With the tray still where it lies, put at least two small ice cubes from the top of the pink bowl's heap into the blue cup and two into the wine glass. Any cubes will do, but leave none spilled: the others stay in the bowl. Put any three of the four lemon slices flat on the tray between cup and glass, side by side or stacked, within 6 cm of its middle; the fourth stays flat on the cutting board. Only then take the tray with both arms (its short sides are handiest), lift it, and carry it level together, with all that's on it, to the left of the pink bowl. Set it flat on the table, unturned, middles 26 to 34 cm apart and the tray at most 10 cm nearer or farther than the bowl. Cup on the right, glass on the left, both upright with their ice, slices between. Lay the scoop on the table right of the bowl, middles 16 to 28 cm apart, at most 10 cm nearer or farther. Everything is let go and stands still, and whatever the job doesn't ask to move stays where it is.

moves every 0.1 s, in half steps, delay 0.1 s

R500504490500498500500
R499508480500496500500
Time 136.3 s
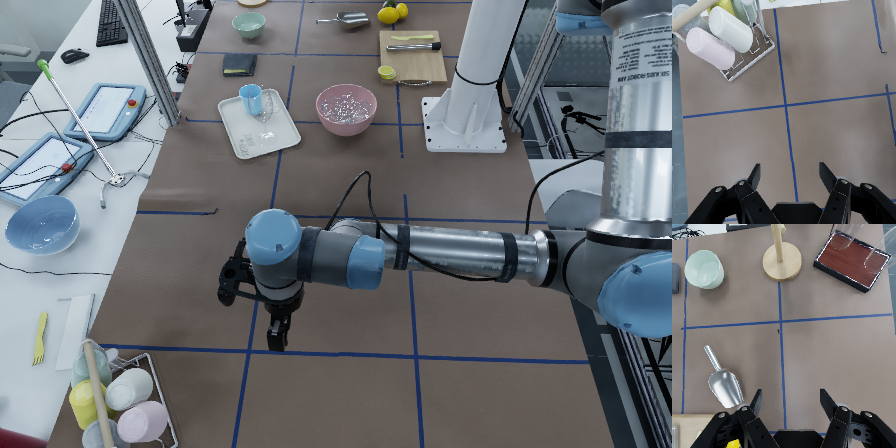C556 R498703736494600493509508599087 L469699327495600500516501599088

R497518448502490500494
R496526420504484498494
R496542380506476498487
R495552346506470496487
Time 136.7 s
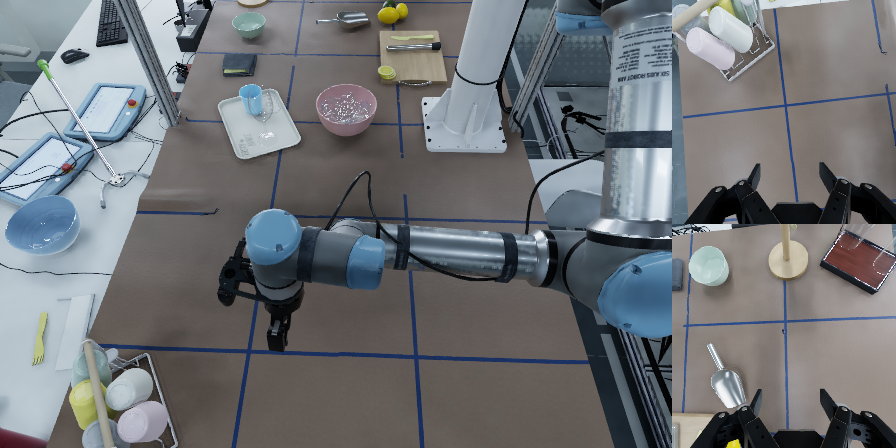C556 R498704732494600493506507600087 L469699327495600500516501599088

R493562318506464496482
R494568300508460496485
R494572290508458496481
R494574284508456496484
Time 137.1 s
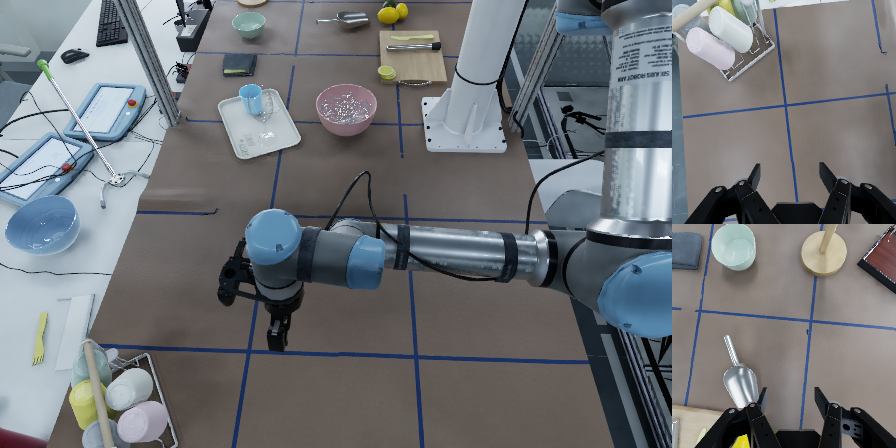C556 R496712711497600496491504600072 L469699327495600500516501599088

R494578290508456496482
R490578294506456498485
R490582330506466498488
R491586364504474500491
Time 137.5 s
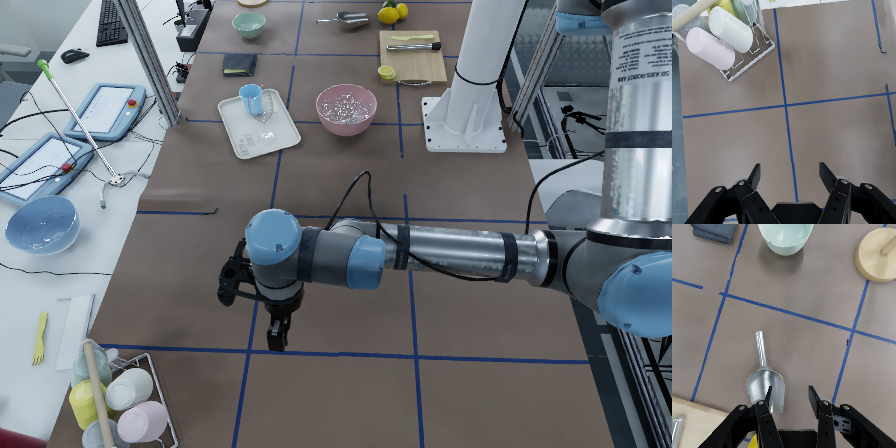C556 R496721687500600499474501597056 L469699327495600500516501599088

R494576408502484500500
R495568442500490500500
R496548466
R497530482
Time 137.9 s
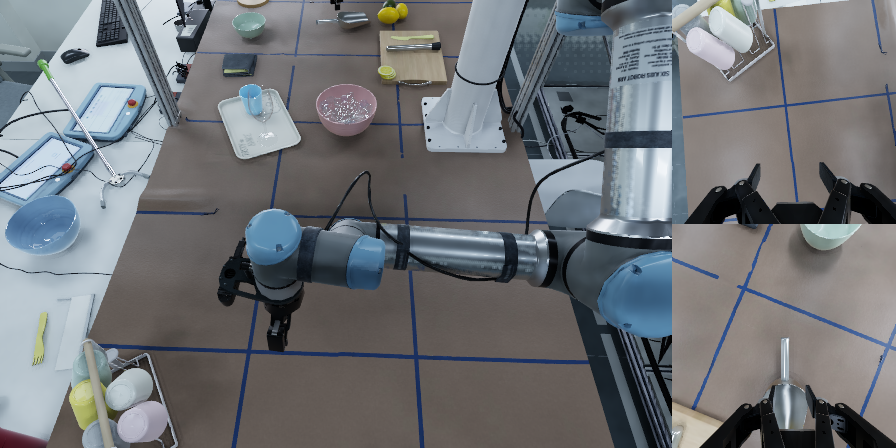C556 R495730674500600500466500594049 L469699327495600500516501599088

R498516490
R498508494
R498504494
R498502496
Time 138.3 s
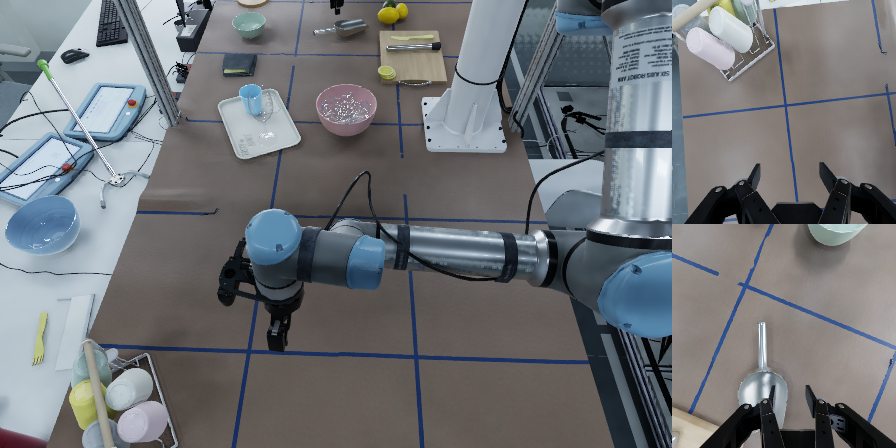C556 R495733673500600500465500594049 L469699327495600500516501599088

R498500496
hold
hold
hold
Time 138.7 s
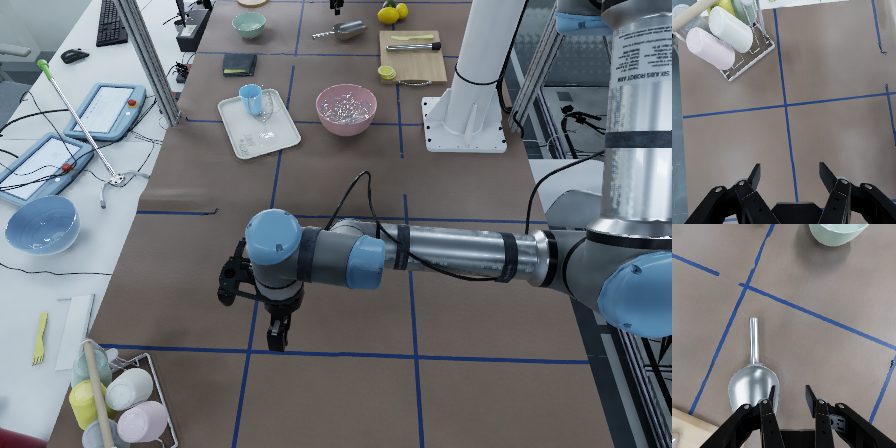C556 R495733672500600500465500594049 L469699327495600500516501599088

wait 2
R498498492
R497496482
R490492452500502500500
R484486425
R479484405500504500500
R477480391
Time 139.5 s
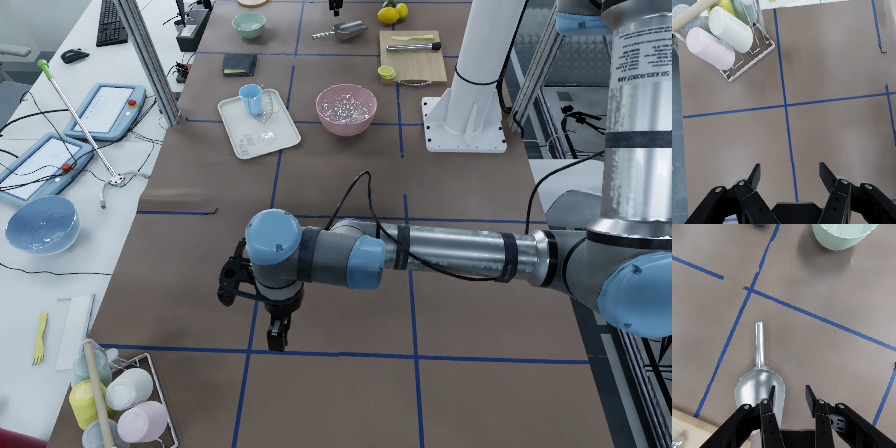C556 R494733668500600500465500594049 L469699327495600500516501599088

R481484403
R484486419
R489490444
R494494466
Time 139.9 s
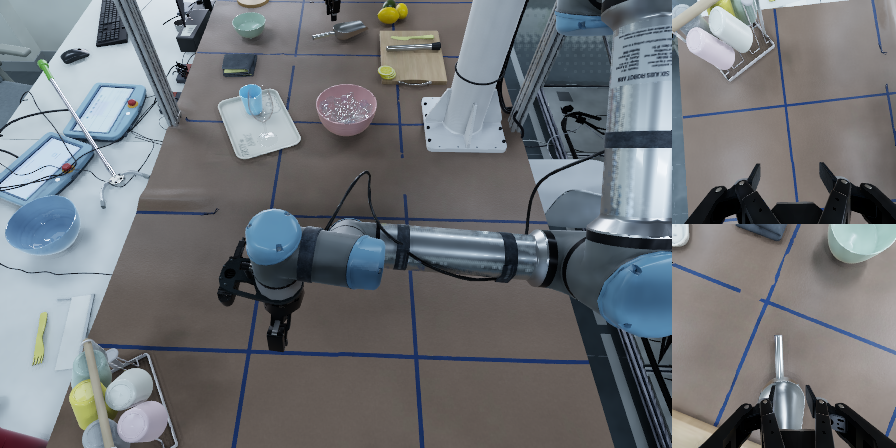C556 R491731656500600500466500594049 L469699327495600500516501599088

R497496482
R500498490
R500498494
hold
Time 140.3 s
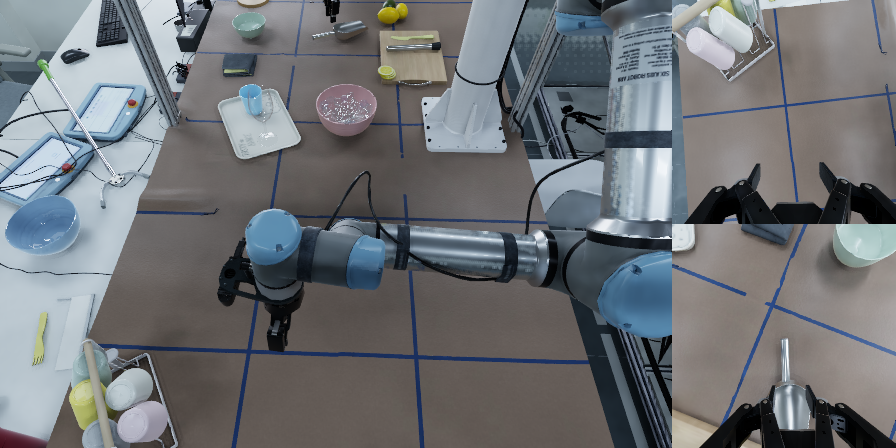C556 R491730653500600500467500594049 L469699327495600500516501599088

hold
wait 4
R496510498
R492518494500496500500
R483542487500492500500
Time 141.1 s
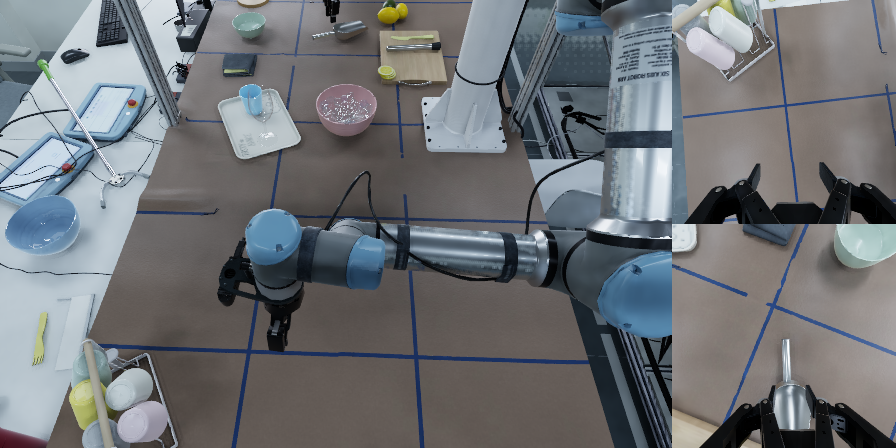C556 R491730652500600500466500594049 L469699327495600500516501599088

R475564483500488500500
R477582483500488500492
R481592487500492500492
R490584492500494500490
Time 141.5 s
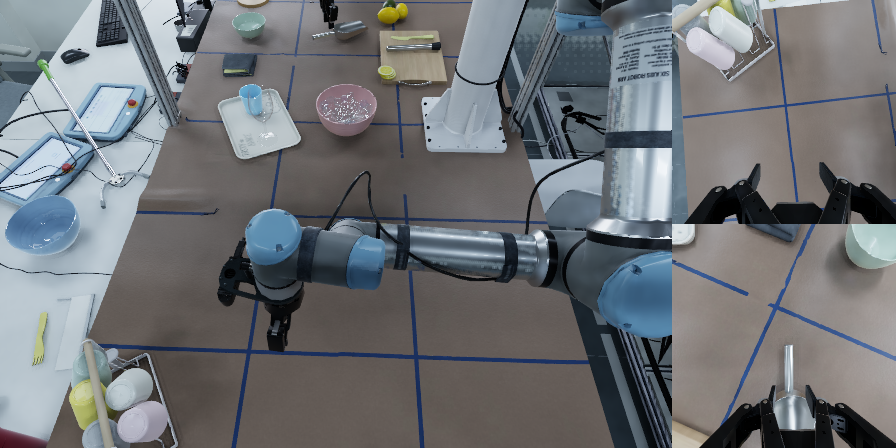C556 R488737651500600500463500593049 L469699327495600500516501599088

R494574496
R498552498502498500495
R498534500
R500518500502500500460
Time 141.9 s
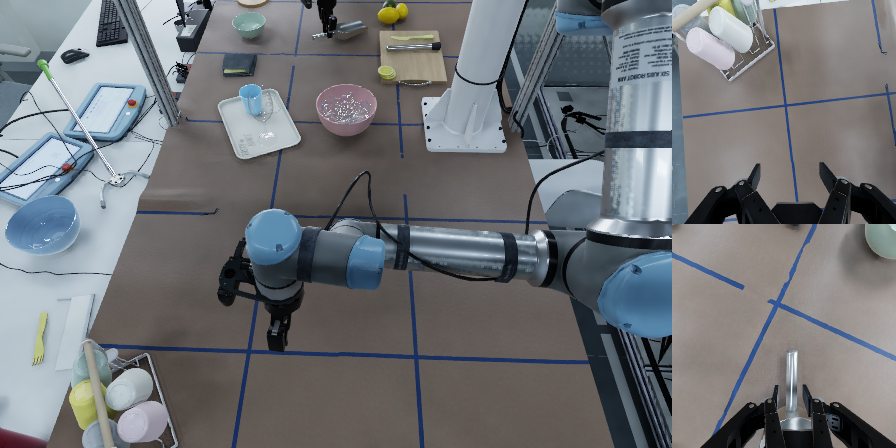C556 R487745650500600500461500592040 L469699327495600500516501599088

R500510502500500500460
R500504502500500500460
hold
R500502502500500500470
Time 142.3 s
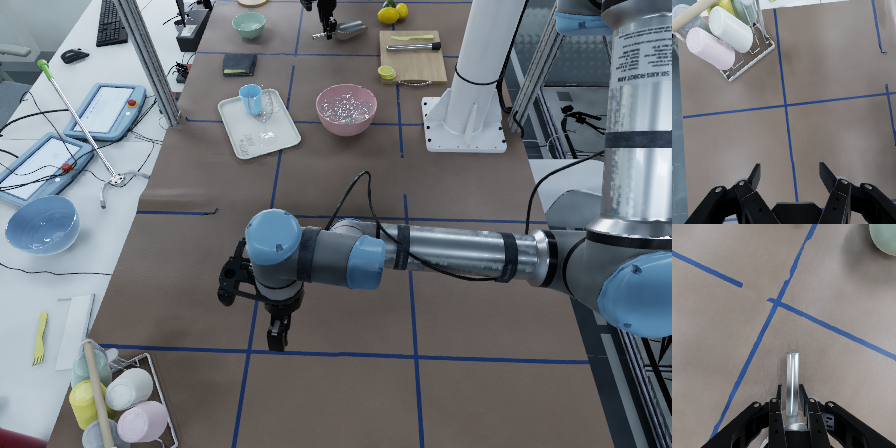C556 R487747650500600500461500592024 L469699327495600500516501599088

R500502502500500500482
R500502502500500500482
R500490502500500500482
R500478502
R500448496
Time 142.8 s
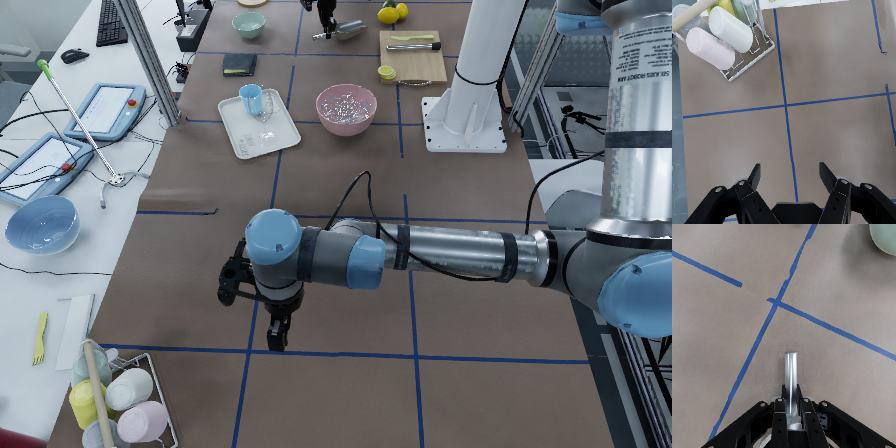C556 R487747650500600500461500592017 L469699327495600500516501599088

R500418492
R500402466
R501394442
R499414394
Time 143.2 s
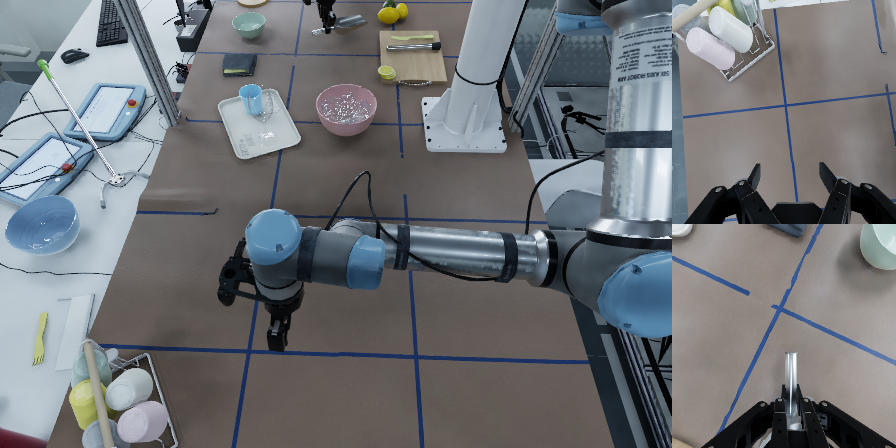C556 R487739648500600500461500592017 L469699327495600500516501599088

R493434350
R489456310
R488474288
R489484274
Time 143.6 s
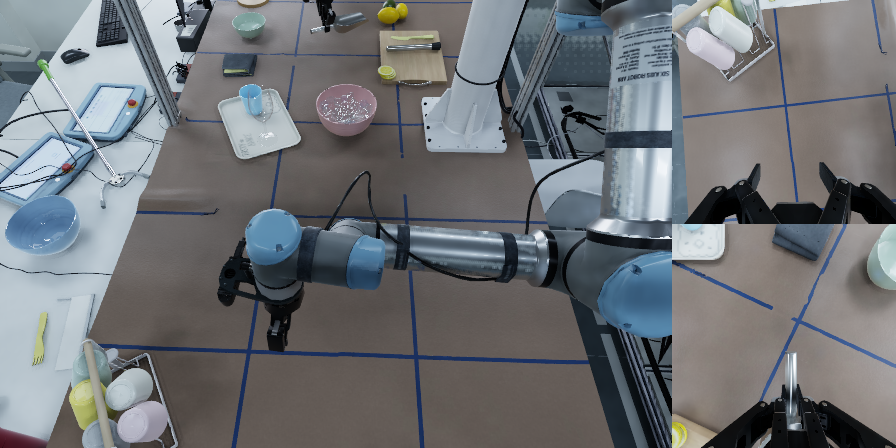C556 R486731633500600500461500592017 L469699327495600500516501599088

R489490268
R491494264
R491498264
R491512282
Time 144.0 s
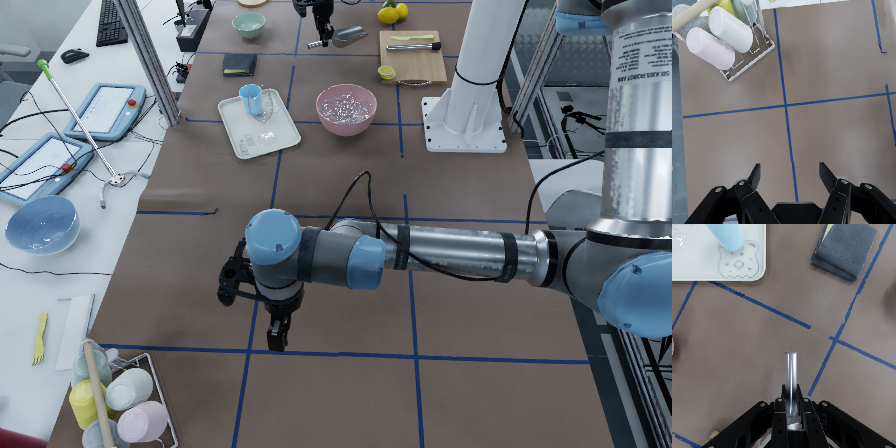C556 R485730605500600500461500592017 L469699327495600500516501599088

R490526298
R493554348
R495580394
R499586436
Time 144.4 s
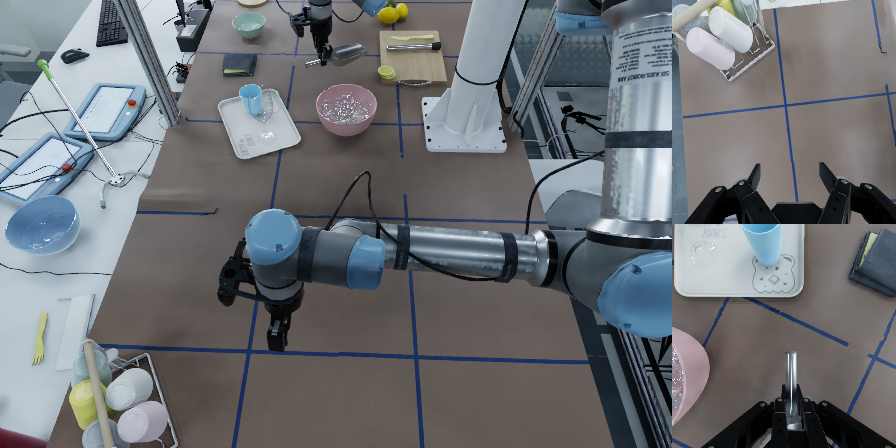C556 R484732584500600500461500592017 L469699327495600500516501599088

R500586464
R499570480
R500556490
R500536494
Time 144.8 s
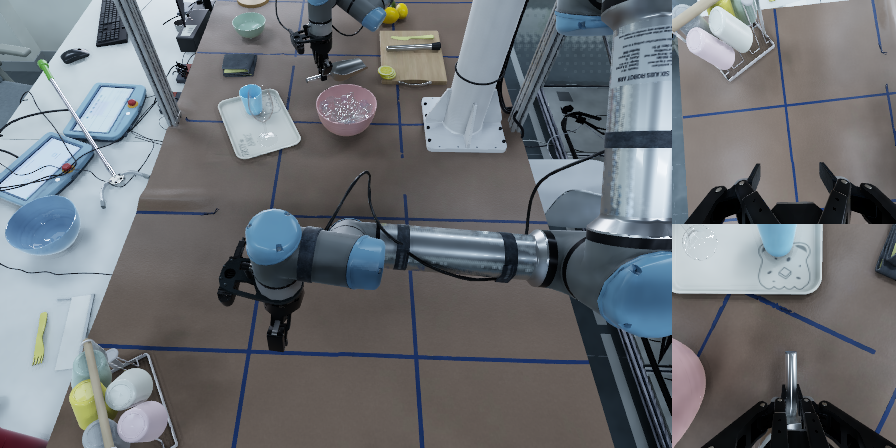C556 R483743576500600500461500592017 L469699327495600500516501599088

R500522496
R500510496500500500522
R500502496500500500522
R500500496500500500522
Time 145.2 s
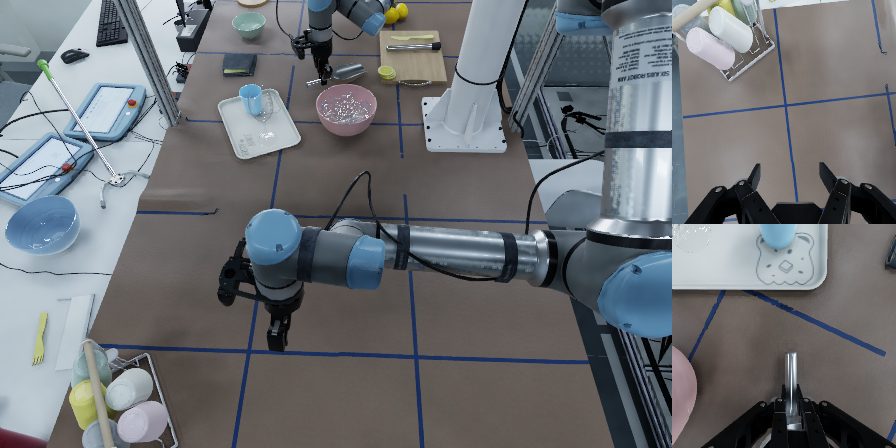C556 R483747576500600500461500592017 L469699327495600500516501599088

R500498498500500500522
R500498498500500500520
R500498500500500500505
hold
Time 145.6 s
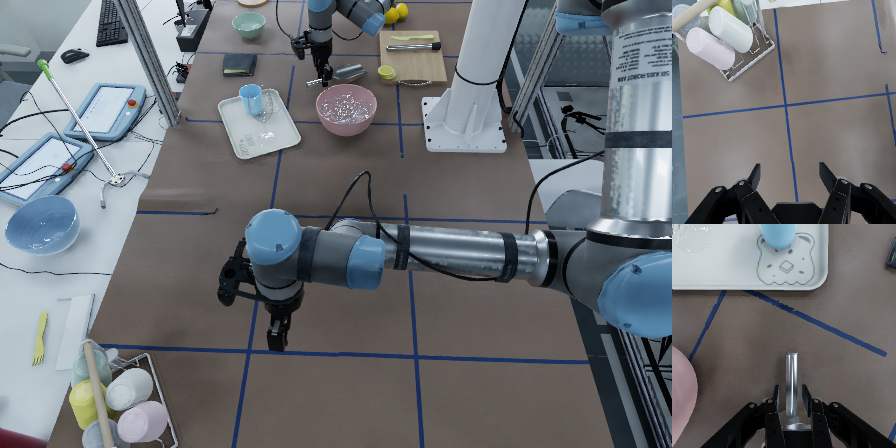C556 R483747576500600500461500592039 L469699327495600500516501599088

hold
R500488500
R500476500
R500442498
R500412498
R513390479
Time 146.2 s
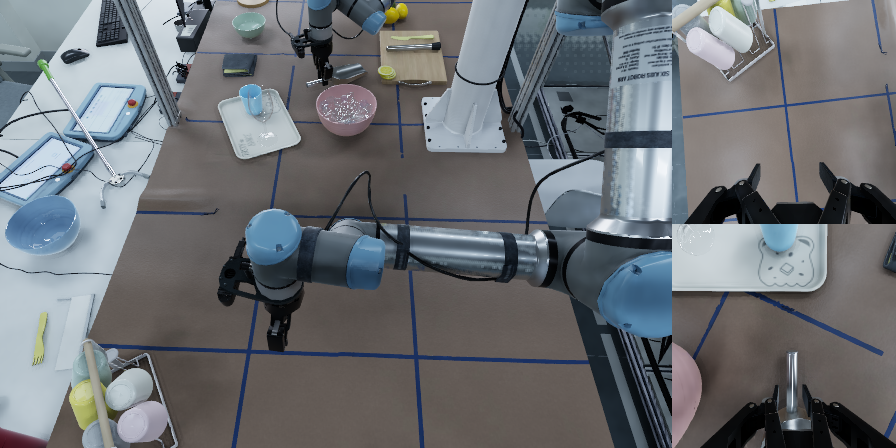C556 R484744576500600500461500592040 L469699327495600500516501599088

R526378459
R554396417500500500514
R578420382500500500514
R601448353500500500524
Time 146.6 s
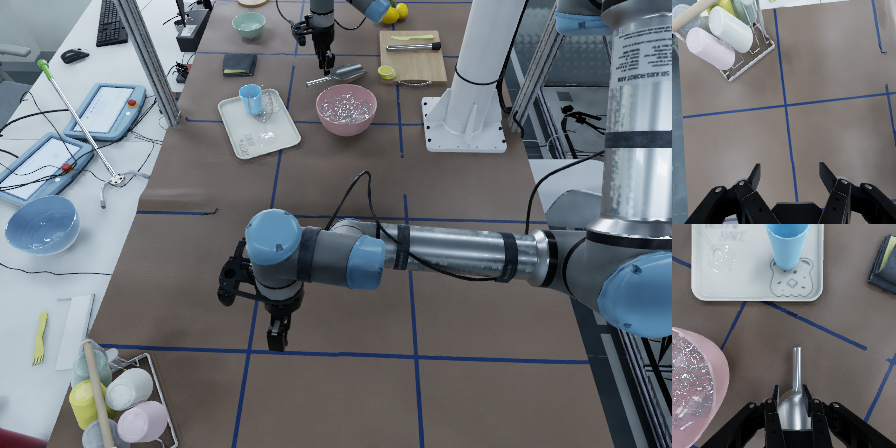C556 R486731571500600500461500592040 L469699327495600500516501599088

R616468332500500500524
R612480338500500500522
R605488349498500500516
R582492382498500500512
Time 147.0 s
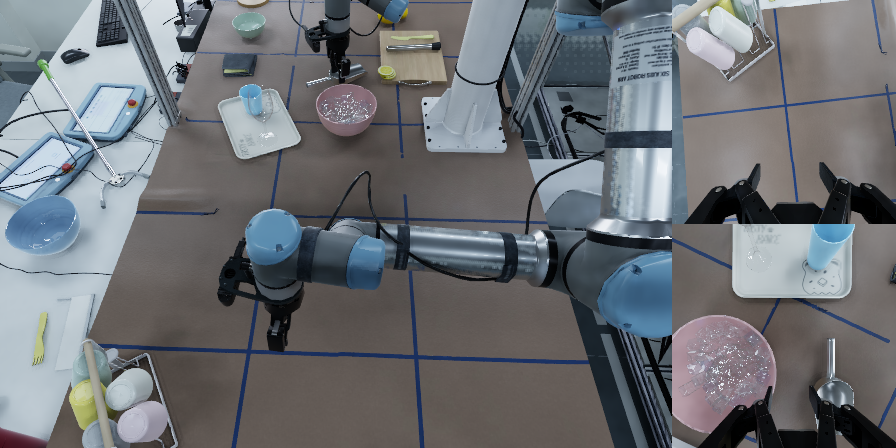C556 R499727552500600501461499592061 L469699327495600500516501599088

R562494409498500500508
R539496442
R524500467
R513502483
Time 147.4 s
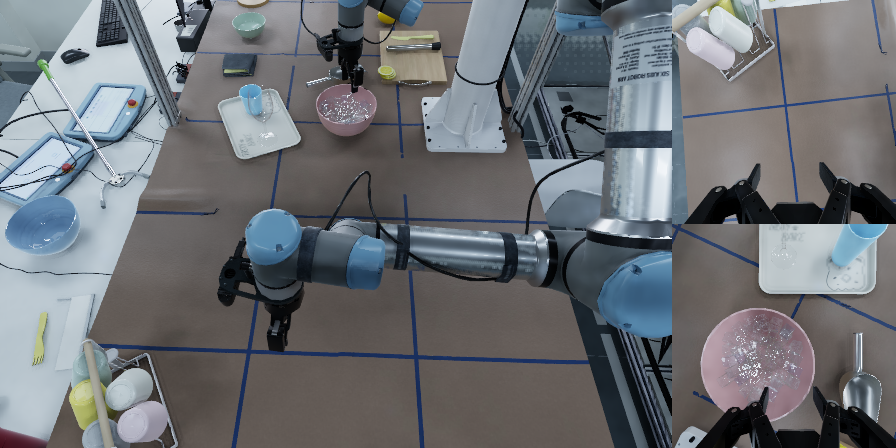C556 R507725540500600500461500592071 L469699327495600500516501599088

R506502492
R502502496
hold
hold
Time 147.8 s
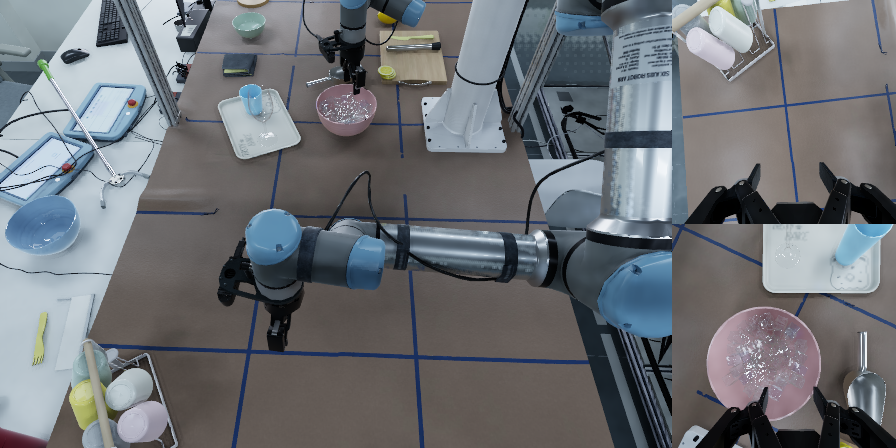C556 R508725539500600500461500592071 L469699327495600500516501599088

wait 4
R504500492
R509500484
R522500459
R533502436
R542502418
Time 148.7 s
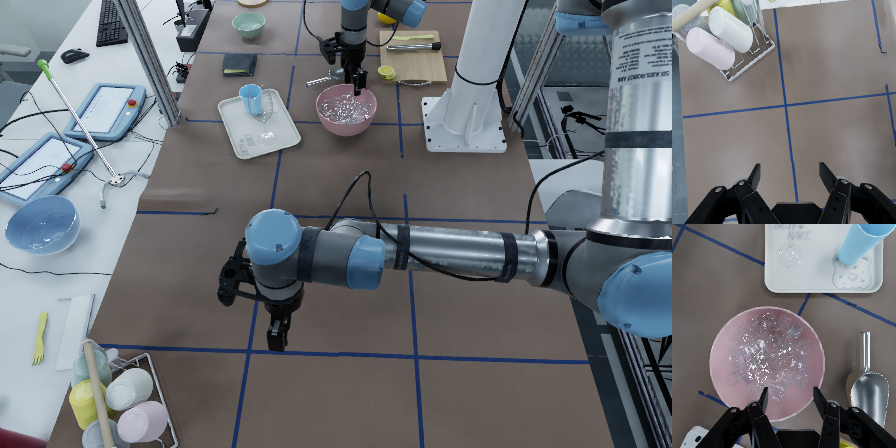C556 R509726536500600500461500592071 L469699327495600500516501599088

R548504406
R542502416
R535502430
R524502455
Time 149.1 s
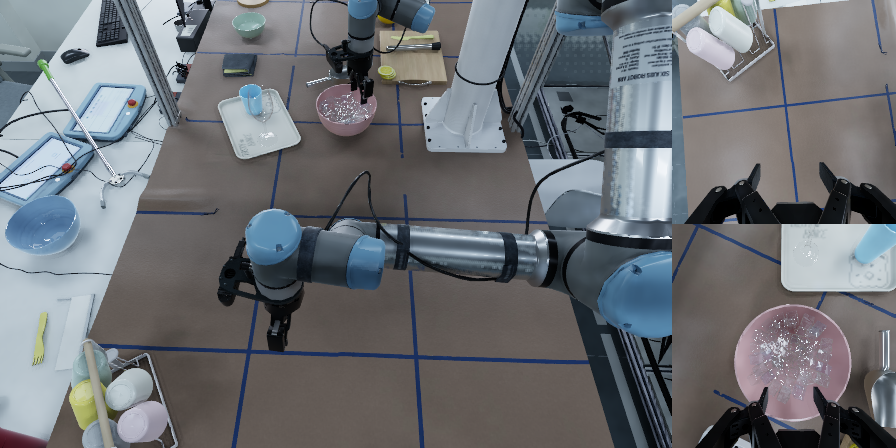C556 R514726526500600500461500592071 L469699327495600500516501599088

R515502473
R507500486
R504500494
hold
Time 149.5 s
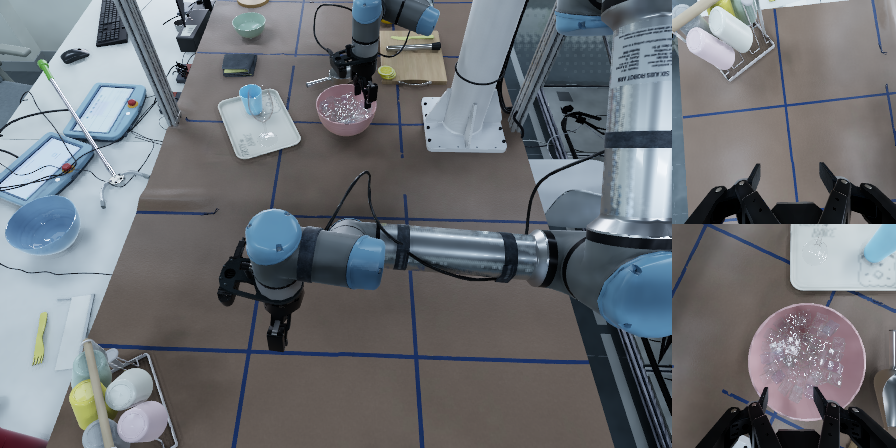C556 R517726522500600500461500592071 L469699327495600500516501599088

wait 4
R508500504
R518500509
R545500520
R570500533
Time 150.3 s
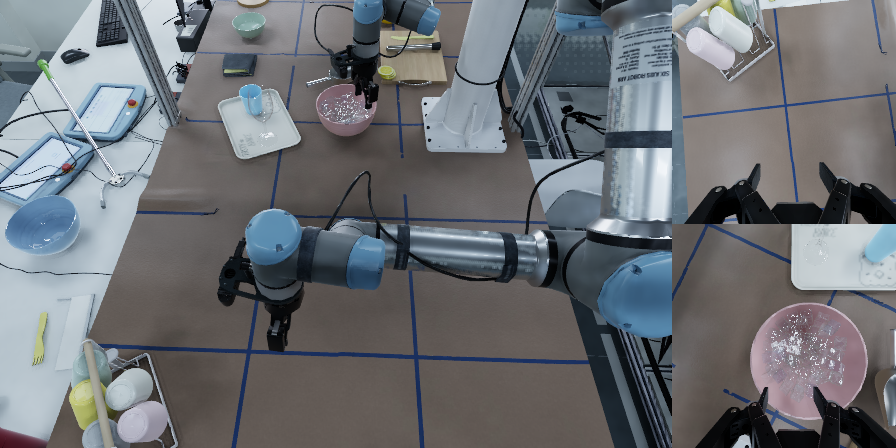C556 R518726522500600500461500592071 L469699327495600500516501599088

R590504546
R603502551
R590502546
R576502540
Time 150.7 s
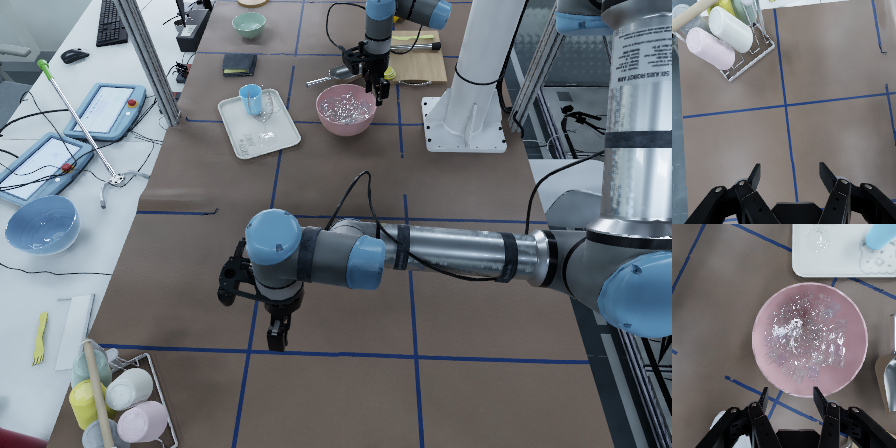C556 R527726525500600499461501592071 L469699327495600500516501599088

R551504530
R531504521
R517504513
R508504510
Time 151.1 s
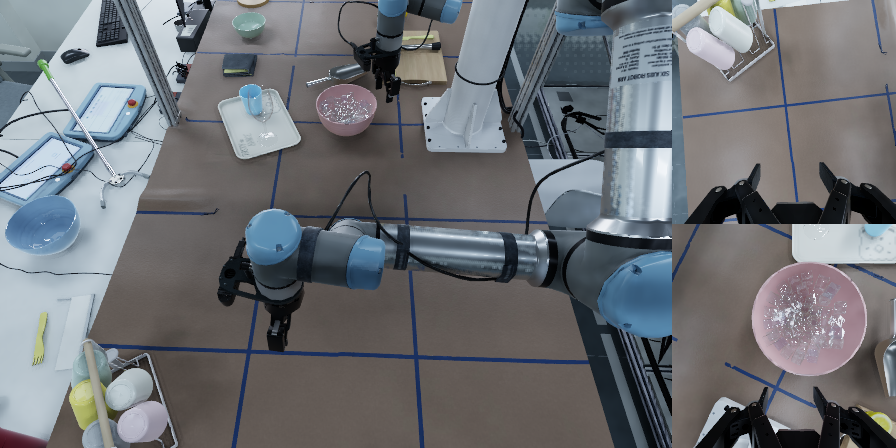C556 R534726528500600499461501592071 L469699327495600500516501599088

R504504508
R502504506
R500502506
hold
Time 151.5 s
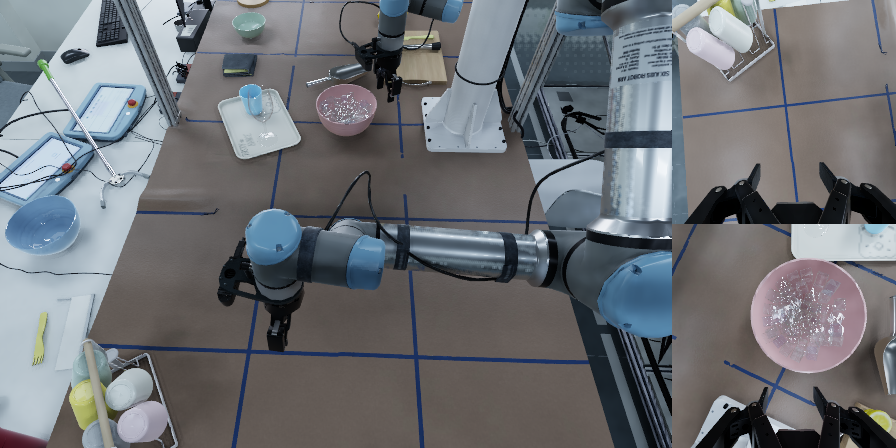C556 R535726529500600500461500592071 L469699327495600500516501599088

hold
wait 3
R494500506
R491500516
R480500545
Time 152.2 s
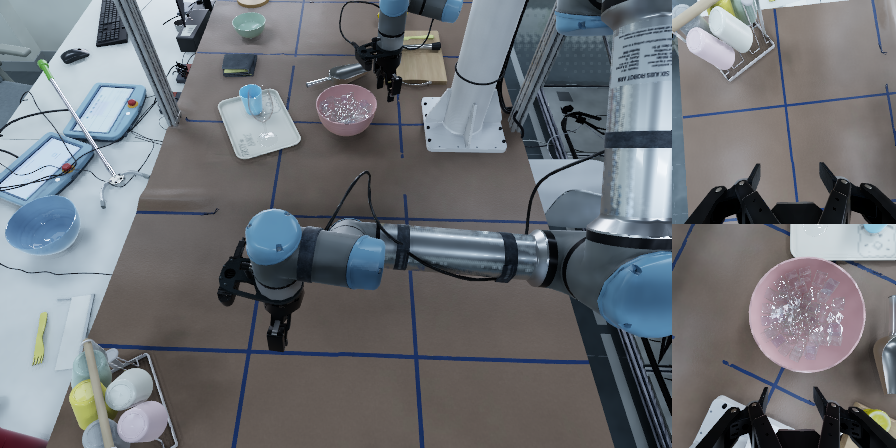C556 R535726530500600500461500592071 L469699327495600500516501599088

R469498570
R462498590
R457498604
R460498592
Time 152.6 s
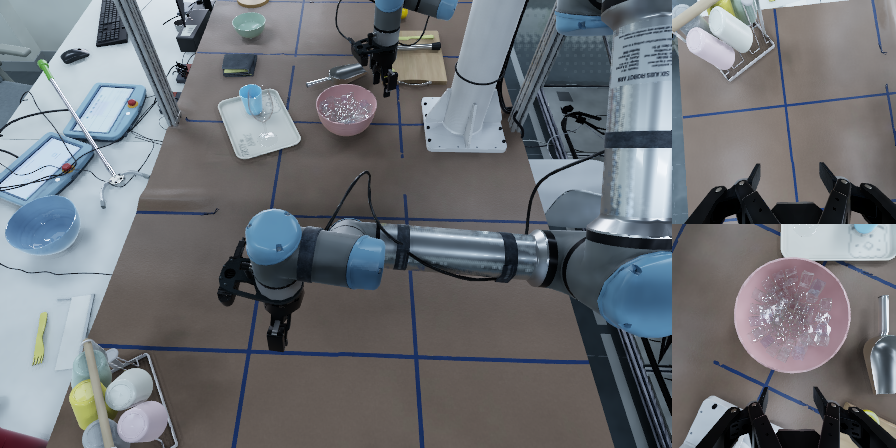C556 R532726537500600500461500592071 L469699327495600500516501599088

R468498578
R478498551
R487500531
R493500516
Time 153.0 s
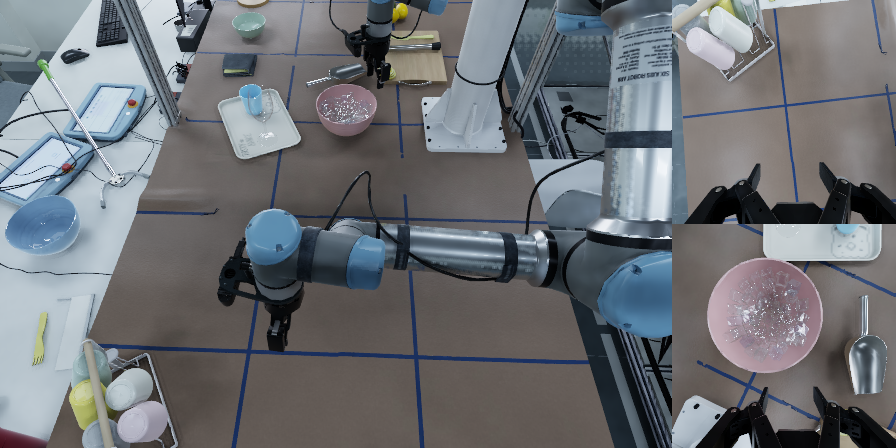C556 R528726546500600500461500592071 L469699327495600500516501599088

R496500508
hold
hold
hold
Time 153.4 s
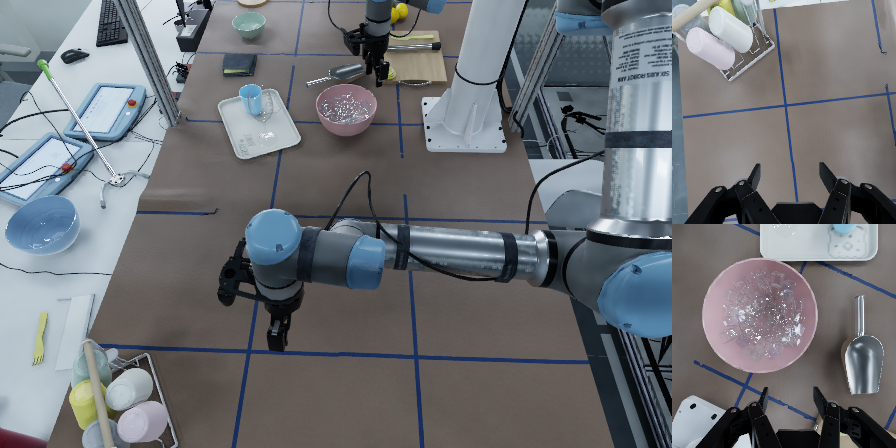C556 R527726548500600500461500592071 L469699327495600500516501599088

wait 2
R493498488502506500500
R485498481504512500500
R460494454506530500486
R436488425508544502486
R405482392512566501469
R379476366514582501469
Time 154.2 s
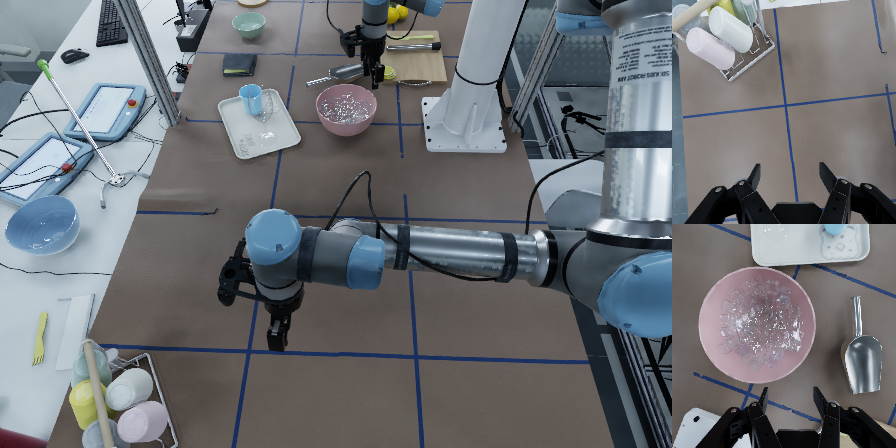C556 R524726546500600502468499595071 L469699327495600500516501599088

R375474362516586501466
R379474364514584501472
R407482394512566501479
R434490423508546502487
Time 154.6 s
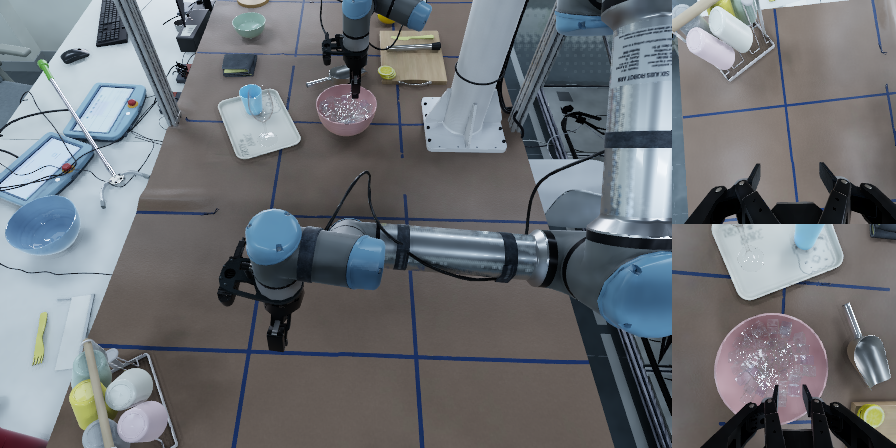C556 R509724530501600508504492600037 L469699327495600500516501599088

R460494452504528502494
R474498469502516502500
R485498481500508500500
R491498486
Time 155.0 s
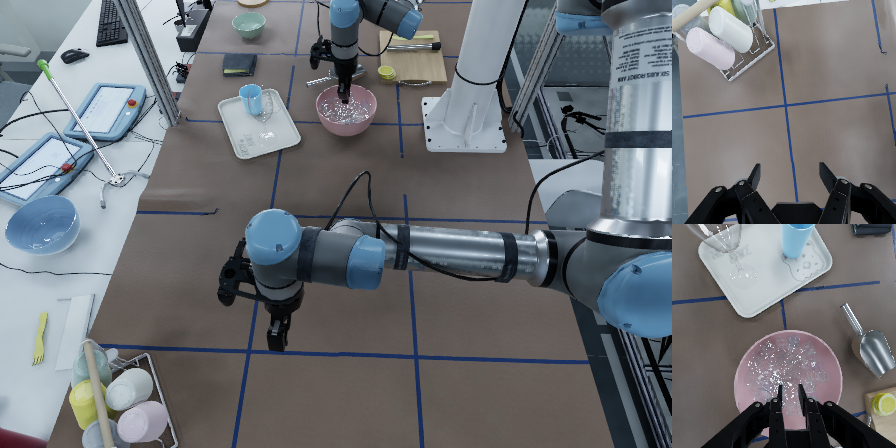C556 R503724523502599511519489598028 L469699327495600500516501599088

R495496488
R498496490
R498496492
R498496492
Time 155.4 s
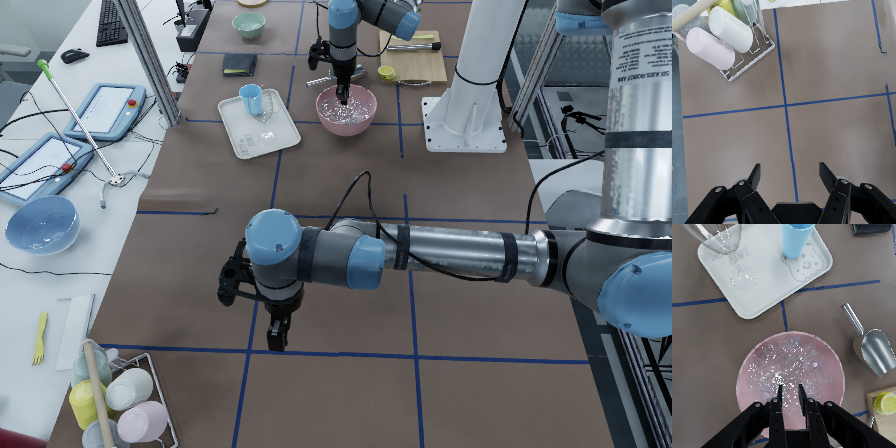C556 R502724522503599511520489597028 L469699327495600500516501599088

R500496494
R500498498
hold
hold
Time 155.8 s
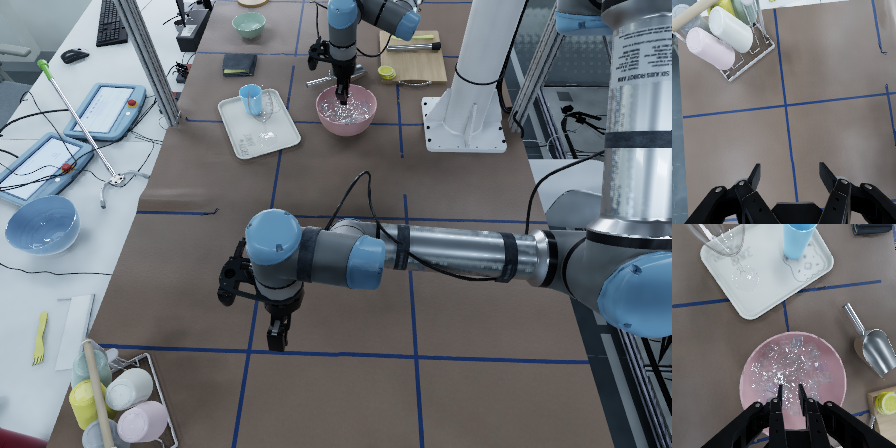C556 R502723521503599510520489597028 L469699327495600500516501599088

hold
R500514504
R500526504498502502500
R502542506
R502558510496502502500
R505562514
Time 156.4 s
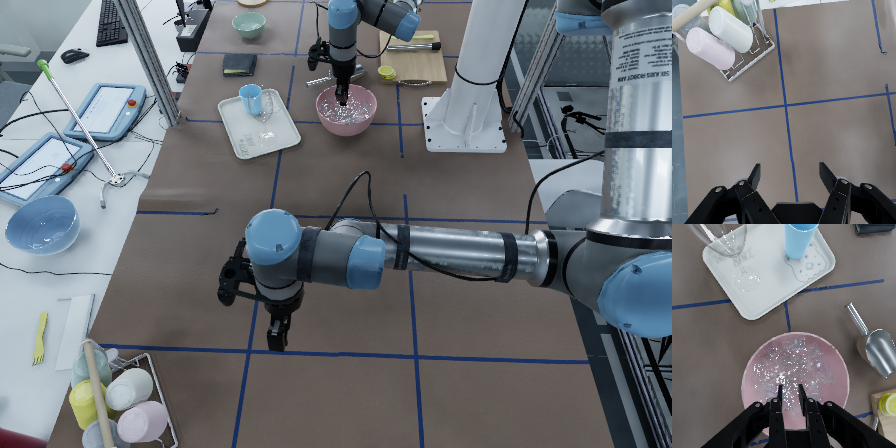C556 R502724521502600509520491597028 L469699327495600500516501599088

R505558514
R505550512
R505542512
R502532510
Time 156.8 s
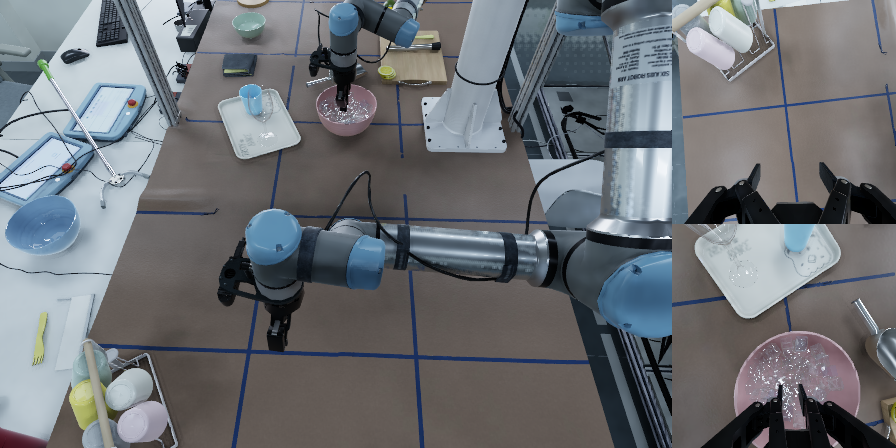C556 R502730521501600508521492597028 L469699327495600500516501599088

R502526510
R502520510
R502516508
R502514508502500498472
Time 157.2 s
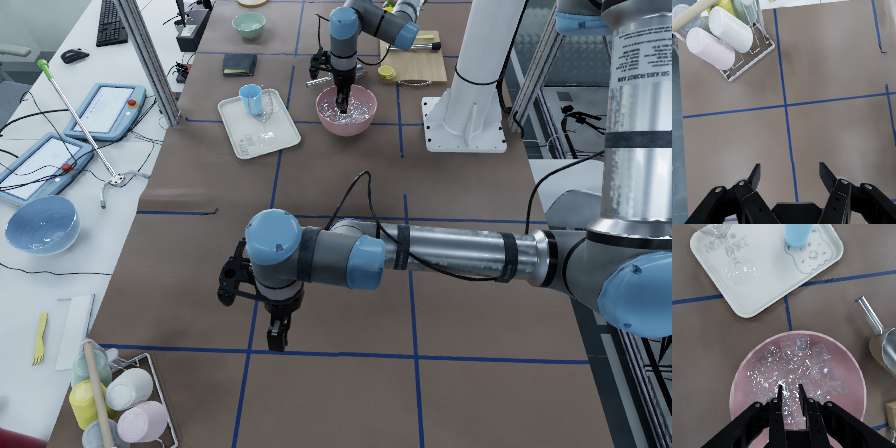C556 R502733522501600507521493597028 L469699327495600500516501599088

R502512508502500498472
R502510508502500498472
R502506506
R502504504502498500481
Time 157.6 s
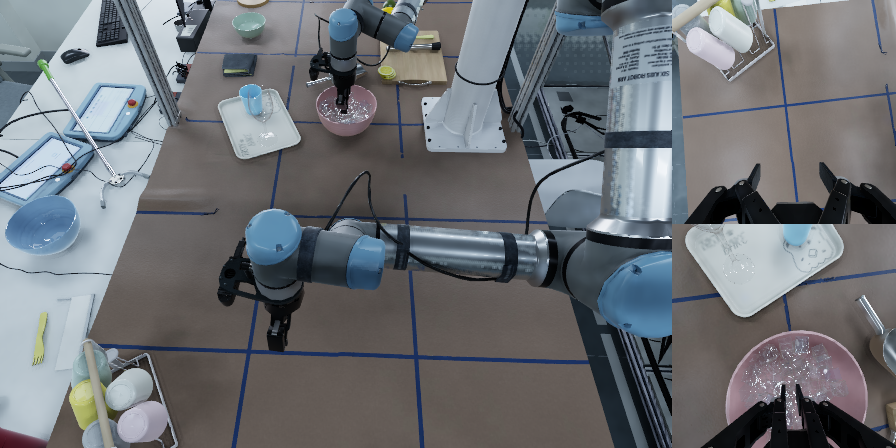C556 R502734522502600508521492597018 L469699327495600500516501599088

R502502504502500500481
R502502504502500500481
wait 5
R500492502
R500482500
R500460500498500500490
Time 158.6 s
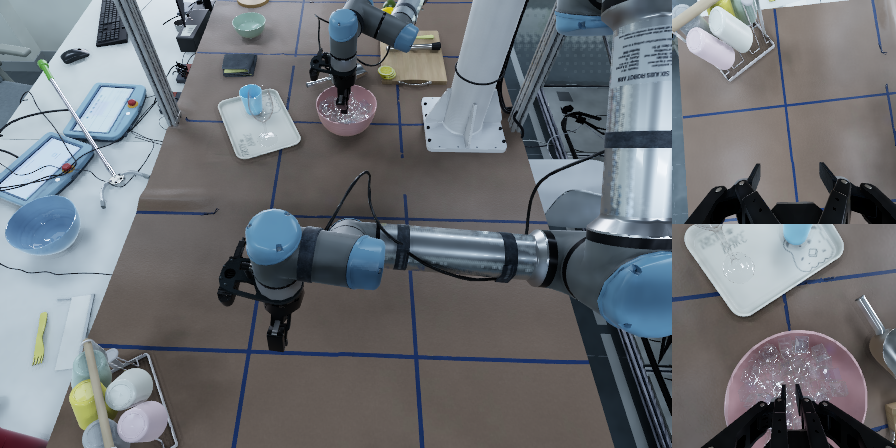C556 R502734522502600508521491597018 L469699327495600500516501599088

R500440498494500502490
R488408491486500505490
R475388489480500505490
R433380483484500505490
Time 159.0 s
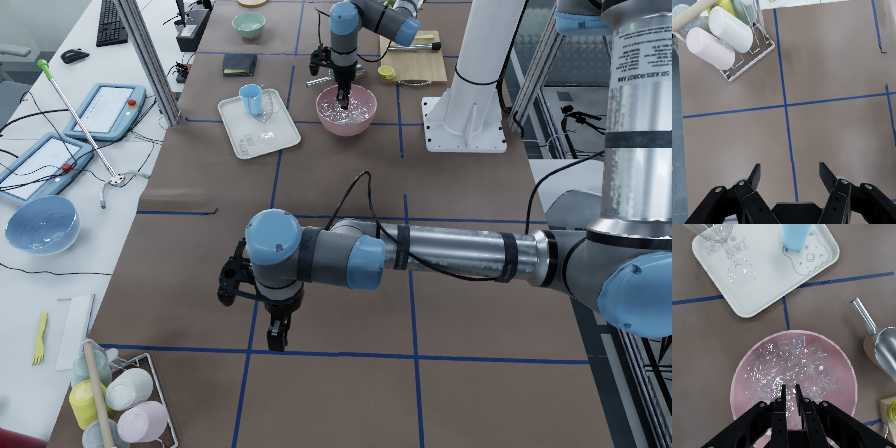C556 R502728522502600507521493598018 L469699327495600500516501599088

R395376477488500503490
R358378469492500502490
R332374458
R316378457
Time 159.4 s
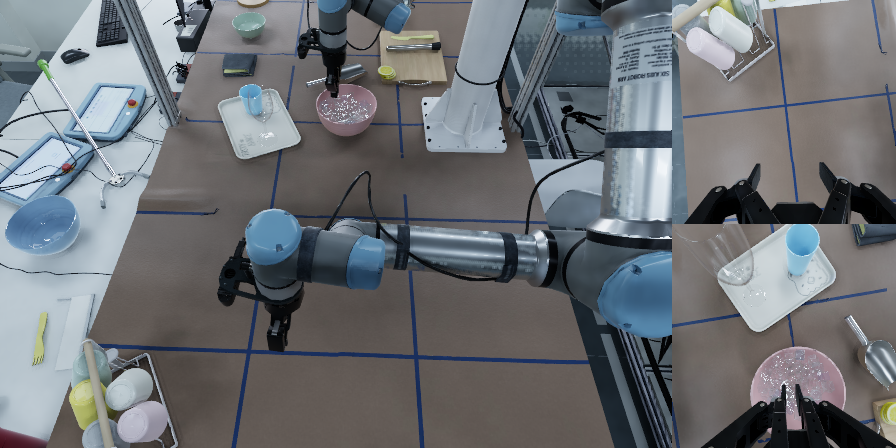C556 R492716521501600502521498598018 L469699327495600500516501599088

R308380455
R304388453
R299396452
R299414452
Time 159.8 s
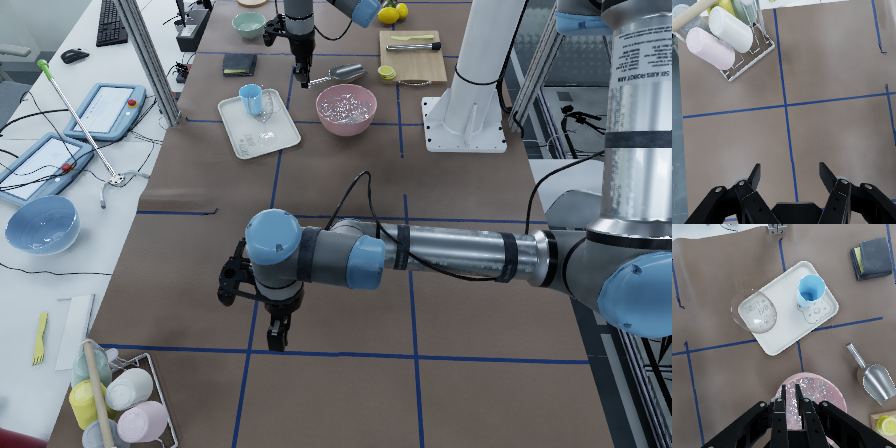C556 R470703516501600501521499598018 L469699327495600500516501599088

R302430454
R326452458
R352470463
R395488473
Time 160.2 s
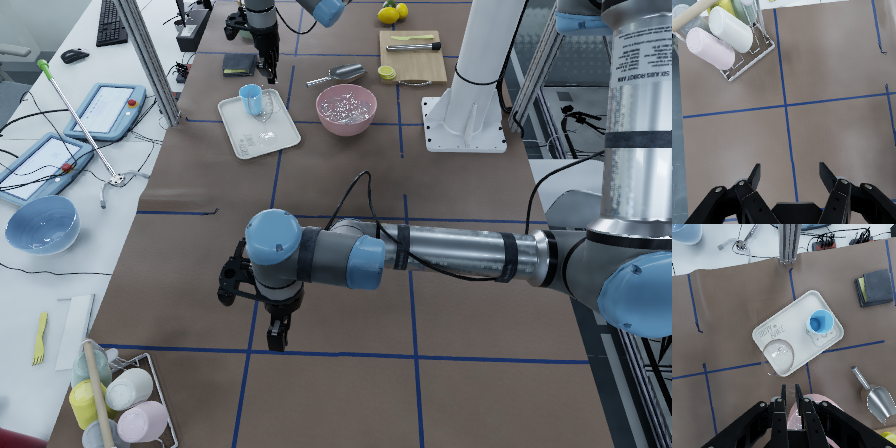C556 R449697512501600501521499598018 L469699327495600500516501599088

R431502479
R459502484
R477498487
R487492489
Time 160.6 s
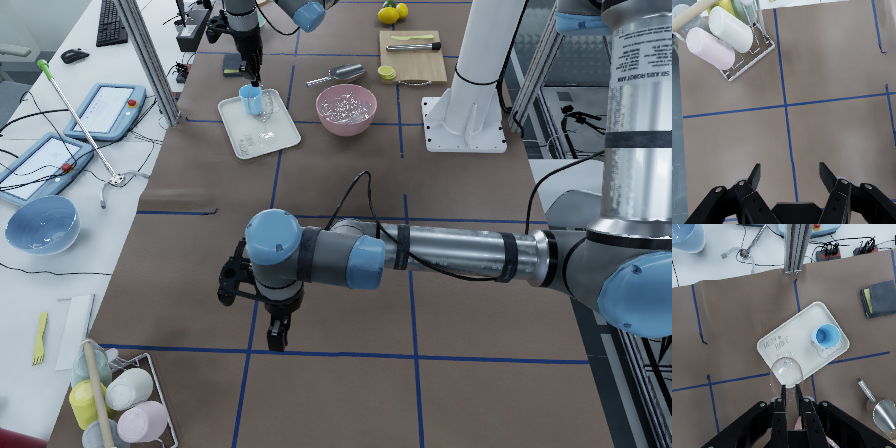C556 R437698510501600501521499598018 L469699327495600500516501599088

R494488490
R496486490
R498486490
R498488492
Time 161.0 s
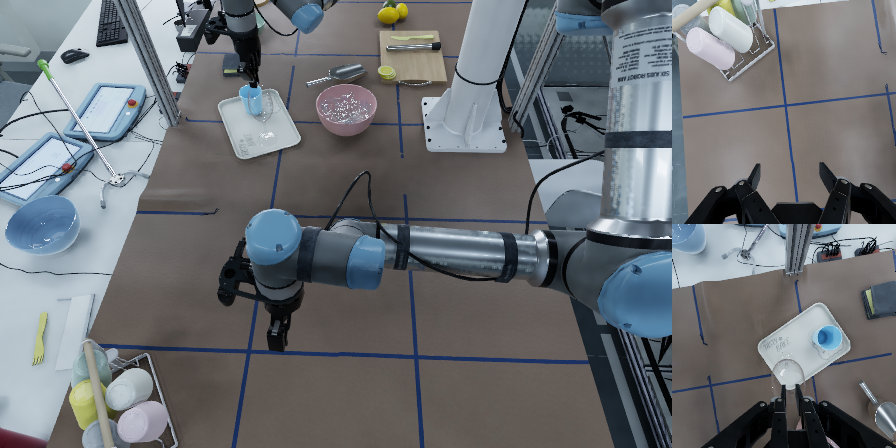C556 R436698509500600501521499598018 L469699327495600500516501599088

R500492496
R500496498
hold
hold
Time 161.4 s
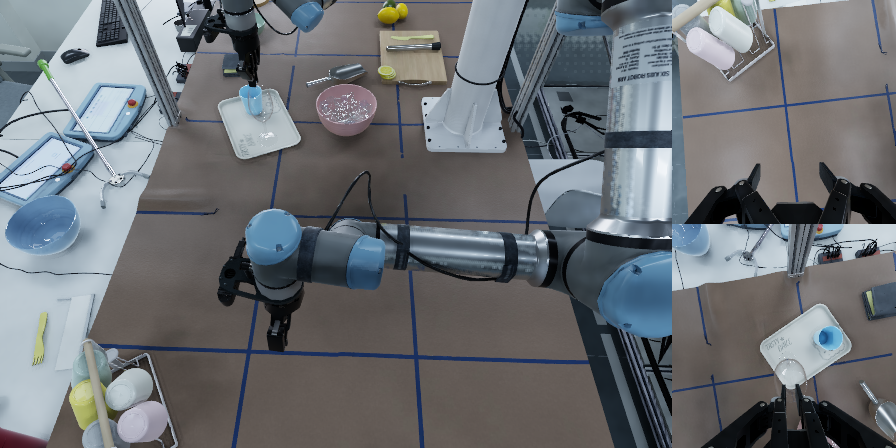C556 R436696508500600500521500598018 L469699327495600500516501599088

hold
R508508504
R514514505
R514540505
R512572507
R510584510
R506582508
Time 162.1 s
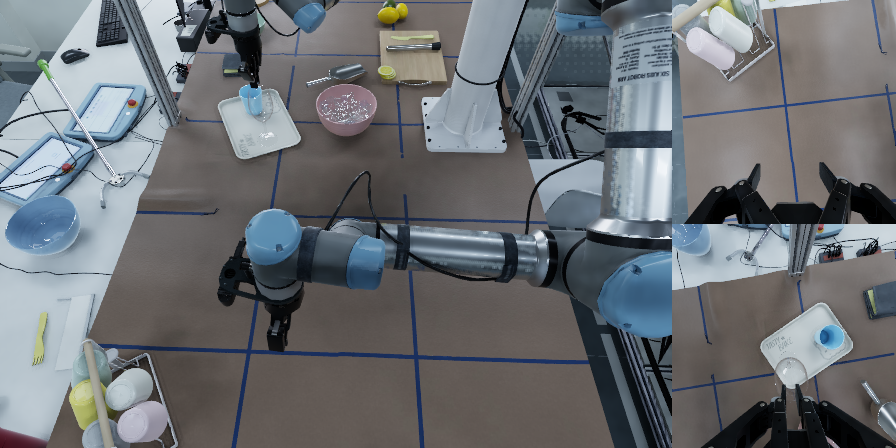C556 R437698508499600500521501598018 L469699327495600500516501599088

R504566510
R504548510
R502534510502500498514
R502524510502500498505
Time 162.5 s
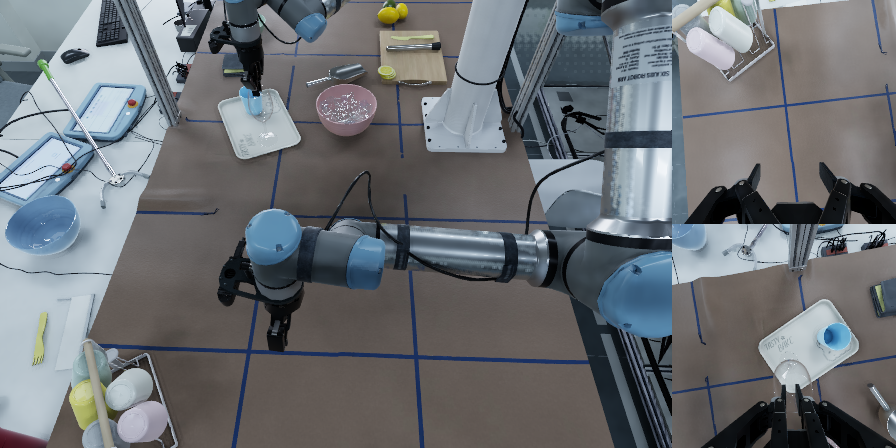C556 R437704508499600499521501598018 L469699327495600500516501599088

R502520510502500498505
R502516508502500498505
R504514506
R504512506
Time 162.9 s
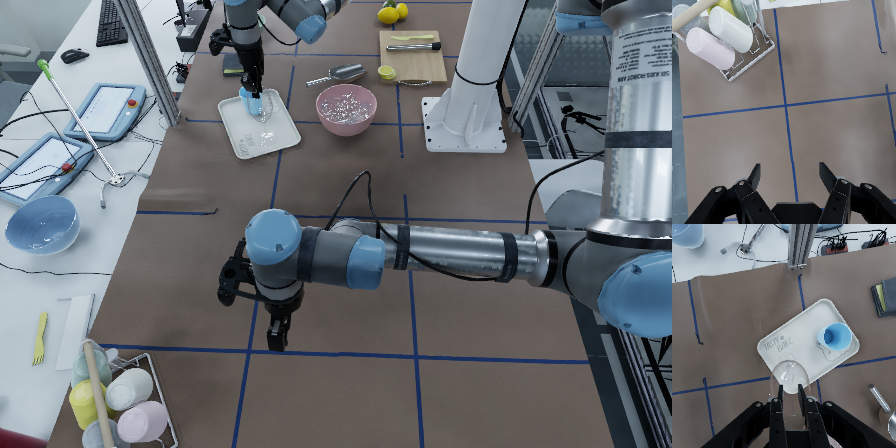C556 R437706508500600500521500598026 L469699327495600500516501599088

R502508504
R502506504
hold
hold
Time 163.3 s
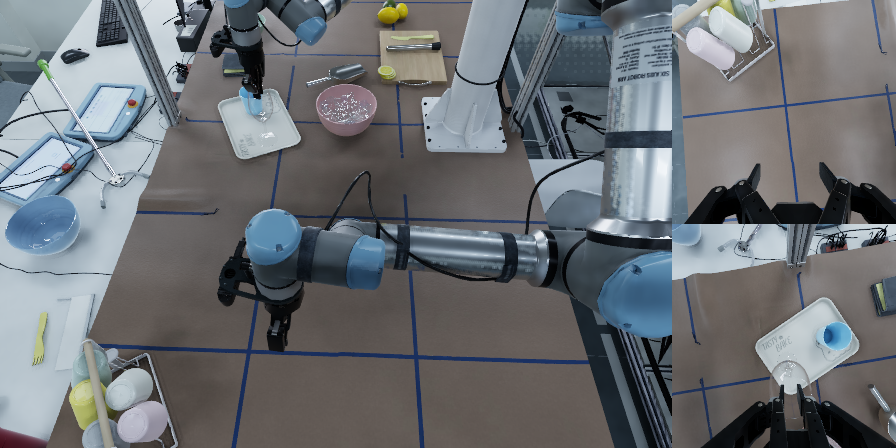C556 R437707509500600500521499598022 L469699327495600500516501599088

hold
hold
R500496498
R500496498
R500496498
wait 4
R498488500
R498478500
R502452500
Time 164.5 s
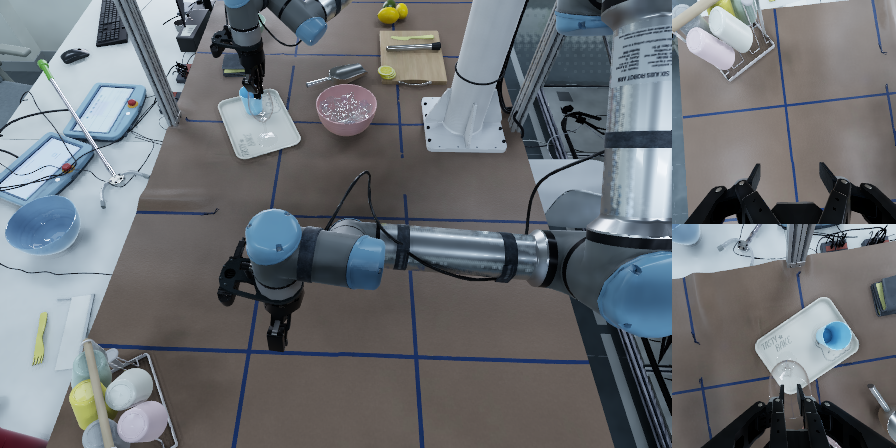C556 R438707509500600501521499598022 L469699327495600500516501599088

R504428502
R534428508
R563436517
R608460533500498500500
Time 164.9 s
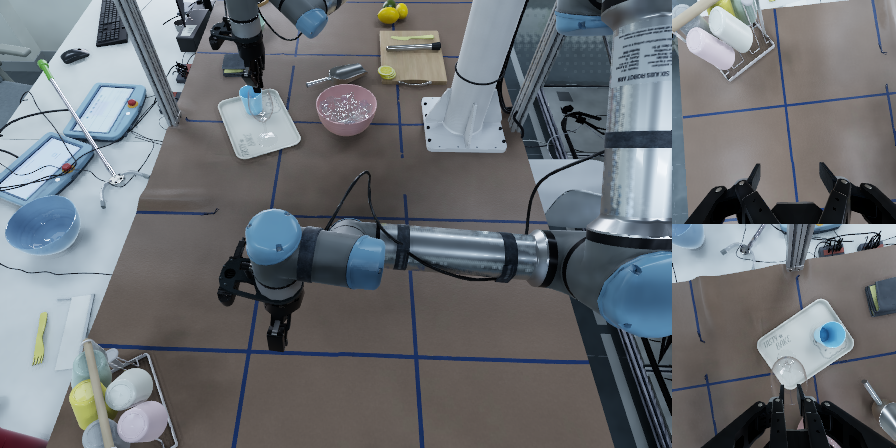C556 R439701509500600500521500598022 L469699327495600500516501599088

R645484549500494500500
R675516556500470500500
R691538565500448500500
R700560568500426500500
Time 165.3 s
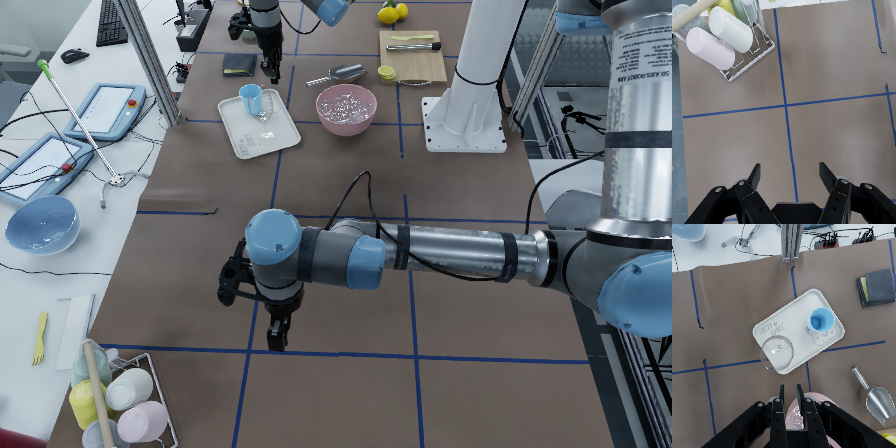C556 R451697512500600500519500598022 L469699327495600500516501599088

R702574572500414500500
R704584572500406500500
R702588572500404500500
R700590572500404500500
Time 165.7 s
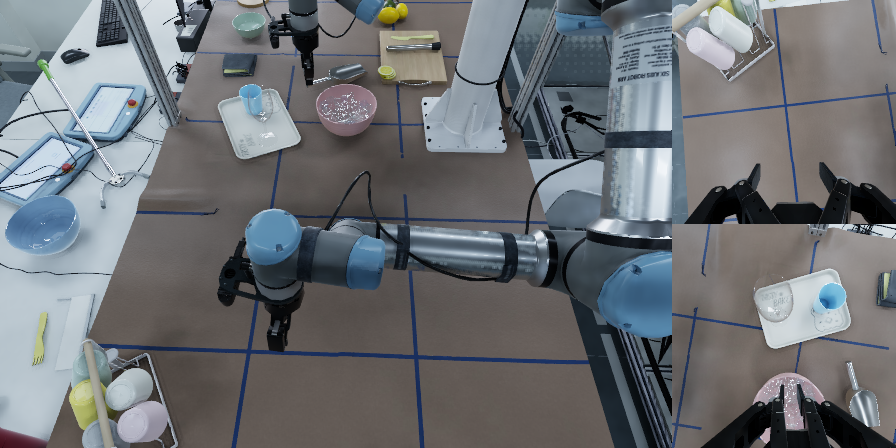C556 R478706521500600500483500599022 L469699327495600500516501599088

R696590571500404500500
R671584562500414500500
R649580553500424500500
R606568539500446500500
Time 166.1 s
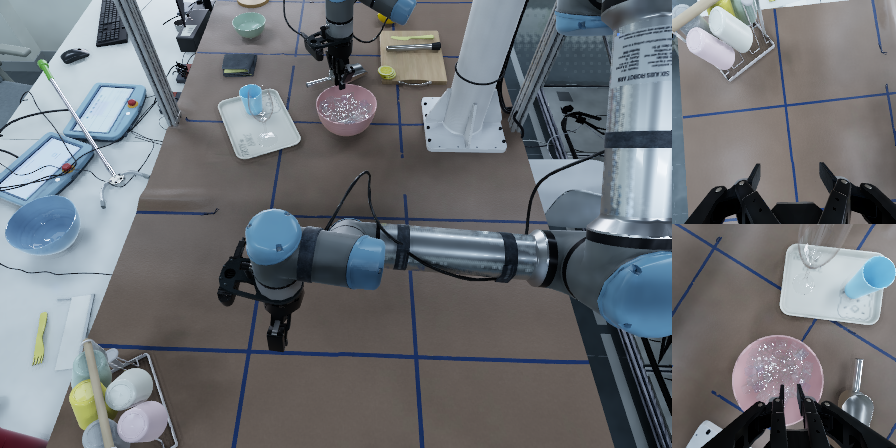C556 R501716529500600500447500585022 L469699327495600500516501599088

R571558527500466500500
R541540516500480500500
R522526509500490500500
R510514504
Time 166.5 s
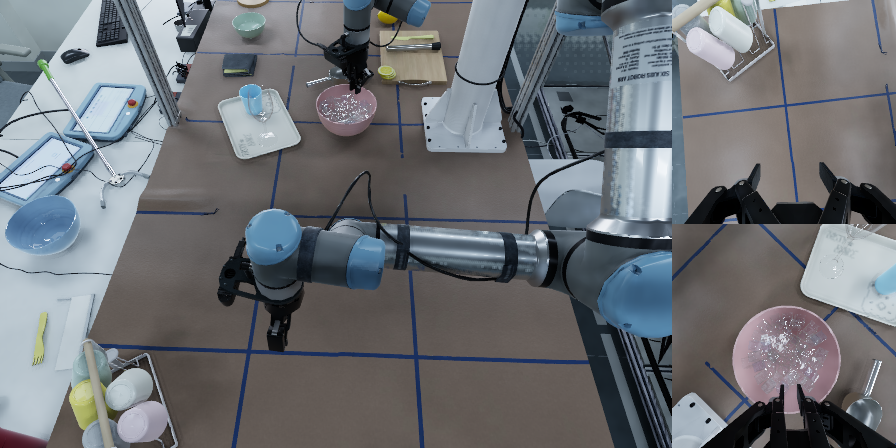C556 R511723533500600500433500574022 L469699327495600500516501599088

R506508502
R502504502
hold
hold
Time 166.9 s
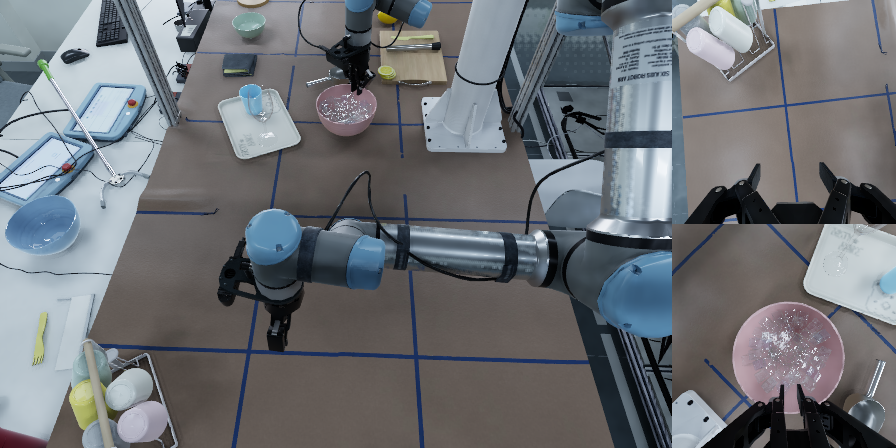C556 R512725533500600500432500573022 L469699327495600500516501599088

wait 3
R498496496496500504500
R496494494492500508500
R491488488483500517500
R487484483475500523500
R487488483477500521500
R489494485483500517500
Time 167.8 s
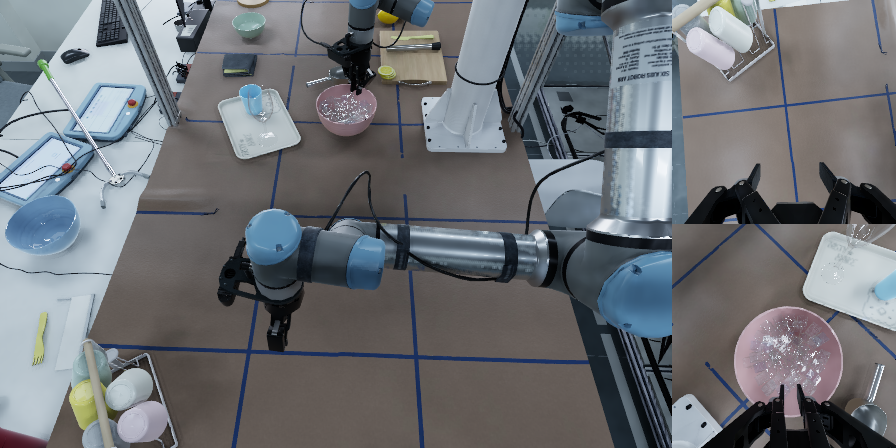C556 R511724532494600494431500573022 L469699327495600500516501599088

R492498490488500511500
R496500494494500506500
R498502496
hold
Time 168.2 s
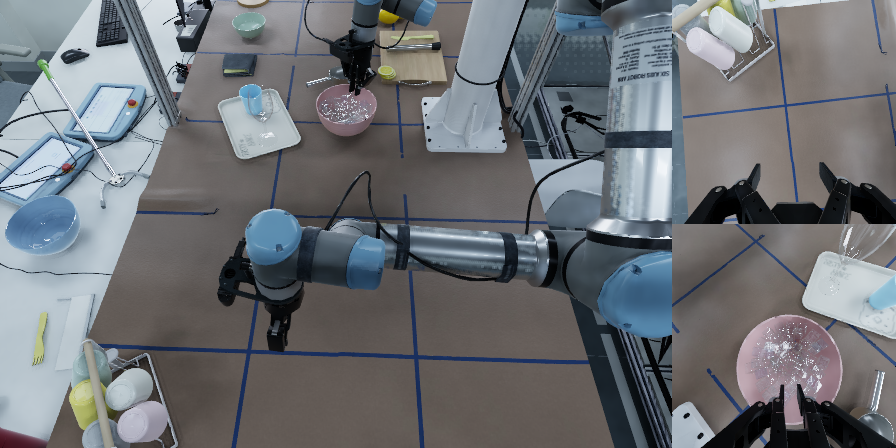C556 R510723531489599489431501572022 L469699327495600500516501599088

hold
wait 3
R498510498
R496520498
R494542494
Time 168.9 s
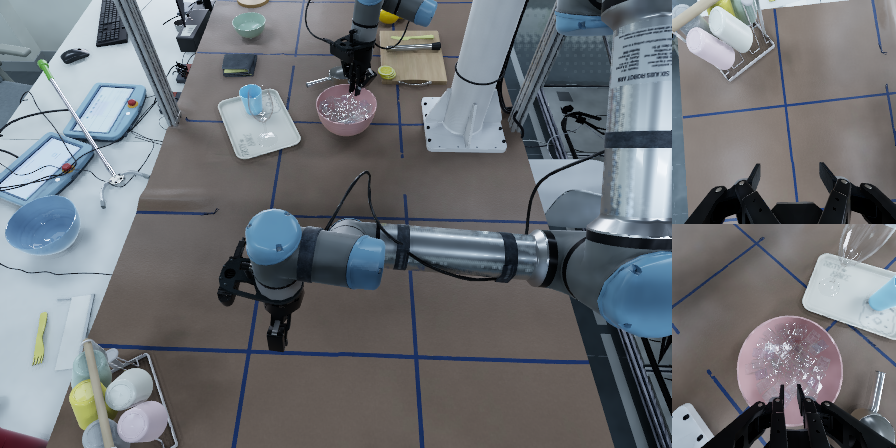C556 R510724530488599488431501572022 L469699327495600500516501599088

R490560492
R490564490
R492560492
R494550494
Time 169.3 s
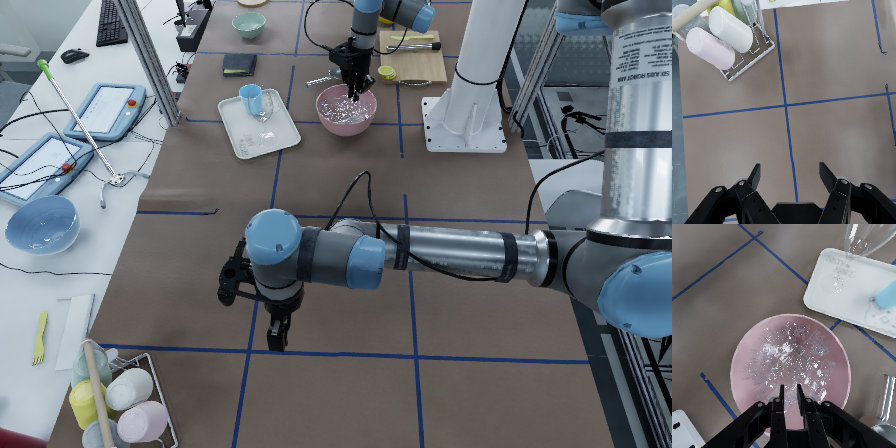C556 R509729530488599488431501572022 L469699327495600500516501599088

R496542494
R496532496
R496526496
R498520498
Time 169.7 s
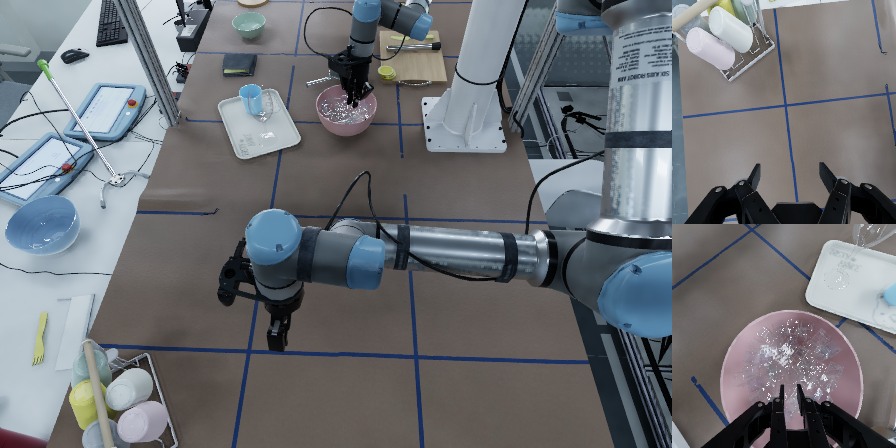C556 R509735529488599488431500573022 L469699327495600500516501599088

R498514498
R498510498
R500508498
R500506500500498500477
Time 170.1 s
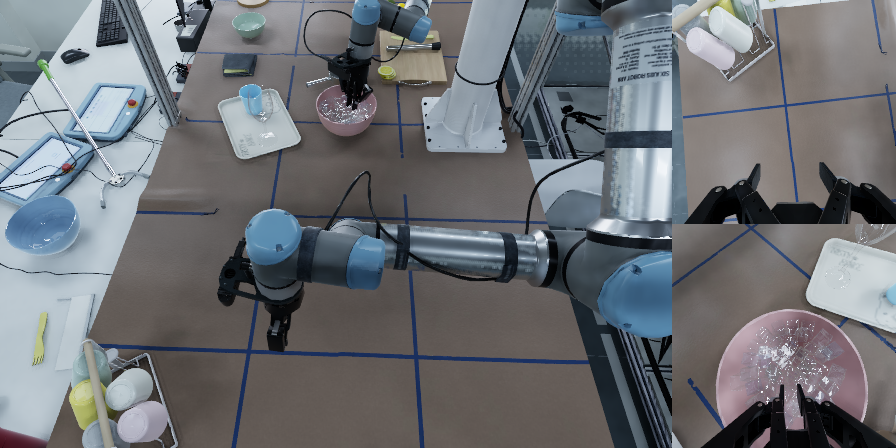C556 R508736529488599488431501573023 L469699327495600500516501599088

R500506500500498500477
R502504500500498500477
R502504500
R502502502500500500482
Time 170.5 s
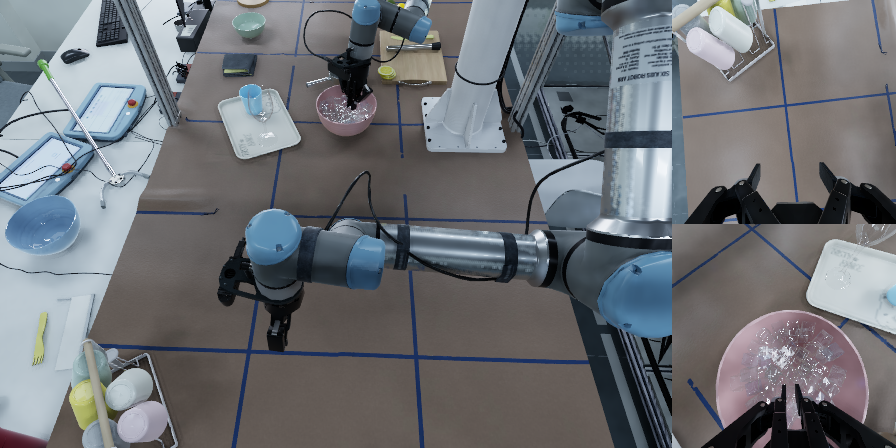C556 R508736528488598487431501572017 L469699327495600500516501599088

R502502502500500500482
R502502502500500500482
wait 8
R502490504
R504478504
R504454506506500494490
R504432504510500490490
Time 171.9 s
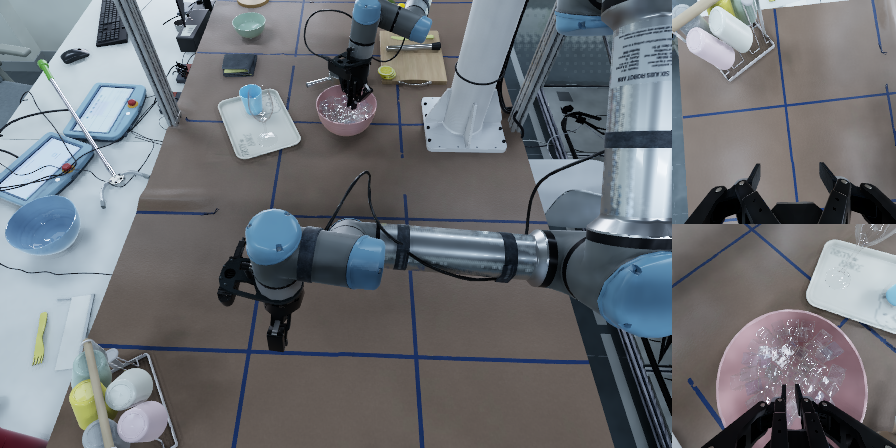C556 R508736529488598487431501572017 L469699327495600500516501599088

R490400500519500481490
R478370491527500475490
R433364477523500479490
R392362463515500483490
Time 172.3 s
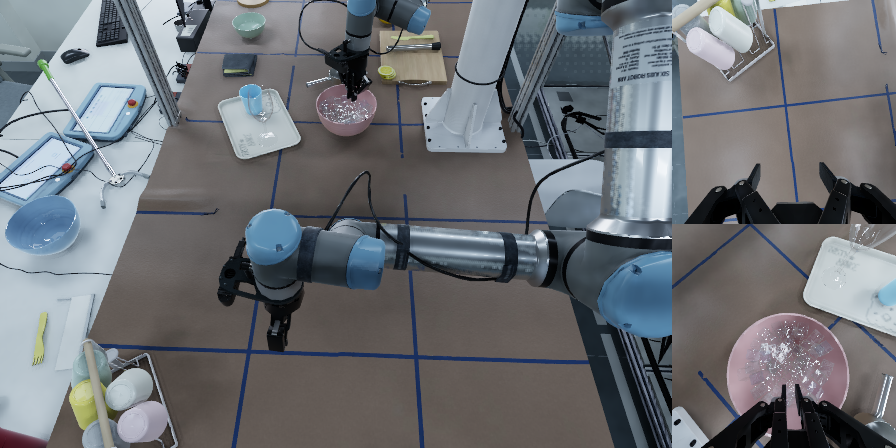C556 R508726530494600495431500572017 L469699327495600500516501599088

R352372453510500490490
R323378444504500496490
R307384439
R297386436
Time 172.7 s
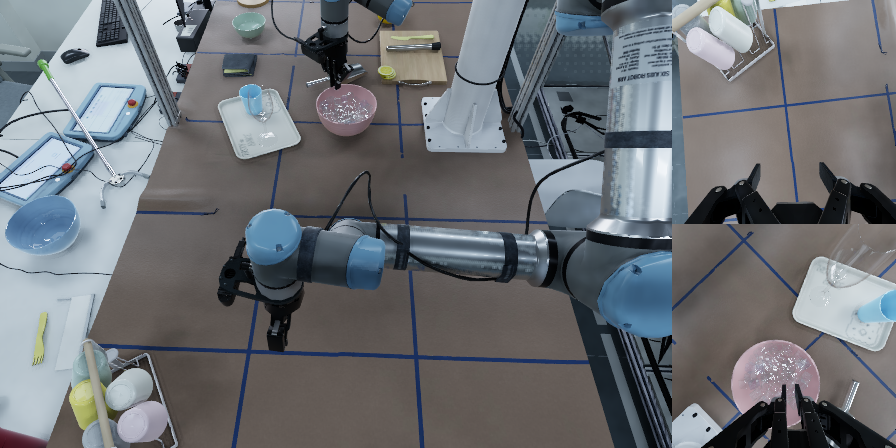C556 R492712525500600501431499572017 L469699327495600500516501599088

R291394436
R289400434
R289416434
R289430434
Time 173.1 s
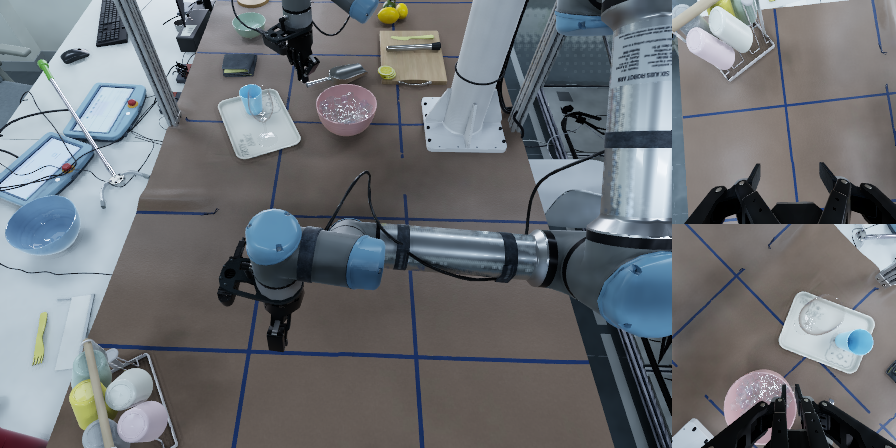C556 R468701518500600501431499573017 L469699327495600500516501599088

R313452443
R337468450
R384488464
R423504474
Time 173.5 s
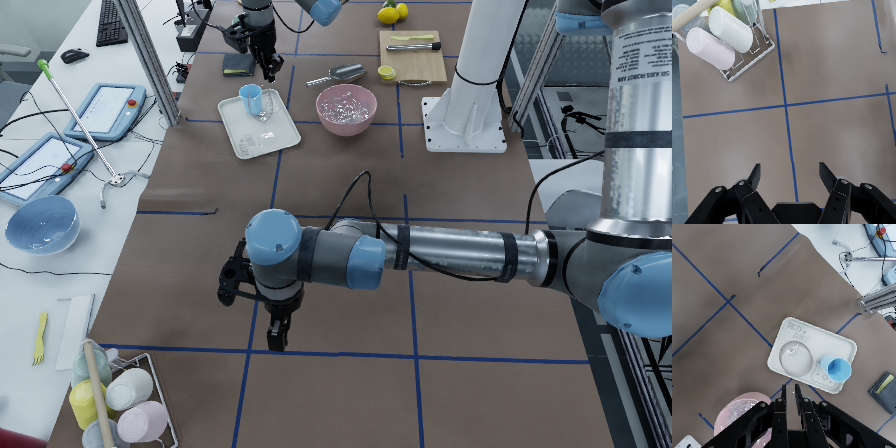C556 R445696511500600501431499573017 L469699327495600500516501599088

R455506484
R475502489
R486496491
R492492492
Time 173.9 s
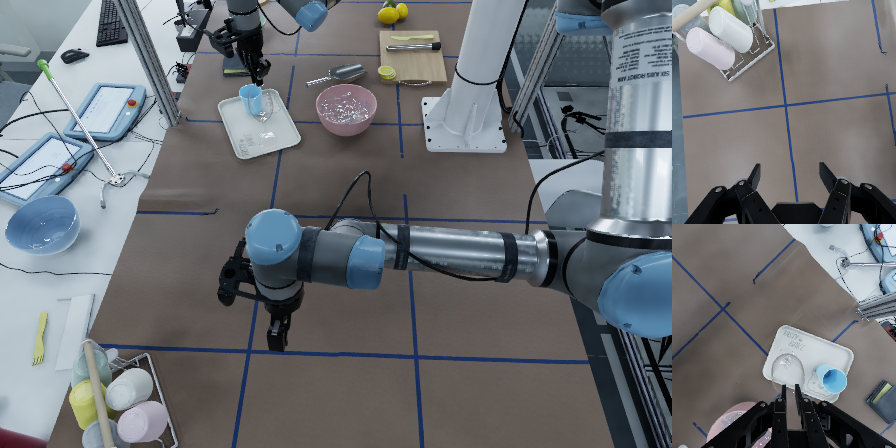C556 R438697510500600501431499573017 L469699327495600500516501599088

R496490492
R498490494
R498492496
R500494498
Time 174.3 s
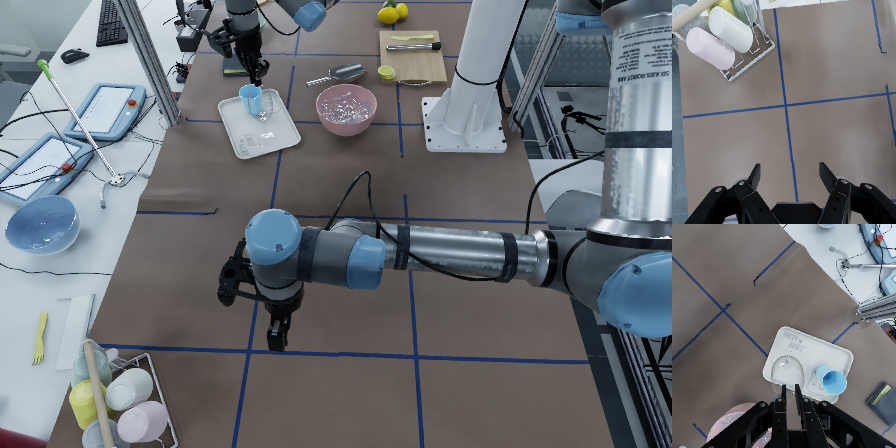C556 R437697509500600501431499572017 L469699327495600500516501599088

hold
hold
hold
hold
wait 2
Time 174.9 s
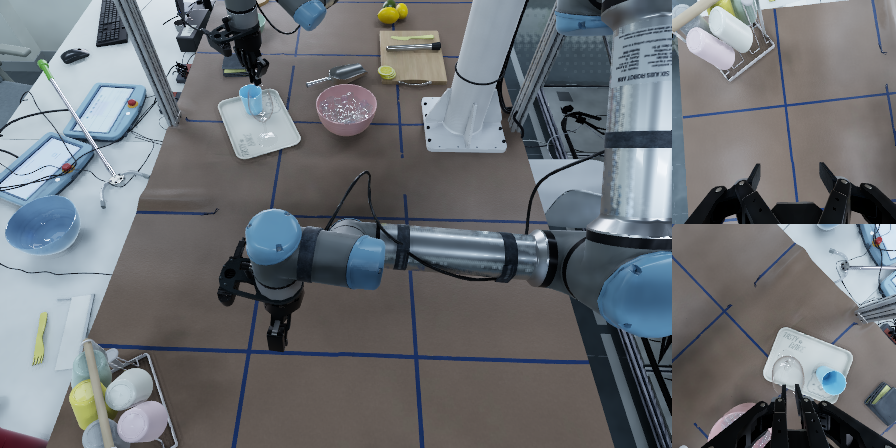C556 R437696509500600500431500572017 L469699327495600500516501599088

hold
R500504502
R500504502
R500516502
R500526502
R500550500
R502572500
R502576500
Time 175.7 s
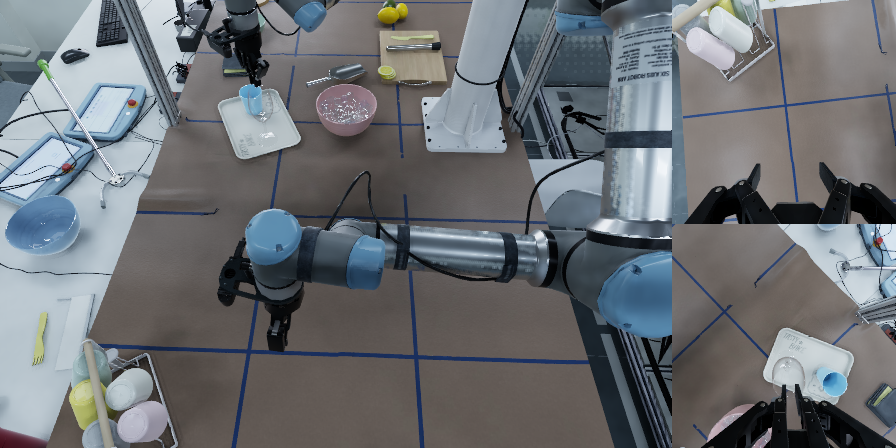C556 R437698508499600500431500572017 L469699327495600500516501599088

R502572500
R502554502
R502536502
R502522504500500498514
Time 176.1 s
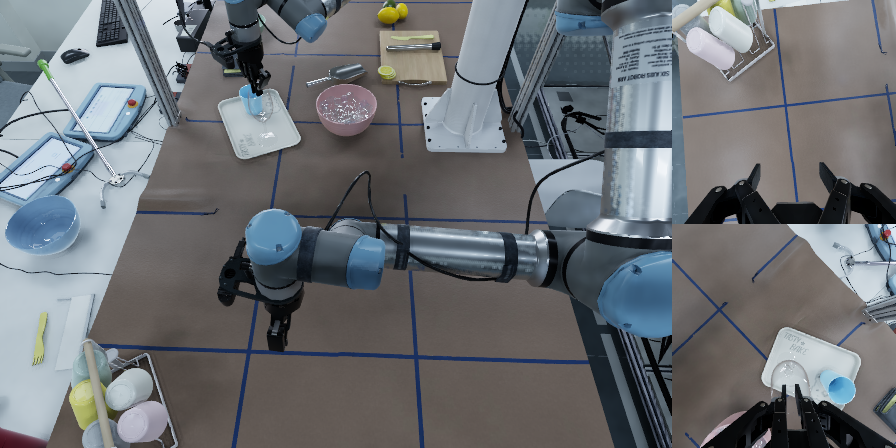C556 R437705508499600500431500572017 L469699327495600500516501599088

R502514504500500498505
R502510504500500498505
R502508504500500498505
R502508504
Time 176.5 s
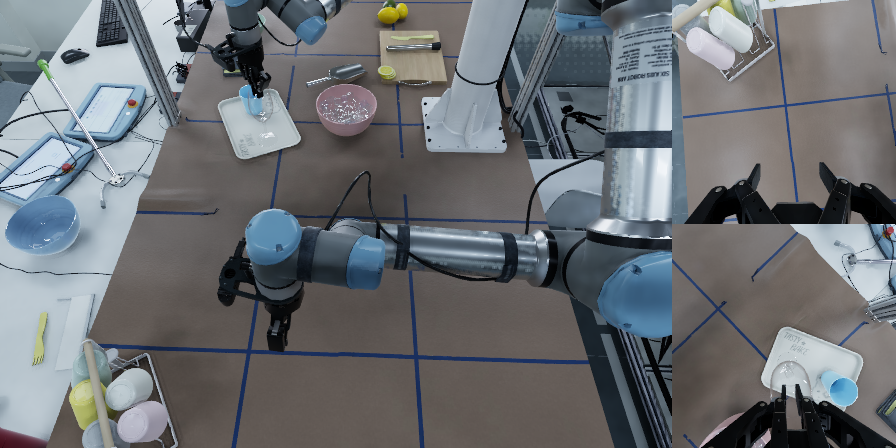C556 R437706508500600500431500572018 L469699327495600500516501599088

R502506502
hold
hold
hold
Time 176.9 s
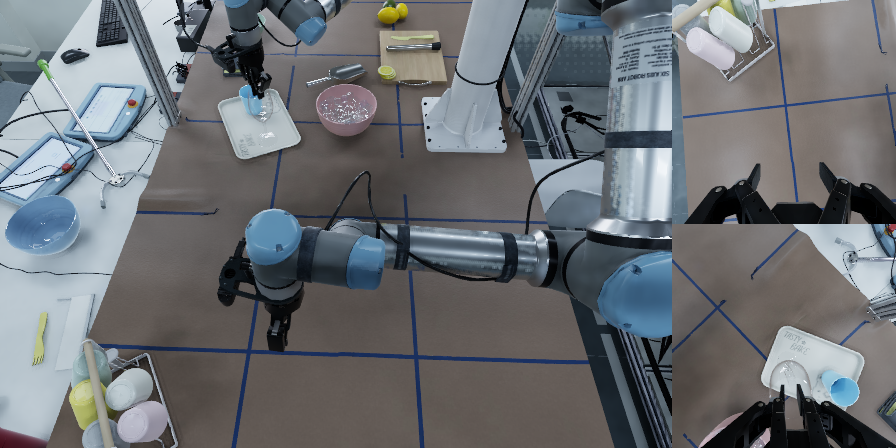C556 R437708508500600500431500572022 L469699327495600500516501599088

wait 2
R500486500
R500474500
R504448500
R506424502
R534426506
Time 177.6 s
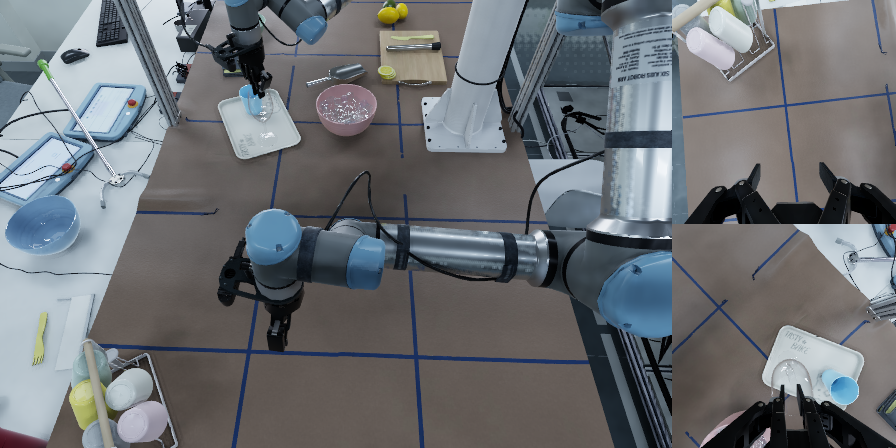C556 R438706508501600500431500572022 L469699327495600500516501599088

R565436513
R613460521500504502500
R651482527500508502500
R684512531500526500500
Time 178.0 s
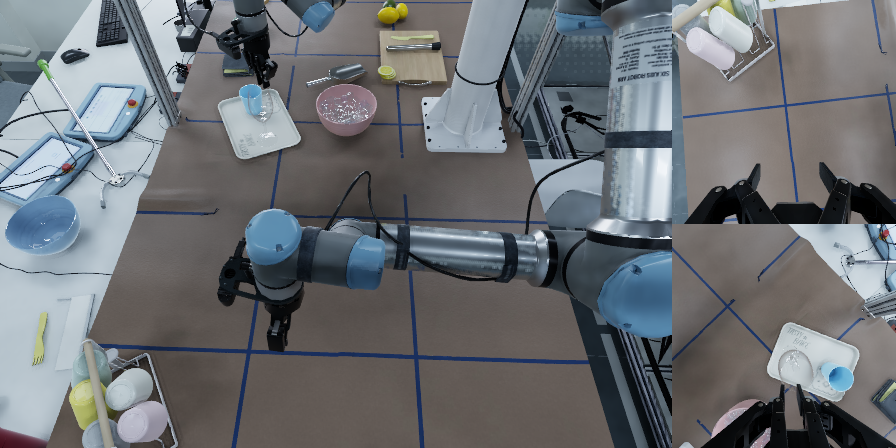C556 R445698509500600500431500572022 L469699327495600500516501599088

R700536536500546500500
R708556538500562500500
R712570540500574500500
R712580540500580500500
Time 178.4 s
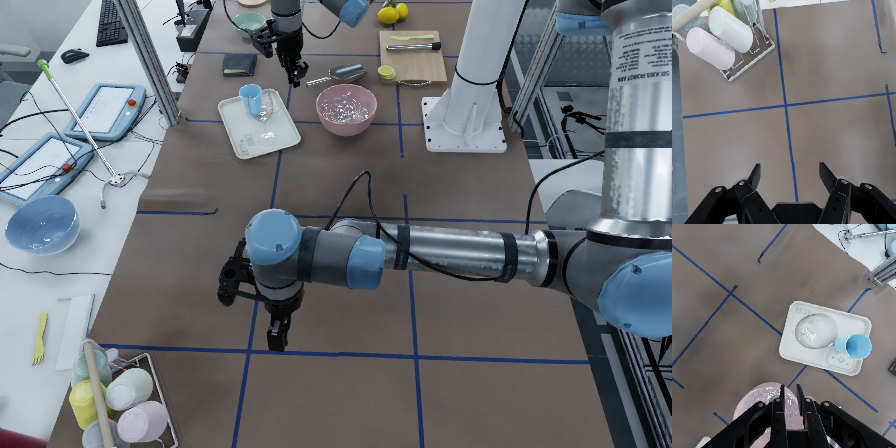C556 R465700512500600500440500580022 L469699327495600500516501599088

R712584542500582500500
R710586540500582500505
R708586540500582500505
R682580535500574500506
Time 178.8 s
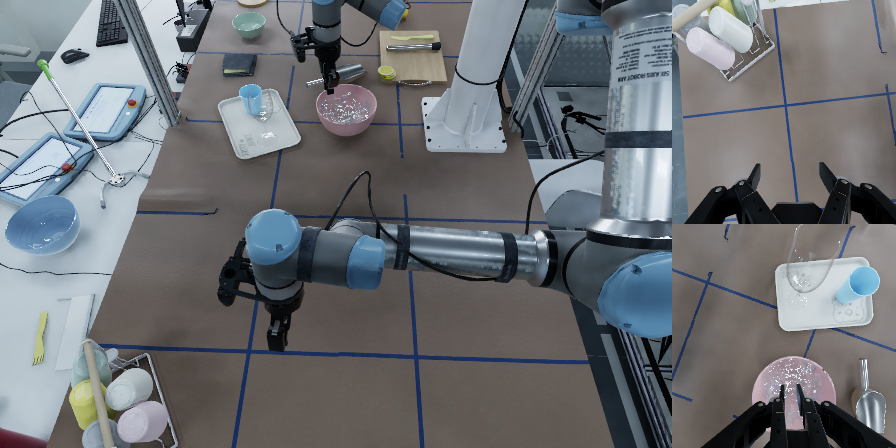C556 R490710517500600500470500595022 L469699327495600500516501599088

R658576530500566500506
R611564523500546500500
R575554514500530500500
R542536508500516500500
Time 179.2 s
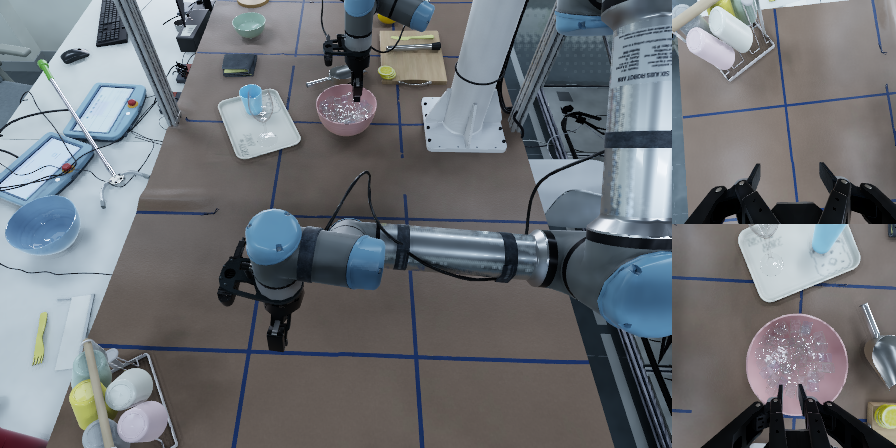C556 R512720521500600500499500600027 L469699327495600500516501599088

R522522505500508502500
R510510502
R504504500
hold
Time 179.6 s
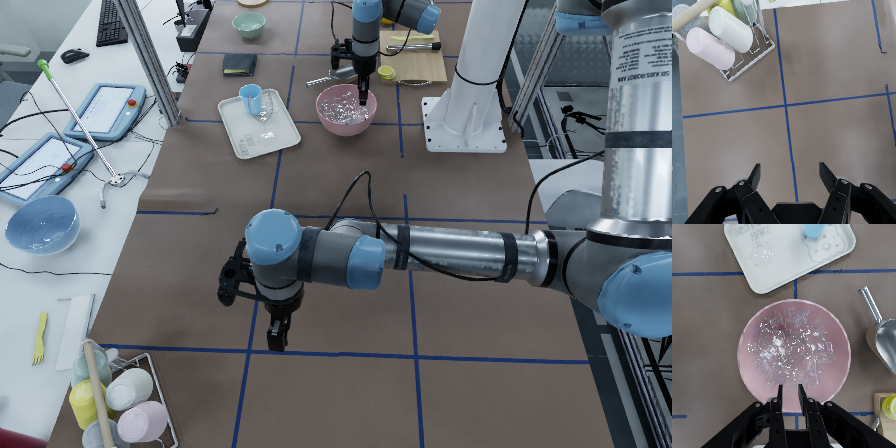C556 R517725522500600501506499600028 L469699327495600500516501599088

hold
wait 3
R496496500496498504500
R494496502492498510500
R486490503481494525500
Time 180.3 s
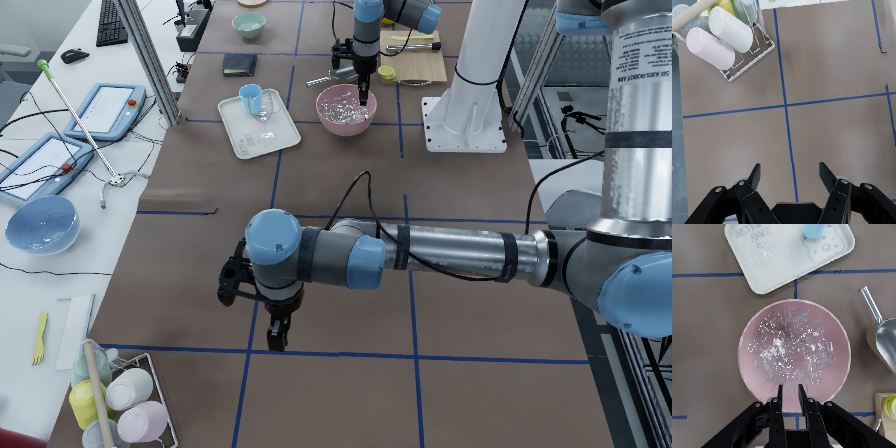C556 R517725522499600500506500600028 L469699327495600500516501599088

R478486505472492539500
R472482505462490552500
R466480506459488560500
R472484503466492550500
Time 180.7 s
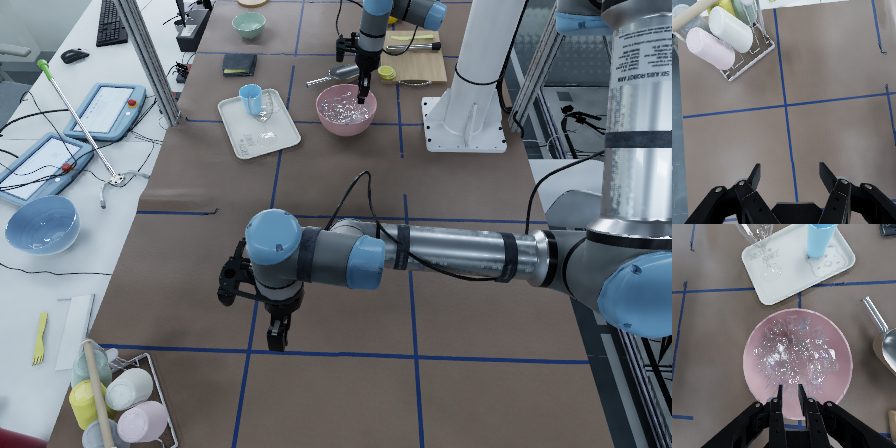C556 R514724522485598490502511599028 L469699327495600500516501599088

R478490503474494535500
R486496501483496523500
R490500500491498512500
R494502500494498506500
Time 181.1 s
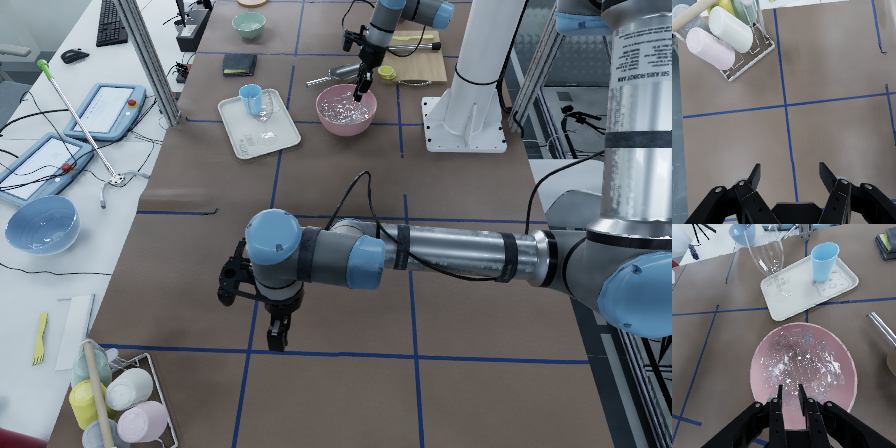C556 R511722522469592477496523597028 L469699327495600500516501599088

R496502500
hold
hold
hold
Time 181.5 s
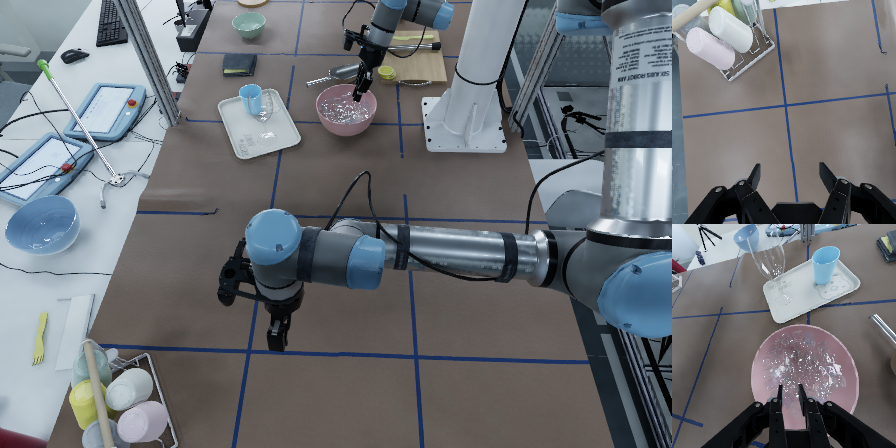C556 R511722522467591475495525597028 L469699327495600500516501599088

hold
hold
R496512498
R492522494
R483542489502500500500
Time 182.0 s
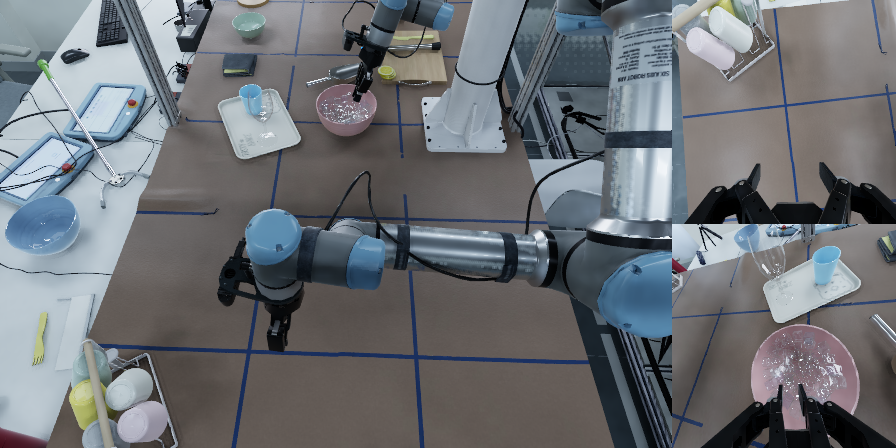C556 R511723522467591475495525597028 L469699327495600500516501599088

R477560483
R477560479
R477554477
R481544479
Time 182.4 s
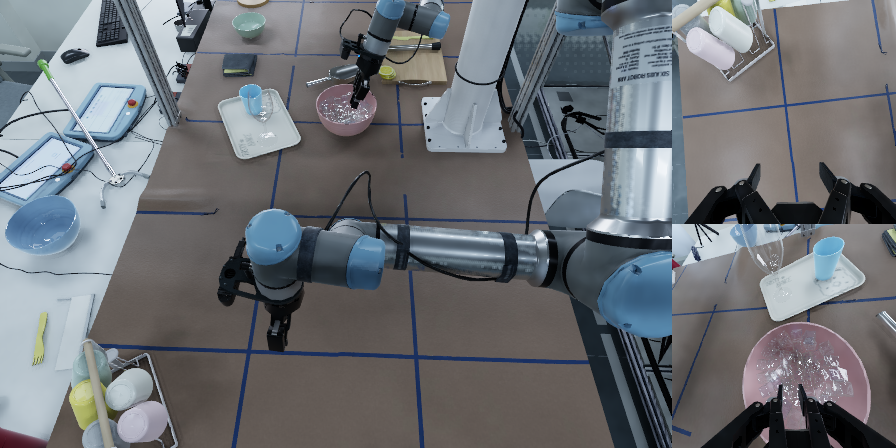C556 R509730522468592476495523597028 L469699327495600500516501599088

R483534481
R487526483
R489518485
R492516490
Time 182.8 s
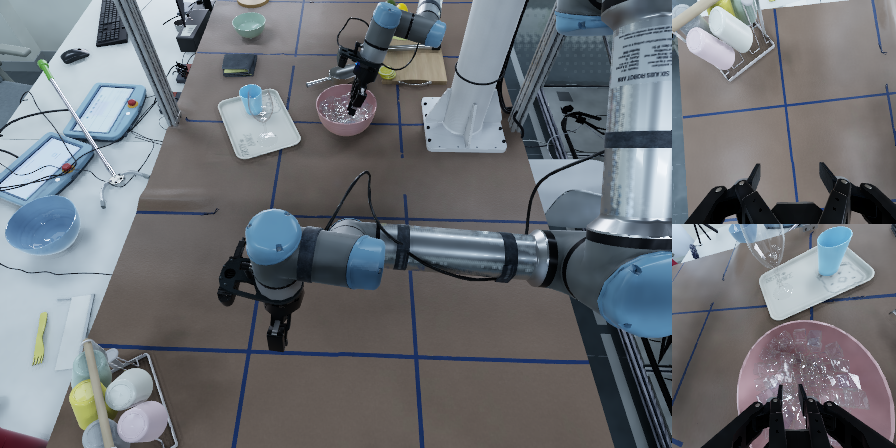C556 R507734520467591476495524597028 L469699327495600500516501599088

R496516494
R500500500
R500500500
R502498502
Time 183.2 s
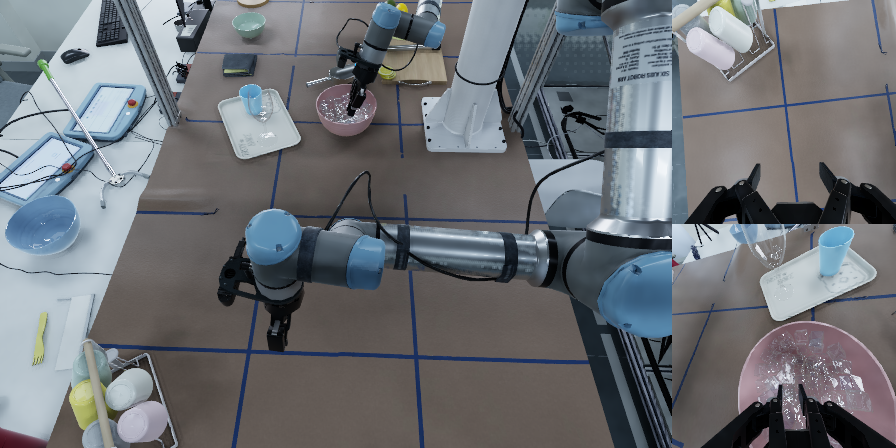C556 R506734519467591475495524597028 L469699327495600500516501599088

R502496502
R502494502
R506484504
R504484504
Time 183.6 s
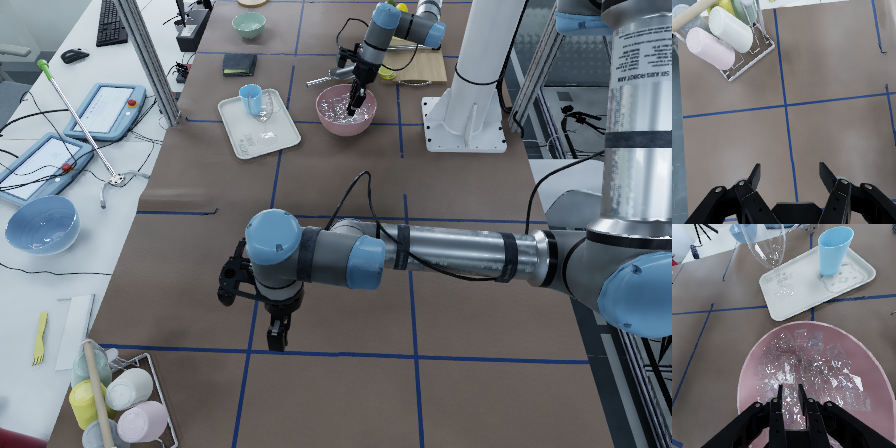C556 R506734520467591476495524597028 L469699327495600500516501599088

R504486502
R504490502
R502494500
R502496500
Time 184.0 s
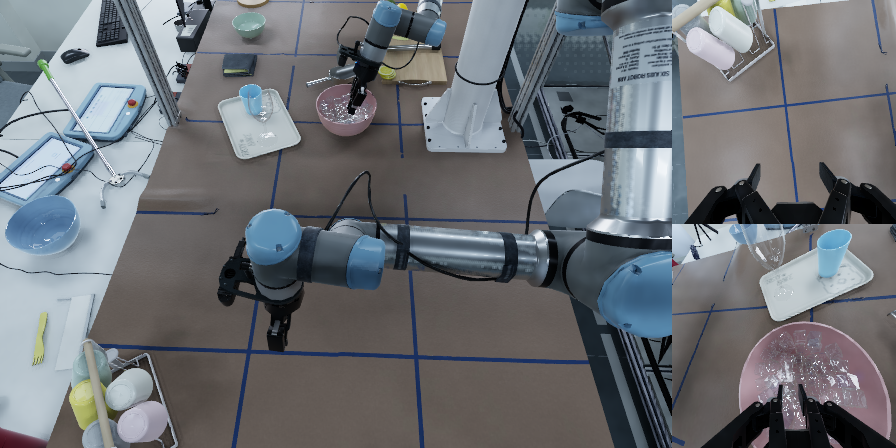C556 R507733520467591476495524597028 L469699327495600500516501599088

R502496500
hold
hold
hold
hold
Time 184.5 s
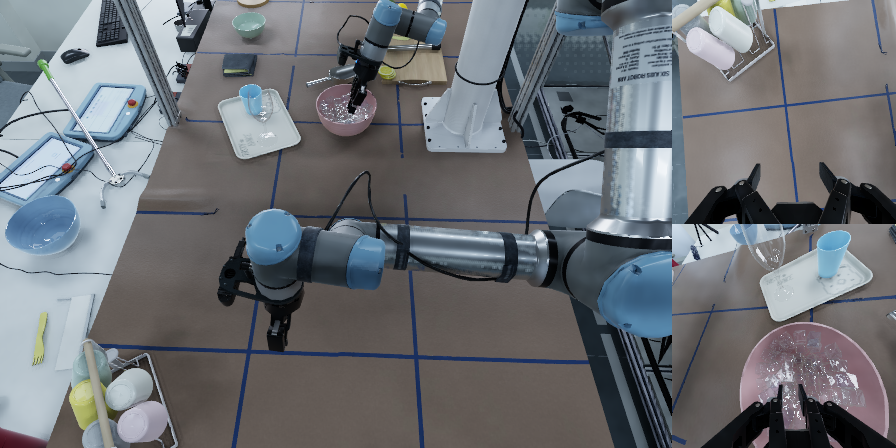C556 R507733520467591476495524597028 L469699327495600500516501599088

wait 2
R500500500500500500495
R500498500500500500495
R504488504500500500505
R508476506500500500505
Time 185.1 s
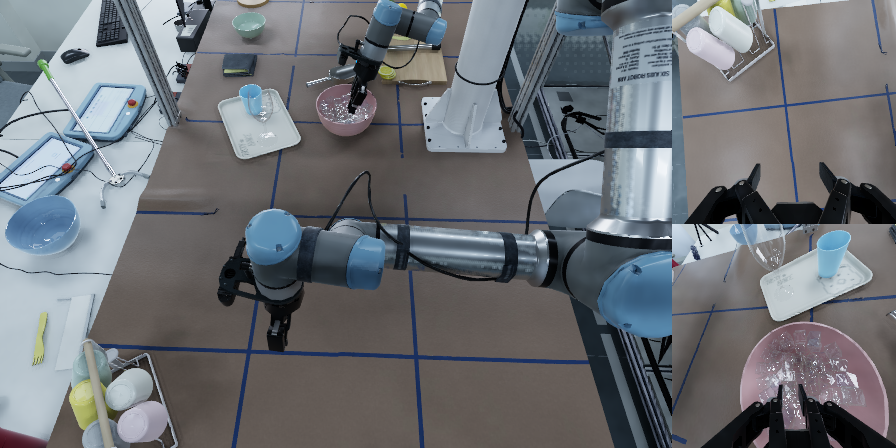C556 R507732520467591476495524597026 L469699327495600500516501599088

R517450513500500500508
R525428519500500500510
R521428513500520494500
R516434507497540488500
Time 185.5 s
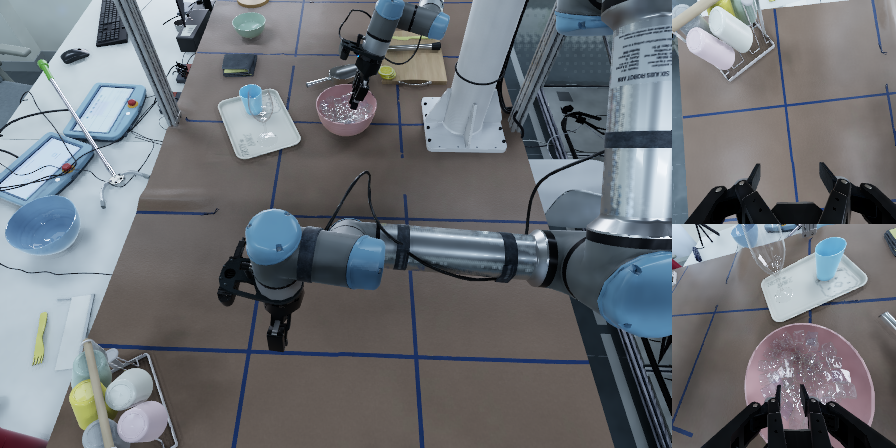C556 R508729521468591476495524597033 L469699327495600500516501599088

R504454494497572478500
R493466478497598470500
R484474467494616464495
R478482465496628462495
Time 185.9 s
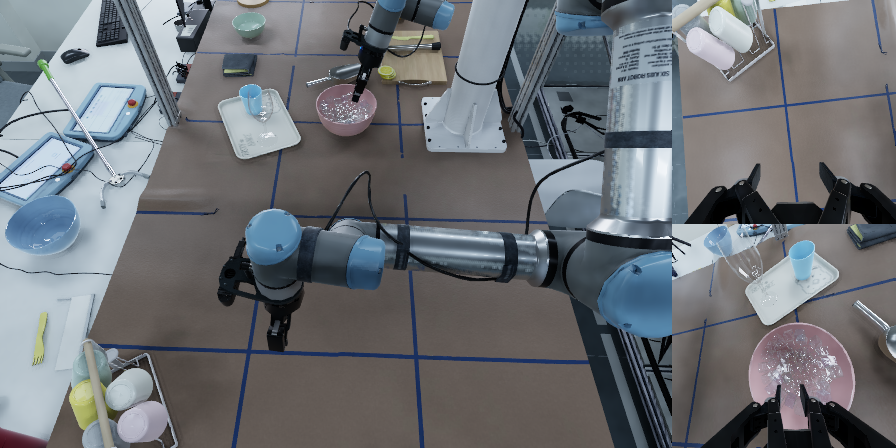C556 R510722522470594483521524595033 L469699327495600500516501599088

R476486463496632460494
R476486461496636460490
R476486459496636460495
R478486459496634460500
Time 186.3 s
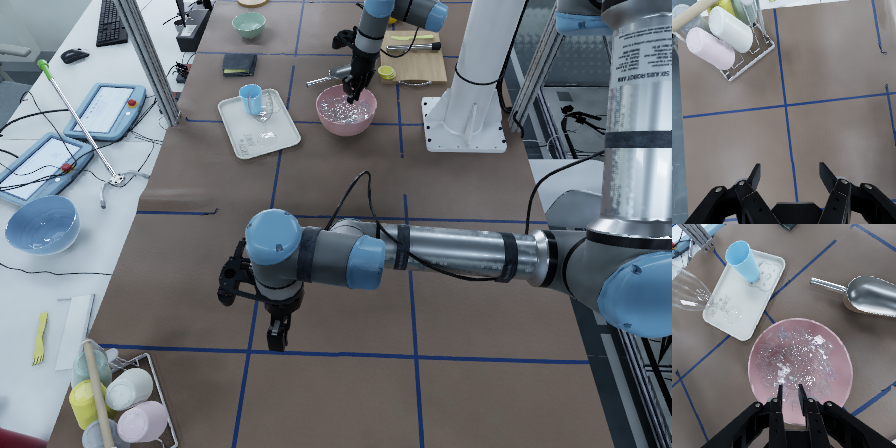C556 R508721518481598496571517569027 L469699327495600500516501599088

R480494463496620464500
R482500467496604468500
R485508475497574478500
R489516481497546486500
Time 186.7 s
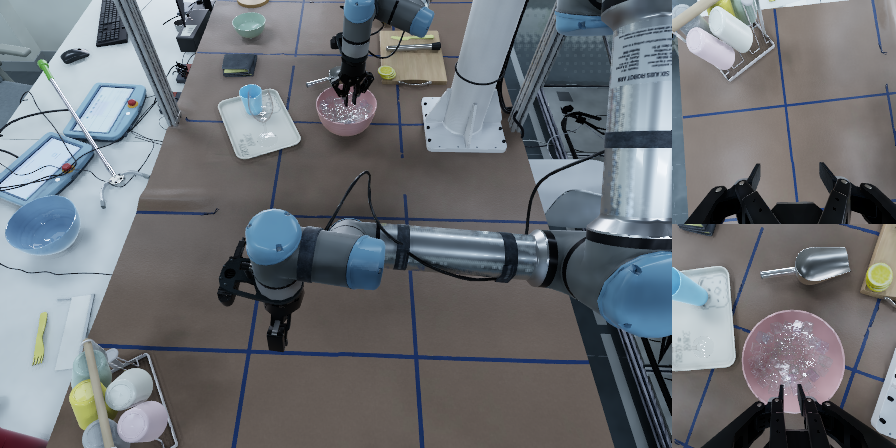C556 R506721515494600500595506529024 L469699327495600500516501599088

R491512486498526492500
R493508488498512496500
R496502490498506498500
R496498492
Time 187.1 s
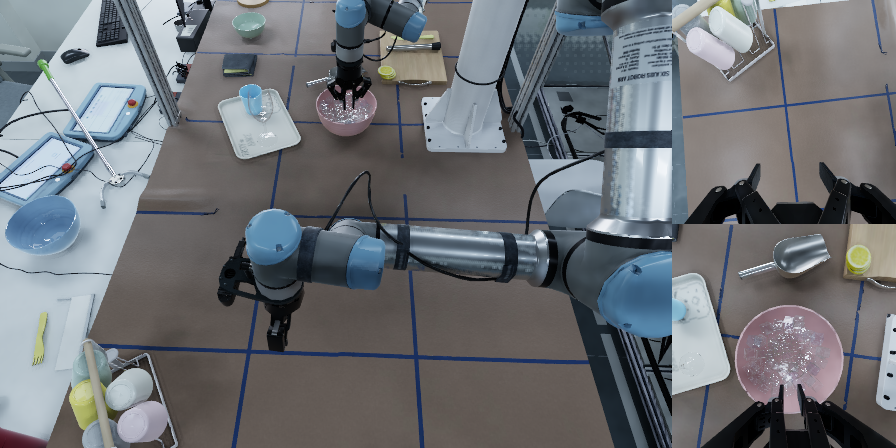C556 R505723513500600500599500510024 L469699327495600500516501599088

R496494492
R496494492
R496494494
R498494494
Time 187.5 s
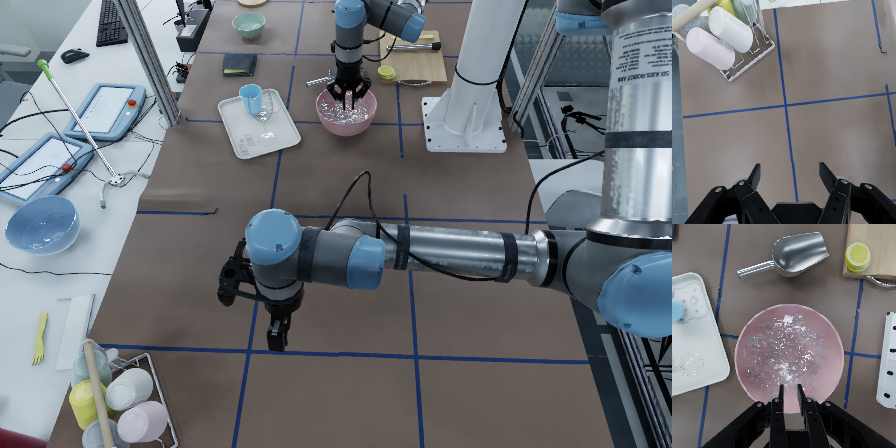C556 R505723513500600500600500509024 L469699327495600500516501599088

R498496498
hold
hold
hold
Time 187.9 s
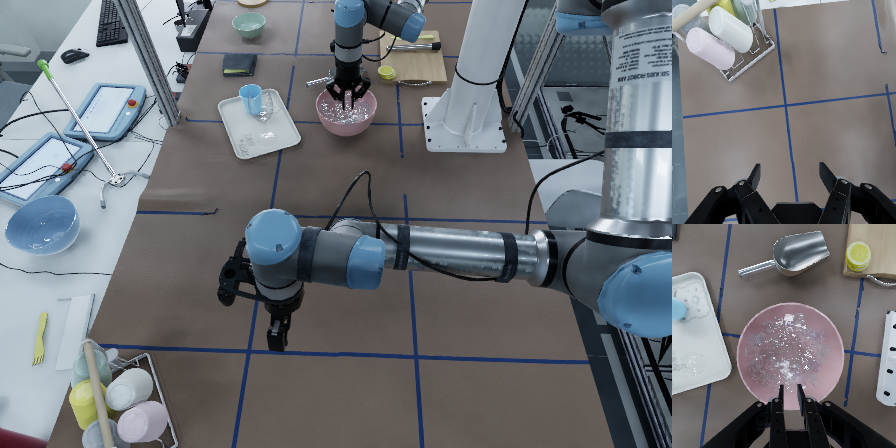C556 R505723512500600500600500509024 L469699327495600500516501599088

hold
R498502510498500500500
R497500518494498500500
R488500543484498501500
R481502569476496501500
R471502600462494502500
R464498624452492502500
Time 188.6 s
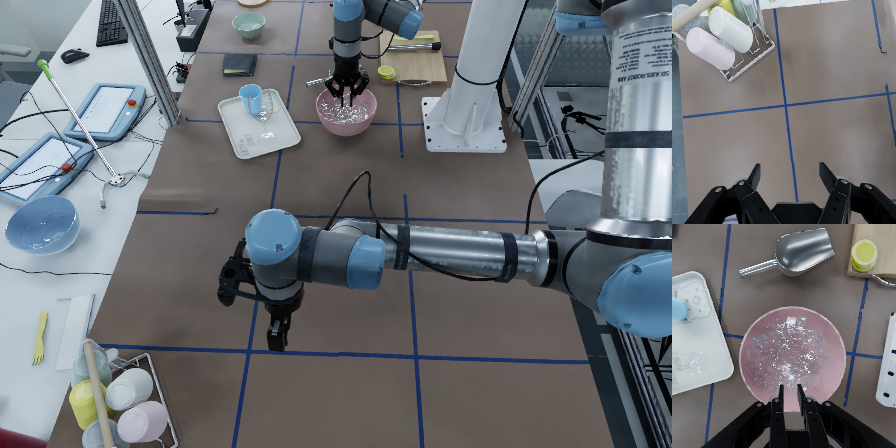C556 R503722516500600494599501510024 L469699327495600500516501599088

R462498628450492502500
R466498624452492502500
R475502595464494502500
R483506569476496501500
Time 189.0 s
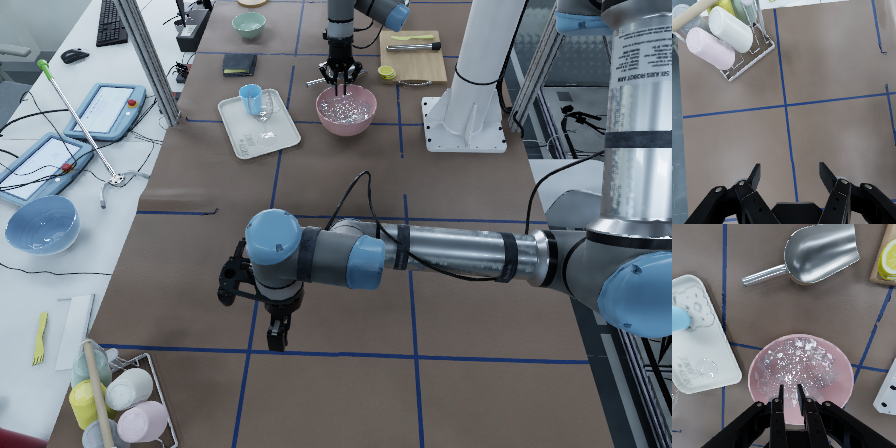C556 R498722529499597474599504513024 L469699327495600500516501599088

R492508544486498501500
R495508526492500500500
R499508518
R499508512
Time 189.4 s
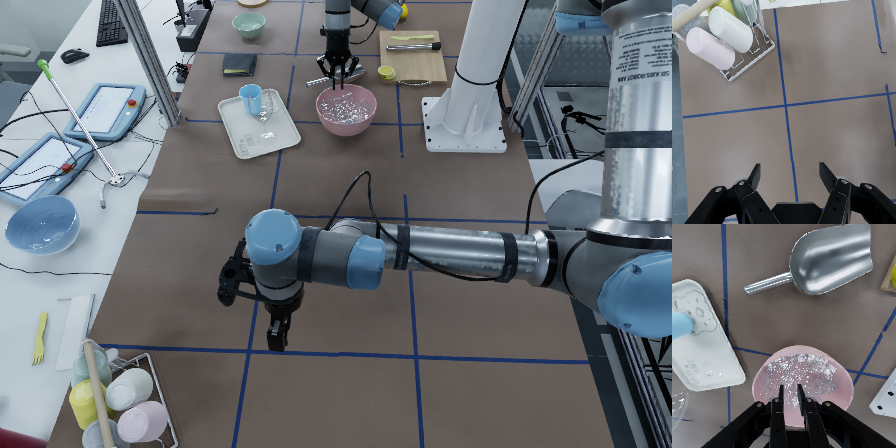C556 R497722535499594466599506514024 L469699327495600500516501599088

R500508510
R500506508
R500506508
R500506506
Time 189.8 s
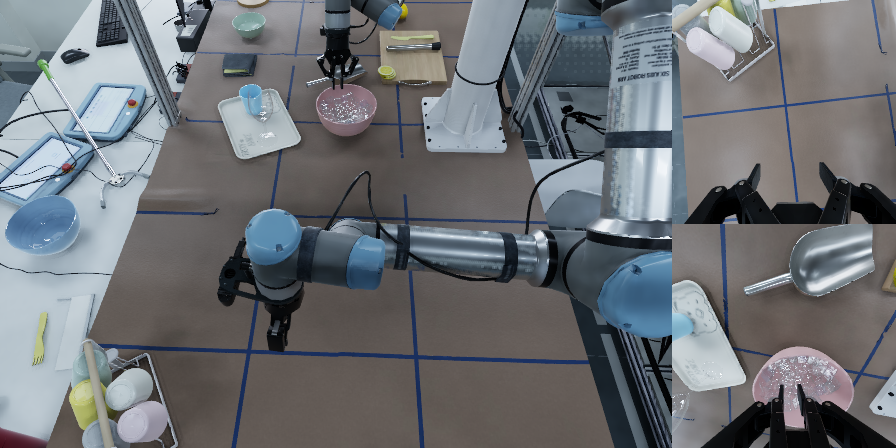C556 R497722535499594465599506514024 L469699327495600500516501599088

R500504504
hold
hold
hold
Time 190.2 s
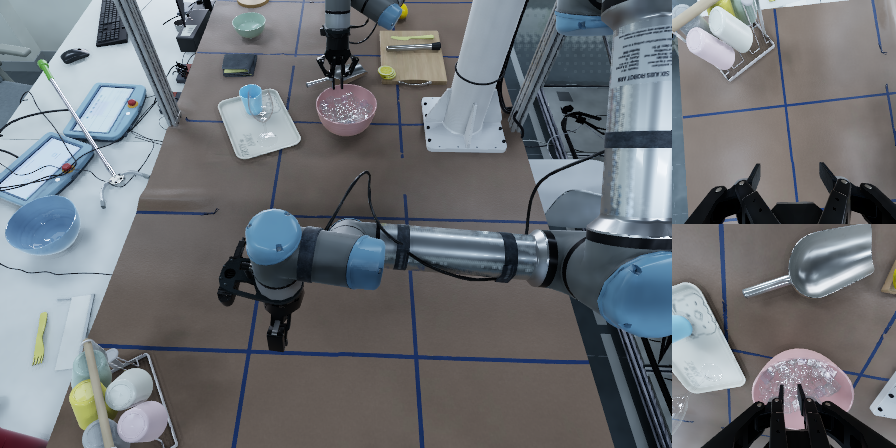C556 R497723536499594465599506513024 L469699327495600500516501599088

hold
R502498496506500502500
R502498494510502506500
R505496486525502511500
R509490474535504516500
R512486463553506523500
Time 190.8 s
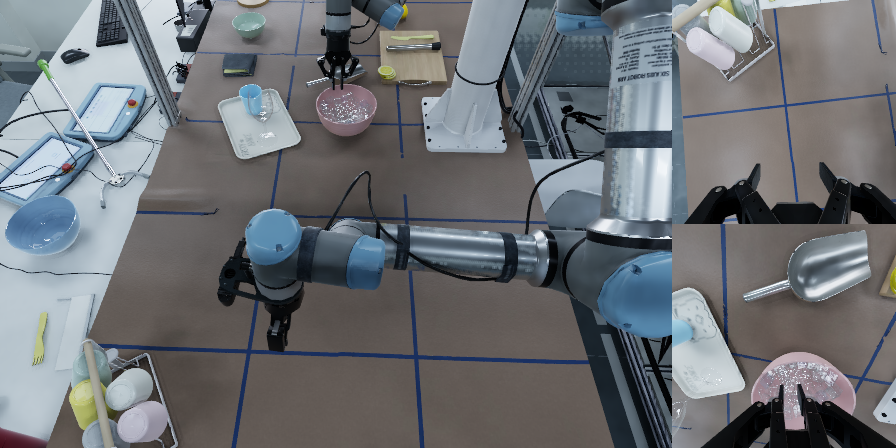C556 R497724537498595469599506512024 L469699327495600500516501599088

R516486459567508529500
R518486459570508531500
R518484461570506531500
R513490471551504524500
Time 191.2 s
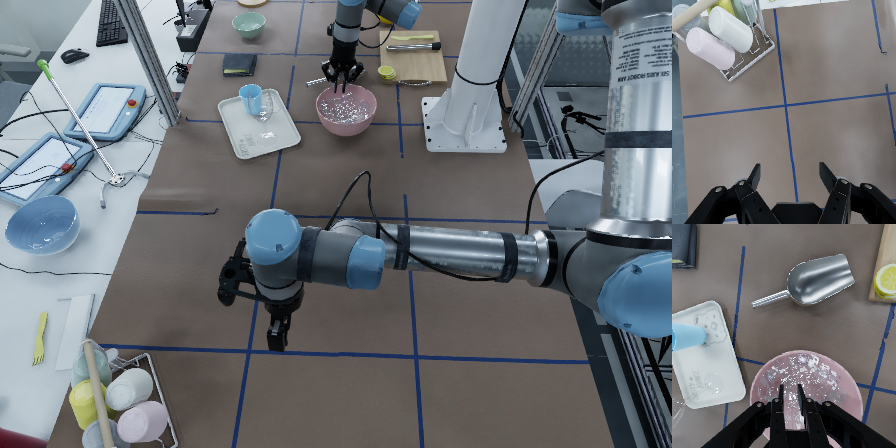C556 R498724534488599492599513511024 L469699327495600500516501599088

R509492478535502516500
R505496484520500509500
R503498486510500506500
R501498488
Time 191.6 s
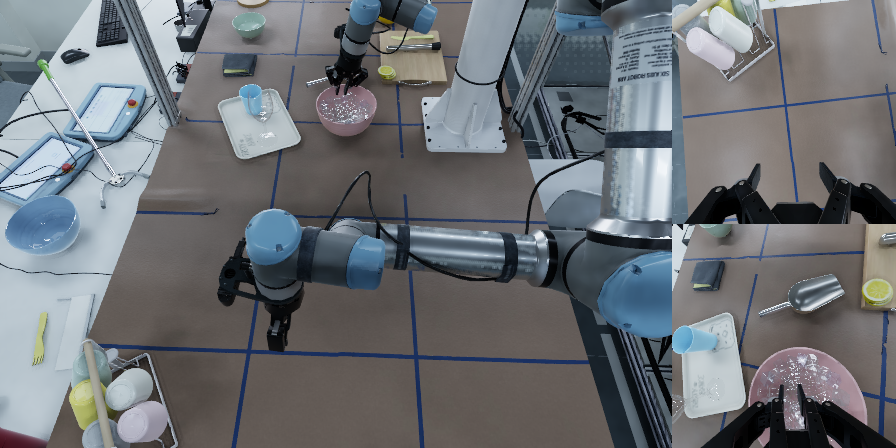C556 R499723531479597514597519513024 L469699327495600500516501599088

R502496490
R502496490
R502494492
R502496492
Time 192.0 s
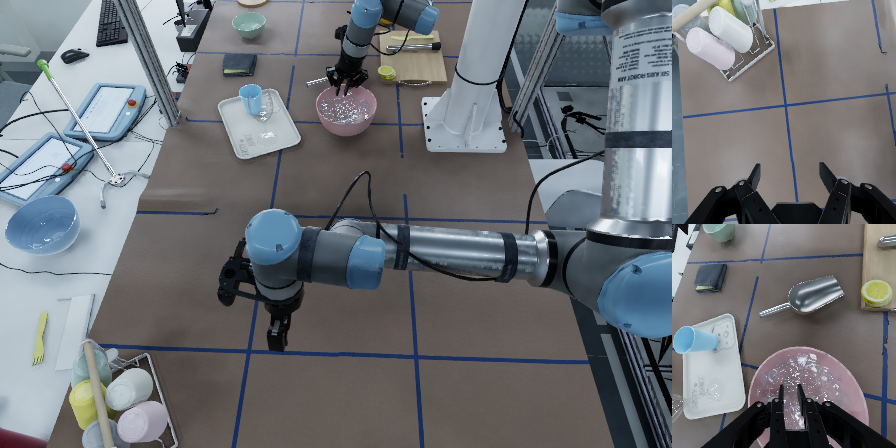C556 R499724531478596515597520513024 L469699327495600500516501599088

R502496494
R500498496
hold
hold
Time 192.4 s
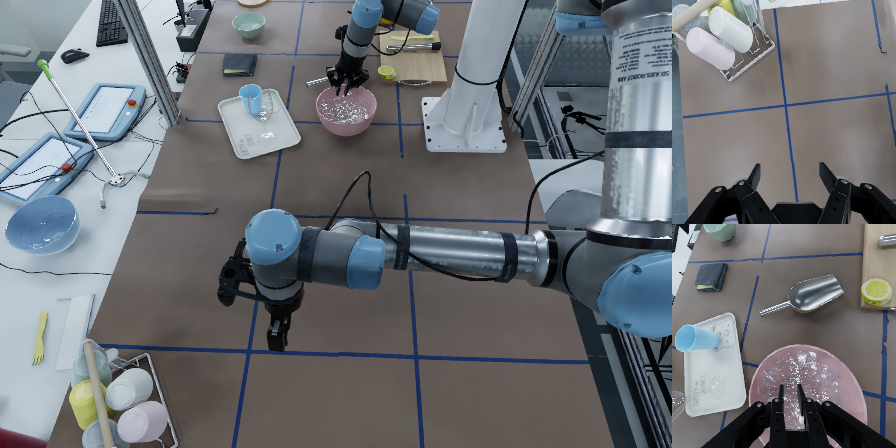C556 R499723530478596515597520513024 L469699327495600500516501599088

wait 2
R496510506492498498500
R494520508486496497500
R489540517474494493500
R485560525466492492500
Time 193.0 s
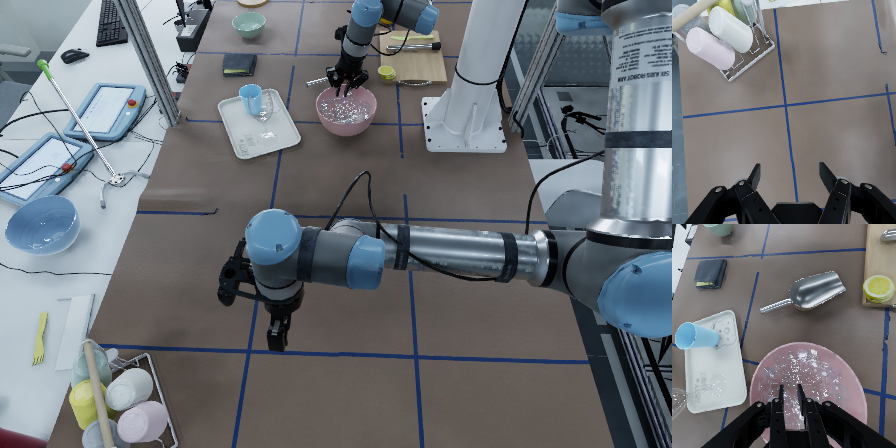C556 R499724529478597512597520514024 L469699327495600500516501599088

R485564523472494493500
R487562519480496495500
R489556515490498496500
R491550512
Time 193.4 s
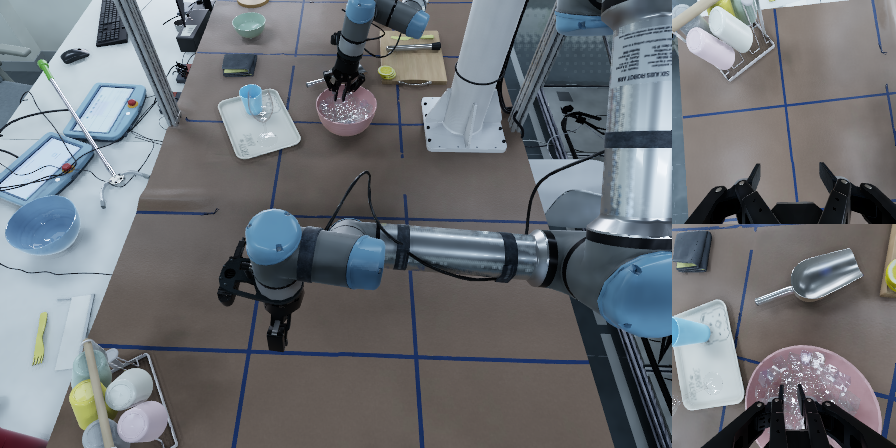C556 R497730531481598499597519514024 L469699327495600500516501599088

R492542510
R494534510
R494526510
R496520510
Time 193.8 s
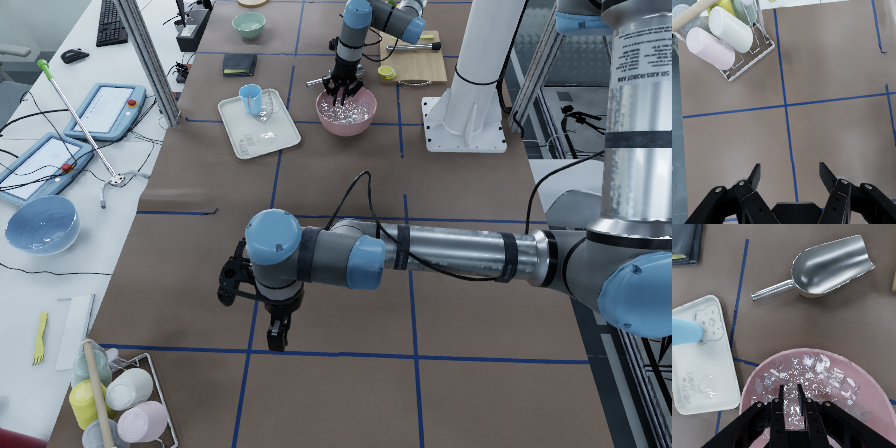C556 R497734531481598497597519514024 L469699327495600500516501599088

R498518510
R500500500500500500500
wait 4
R500498500
R502486502500500500505
R506474502500500500505
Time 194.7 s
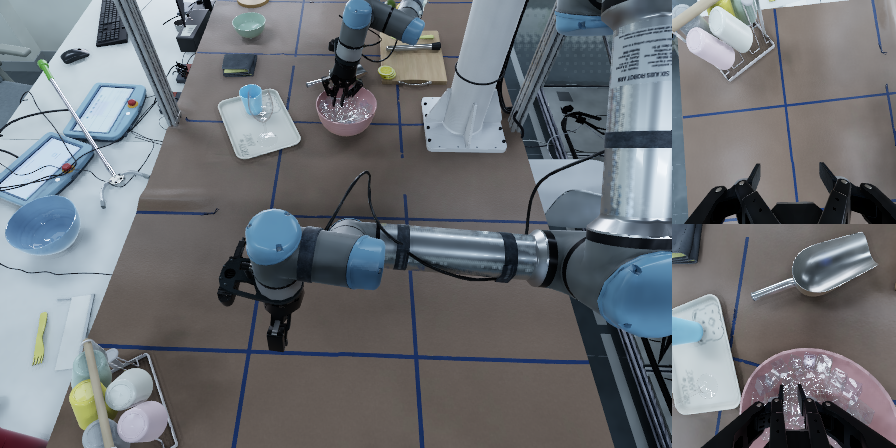C556 R496735531481598497597519514025 L469699327495600500516501599088

R510446502500500500505
R514422501500500500505
R513420487498520496500
R513426473498540492500
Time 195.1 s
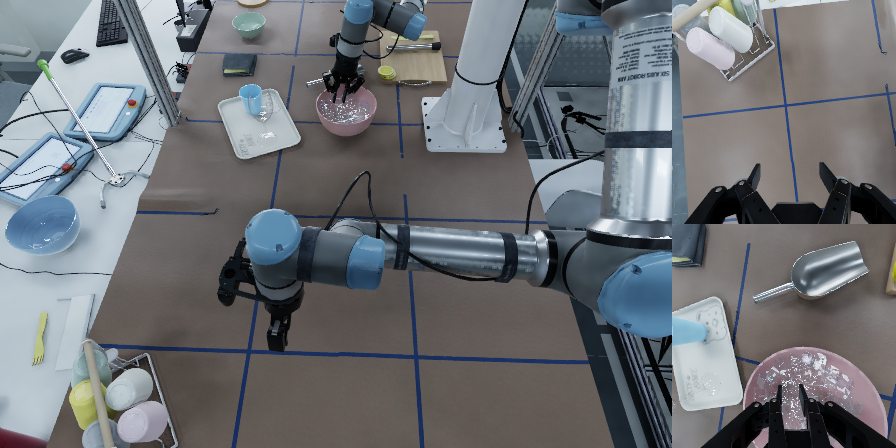C556 R497731531481598497597519514030 L469699327495600500516501599088

R510446449495572484500
R507464430493598480500
R504478416493616476500
R502488408493626474500
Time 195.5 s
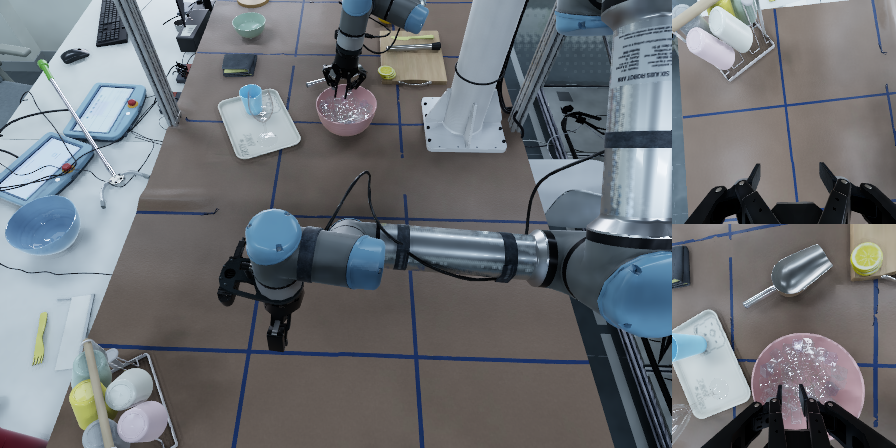C556 R499723525486599499598513489030 L469699327495600500516501599088

R502498416495616474500
R500506426495604478500
R499514448497574484500
R498522464498548490500
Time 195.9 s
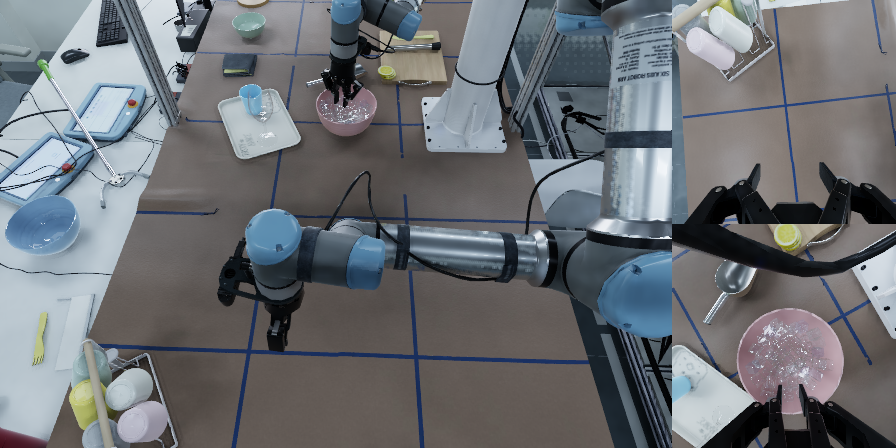C556 R499722515497600501583503444030 L469699327495600500516501599088

R499518480498526494500
R499514488500512498500
R500508494
R498502498
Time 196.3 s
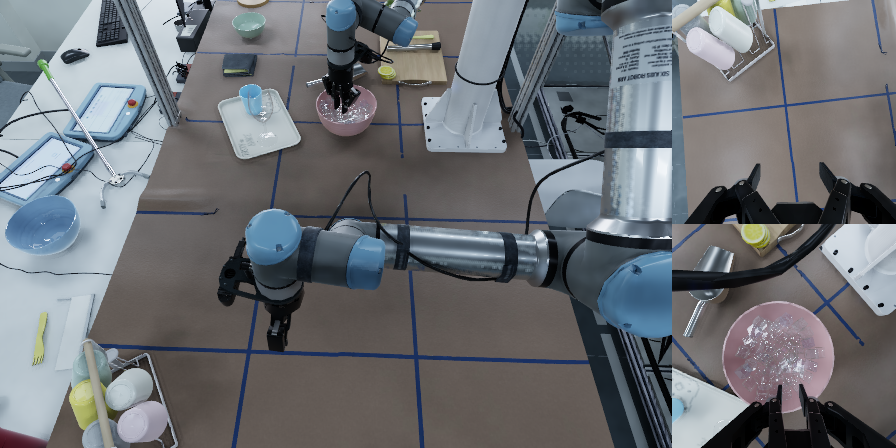C556 R499725512500600500573500432030 L469699327495600500516501599088

hold
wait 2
R508498504500502496500
R514498509500502492500
R533492522501502480500
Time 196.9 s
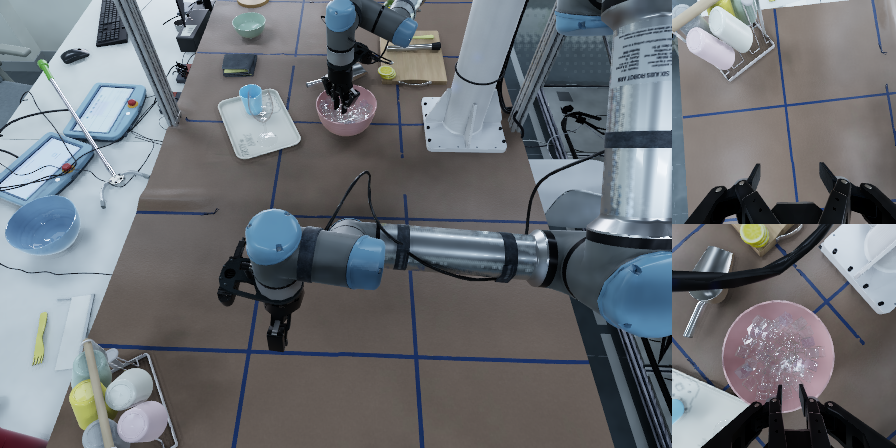C556 R499725512500600500573500431030 L469699327495600500516501599088

R550486536501504472500
R562486547502504464495
R571488557502504458495
R558494549502504466495
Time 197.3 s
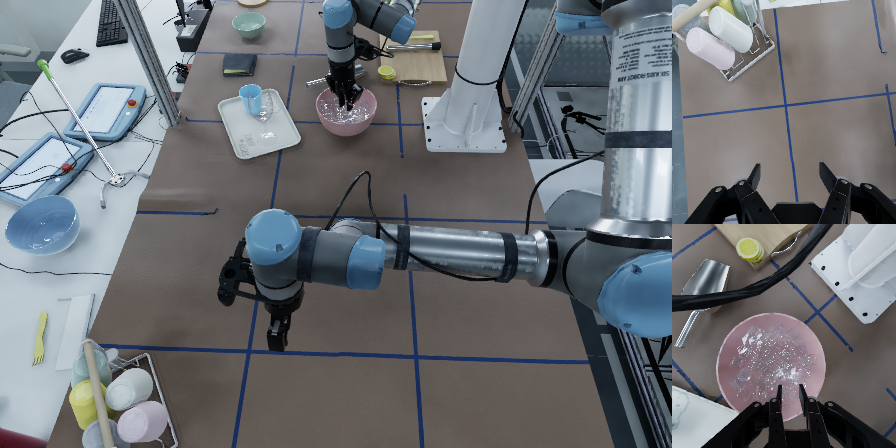C556 R505723514510599500571493430030 L469699327495600500516501599088

R544500538501502476490
R527504527501502484500
R517506519502502492500
R509506516
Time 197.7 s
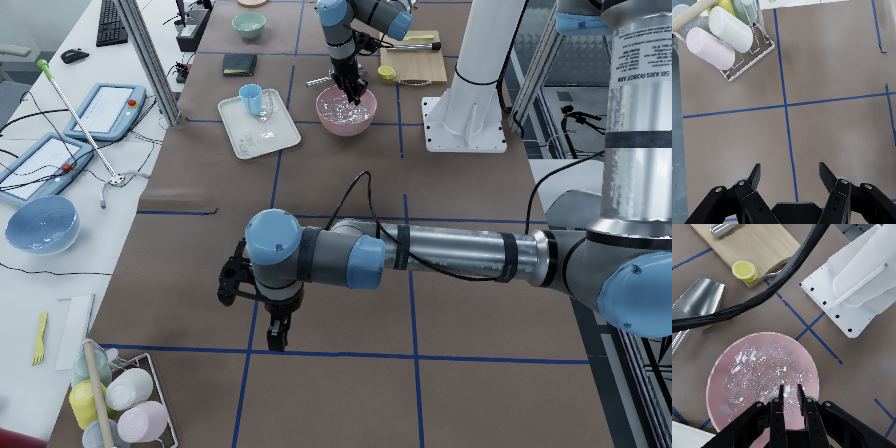C556 R511722518522598501569485430023 L469699327495600500516501599088

R505506512502500498504
R502506510500500498505
R500506510500500498505
R500504508500500500505
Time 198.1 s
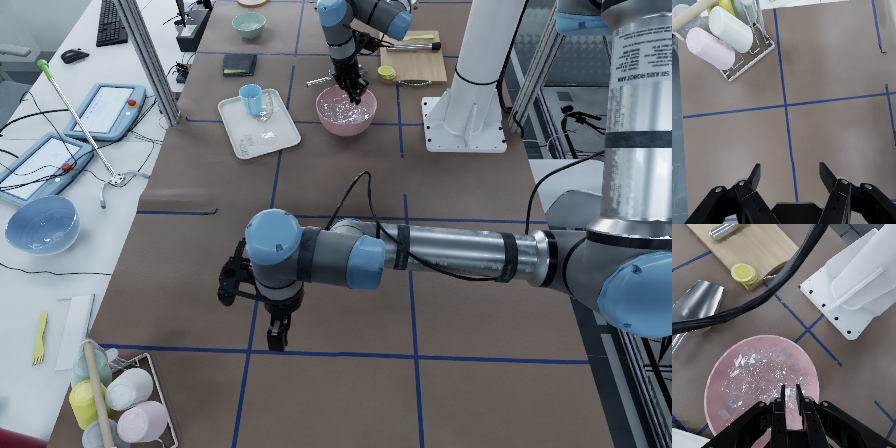C556 R512723519523597501569484429021 L469699327495600500516501599088

R500502506
R498502504
hold
hold
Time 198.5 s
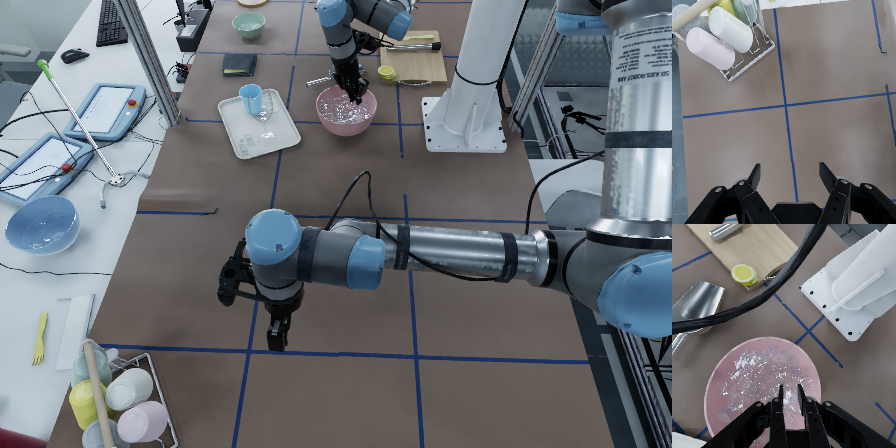C556 R512723520523597501569484429025 L469699327495600500516501599088

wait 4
R498498496500494500500
R496498494502486500500
R485496487504466502500
R477494479506448502500
R464492468510420504500
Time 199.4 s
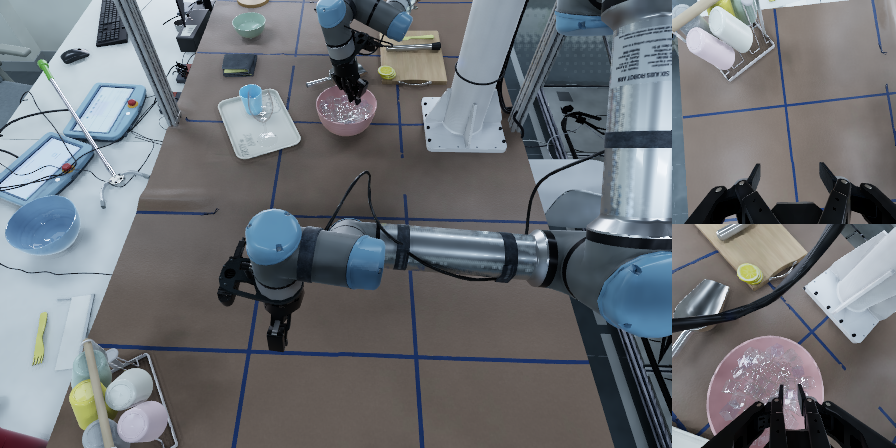C556 R511724520523597503573485433025 L469699327495600500516501599088

R456492462512398505500
R448490456514382507500
R444488453516372507500
R448490454516380507500
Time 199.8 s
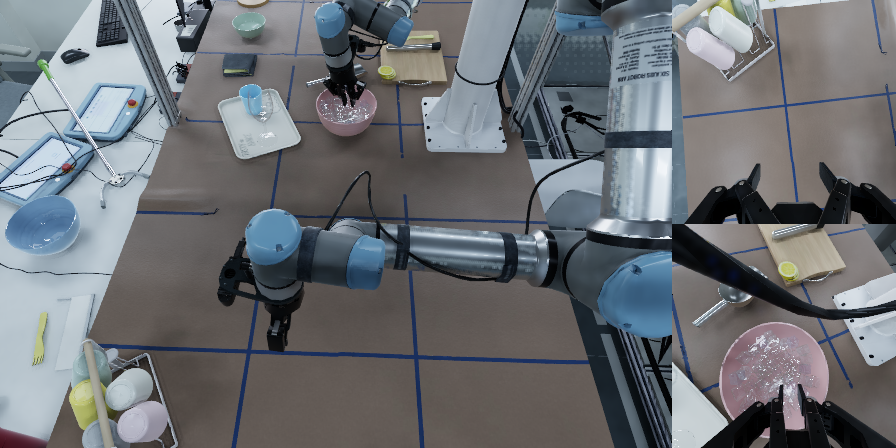C556 R505723517516597516593490465025 L469699327495600500516501599088

R452490458516390507500
R464496468512418505500
R477500477508444504500
R487502485504466502500
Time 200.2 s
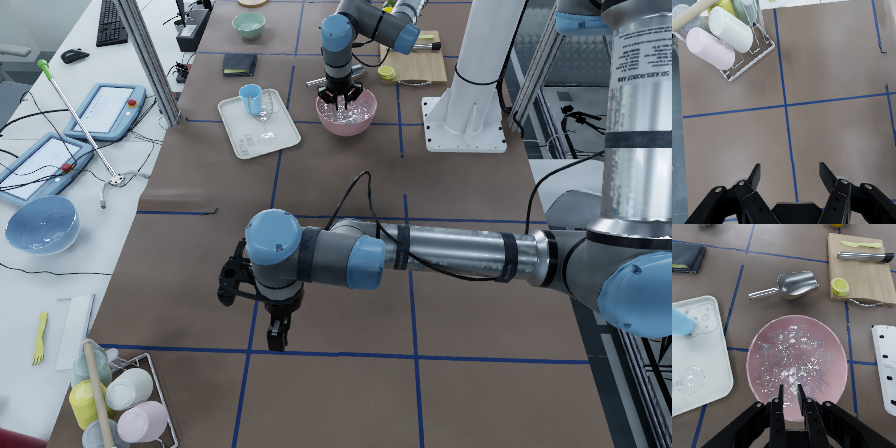C556 R499723513504596527599494509025 L469699327495600500516501599088

R493502488502480500500
R498500490500490500500
R500498492500494500500
R500498492
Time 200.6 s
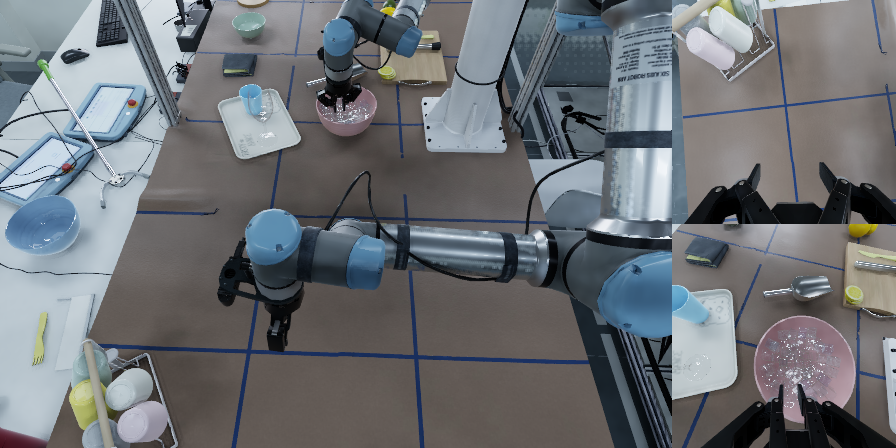C556 R498723512500596528598494519025 L469699327495600500516501599088

R502496494
R502496494
R502496494
hold
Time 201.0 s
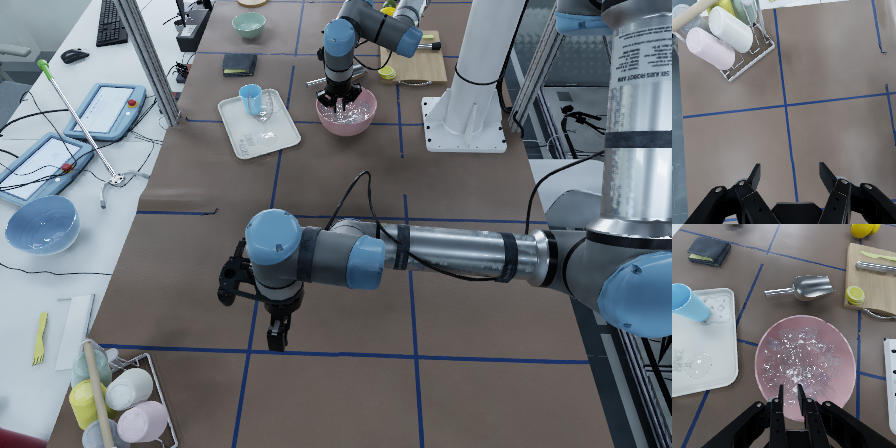C556 R498723511500596528598494520025 L469699327495600500516501599088

hold
hold
hold
hold
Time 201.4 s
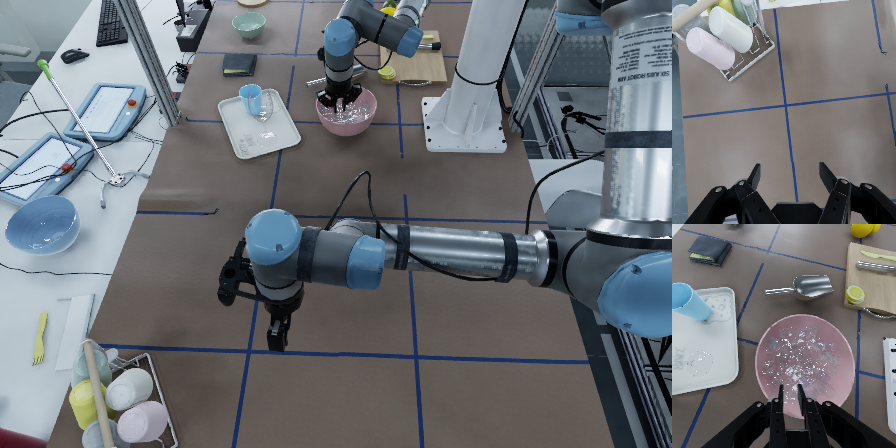C556 R498723511500596528598494520025 L469699327495600500516501599088

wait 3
R500510504
R500520508
R499540514
R499558520
R501564524
R501560524
R501552520
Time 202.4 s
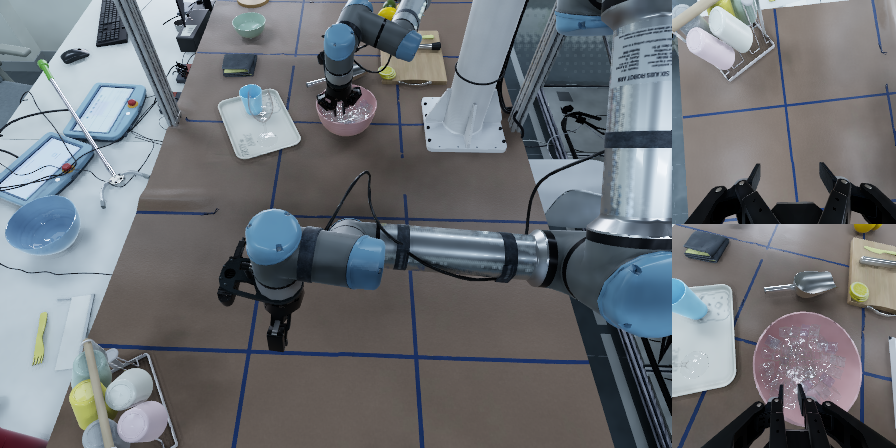C556 R498727512500596528598494520025 L469699327495600500516501599088

R501546518
R501538516
R501532516
R501526514
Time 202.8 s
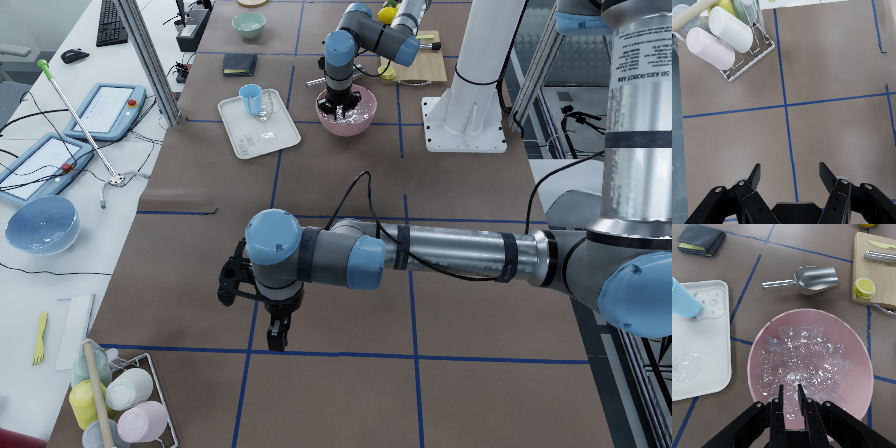C556 R498732513500596528598494520025 L469699327495600500516501599088

R501520512
R500516510
R500514508
R500512508500500500475
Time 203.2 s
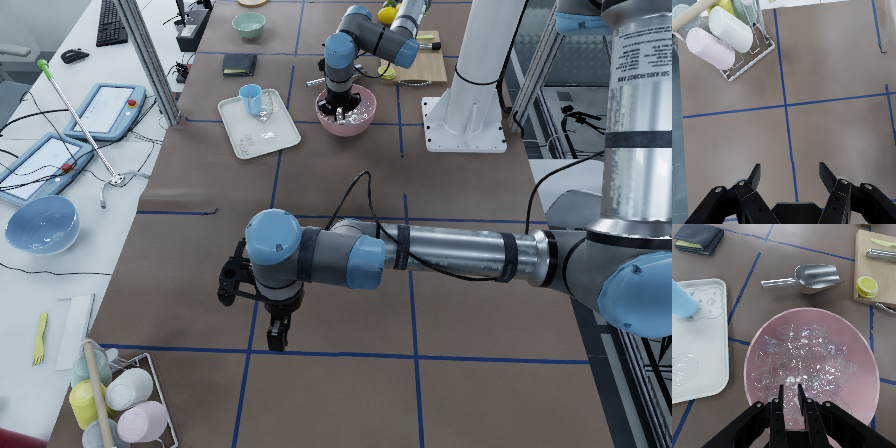C556 R498734514500596528598494520025 L469699327495600500516501599088

R500508508500500500475
R500506506500500500475
hold
R500498500500500500480
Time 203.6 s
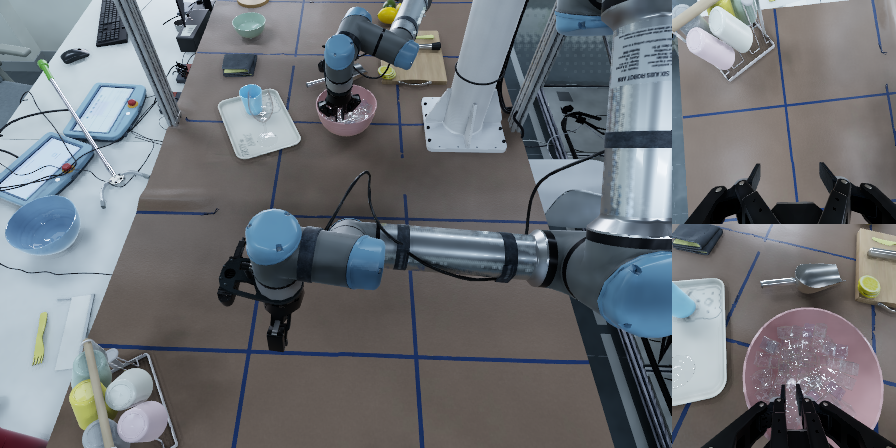C556 R498736515500596528598494520019 L469699327495600500516501599088

R500498500500500500481
R500498500500500498481
hold
R500488498
R500480496
R500464494494500500490
R498448490488500501490
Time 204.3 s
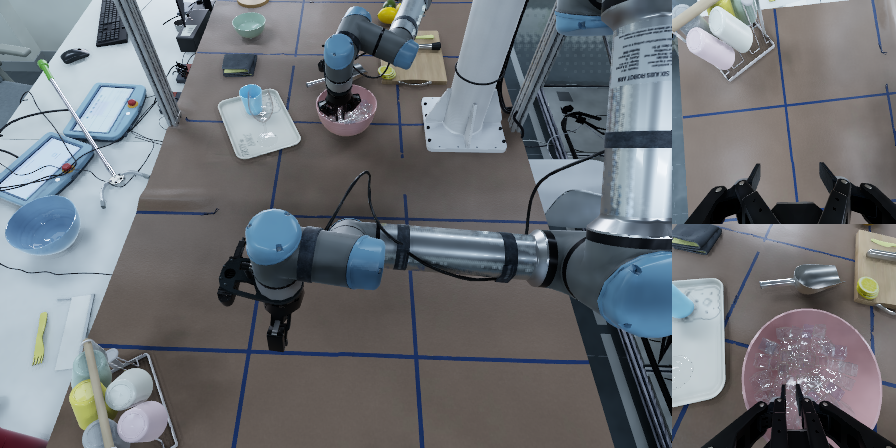C556 R498735515501596528598493520019 L469699327495600500516501599088

R497424486468498502490
R497408488452498500490
R498412490450498500490
R498420490452498500490
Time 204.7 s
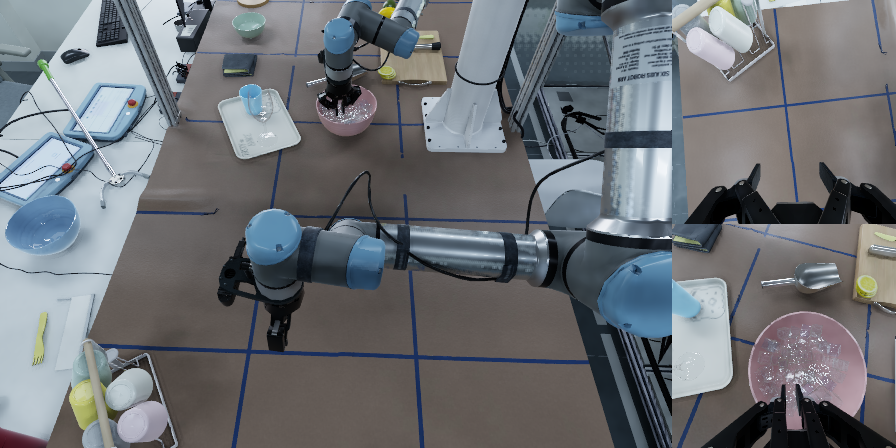C556 R498728514501598518598496521019 L469699327495600500516501599088

R498442494466498500490
R498462496478500501490
R498478498488500501490
R498488498494500500490
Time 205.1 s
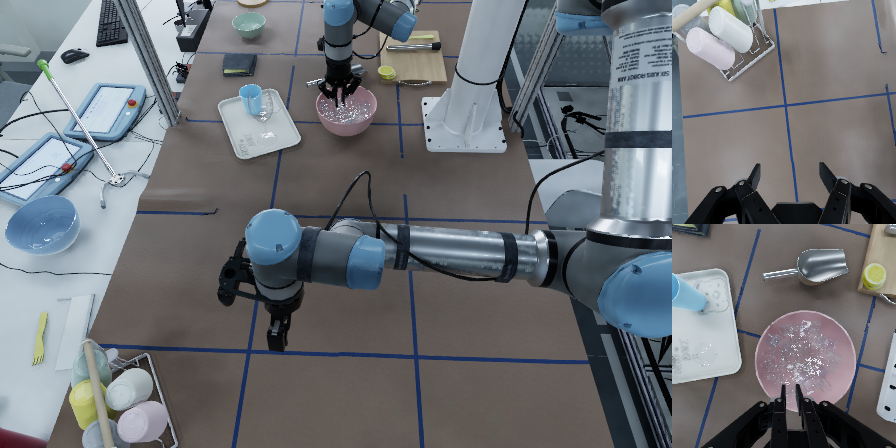C556 R498720513501600503597499522019 L469699327495600500516501599088

R498492498
R498496498
R498496498
hold
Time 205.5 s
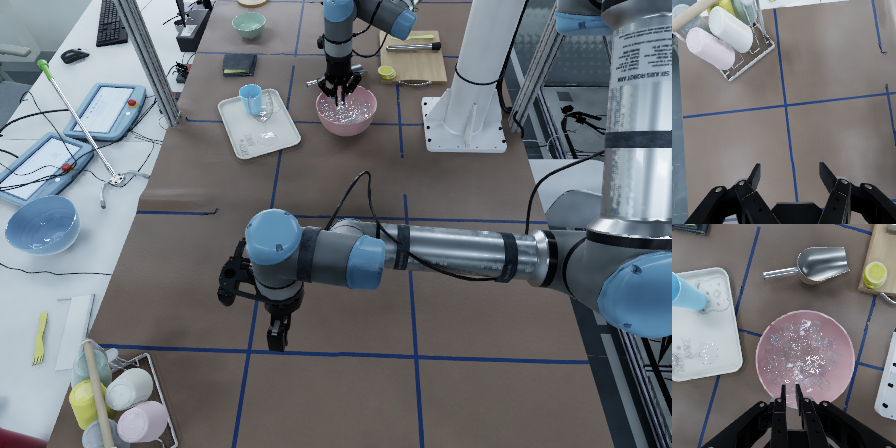C556 R498719513501600501598499522019 L469699327495600500516501599088

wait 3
R490500502
R480500507
R453502522
R428502534
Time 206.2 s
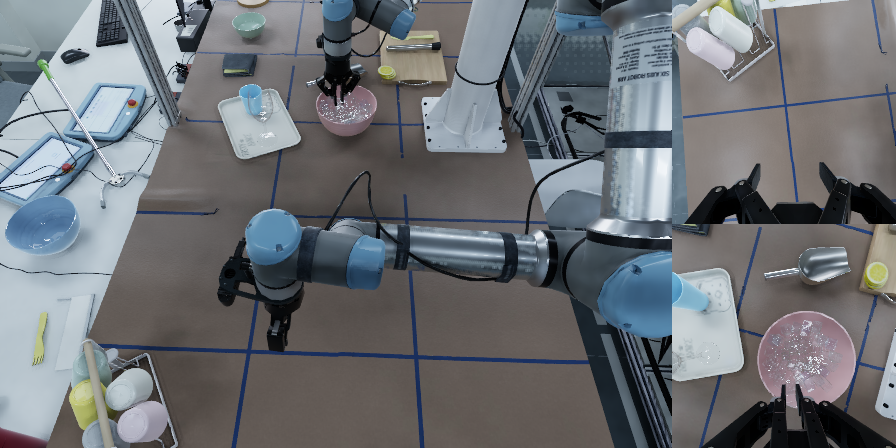C556 R497719513501600500597499522018 L469699327495600500516501599088

R393502557
R366502577
R340502594
R325502607
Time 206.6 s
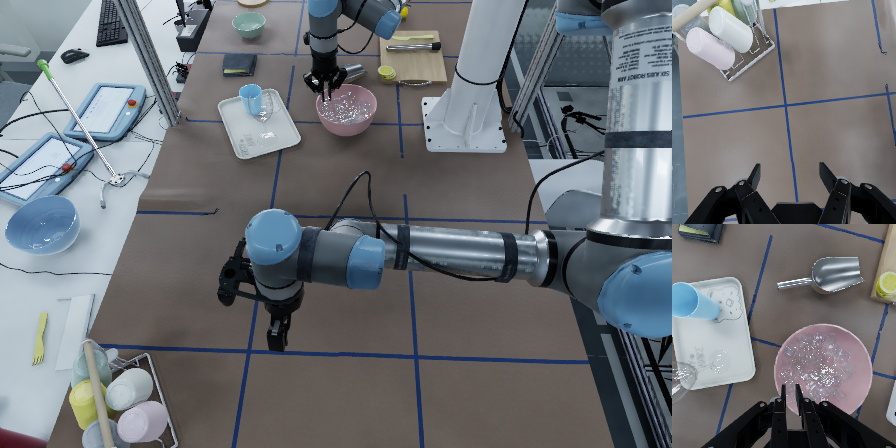C556 R486719519501600500597499522018 L469699327495600500516501599088

R315504611
R309504611
R303504602
R298502590
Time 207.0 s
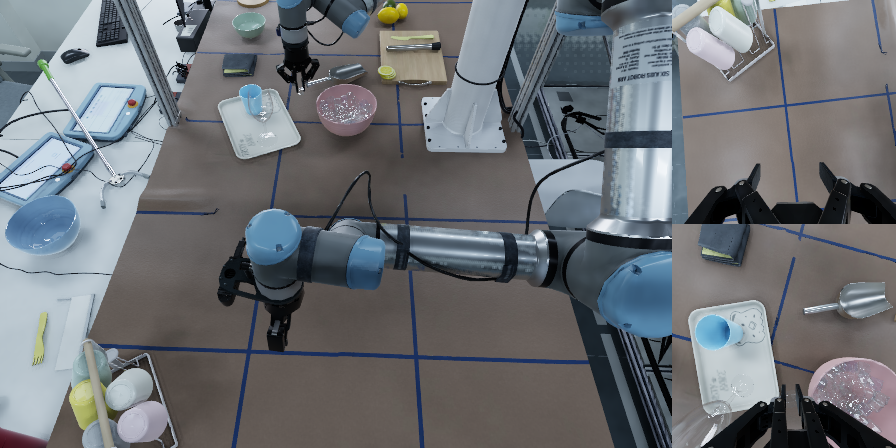C556 R464720532501600501598499522018 L469699327495600500516501599088

R297500568
R296502556
R322506539
R345510527
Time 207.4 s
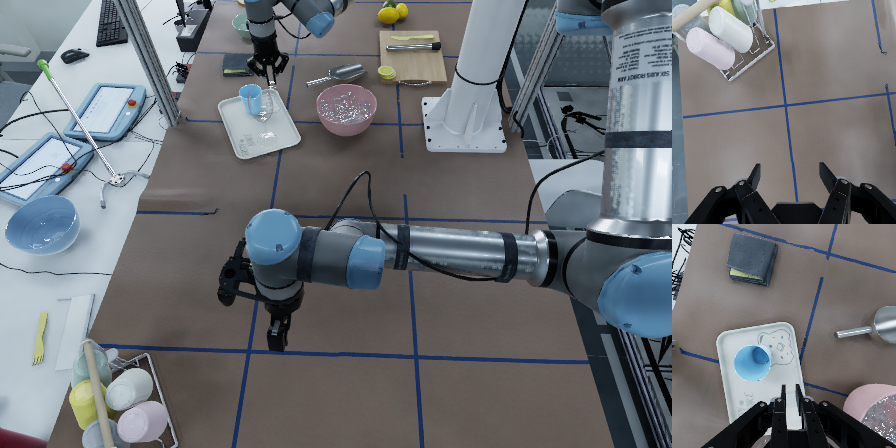C556 R440721542501600501598499522018 L469699327495600500516501599088

R393516515
R430522507
R460518502
R480512497
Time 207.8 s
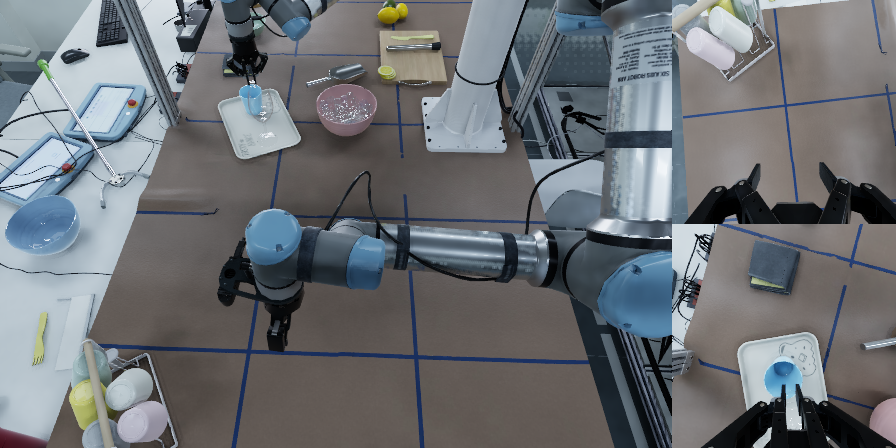C556 R425723545501600501598499522018 L469699327495600500516501599088

R490504494
R494498494
R496496494
R498494494
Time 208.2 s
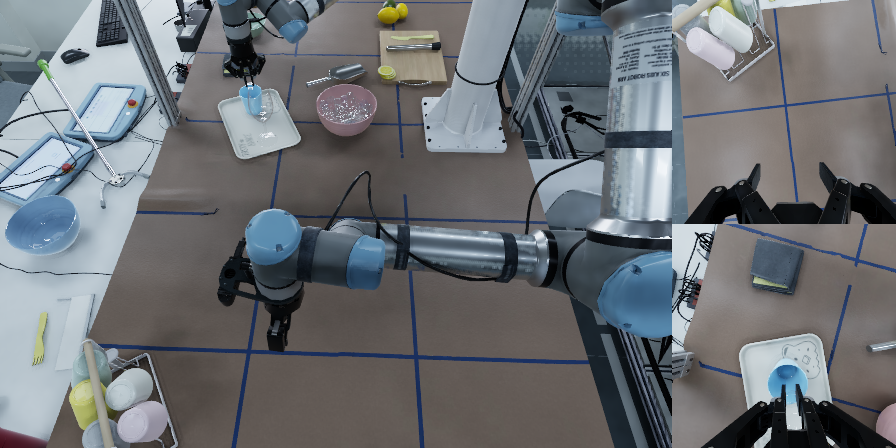C556 R423725546501600501598499522018 L469699327495600500516501599088

R498496494
R500496496
hold
hold
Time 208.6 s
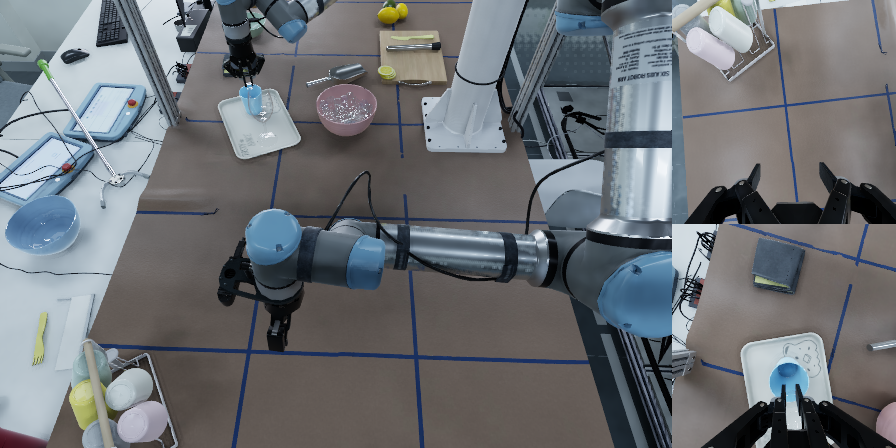C556 R423724545501600500597499522018 L469699327495600500516501599088

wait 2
R500508502
R500518502
R500538502
R500558502
R502574500
R502582498
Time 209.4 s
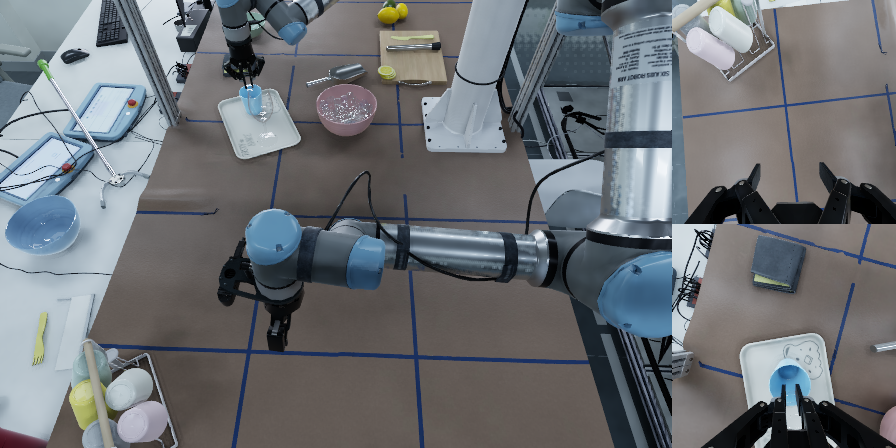C556 R423728545501600500598499522018 L469699327495600500516501599088

R502574498
R502564498
R502544498
R502530498
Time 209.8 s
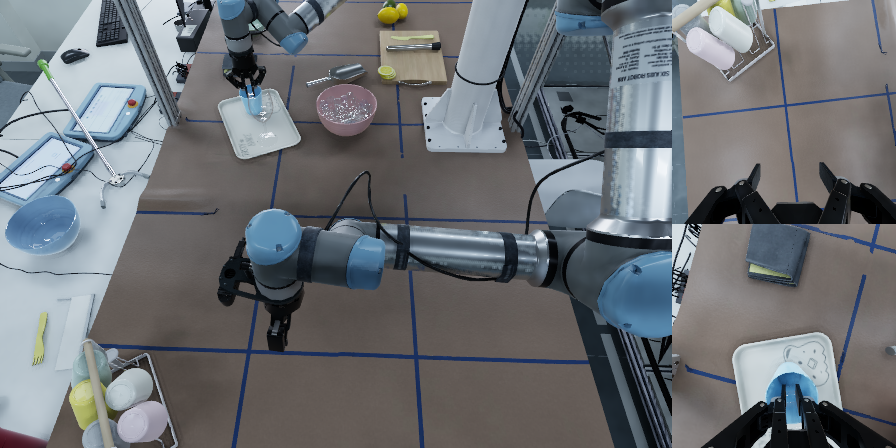C556 R423736545501600500598499522018 L469699327495600500516501599088

R502518498500500500514
R504510498500500500507
R504506498500500500507
R504504498500500500507
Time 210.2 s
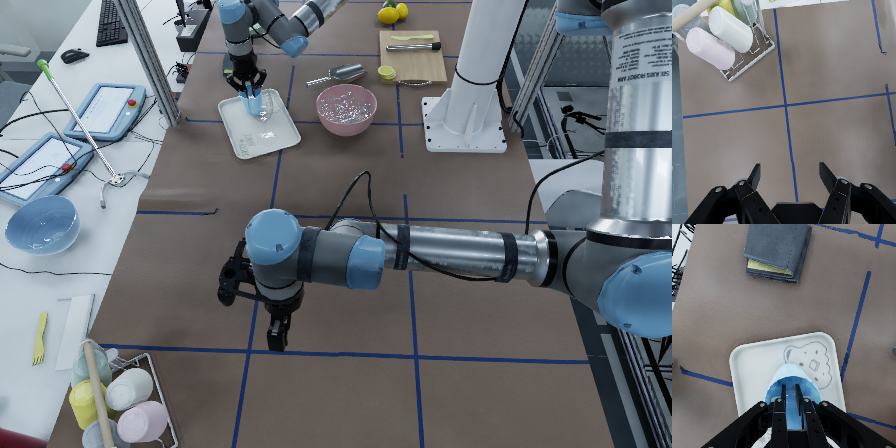C556 R423738545501600500598499522019 L469699327495600500516501599088

R502504500500500500506
hold
hold
hold
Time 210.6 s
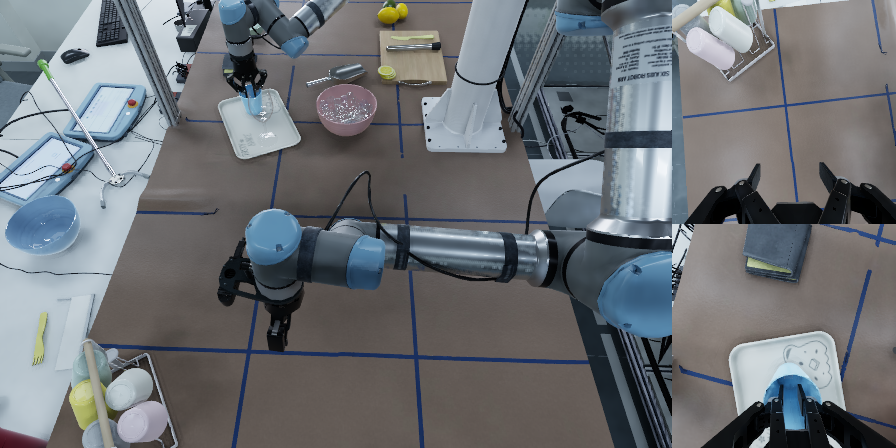C556 R423738545501600500598499522025 L469699327495600500516501599088

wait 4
R500490502
R500480502
R500446502
R500418504
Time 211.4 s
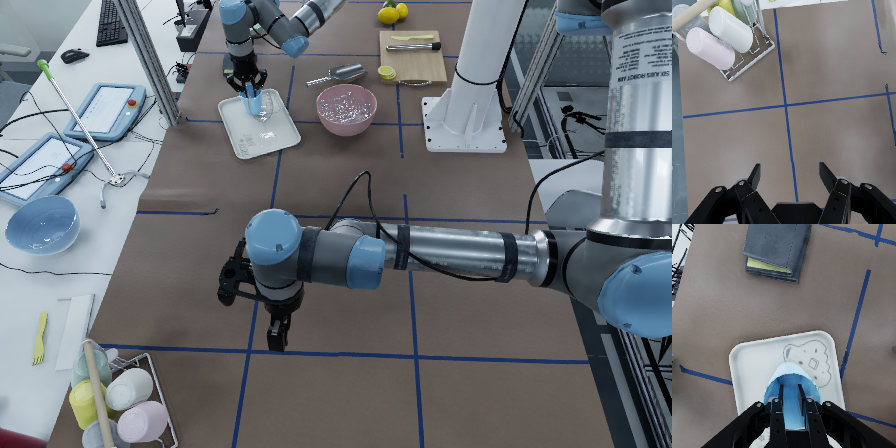C556 R423738544501600500597499522025 L469699327495600500516501599088

R502394506
R506380504
R534400500
R562424499
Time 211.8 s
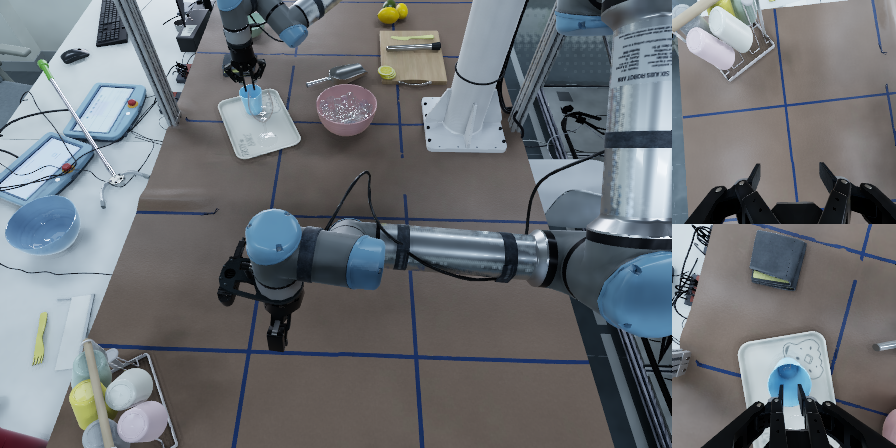C556 R423727544501600500597499522025 L469699327495600500516501599088

R608452493
R648472489
R683486481496470502500
R705492478492442506500
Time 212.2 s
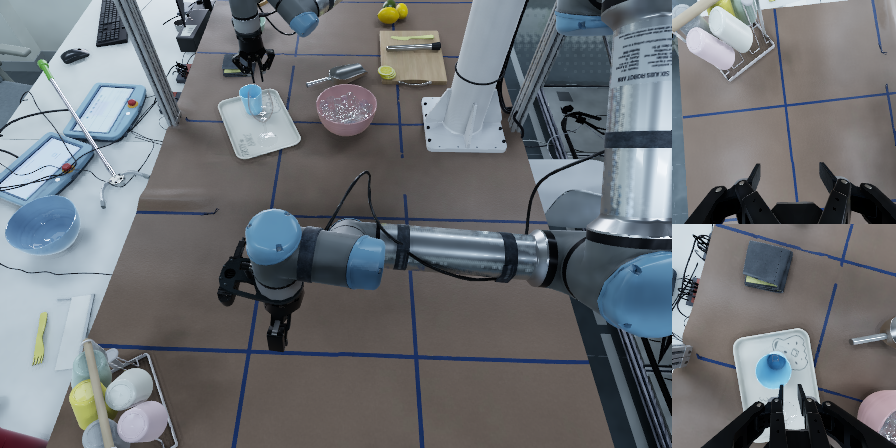C556 R434719543501600500597499523025 L469699327495600500516501599088

R717494476488414509500
R725496473484396509500
R727496473482388509500
R729496473482382509500
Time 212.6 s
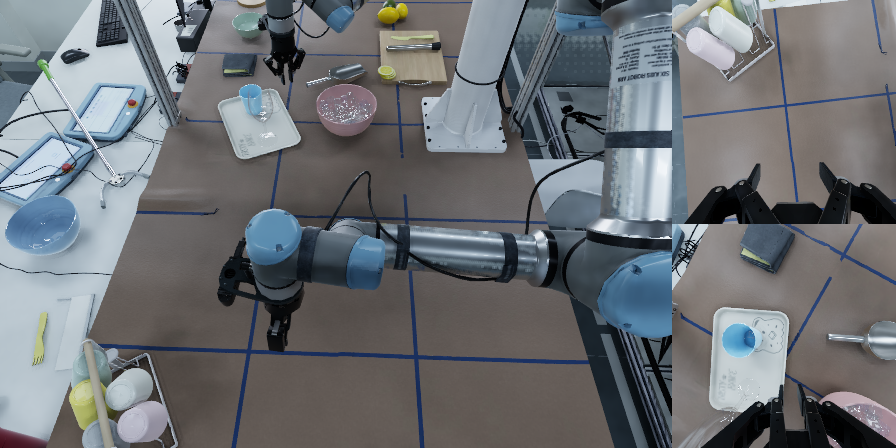C556 R456719540499600497589503545025 L469699327495600500516501599088

R731494471482380509500
R731494471483380511500
R725494471483382511500
R719494471483386511500
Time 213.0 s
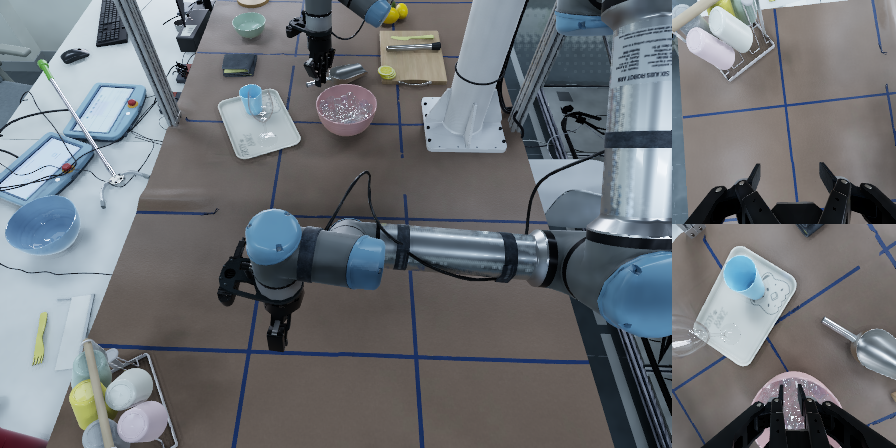C556 R483719536499599488557510582025 L469699327495600500516501599088

R683506475486404509500
R651518477488420507500
R601526483492446504500
R563528487494466502500
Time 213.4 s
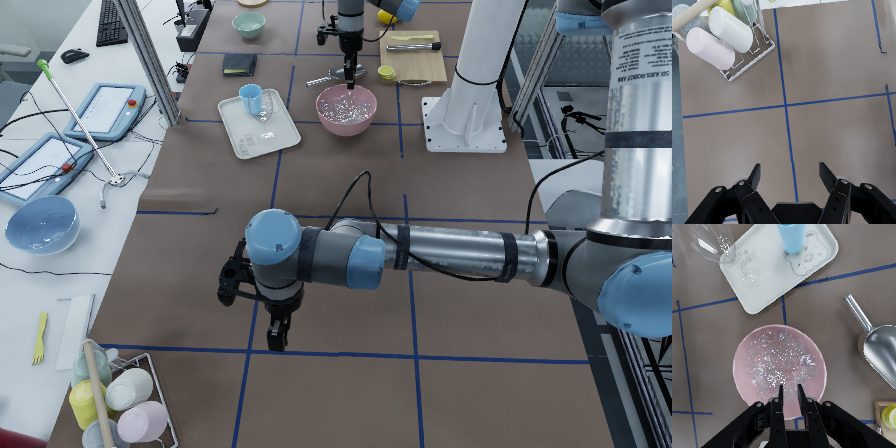C556 R509719532502598482512518598025 L469699327495600500516501599088

R536524492496482502500
R518520495498490500500
R510514498
R504512500
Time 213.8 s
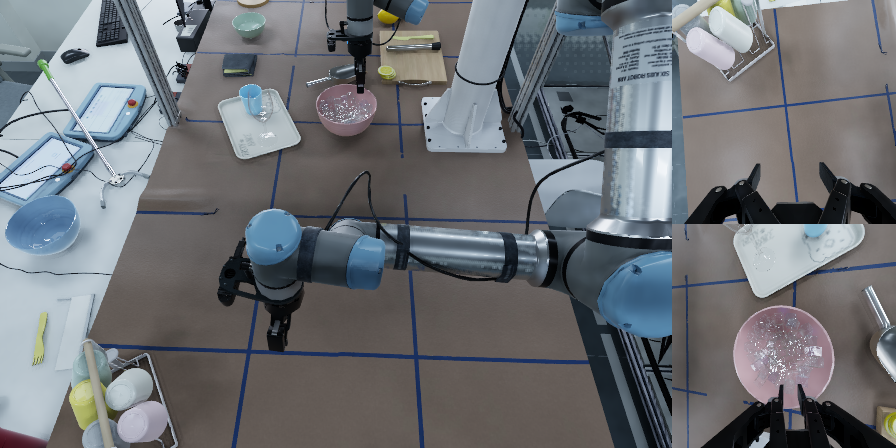C556 R515722531503598480501520598025 L469699327495600500516501599088

R502508500
R502504502
hold
hold
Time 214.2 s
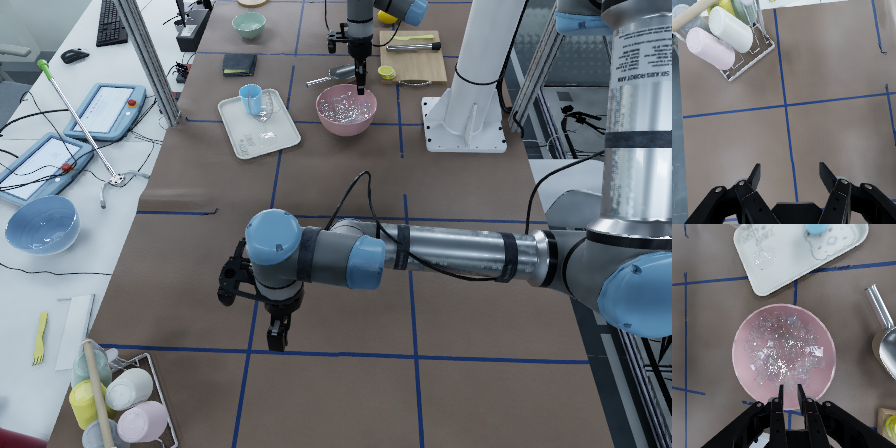C556 R515723531504598480501520598025 L469699327495600500516501599088

hold
R502510500
R502520496
R502544490
R501564488
R499566486
R499562488
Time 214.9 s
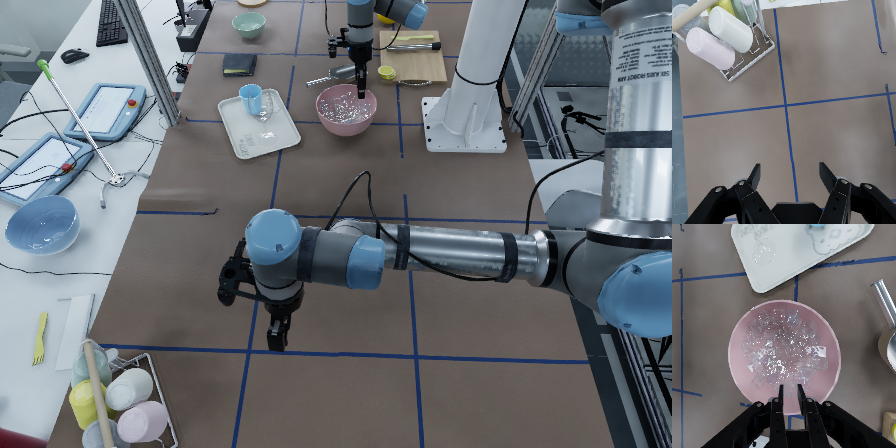C556 R516726530504598480500520598025 L469699327495600500516501599088

R500552490
R500542492
R500534492
R500526492
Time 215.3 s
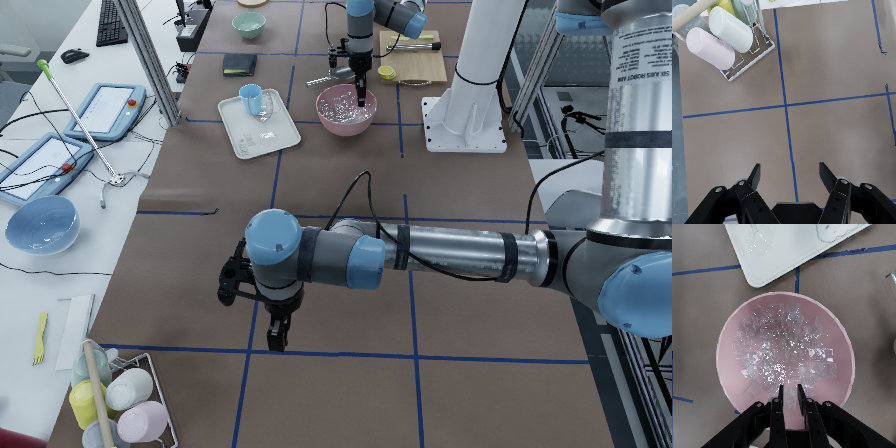C556 R516734529504598480500520598025 L469699327495600500516501599088

R500520494
R500514496
R500510496
R500508498
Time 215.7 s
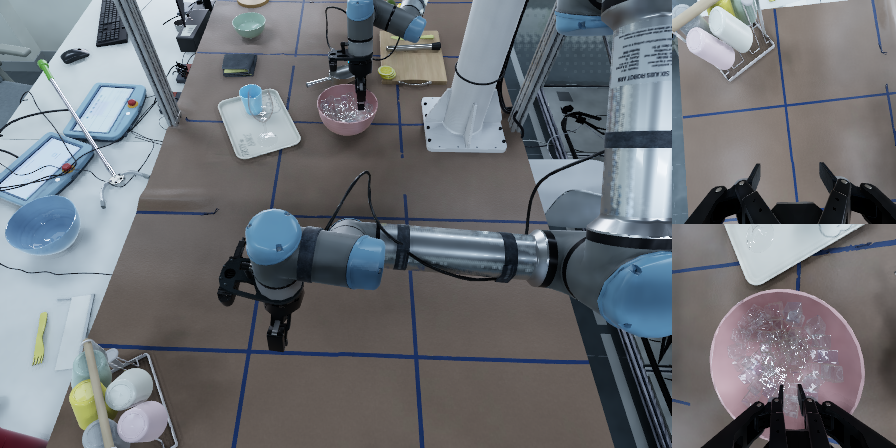C556 R516736528504598480500520598025 L469699327495600500516501599088

R500506498502502500475
R500504500502502500475
R500504500502502500475
hold
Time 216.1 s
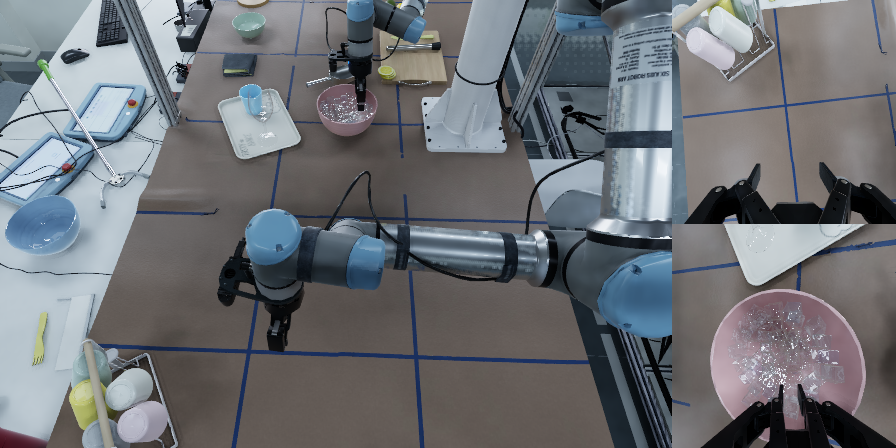C556 R516737528503598479500521598022 L469699327495600500516501599088

R500498500502500500480
R500498500500500500480
R500498500500500500480
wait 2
R500488500
R500478500
R500460502506500502490
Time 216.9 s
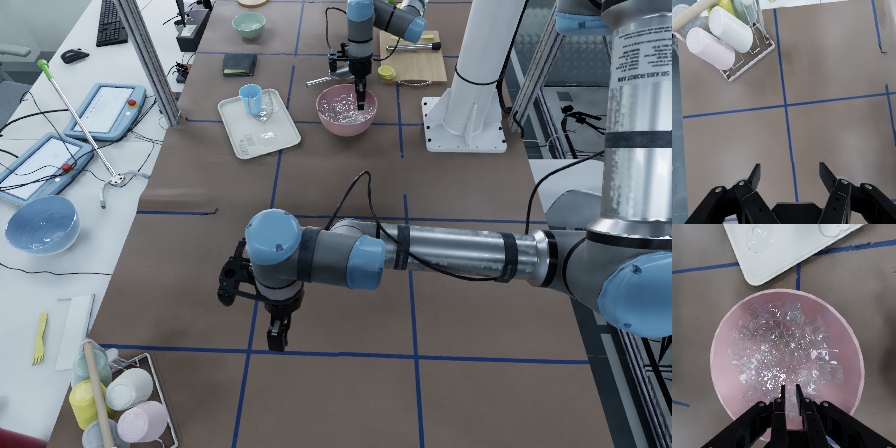C556 R516737528503598480501520598020 L469699327495600500516501599088

R498444504510500502490
R496418504522500505490
R494394500532500506490
R494396498534500506490
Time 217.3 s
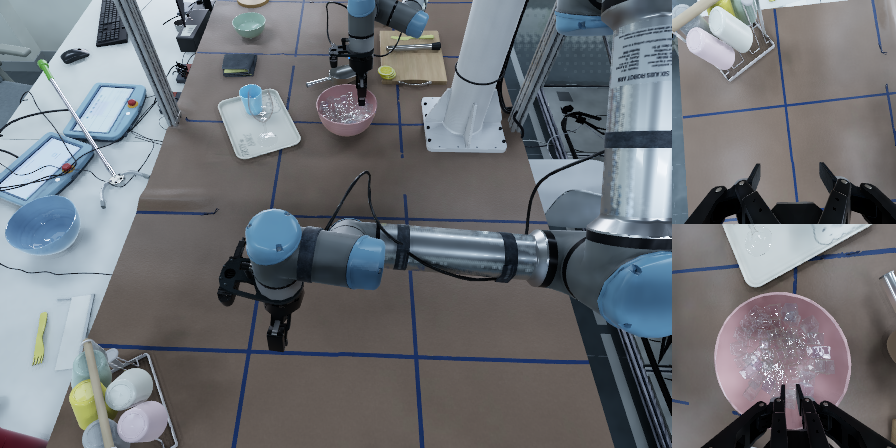C556 R516732530503599485501515599020 L469699327495600500516501599088

R496406498532500506490
R498432498522500505490
R500454496514500503490
R500472494506500502490
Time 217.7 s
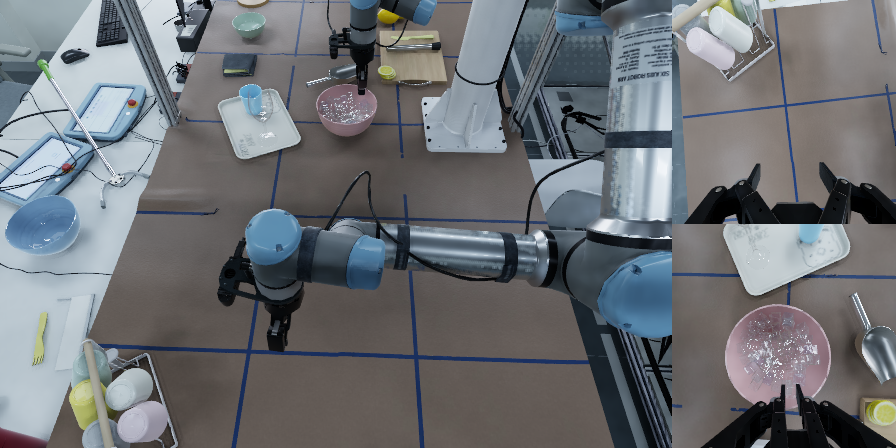C556 R516721530501600498501502600020 L469699327495600500516501599088

R500482492
R498488492
R498490492
R498490492
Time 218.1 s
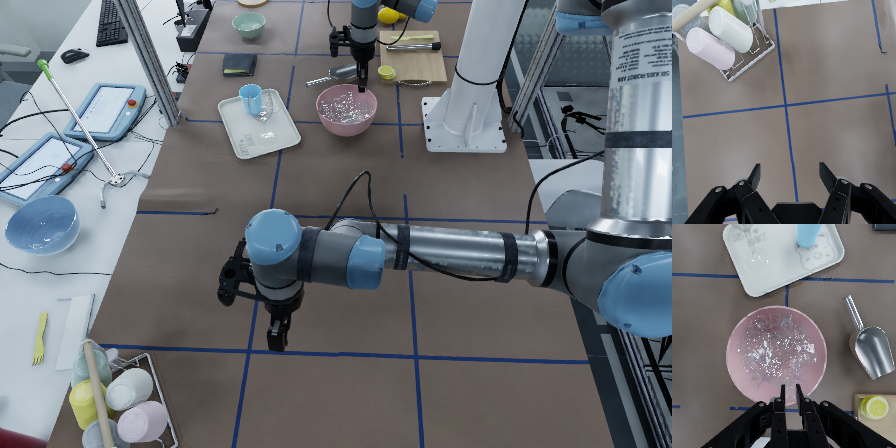C556 R516720530501600501501499600020 L469699327495600500516501599088

R498494494
R498496496
hold
hold
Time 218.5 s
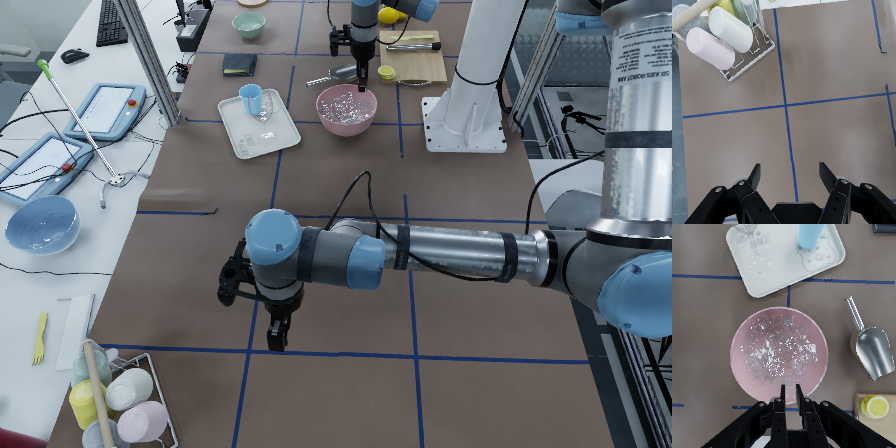C556 R516719529500600500500500600020 L469699327495600500516501599088

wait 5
R500502504
R500502504
R490502504
R480502507
R453502512
R425502516
R385502522
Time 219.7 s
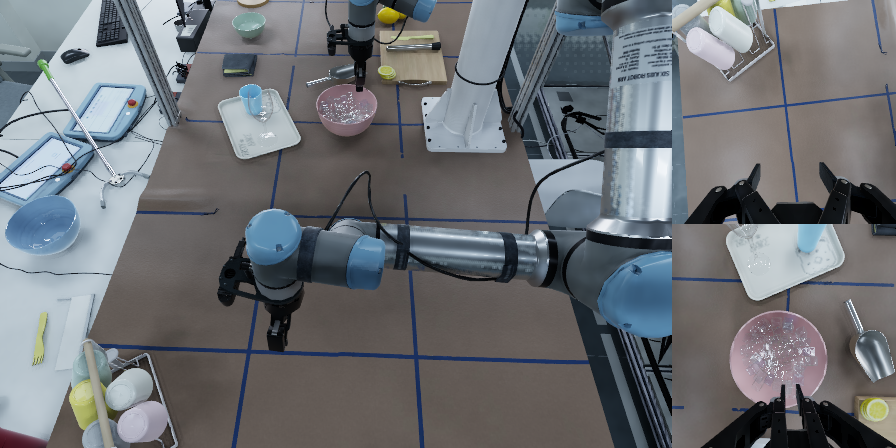C556 R513719530500600500501500600020 L469699327495600500516501599088

R351500523
R321498529
R303498534
R291496536
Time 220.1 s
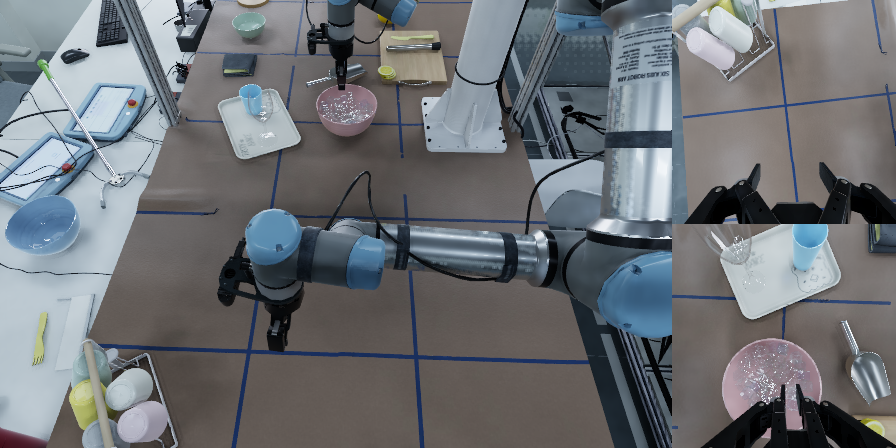C556 R497719533500600500501500600020 L469699327495600500516501599088

R286496536
R284496536
R282496537
R280498537
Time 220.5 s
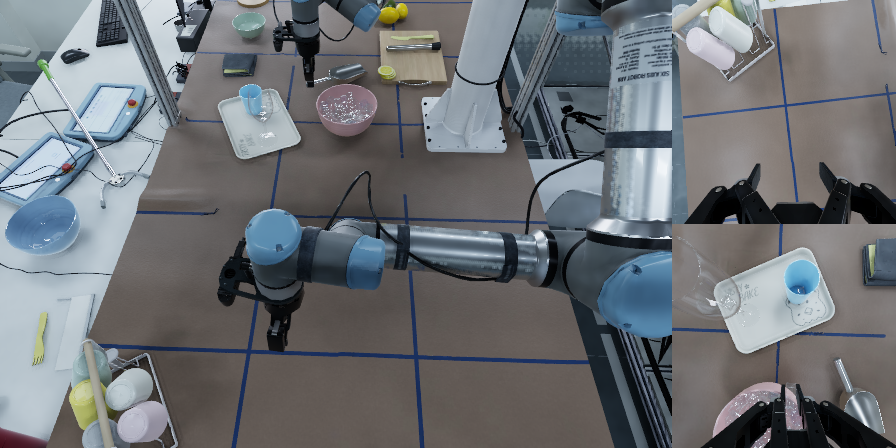C556 R472720538501600500501500600020 L469699327495600500516501599088

R279498535
R285500530
R291502528
R321508521
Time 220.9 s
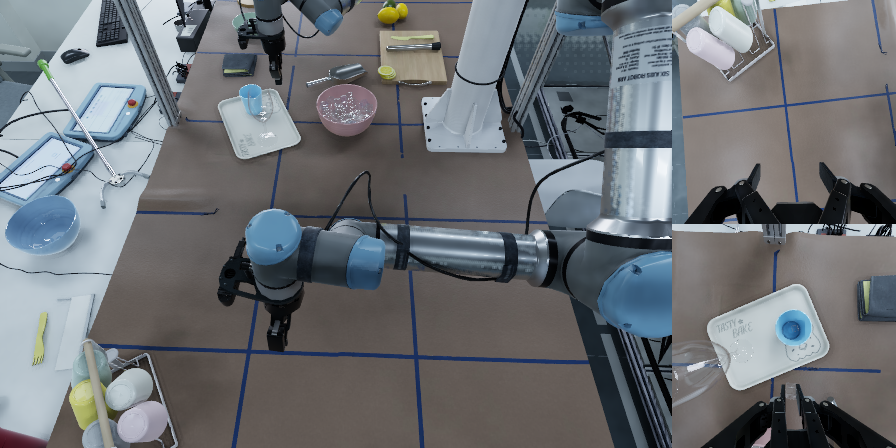C556 R446720543501600500501500600020 L469699327495600500516501599088

R349514515
R394518509
R432524505
R462518500
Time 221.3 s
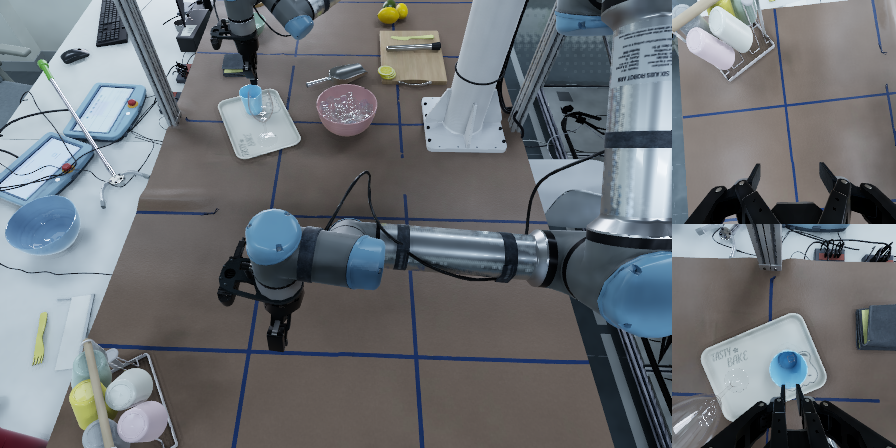C556 R427723545501600500501500600019 L469699327495600500516501599088

R480512497
R490504496
R494498494
R496496494
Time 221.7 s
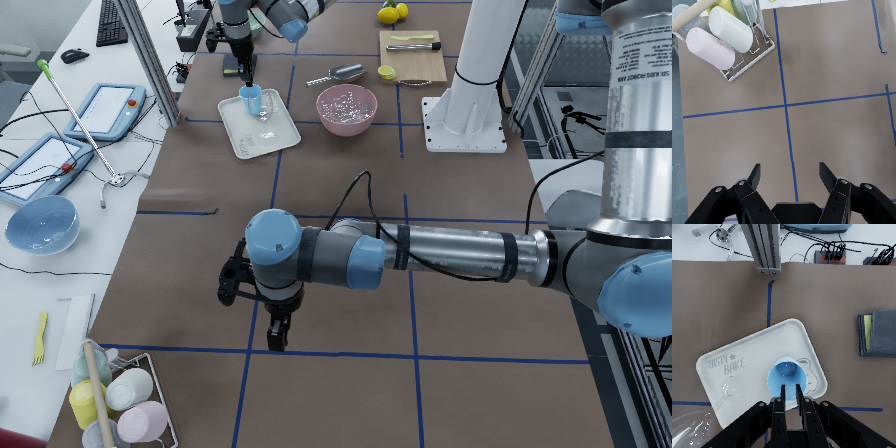C556 R423725546501600500501500600019 L469699327495600500516501599088

R498494494
R498496494
R500496496
hold
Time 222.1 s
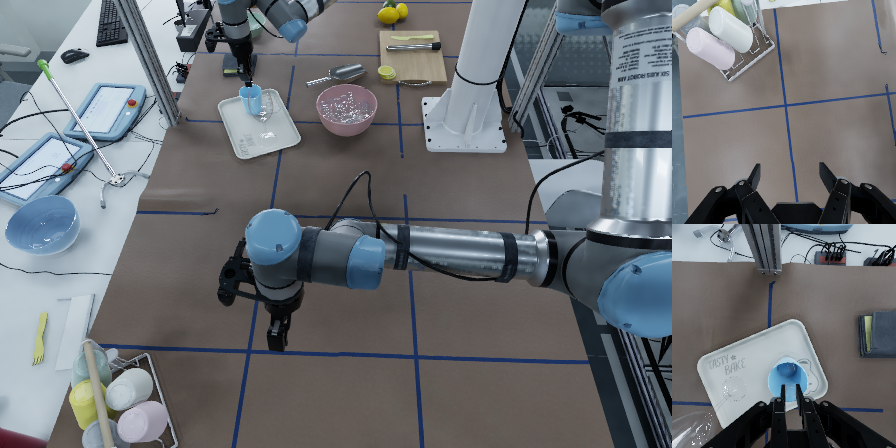C556 R423725545501600500501500600019 L469699327495600500516501599088

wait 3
R500508500
R500518500
R498538500
R500558500
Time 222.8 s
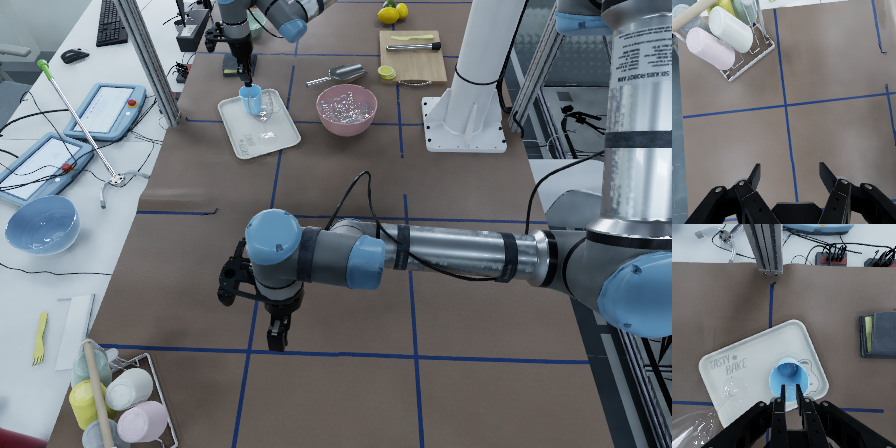C556 R423725545500600500500500600019 L469699327495600500516501599088

R500574496
R502582496
R502576496
R502564496
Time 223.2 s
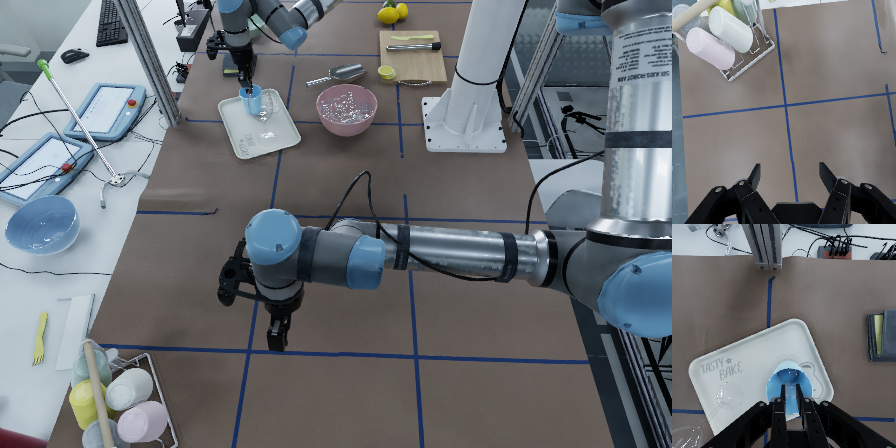C556 R422732545500600500501500600019 L469699327495600500516501599088

R502546498
R502530498
R502518498500500500514
R502510498500500500507
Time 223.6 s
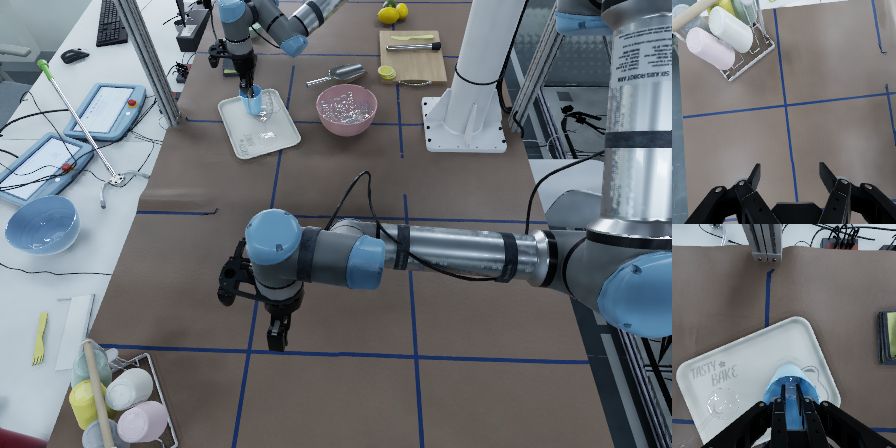C556 R422738545500600500501500600019 L469699327495600500516501599088

R504506498500500500507
R504506498500500500507
R504504498502500500506
R502504500
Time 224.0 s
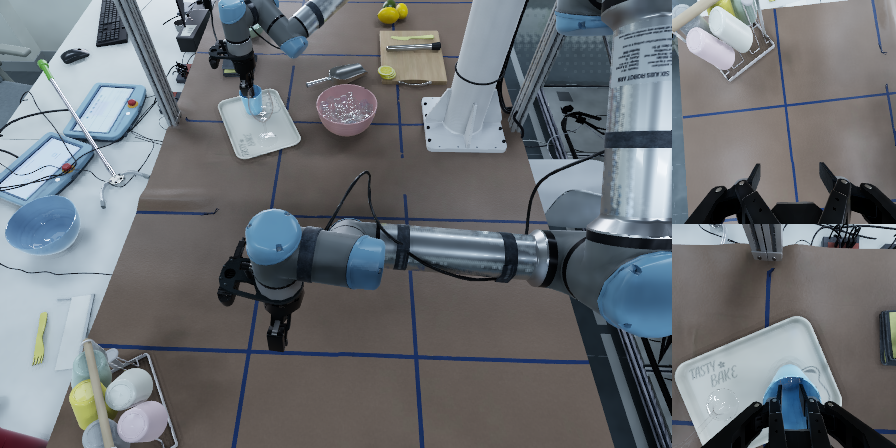C556 R422738545500600500501500600028 L469699327495600500516501599088

hold
hold
hold
hold
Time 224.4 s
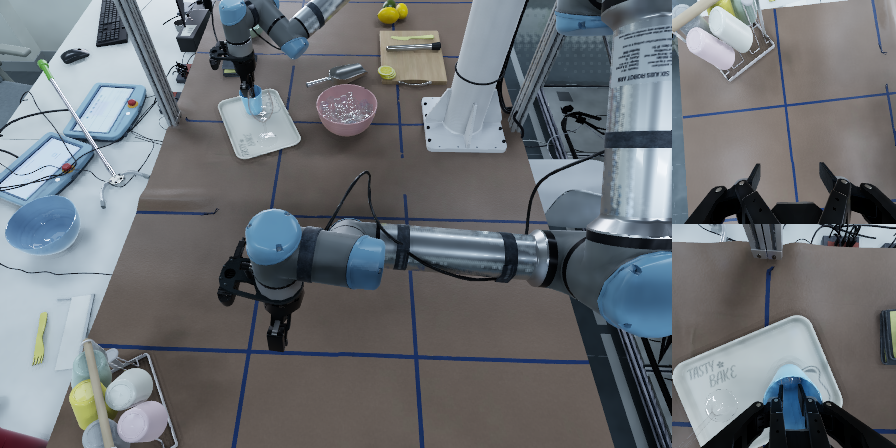C556 R423739545500600501501499600026 L469699327495600500516501599088

hold
R500488500
R500478500
R500444500
R498416502
R500398510
R505386516
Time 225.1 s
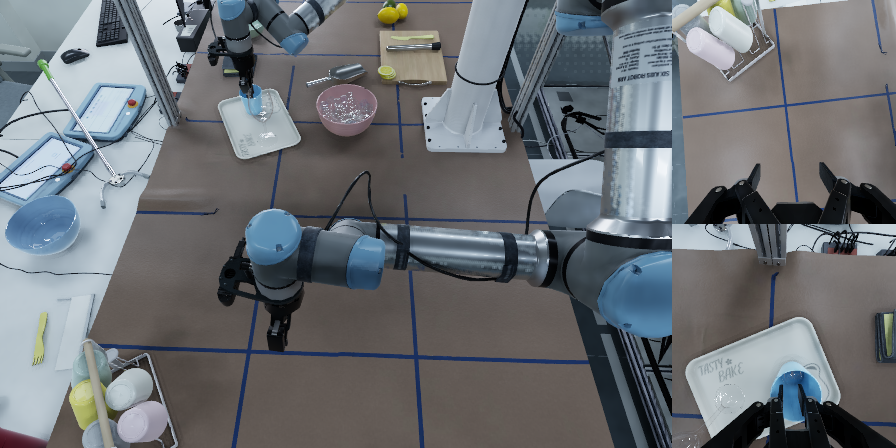C556 R423734543500600500500500600026 L469699327495600500516501599088

R533408522
R558432531500504500500
R602462547500506500508
R639486559500508500508
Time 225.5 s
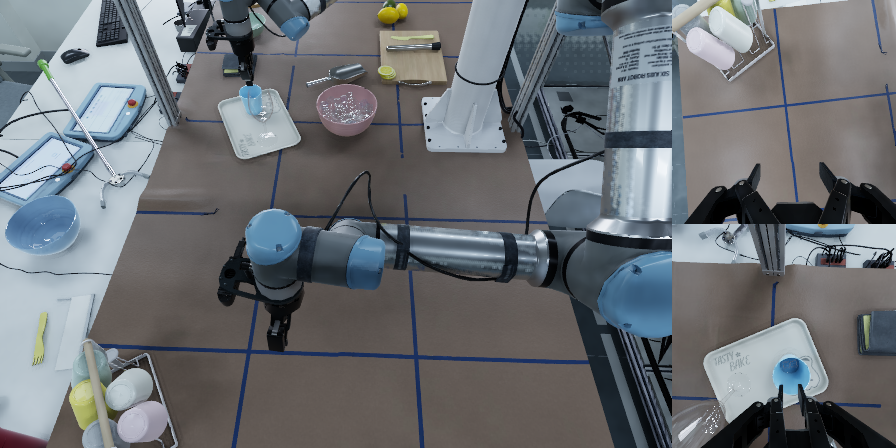C556 R426721544500600500500500600026 L469699327495600500516501599088

R673502568500510500513
R698510575500510500513
R710512580500512500514
R716512582500512500511
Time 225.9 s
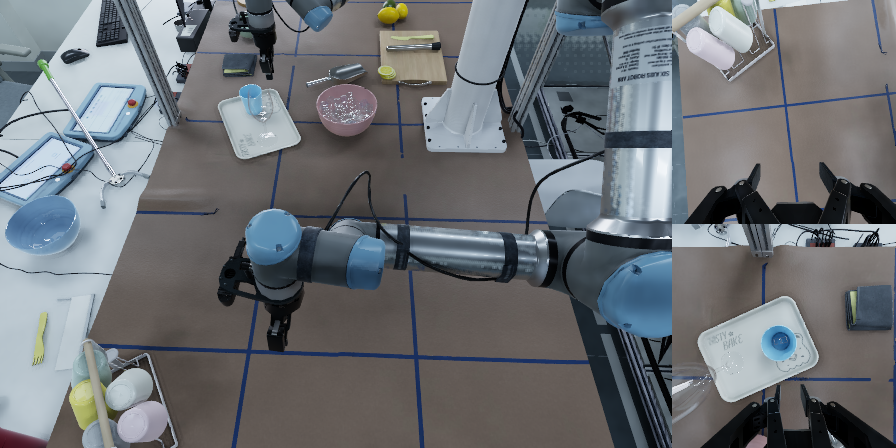C556 R444720551500600500504500600036 L469699327495600500516501599088

R718512582500512500513
R720512581500512500511
R720512581500512498513
R720512581500512498511
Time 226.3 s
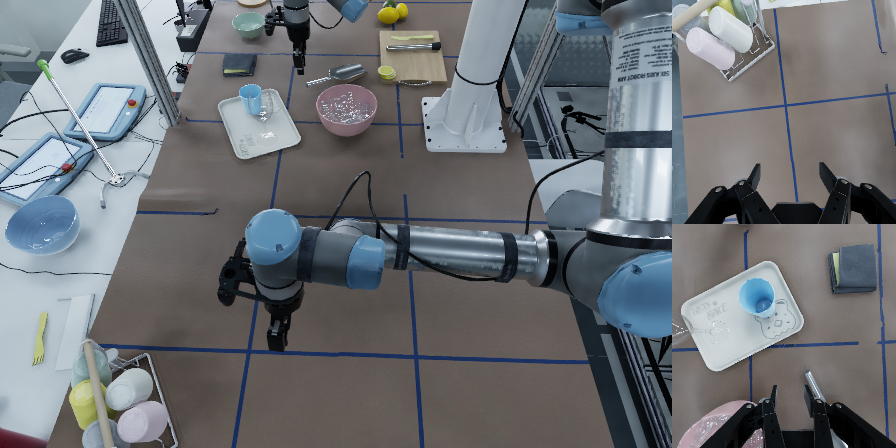C556 R470721559500600500508500600046 L469699327495600500516501599088

R720512581500512498513
R720512581500512500511
R720512581502512500513
R720510581502512500511
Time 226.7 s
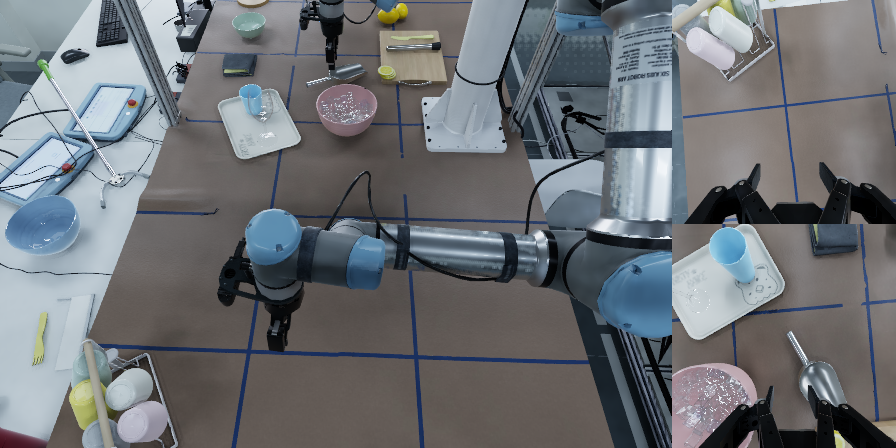C556 R493722567500600500512500599055 L469699327495600500516501599088

R718510582502512500513
R718510582500512500511
R706518576500512500513
R694526573500512500511
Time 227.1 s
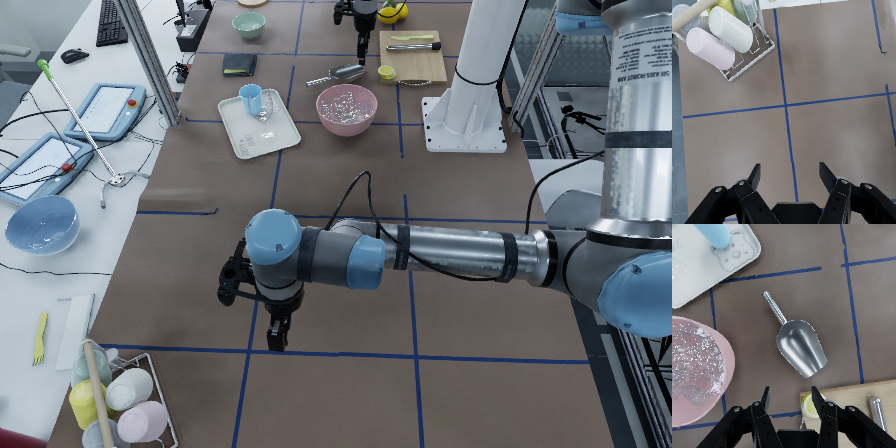C556 R522724577500600500518500598068 L469699327495600500516501599088

R655542559500510500508
R618556546500506500505
R576554532
R545548522
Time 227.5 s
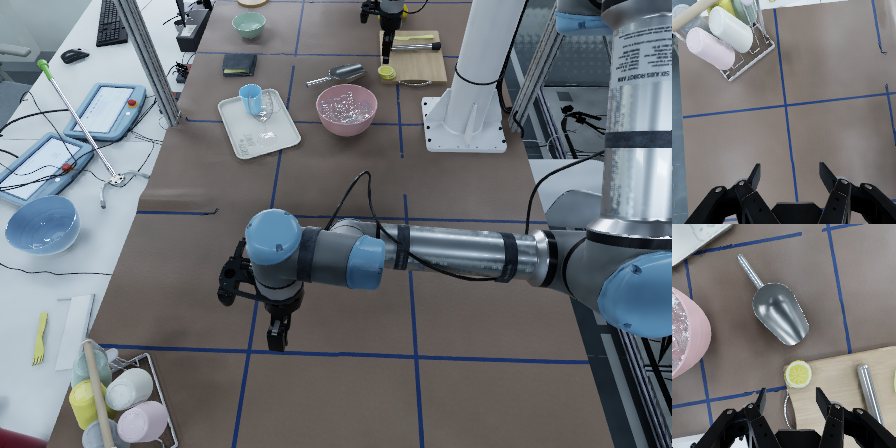C556 R542729583500600500521500598077 L469699327495600500516501599088

R525536515
R513530513
R507520512
R504514510
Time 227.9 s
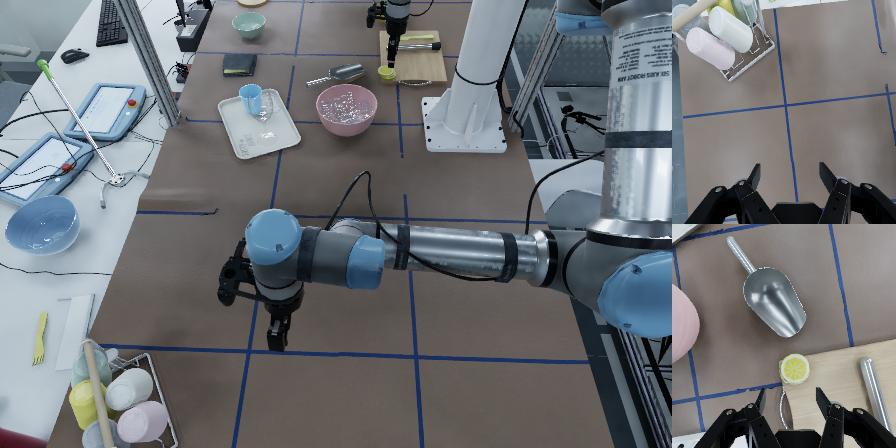C556 R546733585500600500522500598077 L469699327495600500516501599088

R502510510
R502506508
R500504508
R500504508
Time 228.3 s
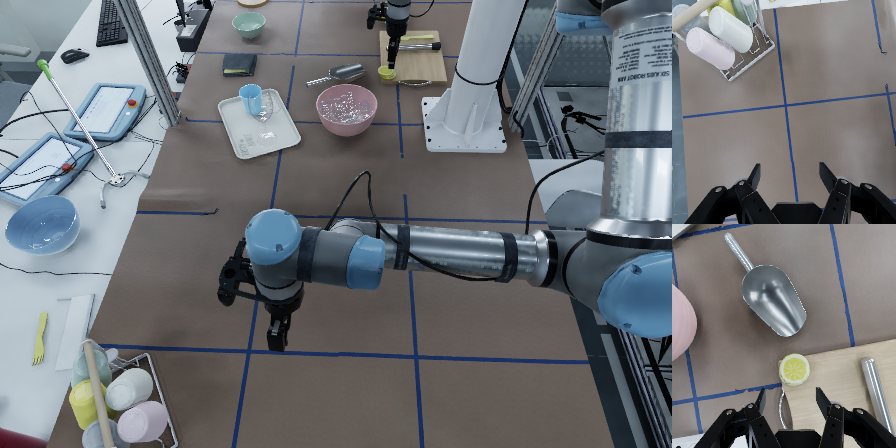C556 R546734585500600500522500598077 L469699327495600500516501599088

R500504508
R500502506
R500502504
hold
hold
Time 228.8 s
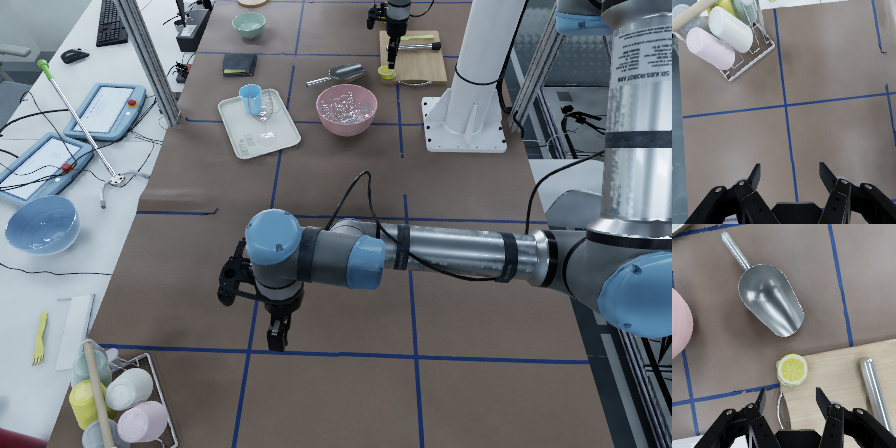C556 R546735586500600500522500598077 L469699327495600500516501599088

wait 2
R492506504
R484514509
R477536515
R471556519
R475564517
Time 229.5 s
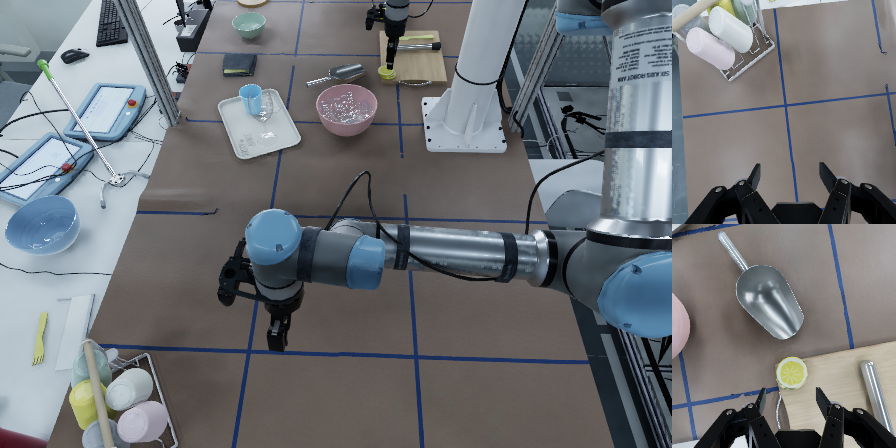C556 R545737587500600500522500598077 L469699327495600500516501599088

R483568513
R490556508
R494544504
R498530502
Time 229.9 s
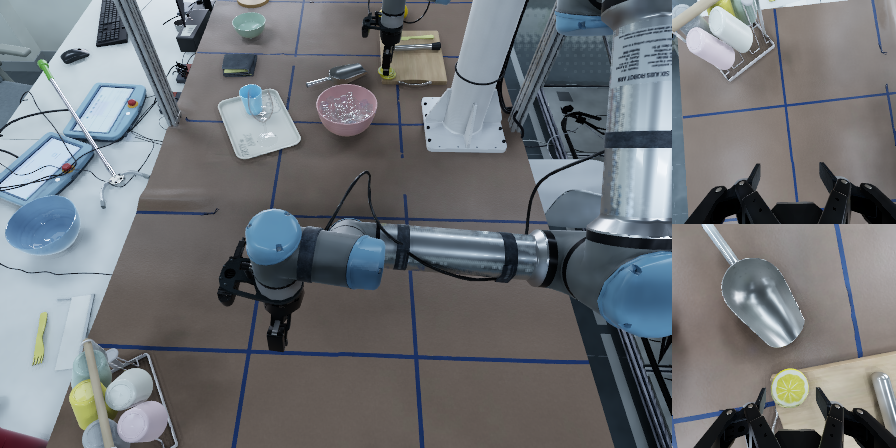C556 R543744588500600500522500598077 L469699327495600500516501599088

R500520500
R500514498
R500508496
R500504496500500500460
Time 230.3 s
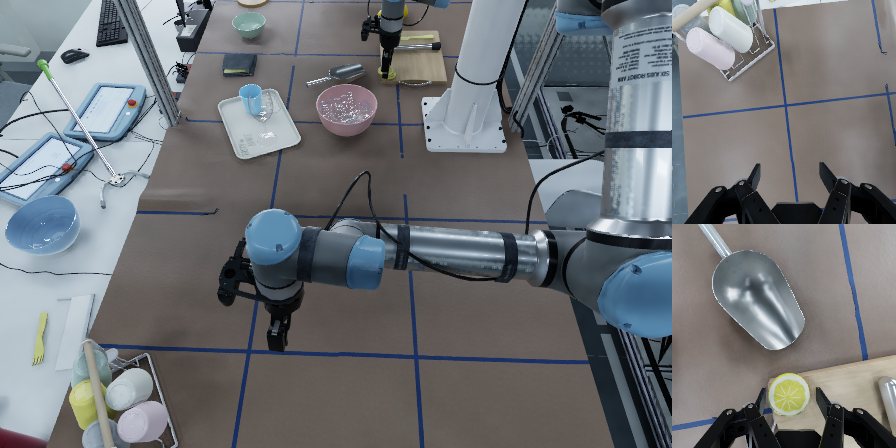C556 R542747589500600500522500598077 L469699327495600500516501599088

R500502496500500500460
R500500494500500500460
R500498494
R502498494498500500460
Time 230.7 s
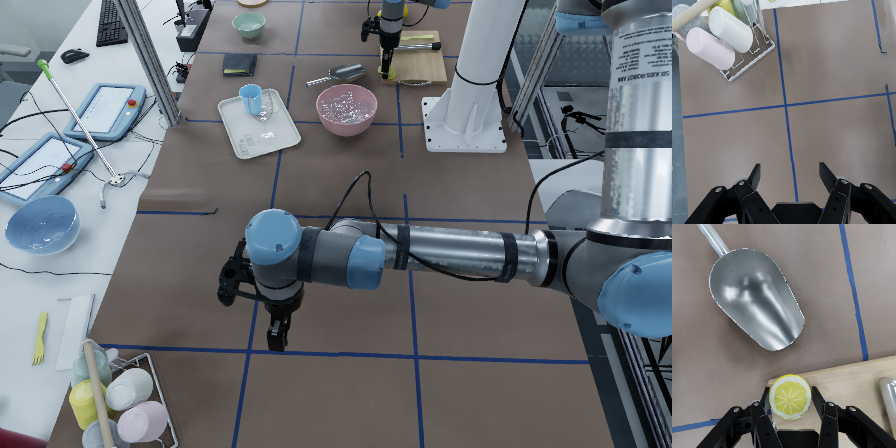C556 R542748589500600501522499598067 L469699327495600500516501599088

R502498494498500500460
R500498496498500500460
R500498496500500500460
hold
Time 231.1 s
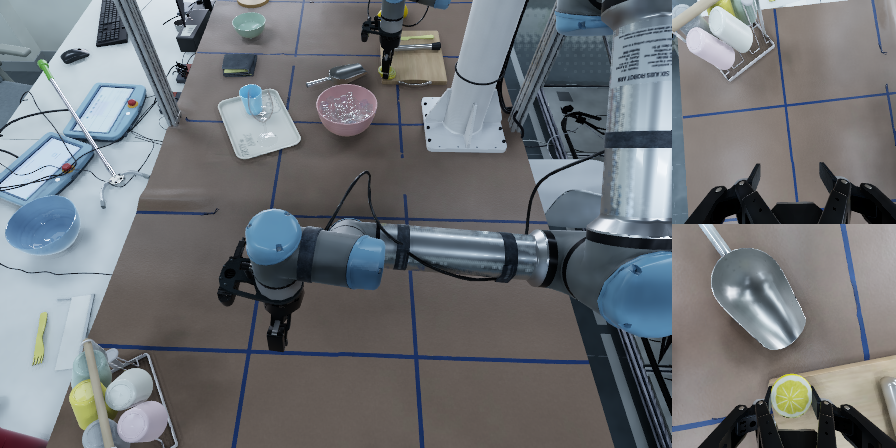C556 R542748589500600500522500597059 L469699327495600500516501599088

hold
hold
hold
hold
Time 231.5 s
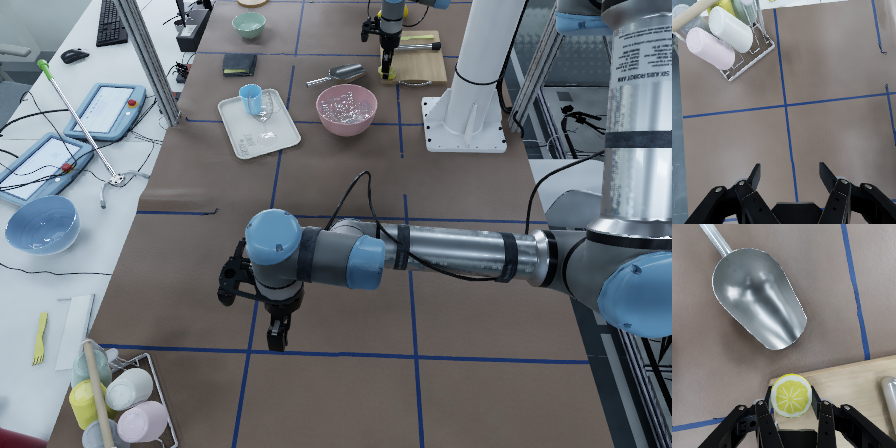C556 R542748589500600500522500597059 L469699327495600500516501599088

hold
R500488500
R500476500
R500450500
R500426502
R500424504
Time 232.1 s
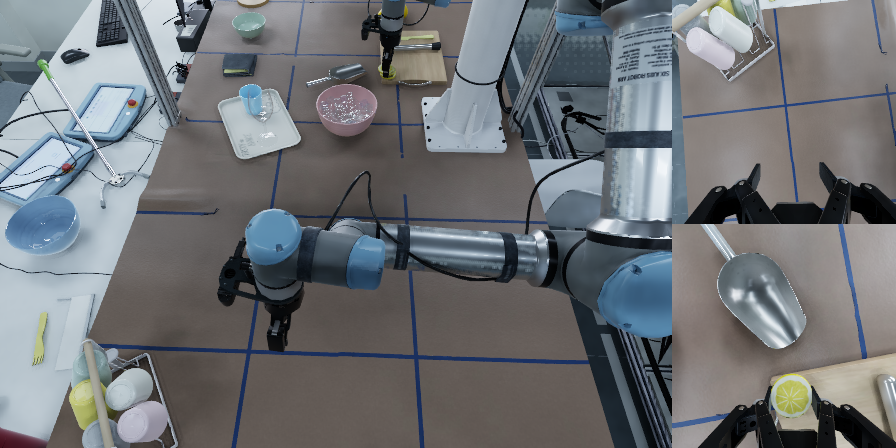C556 R542745588500600500522500598059 L469699327495600500516501599088

R500428506
R500450508
R500468508
R500484508
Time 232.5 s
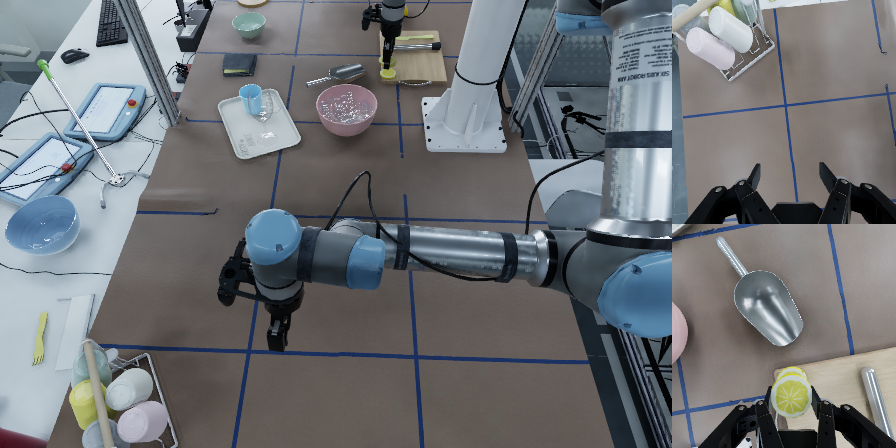C556 R542736588500600500522500598059 L469699327495600500516501599088

R500494508
R500498508
R500500508
R500502508
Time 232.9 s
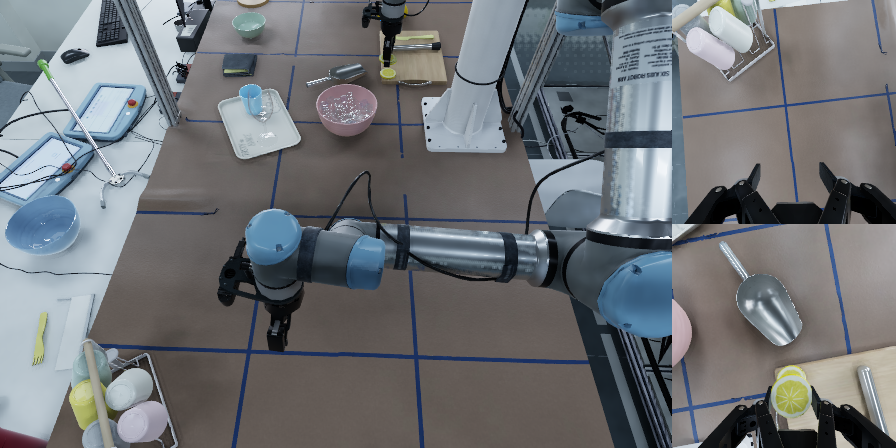C556 R542735588500600500522500598059 L469699327495600500516501599088

R500502506
R500502504
hold
hold
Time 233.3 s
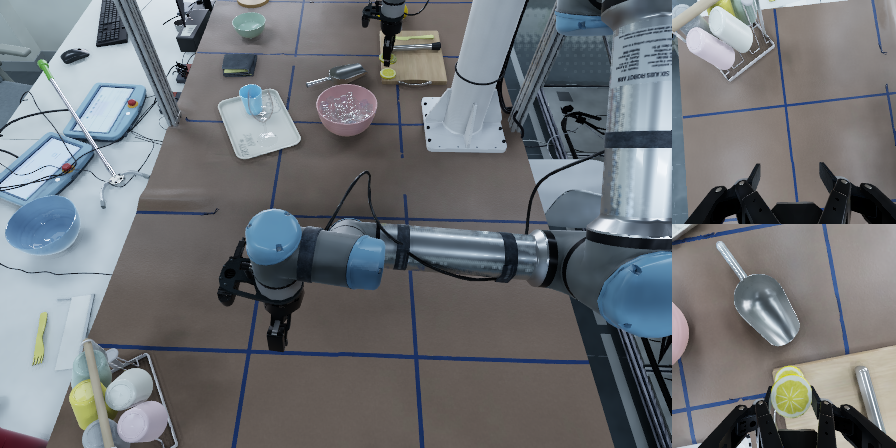C556 R542735589500600501522499597059 L469699327495600500516501599088

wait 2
R500504498498490500490
R500508498498478500490
R502518498500452500490
R504526500500430500490
R506534500500410500490
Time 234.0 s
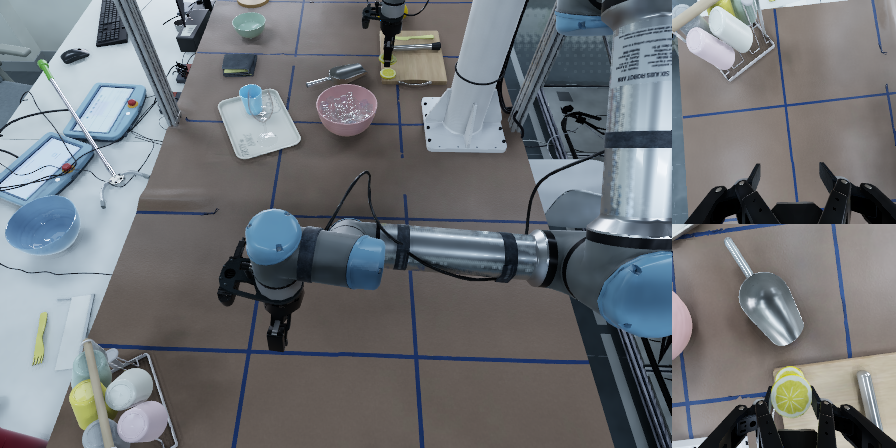C556 R542735589500600500514500599059 L469699327495600500516501599088

R506538498500396500490
R508540498500392500490
R508540498500392500490
R506538500500412500490
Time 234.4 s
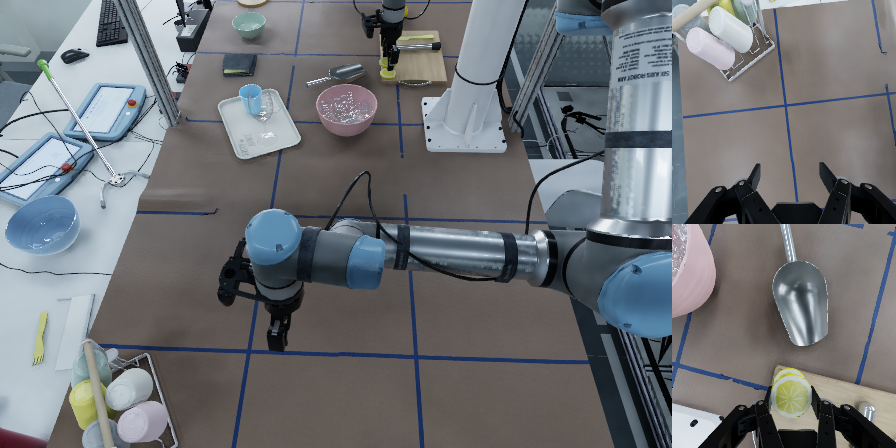C556 R543739588500600500474500596059 L469699327495600500516501599088

R504536500500434500490
R502532500500458500490
R502528500500476500490
R502522500500488500490
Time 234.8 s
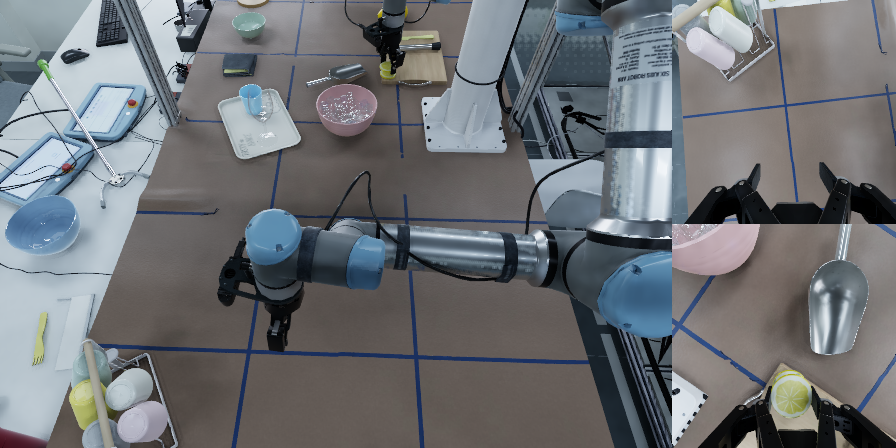C556 R543744588500600500446500584059 L469699327495600500516501599088

R502516498
R502510498
R500508498
R500504498500500500514
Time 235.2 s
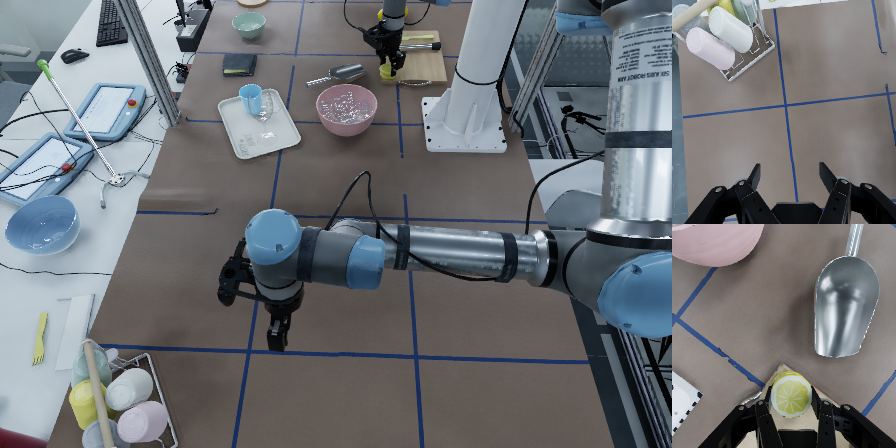C556 R544746588500600500443500582059 L469699327495600500516501599088

R500502498500500500513
R500500496500500500513
R500500496500500500513
R500500496500500500513
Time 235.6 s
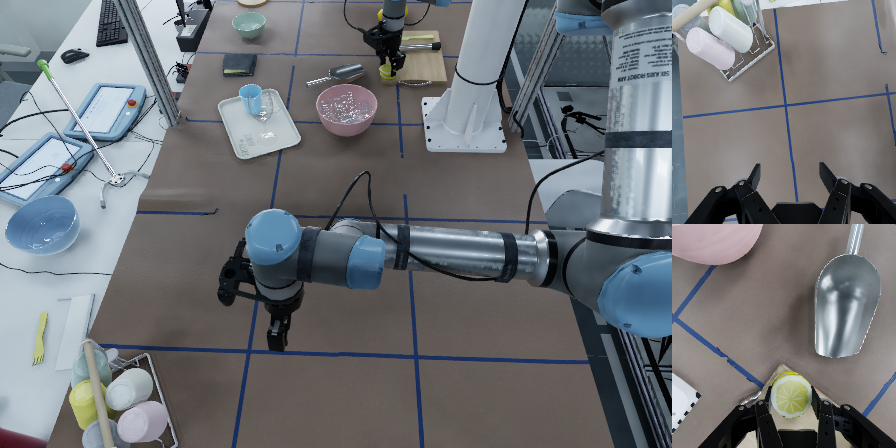C556 R544746589500600500443500582065 L469699327495600500516501599088

hold
hold
hold
hold
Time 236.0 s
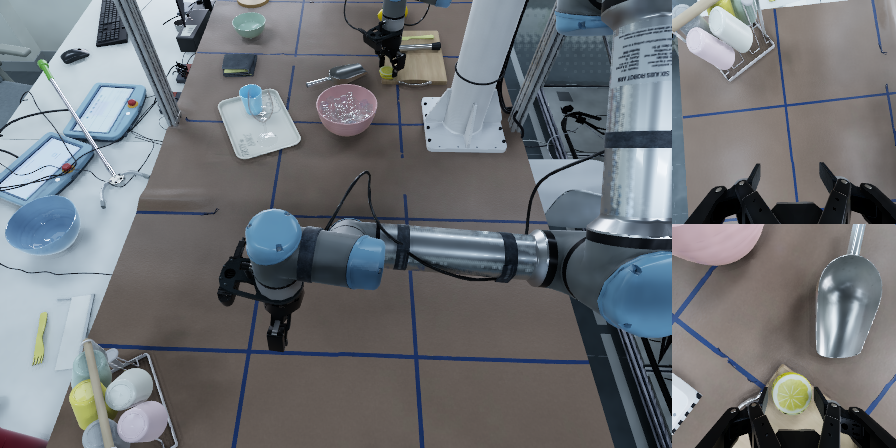C556 R544746588500600500443500582072 L469699327495600500516501599088

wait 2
R500506500
R500512500
R500512500
R500508498
R500504498500500500460
R500502498500500500460
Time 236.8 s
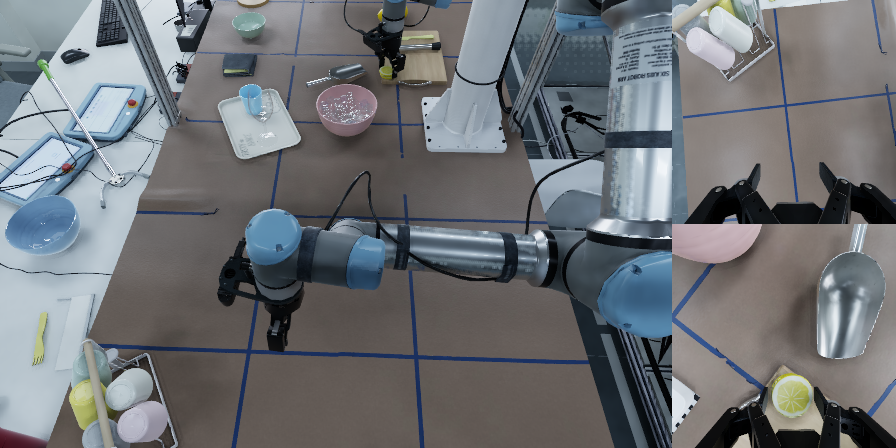C556 R544747588500600500443500582072 L469699327495600500516501599088

R500500500500500500460
hold
R500500500500500500460
R500498500500500500460
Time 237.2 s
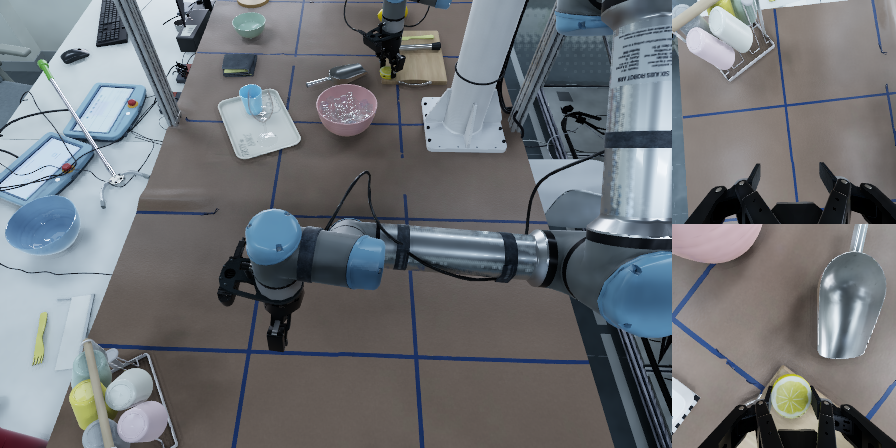C556 R544748588500600500443500582059 L469699327495600500516501599088

R500498500500500500460
R500486500500500500460
R500476502
R500448500
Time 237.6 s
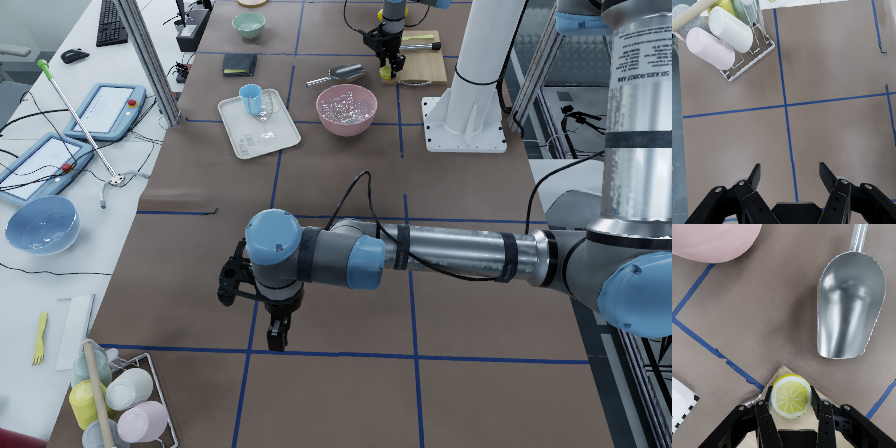C556 R544747588500600500443500582059 L469699327495600500516501599088

R500424500
R500422502
R500426506
R500448508
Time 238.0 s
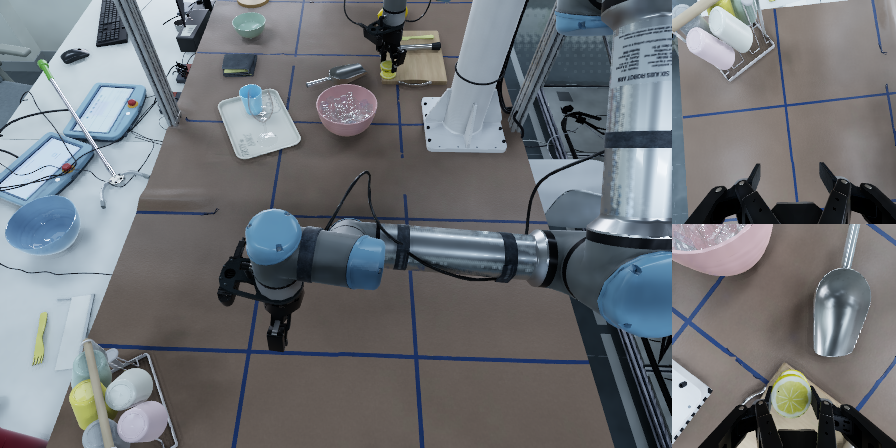C556 R544741587500600500443500582059 L469699327495600500516501599088

R500466508
R500482506
R500492506
R500496506
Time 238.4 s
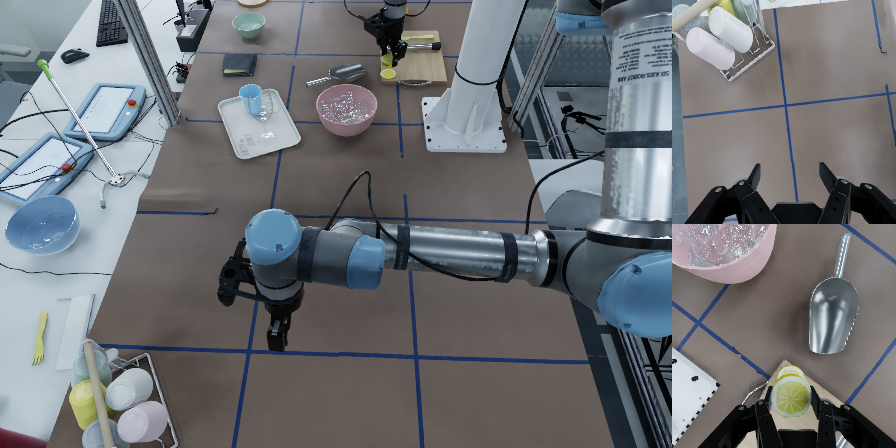C556 R544735587500600500443500582059 L469699327495600500516501599088

R500498506
R500500506
R500500504
hold
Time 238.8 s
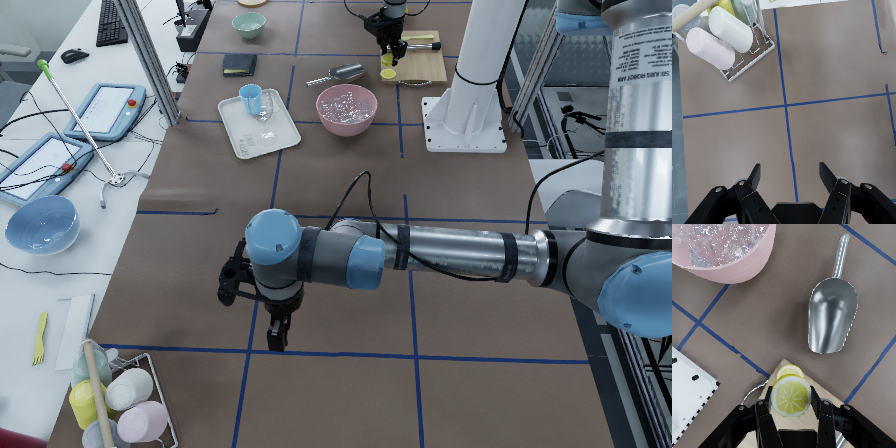C556 R544734588500600500443500582059 L469699327495600500516501599088

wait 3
R494492496
R488484493
R469464481
R450446468
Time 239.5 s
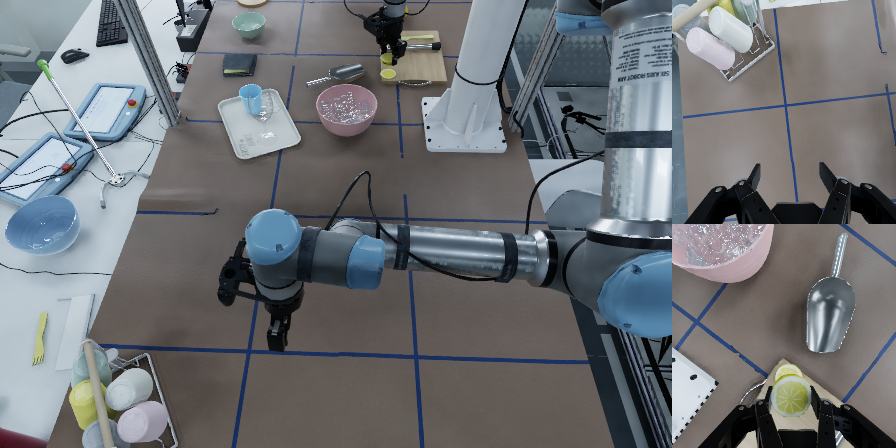C556 R543734589500600501443500582059 L469699327495600500516501599088

R417438446498522500490
R391436431498544500490
R360448415498572502490
R339464406500592500490
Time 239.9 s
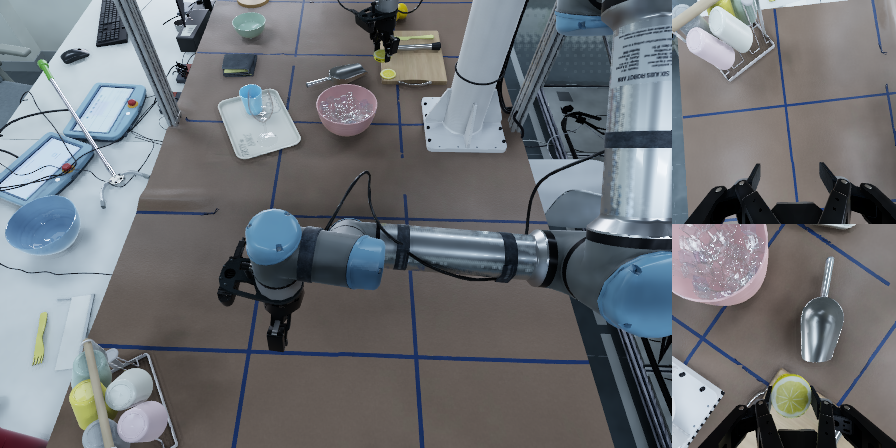C556 R535727584500600500449500586059 L469699327495600500516501599088

R323474396500604500490
R315480393500612500490
R310484389500616500490
R308484389500618500490
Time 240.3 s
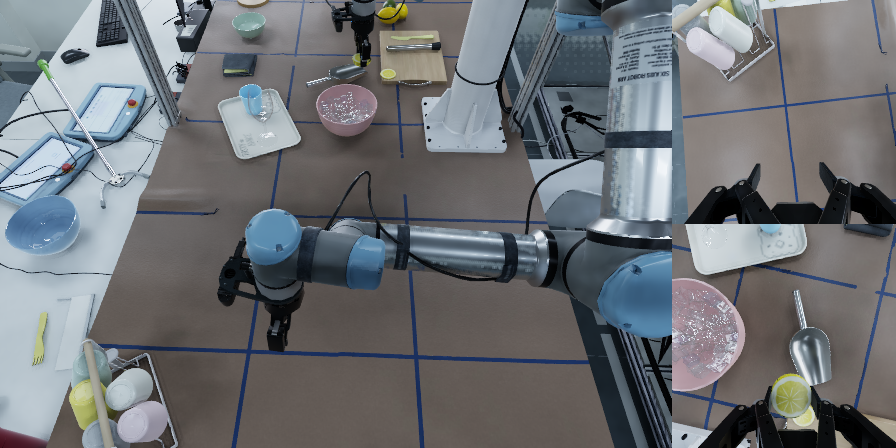C556 R515725573500600500488500599059 L469699327495600500516501599088

R308486387500618502490
R306486387500618502490
R306486387500618502490
R306486387498618502490
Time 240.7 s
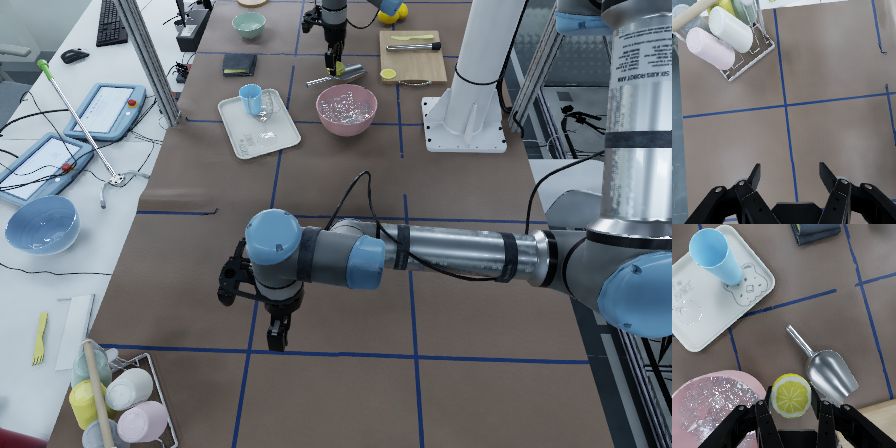C556 R495724562500600501530499595059 L469699327495600500516501599088

R306486387498618500490
R306486387498618500490
R308486389498602500490
R310488389500586500490
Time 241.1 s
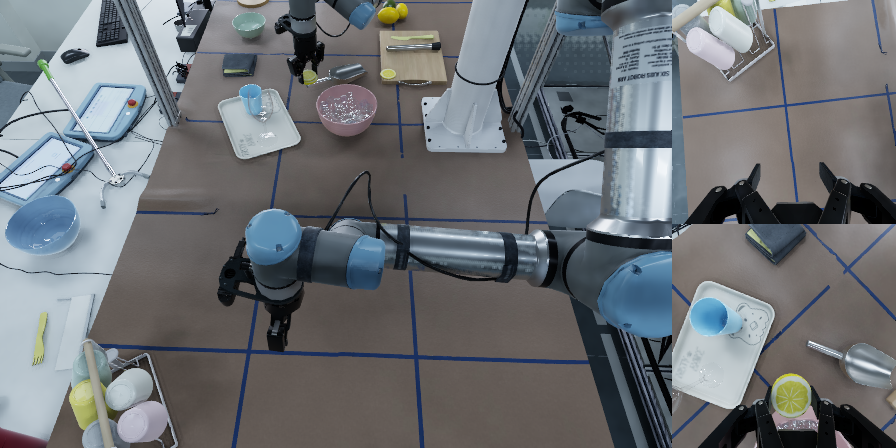C556 R469723548501600501576499565059 L469699327495600500516501599088

R329490398500558502490
R347492407500536502490
R382494428498520502490
R411494444498510500490
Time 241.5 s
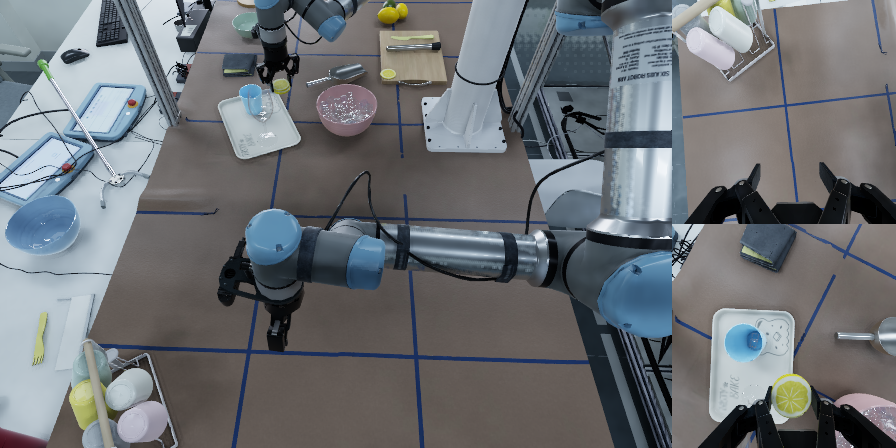C556 R449723536501600501591499541059 L469699327495600500516501599088

R442494461
R465492474
R479492481
R489492486
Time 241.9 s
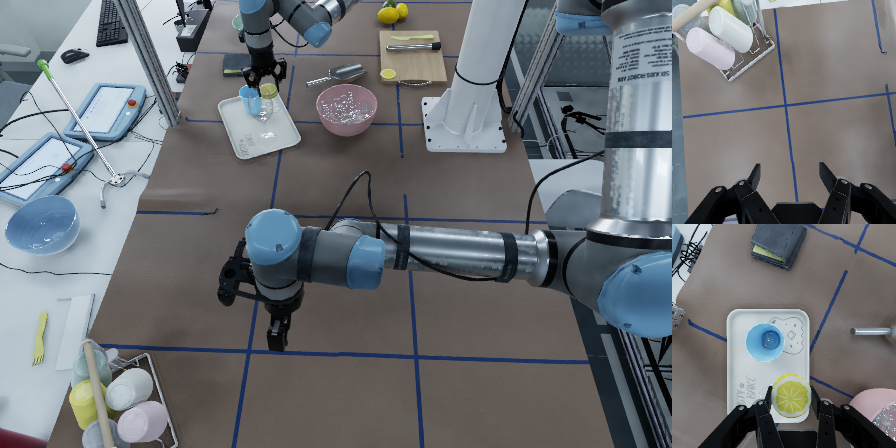C556 R440724532501600500593499538059 L469699327495600500516501599088

R493492488
R496492490
R498492492
R498494494
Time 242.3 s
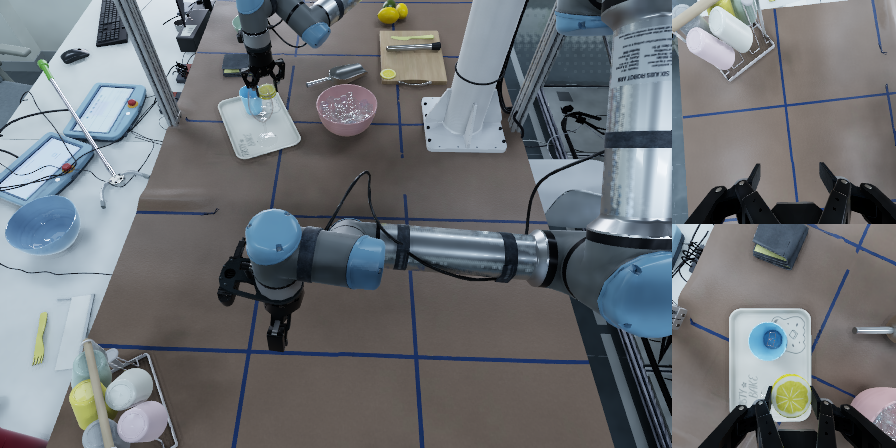C556 R439723531501600500593499538059 L469699327495600500516501599088

R500496496
hold
hold
hold
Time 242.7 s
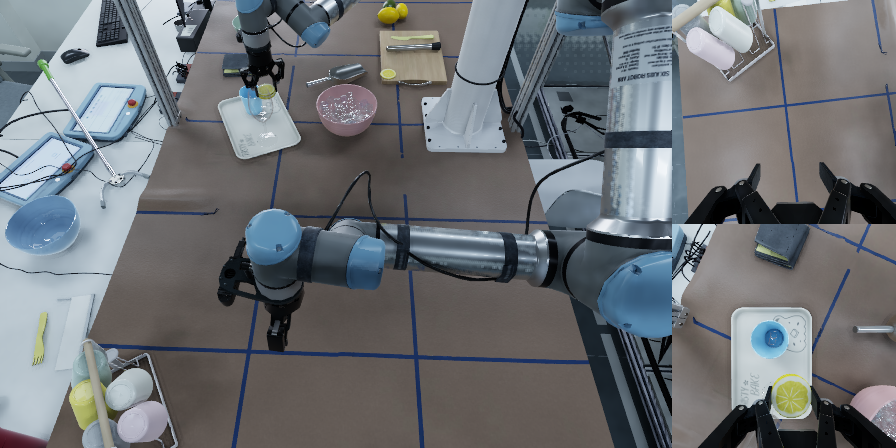C556 R439722530501600500593500538059 L469699327495600500516501599088

hold
R500514502
R500526502
R500556502
R500584502
R500606500
R500620500
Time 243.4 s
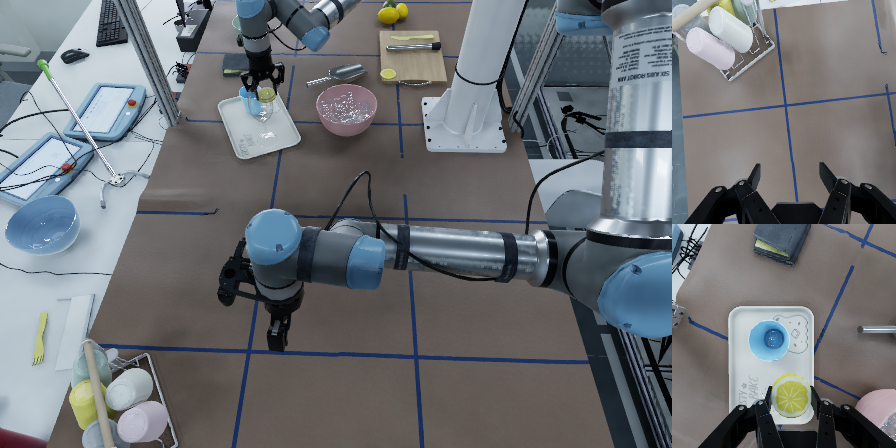C556 R439728530500600500593500538059 L469699327495600500516501599088

R500622498
R502620498500502500490
R502602498
R502582498
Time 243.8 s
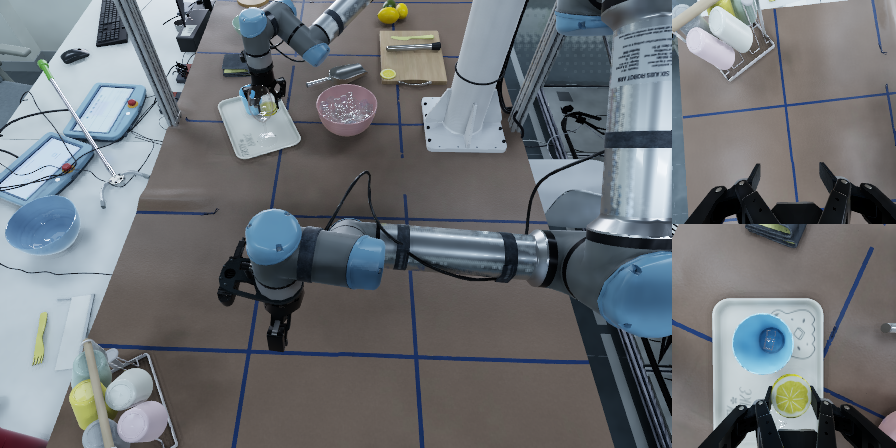C556 R438742530500600500593500538059 L469699327495600500516501599088

R502560498
R504544498
R504532498
R504522500
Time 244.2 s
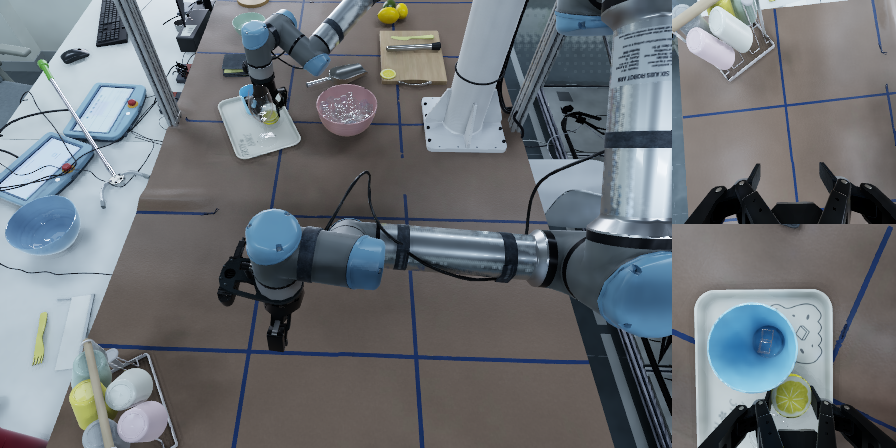C556 R438749530500600500593500537059 L469699327495600500516501599088

R504516500
R502510498
R502506498500500500514
R502504498500500500513
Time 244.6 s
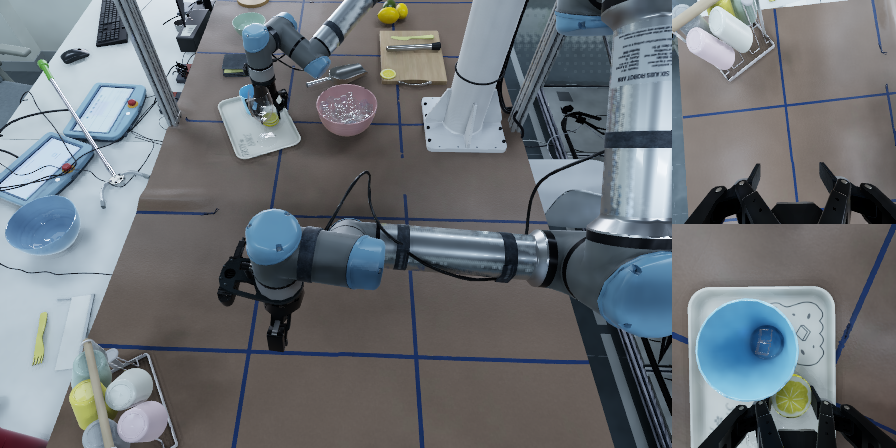C556 R438751531500600500593500537059 L469699327495600500516501599088

R502504498500500500513
R502502498500500500513
R502502498500500500513
hold
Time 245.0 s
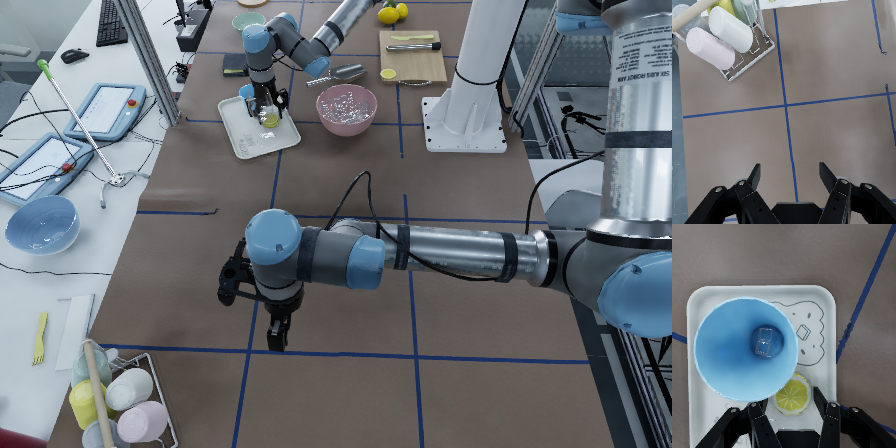C556 R439752530500600500593500537071 L469699327495600500516501599088

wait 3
R500492502 L499500512
R500486502 L497500524502498500500
R500466502 L493500558506492500495
R500450504 L490500589508488500494
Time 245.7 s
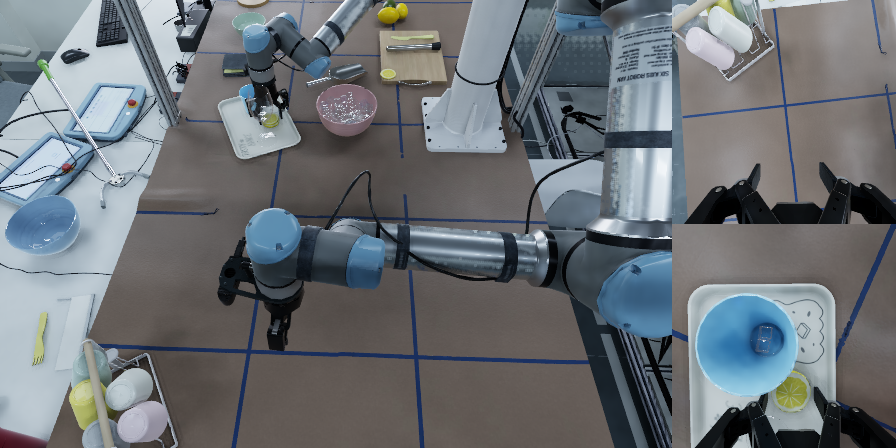C556 R439751529500600500593500537072 L469699328495600500515500599088

R498430510 L482500635512484499488
R499414514 L480500671516478501488
R499394512 L476498701518476501486
R499380514 L475498721520474501487
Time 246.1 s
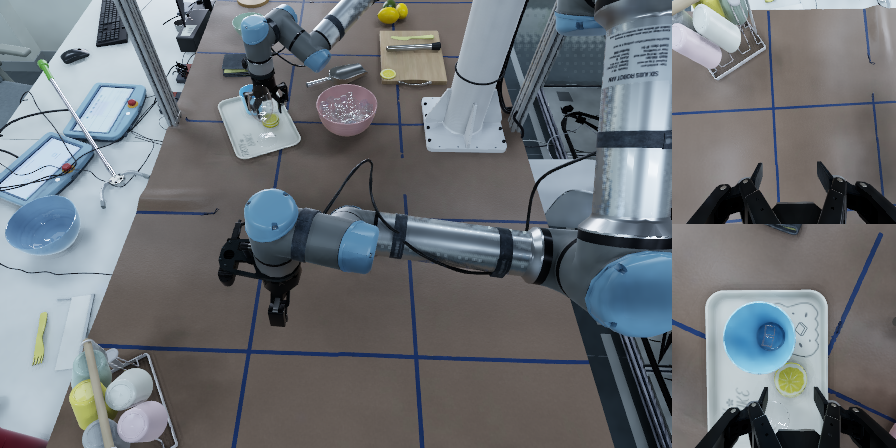C556 R439744529500600499593500537072 L467699339495600504510497599082

R497380520502498500500 L475498731522472501485
R495382526500494500500 L475498737522472499486
R490408545496472502493 L476498739522470499485
R485434561492450504493 L476498741522470499486
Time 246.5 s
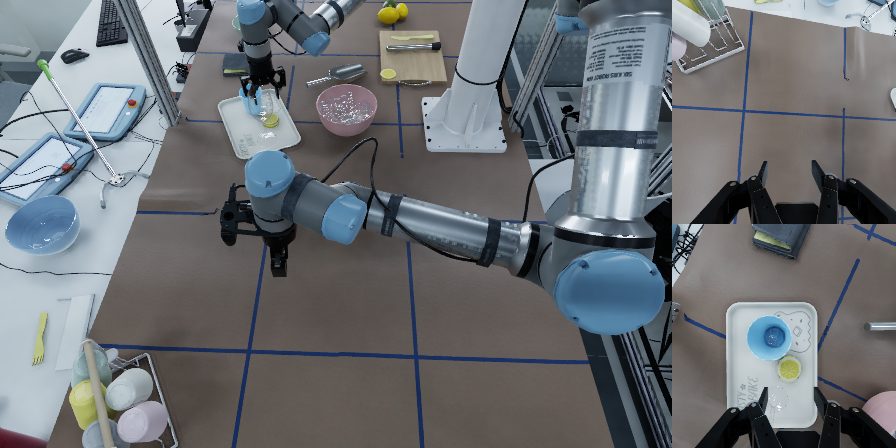C556 R439730529500600499593500538072 L464699365494599511499489599069

R478462583488428507486 L476498741522470499486
R475482597484412507486 L476498741522470501487
R471494610482402509483 L474500740522470501486
R470500616480396509486 L474500740524470501486
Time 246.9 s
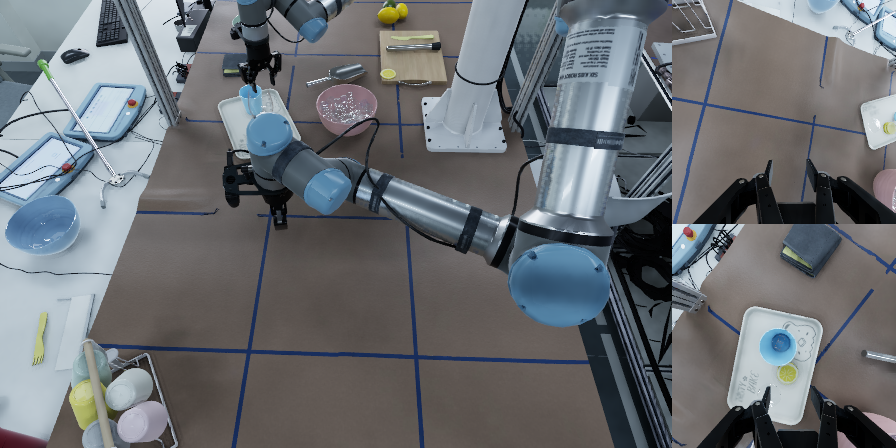C556 R436722537499600494579505561063 L460699397492598520485479597052

R468504620480394509483 L474506740524470501485
R468504620478392509486 L475514735524470499486
R468504622478392509483 L475528731520474499488
R470504622478392509486 L477540727518478499489
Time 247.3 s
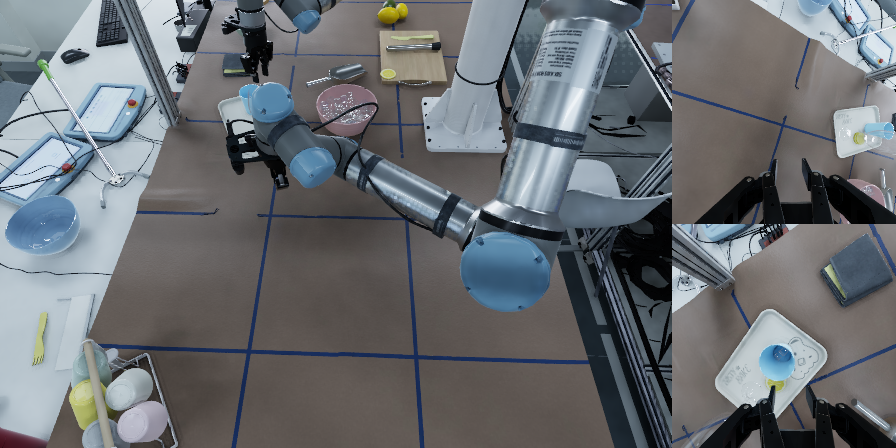C556 R433721549499599485545513588048 L457699425488595528473470591038

R470506622478392509483 L477560721512484499493
R470508624480392509486 L478574717508490500494
R473522611480396509484 L478592711504494500500
R477536601480400509487 L478606707
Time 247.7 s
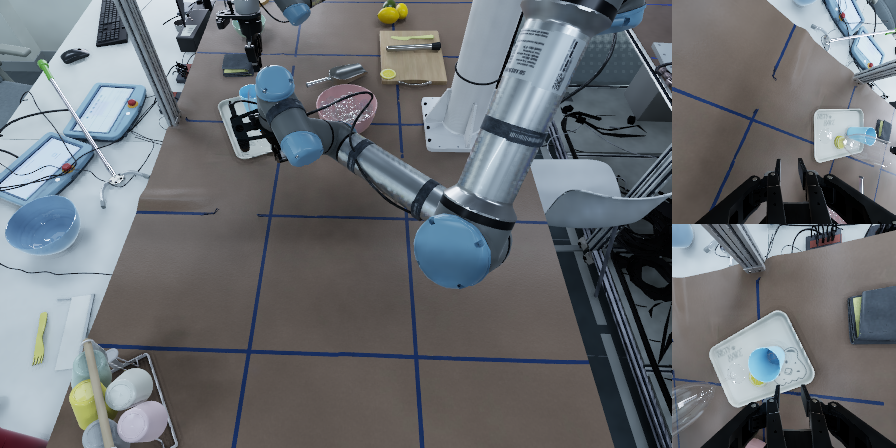C556 R429721562504597477501523597034 L454706452486594533466465587029

R484558577486426507491 L480618701
R491576557490450504494 L479624693
R496586536494472502500 L482624663
R499586518498486500500 L482622635
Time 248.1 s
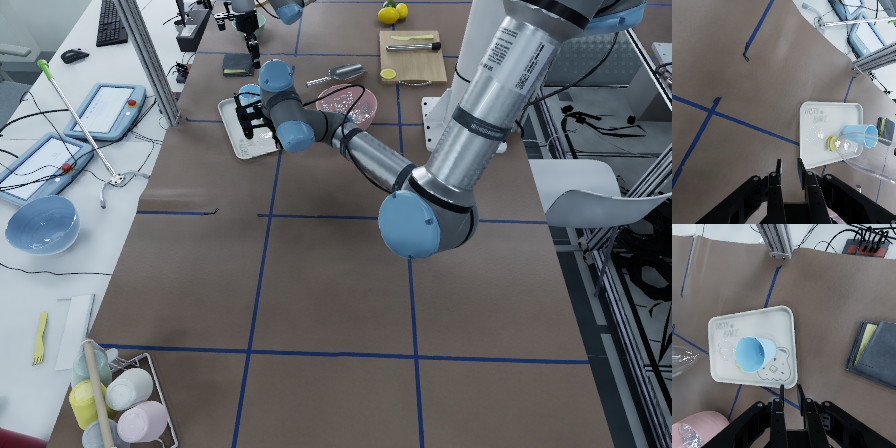C556 R427727571510596473468528591023 L451719475486593533466464587028

R502572504498494500500 L487602597
R504556496 L489584567
R502538496 L494556540
R502522498 L497534522
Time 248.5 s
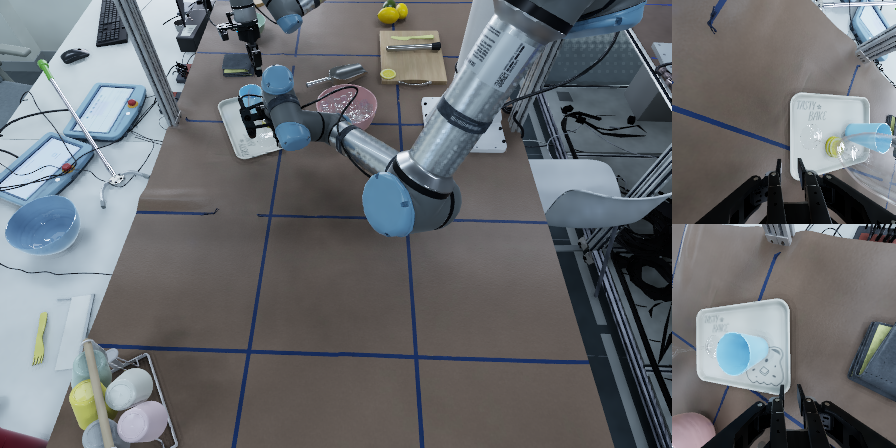C556 R427736573511596473465529589023 L449732489486593533466464587028

R502512498 L499518512
R500506500 L500510506
L500504504
L500502504
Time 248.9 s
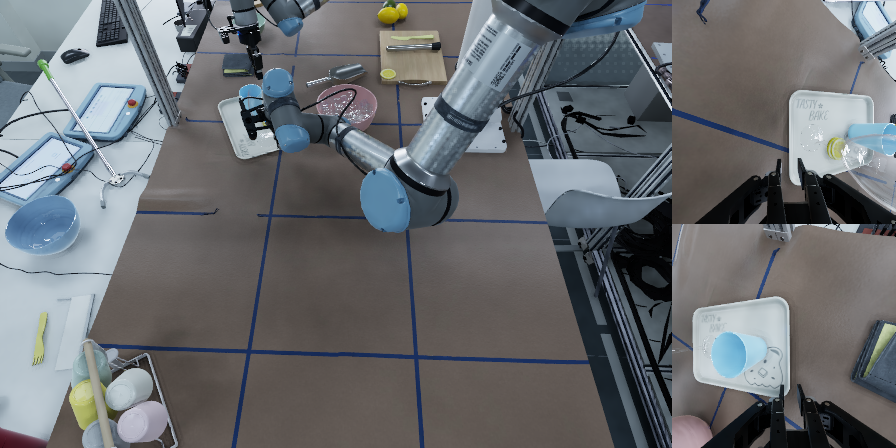C556 R427738572511596473465529589023 L449735490486593533466464587028

hold
hold
hold
hold
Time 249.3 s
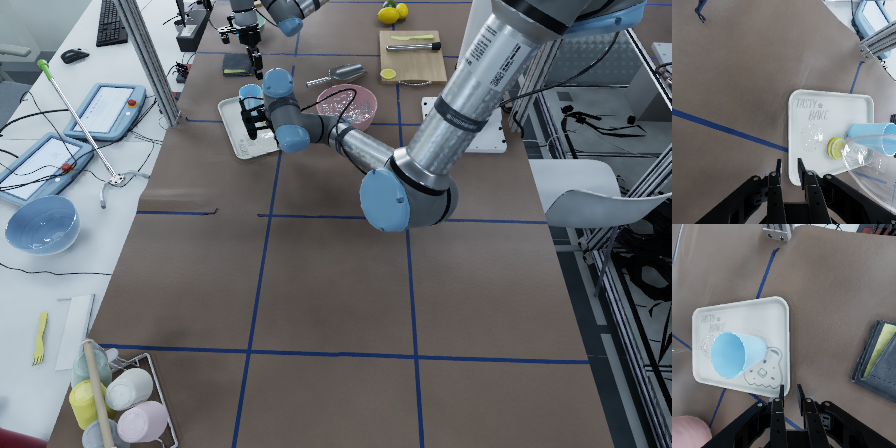C556 R427739572511596473465529589023 L449735491486593533466464587028

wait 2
R502504498 L490504496
R502508496 L480508495
R502522490 L449516488500500500495
R503534486 L423524484500500500495
R503544484500500500495 L397532479500500500493
R505552482500500500495 L381538478
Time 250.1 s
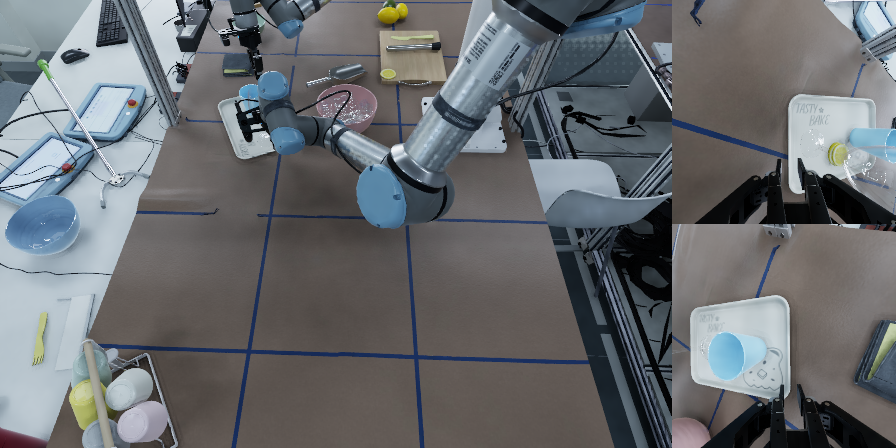C556 R427741572511596473465529589023 L444737490486593533466464587026

R505548484500500500494 L391546483500500500495
R505544486 L407552490
R505538488 L434550499
R504532490 L456548506
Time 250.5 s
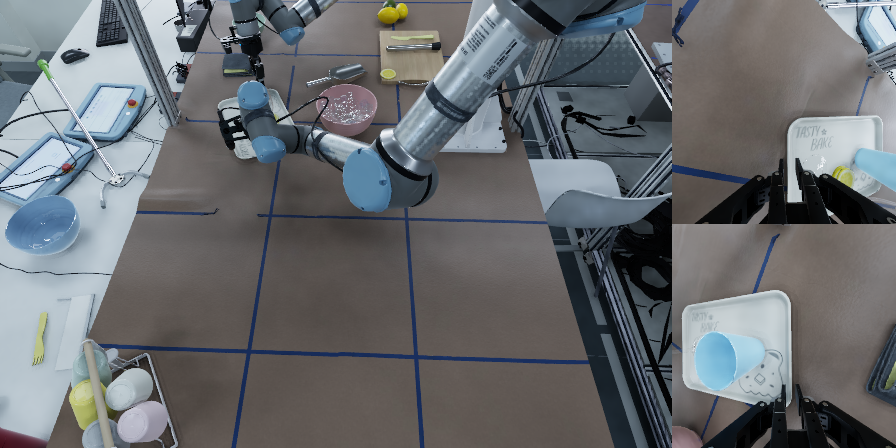C556 R428746570511596473465529589018 L431743488486593533465464587020

R504524492 L474538507
R502520494 L484532507
R502514496 L492524506
R502510498 L496518506
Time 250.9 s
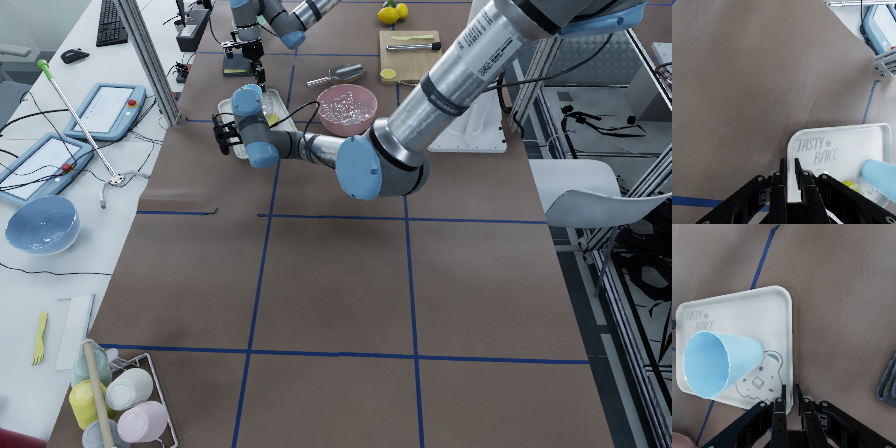C556 R428749569511596473465529589018 L427748489486593533465464587019

R502506498 L498510504
R500504498 L498506502
R500502498500500500482 L500504502500500500482
R500502500500500500482 L500502502500500500482
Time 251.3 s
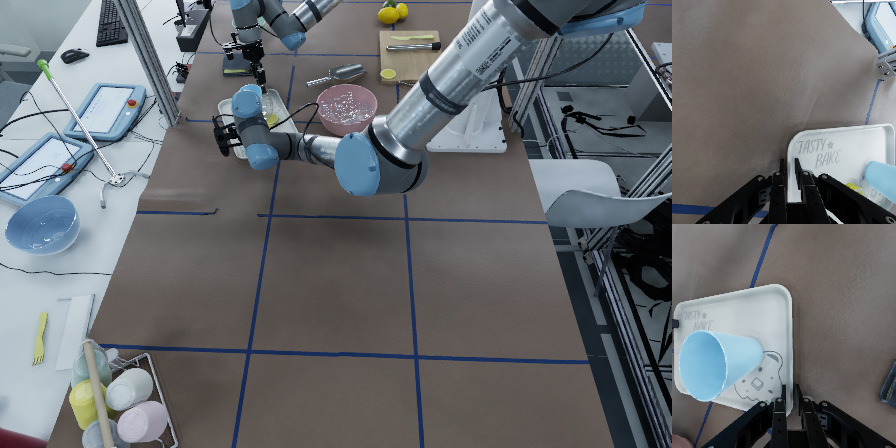C556 R428750568511596473465529589018 L427750490486593533465464587019

R500500500500500500482 L500500500500500500482
hold
R500500500500500500491 L500500500500500500492
R502500500500500500493 L500500500500500500492
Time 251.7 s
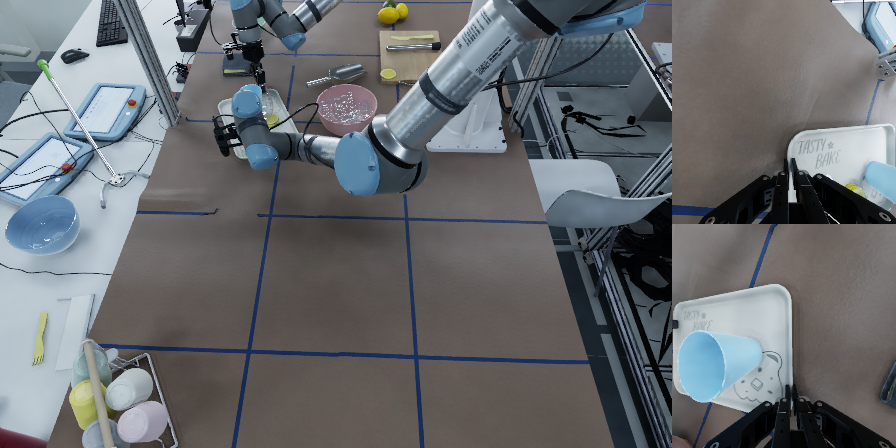C556 R428751568511596473465529589007 L427750490486593533465464587008

R502500500500500500493 L500500500500500500492
R502492500500500500493 L500492500
R502484498 L500484500
R502466500 L500466500
R500450500 L500446502
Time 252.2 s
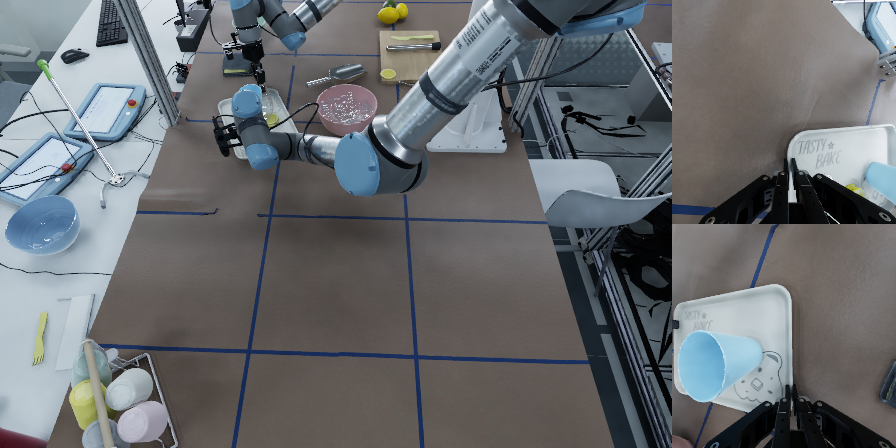C556 R428750568511596473465529589007 L427750489486594532465465587008

R500422502 L500416504
R500398504 L500392504
R504380498 L504374500
R508368494 L508362496
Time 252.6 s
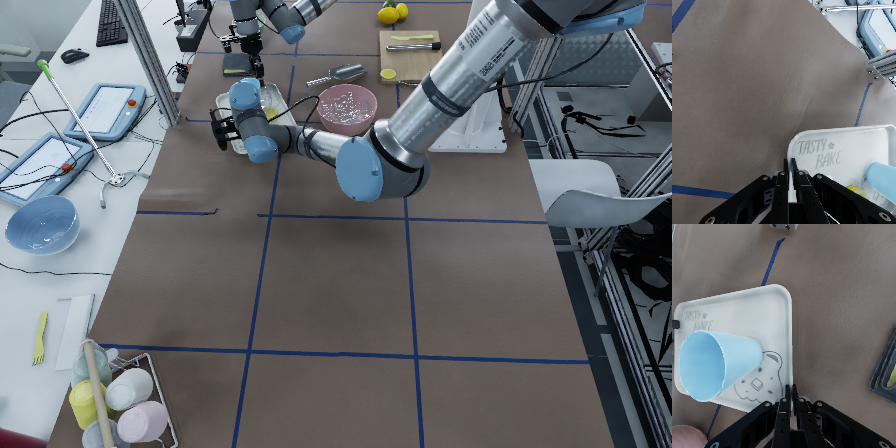C556 R428742568511596473465529589007 L427741489486594532465465587008

R519376477 L517370479
R528386463 L528382465
R545408438 L545402440
R558426417 L558420419
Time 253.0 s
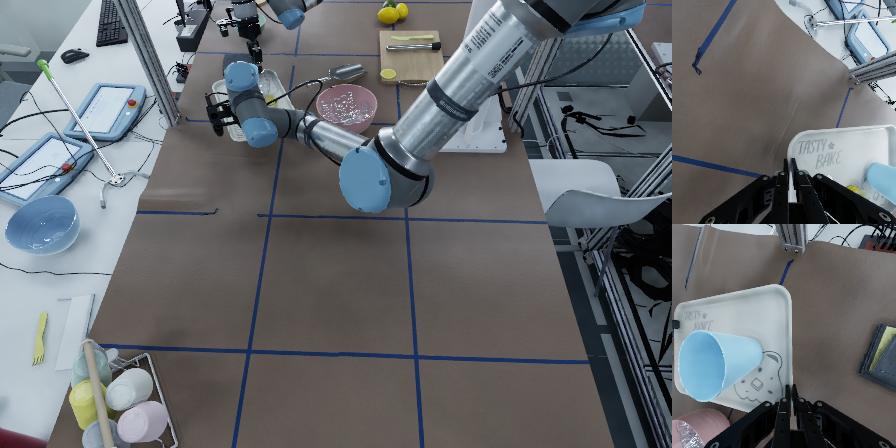C556 R430727565511596473465529589007 L428727486486594532465465587008

R573448392 L573442394
R586468374 L584460376
R593482361 L594474363
R599490351 L597482353
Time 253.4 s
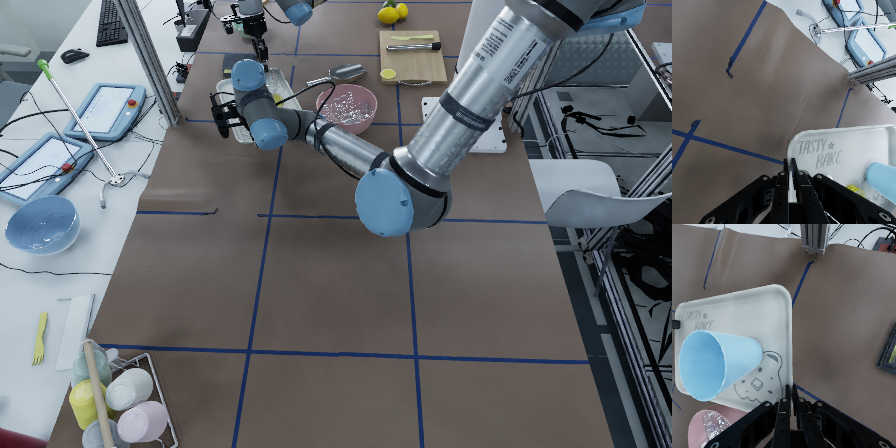C556 R438720554511596473465529589007 L436719475486594532465465587008

R599492343 L601488345
R600494341 L603492343
R602496339 L602494341
R602496339 L602494341
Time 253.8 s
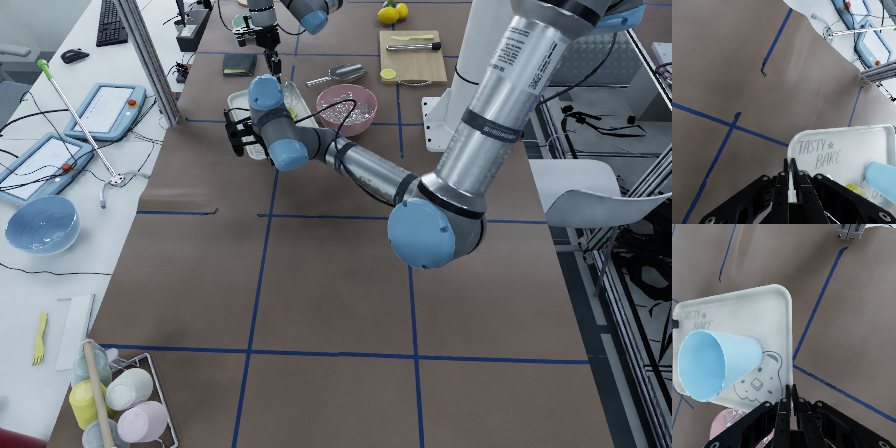C556 R450719535511596473465529589007 L448718457486594533465465587008

R602496339 L602494341
R602496339 L602494341
R600500341 L601498345
R599502345 L601500347
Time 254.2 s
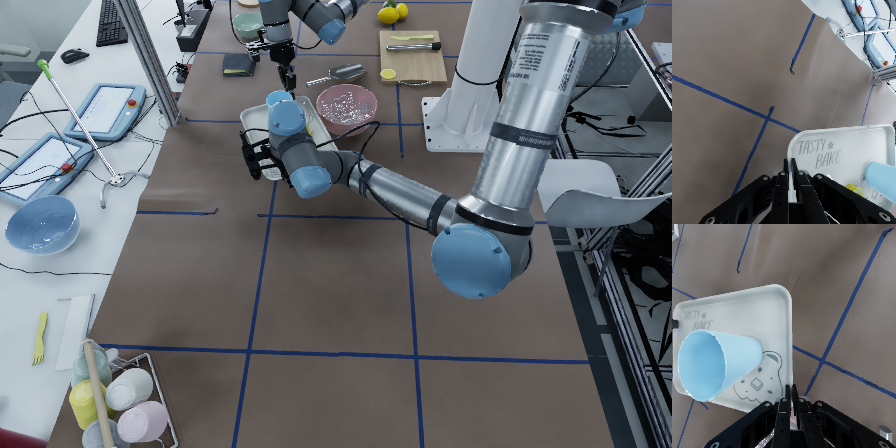C556 R460719519511596473465529589007 L459718440486594533465465587008

R593514355 L593512357
R586524366 L588522368
R571540386 L573536390
R559552405 L560548409
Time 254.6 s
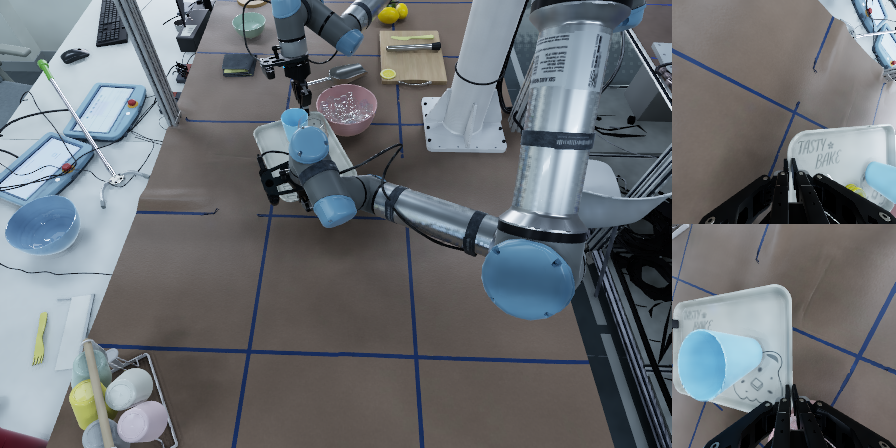C556 R473720499511596473465529589007 L472720420486594533465465587008

R543570430 L545568434
R532586448 L534586452
R518604467 L521602469
R511616479 L513614483
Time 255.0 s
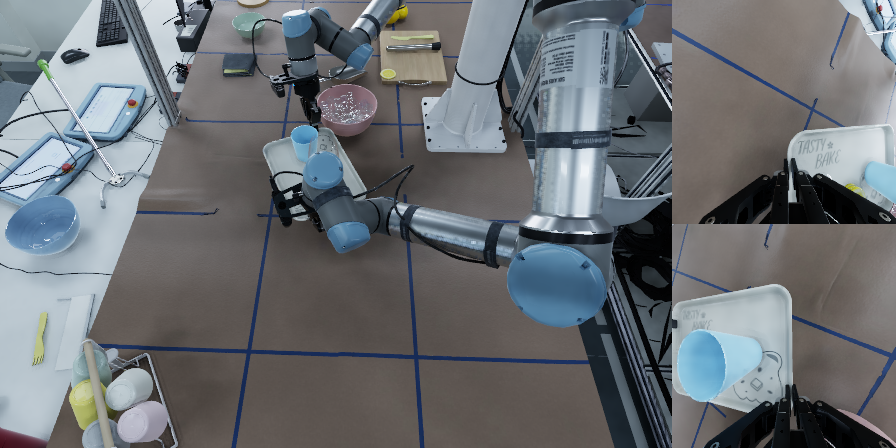C556 R479728490511596473465529589007 L477727411486594533465465587008

R505612488 L508610492
R502604494 L504604498
R500582496 L502582500
R500564498 L500566502
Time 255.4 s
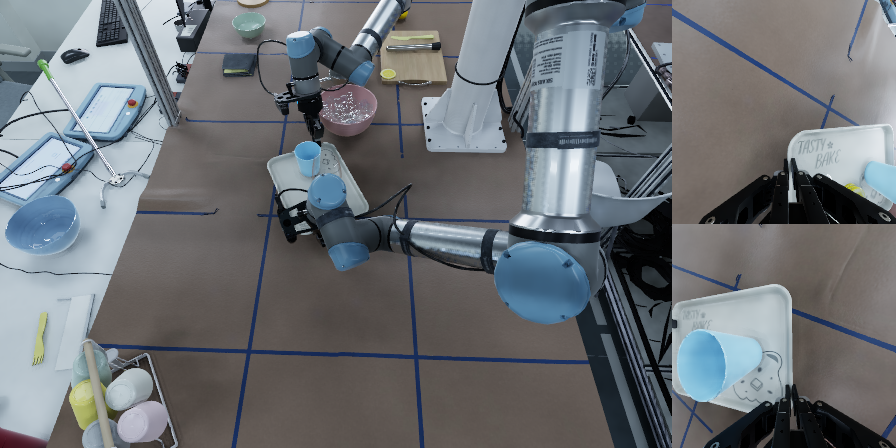C556 R481742488511596473465529589007 L479741409486594533465465587008

R498546498 L500546502
R498532498 L500534502
R498522498 L500522502
R498514498 L500514502
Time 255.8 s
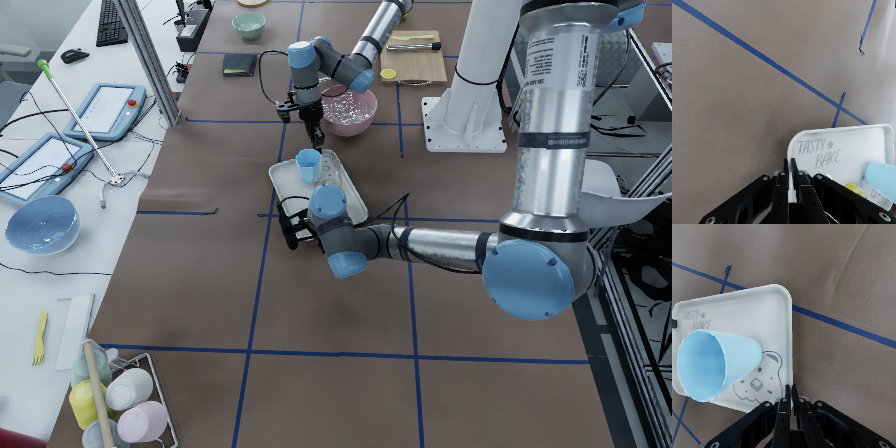C556 R481748488511596473465529589007 L479747409486594533465465587008

R498508498 L500508502
R498504498 L500506502
hold
hold
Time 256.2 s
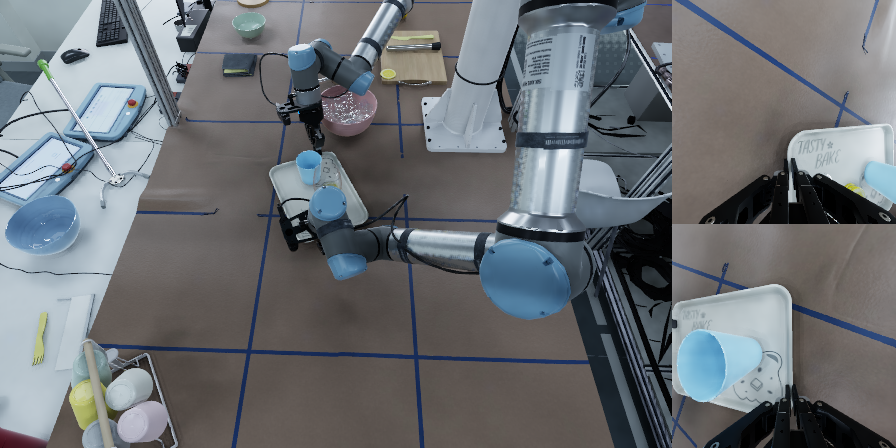C556 R481750488511596473465529589007 L479749409486593533465464587008

R498498496500500500514 L500498500500502500514
R498498496500500500507 L500498500500502500507
R498498498500500500507 L500496500500502500507
R498498498500500500507 L500496500500500500507
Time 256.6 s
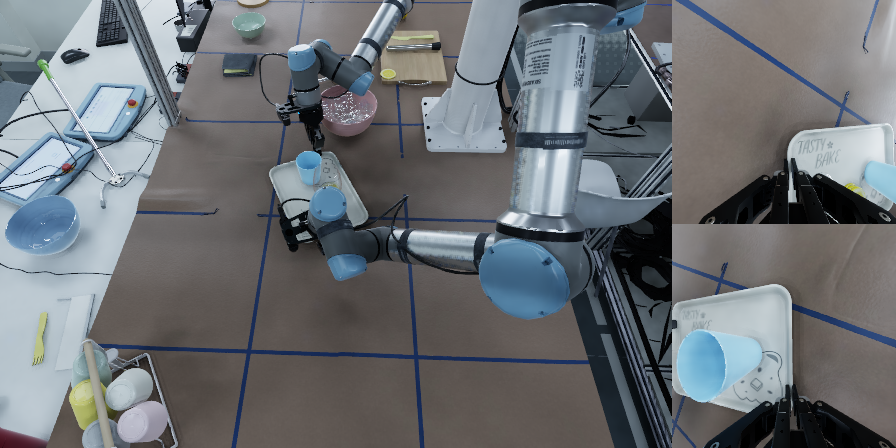C556 R481750488511596473465529589009 L479749409486593533466464587012

hold
R500502504
R500502504
hold
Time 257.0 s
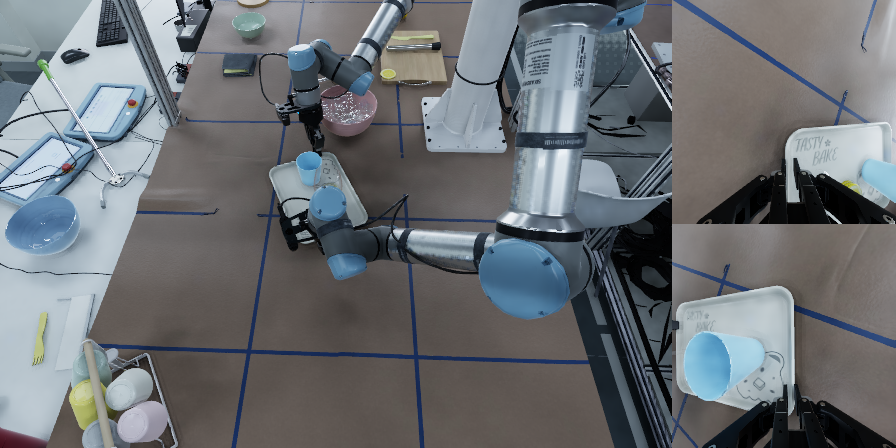C556 R480750487511596473465529589013 L479749409486593533466464587015

hold
hold
hold
hold
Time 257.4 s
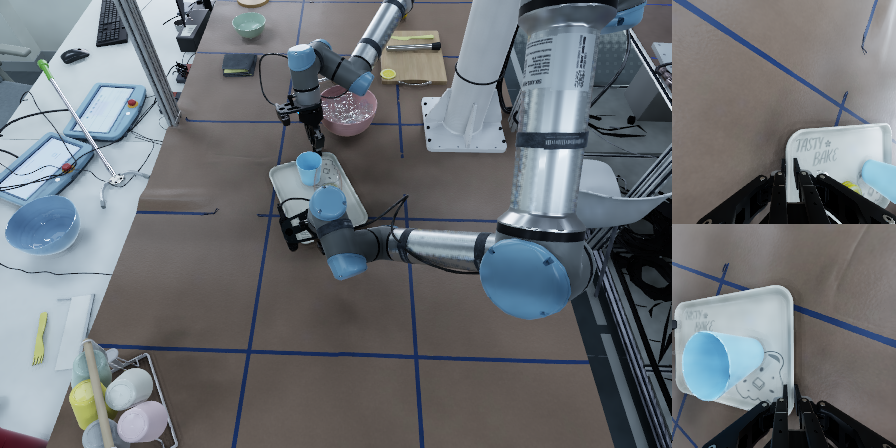C556 R480749487511596473465529589013 L479749409486593533466464587015

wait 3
R498492504 L502492498
R496484508 L504482494
R495462514500500500507 L507460486502502500507
R493444518500500500507 L511438477502502500507
R491414526500500500516 L514410465500502500516
R489390531500500500516 L520388453500500500516
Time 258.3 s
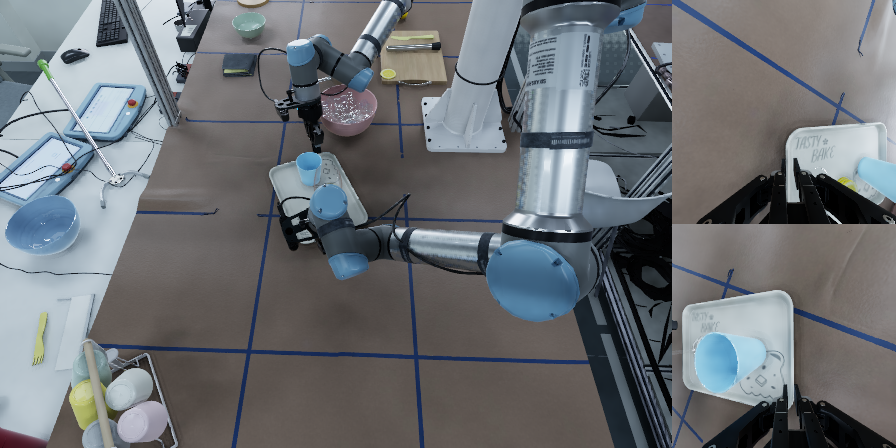C556 R480745488511596473464529589015 L479745407486593533466464587018

R490380533500500500519 L522378449500500500517
R490378535500500500517 L523374447500500500516
R491398528500500500514 L520396457500500500511
R493420524502500500510 L516416465500500500510
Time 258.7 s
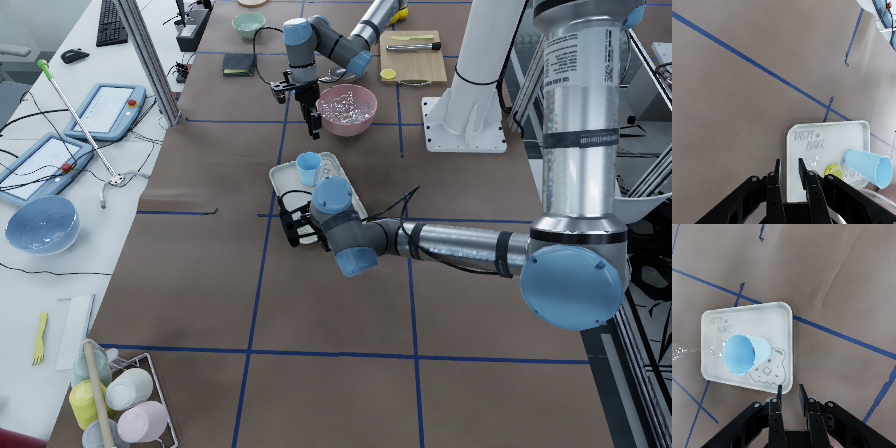C556 R478731492511596473464529589031 L481731401486593533466464587034

R495448516502500500506 L511444477
R498470510 L507466488
R498486506 L504482494
R500494504 L502490498
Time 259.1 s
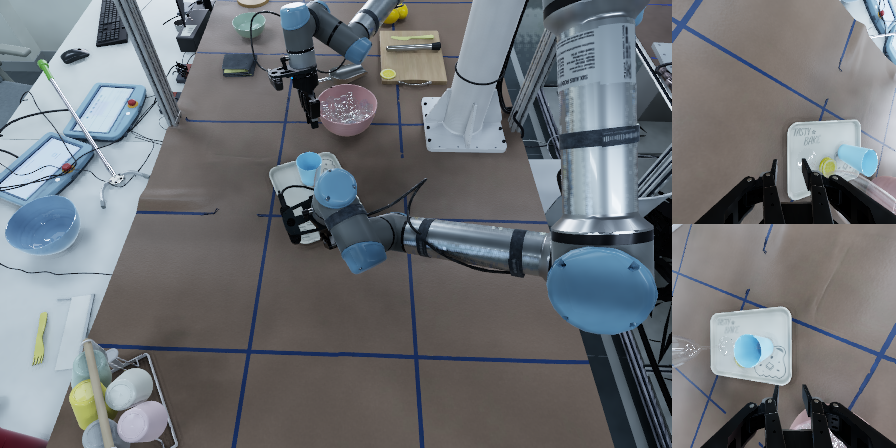C556 R478723494511596473464529589039 L483723398486593533466464587041

L500494498
L500496500
hold
hold
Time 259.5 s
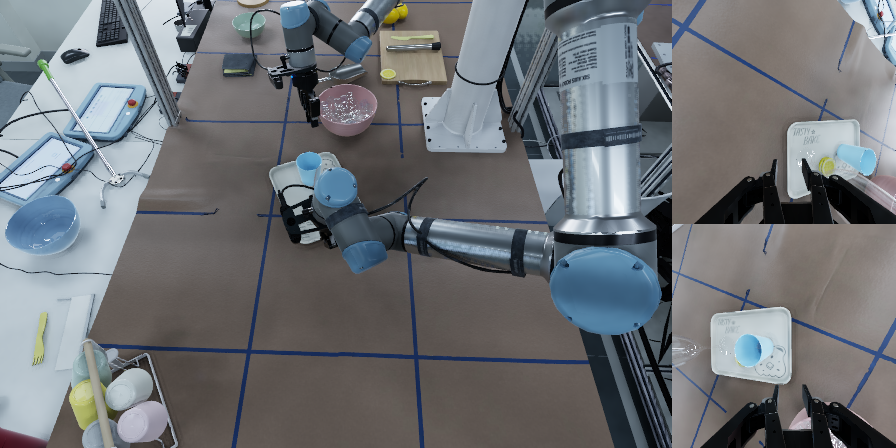C556 R478723494511596473464529589039 L483722398486593533466464587041

hold
hold
hold
hold
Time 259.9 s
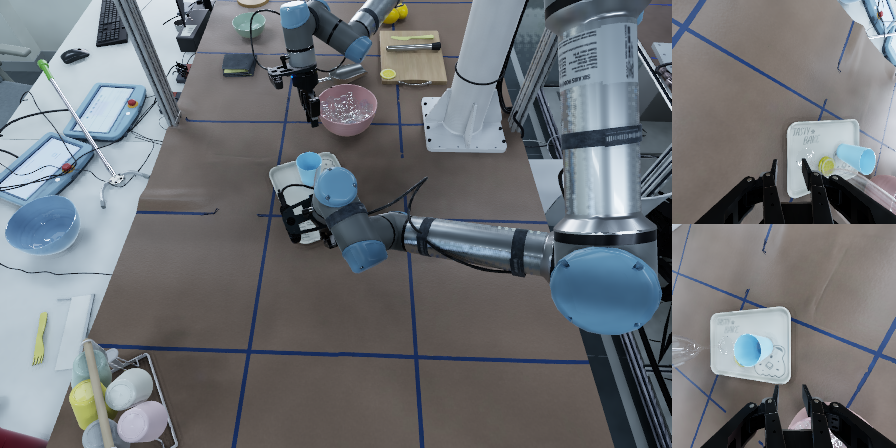C556 R478723494511596473464529589039 L483722398486593533466464587041

hold
hold
hold
hold
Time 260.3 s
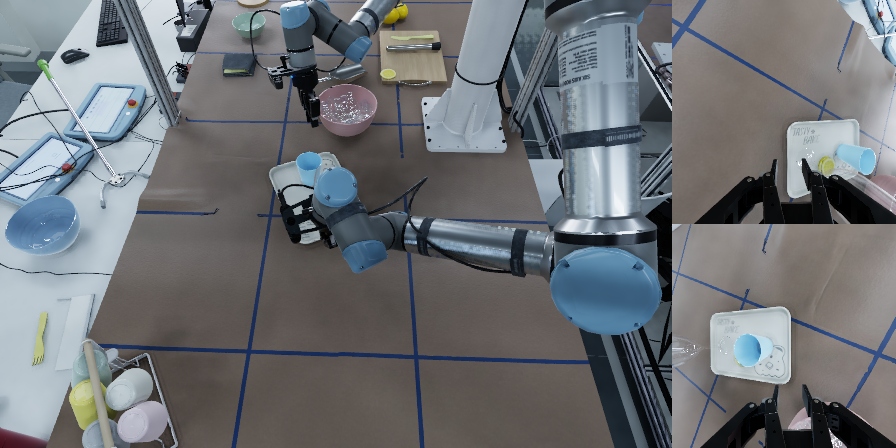C556 R478723494511596473464529589039 L483722398486593533466464587041

hold
hold
hold
hold
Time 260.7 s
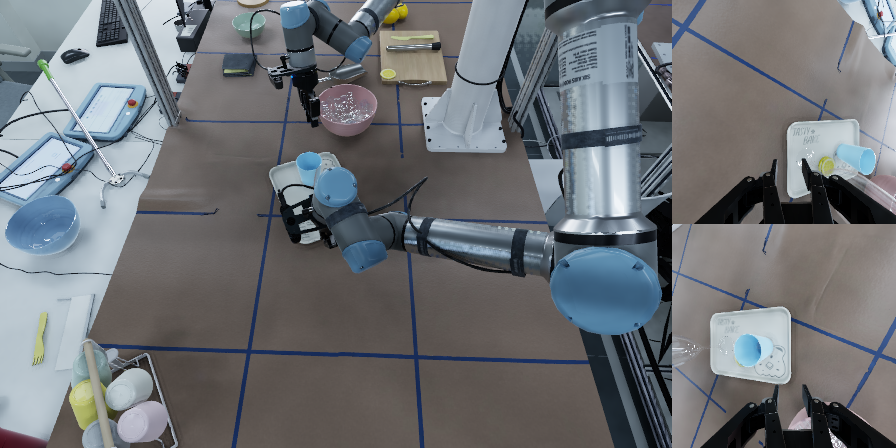C556 R478723494511596473464529589039 L483722398486593533466464587041

done
